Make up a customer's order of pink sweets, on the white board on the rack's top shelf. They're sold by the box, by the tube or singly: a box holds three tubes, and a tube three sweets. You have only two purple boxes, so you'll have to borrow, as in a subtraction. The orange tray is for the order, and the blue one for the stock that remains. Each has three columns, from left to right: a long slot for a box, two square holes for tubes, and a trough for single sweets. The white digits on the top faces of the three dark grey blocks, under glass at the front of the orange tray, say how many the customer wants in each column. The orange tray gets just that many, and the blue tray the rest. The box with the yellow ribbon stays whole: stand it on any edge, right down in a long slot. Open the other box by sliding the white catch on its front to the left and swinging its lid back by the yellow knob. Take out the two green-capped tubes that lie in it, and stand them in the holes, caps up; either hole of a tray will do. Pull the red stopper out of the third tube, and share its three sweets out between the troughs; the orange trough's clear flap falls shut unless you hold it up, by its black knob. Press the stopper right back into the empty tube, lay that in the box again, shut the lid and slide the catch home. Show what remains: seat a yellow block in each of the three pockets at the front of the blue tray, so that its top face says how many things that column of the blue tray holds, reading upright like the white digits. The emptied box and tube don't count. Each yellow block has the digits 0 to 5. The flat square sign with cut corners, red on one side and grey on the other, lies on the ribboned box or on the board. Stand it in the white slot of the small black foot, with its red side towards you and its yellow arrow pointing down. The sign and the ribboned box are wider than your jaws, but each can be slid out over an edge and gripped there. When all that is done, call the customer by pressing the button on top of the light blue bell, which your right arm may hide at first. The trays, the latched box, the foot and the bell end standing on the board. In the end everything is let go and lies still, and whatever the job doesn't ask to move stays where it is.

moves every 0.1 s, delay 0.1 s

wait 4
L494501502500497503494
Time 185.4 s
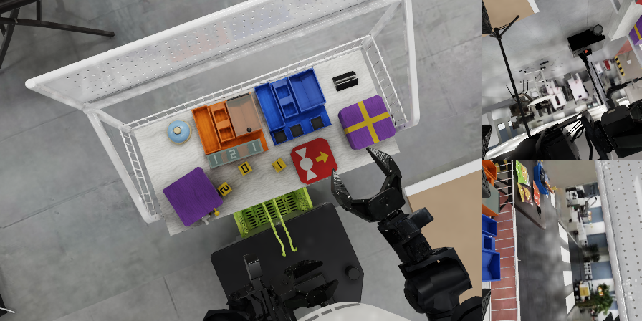C587 R557735271447509585585513551094e626717137 L560761198592512538524407472095e506728101

L487502504500494506494
L478503506501490510484
L471504508501487513486e501485478
L468504508501486514479e499482476
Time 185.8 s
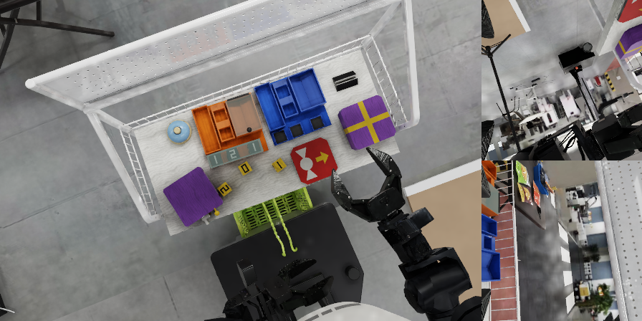C587 R557735271447509585585513551094e626717137 L554763201586521547537410474085e509725097

L468504506501487514485
L469503507501487514479
L469503508501486515485
L468503508501486515479e502479480
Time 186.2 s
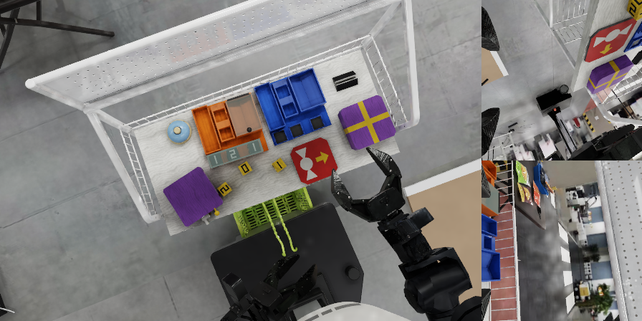C587 R557735271447509585585513551094e626717137 L540765205569537563559421482063e511718089

L469503507501487514485e496479480
L470504505501487513479
L471504506501487513485
L472504506501487514479e500483487
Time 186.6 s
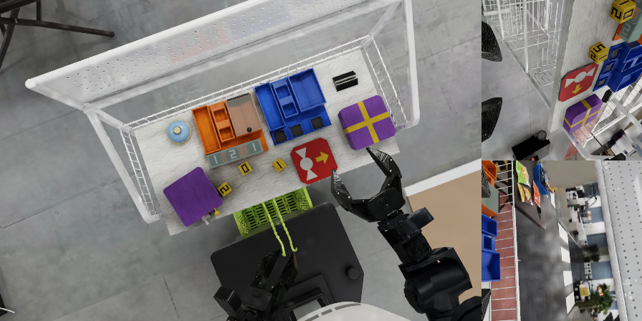C587 R557735271447509585585513551094e626717137 L527766208546548575576436494041e513710082

L470503508501487514485e494485487
L473503506501487513482
L472504506501487513488
L473505505500487513491e496495496
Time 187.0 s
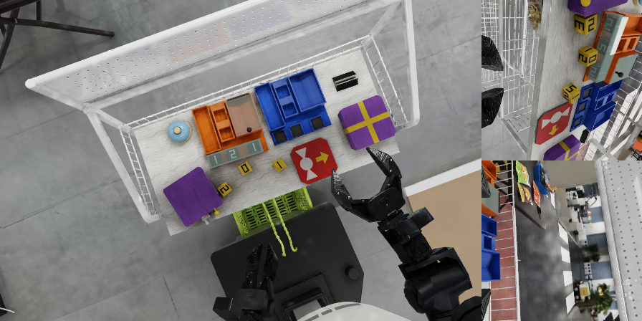C587 R557735271447509585585513551094e626717137 L513767212519553583588453510021e514705078

L472505507500487514495e490501498
L474504507501488513500
Re500500500 L486502505501493507500e492505501
L484503505501492508500e489508502
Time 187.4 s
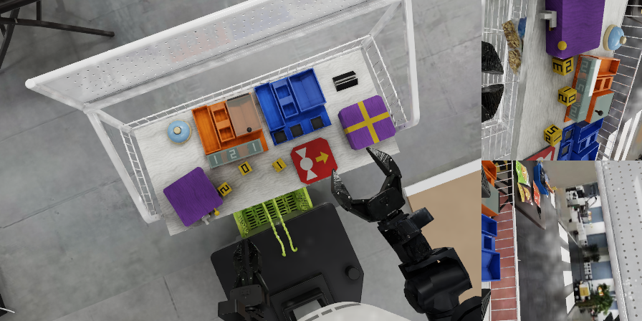C587 R557735271447509585585513551094e626717137 L501769215494553584592470526014e513705078

Re500500500 L488502505501495506500e486508502
Re500500500 L499501503e485506500
L488501504500495506500
Re500500500 L488501504501495506500e489508504
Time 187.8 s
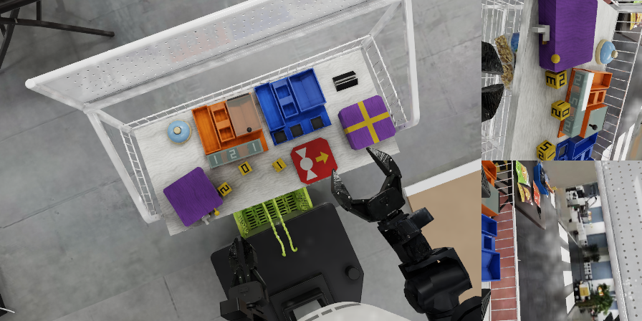C587 R557735271447509585585513551094e626717137 L496770216483552584592477533014e508707079

Re500500500 L497501502e482506502
L489503503500495506500
L488502504500494506500
Re500500500 L497500504e483508504
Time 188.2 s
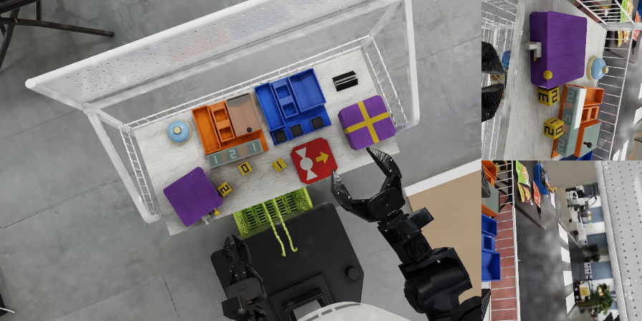C587 R557735271447509585585513551094e626717137 L492770217473550583591484539014e504710080

L490501503501496505500e479510505
Re500500500 L492501504501498505500e482509506
L492502504500496505500
Re500500500 L493500503500497503500e490507506
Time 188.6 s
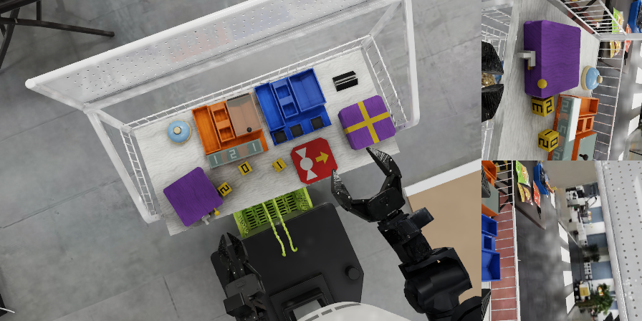C587 R557735271447509585585513551094e626717137 L488771218466547581589489544014e500713082

L493501503501496503500e491508507
L491501503501496505500
L492502504500497505500
L492501504500497504500
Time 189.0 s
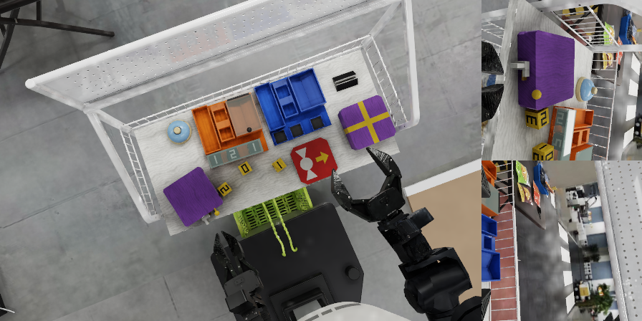C587 R557735271447509585585513551094e626717137 L485771219459545579587494549014e498716085

L492501503500497503500
L493501502501497503500e491507507
L492500502501496503500e489507507
L494502503500497503500
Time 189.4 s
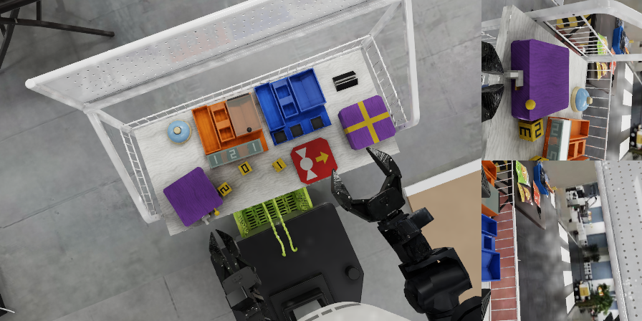C587 R557735271447509585585513551094e626717137 L481771220453542577585498553014e497718087

L497501503
L499500501
Le495501501
Le495501501
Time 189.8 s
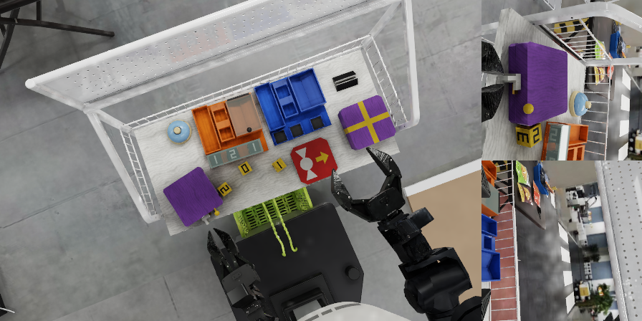C587 R557735271447509585585513551094e626717137 L480771220450541576584500555014e496720088

hold
hold
hold
L496504505
L493509510500499501500
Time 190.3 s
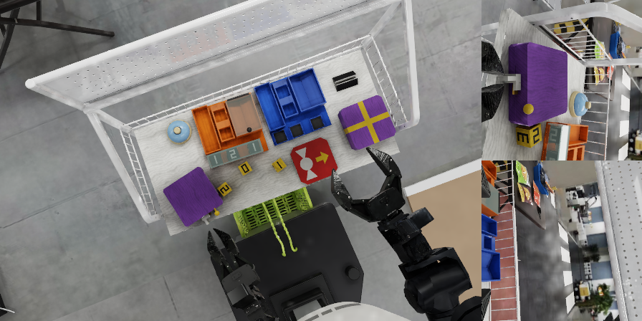C587 R557735271447509585585513551094e626717137 L480772221450541576584500555014e495720089

L490510512
L490509513
L489505507e487506508
L490502502e485502503
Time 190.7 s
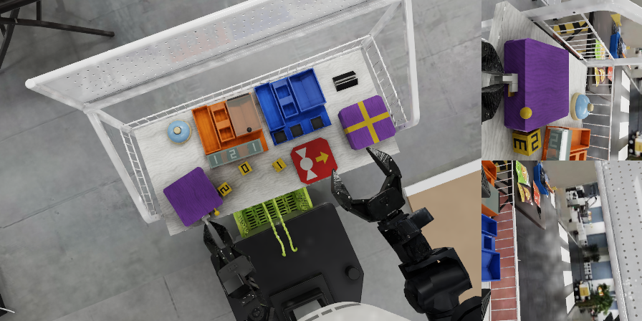C587 R557735271447509585585513551094e626717137 L476775225449541576583500556014e495723092

L491501497
L491500495
L491500494
L492500494
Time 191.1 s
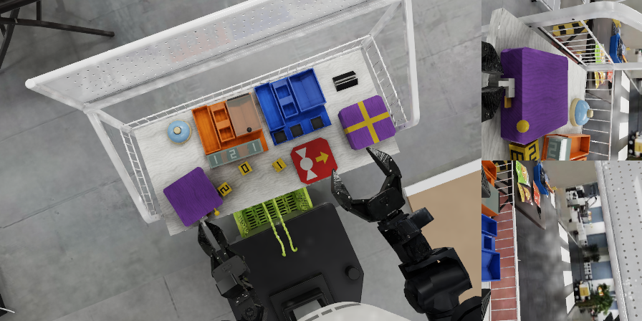C587 R557735271447509585585513551094e626717137 L473775224449541576583500555014e491723093

L495500496
L498500498
L502498496
L505496492
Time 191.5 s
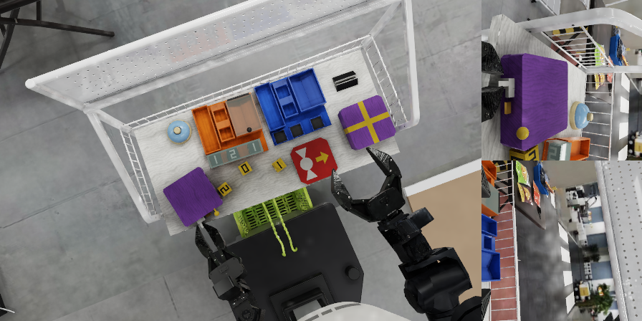C587 R557735271447509585585513551094e626717137 L472775223449541576583500555014e490722091

L509494489
L512493488
L513492496499502499500
L512492504497505498500
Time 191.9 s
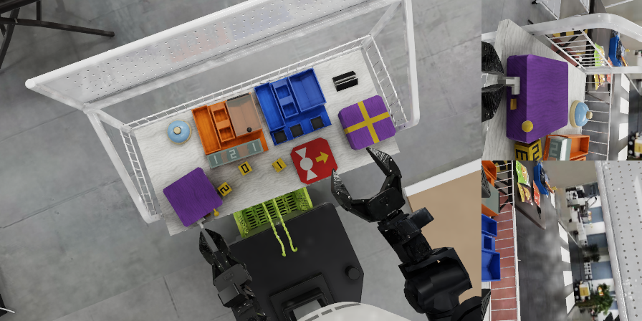C587 R557735271447509585585513551094e626717137 L475773220449541576583501555014e490720089

L515485512494509496508
L519478518493512496508
L517474520495512496511
L515478517495510497507
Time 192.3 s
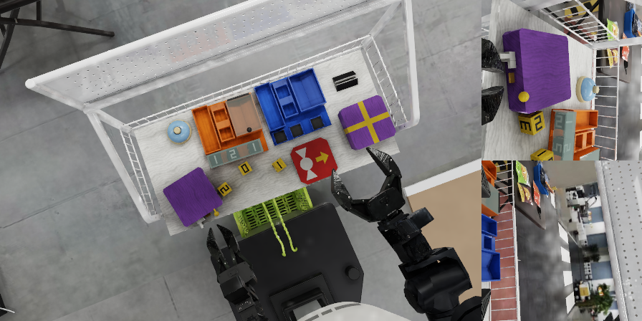C587 R557735271447509585585513551094e626717137 L483769224462551577590501544020e486720090

L507486510498505499500
L501491506
hold
hold
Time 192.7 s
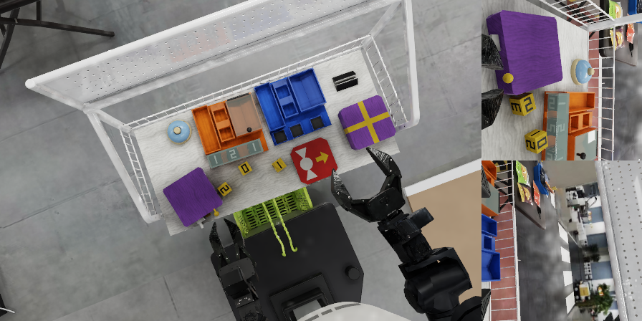C587 R557735271447509585585513551094e626717137 L485764227468554578593500538025e484723094

L496504507500501500500
L492509514
L491510514
L494507511
L497504506500501500483
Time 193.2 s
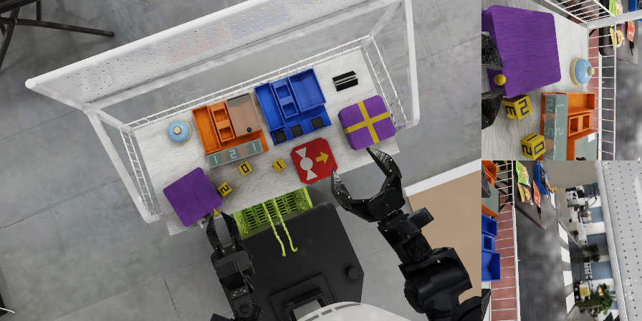C587 R557735271447509585585513551094e626717137 L483767231469554578593500537025e484725097

L498501502500501500483
L499501500499500500486
L500501500499500500495
hold
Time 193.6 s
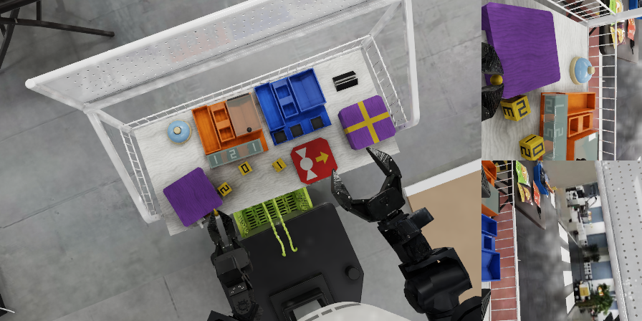C587 R557735271447509585585513551094e626717137 L483768232470554578593500536013e484726098

hold
hold
L499492502500500500504
L498483504
L495472508
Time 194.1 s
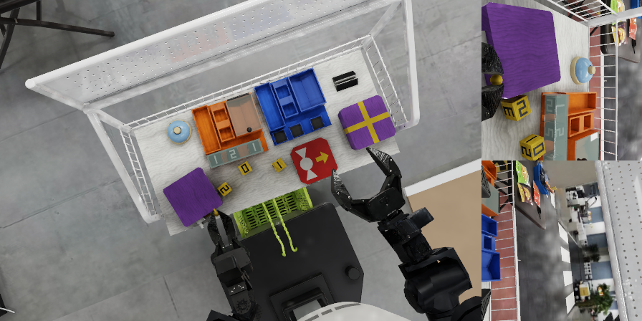C587 R557735271447509585585513551094e626717137 L483767233470555578593500536013e484727099

L493467511
L490466515
L488467518
L486470522
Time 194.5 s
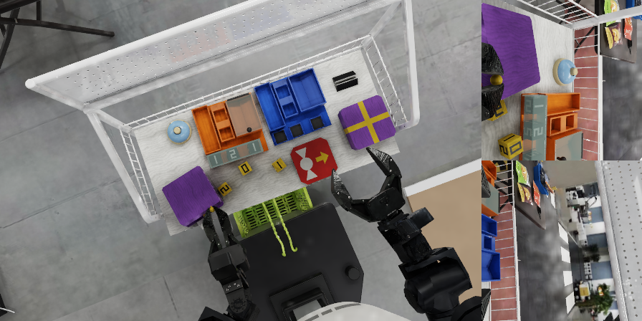C587 R557735271447509585585513551094e626717137 L480756237470556577593500536013e485731106

L484472524
L483476525
L482478526e486509540
L481482527e478505539
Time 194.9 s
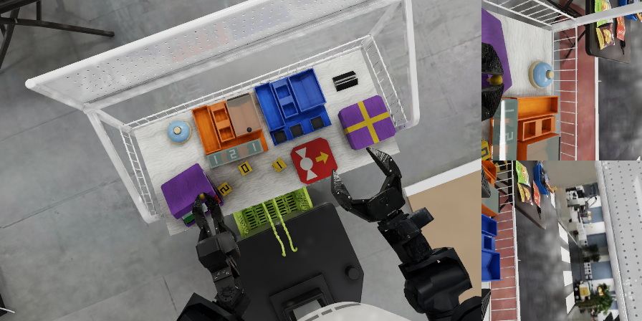C587 R557735271447509585585513551094e626717137 L475747245470555578593500536013e486736120

L480485529
L480489529
L479492529
L479496529e472494524
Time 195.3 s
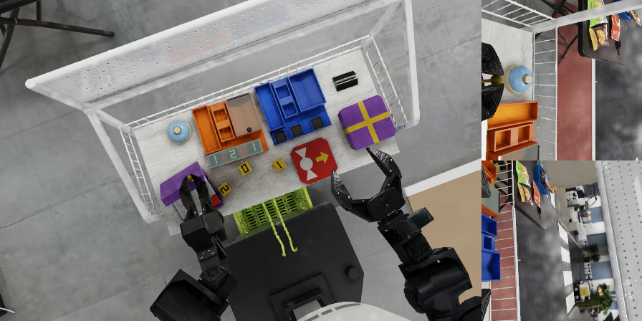C587 R557735271447509585585513551094e626717137 L468743256470555578593500536013e479737134

L480499529e469491520
L482504528
L483507527
L485509523
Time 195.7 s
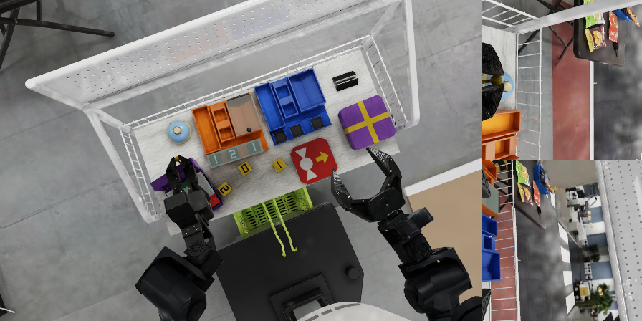C587 R557735271447509585585513551094e626717137 L460745267470555578593500536013e470735142

L486510520
L492506511500500500514
L497501504500500500514
L500499501500500501512
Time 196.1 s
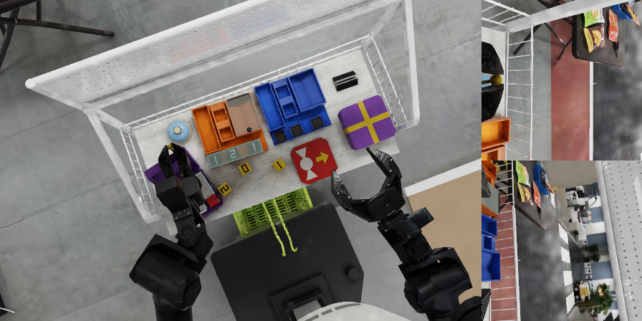C587 R557735271447509585585513551094e626717137 L456748274470555578593500536017e467734146

L500499500500500501505
hold
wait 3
L503490492
L507482483
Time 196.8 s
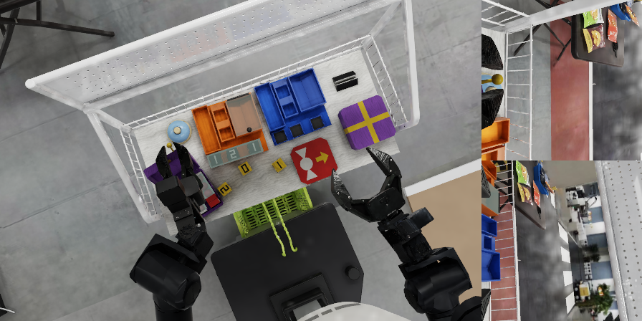C587 R557735271447509585585513551094e626717137 L456747273469555578593501536025e468734146

L510474478498499498500
L510472476495499497500e506501516
L507483484491498494515e503497530
L503501489486497492515
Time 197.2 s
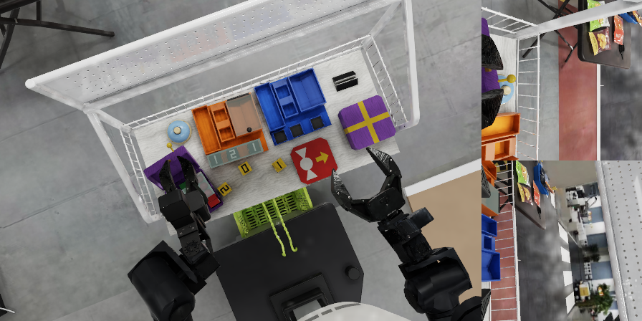C587 R557735271447509585585513551094e626717137 L459739264470561574593501537027e468733149

L508516486485497491521
L510523480486497493515e411450478
L508529473486498497509e427451480
L510528473488500498505
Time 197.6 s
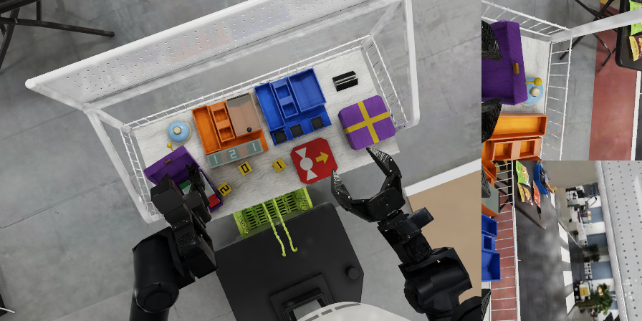C587 R557735271447509585585513551094e626717137 L462744257474576559590498543047e450723150

L512525475491500497500
L511523477493499497500
L509520480494499497500e489489491
L508517483495500498500e489489493
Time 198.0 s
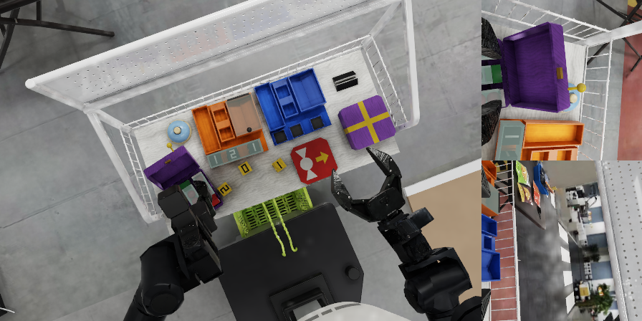C587 R557735271447509585585513551094e626717137 L465753248476584549589499545050e441716145

L505512487496500499500
L506510490497500498500
L505508491
L504508492498500499500e490488497
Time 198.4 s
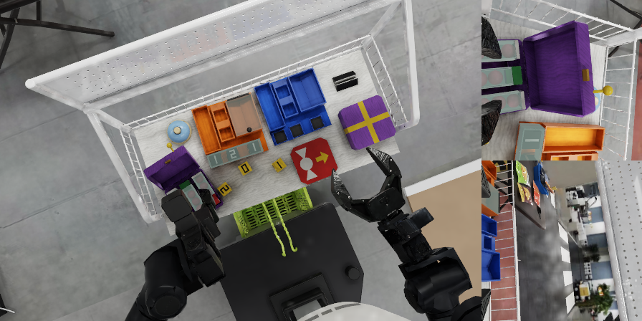C587 R557735271447509585585513551094e626717137 L467758243478587545589500545050e438712143

L503507493e488485500
L502505494498500500500
L504505494
L504505495
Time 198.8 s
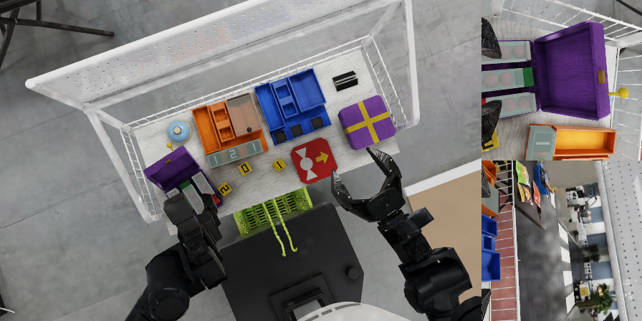C587 R557735271447509585585513551094e626717137 L468760240478588543589500545050e435709142

L503504496e493491500
L502503497e493490502
hold
hold
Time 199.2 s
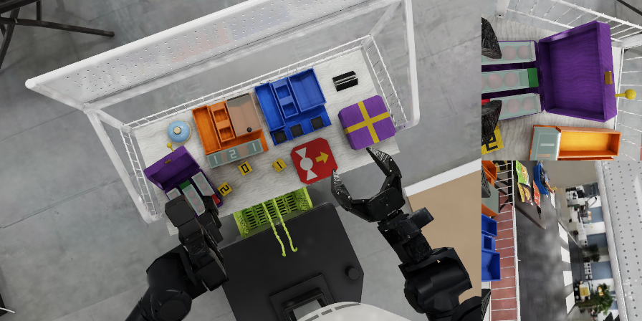C587 R557735271447509585585513551094e626717137 L469762239478588542589501546050e434707142

hold
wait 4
L495502501497499498495
L490503502495497497495
L481504504493495496485
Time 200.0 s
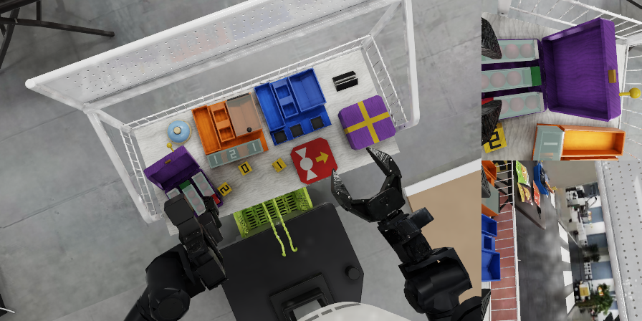C587 R557735271447509585585513551094e626717137 L468762239480590540589500546049e433706143

L482505504493496496487e492486512
L481505505494496497491e491483511
L485504503495497498500
L488504502496497498500
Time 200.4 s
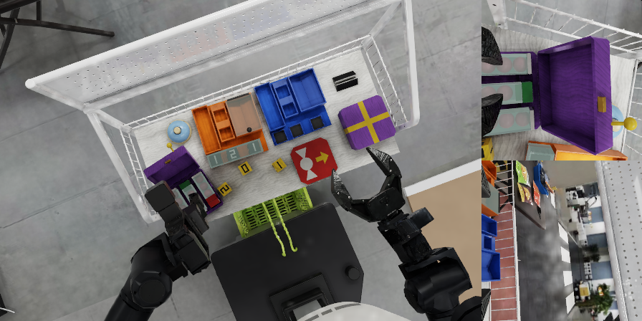C587 R557735271447509585585513551094e626717137 L462764240483594530586499551036e431702147

L491503501496498498500
L492503501496498498500e494488507
L492502502497498499500e493485507
L490502501497498499500
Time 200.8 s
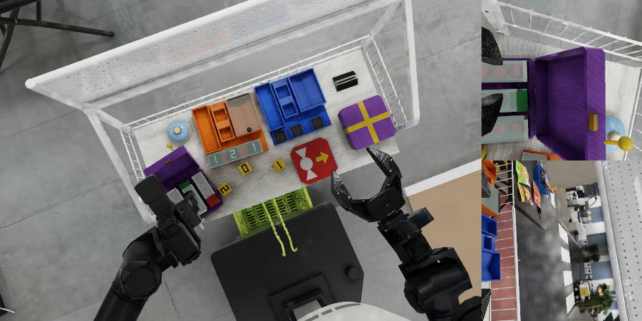C587 R557735271447509585585513551094e626717137 L459765241485596525585499553036e430700149

L492503501497498499500
L494502501
Le498495502
Le498495501
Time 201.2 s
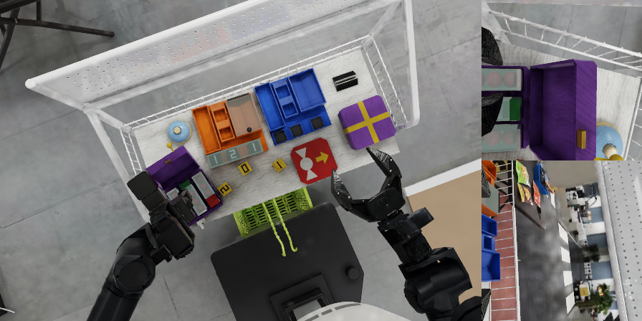C587 R557735271447509585585513551094e626717137 L456766241486597522583500555036e429697151

hold
hold
hold
R495502497502498498495 L500510500
R491504495505496497495 L500520501
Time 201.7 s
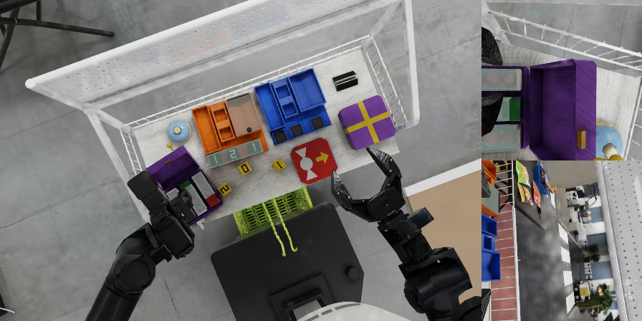C587 R556735271447509584585512552094e627717138 L456766241485596522583500555036e429697151

R483508490509492495486e528501520 L501522499
R478511488511489493487e536503529 L501518498
R475514486512487492480 L500509499500501500478e497494502
R475513487512488492485 L500504499500500500478e496491502
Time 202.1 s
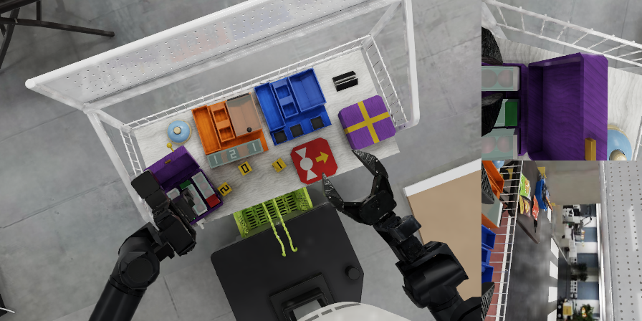C587 R549737267438502578578497562082e636718145 L456773242486596522584500555034e429698151

R475513486512488492480e518506529 L500494499499500500483
R476512486512489492485e518506531 L500485500500500500487
R476513487512489492480 L504475504502499497487
R476512487512488492485 L509470506503497493487
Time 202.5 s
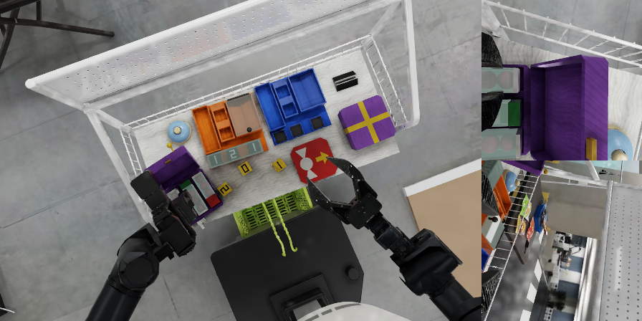C587 R540741261426497567565477572061e641720155 L457770241487597521583499555028e428695152

R476512487512488492485 L515472511505494489490
R476511487512488492490 L520476513506492486490
R476511486512488492494 L523482512505492484490e496492495
R476511487513489492500 L523485511505492484490e496493495
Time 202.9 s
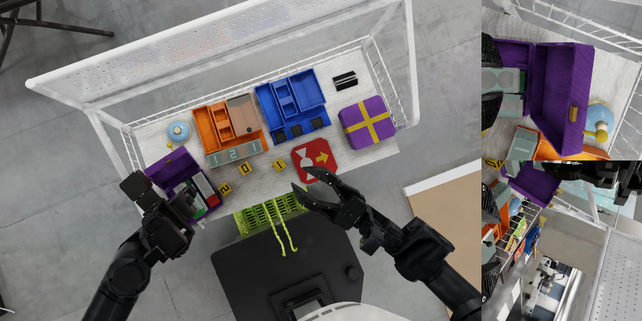C587 R530745256415495552549457576044e642724164 L464760245502596527576481562028e427693150

R476512487512489492500 L521488512506491485490
R476511487512488492500 L523490512506492485490
R475509490511489493500 L524494510505492484490
R474508492510491494500 L524494511505492484490
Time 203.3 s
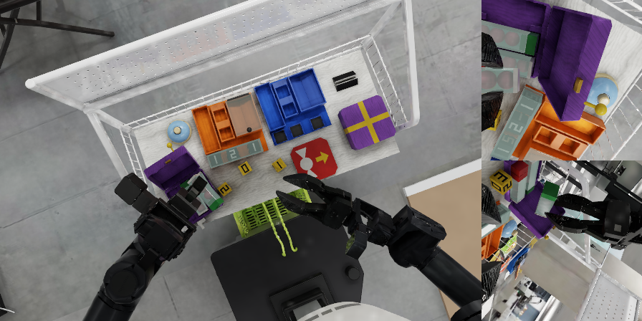C587 R520750250407498537531439573043e640727173 L474755251519591536562460568028e426692147

R474505497506494497500 L523497510505492484490
R476503502503497498500 L523498510505492485490
R485502503 L513500505502495491490
R495501501 L512502504502496492490
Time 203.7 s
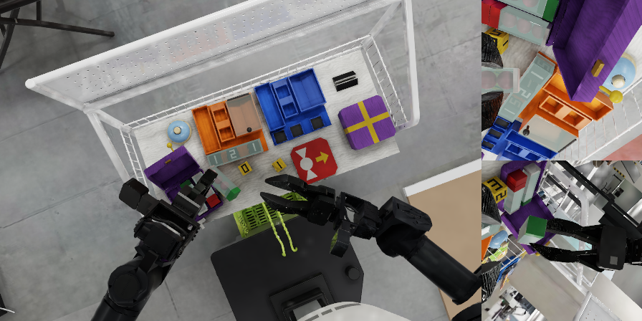C587 R510751250405499530522432570043e636730179 L482753255533583545544444570028e427695145

L513502508504495491490
L514504505503496491490
L512502503502497493490
L508502504501497495490e505511498
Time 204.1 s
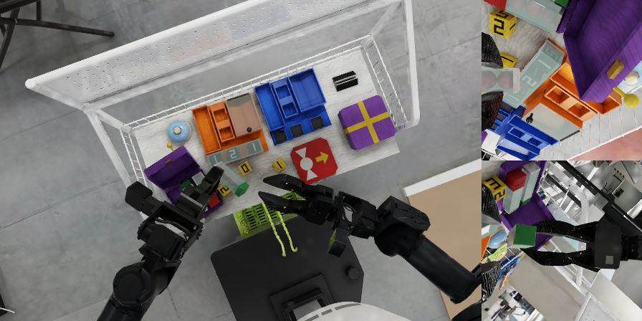C587 R510751250405500530522432569043e635731179 L487754257539577551533437570028e428697143

L508502503501498496490e506511498
L507503503502498495490
L505503504502497495490
L506504503501497496490
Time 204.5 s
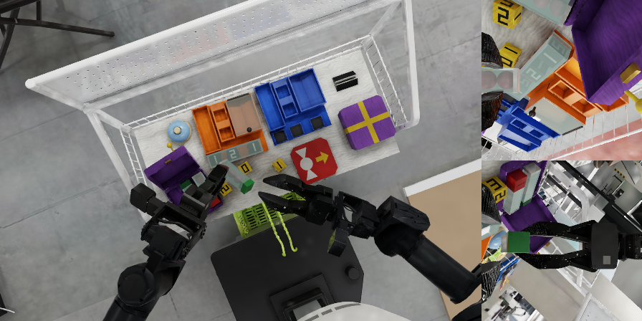C587 R510752250405500530522432570043e635731179 L490755259543573554526433569028e430700142

L506502503501498497490
L504501501
hold
hold
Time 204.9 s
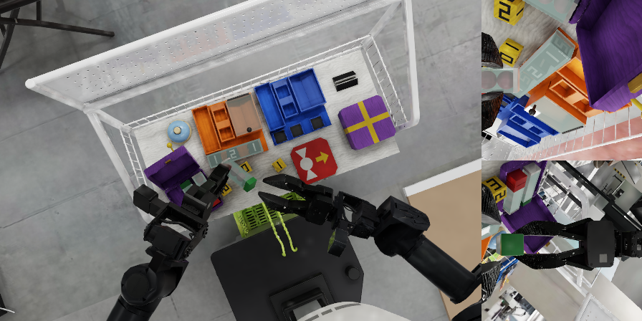C587 R510752250405500530522432570043e635731179 L491756259544571556522432569028e430702142

hold
R493500503
R487500506501501500500
R481499509
R479500510
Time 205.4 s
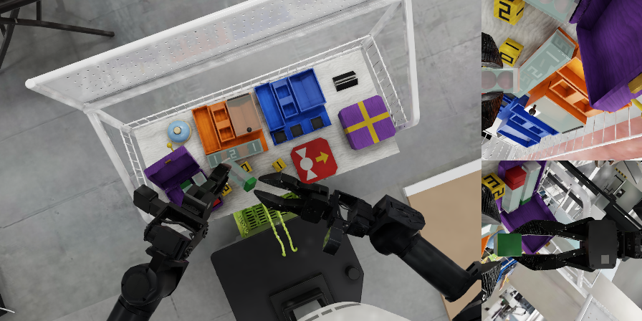C587 R505752252405500531523431569043e632733181 L492756259544571556522431569028e430702142

R482499508
R487500505
R494500502500501500472
R498500500500501500472
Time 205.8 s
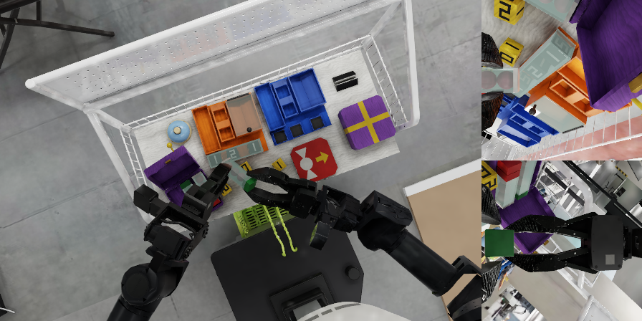C587 R500752254405500531523431569041e627735183 L492756259544570556522431569028e430702142

R500499499500500500477
R500499499500500500487
R500499499500500500487
R500499499500500500487
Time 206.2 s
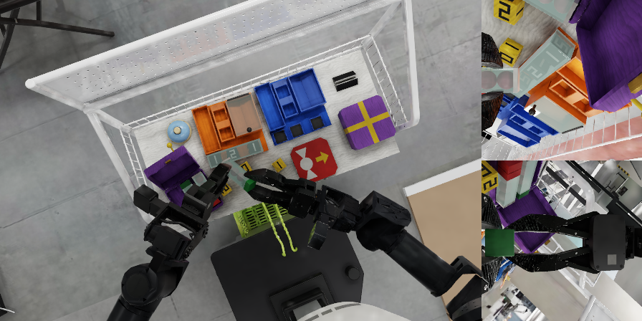C587 R500752254405500532523431568028e627735183 L491756259544571556522431569028e430702142

L500500500500500500515
L500500500500500500515
L500500500500500500513
L499500500499500500506
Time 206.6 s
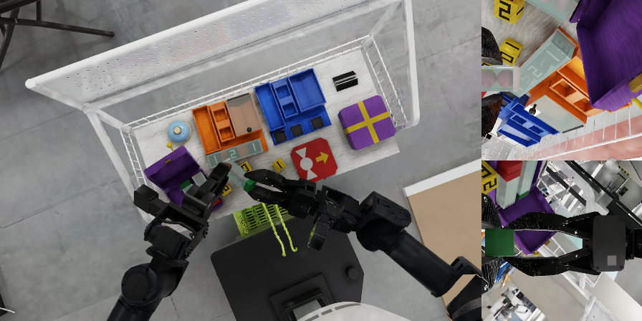C587 R500752254405500532523431569028e627735182 L492755259544570556522431569038e430702142

hold
hold
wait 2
L495493495
L491486489
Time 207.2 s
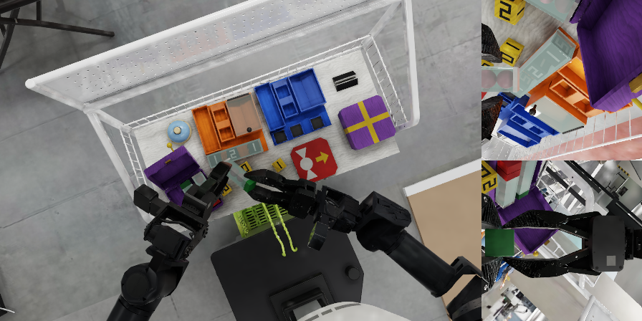C587 R500752254405500532523431569028e627735182 L491755259544571555522432570041e430701141

L486479484
L486477480e493483477
Re504499505 L491485487e497492483
R498500506498499497490e504499509 L497495494
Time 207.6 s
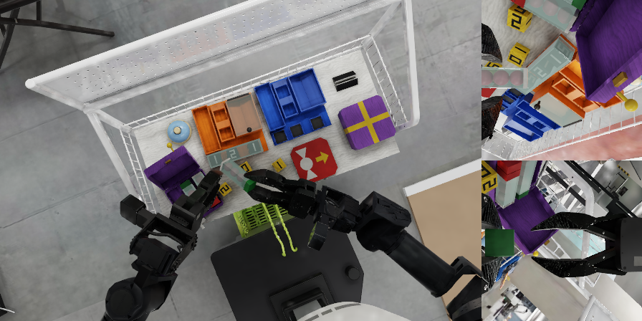C587 R500752254405500532523431569028e627735183 L486747254544571556522432570041e427696136

R496499512496498494490 L501501497
R494494523493498491490 L501501498
R493493530490497487490 L501501498
R492489534490497486490
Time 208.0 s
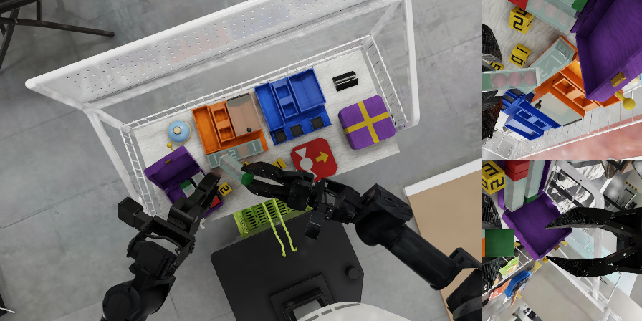C587 R498754260405515528512436576028e626735188 L486746253544571555522432570041e427695134

R490488534491497487490 Le503507498
R490490533491497486490 Le504508498
R490491533490497486490
R489490532490496486490
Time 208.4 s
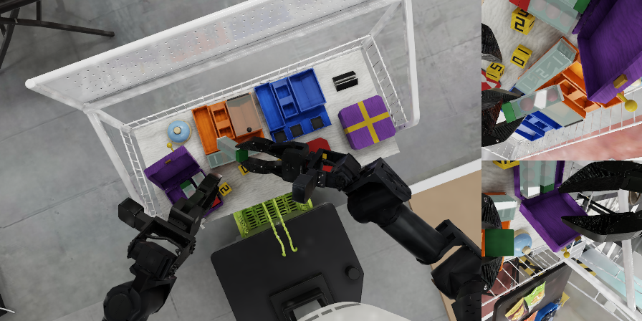C587 R494751274411541518493449586028e616734206 L486747252544571555522432570041e428697134

R490493533490496486490e473482558
R491494534490497486490e473476558
R493497532491497486490
R495497523494499490490
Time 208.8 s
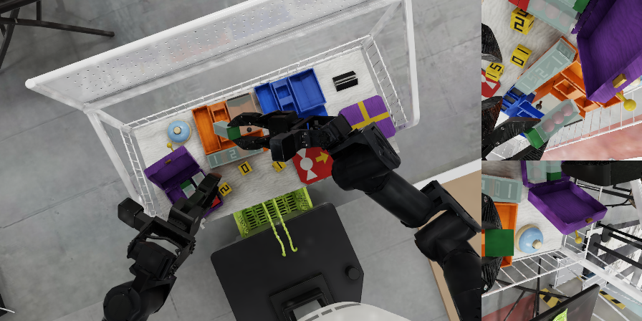C587 R491749285419558506481463591028e607729223 L486746252544571555522432570041e428697134

R496500517495499492490 Le504508498
R497504515495498492490 Le505509498
R497503517495499493490
R498503513496500495490
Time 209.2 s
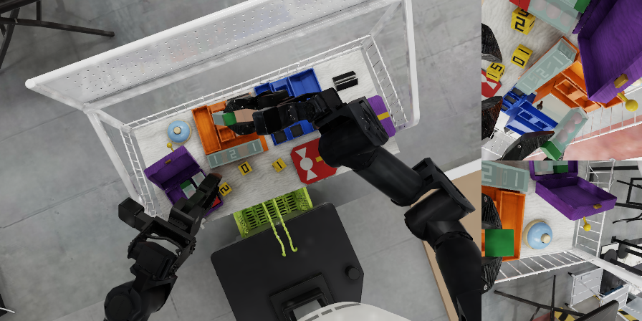C587 R489748291426567500475473593028e599721234 L486747252544571555522432570041e429699134

R499506508498500497490e497488512
R500508504e501492509
R502509505499500498490
R501509504
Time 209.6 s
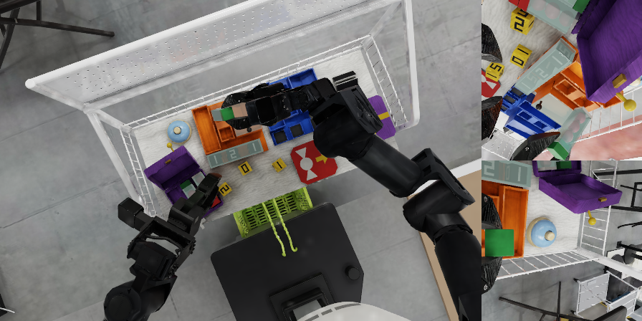C587 R489751294429570497473476593028e597717239 L486747252544571555522432570041e429699133

R501508504499500498490 Le504508499
R500507502 Le505508499
R500503502
R501501502
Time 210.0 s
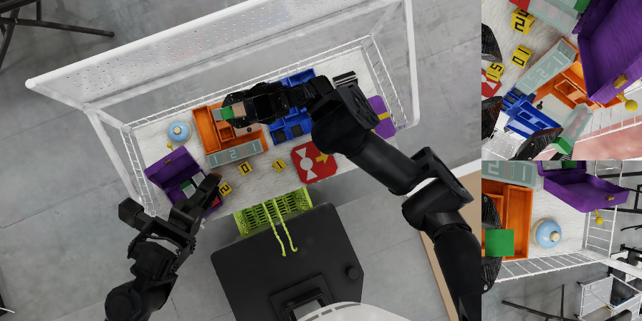C587 R489753295430571496472478593028e596717239 L486747252544571555522432570041e430701133

hold
hold
hold
hold
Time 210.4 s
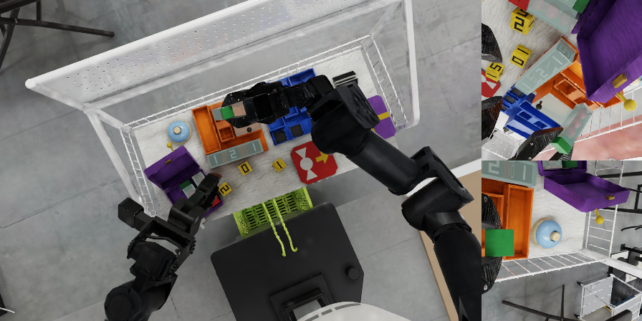C587 R488753295430571496472478593028e596716239 L486746252544571555522432570041e430701133

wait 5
R500502499
R500504499500501500490
R500507498
R500508497
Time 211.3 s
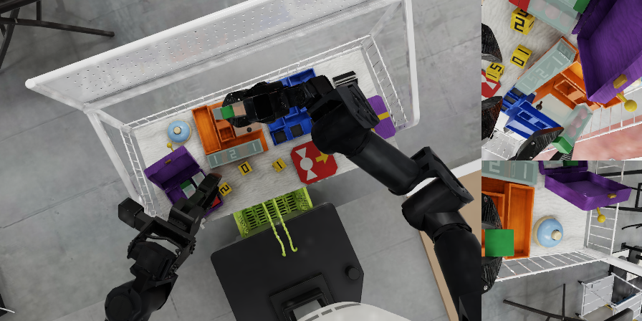C587 R489754295430571497473478594028e596717239 L486747252544571555522432570041e430701133

R500506498
R500506499
R501504498e504498503
R502503497e506498503
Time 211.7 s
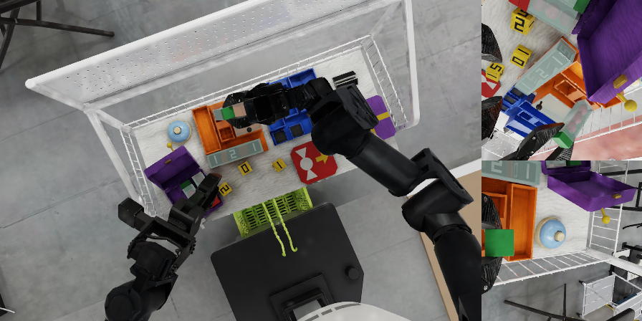C587 R489756295430571497473478594028e597717239 L486747252544571555522432570041e430701133

R504501497
R504500496
R501501498498500496490
R498502500496500492490
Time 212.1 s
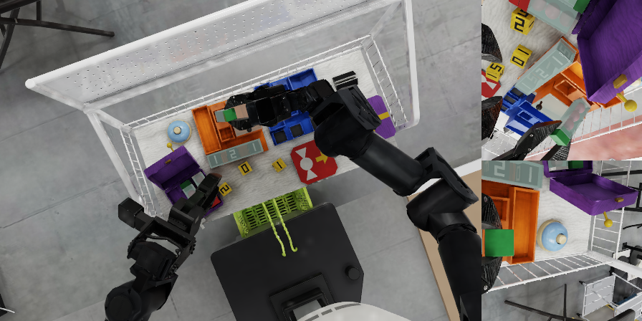C587 R490756294430572497473478594028e598716240 L486747252544571555522432570041e430701133

R495503501495500490490
R495504502495500490490
R495504502495500490490
R496504501495500492490
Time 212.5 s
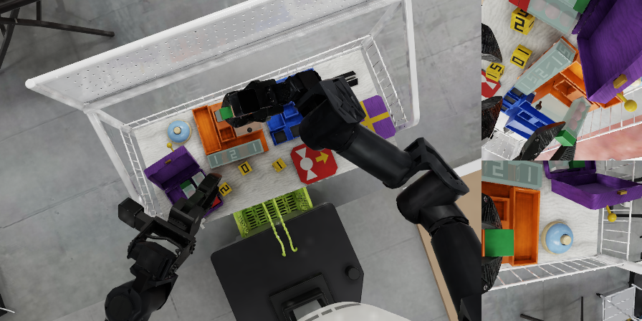C587 R488757295440579492471488595028e590710244 L486747252544571555522432570041e430701133

R495504501495500492490e481478511
R495504502495500491490e478475511
R495503502496499491490
R497503501497500494490
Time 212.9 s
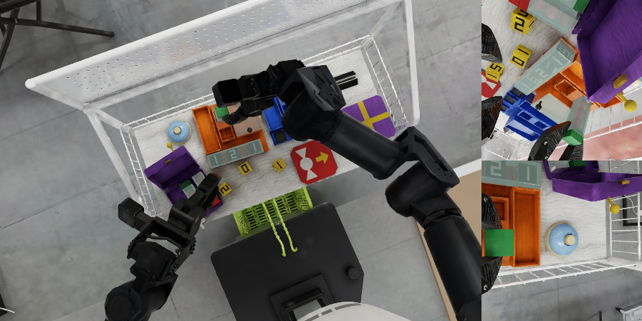C587 R486758296449585487470497595028e582702248 L486747252544571555522432570041e430701133

R499505501
R499507500
R498506500
R498506500e499495503
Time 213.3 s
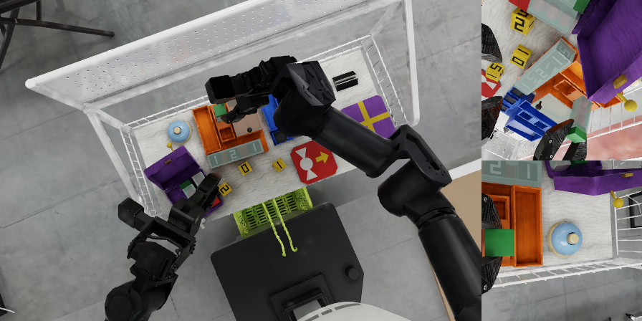C587 R486760297453587485471500596028e578699248 L486747252544571555522432570041e430701133

R498507500e500494503
R499504500
R499503499
R500502499
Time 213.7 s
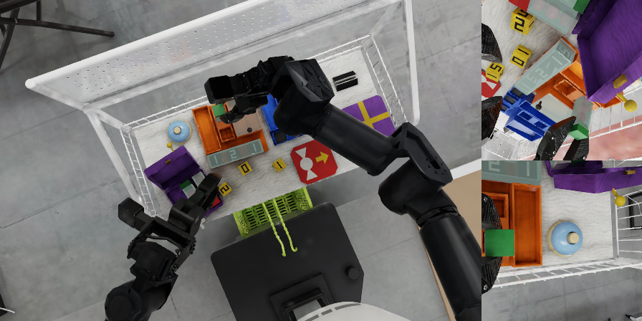C587 R485761297452587485471500596028e577697249 L486747252544571555522432570041e430701133

R500502499
R499502499
R499502499
R500502499
R500502499
R500502500500499500514 L498502500499502502500
R500502500500499500513 L495505499497504505500
R505493501500500500511 L489508499495507509500
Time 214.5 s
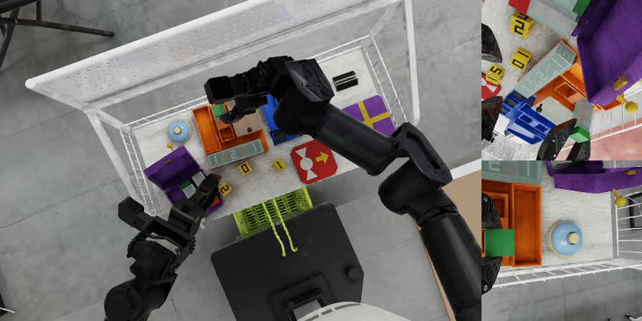C587 R485761297452587485470500595032e578697249 L485748252544573553525434570041e430701134

R509482502500500500505 L487510498493510511500
R518477500500501502500 L486510499493510511495
R524474498500502505500 L487508500494508510495
R523480495499501505500e538504505 L490507500495506508500
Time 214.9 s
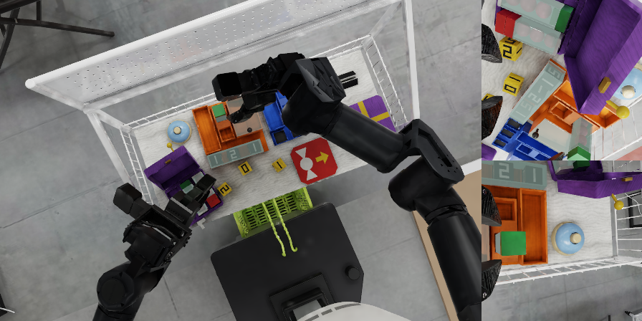C587 R491755298451586486472500596040e585698251 L481752250538583540543446572040e430702141

R523486490498501507500e542509500 L492506500495506507500e503503516
R528490487499502509500 L491507499495507508500
R534493486498504510500 L491506500496507508500
R520494489499502507500 L494504501497504505500
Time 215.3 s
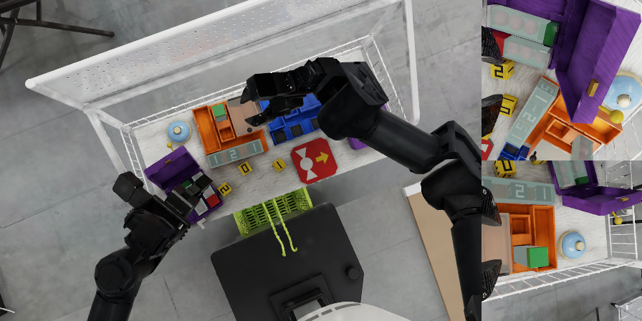C587 R502750294442580486476499597040e602703250 L477756249532590530556457571037e431702148

R520494489499502507505 L494504501497504505500
R526492486499503509505 L492506499496506507500e497490514
R535494488499504510500 L491507499495506508500e496487517
R522494490499502508500 L492504499496504506500
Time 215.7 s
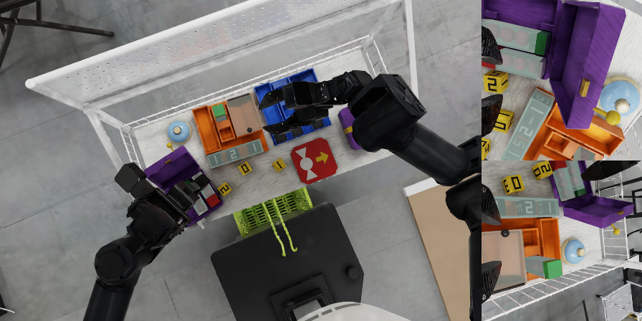C587 R512748290432573488481498598043e618709243 L474758249525594522565466569037e431701153

R523495490499503507500 L493504499496505505500
R528492487499503509500 L492506498495506506500
R535493487498504510500 L492507499495506507500e498487516
R523495491499503507500 L494504500497504506500e496484512
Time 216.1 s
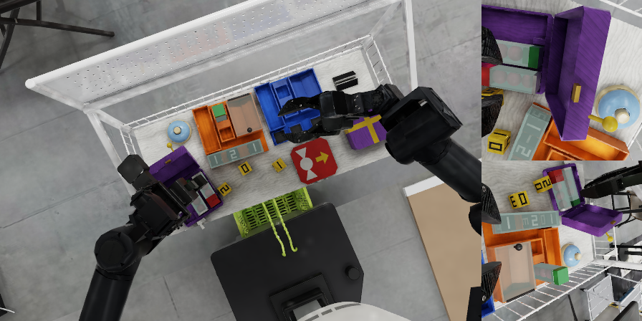C587 R523746285424564490486498599044e632713233 L471761248518597514572477565037e431699158

R524495491499503507500 L492504499497505506500
R527492488499503509500 L491506498496506507500
R531495490499504509500 L492506499495506507500
R524495491499503507500 L494504500496505505500e498485514
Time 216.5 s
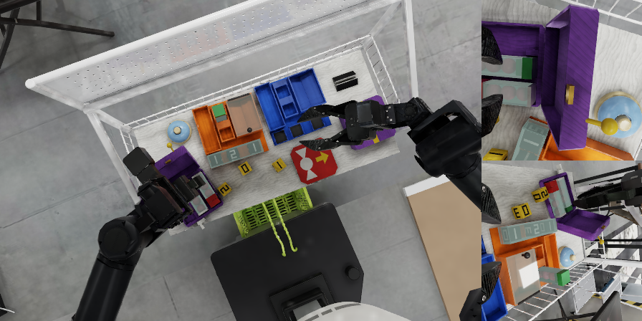C587 R533743281416554493491499600044e643714222 L468764247510599507579488560037e431695163

R520497493499503505500 L494504500497503504500e496481511
R516496494500502505500 L493502499498502504500
R514497495500501504500 L495502499498502503500
R511497496499501503500 L497502500499502503500
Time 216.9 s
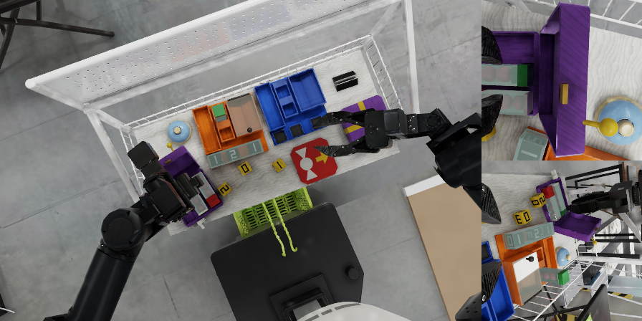C587 R541742278412548496495499600044e649715212 L466765246505600503582494557037e431690168

R508497496499501503500 L497501501499502502500e498486506
R507497496500500503500 L498501500e497483507
R507498496500500503500 L495500500499501502500
R507498497 L496501499499501503500
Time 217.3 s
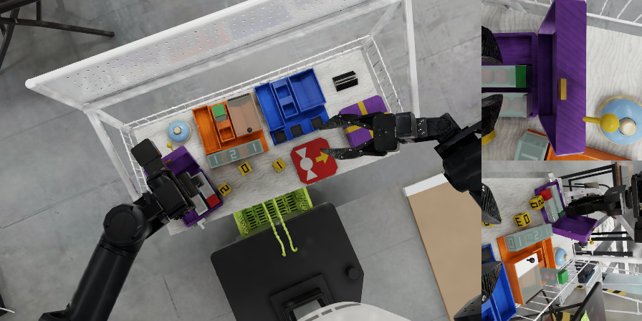C587 R545741277411545497497500600044e651715208 L465766246502600501584497555037e430687170

R507498497499501502500 L498501500
R504497498 Le499491504
R501499499 Le499491503
L498498500
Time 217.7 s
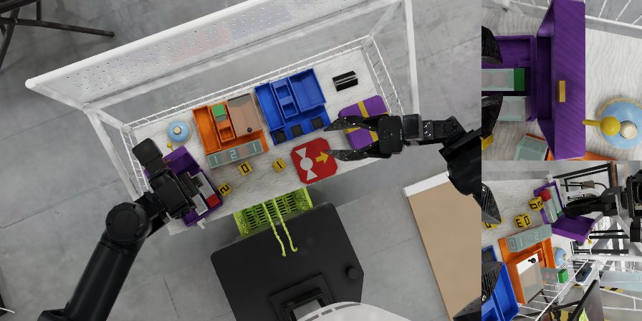C587 R547741276410543498498501600044e652715205 L465767246501600501584499554037e430685171

hold
hold
hold
hold
hold
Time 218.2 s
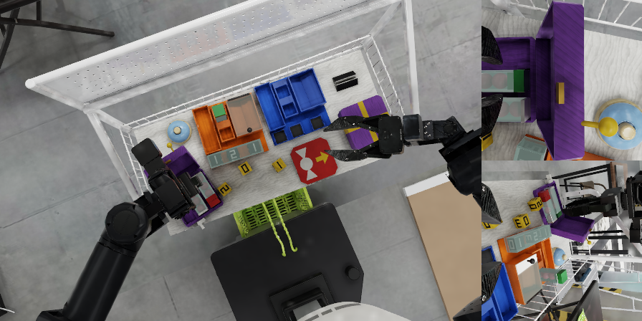C587 R547741276410543498498501600044e652715205 L464767246500600501584499554037e430685171

hold
L501509501
L502519501
L502521499
L501517498
L500509500499499500477e501497505
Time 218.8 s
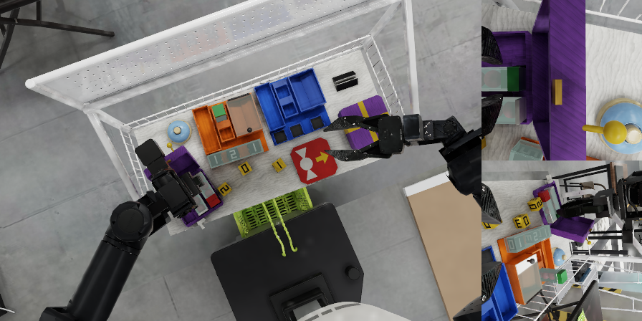C587 R547741276410543497497501600044e652715205 L465772246500600501584499554037e431686172

L500504499499500500477e500495504
L499500500499500501482
L500500501500500500487
L500500501500500500487
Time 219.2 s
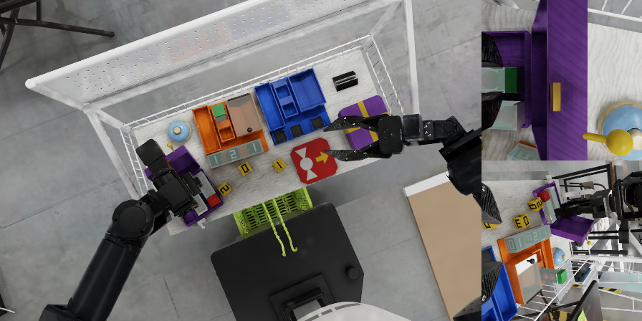C587 R547741276410543497497501600044e652715205 L465774246500600500584500554028e431685172

L500500501500500500487
L500492500
L500484500
L505468500505500501490
L509457499509500503490
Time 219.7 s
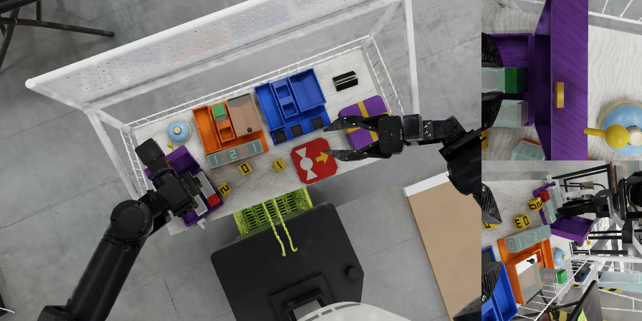C587 R547741276410543497497501600044e652715205 L465769246500600500584500555028e430684171

L517451497514502505490
L520451496518502506490e486480474
L521456497519502506490e489482477
L519462501519502506490
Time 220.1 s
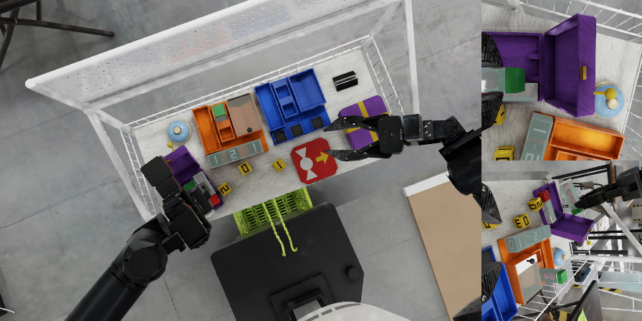C587 R547741276410543497497501600044e652715205 L471751245493597521584495554028e425678163

L518471505518502506490
L516475508518502506490
L515482512518501505490
L514487513518501505490
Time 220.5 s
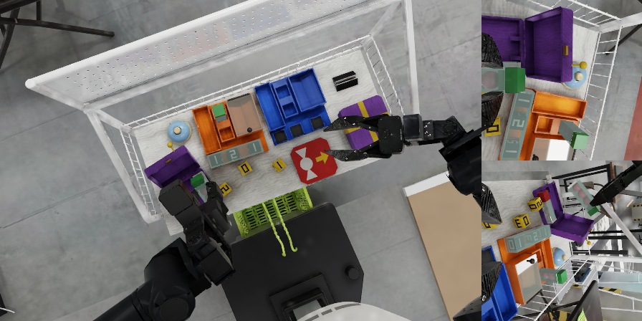C587 R547741276410543497497501600044e652715205 L477738249485587547586488550028e424677159

L514492515517502506490
L514494516517502506490e505511510
L513497519517501505490e507514512
L512500521517502506490
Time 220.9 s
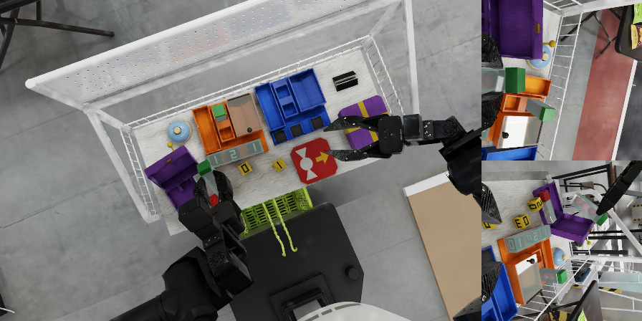C587 R547741276410543497497501600044e652715205 L481733257478570568587483545028e426682161

L510506525517501506490
L508512527517501506490
L506518529515501505490
L503522529514501505490
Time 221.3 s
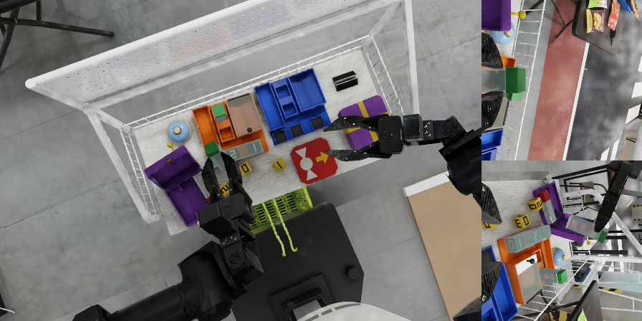C587 R547741276410543497497501600044e652715205 L485734268475547584590479538028e430691166

L501518523511500504490
L501521519508500503490
L501519520508500502490e516525502
L500520517506500502490e516524500
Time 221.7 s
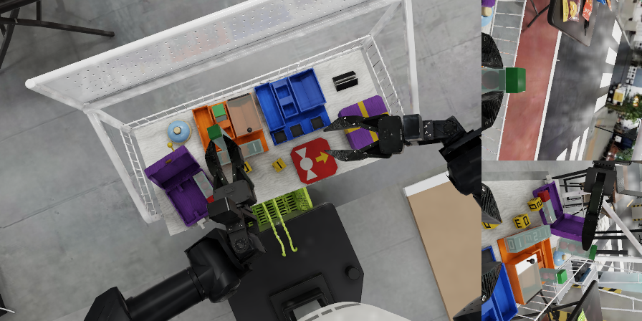C587 R547741276410543497497501600044e652715205 L486740278473532591591478534028e437700170

L499515513505500502490
L499509510504500501490
L500509506
L501509504502500500490
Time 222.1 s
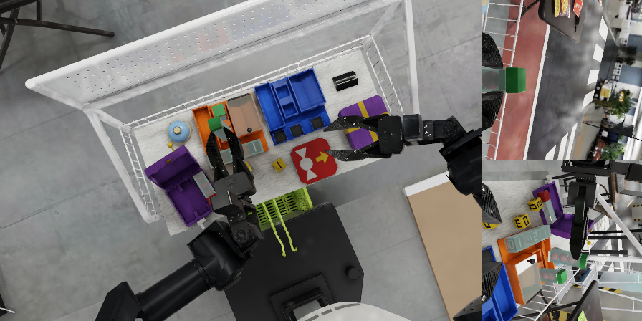C587 R547741276410543497497501600044e652715205 L485746284473525593592478533028e441706171

L501508503
L500509502
L501508502501500501490
L501508502
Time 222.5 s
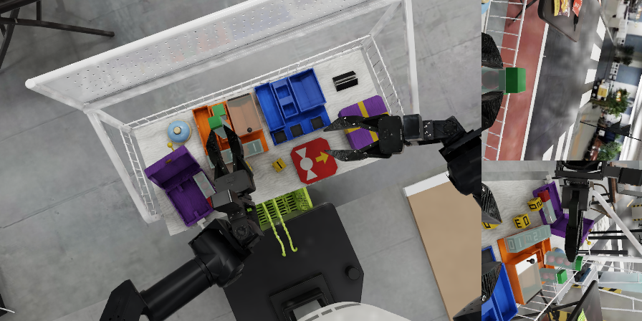C587 R547741276410543497497501600044e652715205 L485749285473523593592478532028e443708171

L502508501
L501505500
L501502500
hold
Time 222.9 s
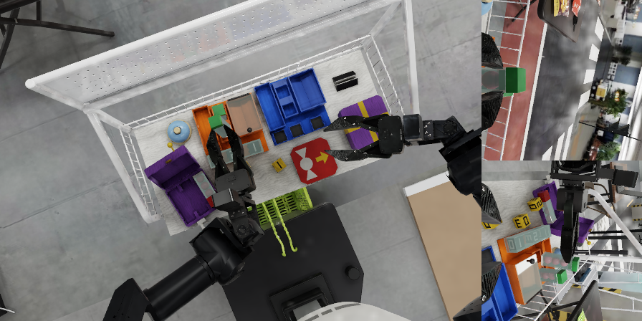C587 R547741276410543497497501600044e652715205 L485751285472523593592478532028e444710171

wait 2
L501502499
L501503499
L501505498
L501507497501499499490
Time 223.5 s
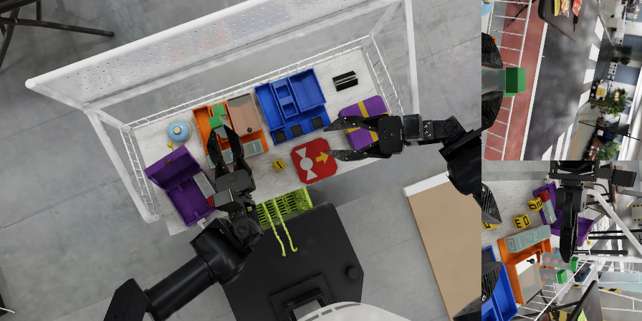C587 R547741276410543497497501600044e652715205 L485752285473523593592478532028e445710171

L501506498
L501506498
L500505499
L501506499
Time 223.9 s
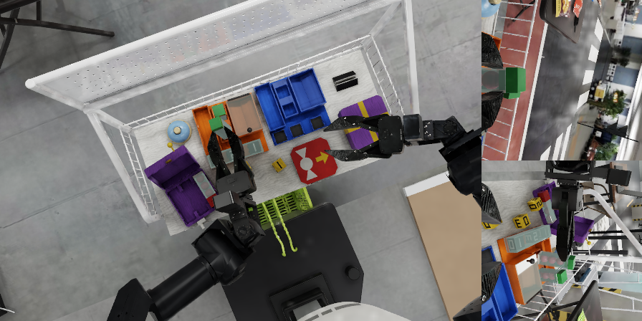C587 R547741276410543497497501600044e652715205 L485754285472522593592477533028e446712171

L501506500
L499504501
L498502501
L496501502
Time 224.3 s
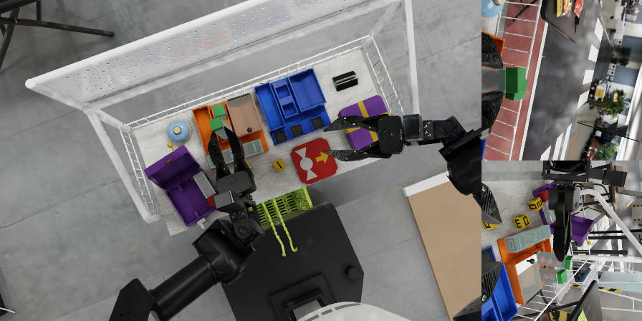C587 R547741276410543497497501600044e652715205 L485756285472522593592477533028e447712171

L494501502
L496502500501500504490
L500502498503499508490
L503502498504499509490
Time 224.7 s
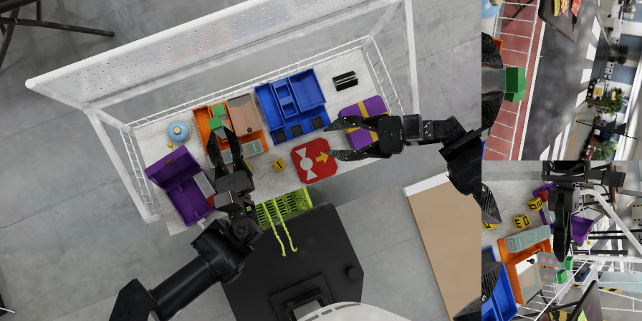C587 R547741276410543497497501600044e652715205 L485756285472520594593480532028e447713171

L504503497504500509490
L505503497504500509490
L504504497504499508490
L504504497504500508490e511511497
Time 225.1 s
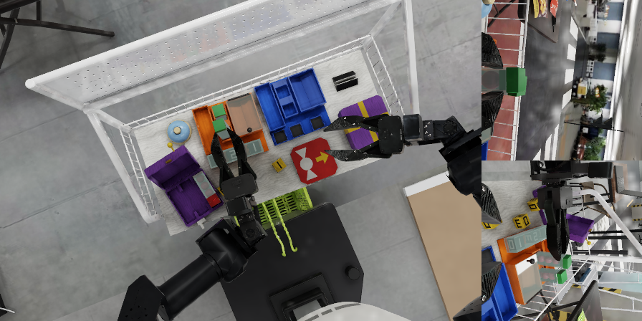C587 R547741276410543497497501600044e652715205 L487756284470510595594490531028e451716172

L505504497504500509490e510511496
L505504497504499508490
L504503498502499505490
L502505498
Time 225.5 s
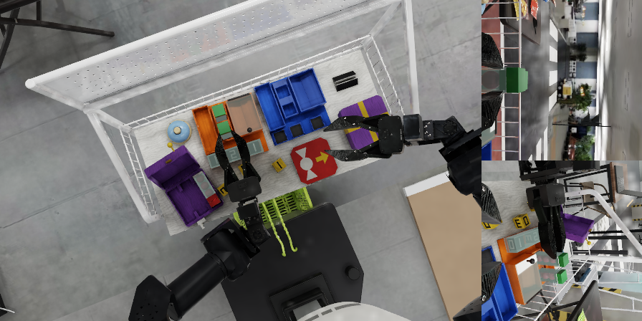C587 R547741276410543497497501600044e652715205 L489757283469501595595498531028e455719172

L501507499
L501507499
L502506499
L502506499e506507494
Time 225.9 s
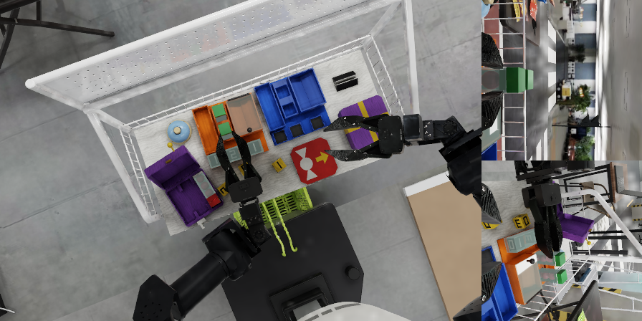C587 R547741276410543497497501600044e652715205 L489760283468501595595499532028e457720172

L502505499e504506494
L501503499
L501503499
L501503499
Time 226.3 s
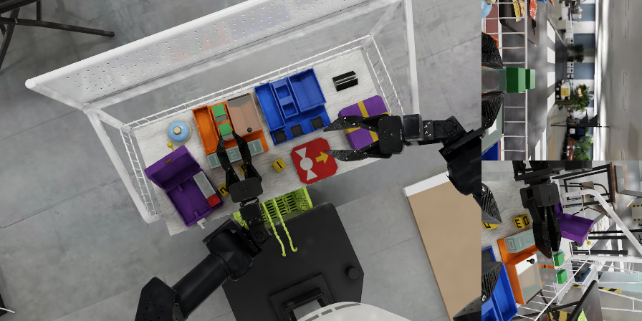C587 R547741276410543497497501600044e651716206 L490760283468500595595499532028e458722170

L501503499
L501502499
L501502499
L501503499
L501503499
R490505495501496498500 L501502499500500501514
R480510490502493497500 L501502499500500501513
R473513486502490495500 L503502493500500500511
R471515486502489494500 L503499487500500500505
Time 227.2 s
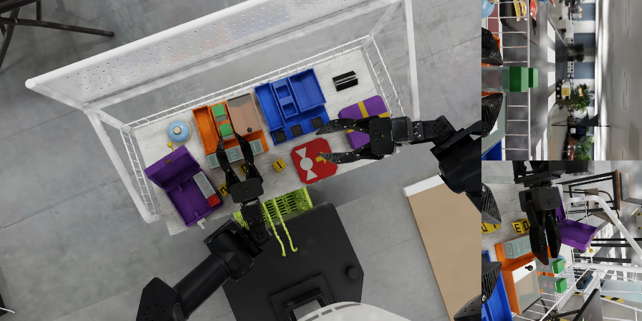C587 R541743273411545492491499600044e649716209 L490761282468500595595500532037e458722170

R470515486502489494500 L505499483
R479512490501493496500 L503499489
R478511490501493497500 L498496487e493502484
R475514488502491495500 L491492481e487500478
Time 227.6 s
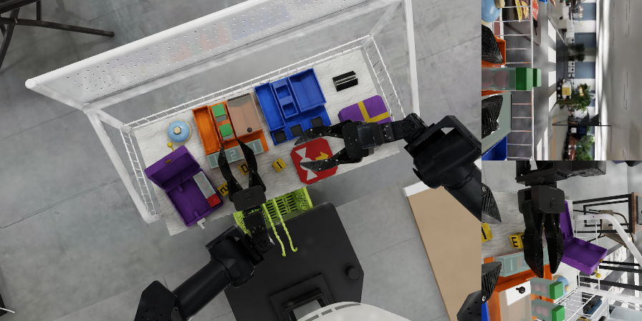C587 R531749268416551482478498597044e643717217 L492761277469500595595500531040e456722167

R470516485502489494500 L487492477
R479511490501493496500 L492493485
R479511490501493496500 L485489489
R476514489502491495500 L475485488
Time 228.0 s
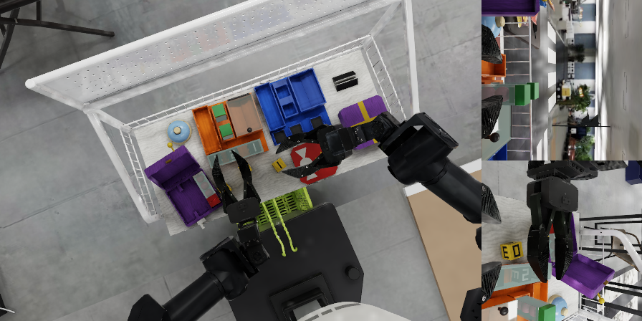C587 R521754264422557473466497594044e635718224 L488758270469501595595500531040e451721160

R470515486502489495500 L466481488e476486474
R479511491501493496500 L477485492e485492478
R479511490501493496500 L479487492
R476514489502491495500 L480487492
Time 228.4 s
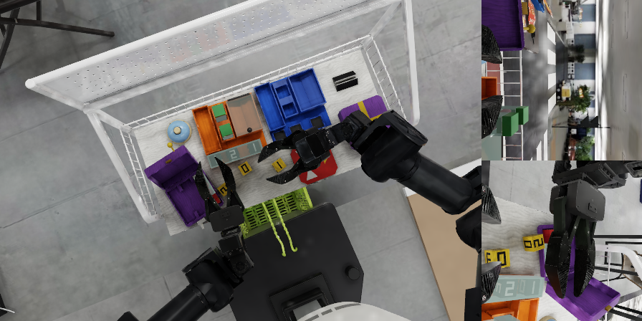C587 R511758259430562466454498589044e625719230 L478753265469501595595500531040e443717153

R473514487502490495500 L477486492
R479512491502493496500 L481487495
R484510494501495497500 L490491498
R488509494501495497500 L496495500
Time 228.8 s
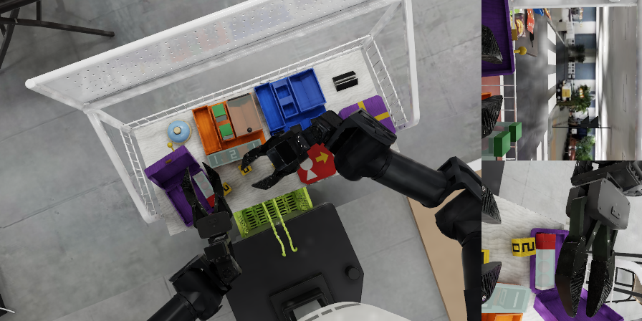C587 R501764254438567459444499583044e613719235 L470750262469501595595500531040e438712148

R490507496501496497500 L499496501
R491505496501497498500 L499497501
R493504497501498499500 L499497501
R494504497500498499500 L499497501
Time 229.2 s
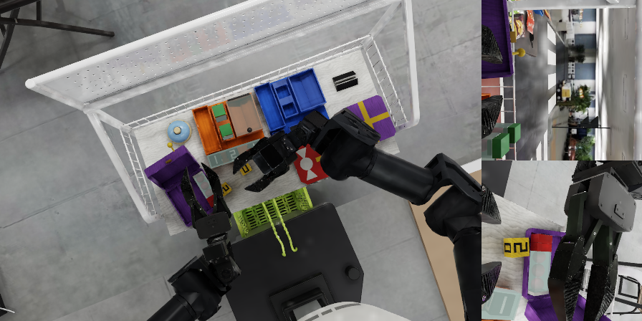C587 R497765252442569457440499580044e608719236 L471749262469501595595500531040e438712148

R495505498500498498500 L499497501
R494504498501498498500 L499498501
R495504498501498499500
R497503499
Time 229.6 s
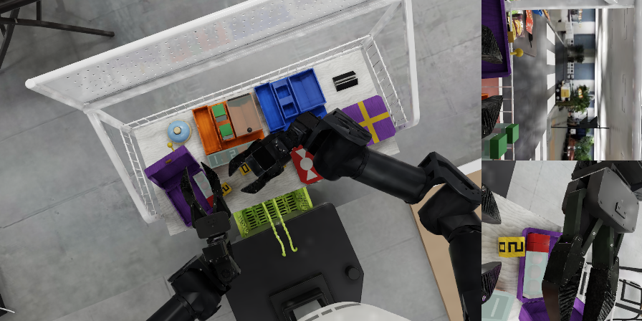C587 R495767251444570456438500578044e605719237 L470749262469501595595500531040e438712148

R500502500
hold
hold
R496506499
R492511498
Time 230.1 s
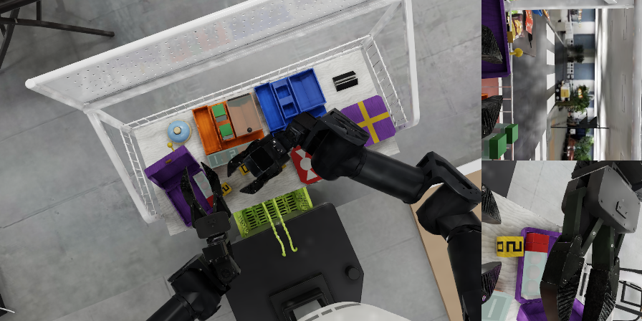C587 R494768251445570455437500578044e604719237 L470749262469500595595500531040e438712148

R489515495
R488516494
R491513494
R494510495
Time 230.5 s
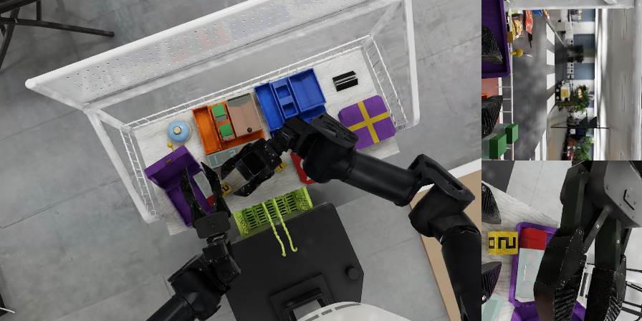C587 R489772249445570455437500578044e600720236 L470749262469500595595500531040e438712148

R498506498500501499470
R499503498500501499470
R500502500500500500476
R500501499500500500488
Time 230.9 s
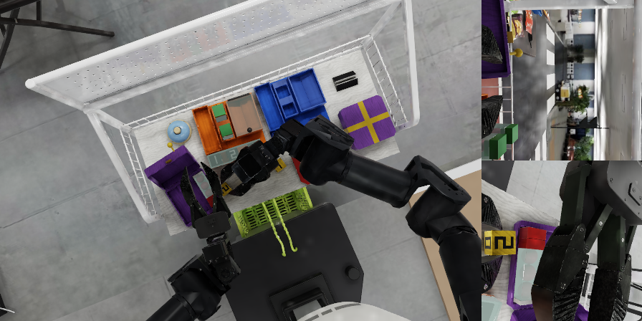C587 R488774248445571456437500578027e599720236 L470749262469500595595500531040e438712148

R500502500500500500488
R500501500500500500488
R500493500
R500485500
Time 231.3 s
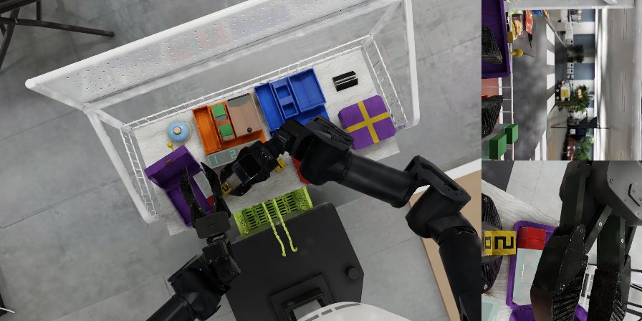C587 R488774248445571456437500578027e600720236 L470749263469500595595500531040e438712148

R505478503501504501490
R509475508502509502490
R515480511502514502490
R518484512503517502490
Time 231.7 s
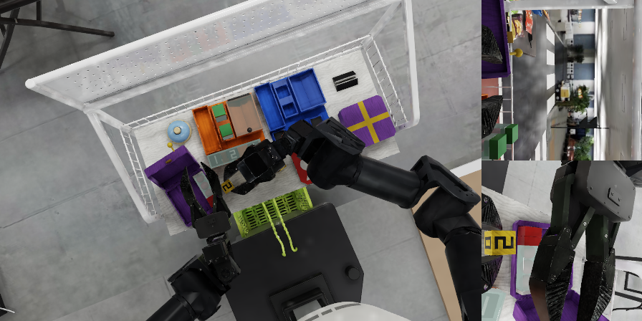C587 R491767251441571462445499584027e605721235 L470749263469500595595500531040e438712148

R521488513503518502490
R521489513504518503490
R521491514504518503490
R522491513503518503490
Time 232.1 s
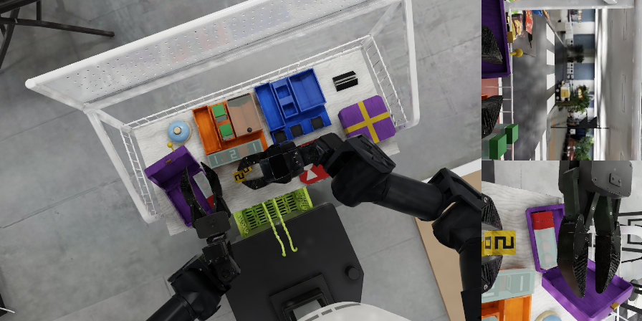C587 R499763257431571483469493595027e616724228 L470749263469500595595500531040e438712148

R522492513503518502490
R522493514503519502490
R521494514504519503490
R521495513504518503490
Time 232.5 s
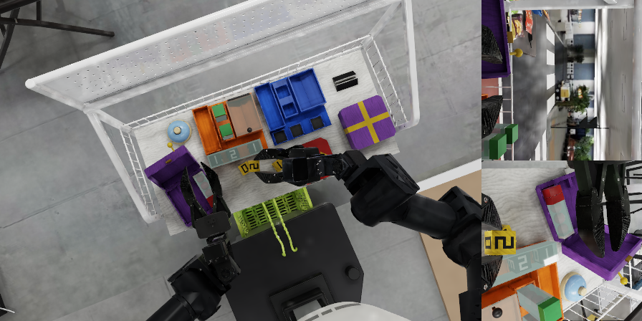C587 R509761263428569506497488599027e622728218 L470749263469500595595500531040e438712148

R521496512503518502490
R521496514503519502490
R521496514503519503490
R522497513503519503490
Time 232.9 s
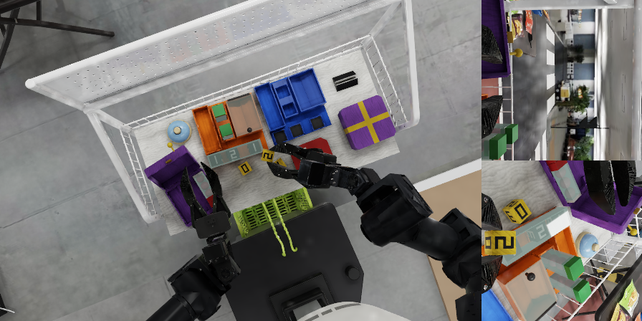C587 R517759269431566529524483596027e624733205 L470749263469500595595500531040e438712148

R523498514503519502490
R522499513503518502490
R522499514503518502490
R522501513502519502490
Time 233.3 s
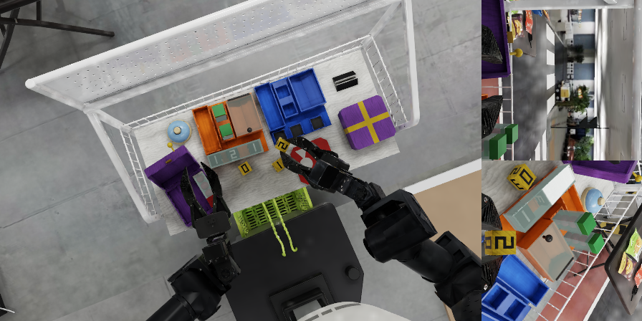C587 R527759276440562550549479585027e620737192 L470749263469500595595500531040e438712148

R522501514503519502490
R522502514503519503490
R523503514503519503490
R523505514503519502490e485500476
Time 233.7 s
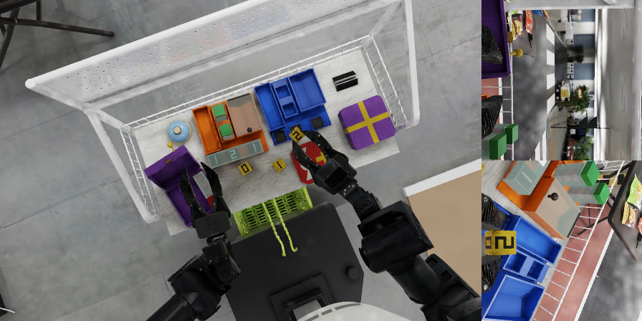C587 R536759282454558568571478567027e613738179 L470749263469500595595500531040e438712148

R523508514503519501490e487499481
R522508514502518502490
R513507507501510502490
R511508506501508501490e499499495
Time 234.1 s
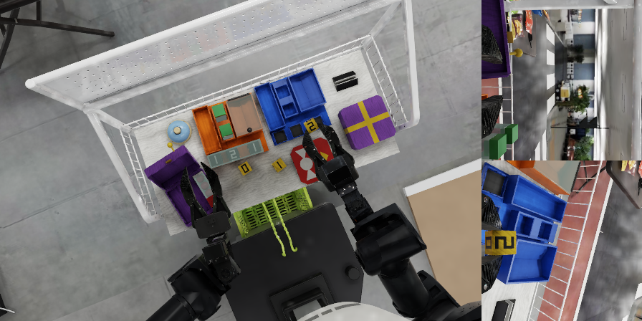C587 R544761287471554579586478546027e606738170 L470749263469500595595500531040e438712148

R513508507502510500490e503500500
R512508507501509500490
R507506504501505500490
R504506503500503501490
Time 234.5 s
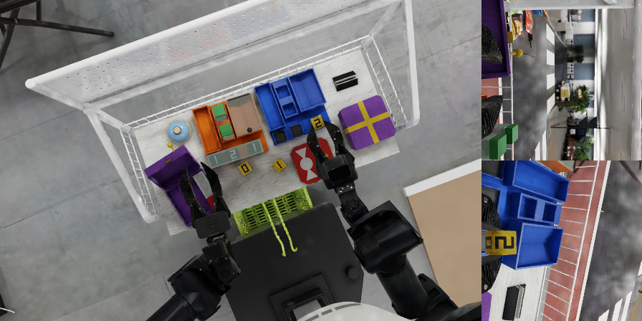C587 R548764290481552583591477535027e606738169 L470749263469500595595500531040e438712148

R502509501e512500506
R502508502500502500490e515500508
R503507503
R501506502
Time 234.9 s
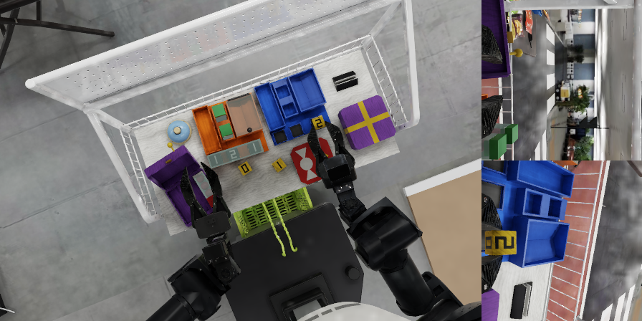C587 R549767290483552584592478532027e609738170 L470749263469500595595500531040e438712148

R501507501501501500490
R502505501e510500506
R501503500e510500507
R501499502
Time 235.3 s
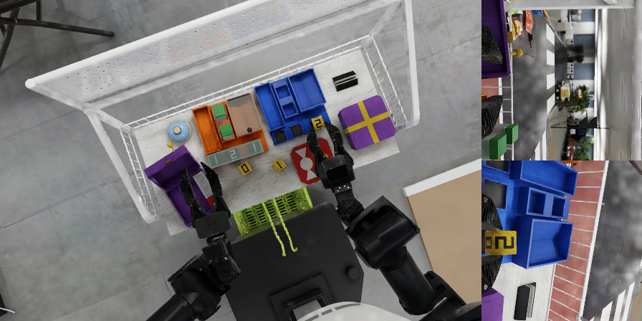C587 R550769290484551584592478531027e611738171 L470749263469500595595500532040e438712148

R499499501
hold
hold
hold
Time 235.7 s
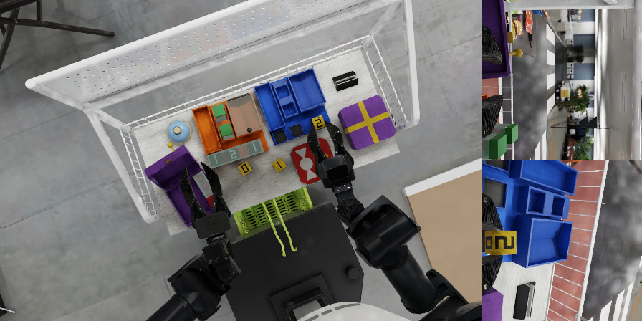C587 R550769290484551584592478531027e612738172 L470749263469500595595500532040e438712148

hold
R500501501
R500503501
R500506501
R500507501e514499512
R501506500e518499515
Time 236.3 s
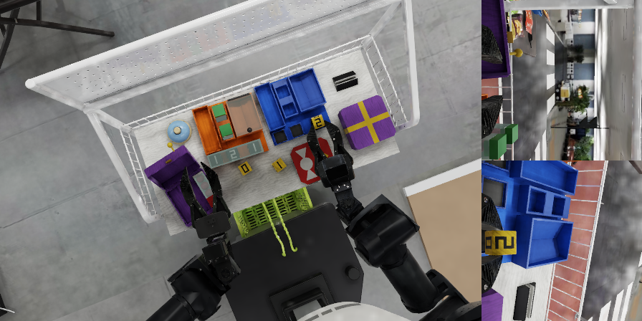C587 R550770290484551584593478531027e612738172 L470749263469500595595500532040e438712148

R502504501
R498502499
R498502498
R498501497e510499510
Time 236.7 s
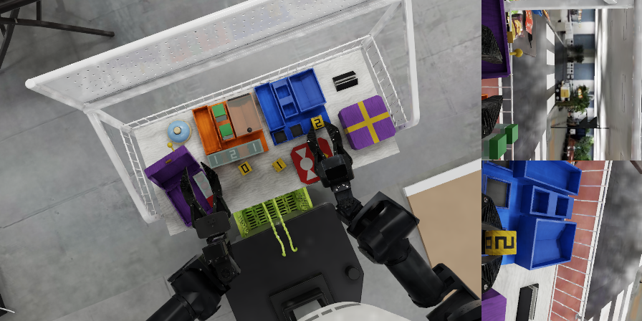C587 R550771291484551585592478531027e617737176 L470749263468500595595500532040e438712148

R498501496e513498512
R498501498497500501490
R498501499495500502490
R499502500491499504490e497502511
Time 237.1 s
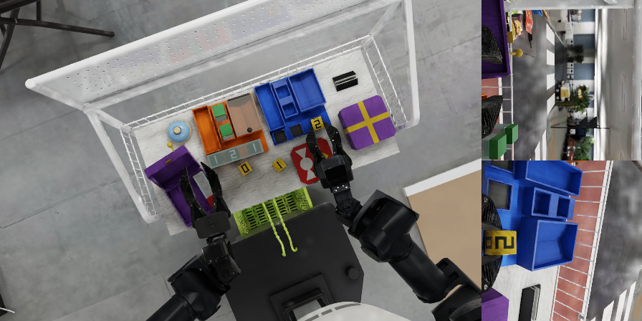C587 R550772290484553584593479531027e619737179 L470749263468500595595500532040e438712148

R499503500488499506490e496502515
R499503500487499506490
R499503500487500505490
R499503500489500505490
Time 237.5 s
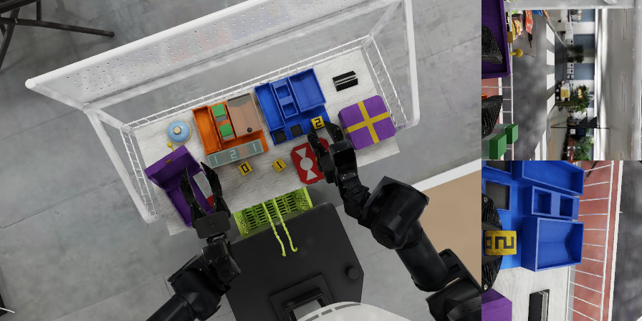C587 R550772291480564574594491533027e616738184 L470749263468500595595500532040e438712148

R499503500490500505490e496500517
R500504501494499503490e508498517
R503505504
R503505502
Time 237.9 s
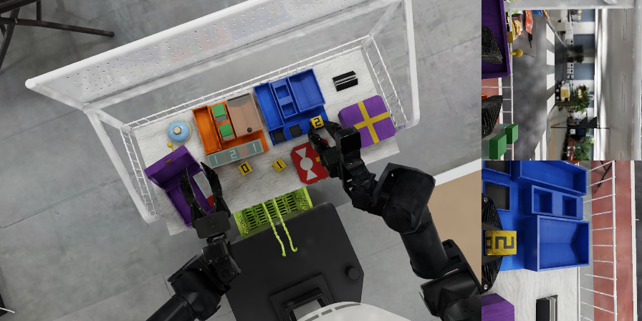C587 R549773291475570567594500535028e614738189 L470749263468500595595500532040e438712148

R503505500
R503504500
R503504500
R503504499
R503505499
R503504500
R503504500
R503504499499501500514 L502503497496501500500
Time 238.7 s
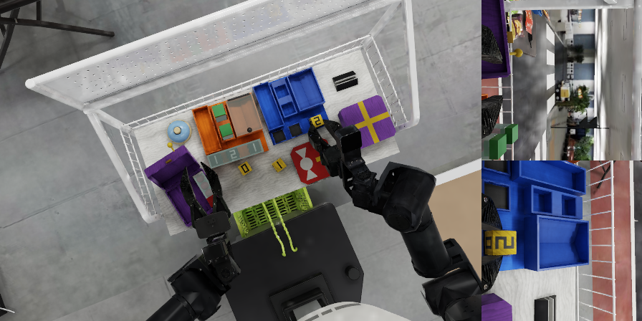C587 R549773291475570567594500535028e615738189 L470749263468500595595500532040e437711148

R503505499499501499509 L503505494492502499500
R505498494499501499507 L506507490486504498500
R504488488e513497500 L508510487482505498500
R505479483e517496498 L509509486481505497496
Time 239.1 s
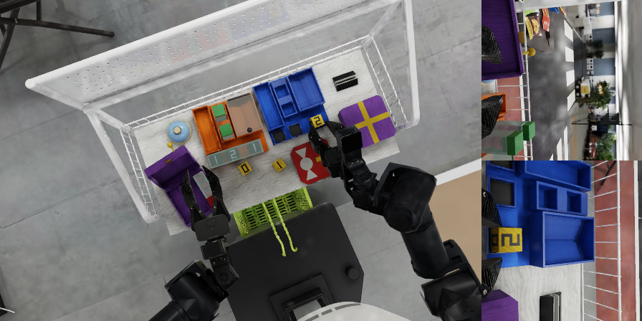C587 R551773290476571566594500534035e615738188 L471752260472515595596503528040e434707146

R509477480 L510509486481505497500
R504484487 L510508485482502495495
R501493496 L509509485482498494500
Re517495509 L509508486483494493500
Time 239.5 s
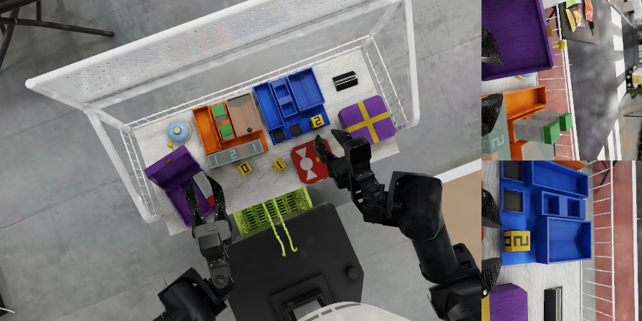C587 R553766284476571567594499534035e619737187 L475758252476546585597505524035e429699144

Re521493511 L509507487485492493500e503504508
L511508488486491492500e506509510
L510509487486490491500
L508505492492494494500
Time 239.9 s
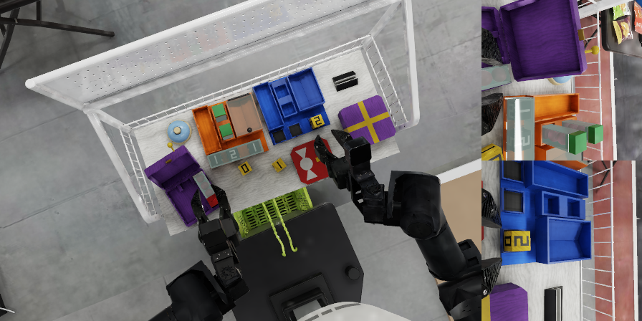C587 R553766284476571567594499534035e623736189 L477762247472564571594502535035e429699147

Re514495508 L507503494494495496500
Re515494509 L505506492492494495500
L507505494493494495500
L503503496495495497500
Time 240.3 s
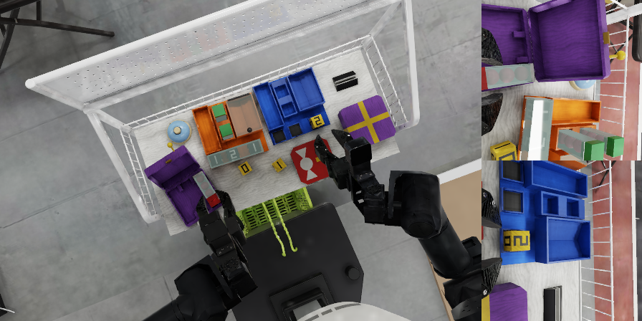C587 R553766284476571567594500534035e625735190 L479764244471574561590500543035e431701151

L504504496495496497500
L503504495494496497500
L504504495494496496500
L503503496495496497500
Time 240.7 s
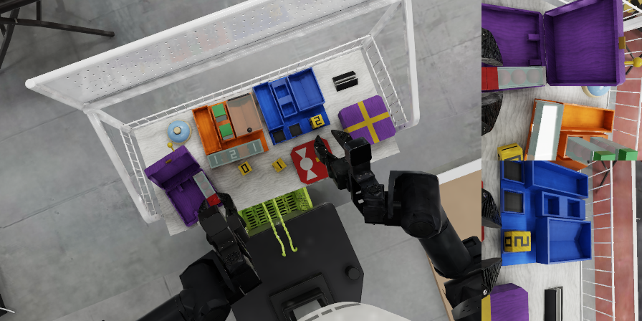C587 R553766284476571567594500534035e626735191 L480766242470580553587500549035e432703154

Re506497504 L501502498497497499500
Re506498504
hold
hold
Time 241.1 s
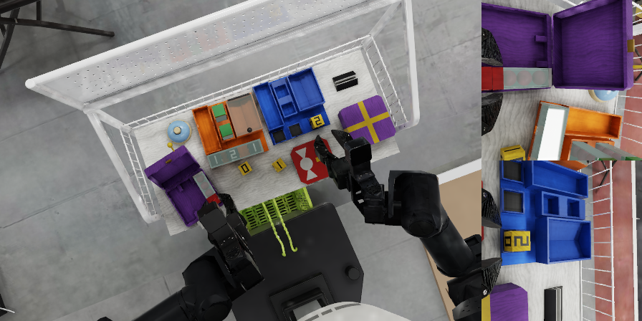C587 R553766284476571567594500534035e627734192 L481767241470582549586500552035e433703155

hold
L502509497
L502518493500499499500
L503522492
L502519495
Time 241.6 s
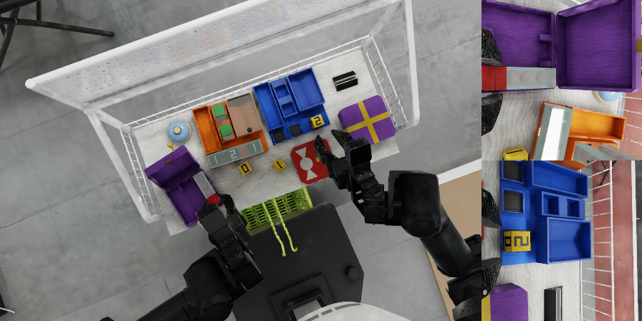C587 R553766284476571567594500534035e627734192 L481770240470582549585500553035e434704154

L501510498500500500480
L501505498500500500480
L501502499500500500484
L501501499500501500487
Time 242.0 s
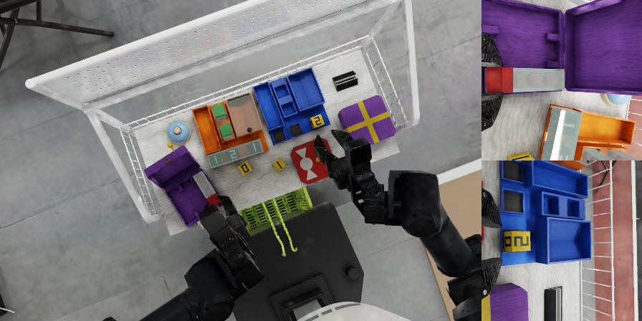C587 R553766284476571567594500534035e627734192 L481774240470582549585500553028e434706153

L501501499500501500487
L501501499500500500487
L501493499
L501485499
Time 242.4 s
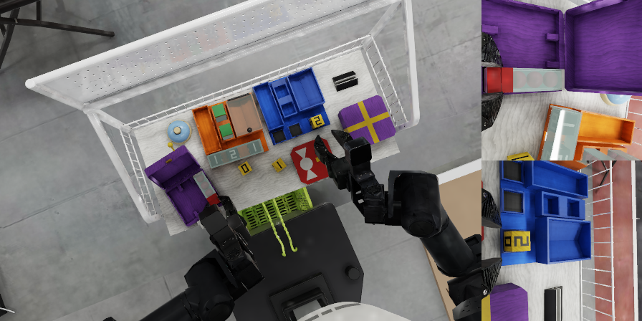C587 R553766284476571567594500534035e627734192 L481774239470582549585500553028e434706153

L505477500502505502490
L507475501505509503490
L512481499507513505490
L514488498508516506490
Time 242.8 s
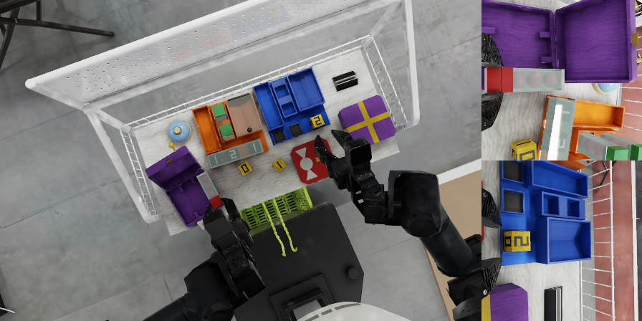C587 R553766284476571567594500534035e627734192 L484766239472579554589501545028e432703152

L517491496508517506490
L515491497509516506490
L516491498509517506490
L515492498508517507490
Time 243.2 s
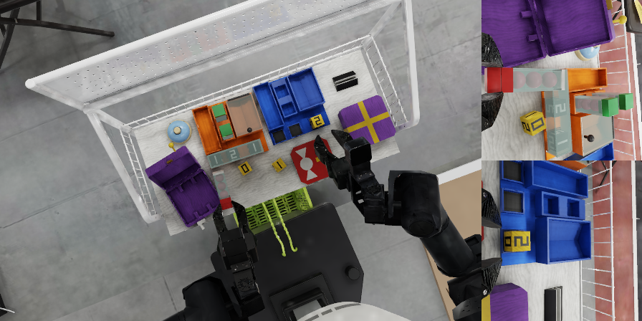C587 R553766284476571567594500534035e628734192 L490763238481569570597504523028e430701148

Re504498503 L514491500508517507490
Re504498503 L514490503508517506490
L512490503508516506490
L512490504509516506490
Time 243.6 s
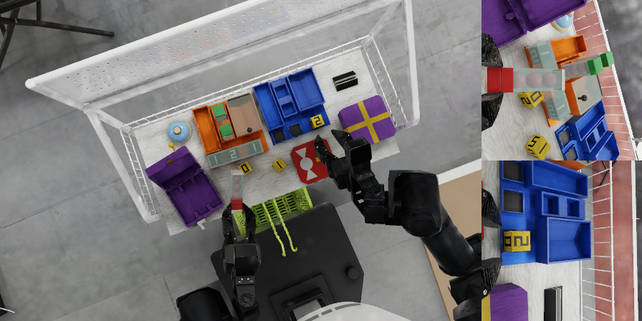C587 R553766284476571567594500534035e628734192 L497760238494559580599512499028e428698144

L513490504508517507490
L513490505506517507490
L513488507504517508490
L512488509502517508490e496491501
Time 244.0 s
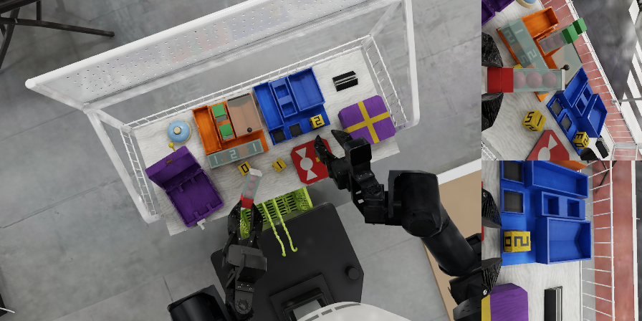C587 R553766284476571567594500534035e629734192 L503757239509552585595522476028e426694142

R500498499502497503500 L513487511502518508490e497491503
R500496497503493505500 L511486512502517508490
R502494492506490507500 L511487511499516509490
R501491491508487509500 L511486512497515510490
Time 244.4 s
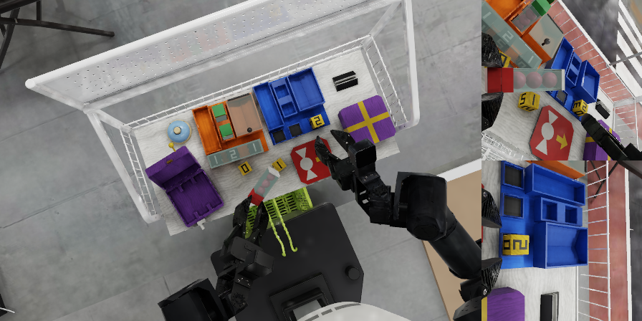C587 R552765283468567567591504540035e636730190 L509755242525555580582532453028e425690145

R501492487508485510500 L513484513495515510490
R503491489509486510500 L512485514493514510490
R503493487508486510506 L511485515492513510490
R503495487508486510506 L510485515492512511490
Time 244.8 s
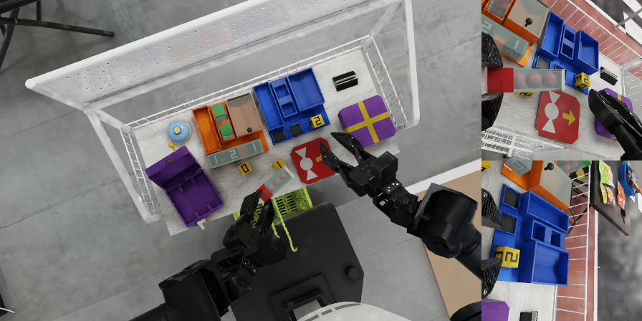C587 R551759279441548565578511562036e653718182 L514751245532569564563535431028e427684161

R504496489508487510507 L510486516492513511490
R504497489508487510500 L510486517492513510490
R504496490508486510500 L508487518492513511490e520479543
R505496491508486509500 L509487518492513511490e523476542
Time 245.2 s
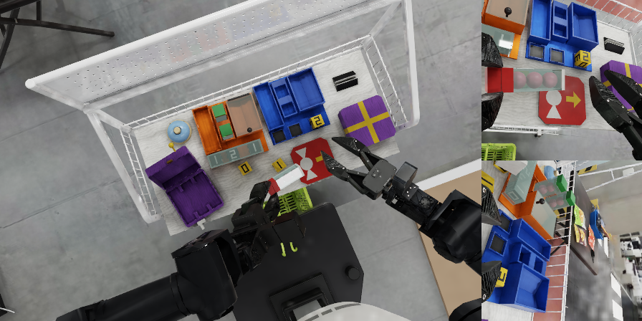C587 R551756275424532557563513576042e658712178 L518749248532581549545533417028e432676177

R505495492508487509500 L509487519492512510490
R504495491508487510500 L507488519492512511490
R503495492508487510500 L506490519491513512490
R503496493508487510500 L506490520491513511490
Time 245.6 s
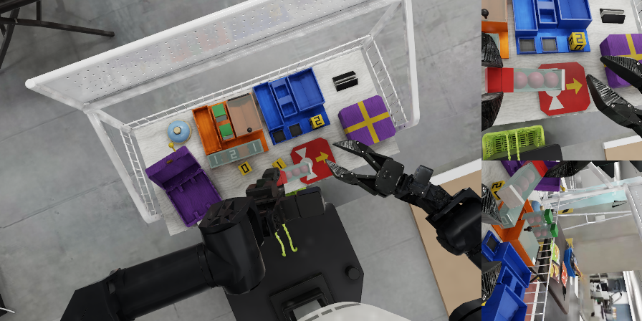C587 R552752270410513543544511589043e657713178 L522745254527591531523525406028e442665192

R503495492509487510500 L504490522492513511490
R502495492509487510500 L503490523492512512490
R499495495507489509500 L502491523492511511490
R497495498505491507500 L502492521494510509490
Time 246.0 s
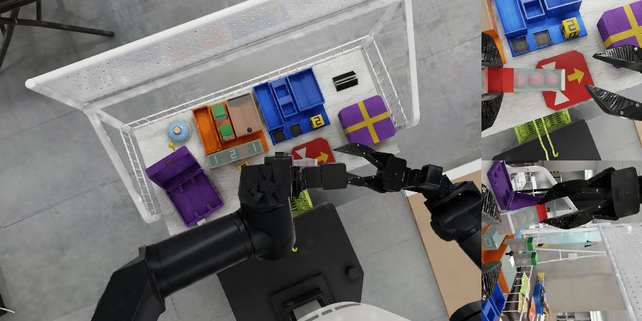C587 R552749266403493522522503597043e651720183 L526742261516598510499511401028e458650203

R497496498504493506500 L499494517496508508490
R498498500502497503500 L500496510498504505490
R495500500 L500497508499502503490e508504505
R493498500500499501500 L500497506498503502490e506506504
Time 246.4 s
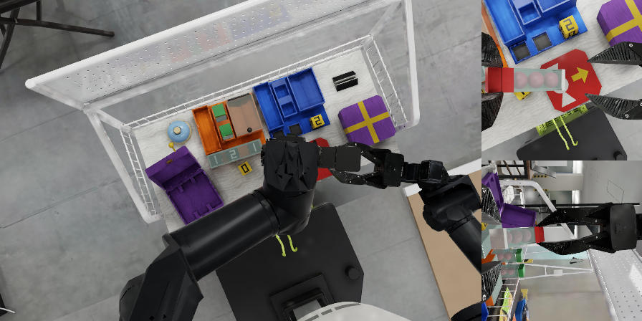C587 R551748266402488516516501599043e647723186 L526741265509600505492506401028e467646207

R492497500 L503498506497503502490
R492498500 L502497506498503503490
R492499500501499501500 L501497507498503503490
R492498499 L501496507498503503490e508505504
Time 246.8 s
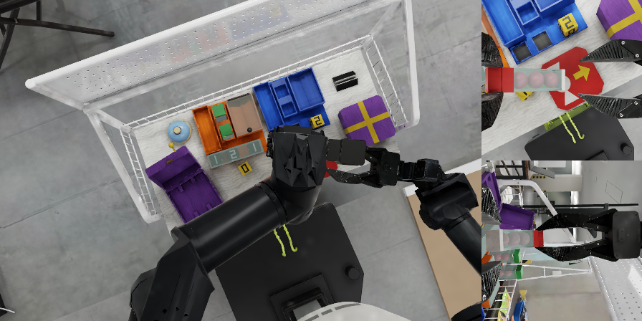C587 R548747266402487515515501599043e646724187 L526740267505600500487501401028e471647209

R496499500 L500497505e503506502
L502500501
hold
hold
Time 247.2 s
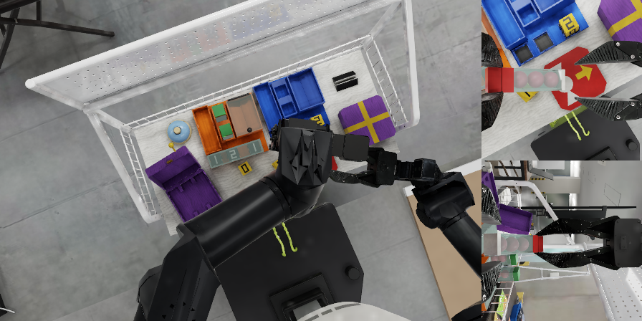C587 R547747266402486514515500599043e645725188 L526739268503600499485499401028e473648210

hold
R492500502
R485500504
R479499504
R476498505
R480497503 Le495508500
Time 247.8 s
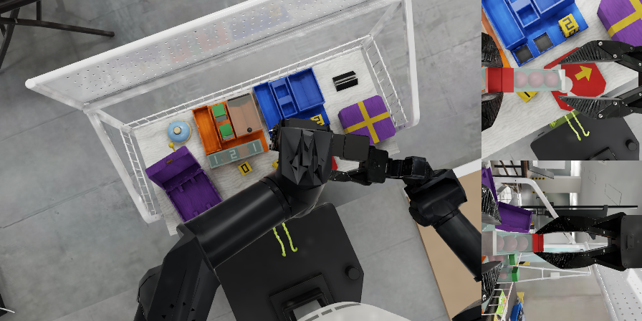C587 R539747268402486515515500599043e642727189 L526739268503600499485500401028e472649210

R486496502 Le495510500
R493498501500500500469 L502500499
R497499500500500500469
R499499500500500500475
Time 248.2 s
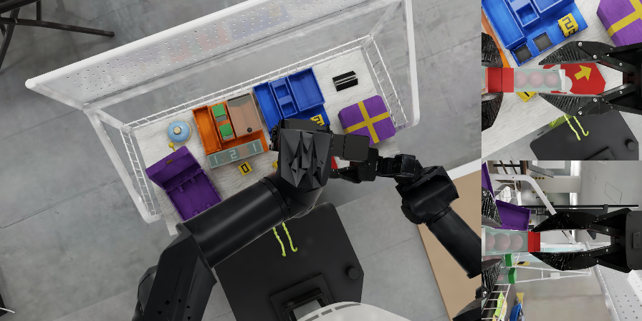C587 R536746268402486515515500599033e640728191 L527739268503600499485499401028e472651210

R500499500500500501486
R500500500500500500486
R500500499500500500486
L500501500500500499514
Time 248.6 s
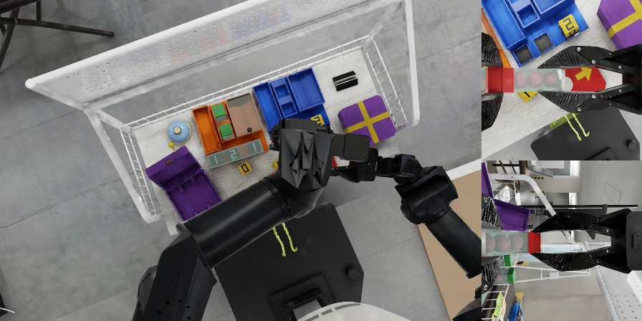C587 R536746268402486515515500599028e640728191 L526739268503600499485500401028e472651210

L500501500500500499507
L500500500500500500505
hold
hold
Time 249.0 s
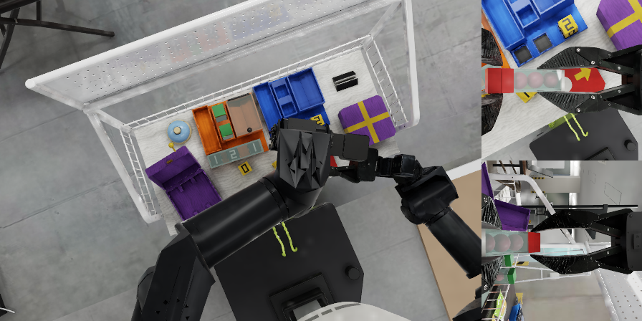C587 R536746268402486515515500599028e640728191 L527739268504600499485500401034e471651210

hold
L497499500
L495498501
L493496501
L493495502
L495496501501500500480
L498498501501500500480e496504499
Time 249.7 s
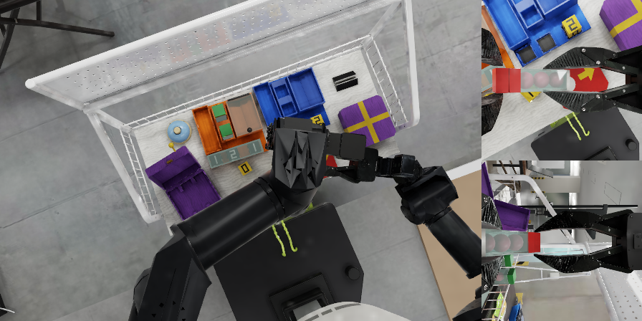C587 R536746268402486515515500599028e640728191 L525738269504600499485500401033e470650209

L499499500500500500484e498505500
L500500501500500500488
L500500501500500500488
L500500501500500500488
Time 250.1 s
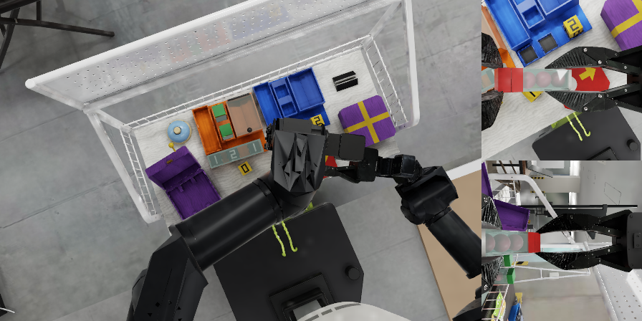C587 R536746268402486515515500599028e640728191 L524738269503600499485500401027e469651209

L499500501
L497499501
L494497501
L491495502
L489493503
L490493502e491503497
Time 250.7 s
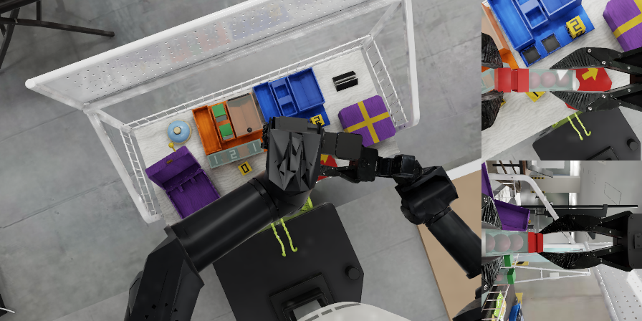C587 R536746268402486515515500599028e640728191 L522736269504600499485500401027e468651209

L492494501e492505497
L497498499
L497498499
L495497500
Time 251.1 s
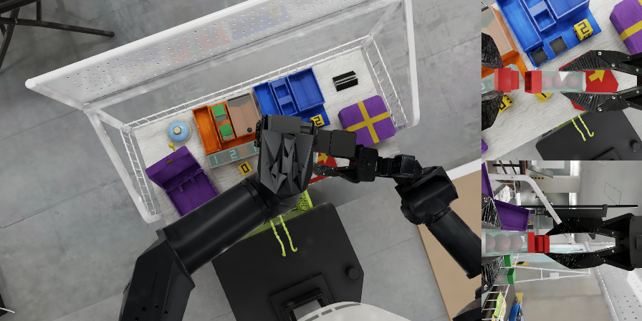C587 R536746268402486515515500599028e640728191 L519735270503600500485500401027e466651208

L494495500
L494495501
L497497500
hold
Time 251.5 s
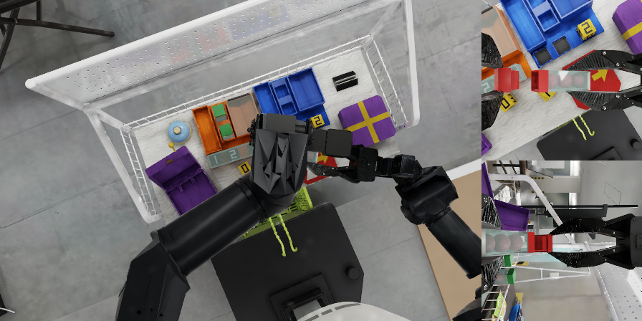C587 R536746268402486515515500599028e640728190 L517733270504600499485500401027e464651207

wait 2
R502502505499503499490 L502505499500500497490
R504505509498506498490 L505511498499500495490
R508509515497511495490 L510524495497499490490
R511511519497514493490 L515532494497499486490
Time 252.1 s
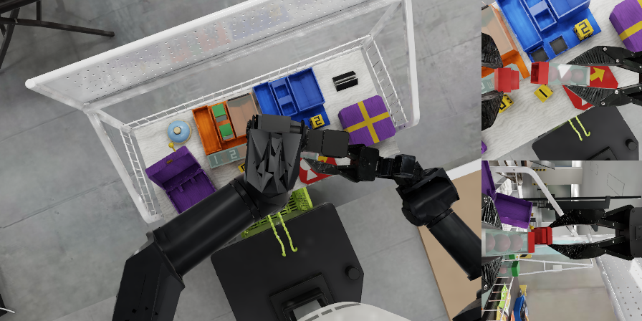C587 R537748271403488522522502598028e641728189 L519736270509600499485500401027e462654207

R507506511498508496490 L508523496497499491490
R507506512498509496490 L508518496498500492490
R510510519497514494490 L511519497499500491490e492528496
R512511521497515493490 L506517496498499494490e494523497
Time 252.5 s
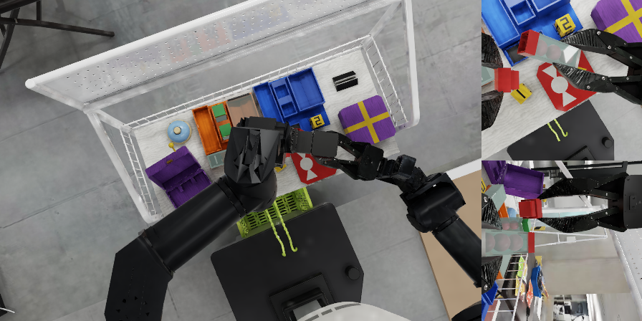C587 R541752278408497538538503592028e643726185 L523745269522597497485500401027e459662206

R511510520497515494490 L504507497498500497490
R511510521496516494490 L502499501
R510511519496515494490
R506504512498508496490
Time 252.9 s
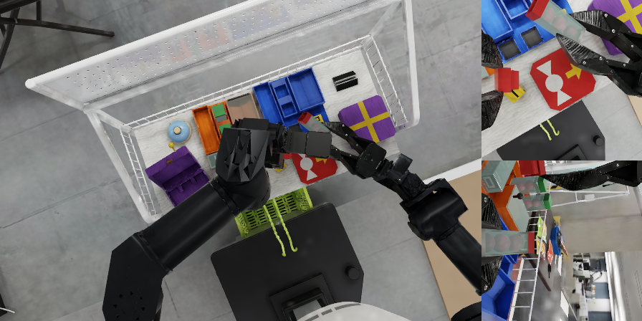C587 R546758287419509558558504581028e644725181 L523748268526596495485499401027e458667205

R505504510499507497490
R507505513499509496490e494504495
R505506511498508497490
R504502509499506498490
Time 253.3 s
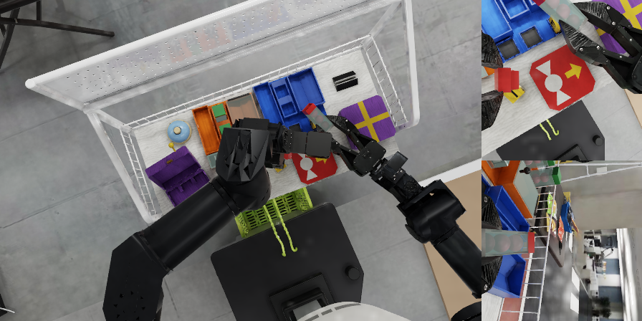C587 R549761292427515567568502574028e643726180 L524748268526596495485499401027e458667205

R504502508499505498490
R503500508499505498490
R503500507500505498490
R502500507500504498490
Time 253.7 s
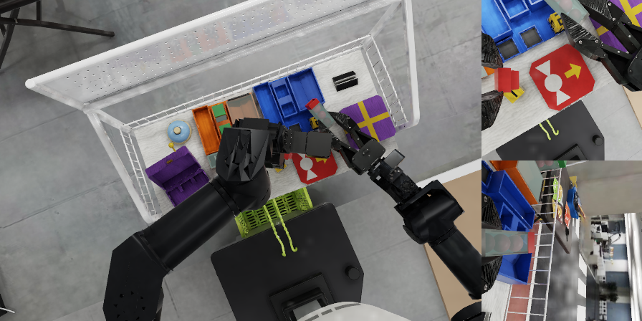C587 R551763294433518572573502568028e642727179 L524748268526596495485499401027e458667205

R502502507499504498490
R501500505500503499490
R499498502
R499498501
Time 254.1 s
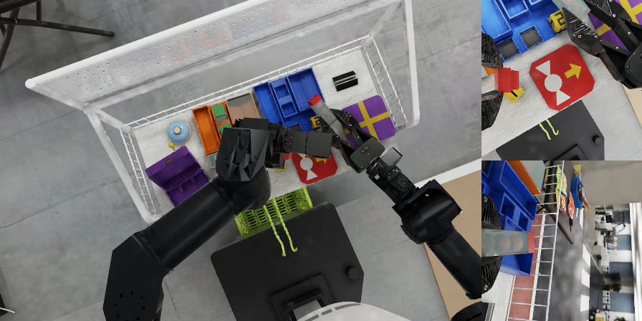C587 R552764296437521575576500565028e641728179 L524748268526596495485499401027e458667205

R499498501
R499498501
R500498501
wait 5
R500500502495500496490
R500500505490499492490
R499493505490498491490
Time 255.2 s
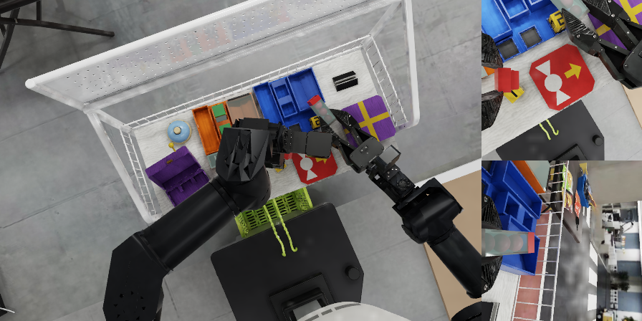C587 R552765297438527573576501564028e642727181 L524748268526596495485499401027e458667205

R498493504491499491490
R497495502491500492490
R497494501492500493490
R498494502492499493490
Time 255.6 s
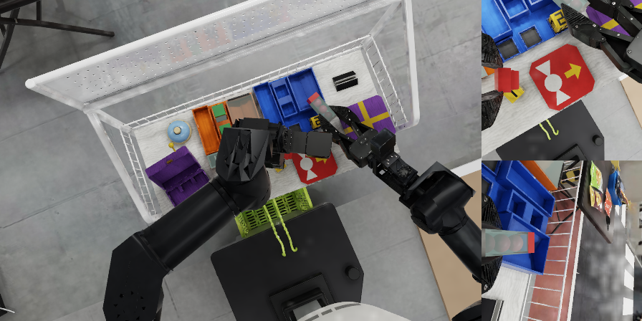C587 R552764298442545568576501565028e643726189 L524748268526596495485499401027e458667205

R499495502492499493490
R499494503493500493490
R499495502492500493490
R498495502493500494490
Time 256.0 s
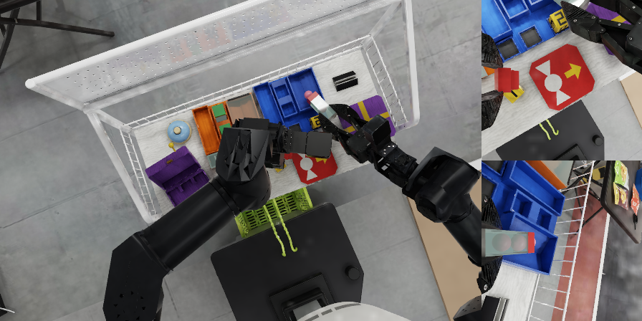C587 R552763298447559561576501565028e640727198 L524748268526596495485499401027e458667205

R499495503494500495490
R499499501496499498490
hold
R501502499
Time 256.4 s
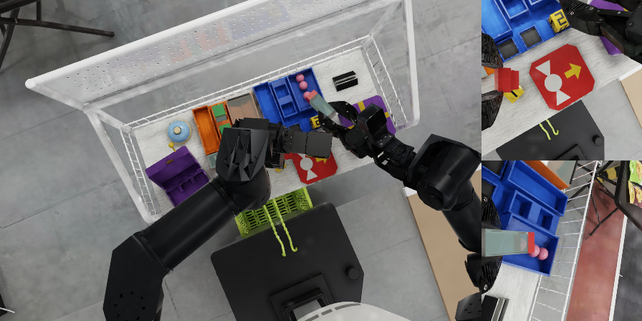C587 R551761299450565557576501565028e635728205 L524748268526596495485499401027e458667205

R500502499
R502499496503500502490
R502496494506500504490
R503494487508498508490
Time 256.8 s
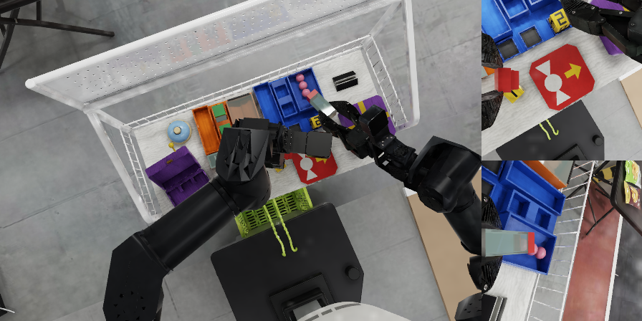C587 R551760299449562559576501565028e638727203 L524748268526596495485499401027e458667205

R502491485510496511490
R502498482509491510490
R499503482507487509490
R501507485506486508490
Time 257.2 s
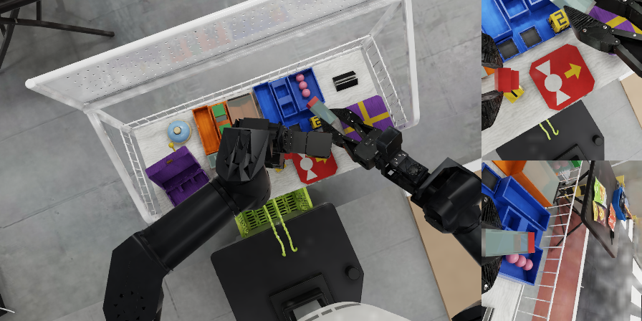C587 R550756293432543560567502574028e648722190 L524748268526596495485499401027e458667205

R500508485505486508490
R499509485505486509490
R499508485505486509490
R500509486505486508490
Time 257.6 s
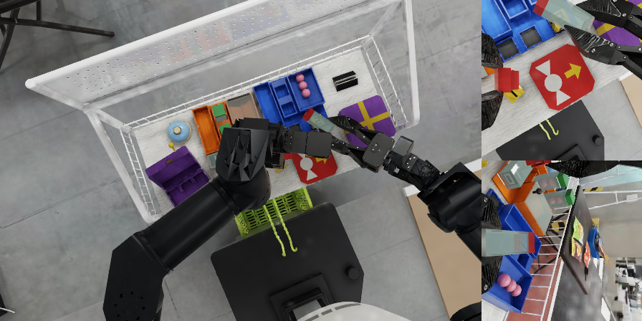C587 R549757287418530548551503586028e651720187 L524748268526596495485499401027e458667205

R499508487505485508490
R498507488506485509490
R498506489506486509490
R498507488505486509490
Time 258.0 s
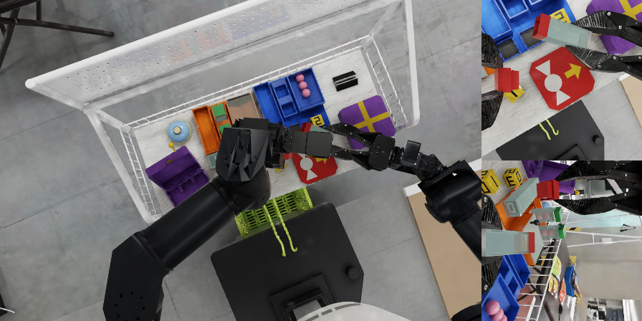C587 R548758281406514530530500595028e648722190 L524748268526596495485499401027e458667205

R498506488506486509490
R498506489506486509490
R498506489505486509490
R496504491505487509490
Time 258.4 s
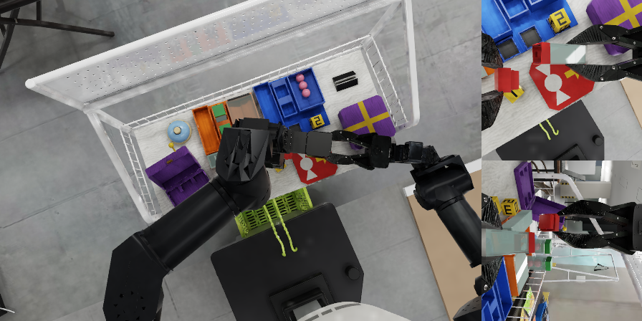C587 R547760275400499509509494599028e638728196 L524748268526596495485499401027e458667205

R494502492504489507490
R495501496502494504490
R495501499
R494500498500499501490
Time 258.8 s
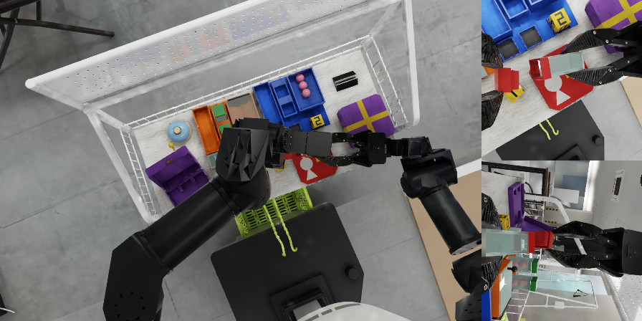C587 R545759272401491496497488599028e629731204 L524748268526596495485499401027e458667205

R492499496
R492499495500498500490
R493498497
R494497498500499501490
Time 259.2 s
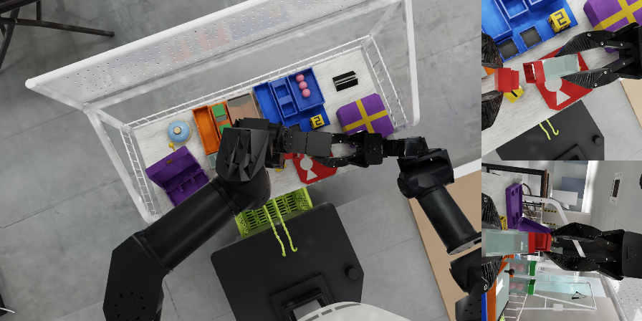C587 R542759271401490495496488599028e628732204 L524748268526596495485499401027e458667205

R496497499
R498499499
hold
hold
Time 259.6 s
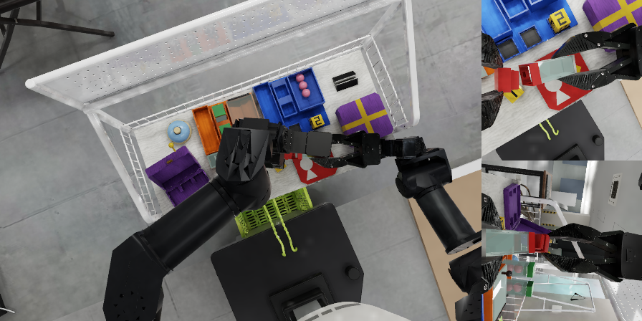C587 R541758271401490494495488599028e628732204 L524748268526596495485499401027e458667205

R499498499 L501500500
R499497499 L502501500
R499497499 L504502500
R500497499500500501490 L505503500
R500498499 L506503501
L505503501
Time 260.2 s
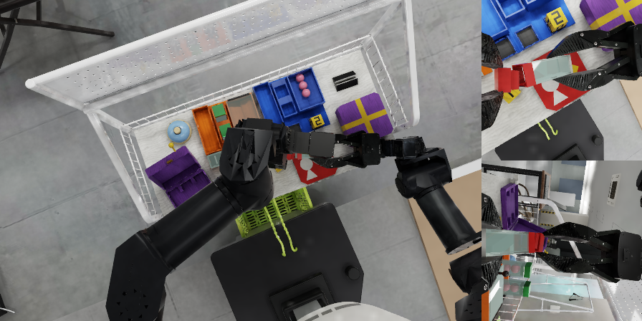C587 R541757271401489494495488599028e628732203 L526748268526596495485499401027e459668205

R500498498 L503503500
R501497497 L501502500
R501495496
R502494496
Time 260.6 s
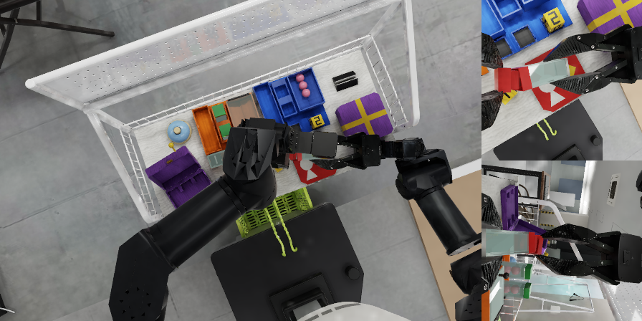C587 R541757270401489494495488599028e629732202 L527749268526596495485499401027e460668206

R501494496499502499490
R500494497498503497490 L498502501
R498493496497506494490 L498502501
R497492495495509491490 L498502501
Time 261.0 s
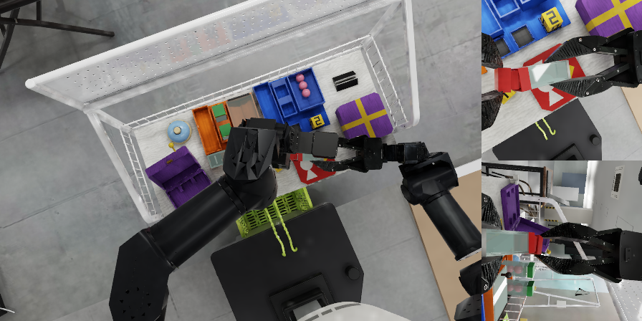C587 R541756269400493499500492600028e635730198 L527749268527596495485499401027e460668206

R497491493495509491490 L499501499e499506499
R496491493495509492490 Le499506499
R493491498497506495490
R491491501499503497490
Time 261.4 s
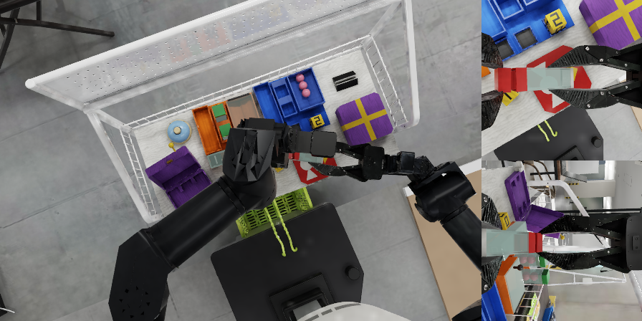C587 R540755268401506513513500599028e646724191 L526749268526596495486499401027e459669206

R494493503
R494493503 L502499499
R493493504 L504499498
R493492505 L504499497
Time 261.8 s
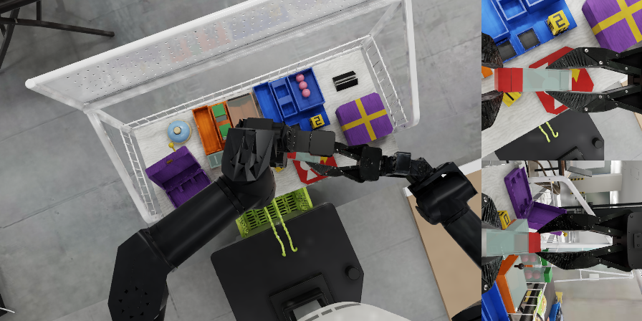C587 R538755269401509514514501599028e647723190 L525749269525597496487499401027e459669206

R496493503 L506499496
R498494501 L507499496
R501495500 L507499496
R503496499 L507500496
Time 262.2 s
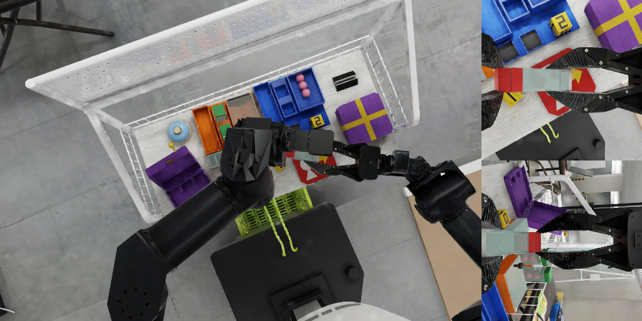C587 R538755269401509514514500599028e647723191 L525749269525597496487500401027e459669206

R502496500 L506500496
R500495500 L505500497
R499495501 L504500497
R499496501 L504500497
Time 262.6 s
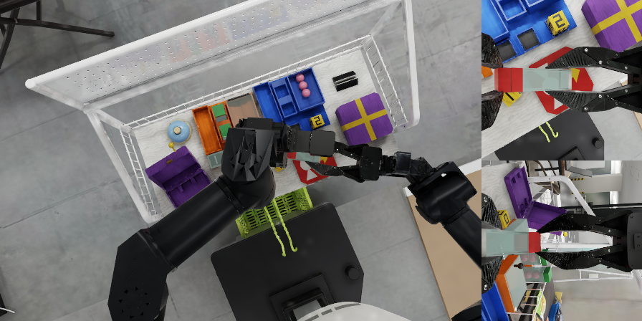C587 R539755268401509514514500599028e647723190 L525749269526597496486499401027e459669206

R499495501 L504500498
R499495501 L504500498
R499495501 L504500497
R499495501 L504500497
R499495501500500501517 L504500498
R499495501500500501517 L504500498
R499496501501500500515 L503499498
R500501501500500499507 L498498502
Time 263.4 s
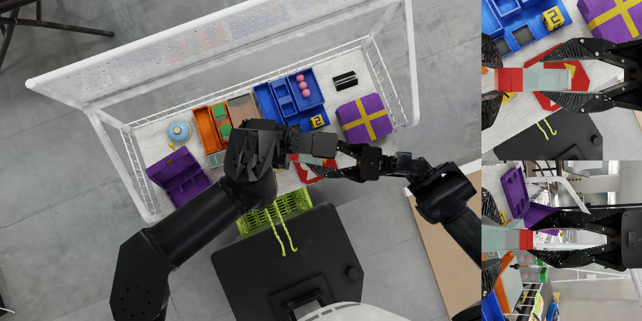C587 R538753269401508514514500599042e647723191 L527750267526596494485498401027e460670206

L497498503
L497499502
L498499501
hold
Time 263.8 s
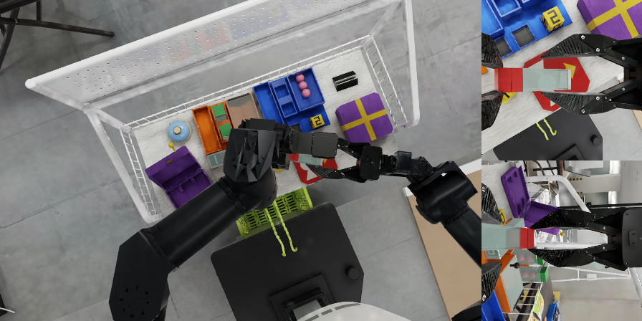C587 R538753269401508514514500599044e648723191 L527749268526596495485499401027e460670206

R512500498500500500506
R524498496500500500506
R534498495500500500514
R536498495500500500511
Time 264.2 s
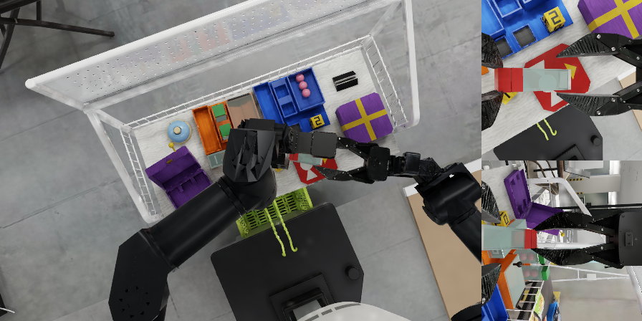C587 R546752267401508514514500599050e651720189 L527749268526596495485499401027e459670206

R529500497500501500508
R514502498 L499499494501496500490
R504502499 L498498487502492499490
L499497476502487498490
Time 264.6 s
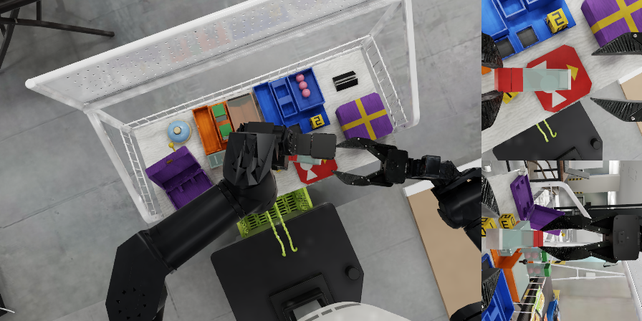C587 R553752267401508514514499599058e654717186 L526749267526596498490500401027e457670204

L499497468502482497490
L499496465502482497490
L499496465502482497490
L498497470502482497490
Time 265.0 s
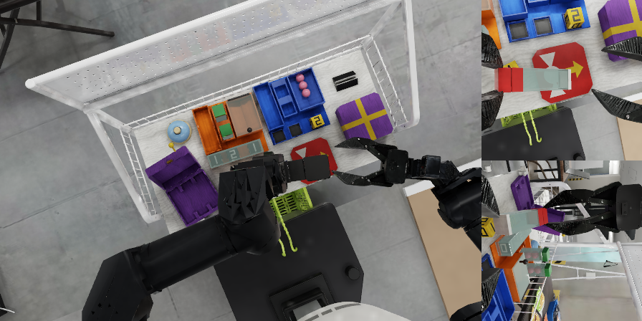C587 R553752267401508514514499599058e654717186 L523747256527596509516504401027e450675198

L498499472502482496490
L496500476503481496490
L491498476503478496490e483496485
L487497474503474497490e478497479
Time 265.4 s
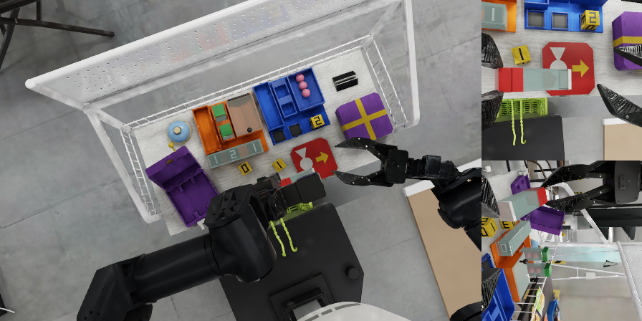C587 R553752267401508515515499599058e654717186 L522748247527594519538508408027e446682193

L485496472503471496490e472493473
L481497473503468496490e468492467
L476500474502466497490e468495463
L474503475501468498490e472501462
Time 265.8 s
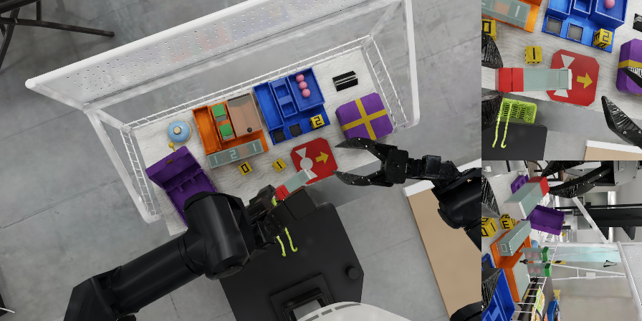C587 R553752267401508515515499599058e654717186 L520747242526591531560510420027e439681187

L477507477501473498490e478507464
L485509481501479498490
L488508485501481497490
L487508487502481497490
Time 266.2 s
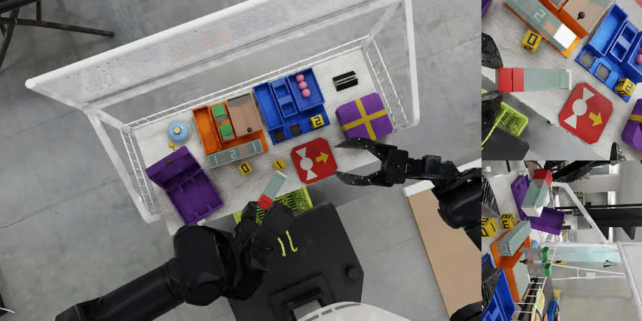C587 R553752267401508515515499599058e654717186 L511748236515589542585510449027e431683173

L486509487502481497490
L487509488502481497490
L486509490502481498490
L486510492501481498490
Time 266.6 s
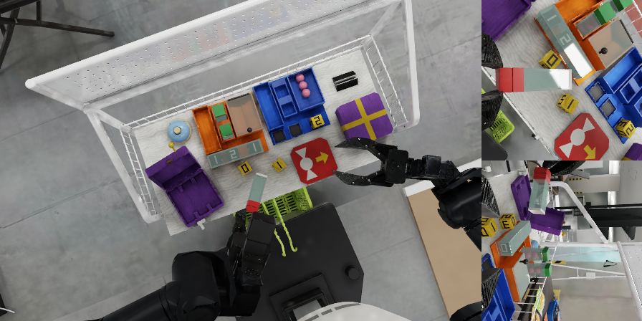C587 R553752267401508515515499599058e654717186 L503751233503586550597509479027e428689162

L485511494501481497490
L484512496502481497490
L483513496502480498490
L483514498502480497490
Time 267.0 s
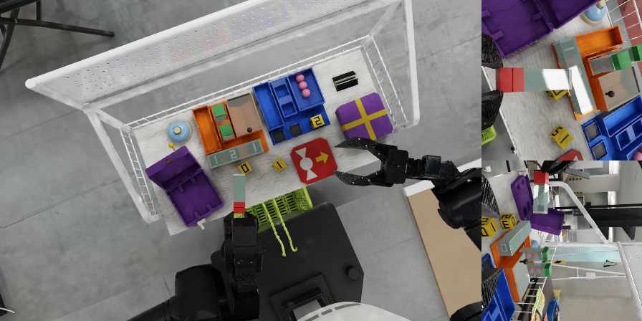C587 R553752267401508515515499599058e654717186 L497754233493585553600506504027e428693156

L482514501502481497490e502508493
L479516505502481498490e503508497
L478516508502481498490
L488512505500489499490
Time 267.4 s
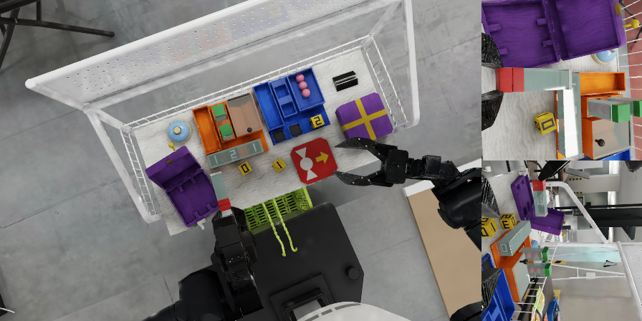C587 R553752267401508515515499599058e654717186 L489758235481583553595502532027e429697153

L491512503500491499490
L490512505501490498490
L489513504501490499490
L493509503500494499490
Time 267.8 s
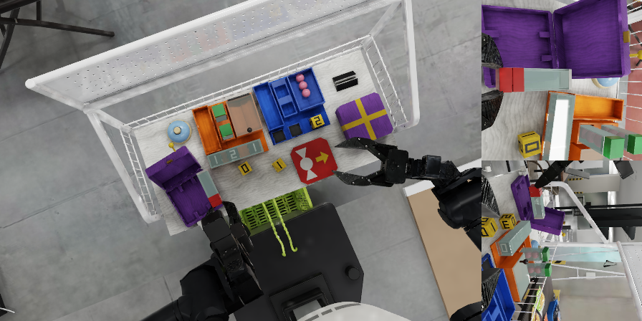C587 R553752267401508515515499599058e654717186 L484762237475582551589499545027e431700152

L497509501500497499490
L498510501
L499511499499498500490e501500505
L500510499e501499506
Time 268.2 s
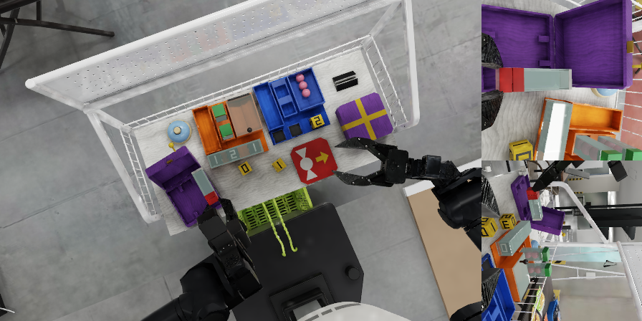C587 R553752267401508515515499599058e654717186 L482765238473582550587498549027e431702152

L500508500
L499509501500499500490
L499507500
L500505499
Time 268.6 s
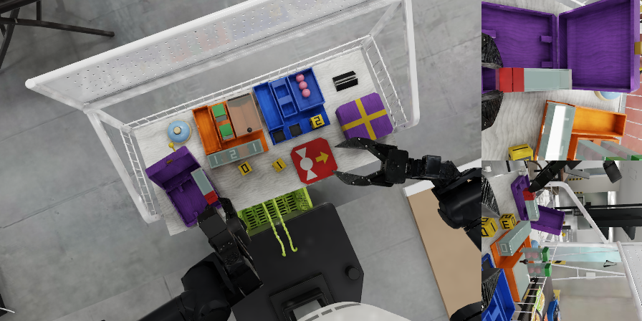C587 R553752267401508515515499599058e654717186 L481768239472582550586499551027e432702154

L501503499
L501502499
L501502499
L501502499
L500502499
hold
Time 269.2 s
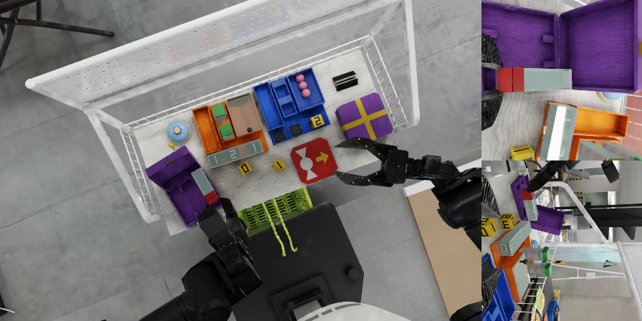C587 R553752267401508515515499599058e654717186 L482769239472582550586499551027e432702154

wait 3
L501501498501499500490
L502502497
L503505494
L504504495500499500490
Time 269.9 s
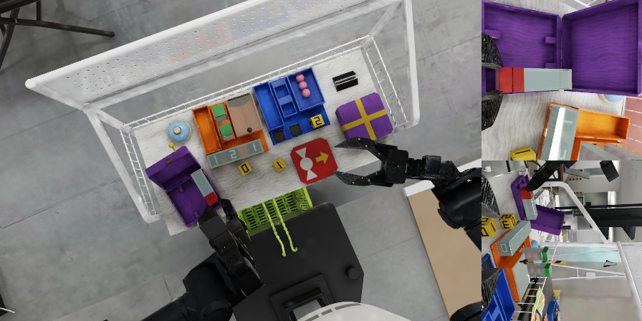C587 R553752267401508515515499599058e654717186 L482770238471582550586498552027e432703153

L504504496
L503505498
L501507499
L500506499
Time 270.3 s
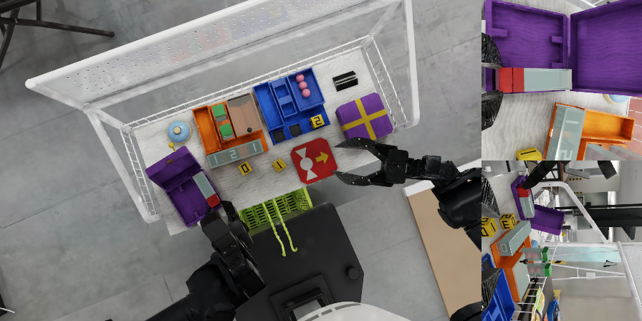C587 R553752267401508515515499599058e654717186 L483772237471582550585498553027e433704153

L501506499
L500507500
L500505500
L500500500
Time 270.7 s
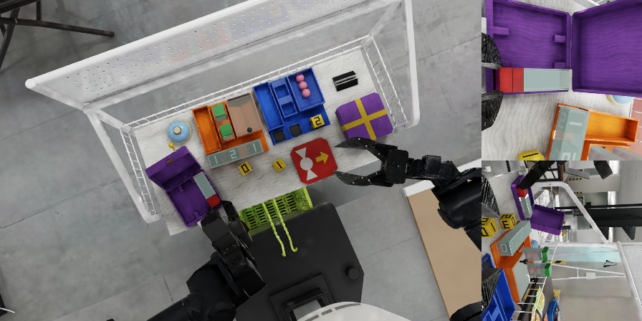C587 R553752267401508515515499599058e654717186 L483774237471581550585498553027e434705153

L500500500
L500499500
hold
hold
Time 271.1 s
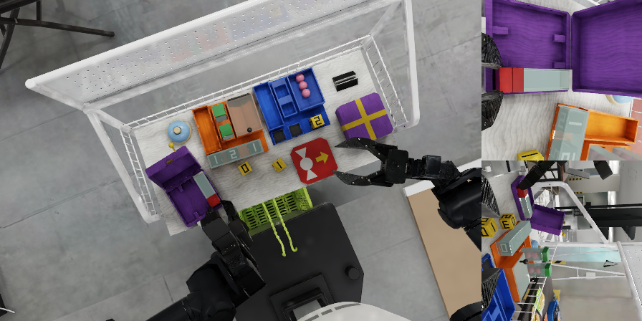C587 R553752267401508515515499599058e654717186 L483774237471582550585498553027e434705153

hold
L500500500500500500514
L500500500501500500511
L500500500501500500509
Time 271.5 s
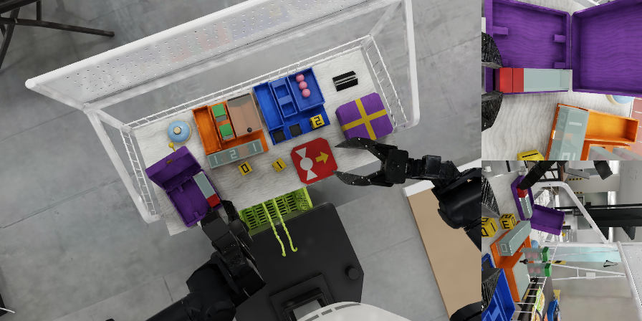C587 R553752267401508515515499599058e654717186 L482773237471582550585498553031e433705153

hold
hold
hold
hold
L500490500
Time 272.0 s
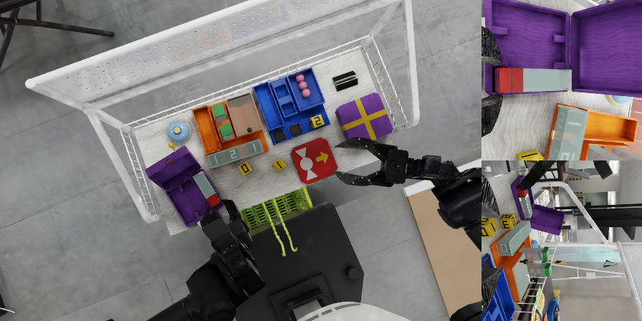C587 R553752267401508515515499599058e654717186 L482774237471581550585498553037e433705153

L499479501
L493466513502501501500
L487460523504502502500
L479460535506503504495
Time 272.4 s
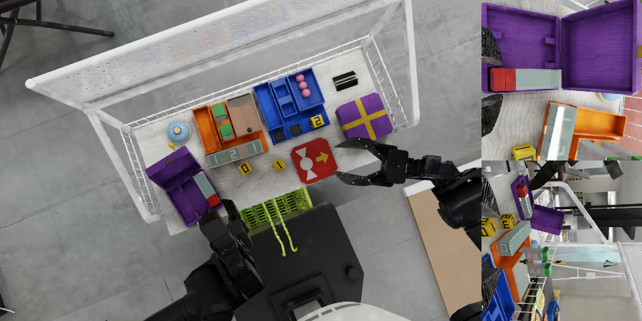C587 R553752267401508515515499599058e654717186 L481765239471581551586498551037e432701153

L476463540508504504495
L471465543510504505491
L468466542510505506493
L472474533509504506492
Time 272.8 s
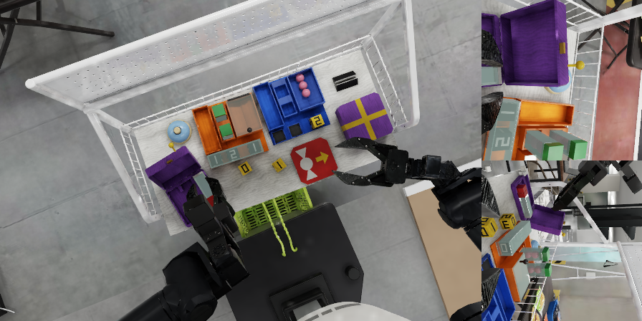C587 R553752267401508515515499599058e654717186 L473751254471573562589497545031e428694155

L478482523508503505495
L486490515506503504500
L487491511505502503500
L490493509503502502500
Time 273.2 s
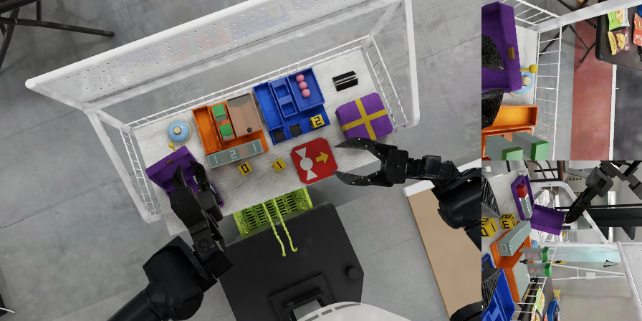C587 R553752267401508515515499599058e654717186 L466745263470565570592498540025e426690154

L491494508503501502500
L493495506
L493498504503501502500
L492500503504502503500
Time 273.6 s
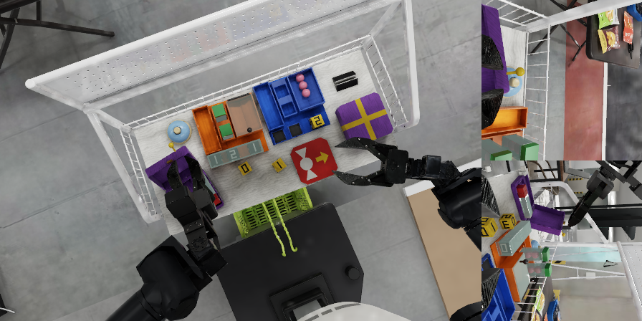C587 R553752267401508515515499599058e654717186 L463743265471561574593499538025e426689152

L491502501504502503500
L491503501504503503500
L492502501504502502500
L495503500
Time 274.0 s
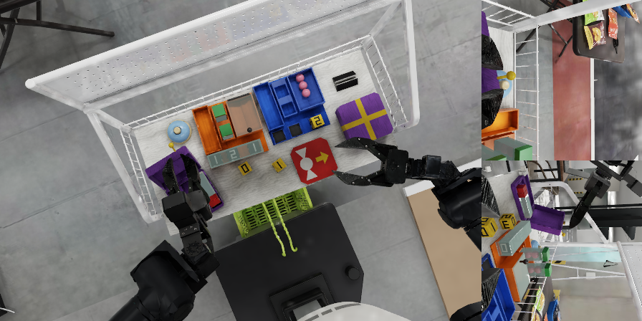C587 R553752267401508515515499599058e654717186 L461742266472555579594500534025e425689149

L498502500
hold
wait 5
L498504506
L496508511
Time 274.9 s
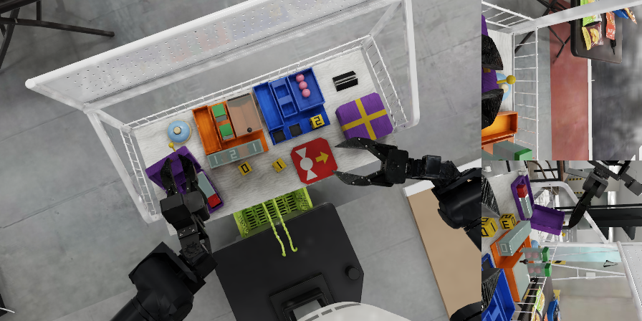C587 R553752267401508515515499599058e654717186 L459743267471554579594500534025e425689149

L494511515
L494513517
L495511514
L496508510
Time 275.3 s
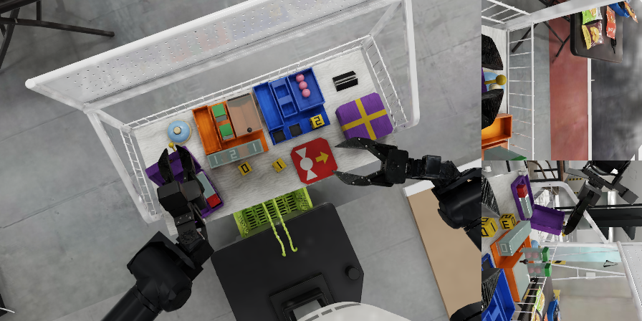C587 R553752267401508515515499599058e654717186 L457747273471554579594500534025e426691152

L498504505500500501483
L500502501500500501483
L501501499499500500487
hold
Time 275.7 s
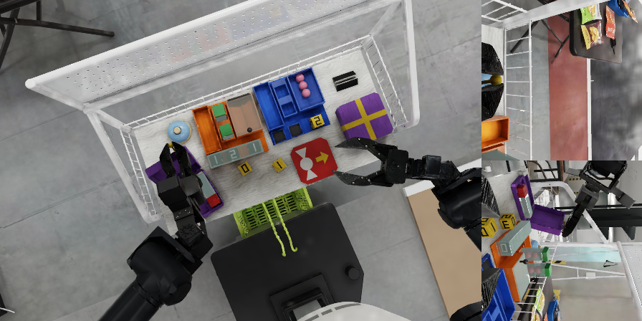C587 R553752267401508515515499599058e654717186 L456749274471554579594500534013e427692154

hold
hold
L504495493500500500504
L508489487
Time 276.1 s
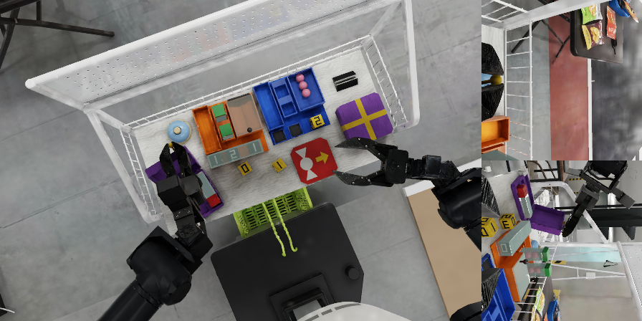C587 R553752267401508515515499599058e654717186 L457749274471554579594500534013e427691153

L514486480
L516485476
L518487473
L518490472
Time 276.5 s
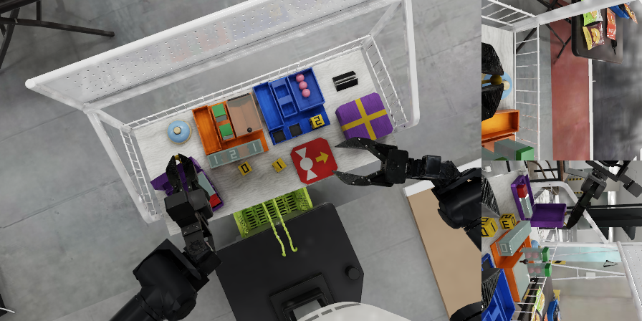C587 R553752267401508515515499599058e654717186 L462744266471554579594501535013e426690149

L519496471
L519499471e502508484
L520504471e503511485
L519506472
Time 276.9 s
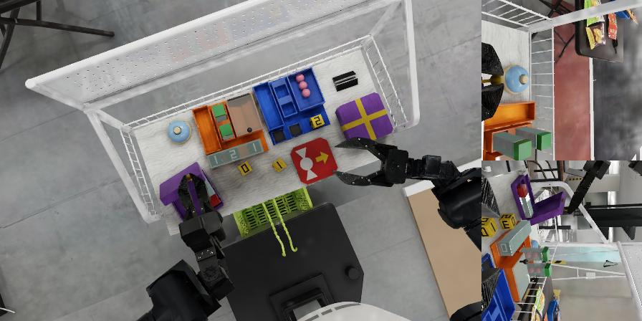C587 R553752267401508515515499599058e654717186 L469743254471554579594501534013e426691144

L518511472
L518514473
L518518474
L517521475
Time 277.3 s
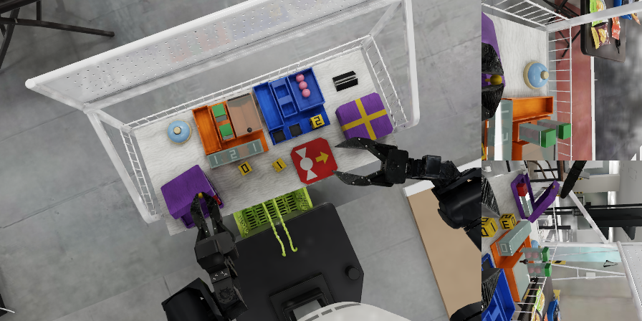C587 R553752267401508515515499599058e654717186 L476748242470553579594501535013e428696139

L516525477
L515528479e510518486
L511530484e511519487
L508531486
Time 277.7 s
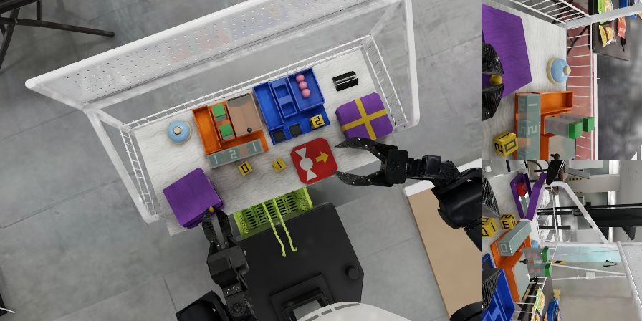C587 R553752267401508515515499599058e654717186 L481756235471554579594500534013e430701136

L504525491
L503520494
L501514497
L501512498
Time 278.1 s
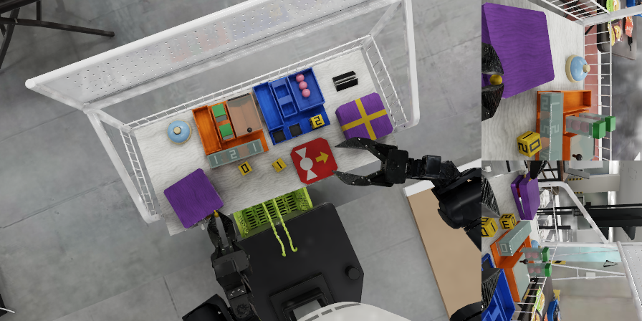C587 R553752267401508515515499599058e654717186 L483765232471554579594500534013e433706134

L500507499500500500514
L500503500500500500512e502503495
L500501500500500500510e502502495
hold
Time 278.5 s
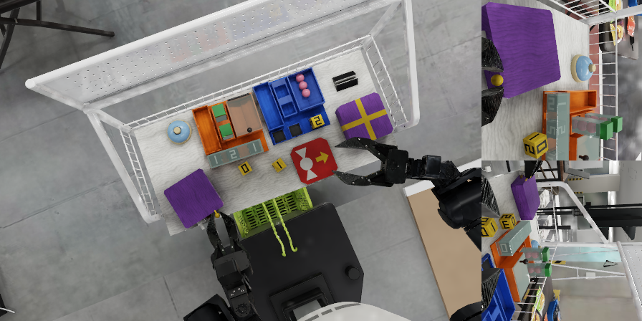C587 R553752267401508515515499599058e654717186 L483768231471554579594500534022e434707133

hold
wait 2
L502496497
L503494492
L505492487
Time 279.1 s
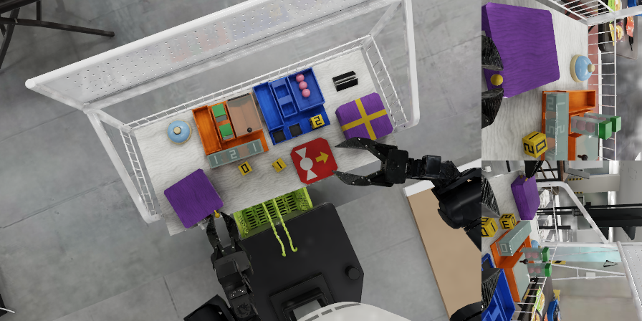C587 R553752267401508515515499599058e654717186 L484767231471554579594500534024e434707132

L505491484
L500497486501498500500
L495505487503495501500
L490513485504493503493e513513484
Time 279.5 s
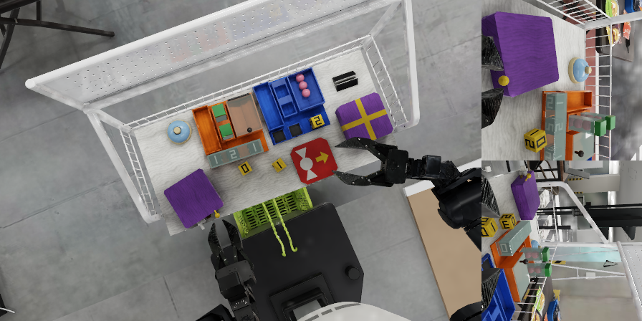C587 R553752267401508515515499599058e654717186 L484764226469552580593500536024e434707129

L490515484504492503493e515515483
L489514485503492502495
L492510489503494501500
L493508491502496502500
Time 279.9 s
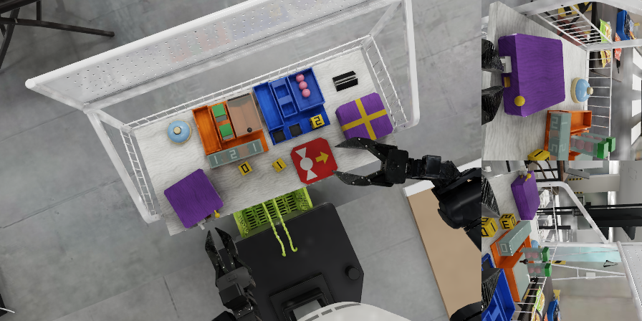C587 R553752267401508515515499599058e654717186 L480768221460546579589500545018e439712124

L495507492502497502500
L496506493502497501500e511507486
L496506494501497501500e512507484
L495506493501496501500
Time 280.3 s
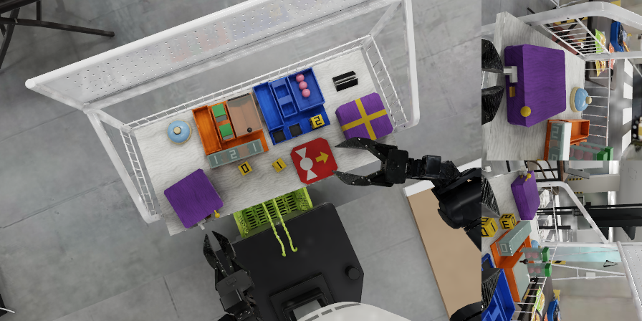C587 R553752267401508515515499599058e654717186 L478770218455542579587500549018e442714122

L495505494502496501500
L497504495
L498502498
Le504501493
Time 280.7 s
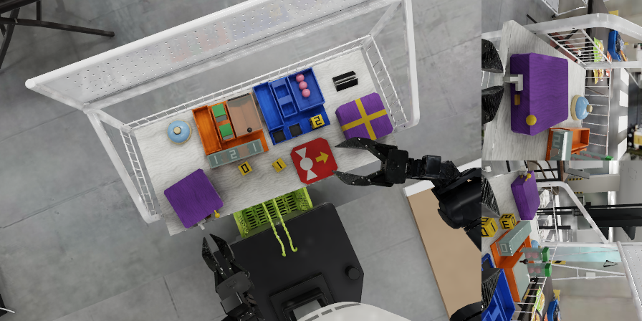C587 R553752267401508515515499599058e654717186 L477772217452540578585500553018e445716119

Le504501493
hold
hold
hold
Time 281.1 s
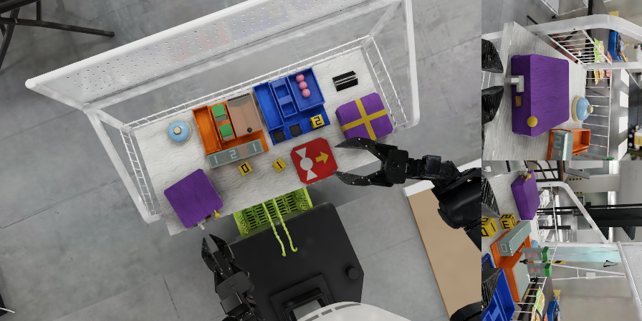C587 R553752267401508515515499599058e654717186 L477772216452540578585500553018e445716118

hold
hold
hold
hold
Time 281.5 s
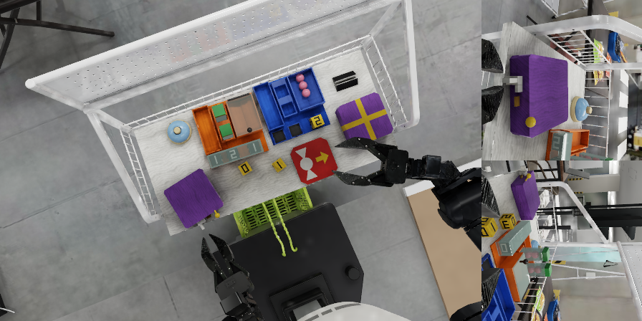C587 R553752267401508515515499599058e654717186 L477772216451540578585500553018e445716118

hold
L497503506
L493506511
L489507515
L489506515500499500500e506505499
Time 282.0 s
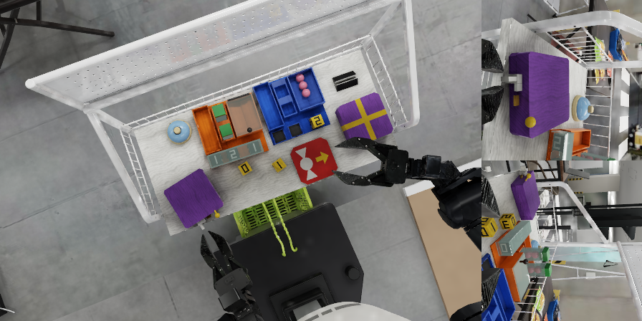C587 R553752267401508515515499599058e654717186 L476774219452541578585500553018e446716118

L495504512e510507496
L500504507
L505503505
L507501506
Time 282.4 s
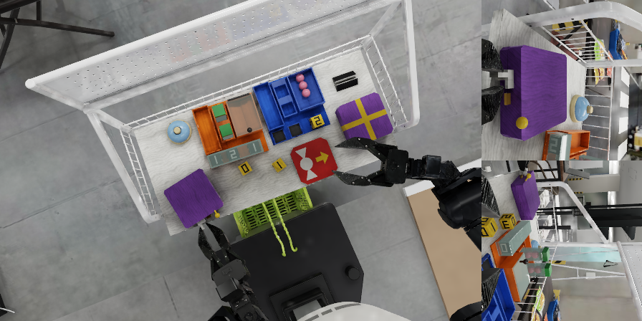C587 R553752267401508515515499599058e654717186 L475775223452541578585500553018e448719118

L507500506
L506500505e512508496
L503500503e510506494
hold
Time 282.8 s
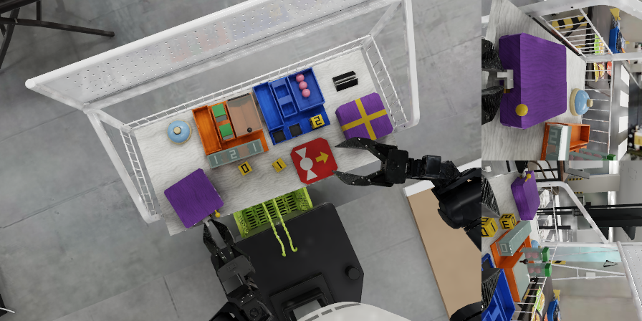C587 R553752267401508515515499599058e654717186 L478775226452540578585500553018e451721118

L501498496
L503496492
L505495487
L506495485e506498485
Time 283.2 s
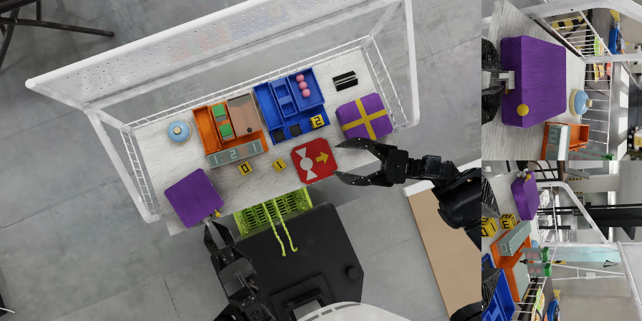C587 R553752267401508515515499599058e654717186 L478774224451540577585500553018e452721116

L504497489e507499485
L500488491
L499475493
L499481495
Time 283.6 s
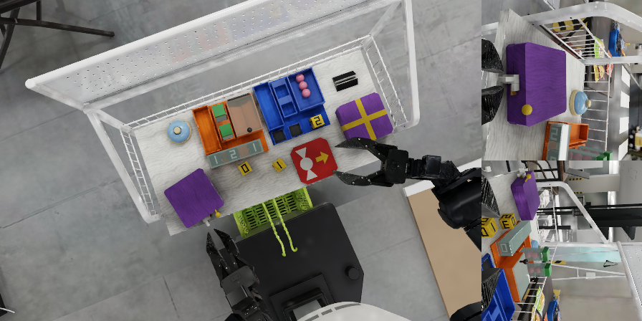C587 R553752267401508515515499599058e654717186 L480770219451541577585500553018e453719112

L500494498e503499494
L499501499e505501495
hold
hold
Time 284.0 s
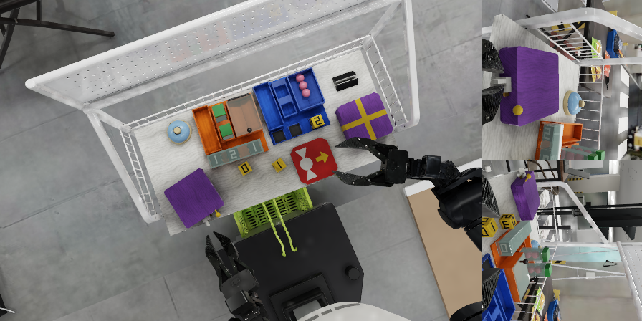C587 R553752267401508515515499599058e654717186 L480766219451541577585500553018e452718110

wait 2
R498501504498502497500 L503496508500502501500
R497502508496505495500 L506492517499505501500
R496501511495506493492 L510487527499508501500
R496502512494507492492 L511484532499509501500e500505511
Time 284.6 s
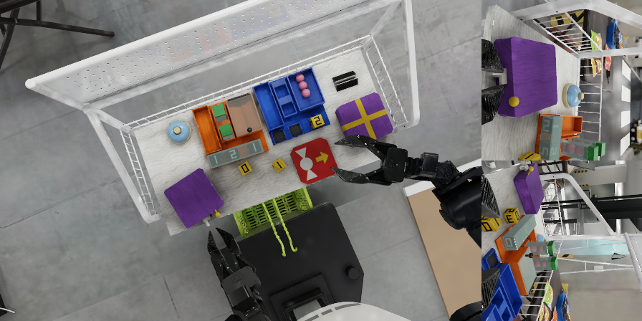C587 R553753269403514519520503598058e656715187 L482765223455542579587502549018e451719112

R495500512494507492493 L510484532499509502500e502506511
R495501511494507492491 L510485533499508501500
R495501512494508492493 L511488534498509501500
R495500512495507492495 L511487535499510501500
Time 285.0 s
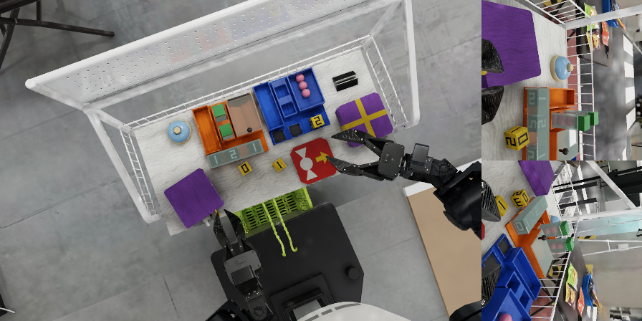C587 R552755275408528528532509594048e659712189 L487761235465544583593505536018e451721118

R494500511495507492492 L511489535499510502507
R494500513494507492493 L512491536499510502507
R494499512494507493495 L511493535499509502506
R495499514495507492492 L510495535498508501500e505508526
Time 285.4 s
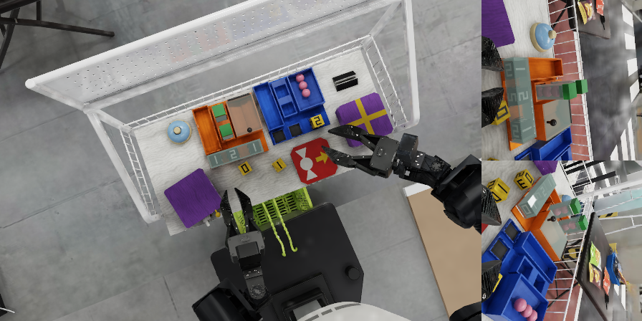C587 R550757281417543536545514588040e659711194 L494757250478546586598508520024e450723130

R494500514495507492493 L511497536497508500500e507508529
R494499513495507492495 L510496535497507499500
R494500513495507492492 L509499535495506498500
R493500514495507492493 L510502536494505497500
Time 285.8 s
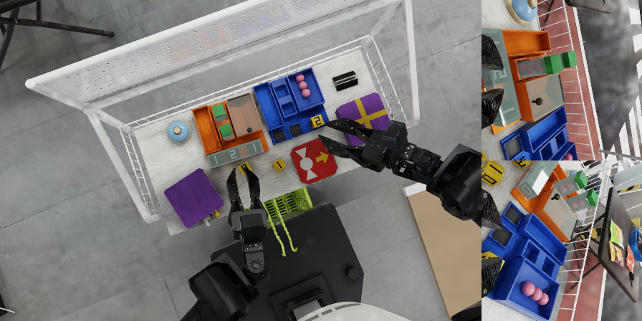C587 R549759285426555540555515582034e655713201 L499757261488550585599508510025e452726140

R493500514495507493495 L509501535494504496500
R494501516493509491494 L510504534493503495500
R494503519492511489500 L510506535493503495500
R493498514496506494500 L506504524496502497500
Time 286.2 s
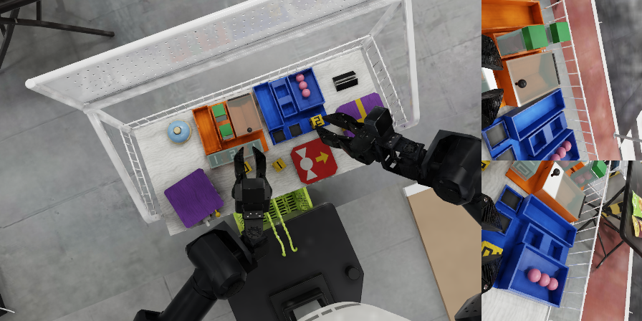C587 R548761291440568542567514572027e645719211 L504760275497559580600502503025e456727154

R494499515495506493500 L500500510e507502508
R497505518491510489500 Le505503500
R491501522491511489500e447502539
R493502522491512489500e464489538
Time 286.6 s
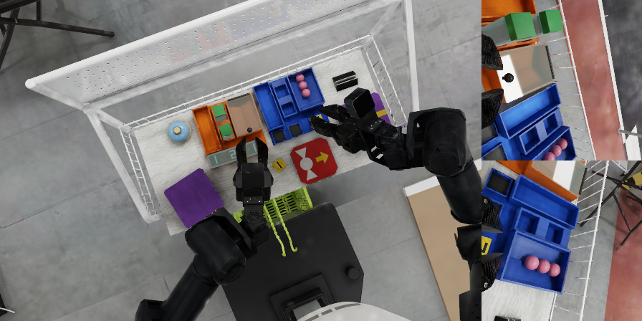C587 R545761298458581541579510561024e626724223 L505760279499561579600500502025e458727159

R497504514494507493500
R496505510495505494500
R499504511495507493500
R495502511495507494500e496480524
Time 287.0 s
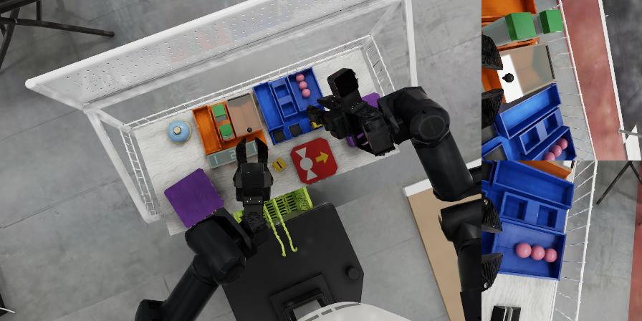C587 R545763303470587539585506552024e618720232 L505760279499561579600500501025e458727159

R497503509496505495500e504479521
R501502509497504495500
R499502507497504495500
R498501508497504495500
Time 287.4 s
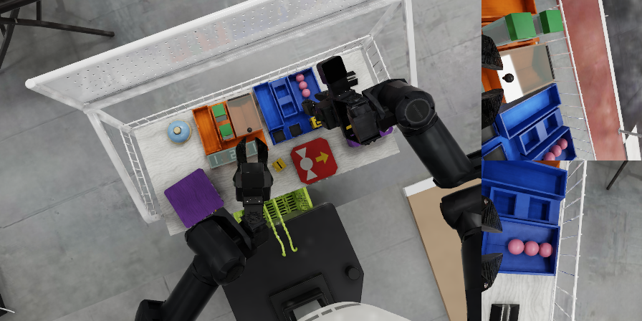C587 R544764306479591536589503545024e616714240 L505760279499561579600500502025e459727159

R497502507496504496500e496482516
R499501506497503497500e503481515
R503500504
hold
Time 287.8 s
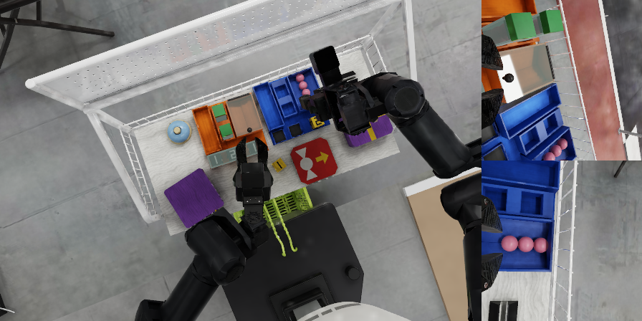C587 R543764308485593533591500541024e614709244 L505760279499561579600500502025e459727159

hold
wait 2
R499506503 L498507508500498500500
R498512505 L497514516500497500500
R498518506 L498514516
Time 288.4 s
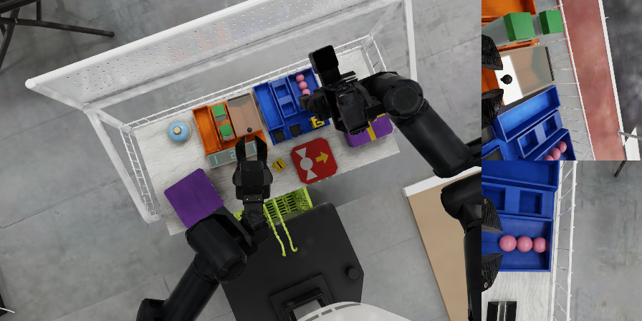C587 R543766309485593533591500541024e614708245 L504762281497561579600500503025e460727160

R497519505 L499510514
R498515504e500497502 L499504509500500500483
R498510503e501496502 L500501503500500500483
R501504503501500500490 L500493502500500500487
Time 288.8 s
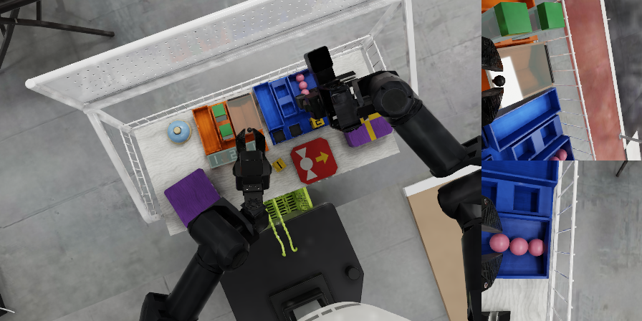C587 R541772311485593532591501541024e612709245 L504766285497562579600500504017e462727163

R501503500500500500490 L499489503
R501495499500500499492 L498482506
R501488498500500499494 L497479508
R497478494501498501494 L497477510501500500504
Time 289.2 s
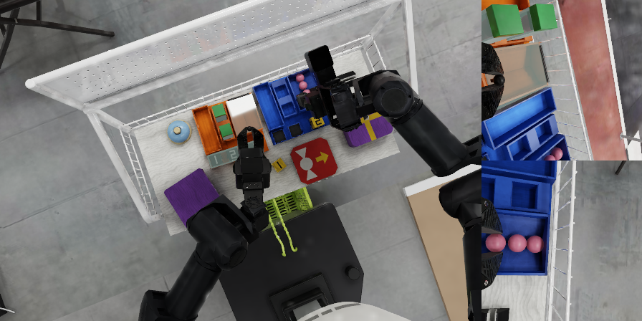C587 R542771311486593532591500540021e613708245 L504762286497562578600500504013e462727165

R495471490502496503494 L496478512
R489475482505492505504 L495479514
R484482474507488506500e523502492 L495482514
R487491479505491504500e517499496 L497488509
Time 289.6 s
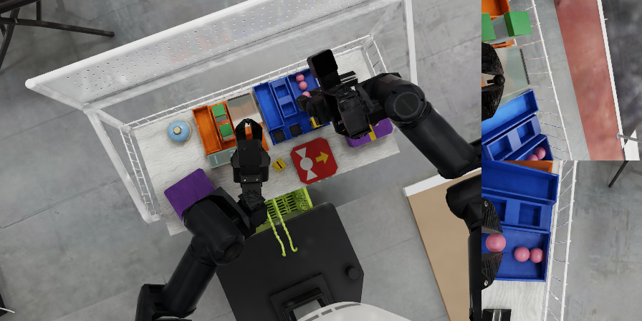C587 R539762306478591535588503547021e617708244 L503754290497562579600500504013e461724170

R485493482506490504500 L497491509
R478494477507487506500 L497490510
R474494474508484507500 L497492508
R473494477508484507500 L499497503
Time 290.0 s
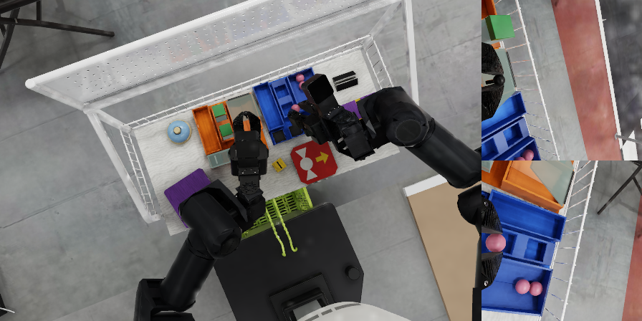C587 R531759298465585539579504562021e623709241 L502751294497562579600500504013e462723173

R473496480508485507500
R471497482508485508500
R470500485508485508500
R469503488508484507500
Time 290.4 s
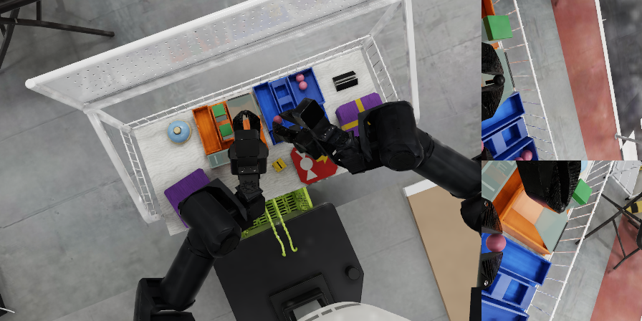C587 R519757291448576539563504578021e625712238 L501751294497562579600500504013e461722173

R471508492507487506500 Le494495501
R475510497505490504500 Le493495501
R485508499503494502500
R490509502
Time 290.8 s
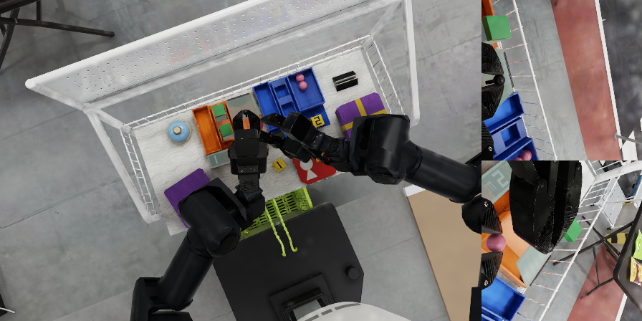C587 R509760288436568535549501587021e625712237 L501750294497562579600500504013e460721174

R491510503501499501500
R491510503
R494509503
R495507503
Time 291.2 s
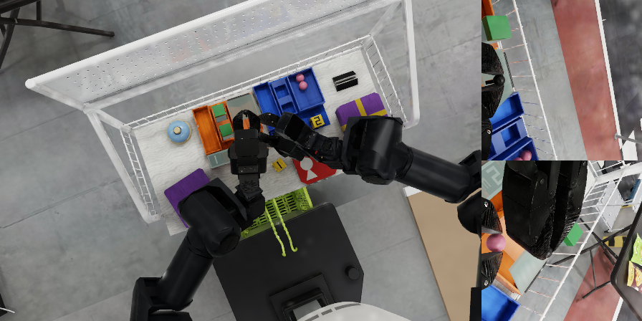C587 R506764290434567535547500588021e623713238 L501750294497562579600500504013e460721174

R496506502
R496505503
R495506502
R495506503
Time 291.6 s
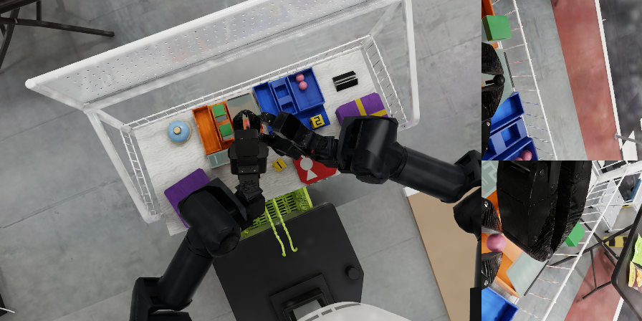C587 R504766290434567535547500588021e622714238 L501751294497562579600500504013e460721174

R497504501 Le495496501
Le495496501
hold
hold
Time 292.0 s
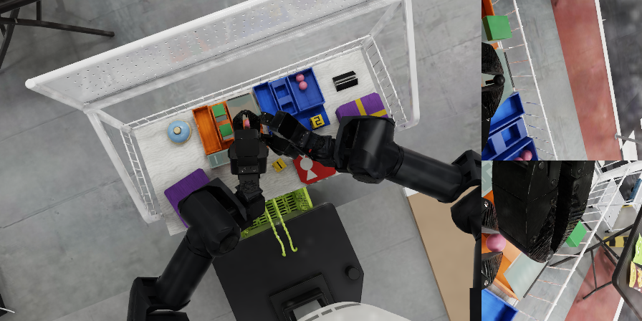C587 R503768291434567535547500588021e621714238 L501751294497562579600500504013e459720174

hold
R500500501500500500514
R500500500500500500509
R500499500500500500507
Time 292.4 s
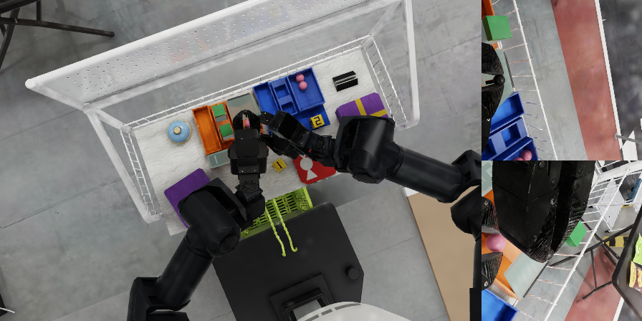C587 R503768291434567535547500588025e621714238 L501750294497562579600500504013e459720174

hold
hold
hold
hold
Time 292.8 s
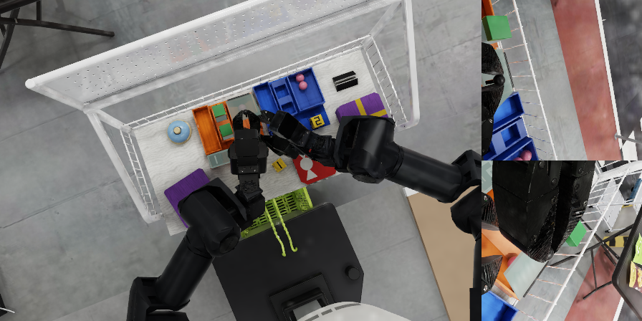C587 R503768291434567535547500588029e621714238 L501750294497562579600500504013e459720174

R506490497
R513481493
R522476495
R526478495
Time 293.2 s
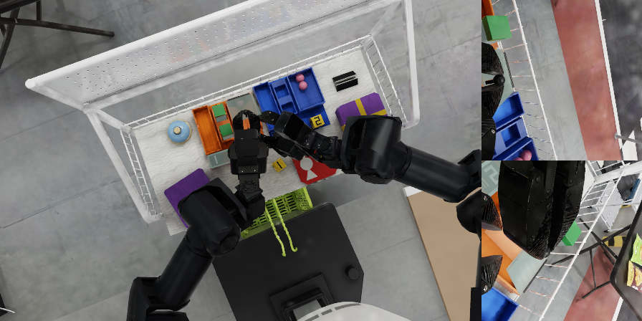C587 R506762289434567535547500588029e624712238 L501750294497562579600500504013e459720174

R526480497
R528488502 L501504495
R533496509 L503509490
R528500509 L503510490
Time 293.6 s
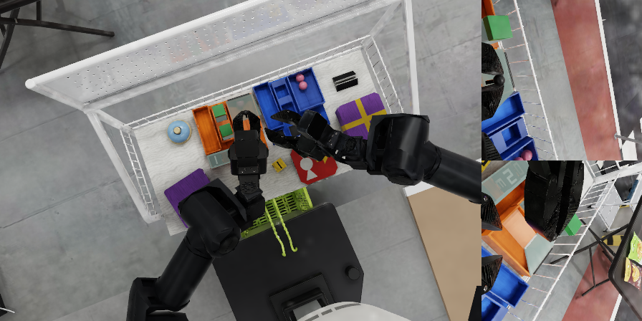C587 R517756289434567535547500588029e634708237 L502751293497562579600500504013e459721173

R514500505 L504516488
R502500499 L505521485
Re499504497 L505529483
L505531485
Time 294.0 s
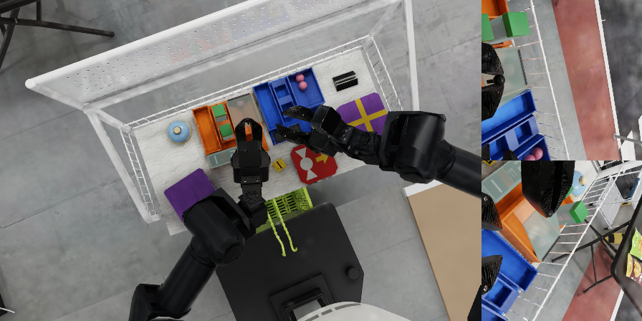C587 R523755291434567535547500588029e639705236 L503756289497561579600500504013e458723169

L503526489
L501519493
L500512496499500500514
L500507497499500500514
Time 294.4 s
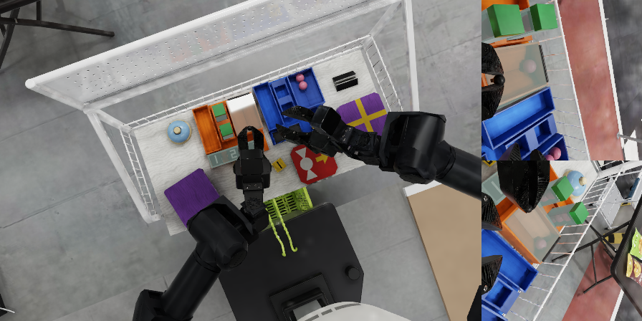C587 R523755291434567535547500588029e639706235 L504764286497561579600500504013e459725165

L499504498500500501512
L499504498500500501505
L500504498
L501504498
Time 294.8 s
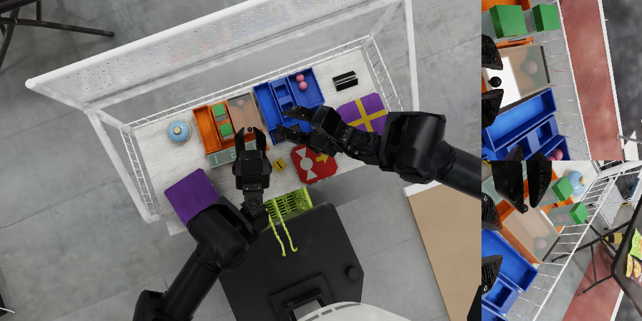C587 R523755291434567535547500588029e639706235 L504764286497561579600500504025e459725164

L501503499
L500502499
L500496493
L501492488
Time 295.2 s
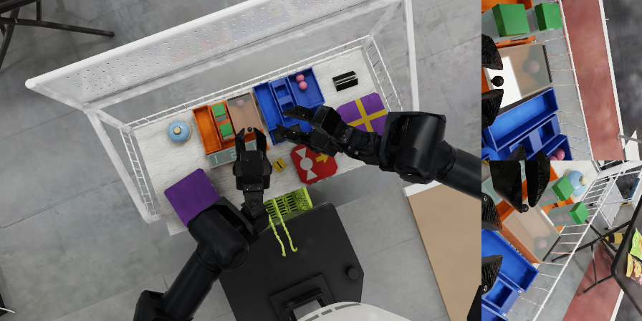C587 R523755291434567535547500588029e639706235 L504765285496561579600500504025e459725164

L501492491
L500493493
L499494492
L500494493
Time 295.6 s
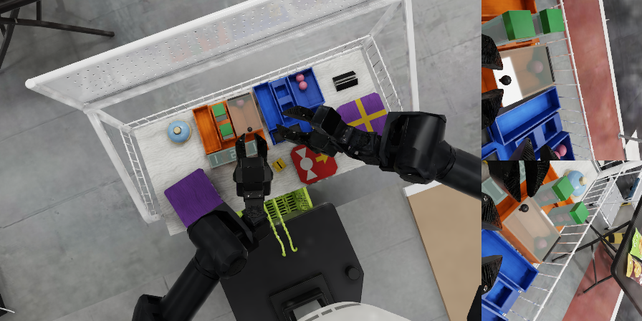C587 R523755291434567535547500588029e639706235 L504762281497561579600501504025e457725162

L500495494
L500495494
L500495494
L500495494
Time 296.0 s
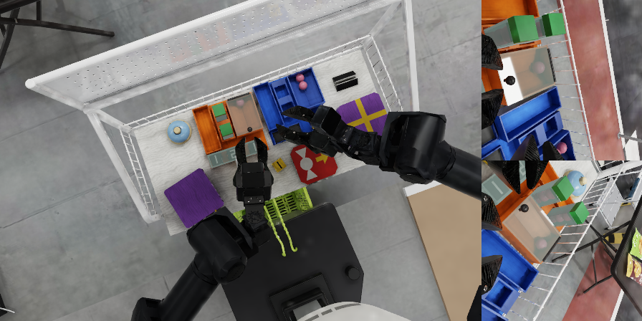C587 R523755291434567535547500588029e639706235 L505760279497561579600501504025e457725160

L500496496
L499498498
L500499500
hold
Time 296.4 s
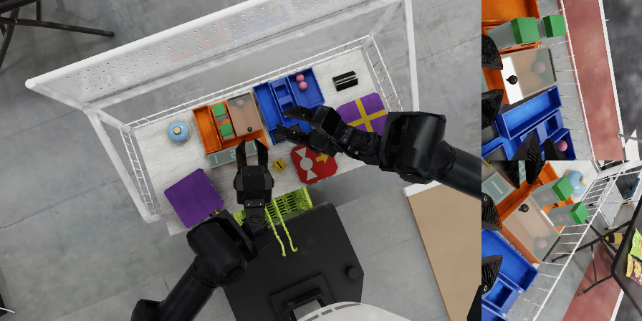C587 R523755291434567535547500588029e639706235 L505759277497561579600500504025e456725159

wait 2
L501501498500503499500
L503503495501507499500
L503505491502513500507
L506507488502518500507
L505507488502519500510
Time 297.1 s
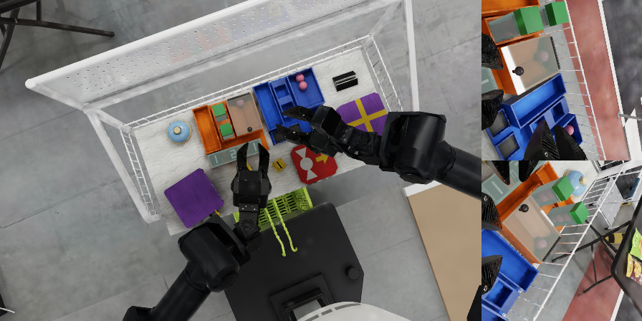C587 R523755291434567535547500588029e639706235 L507761275509560579599499489028e451723156

L504506489503518500507
L505506488503518499509
L505507487503518499507
L504508488503518500508
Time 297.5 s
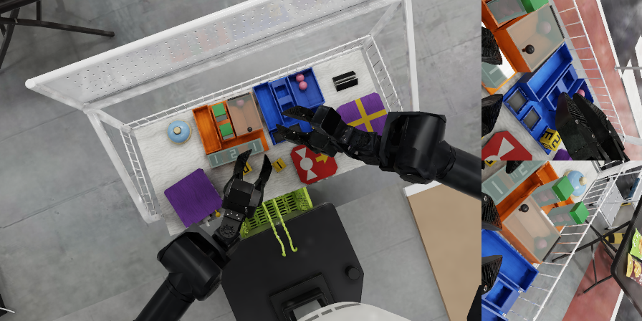C587 R523755291434567535547500588029e639706235 L511763269532556576593497463038e442716151

L504510488502518500505
L504509488502519500500
L503508489503518500500
L499506494502510501500e499499497
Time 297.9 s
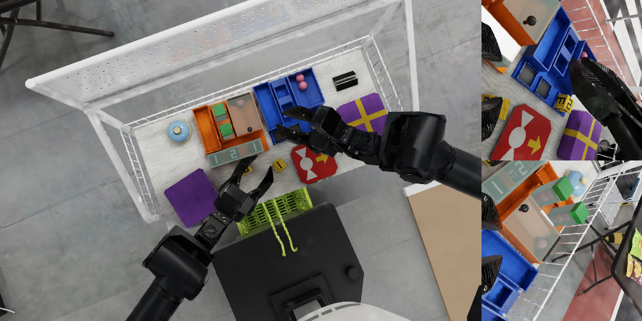C587 R523755291434567535547500588029e639706235 L514766264553553566579498438044e438711149

L500506494501508501500e501501498
L504504493501510499500
L502506494501510499500
L500505496501507500500
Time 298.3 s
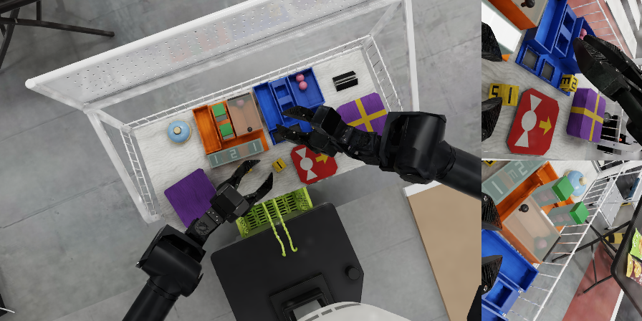C587 R523755291434567535547500588029e639706235 L516768261563551559569499427044e437711148

L500504496501507501500
L502504495501508500500
L501504496501508500500
L501503497501506500500
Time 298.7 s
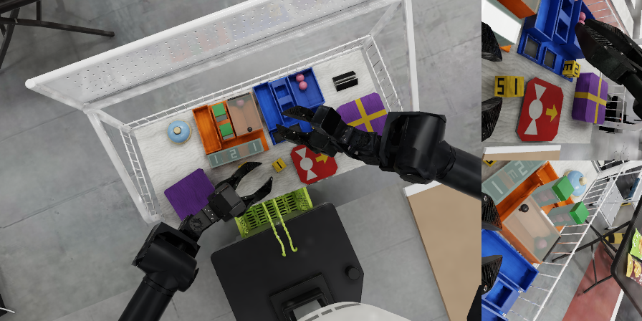C587 R523755291434567535547500588029e639706235 L516769259569550552560499420044e437710149

hold
hold
hold
hold
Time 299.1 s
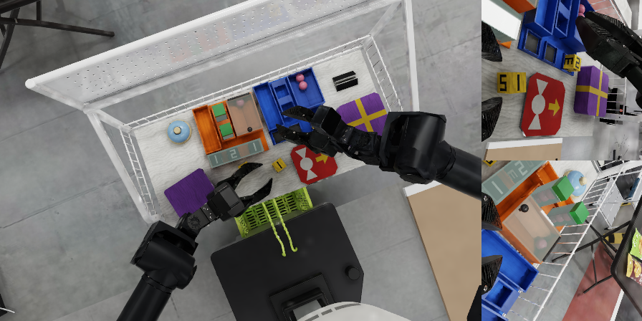C587 R523755291434567535547500588029e639706235 L516770258571550550557500418044e437711150

R502494492497501501500 L505504502
R504487483494502502500 L511509503500499500500
R506481477491503504505 L513510504
R506478474490504504505 L512510504
R507479475490505503500 L509509505
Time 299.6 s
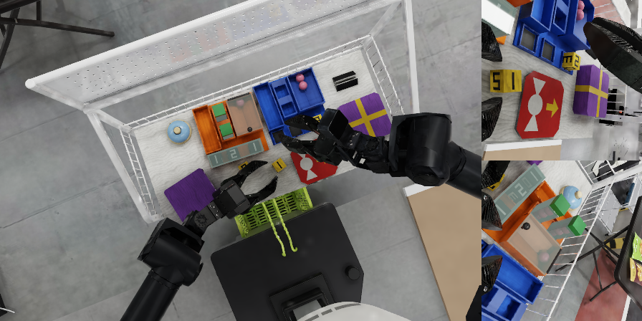C587 R524749282433568529550514585032e642705233 L521773260571550550558500418044e440713152

R505478474489505504506 L508507504
R505479474487505505505 L505506503
R504482480490504504500 L504505503
R504482481490505504506 L501503502500500500470
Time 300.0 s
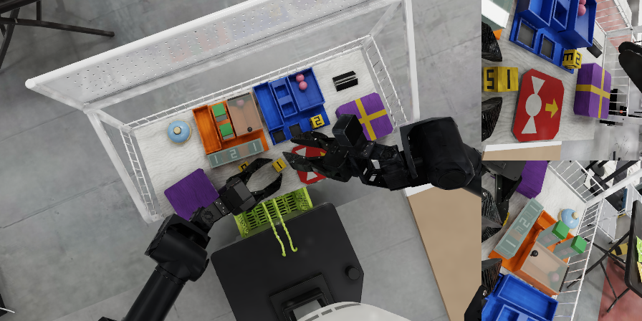C587 R526741272430568522554529579037e645703231 L523775261571550550558500418044e441715154

R503479475486505505505 L500501501500500500470
R503486483490504503500 L499500500500500500476
R503486485490505503500 L500491500500500500488
R502482478486506505500 L500483500500500500488
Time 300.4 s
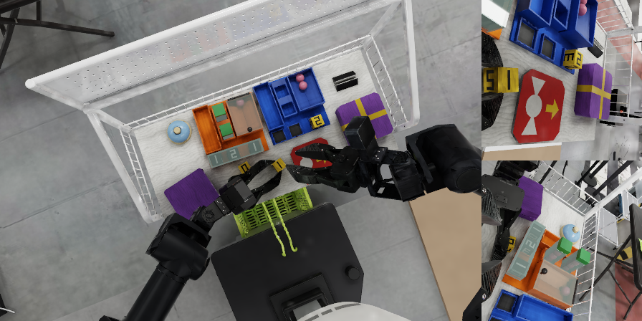C587 R527734264427567516556545569042e649701229 L524775261571550550558500418027e442715154

R501480478484506506500e510498490 L497471499504500496488
R501482480483506506500e508500490 L494466497507499492490
R496488486485506505500 L490469493509499488490
R493494489487506504500 L491471490510500485490
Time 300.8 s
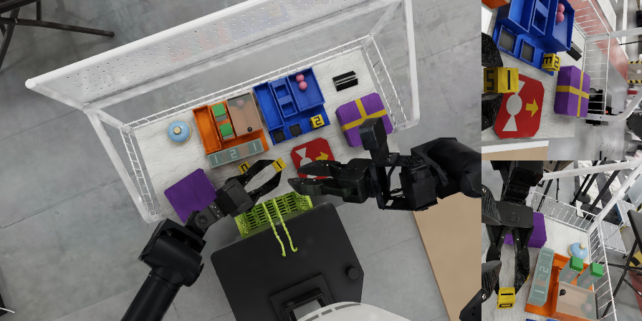C587 R526727255423563507557564552042e652700226 L523763261574540553558501419027e439713150

R487502493491503503500 L488476490510499484490e505509475
R484509496495501501500 L487476490510499484490e509512478
R490508501 L487476490511499484490
R497503502 L488475492511498484490
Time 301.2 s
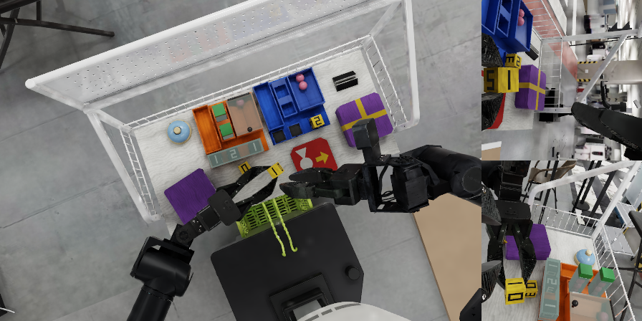C587 R521728252421561503556571543042e650704225 L519750257581513557558501418027e441716142

R501500503 L493487495505499490490
L494489495504499492490
L493484496507499491490
L494488495506499491490
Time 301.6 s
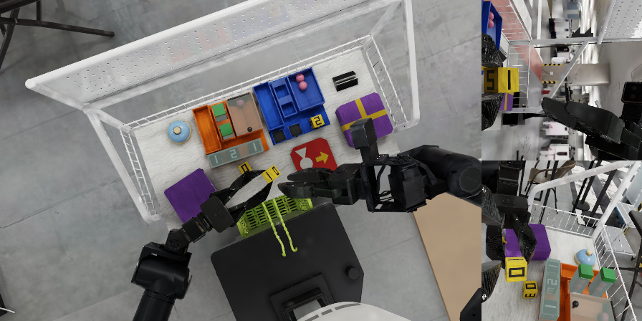C587 R521728252421561503556571542042e649705226 L515742255581491559559501419027e444719139

L495491497504500493490
L495492497503500495490
L496493498503499496490
L497494498503499496490
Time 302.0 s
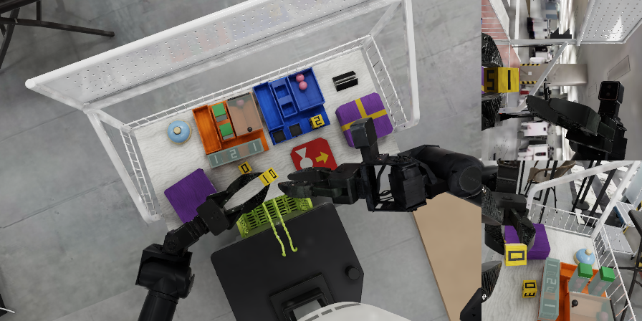C587 R521728252421561503557571542042e649705226 L514738254580483558559501419027e447722139

L497494498502500495490
L496494498502500496490
L497494498503499496490
L498496499502499497490
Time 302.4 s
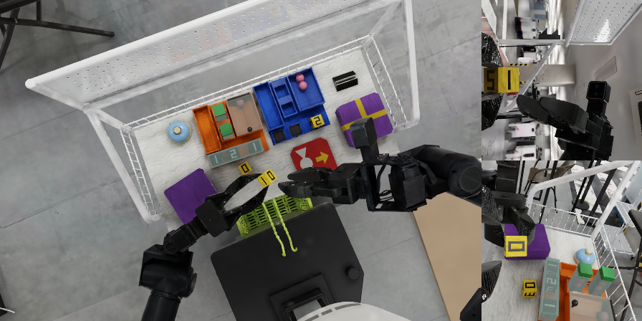C587 R521728252421561503557571542042e649705226 L513735253578476557559501419027e448723139

hold
hold
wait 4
R494504501
R488508502
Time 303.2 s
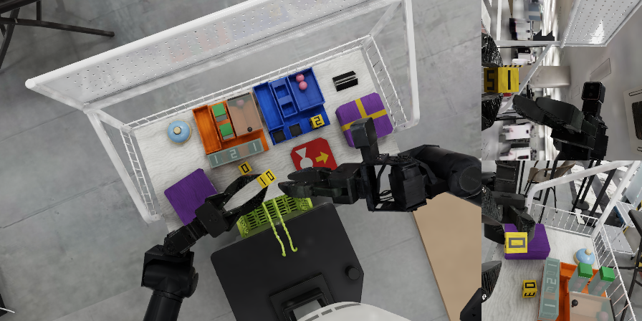C587 R521728253421561503557571542042e648705226 L513735253577474558560500420027e449724139

R483512501
R481514502501500500500
R485512500
R489508499
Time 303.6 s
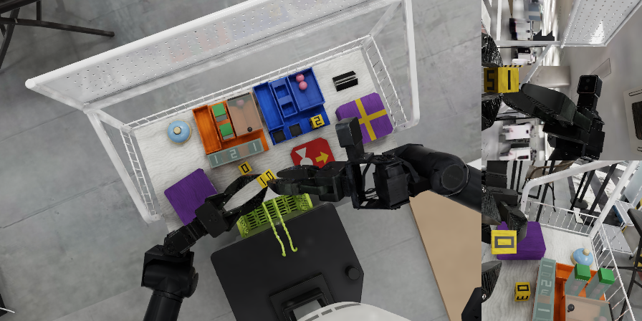C587 R515733254421561504557570543042e643710227 L513735253577474558560500420027e449724139

R494504500500500500472
R498502500500500500472
R500501500500500500478
R499501499500500500488
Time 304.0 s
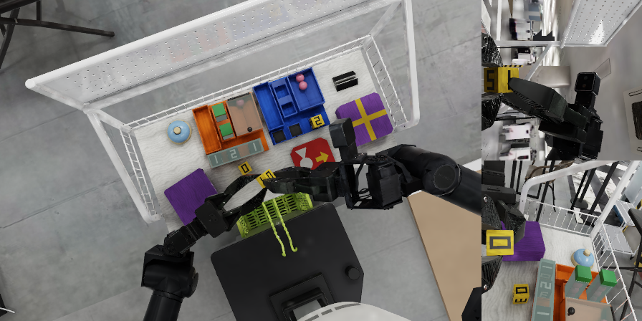C587 R513734254421561504557570543028e641711227 L513735253577474558560500420027e449724139

R499501499500500500488
R500501500500500500488
R500500500 L500500499500500500516
L500500499500500500516
L500500500500500500513
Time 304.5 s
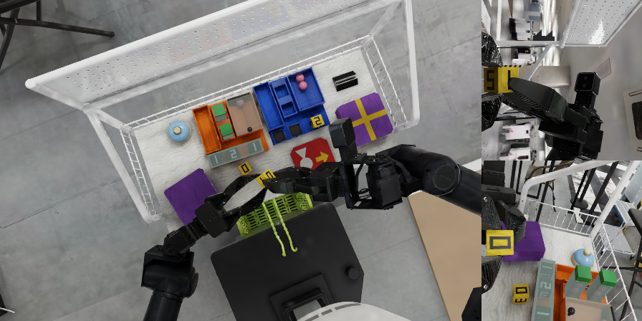C587 R513734254421561504557570543028e641711227 L512735252577474558560500420032e449724139

L500500500500500500506
hold
hold
hold
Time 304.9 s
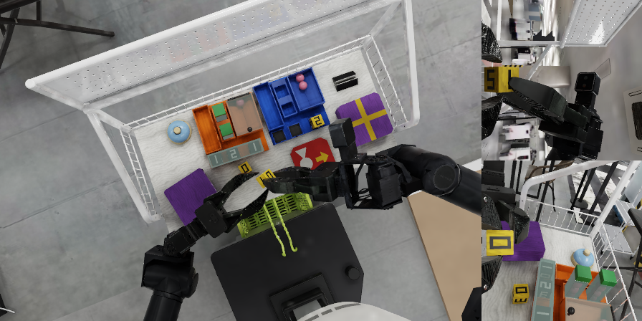C587 R513734254421561504557570543028e641711227 L512735252577474558560500420042e449724138

hold
L490503493
L481506486
L473511482
L472512480
L470512479
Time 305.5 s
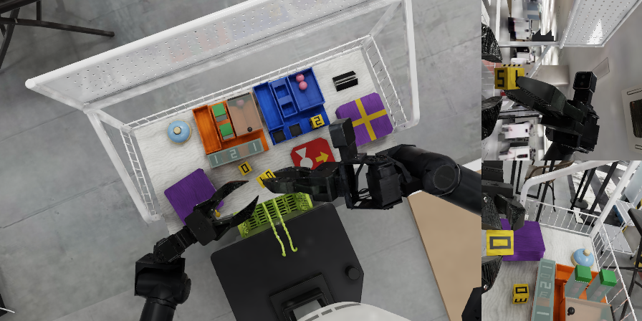C587 R513734254421561504557570543028e641711227 L504737245578473557559501420042e447722135

L479509485
R502506505502502498490 L479509486
R504511510505503496490 L476509482
R504510507504503496490 L476510484
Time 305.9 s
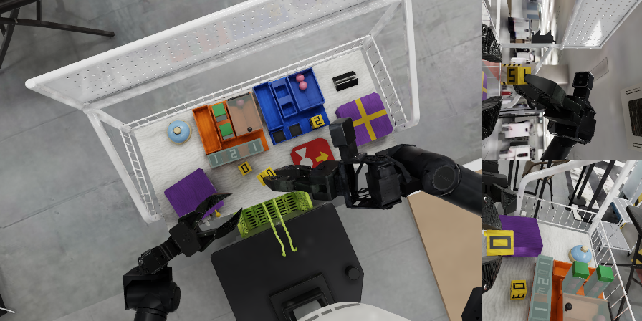C587 R513736256422563507559568543028e641712227 L496740239578473557559501419042e446720131

R506515512506505495490 L488506493
R509523519510507492490 L497502498
R507520514508506493490
R506518514508506493490
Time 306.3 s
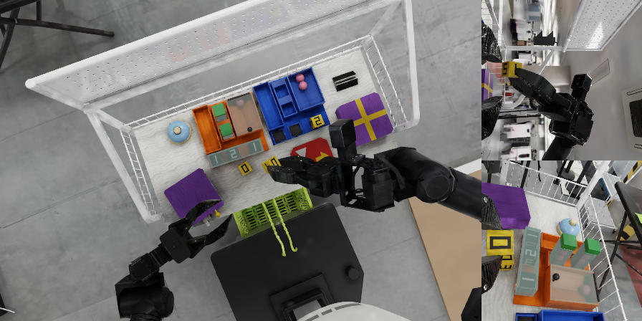C587 R516743262430568520568558545028e641713226 L491742237577474558560500420042e445719130

R509522520510507492490
R507519514507505494490
R508520514507506493490
R510524521510508491490
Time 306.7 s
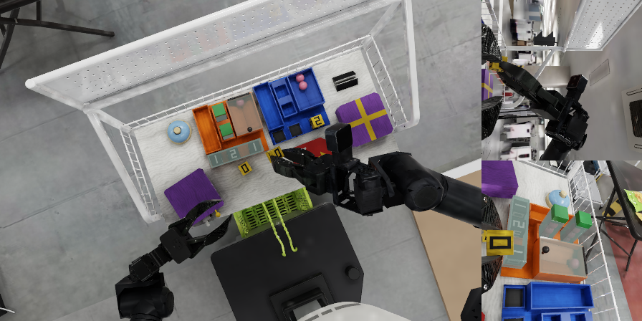C587 R520750270439571535578544545028e639716224 L491742236577474558560500420042e445719130

R507521515508506493490
R506519512506505494490
R506518513506505495490
R506519511505505495490
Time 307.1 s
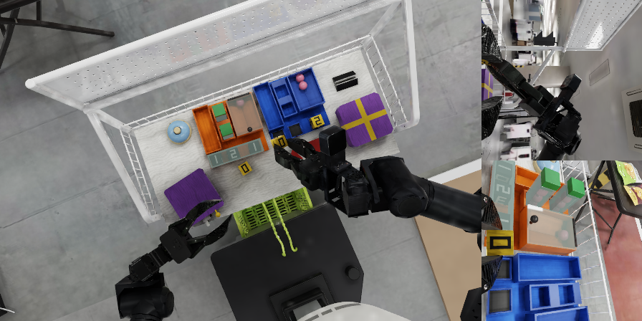C587 R523758277450572549585531542028e636719223 L491742236577474558560500420042e445719129

R505516508504504496490
R502508504502502498490
R501508502501501499490
R501509502
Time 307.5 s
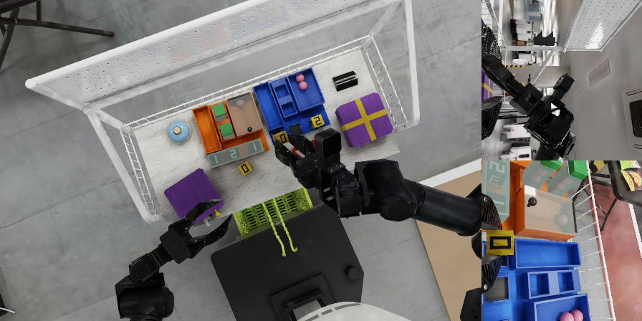C587 R524763280456571555589525539028e635721221 L491742236577474558560500420042e445719129

R501510500501500499490
R501508501
R501508501
R501508501500501499490
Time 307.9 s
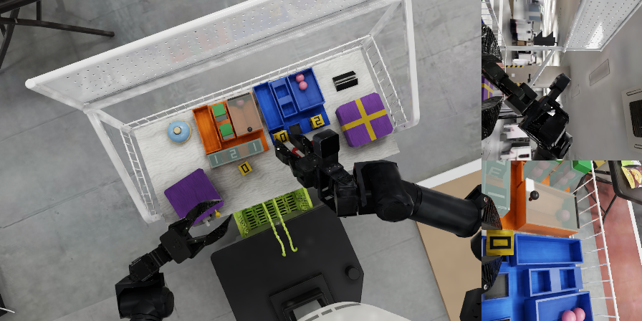C587 R525766281457571556589524539028e634722220 L491742236577474558560500420042e445719129

R501508501e497505495
R500505500
R501502500
hold
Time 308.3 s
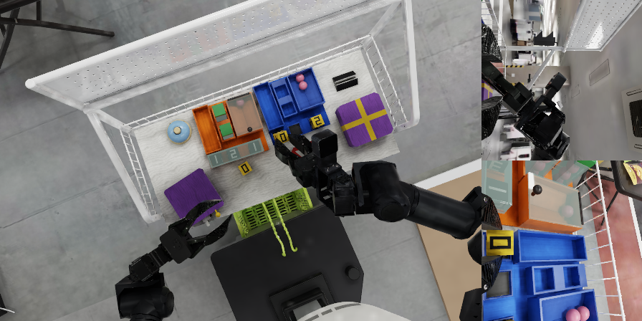C587 R525769281458571556590523538028e633723219 L491742236577474558560500420042e445719129

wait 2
R500501502501501500490
R499503503
R499505503500502500490
R500507503
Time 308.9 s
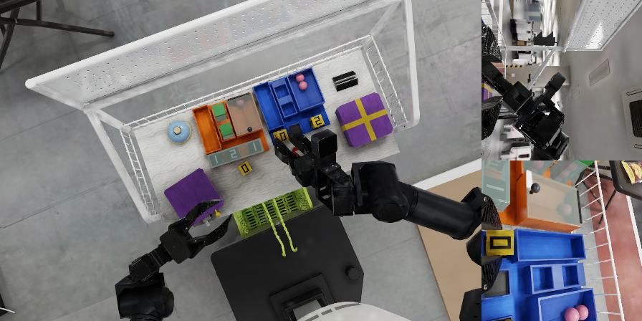C587 R525769282459571557590522538028e633723219 L491742236577474558560500420042e445719129

R500507502
R501507501
R501504499
R503501499
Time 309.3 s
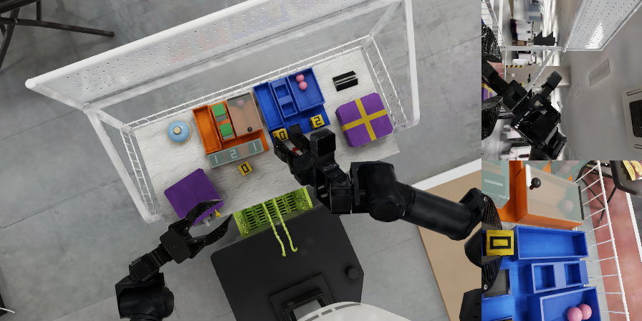C587 R525772283459571557590522537028e632724218 L491742236577474558560500420042e445719129

R504500499
R504499499
R503500500499500498490
R502501501498501495490
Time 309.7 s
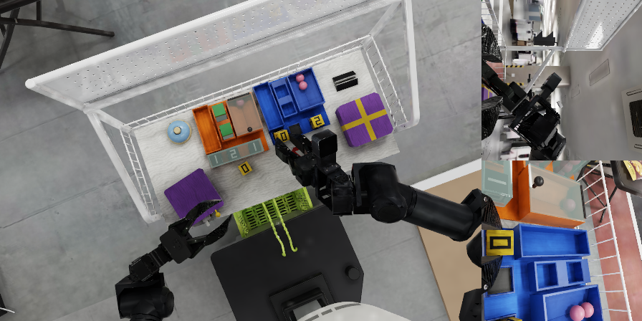C587 R526772282459571557590522537028e632724218 L491742236577474558560500420042e445719129

R500502501497500491490
R499503502495500488490
R499503502494500487490
R499503502495500487490
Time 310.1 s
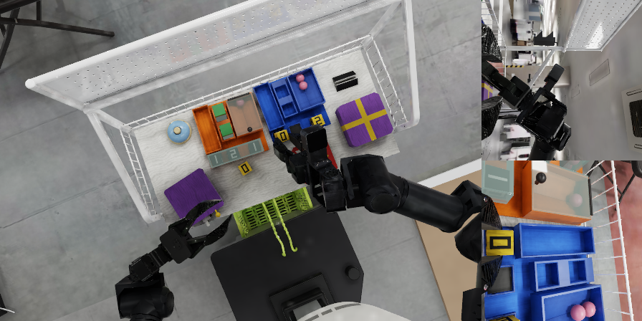C587 R526772282469579553593512535028e626724223 L491742236577474558560500420042e445719129

R499503502495500489490
R500503502496500490490
R498504502498500494490
R496504502
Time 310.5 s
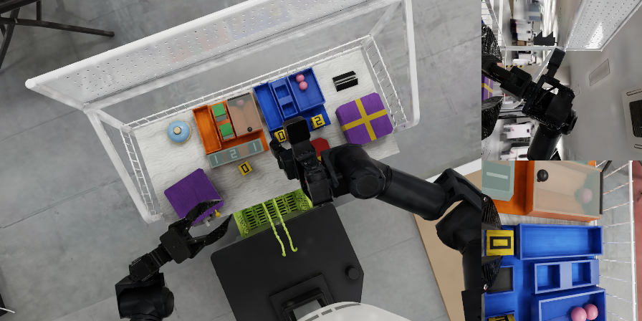C587 R525773282481586548594501535028e617723229 L491742236577474558560500420042e445719129

R498503501
R500502500e501496505
R500502500e502496505
hold
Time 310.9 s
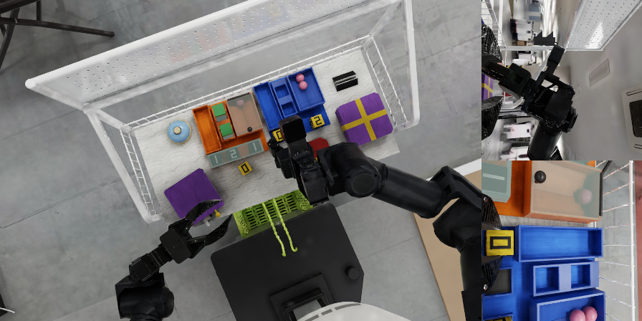C587 R524774283482586548594500535028e615723230 L491742236577474558560500420042e445719129

hold
R501502500
R501502500
hold
R500502500499500500514
R500502500499500500509
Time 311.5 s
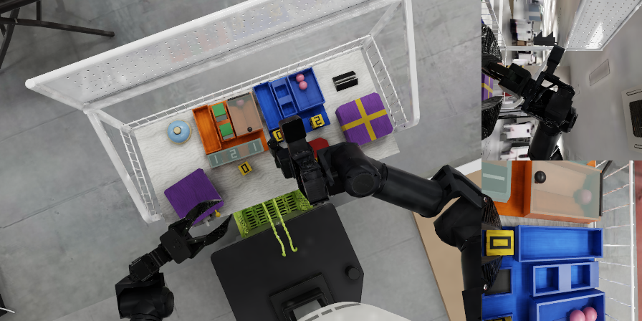C587 R524774283482586548594500535028e615722231 L491742236577474558560500420042e445719129

R501501500500500500506
hold
hold
hold
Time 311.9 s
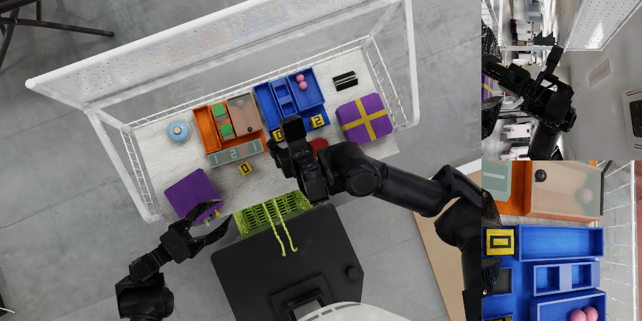C587 R524774283482586547594500535035e616722231 L491742236577474558560500420042e445719129

hold
R501493496
R502487492
R499480484500499500500
R496476478500498500500
R485482474500496500507e501485517
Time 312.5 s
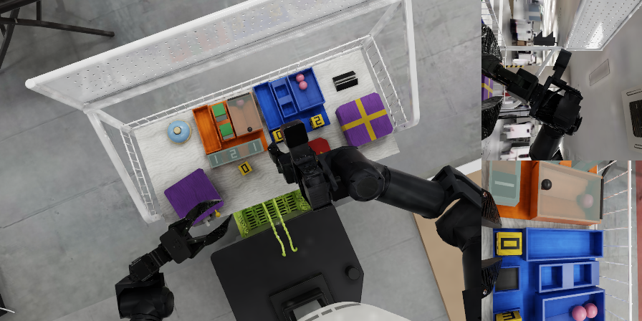C587 R525769278482586547594500535035e616722231 L491742236577474558560500420042e445719129

R477491474500494500507e495482522
R480496478500494500506
R480499480500495500506
R478500480500495500500
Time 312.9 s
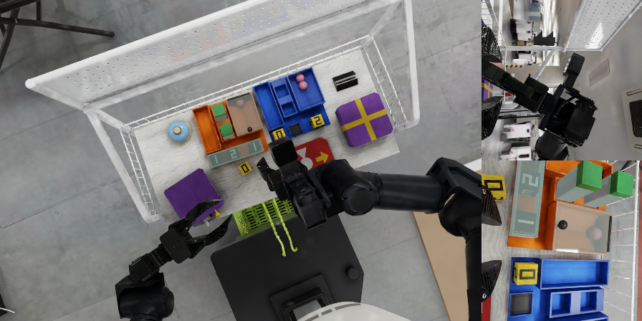C587 R517765269479587545591500541042e614717237 L491742236577474558560500420042e445719129

R479500480500495500500
R485501486500497500500e488493509
R488501489500497499500e490493508
R490500491
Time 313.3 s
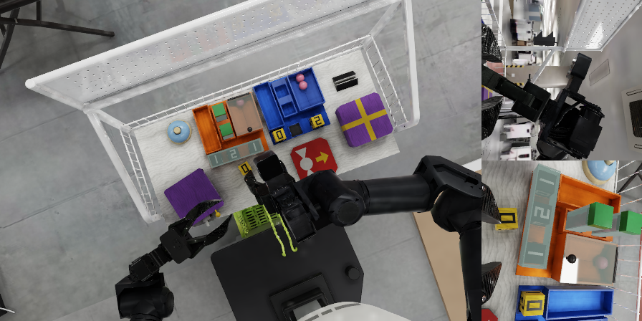C587 R510765262476587544588501547045e610716239 L491742236577474558560500420042e445719129

R491500492500498500500
R493500494
R494500495
R494500496501499500500e495490509
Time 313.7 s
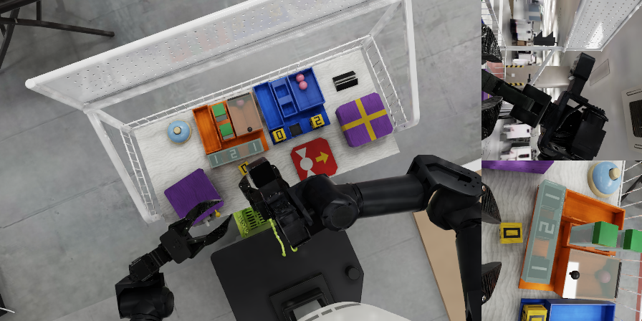C587 R506765258475587543587501549045e607715241 L491742236577474558560500420042e445719129

R495500496e496487511
R495500496501498499500
R496500497
R498500499
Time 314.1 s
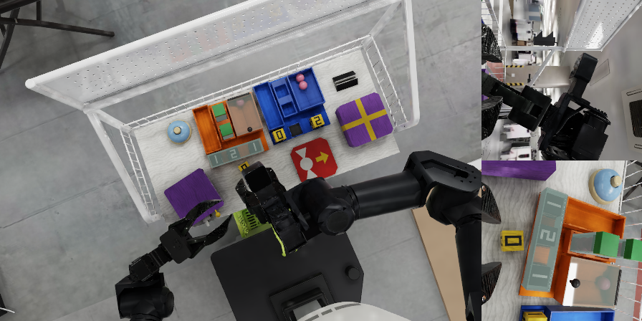C587 R504766257475586544586500550045e605712243 L491742236577474558560500420042e445719129

Re501495504
Re501496504
hold
hold
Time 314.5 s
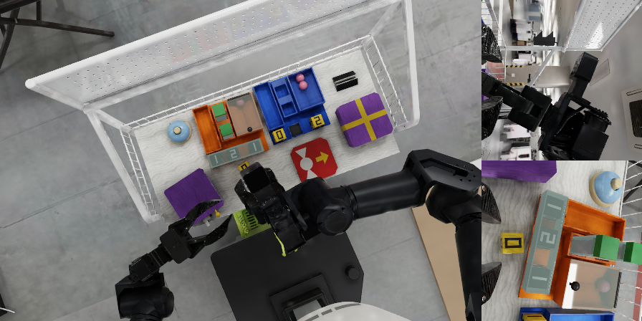C587 R504766257475586544586500551045e604711244 L491742236577474558560500420042e445719129

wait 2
R499506502
R497512505499499500500
R496518509
R496519510
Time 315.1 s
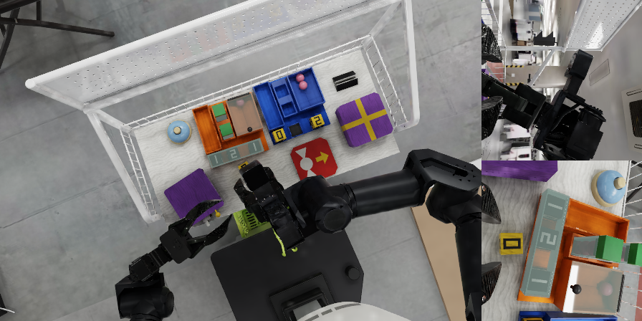C587 R503769258474587542586500551045e604711244 L491742236577474558560500420042e445719129

R496516508e496494505
R497512506e497492506
R498504505501500500470
R500501502501500500470
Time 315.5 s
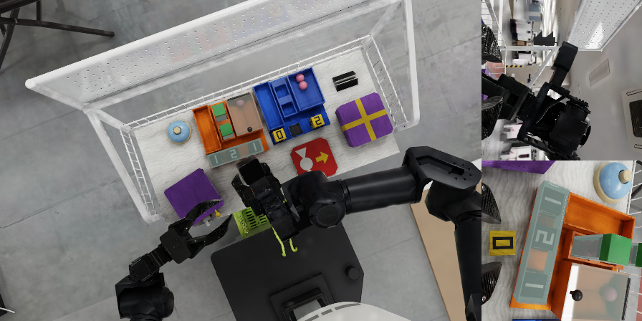C587 R502774261474587543586500552042e603710245 L491742236577474558560500420042e445719129

R499500500500500501475
R499500500500500500488
R500499500500500500488
R500499500500500500488
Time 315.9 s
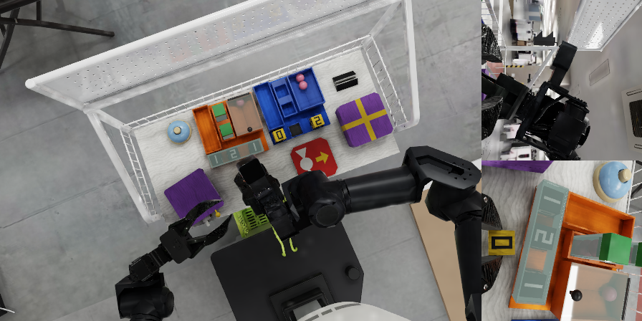C587 R502775261474587543586500551028e603709245 L491742236577474558560500420042e445719129

R500491500
R500482500
R514473504502502504490
R528470505503504507490
R535480508502504507490e546488500
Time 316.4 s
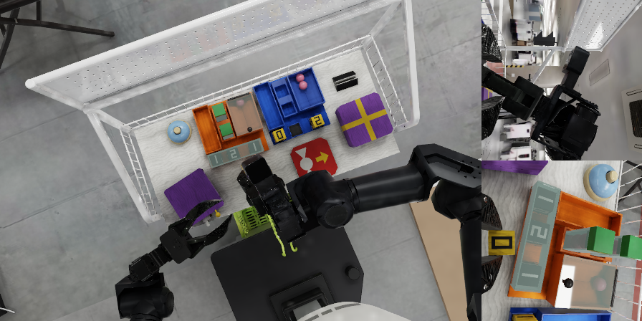C587 R508766263472585546587503548028e610707246 L491742236577474558560500420042e445719129

R531487509502503507490e543487497
R532491514503504507490
R522494508502503506490
R521498512501503505490
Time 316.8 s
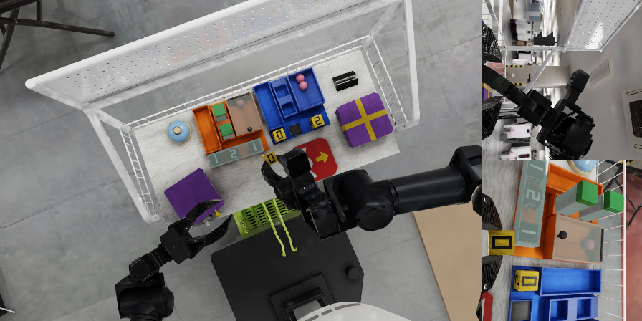C587 R519762267467580549589509545028e626703244 L491742236577474558560500420042e445719129

R523498518502504506490
R529499525503505507490
R519500515501503505490
R517503517501503504490
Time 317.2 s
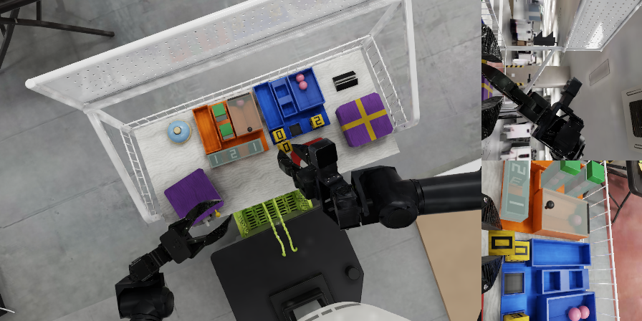C587 R528761274463576553590516540028e637699241 L491742236577474558560500420042e445719129

R513504520502503505490
R517507521502504503490
R512506517501502503490
R510504514501502502490
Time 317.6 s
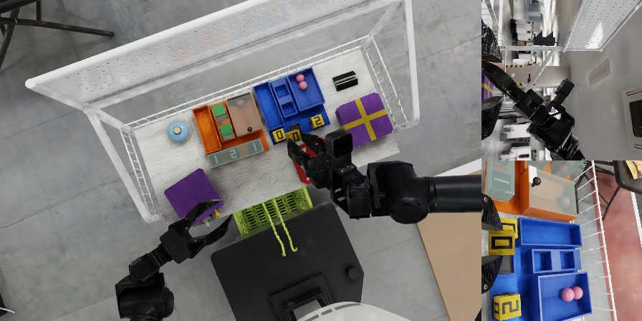C587 R533763281460573556590520538028e643697238 L491742236577474558560500420042e445719129

R508506510
R503508505
R503509504500501501490
R502508504
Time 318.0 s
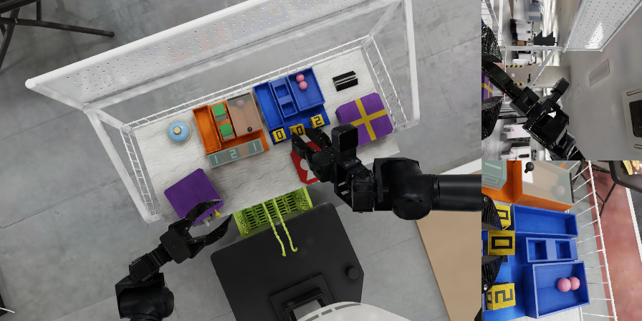C587 R535765285460571557591521536028e645696237 L491742236577474558560500420042e445719129

R503508503
R502507504
R502508503
R501505502
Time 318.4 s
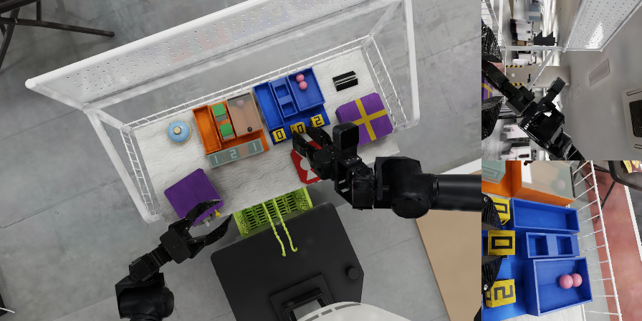C587 R536768286460571558591522536028e645697237 L491742236577474558560500420042e445719129

R501502500
hold
hold
R499503500
R499505499500499501490
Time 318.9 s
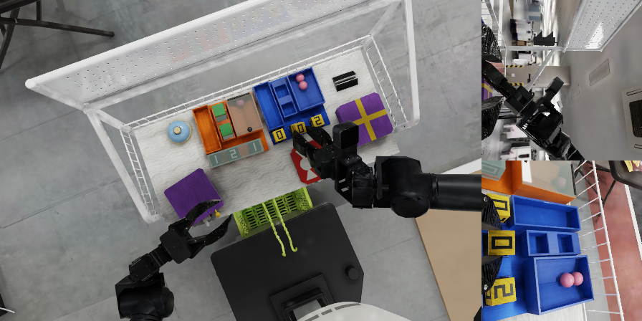C587 R536769286460571558591522536028e645697236 L491742236577474558560500420042e445719129

R499507499
R501507500
R500506501
R500506500
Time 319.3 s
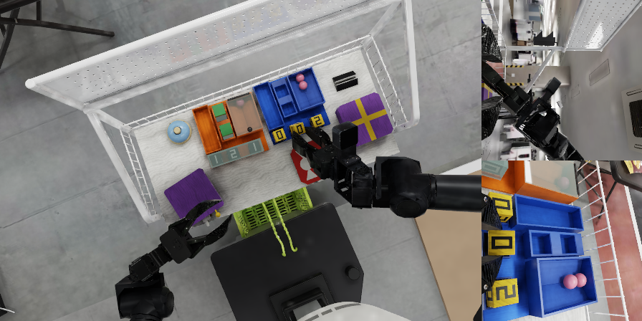C587 R536771286459571557590523537028e644698236 L491742236577474558560500420042e445719129

R501504500
R503502499
R504500499
R505500499
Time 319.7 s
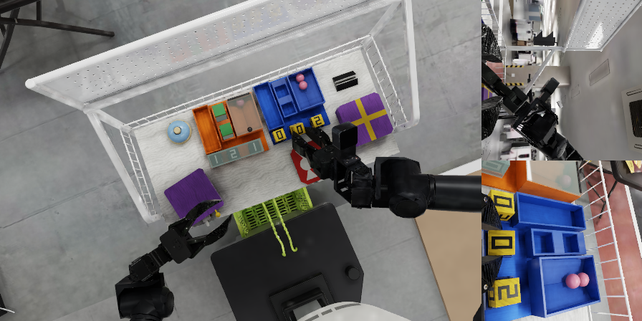C587 R537772286459571557590523536028e644698236 L491742236577474558560500420042e445719129

R502501499499500497490
R501502500498500494490
R500503501496500491490
R500503501495500489490
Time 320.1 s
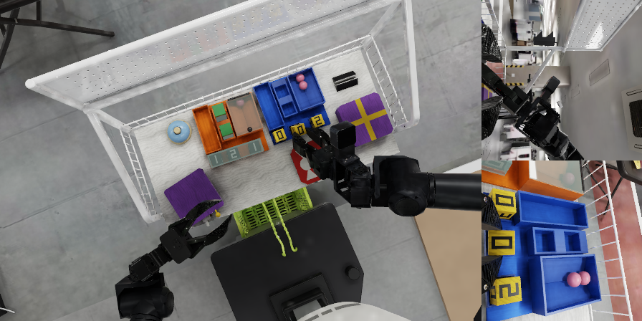C587 R537772286463574556591519536028e643698237 L491742236577474558560500420042e445719129

R500503502494500487490
R500503502494500487490
R500503502495500489490
R500503501496500490490
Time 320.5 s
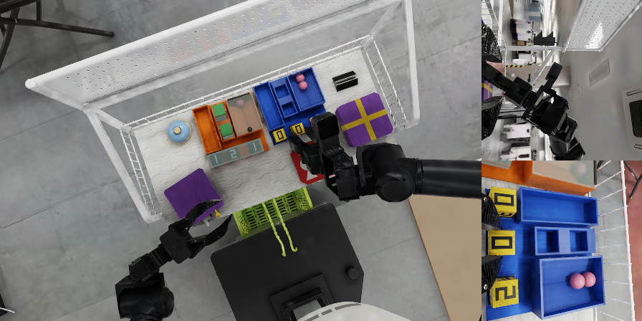C587 R536772286476584549593506535028e635698243 L491742236577474558560500420042e445719129

R498504501498500494490
R497505502
R499503501
R500503500
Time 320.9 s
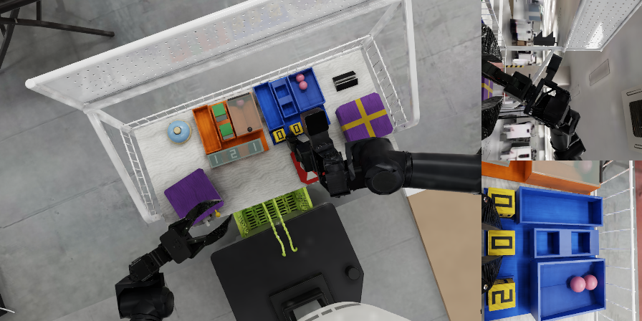C587 R535773287482586547594501535028e630698245 L491742236577474558560500420042e445719129

R500500500
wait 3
R500501500500500500514
R500501500500500500509
R500500500500500500507
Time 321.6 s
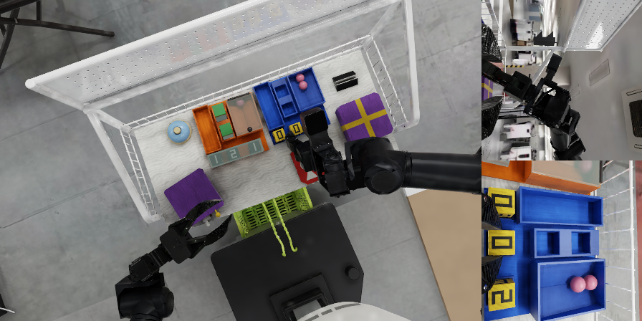C587 R535773287482586547594501535031e630698245 L491742236577474558560500420042e445719129

hold
hold
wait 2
R501492496
R503485492
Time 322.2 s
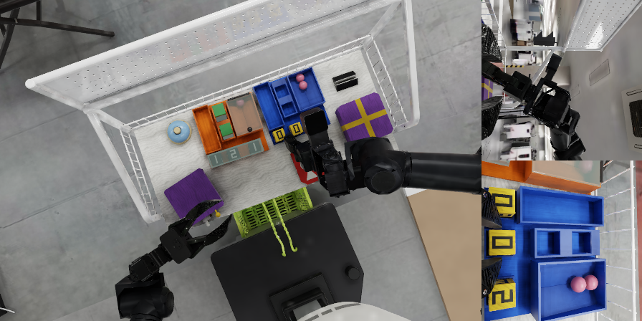C587 R536773286482586547594501535035e631698245 L491742236577474558560500420042e445719129

R505475488498500500500
R506468486497500499500
R505477493492499497511
R504491498486499495511
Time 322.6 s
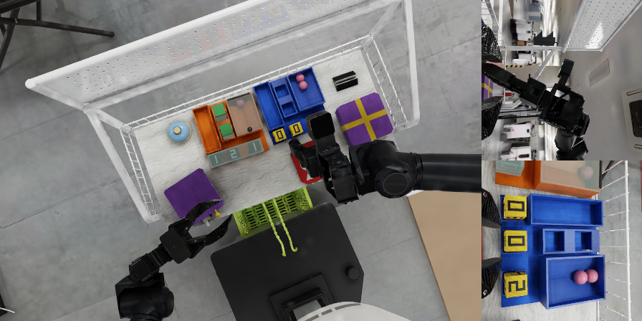C587 R538764281483589542594501535036e632695246 L491742236577474558560500420042e445719129

R507507506485501493514
R506516507487500494509
R506517505490500495505
R504514504494501497500e490492507
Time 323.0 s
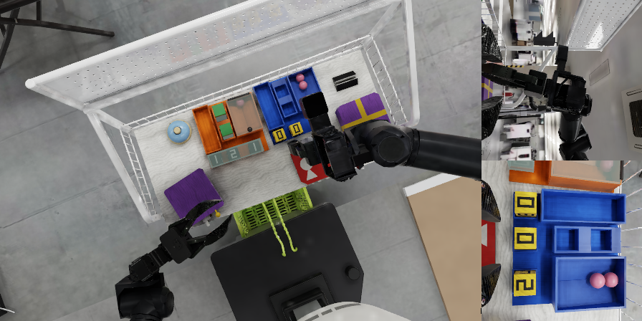C587 R540767281490597523593501536050e627692250 L491742236577474558560500420042e445719129

R502512502496501498500e493492506
R503512502497500498500
R501510501497500499500
R502508501497500499500
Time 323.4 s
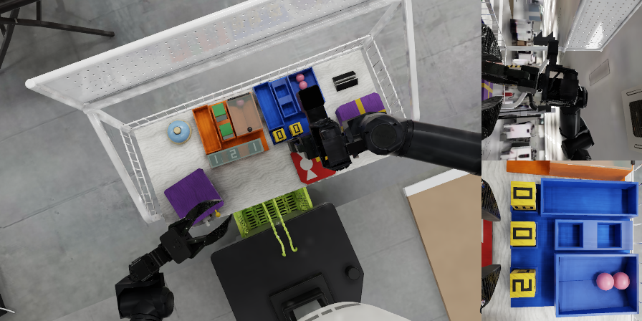C587 R540772282493598517593501536050e624690252 L491742236577474558560500420042e445719129

R501507500
R501507501498500499500
R501508500497500498500e494494504
R501505500e496494504
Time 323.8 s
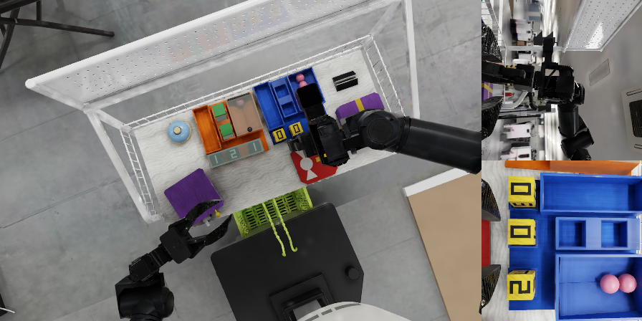C587 R540775281494599514593501536050e623691252 L491742236577474558560500420042e445719129

R501501502
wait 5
R500502500
R500503500
R500506500
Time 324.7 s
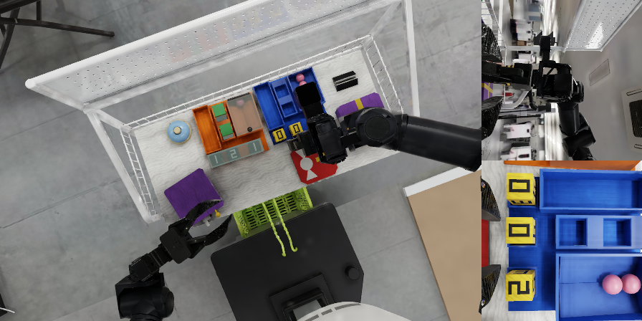C587 R541776282495599513593500536050e621690253 L491742236577474558560500420042e445719129

R501508500
R501507499
R501507499
R501508500
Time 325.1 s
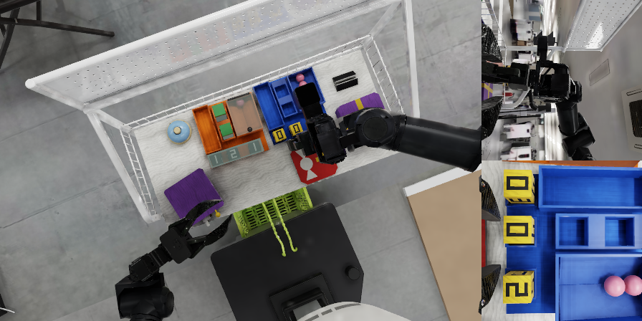C587 R541778282495599513593500536050e621690253 L491742236577474558560500420042e445719129

R502507499
R501506499e500497501
R500500500
R500500500
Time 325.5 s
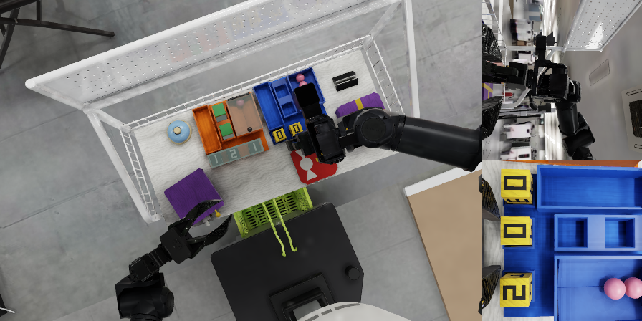C587 R540779282494599513593501536052e620690253 L491742236577474558560500420042e445719129

hold
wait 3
R503500499
R504500498500501500500
R504500497
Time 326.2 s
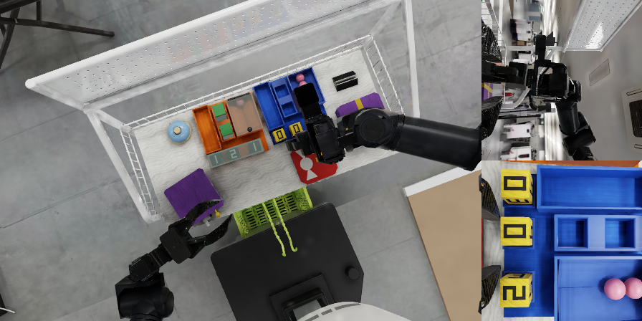C587 R540779282495599513594500535052e620689253 L491742236577474558560500420042e445719129

R502500495
R502500494
R502500494
R502500493
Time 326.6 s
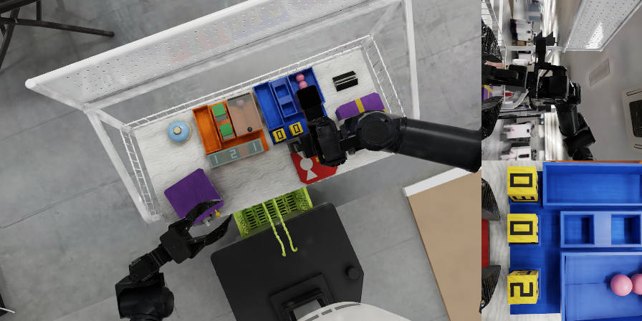C587 R541779280495599513594500535052e622689253 L491742236577474558560500420042e445719129

R503500492
R504500489
R506500486
R505500485
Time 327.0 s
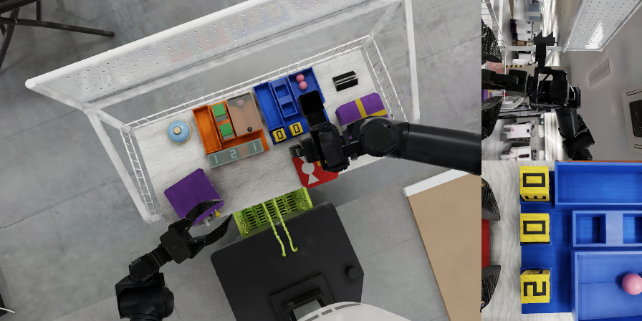C587 R543779277495599513594500535052e624690252 L491742236577474558560500420042e445719129

R505500486
R502500491e505495500
R501500497e502495501
R500495500
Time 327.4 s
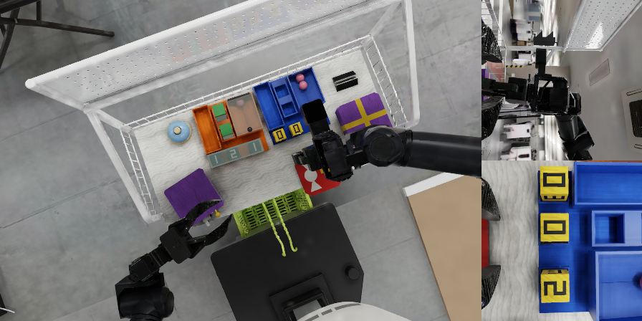C587 R544779273495599513594500535052e627689251 L491742236577474558560500420042e445719129

R500490501
R499482503
R498477504
R505477512
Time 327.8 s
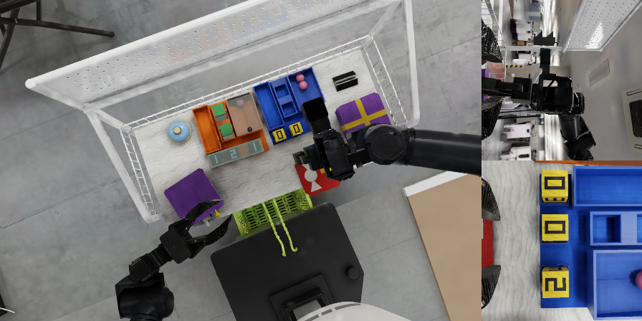C587 R545775273495599512594500535052e628687252 L491742236577474558560500420042e445719129

R513480520
R519483527
R520485528
R521486529501500501500
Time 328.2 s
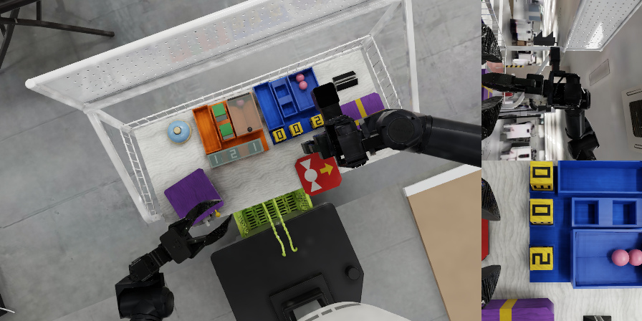C587 R550767280495599512594500535052e631682252 L491742236577474558560500420042e445719129

R522489530
R523491531
R524493531
R524497532501500500500
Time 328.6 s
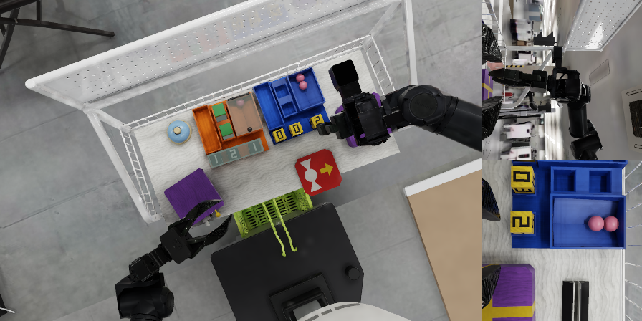C587 R559764291494599513593501536052e633679251 L491742236577474558560500420042e445719129

R522501530
R519502526
R514501519
R511501516
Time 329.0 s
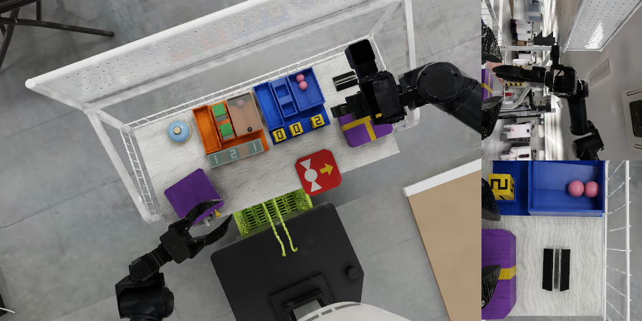C587 R567764302495599513593500536052e633677252 L491742236577474558560500420042e445719129

R509502513
R507503511
R505502509
R504501507
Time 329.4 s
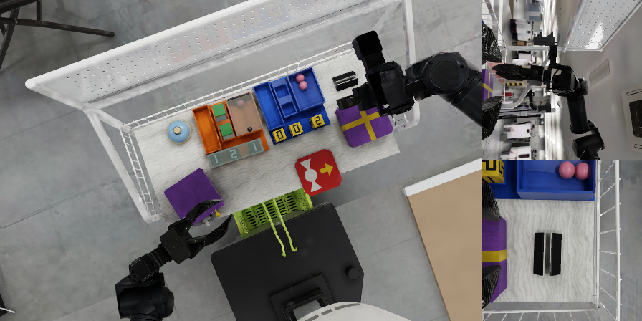C587 R571766307495599513593500536052e631677253 L491742236577474558560500420042e445719129

R504501507500499500500
R504501507
R503501507
R503501505
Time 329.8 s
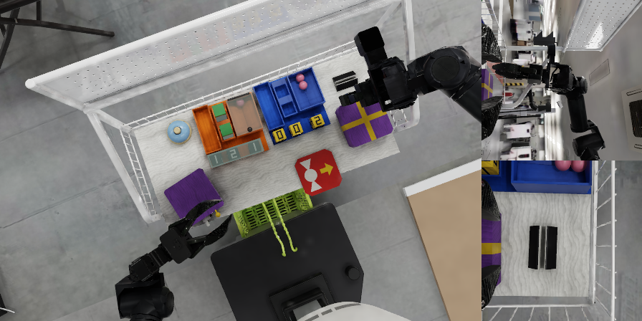C587 R573767309495599513593500537052e630677253 L491742236577474558560500420042e445719129

R501500503
hold
hold
hold
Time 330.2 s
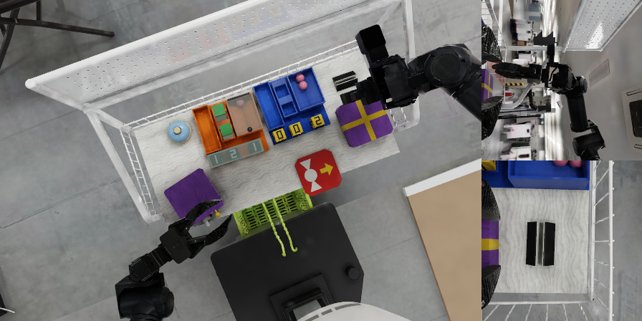C587 R573767310495599513593500537052e630677253 L491742236577474558560500420042e445719129

hold
R500506502 L504503500502499503500
R500513503 L508506501503498506500
R501520503 L514511500506496511496
R501524503 L518514500509494514500
R503516499 L521515499509493515493
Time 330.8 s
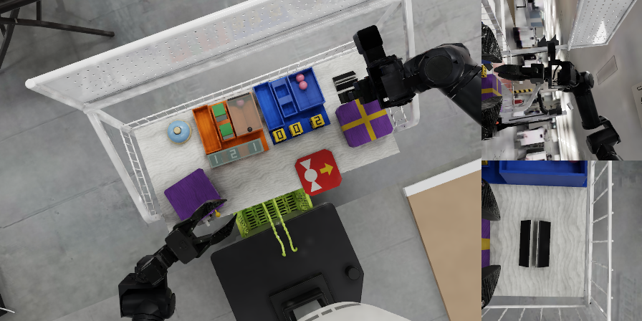C587 R573772311494599514593500537052e628679254 L495745237578479559563514423040e446720129

R503506495 L520515500509493515495
R503501494 L520514499509494515493
R503501492 L520514500509494515495
R504501490500501500500 L520513499510494515494
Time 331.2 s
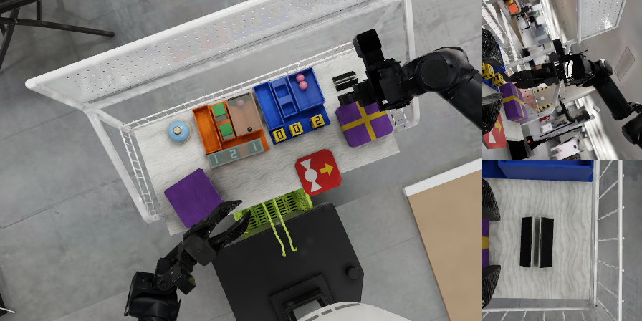C587 R574775310494599513593500537052e629680253 L503752237575488565564537433034e449722127

R504500488 L520512500510494515495
R506501480 L520513500509493514494
R509501475 L520512500509493514495e517508484
R510501472 L521513499510493515494
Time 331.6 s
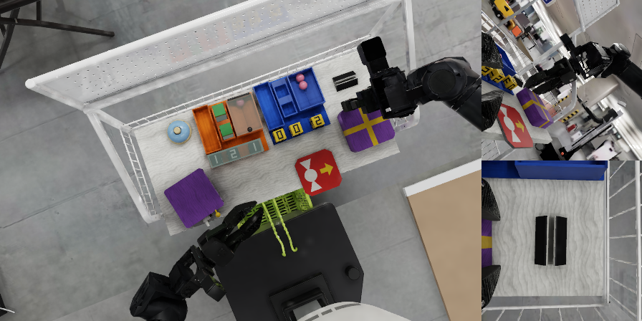C587 R576774305494599514593500536052e635680250 L512758237571495571559560445027e453724123

R509501472 L519512500510493515495
R508500472 L519512500509494515494
R508500472 L520511500509493515500
R507501474 L521511500510493514500
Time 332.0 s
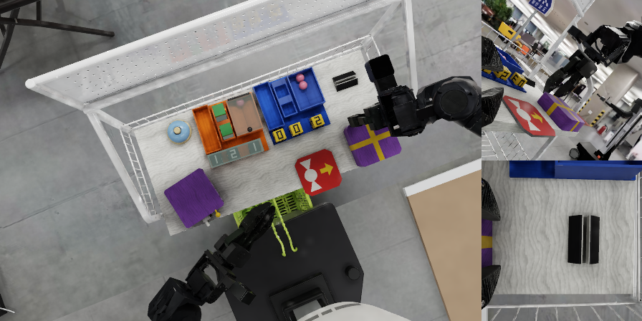C587 R580774295495599514593500536052e643678245 L519764237564500577548578460021e460727117

R507501477499500500500 L522511499510494514500
R504501486 L520512500509493515500
R502501493 L521512500509493515500
R500497498 L522512499509494514500
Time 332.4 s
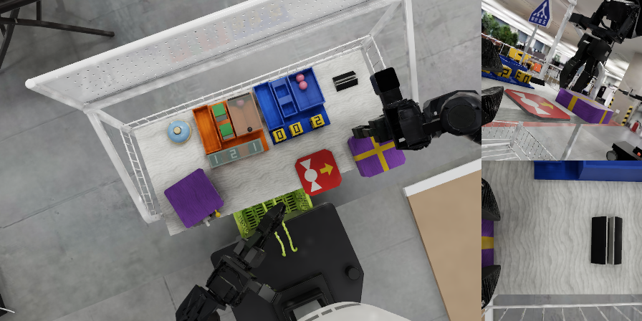C587 R582773289494599514593500536052e648677242 L527769237555503583531592476020e469729112

R499493500 L522512499509494514500
R500494501e501503499 L514506499506496508500
R500493501e502503498 L513505498505497506500
R501494498 L510507500505496508500
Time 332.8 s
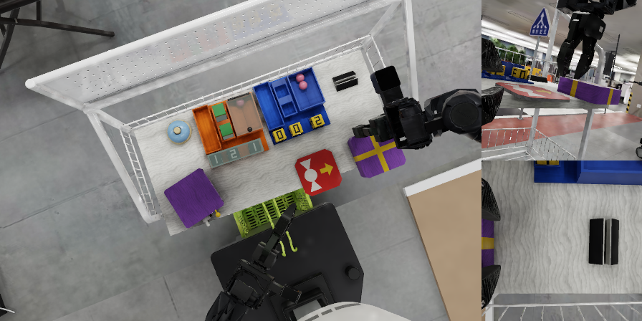C587 R582771289495599513593500536052e648678242 L534773238548501588515598490020e478731109

R500493499 L515509498504497508500
R501495499 L510506499503498505500
R500493500 L507505500503498504500
R501492499 L506505500503498504500
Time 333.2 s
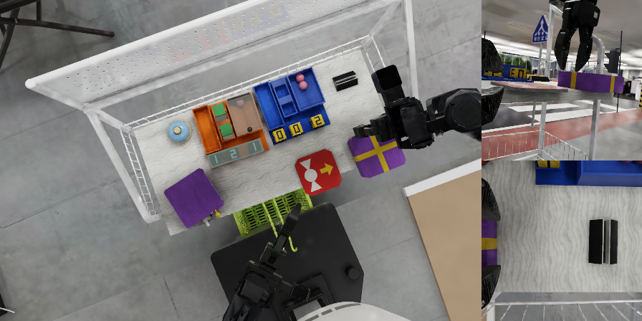C587 R582769289495599513593500536052e649677241 L537776237545501589507600495020e482732108

R500491500 L507504499502498504500
R501492499 L506504499502498504500
R500492499 L507504499502498504500
R501493499 L506504499502499503500
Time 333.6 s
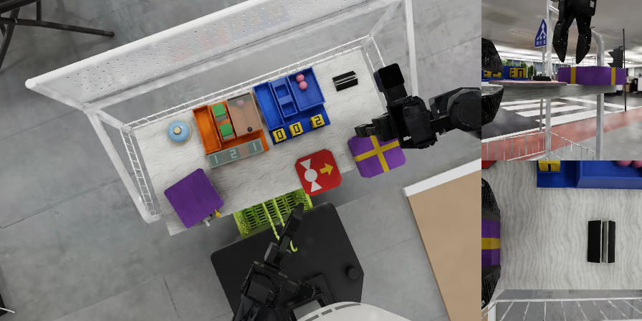C587 R582766289495599513593500536052e649676241 L539777237542500591501600499020e485732108

R500496500 L504502499
hold
hold
hold
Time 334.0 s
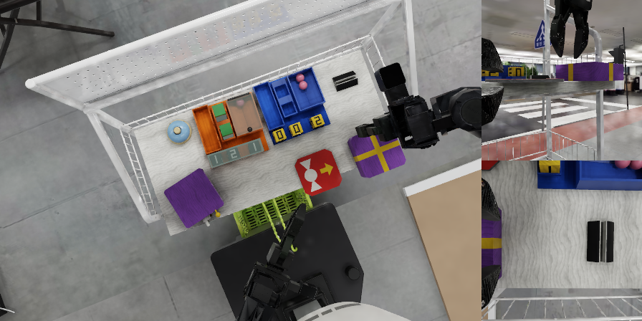C587 R582765289495599513593500536052e649676241 L541778237542500591500600500020e487733109

R496496500501497501500 L503500507
R492492501503493502500 L506501513
R485485503506487503493 L508501519
R482480504507483503493 L509501521
R479478504507481504492 L508500517
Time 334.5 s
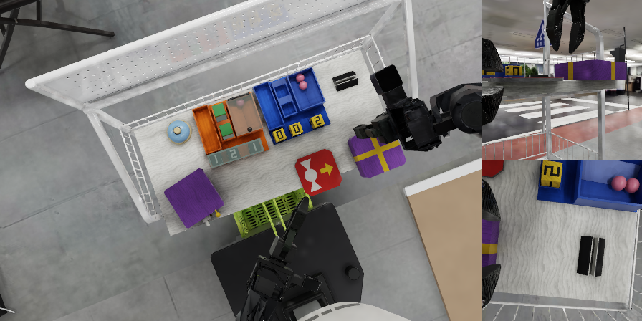C587 R578761290490598517588500548049e649675241 L543779242541500591500600500020e488734112

R478479504507481504495 L506500512e495504514
R479481502507482504494 L503501506499501500481e491502509
R480482500507482504500 L502501502499501500481
R481483498508481504494 L500491500500501500487
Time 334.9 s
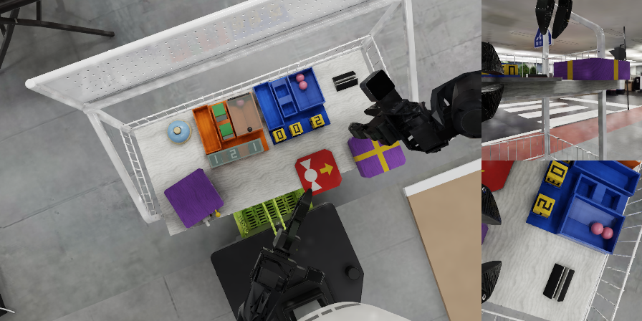C587 R570753291479595523572499569042e649673242 L545779247542500591500600500009e488736117

R481483498508481504495 L500484499
R482484496507482503493 L498477500500502504500
R482485495507482503495 L497477502500504509500
R482486495507481504493 L493480504501507514496e471495502
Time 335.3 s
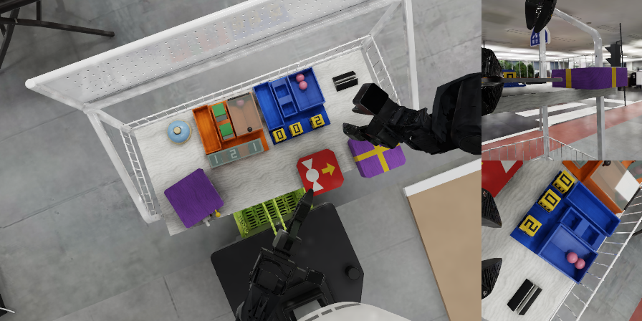C587 R562747291468591526552494585035e650672242 L545773247544503590495600499005e484735115

R483487493507481504495 L492485505501508517496e466495508
R483488492507481503493 L491486506501509519496
R483489491507481503495 L494486505500509518496
R483489491506481502494 L492486506501509518496
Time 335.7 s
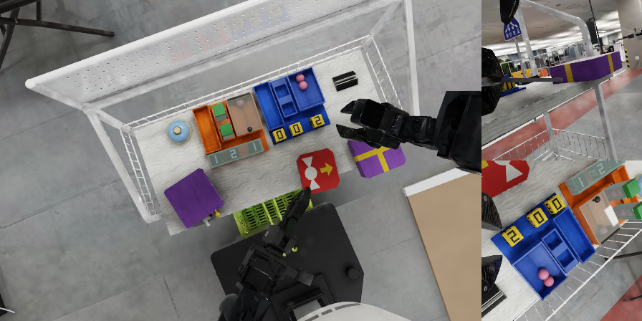C587 R556741289456586525527486595029e652670240 L542769248552516584471596500005e473733118

R484490490504481500500 L492486506501509518496
R483490490503481498495 L491486507501509519496
R483490490503480497500 L491485507501509519496
R483491490503480497500 L491485508501509519496
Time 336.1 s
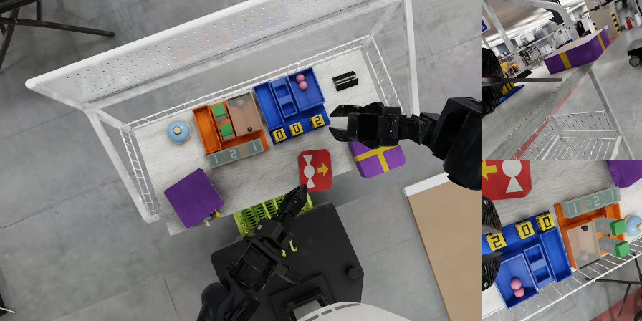C587 R549736286451586516496480598022e651669240 L538764250556533576445583505005e462730125

R484492490503480497500e493504506 L491485507501508518496
R485493489503480497500e492505506 L492485507501508518496
R485494487502481498500 L493486506501509518496
R486495487502481497500 L492485507501509518496
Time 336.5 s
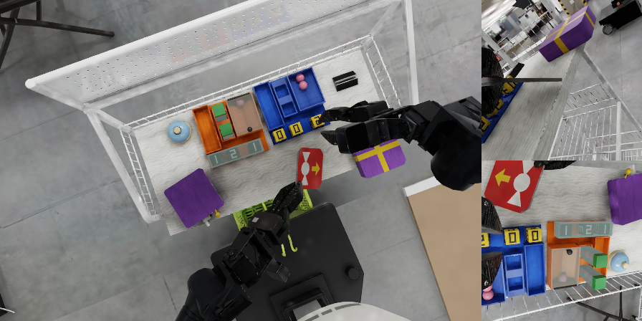C587 R543733282452587507472476593022e648670243 L535761252555546570428568511005e455727134

R486494489503480497500 L491486507500509518496
R486495488503480497500 L492486507500509518496
R488497487503481497500 L493485508501509518496
R489498485503481497500 L493485507501509518496
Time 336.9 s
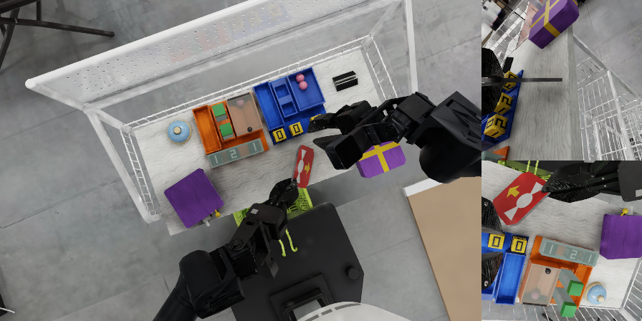C587 R537731277455589497445475580022e644670246 L532757253549561563414547521005e450723148

R489499484503481497500 L492486508501509518496
R489503485502482497500 L492487508501509518496
R489506486502484497500 L492487507500509518496
R489514491502490498500 L493487507500509518496
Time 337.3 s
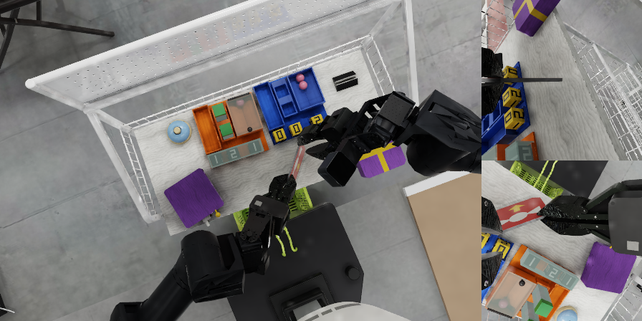C587 R533731271460591490425475562022e640670249 L528753255539573557408524532005e449718164

R490517494501495499500 L493488508500508517496
R495514496 L496492505500505511496
R498507498e498508500 L495492505500506512496
R500502500e499506499 L492492504500508515496
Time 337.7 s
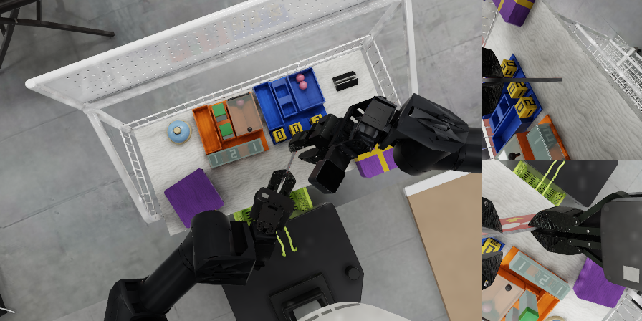C587 R529735268462592488421475556022e636671251 L525749257528580553409505541005e450711177

L496491505501505511496
L496494504500504509496
L496495502499505510496
L494492505500505511496
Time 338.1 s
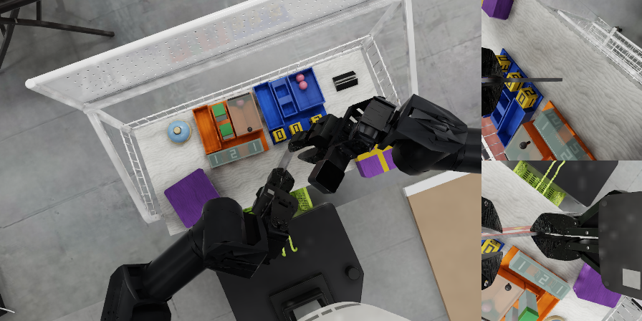C587 R529736268462592488421475556022e636673251 L523747258519584551413490548005e451704186

L496495503500504508496e499478515
L496496503500504508496e498477514
L494495503500504509496
L495494503500504509496
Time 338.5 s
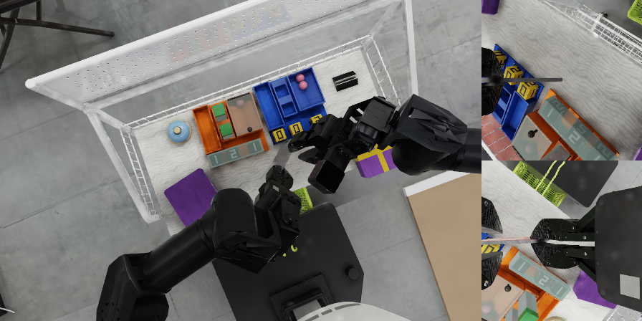C587 R529736268462592488421475556022e636673251 L522745260511586550418480553005e452696192

L498496502500503505496
L499499501e500492504
hold
L498499501
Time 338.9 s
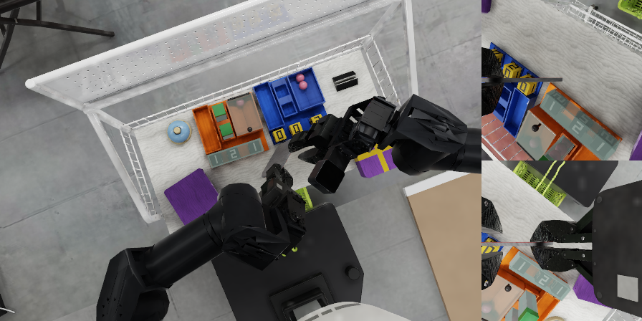C587 R529736268462592488421475556022e636673251 L521744260508587549421475556005e453692195

hold
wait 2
R498507501
R495514502
R492521501499500501500
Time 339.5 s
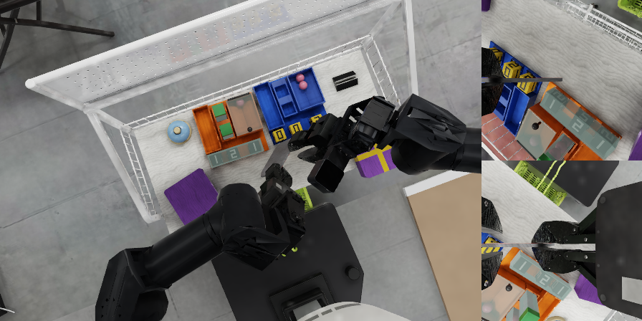C587 R529738269462592488421475556022e635674251 L521744260507587550421475556005e452691195

R491524500
R494520499 Le497491502
R495514498 Le496490502
R497507499500501500479
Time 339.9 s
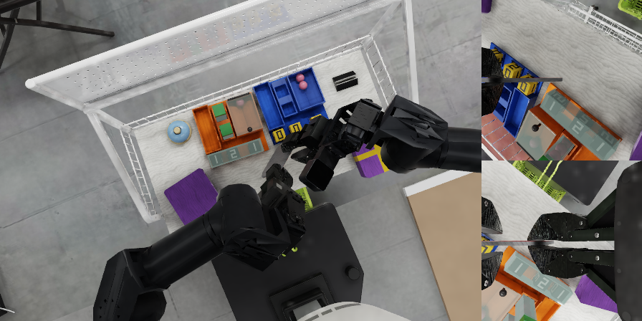C587 R526746269462591488421474556022e633677252 L521743260508587550421475556005e452690195

R498503499500501500479
R499500499500500500486
hold
hold
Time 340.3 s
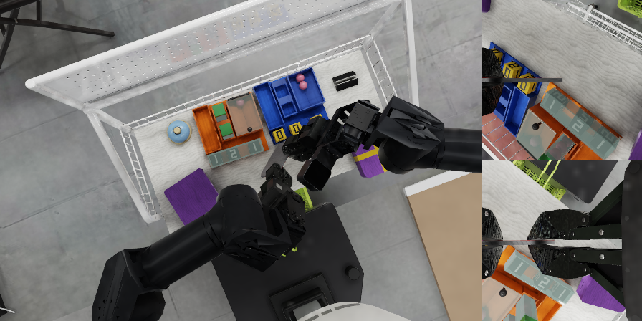C587 R526746269461592488422474557005e633677252 L521744260508587549421475556005e451689195

hold
L499500500500499501515
L499500500500499501515
L500500500500500500513
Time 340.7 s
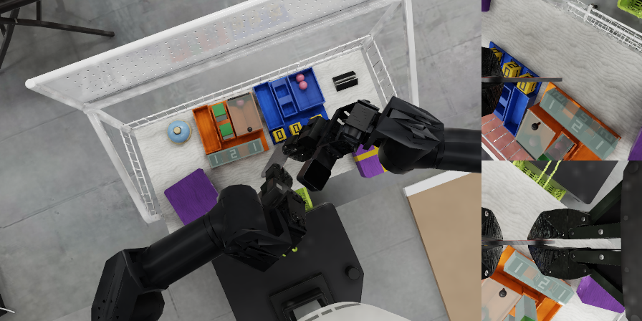C587 R526746269462592488422475557005e633677252 L521744260507587550421475556009e451689196

L501500500500500500506
L501500499
hold
hold
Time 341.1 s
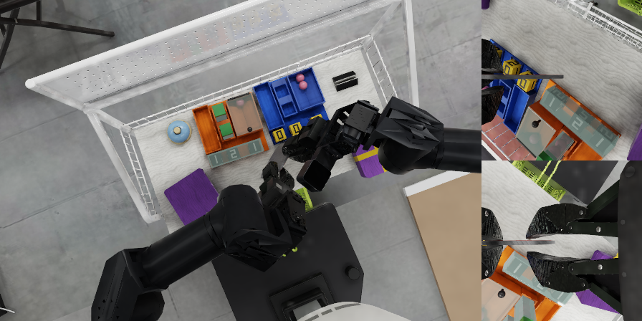C587 R526746269462592488422475557005e632677252 L520743260506586550421474555018e451688196

hold
L500491494
L499481489
L501476487500499496500
L504478486500498493500
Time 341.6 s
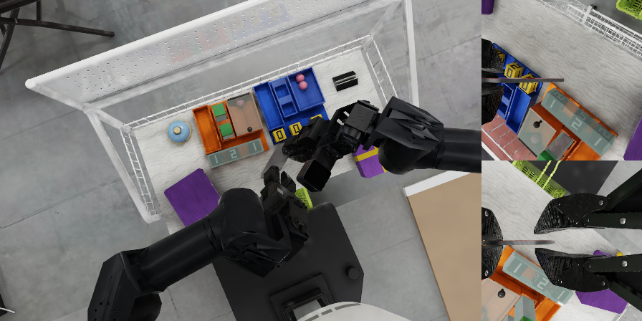C587 R526746269462592488422475557005e633677252 L521738256508587549420477555019e449687194

R508496509501504499496 L510492491499495488506
R516491517502507497496 L516505496499494484506
R522489525503510496496 L515513497498494485509
R523488526503510496496 L513511498499495487506
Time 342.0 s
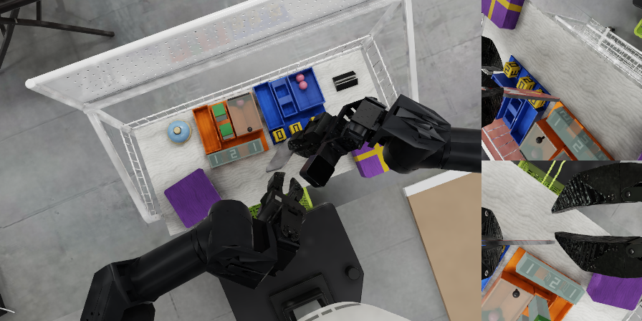C587 R531744274464593492425476562005e635675251 L527738254521585549413493549024e446692189

R525489527503511496496 L513510499499495488500
R516492520502507498496 L508507498499497492500
R516495520502507497496e505502497 L508507498499497493505
R522497525503510496496e506502497 L510507500500496490505
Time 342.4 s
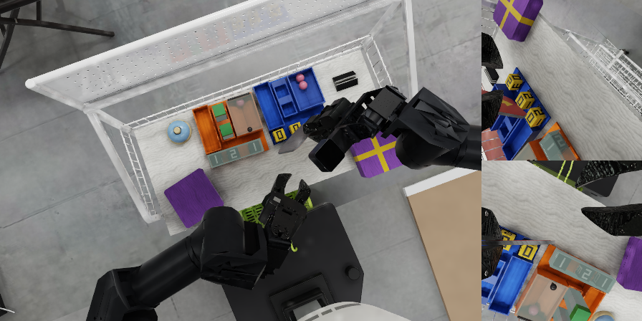C587 R538741281468595498431478569005e638673250 L531740254529582549411504545028e446699184

R526497529503512496496 L512511498499495488500
R519498519502508497496 L506508499499497492500
R518498521502508497496 L507507498499497493505
R523500525503510496496 L509507500499496491505
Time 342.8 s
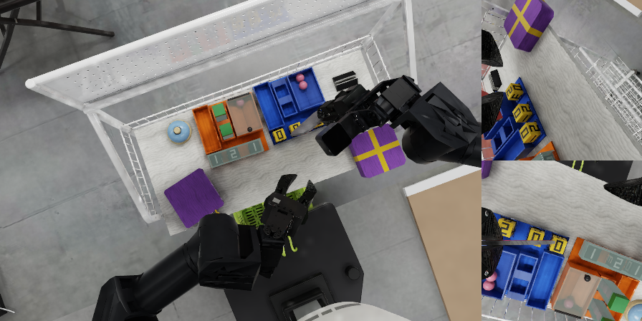C587 R546740290473596505439479577005e640673249 L535744254537578550410517540033e446705179

R528500530503512496496 L512511498498496489500
R519501520502508497496 L507507499499497492500
R519502521502508497496 L507507498499496492500
R523504524503510496496 L510508499499495490500
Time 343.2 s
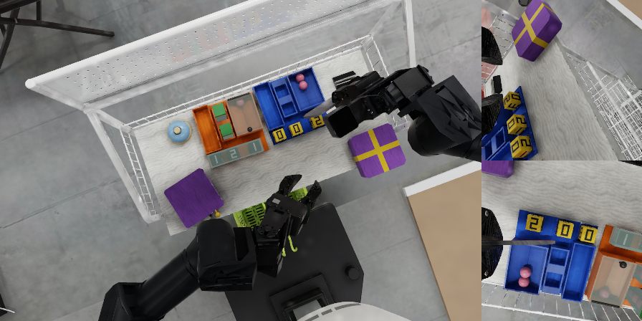C587 R555740299478597511448479583005e641672248 L539746254545573551411529536037e446710173

R527505529503512495496 L512511498499496489500
R519504519502508497496 L508508498499497493500
R518507519502508497496 L508508499499496492508
R521512524503510496496 L511509500499495489508
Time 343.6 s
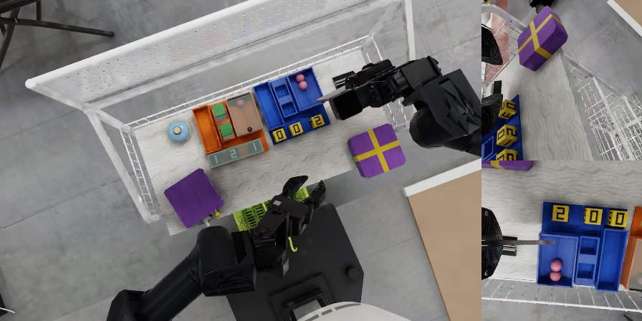C587 R564742308486597517459479589005e640672249 L544749254552567554415543530038e448716166

R524514526503510496496 L511512497498495488506
R517519517502507497496 L514514498498495486507
R512524512501505498496e496514500 L516516499498493483505
R506518505e497512500 L518519497497492482507
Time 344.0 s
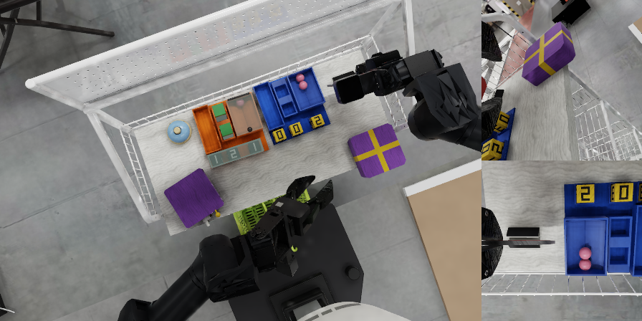C587 R570747315491597521467477592005e639673249 L549753254560557556422558524046e451721159

R504507502 L518519496497493482505
R501500502 L519519497498493482505
L519519497497493483500
L520520496497493482500
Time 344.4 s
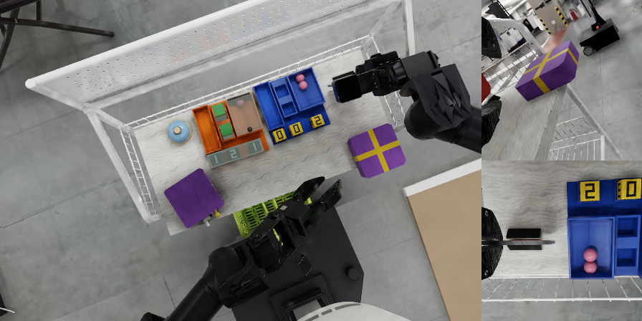C587 R571750316492597521468478592005e638676249 L557758254567542562438577515052e457728149

R501500502 L520518498498493482500
L520521496497493483500
L520519496497493482500
L519519496497493482500
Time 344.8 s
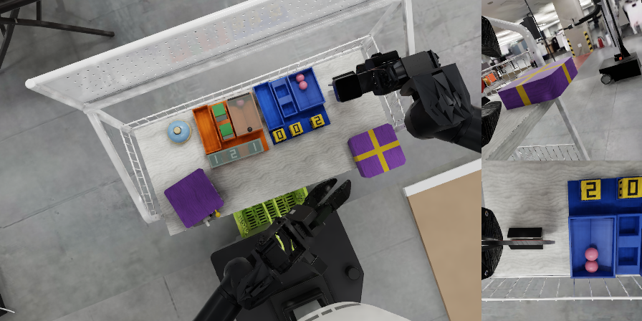C587 R571750316492597521468478592005e638676249 L565764253569525568459591509053e467734142

L519520497497493483500
L512513497497496490500
L510512497497497491500
L509509500499496490500
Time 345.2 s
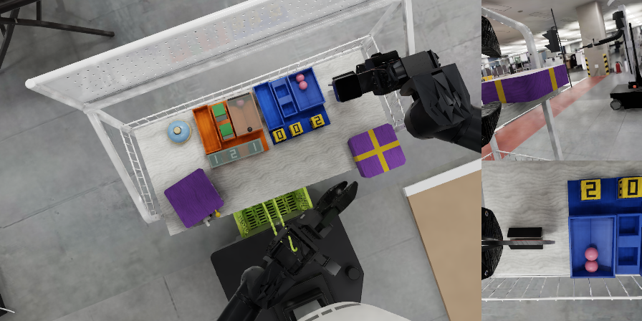C587 R571750316492597521468477592005e638676249 L571769253568513572478597503053e477737138

L511512498498496491500
L509509498498497493500
L507507499499497494500
L506506499499498494500
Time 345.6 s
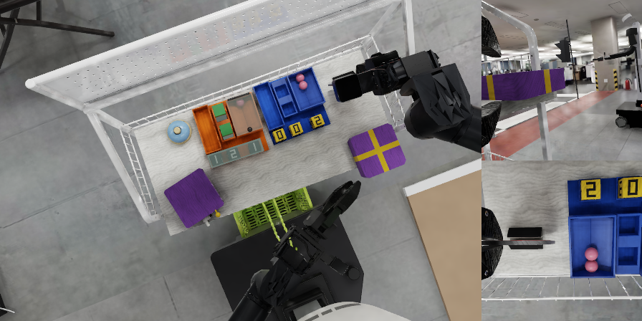C587 R571750316492597521468477592005e638676249 L575772253565506576490599502053e483739138

L506507499499498494500e505501505
L506506499499498495500e504501506
L507506499499499496500
L504503500500499497500
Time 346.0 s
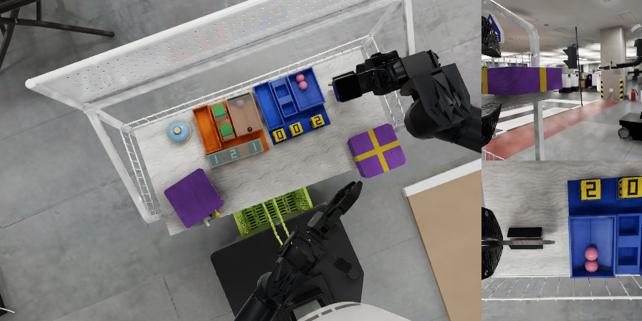C587 R571750316492597521468477592005e638676249 L577774252563501578498600500053e485739139

L501502500
hold
hold
hold
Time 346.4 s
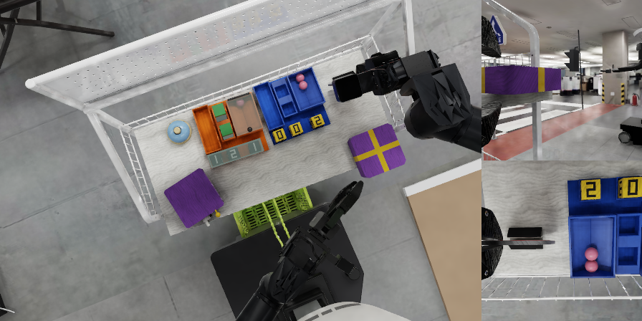C587 R571750316492597521468477592005e638676249 L577775253562500578500600500053e487739139

R501501500
R501502500
R501505500
R501506501
R502507501
R501507501
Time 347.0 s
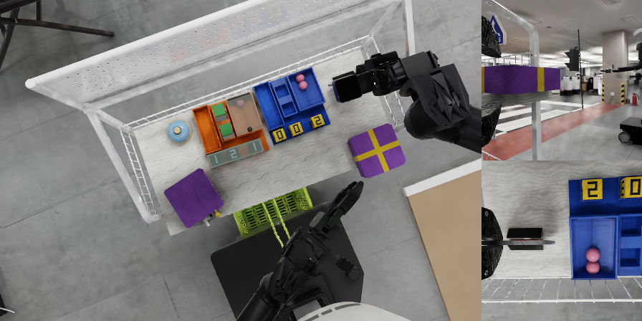C587 R571752317492597521468477592005e638676249 L578775252562500578500600500053e487739139

R501507500
R500500500
R500500500
hold
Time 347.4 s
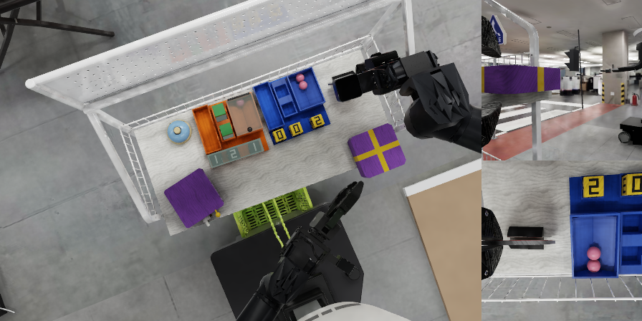C587 R572753317492597522468477592005e638677249 L578775252562500578500600500053e487739139

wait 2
R501501498
R502501497
R502501495
R503501495501500499496
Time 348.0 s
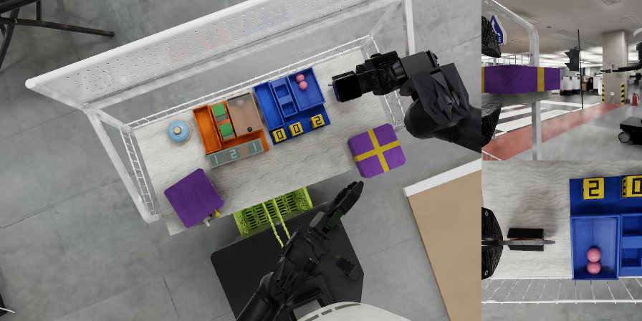C587 R572753317492597521468477592005e638677249 L578775252562500578500600500053e487739139

R501502499498500498496
R499502503494500498496
R499501505494500498496
R500499506494501498496
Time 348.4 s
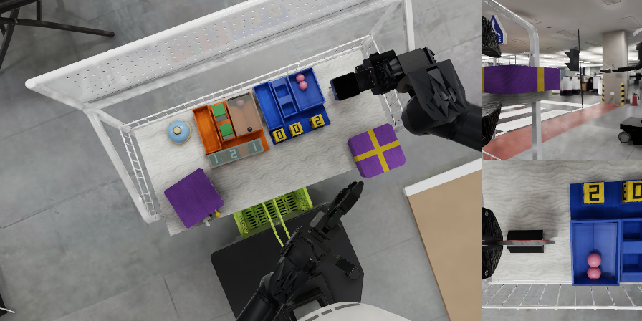C587 R572754316495598517467482593005e636677250 L578775252562500578500600500053e487739139

R499500506493501498496
R499500508493501498496
R499500508492500497496
R500499507495500498496
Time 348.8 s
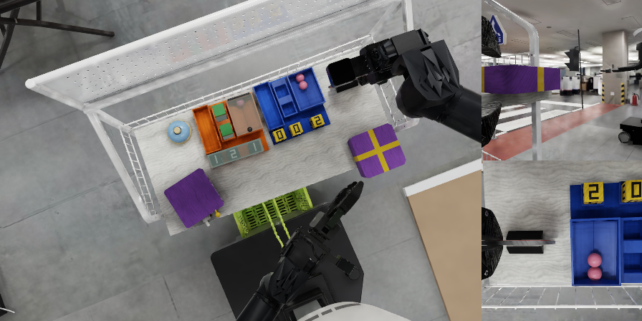C587 R571754319498600507467493594005e630676253 L578775252562500578500600500053e487739139

R500501506497501499496
R501504504497501499496
R499505503
R500505503
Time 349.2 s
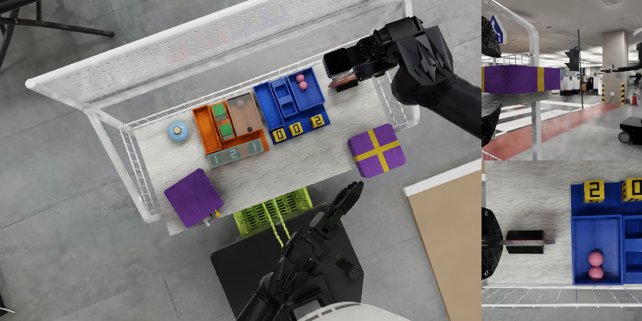C587 R571755320500600501467499594005e625676255 L578775252562500578500600500053e487739139

R500506502
R500506501
R500506500
R500500500
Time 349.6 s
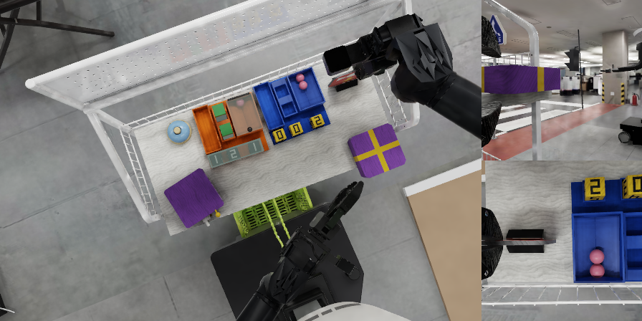C587 R571755321500600501468499595005e624677256 L578775252562500578499600500053e487739139

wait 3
R500501500500500500514 L503500506
R500501500500500500513 L507501512
R500490500500500500511 L511499518
R500479499500500500505 L513499520
R502469494500500500505 L511499516
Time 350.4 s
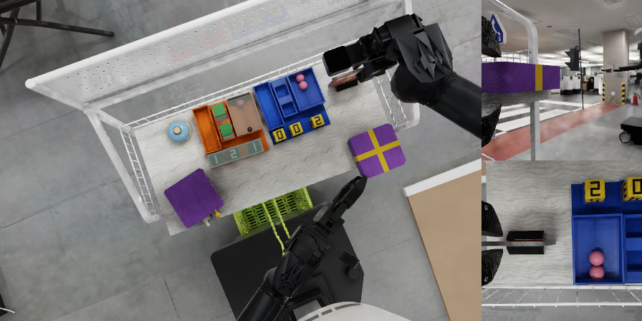C587 R571754321500600500467500594016e625676255 L581775257562500578500600500053e490739143

R504467488 L507499511e500498517
R507477478501500501508 L503500506500500500469e495498512
R509487470501500501506 L501499502500500500469
R506495478500499500505 L499501500500500500475
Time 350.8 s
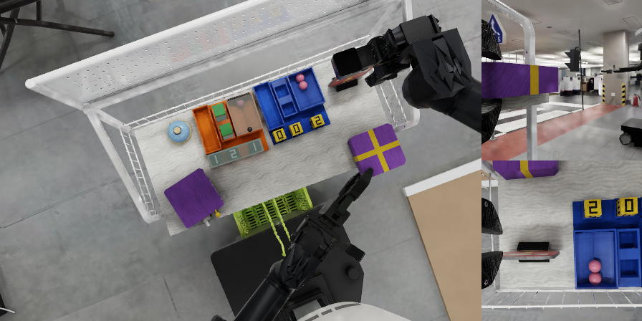C587 R575743313500600501468499595023e632672253 L584775261562500578500600500036e491739148

R504496477500499500507 L499493500500500501487
R509495470500500500506 L499485500500500501487
R507496477500500500505 L499486501500500500487e489499503
R505496478500499500508 L489481499498498496490e483498498
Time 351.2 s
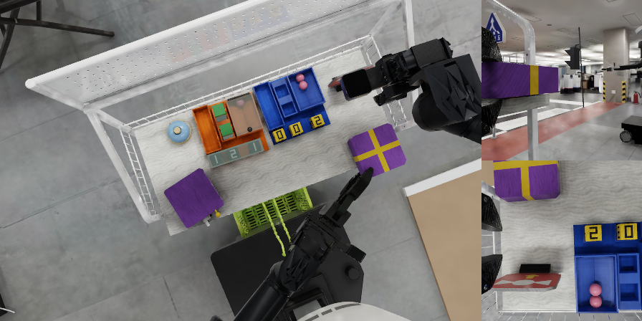C587 R577742305500600501468499595028e639671249 L584772261562501578499600499036e490739147

R508495474500500500507 L478475498497497493490
R507496477500500500505 L481477499498497493490
R505496479500499501507 L478482498496497492490
R507496478500499501506 L471483496495496490490
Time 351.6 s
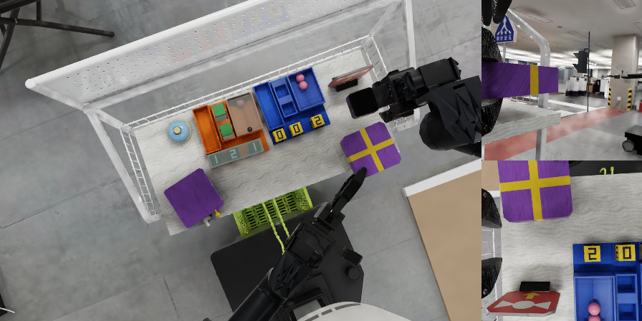C587 R579741296500600501468499595036e645670246 L577765260559500581507600495036e483739144

R508495476500500500505e514492490 L464482497495494490490
R503497485e507493495 L478487498497497494490
R504496486500500500506 L479486498497497493490e486496490
R507496481500500500506 L472484497495496490490
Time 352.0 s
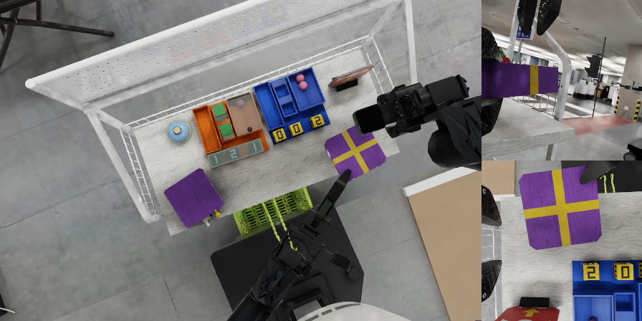C587 R582740288500600501467499595041e649668242 L566761258554499584519598488036e478738137

R508495476500500500505 L466482496494494489490
R504496484 L479487498497497494490
R504497487500500500505 L479487497497497494490
R505496485 L472484497495496491490
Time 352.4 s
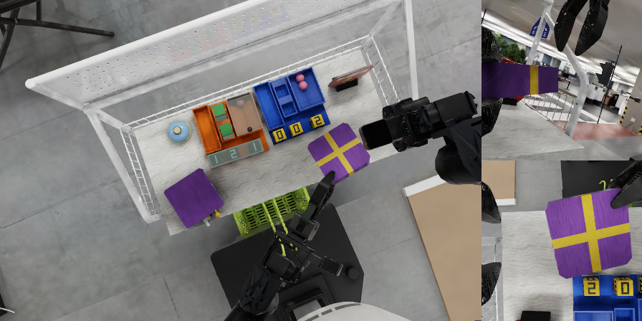C587 R584738281500600501468499595046e653667239 L556756257549500587531594483036e473736132

R506496482 L465481496494494489490
R503497489 L478487498497496493490
R501498496 L479488498497496493490
L472486497495495490490
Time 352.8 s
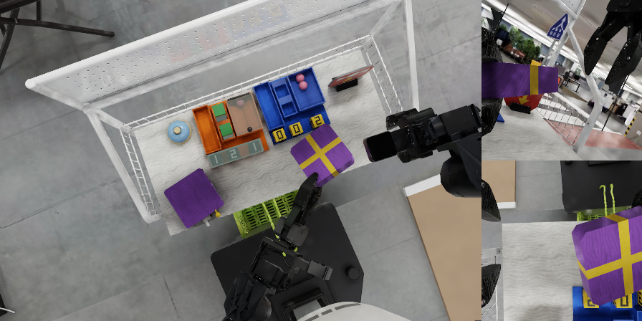C587 R586738276500600501468499595050e655666237 L545751256544501590543588479036e469733125

L467484497495494490490
L467485496495493490490
L466486495495493488490
L471488496496494490490
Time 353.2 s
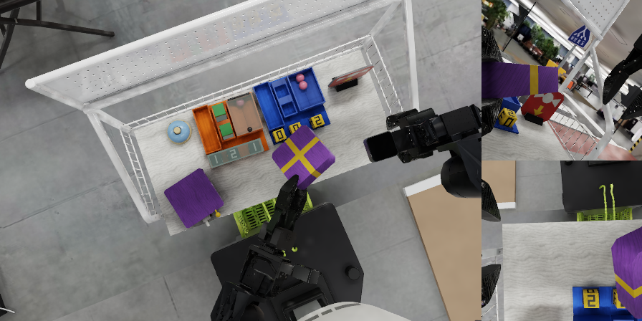C587 R586737276500600501468499595050e655666237 L533747254536503593557578476036e466731119

L470488497496493490490
L467487496495491488490
L472489497496493491490
L472489496496493491490
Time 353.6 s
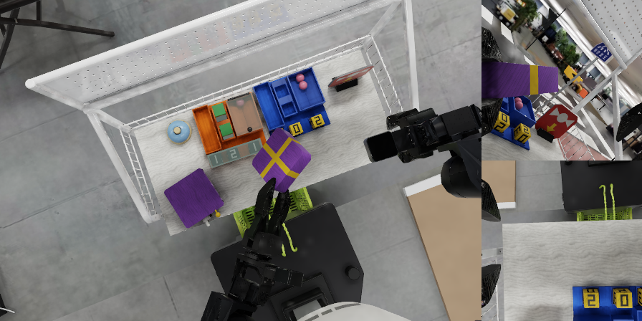C587 R586737276500600501468499595050e655666237 L520744253526505596571567477036e465727112

L467488496495492489490
L472489497496493491490
L472488497496493491490
L468488496495492488490
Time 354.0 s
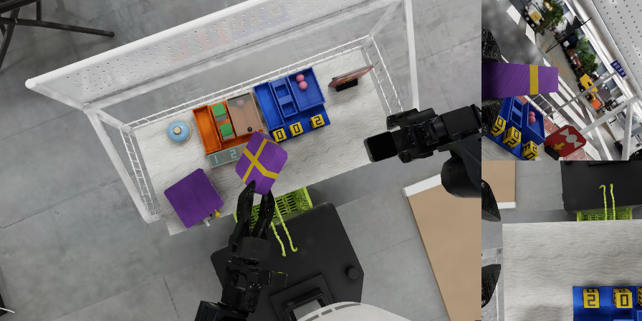C587 R586737276500600501468499595050e655666237 L508741251516511598583553481036e465725106

Re501494500 L473488497497493491490
Re501494500 L473488497497493491490
L469488496495492488490
L472487497496493491490
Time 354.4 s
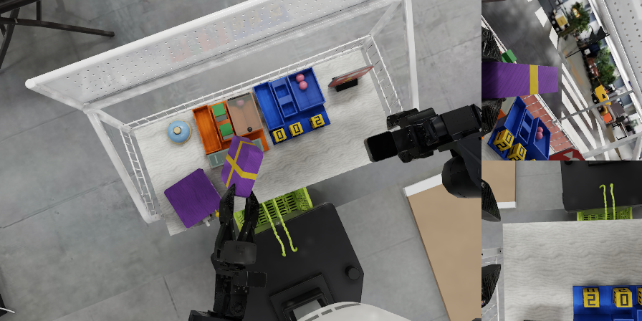C587 R586737276500600501468499595050e655665237 L497739250508516598590540486036e467723102

L472487498496493491490e515502493
L468487499495491488490e520506496
L474487500498493491490
L481489507497493491490
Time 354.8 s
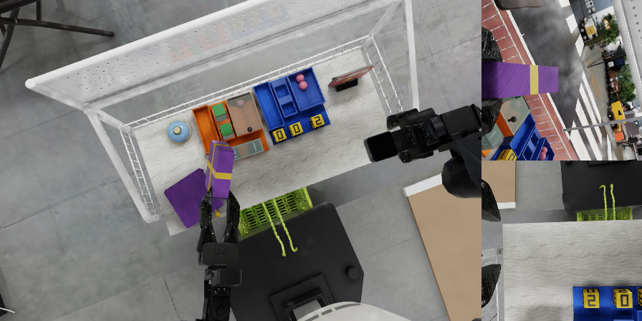C587 R586737276500600501468499595050e655665237 L485737249500523597596526494036e472725101

L481495512493491487490
L484490524494489486490
L489491531495489486490
L495493535495491485490
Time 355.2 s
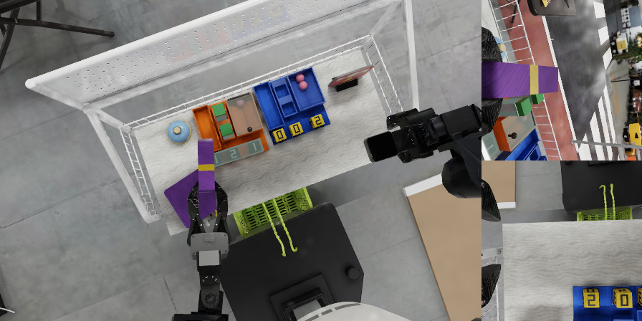C587 R586737276500600501468499595050e655665237 L479739254492536593600508505036e481732113

L494496536494490485490
L492496536494489486490e525510576
L494495534494491486490e508502566
L495495523497495491490
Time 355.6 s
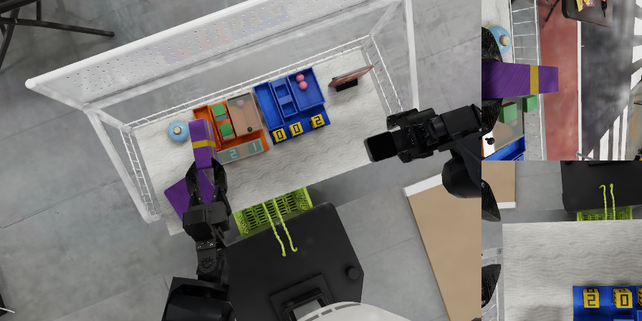C587 R586737276500600501468499595050e655665237 L477741266488549586597489520036e493740139

L493497519499496494490
L496503517497496495490
L496502517498496495490
L497499514499497496490
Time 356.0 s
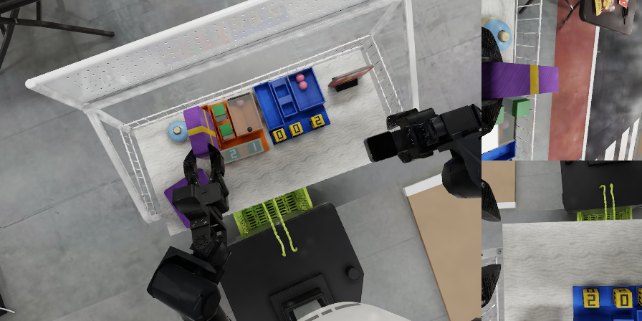C587 R586737276500600501468499595050e655665237 L476742273487555583594481527036e491739151

L497501509
L498501508
L498502506e480499495
L499503506e476498494
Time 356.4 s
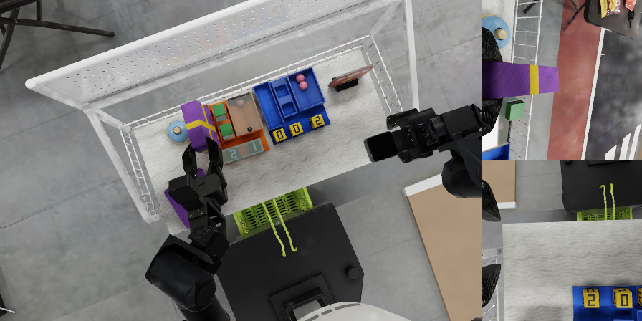C587 R586737276500600501468499595050e655665237 L475744277487556582593479529036e489738154

L498504505500500499490
L500503506
L499499505e482497497
L499496503e483497497
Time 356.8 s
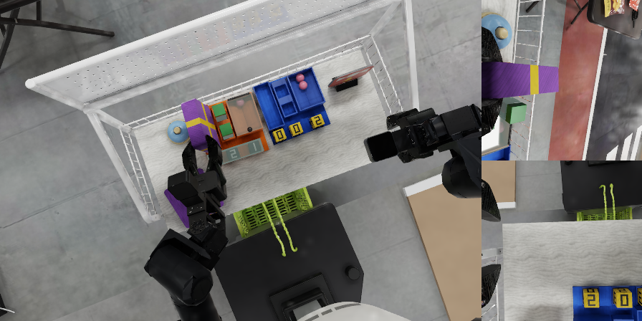C587 R586737276500600501468499595050e655665237 L474747278487557581593478530036e483738152

L499497501
L500496502
L500496502
L500496502
L500497501
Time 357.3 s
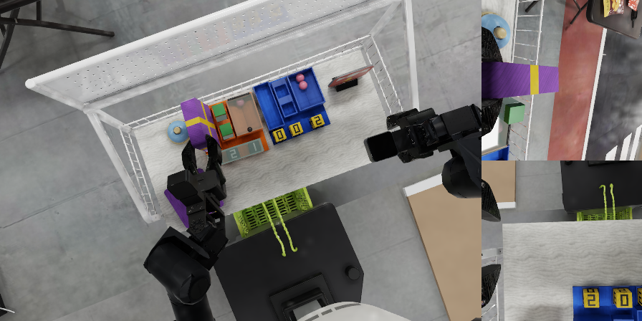C587 R586737276500600501468499595050e655665237 L474746279487557581593478530036e480737152

L500498501
L500498501
hold
hold
hold
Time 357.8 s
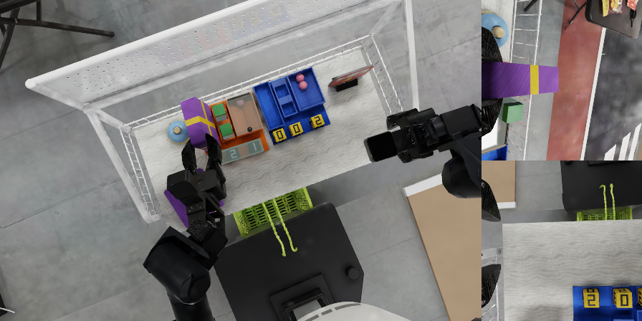C587 R586737276500600501468499595050e655665237 L474746279487556582593478529036e480737152

hold
L499501498
L498503496500499501490
L498506496
L500508497e482496491
L499506498e477495493
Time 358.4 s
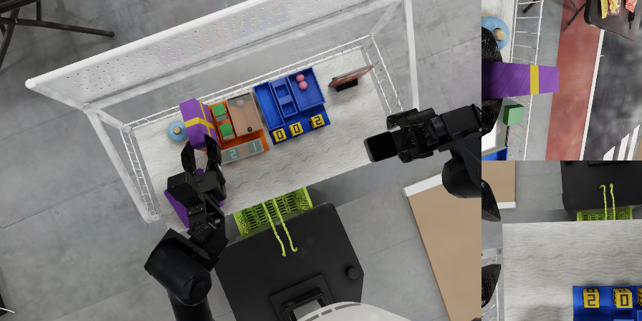C587 R586737276500600501468499595050e655665237 L474746278486555582593478530036e479737150

L497506498
L497502499
L495501499
L498502499498499503490e486495500
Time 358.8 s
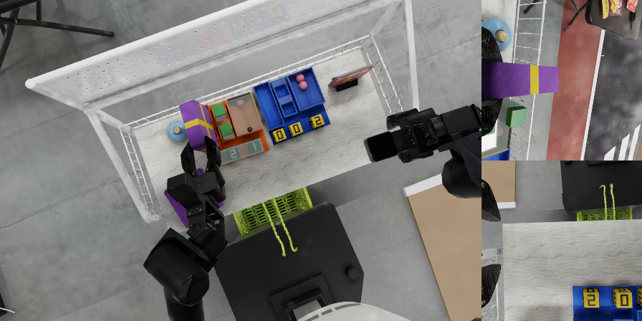C587 R586737276500600501468499595050e655665237 L473747278487556582593478530036e473736148

L502502500498500505490e485494503
L505503502497501507490
L505504502497500508490
L505503503497500508490
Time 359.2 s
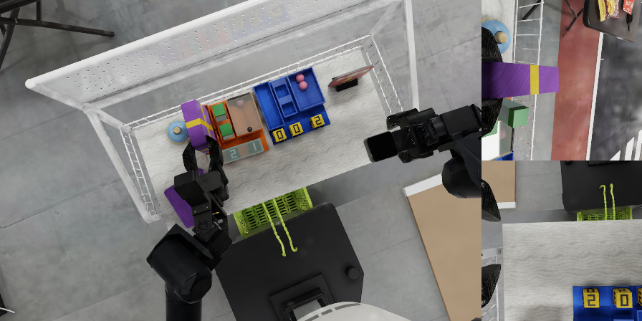C587 R586737276500600501468499595050e655665237 L474748278483557580594486530036e470734150

L505503502498500507490e494497507
L504503502498500506490e492496507
L505505501497500507490
L505505502497500507490
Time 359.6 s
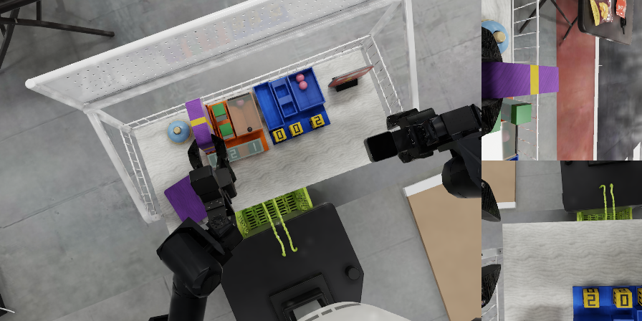C587 R586737276500600501468499595050e655665237 L477748279477557579595497530036e469733153

L503504501498500504490
L501504500
L500506500e492497498
L500508499502500501490e490498492
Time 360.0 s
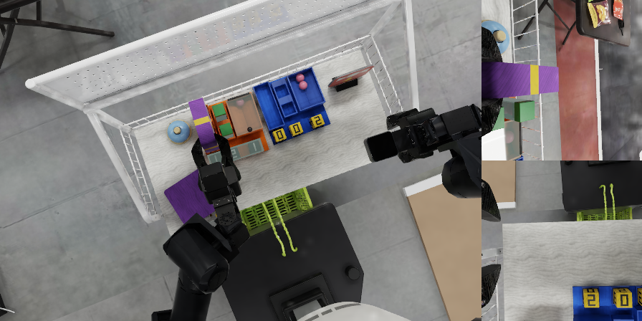C587 R586737276500600501468499595050e655665237 L478749279475558578595500530036e469733154

L500508498504500502490
L501509496504500502490
L502510495503500502490
L500509496503500502490
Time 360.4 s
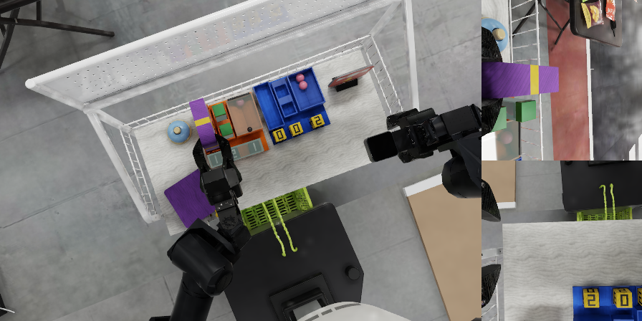C587 R586737276500600501468499595050e655665237 L478751279474552581595501530036e466733150

L501509497
L500510498
L499508499
L499506498
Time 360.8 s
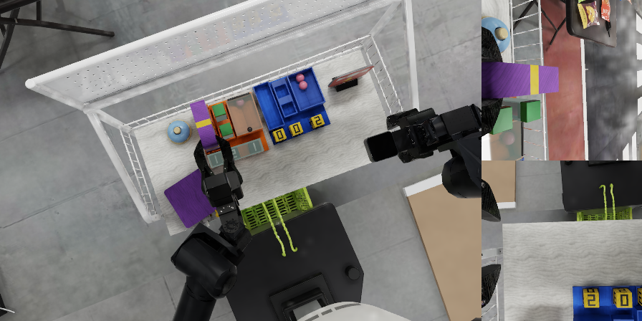C587 R586737276500600501468499595050e655665237 L479754279473550582595501530036e466733147

L499504499
L499503499
L499502499
L499502499
L499502499
L499502499
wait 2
L500501500500500500514
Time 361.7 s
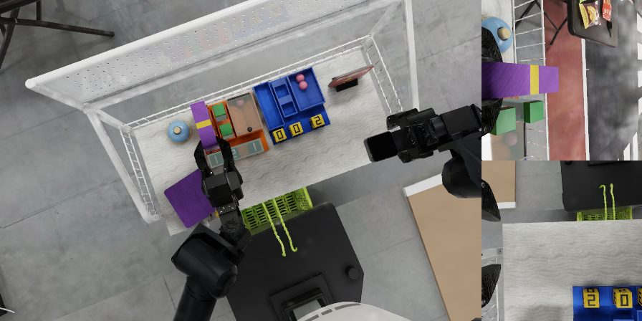C587 R586737276500600501468499595050e655665237 L479755278473550582595501530036e466733147

L500501500500500500509
L500501500500500500507
hold
hold
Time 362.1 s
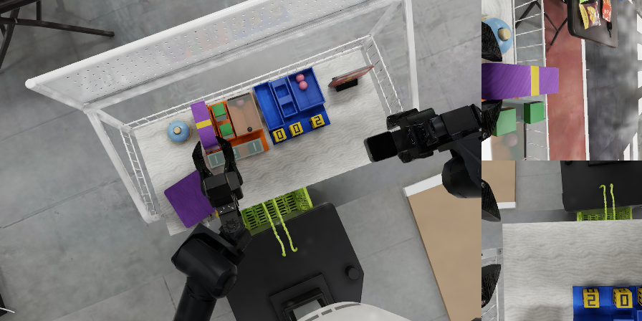C587 R586737276500600501468499595050e655665237 L478755278473550582595501530044e466733146

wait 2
L502496493
L505491486
L506489475498500500500
L506489468497500499500
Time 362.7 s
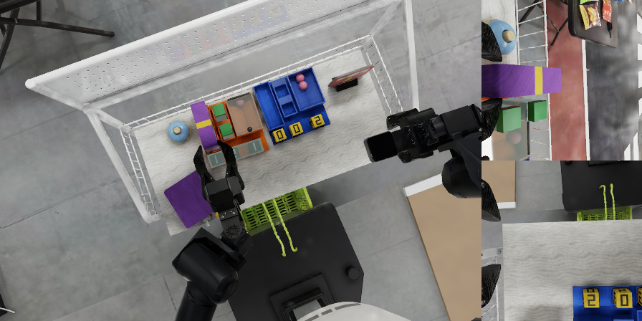C587 R586737276500600501468499595050e655665237 L480753274473551582595502530044e466733144

L504492475498501499500
L495503480492502497477
L485513478486502496477
L473512494485501495467e496497521
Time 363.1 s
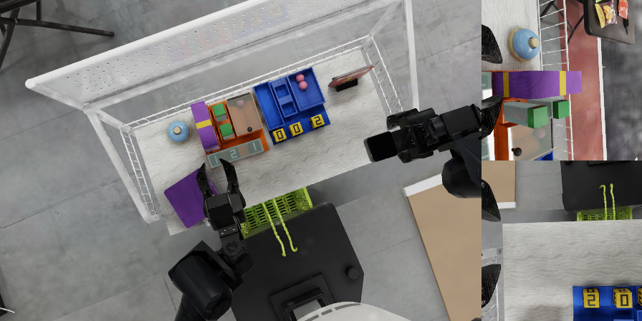C587 R586737276500600501468499595050e655665237 L480754263477560577596501528034e465733141

L468513509485501495478e494495536
L475505513491500497487
L478503518494500498491
L481506521493501497495
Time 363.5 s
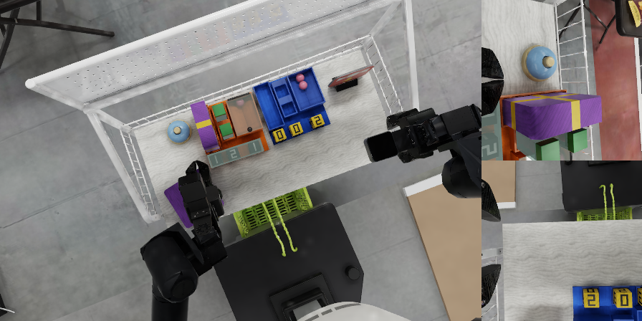C587 R586737276500600501468499595050e655665237 L470760264482574565597501526003e462731151

L479504522494501498500
L484501517496501499500
L489501514497500499500e486485517
L492500513497500499500e486486514
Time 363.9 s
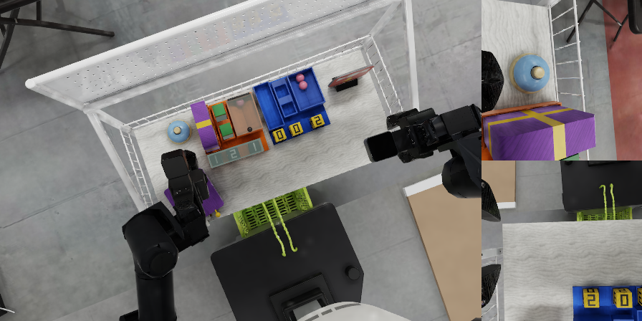C587 R586737276500600501468499595050e655665237 L463762271484580558597501525000e458726161

L492500511
L494500509499501499500
L495500507
L494499507498500500500
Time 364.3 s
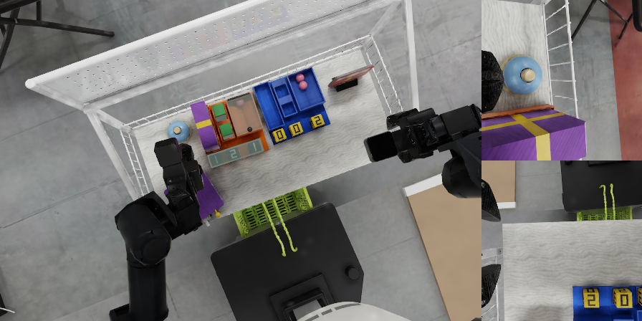C587 R586737276500600501468499595050e655665237 L461763275486582556597500524000e454722165

L496500507e492490508
L497499508e491490507
L496500505
L498499503
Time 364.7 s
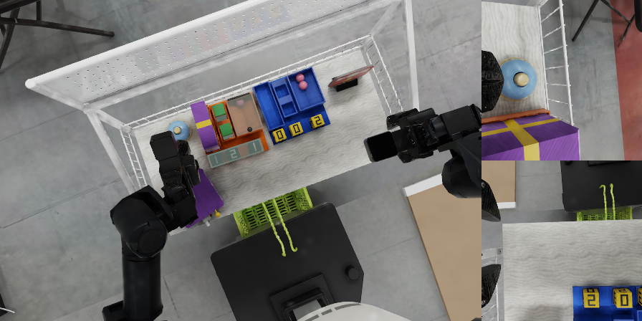C587 R586737276500600501468499595050e655665237 L459764277486583555597500524000e452719167

L499498501
L500498501
L500498501
L500498501
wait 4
L500500502
L500500504
L499501506
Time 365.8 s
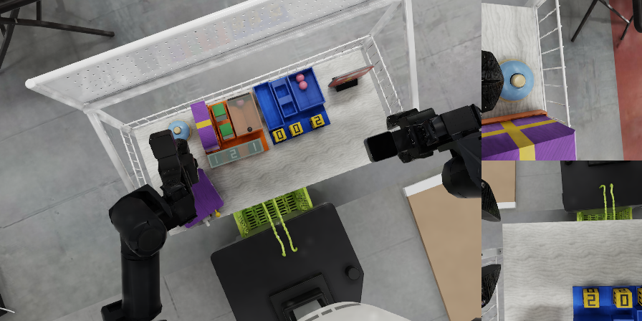C587 R586737276500600501468499595050e655665237 L458763278486582555597500524000e452719168

L499502506
L499502505
L499503506e496494506
L499503507499500500500e496493507
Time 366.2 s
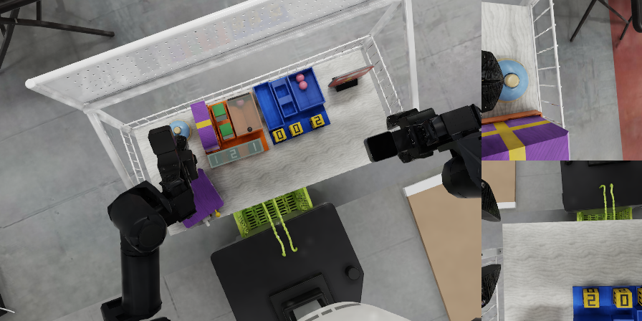C587 R586737276500600501468499595050e655665237 L458764280486582555597500524000e452718170

L497503505
L498502505
L499502506
L500502505
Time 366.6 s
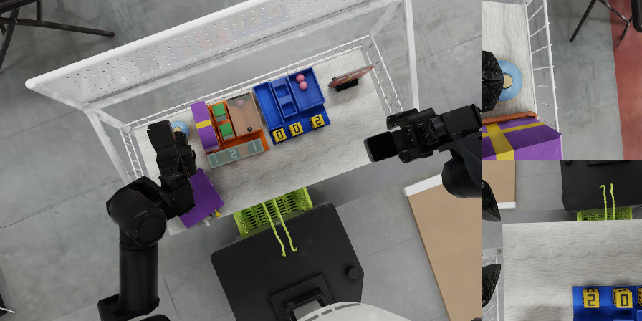C587 R586737276500600501468499595050e655665237 L457764283486583554597501524000e451716172

L499503505
L499505505
L499507504
L501508501
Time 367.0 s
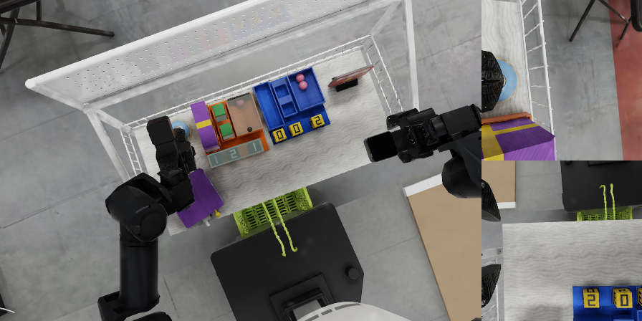C587 R586737276500600501468499595050e655665237 L457765285486583554597501524000e451715173

L501506499
L501507498
L501509498
L500509498
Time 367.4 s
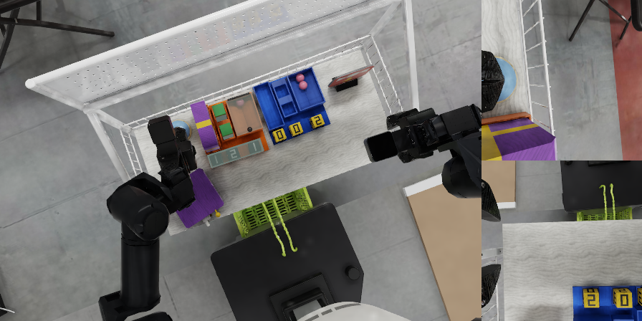C587 R586737276500600501468499595050e655665237 L457767285486582555597500524000e452716173

L500509497
L500511496
L500510495
L500508496
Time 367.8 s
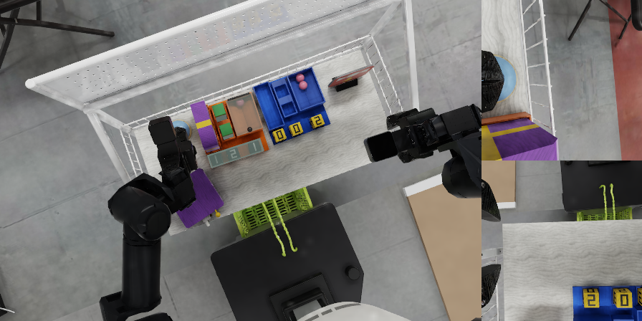C587 R586737276500600501468499595050e655665237 L457768286486582555597500524000e452716173

L500507496
L500507496
L500507495
L500507495
L500507496
L500507496
L500502497
L500497497
L500491499
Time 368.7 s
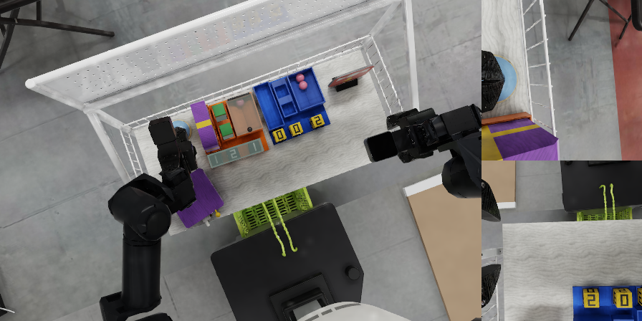C587 R586737276500600501468499595050e655665237 L457768285486582555597500524000e452716173

L500485502501500500500
L501479499502500500514
L502475494501500500509
L503463487500500499525
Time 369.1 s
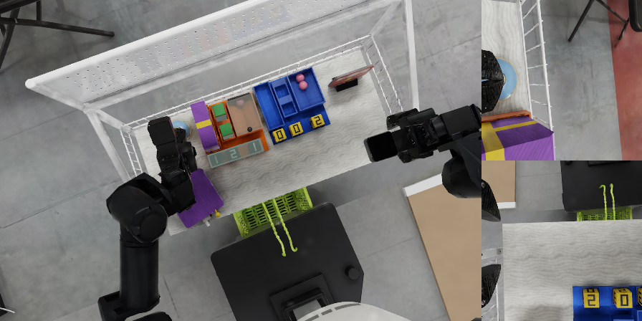C587 R586737276500600501468499595050e655665237 L457762284485582555597501524004e451715173

L504453482500500499520
L504452485501500499528
L503457487501501500520e480482497
L502475493501501500513e482485497
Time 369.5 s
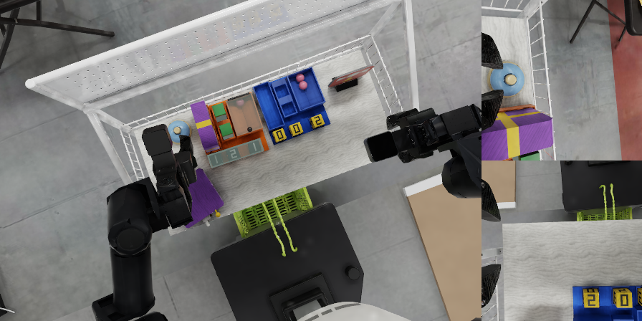C587 R586737276500600501468499595050e655665237 L459746277487583554597500524031e449714173

L499490498500500501505
hold
L500498501
L500498501
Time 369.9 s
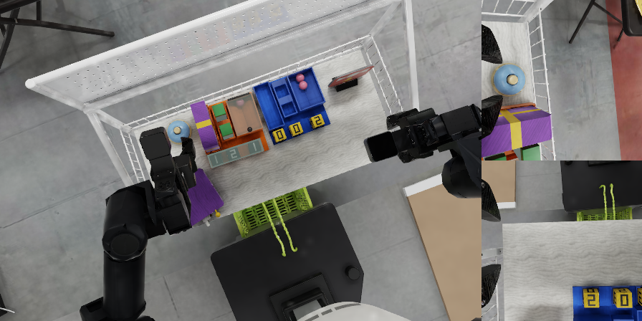C587 R586737276500600501468499595050e655665237 L459742275486583554597500524040e445710172

hold
hold
hold
hold
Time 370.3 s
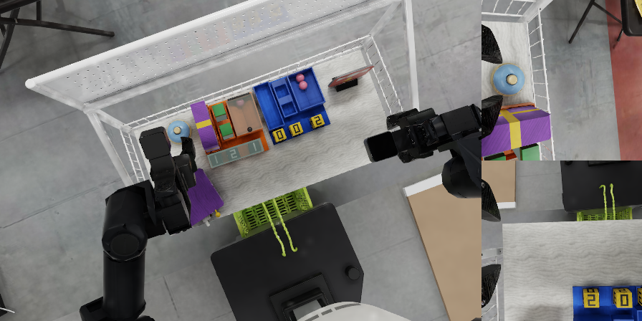C587 R586737276500600501468499595050e655665237 L459742276486583554597500524040e445710172

hold
hold
hold
hold
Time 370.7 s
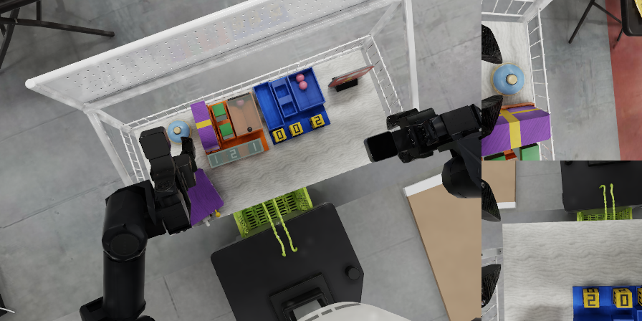C587 R586737276500600501468499595050e655665237 L459742276486583554597500524040e445710172

hold
hold
hold
hold
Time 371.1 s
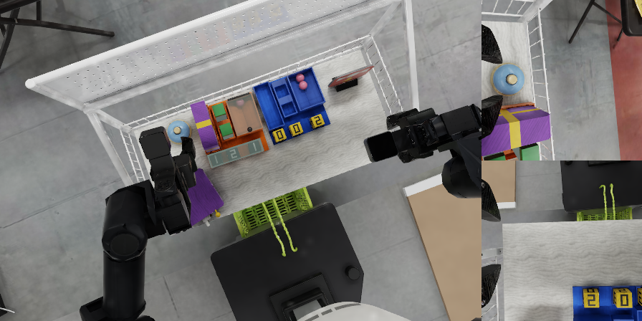C587 R586737276500600501468499595050e655665237 L459742276486583554597500524040e445710172

done
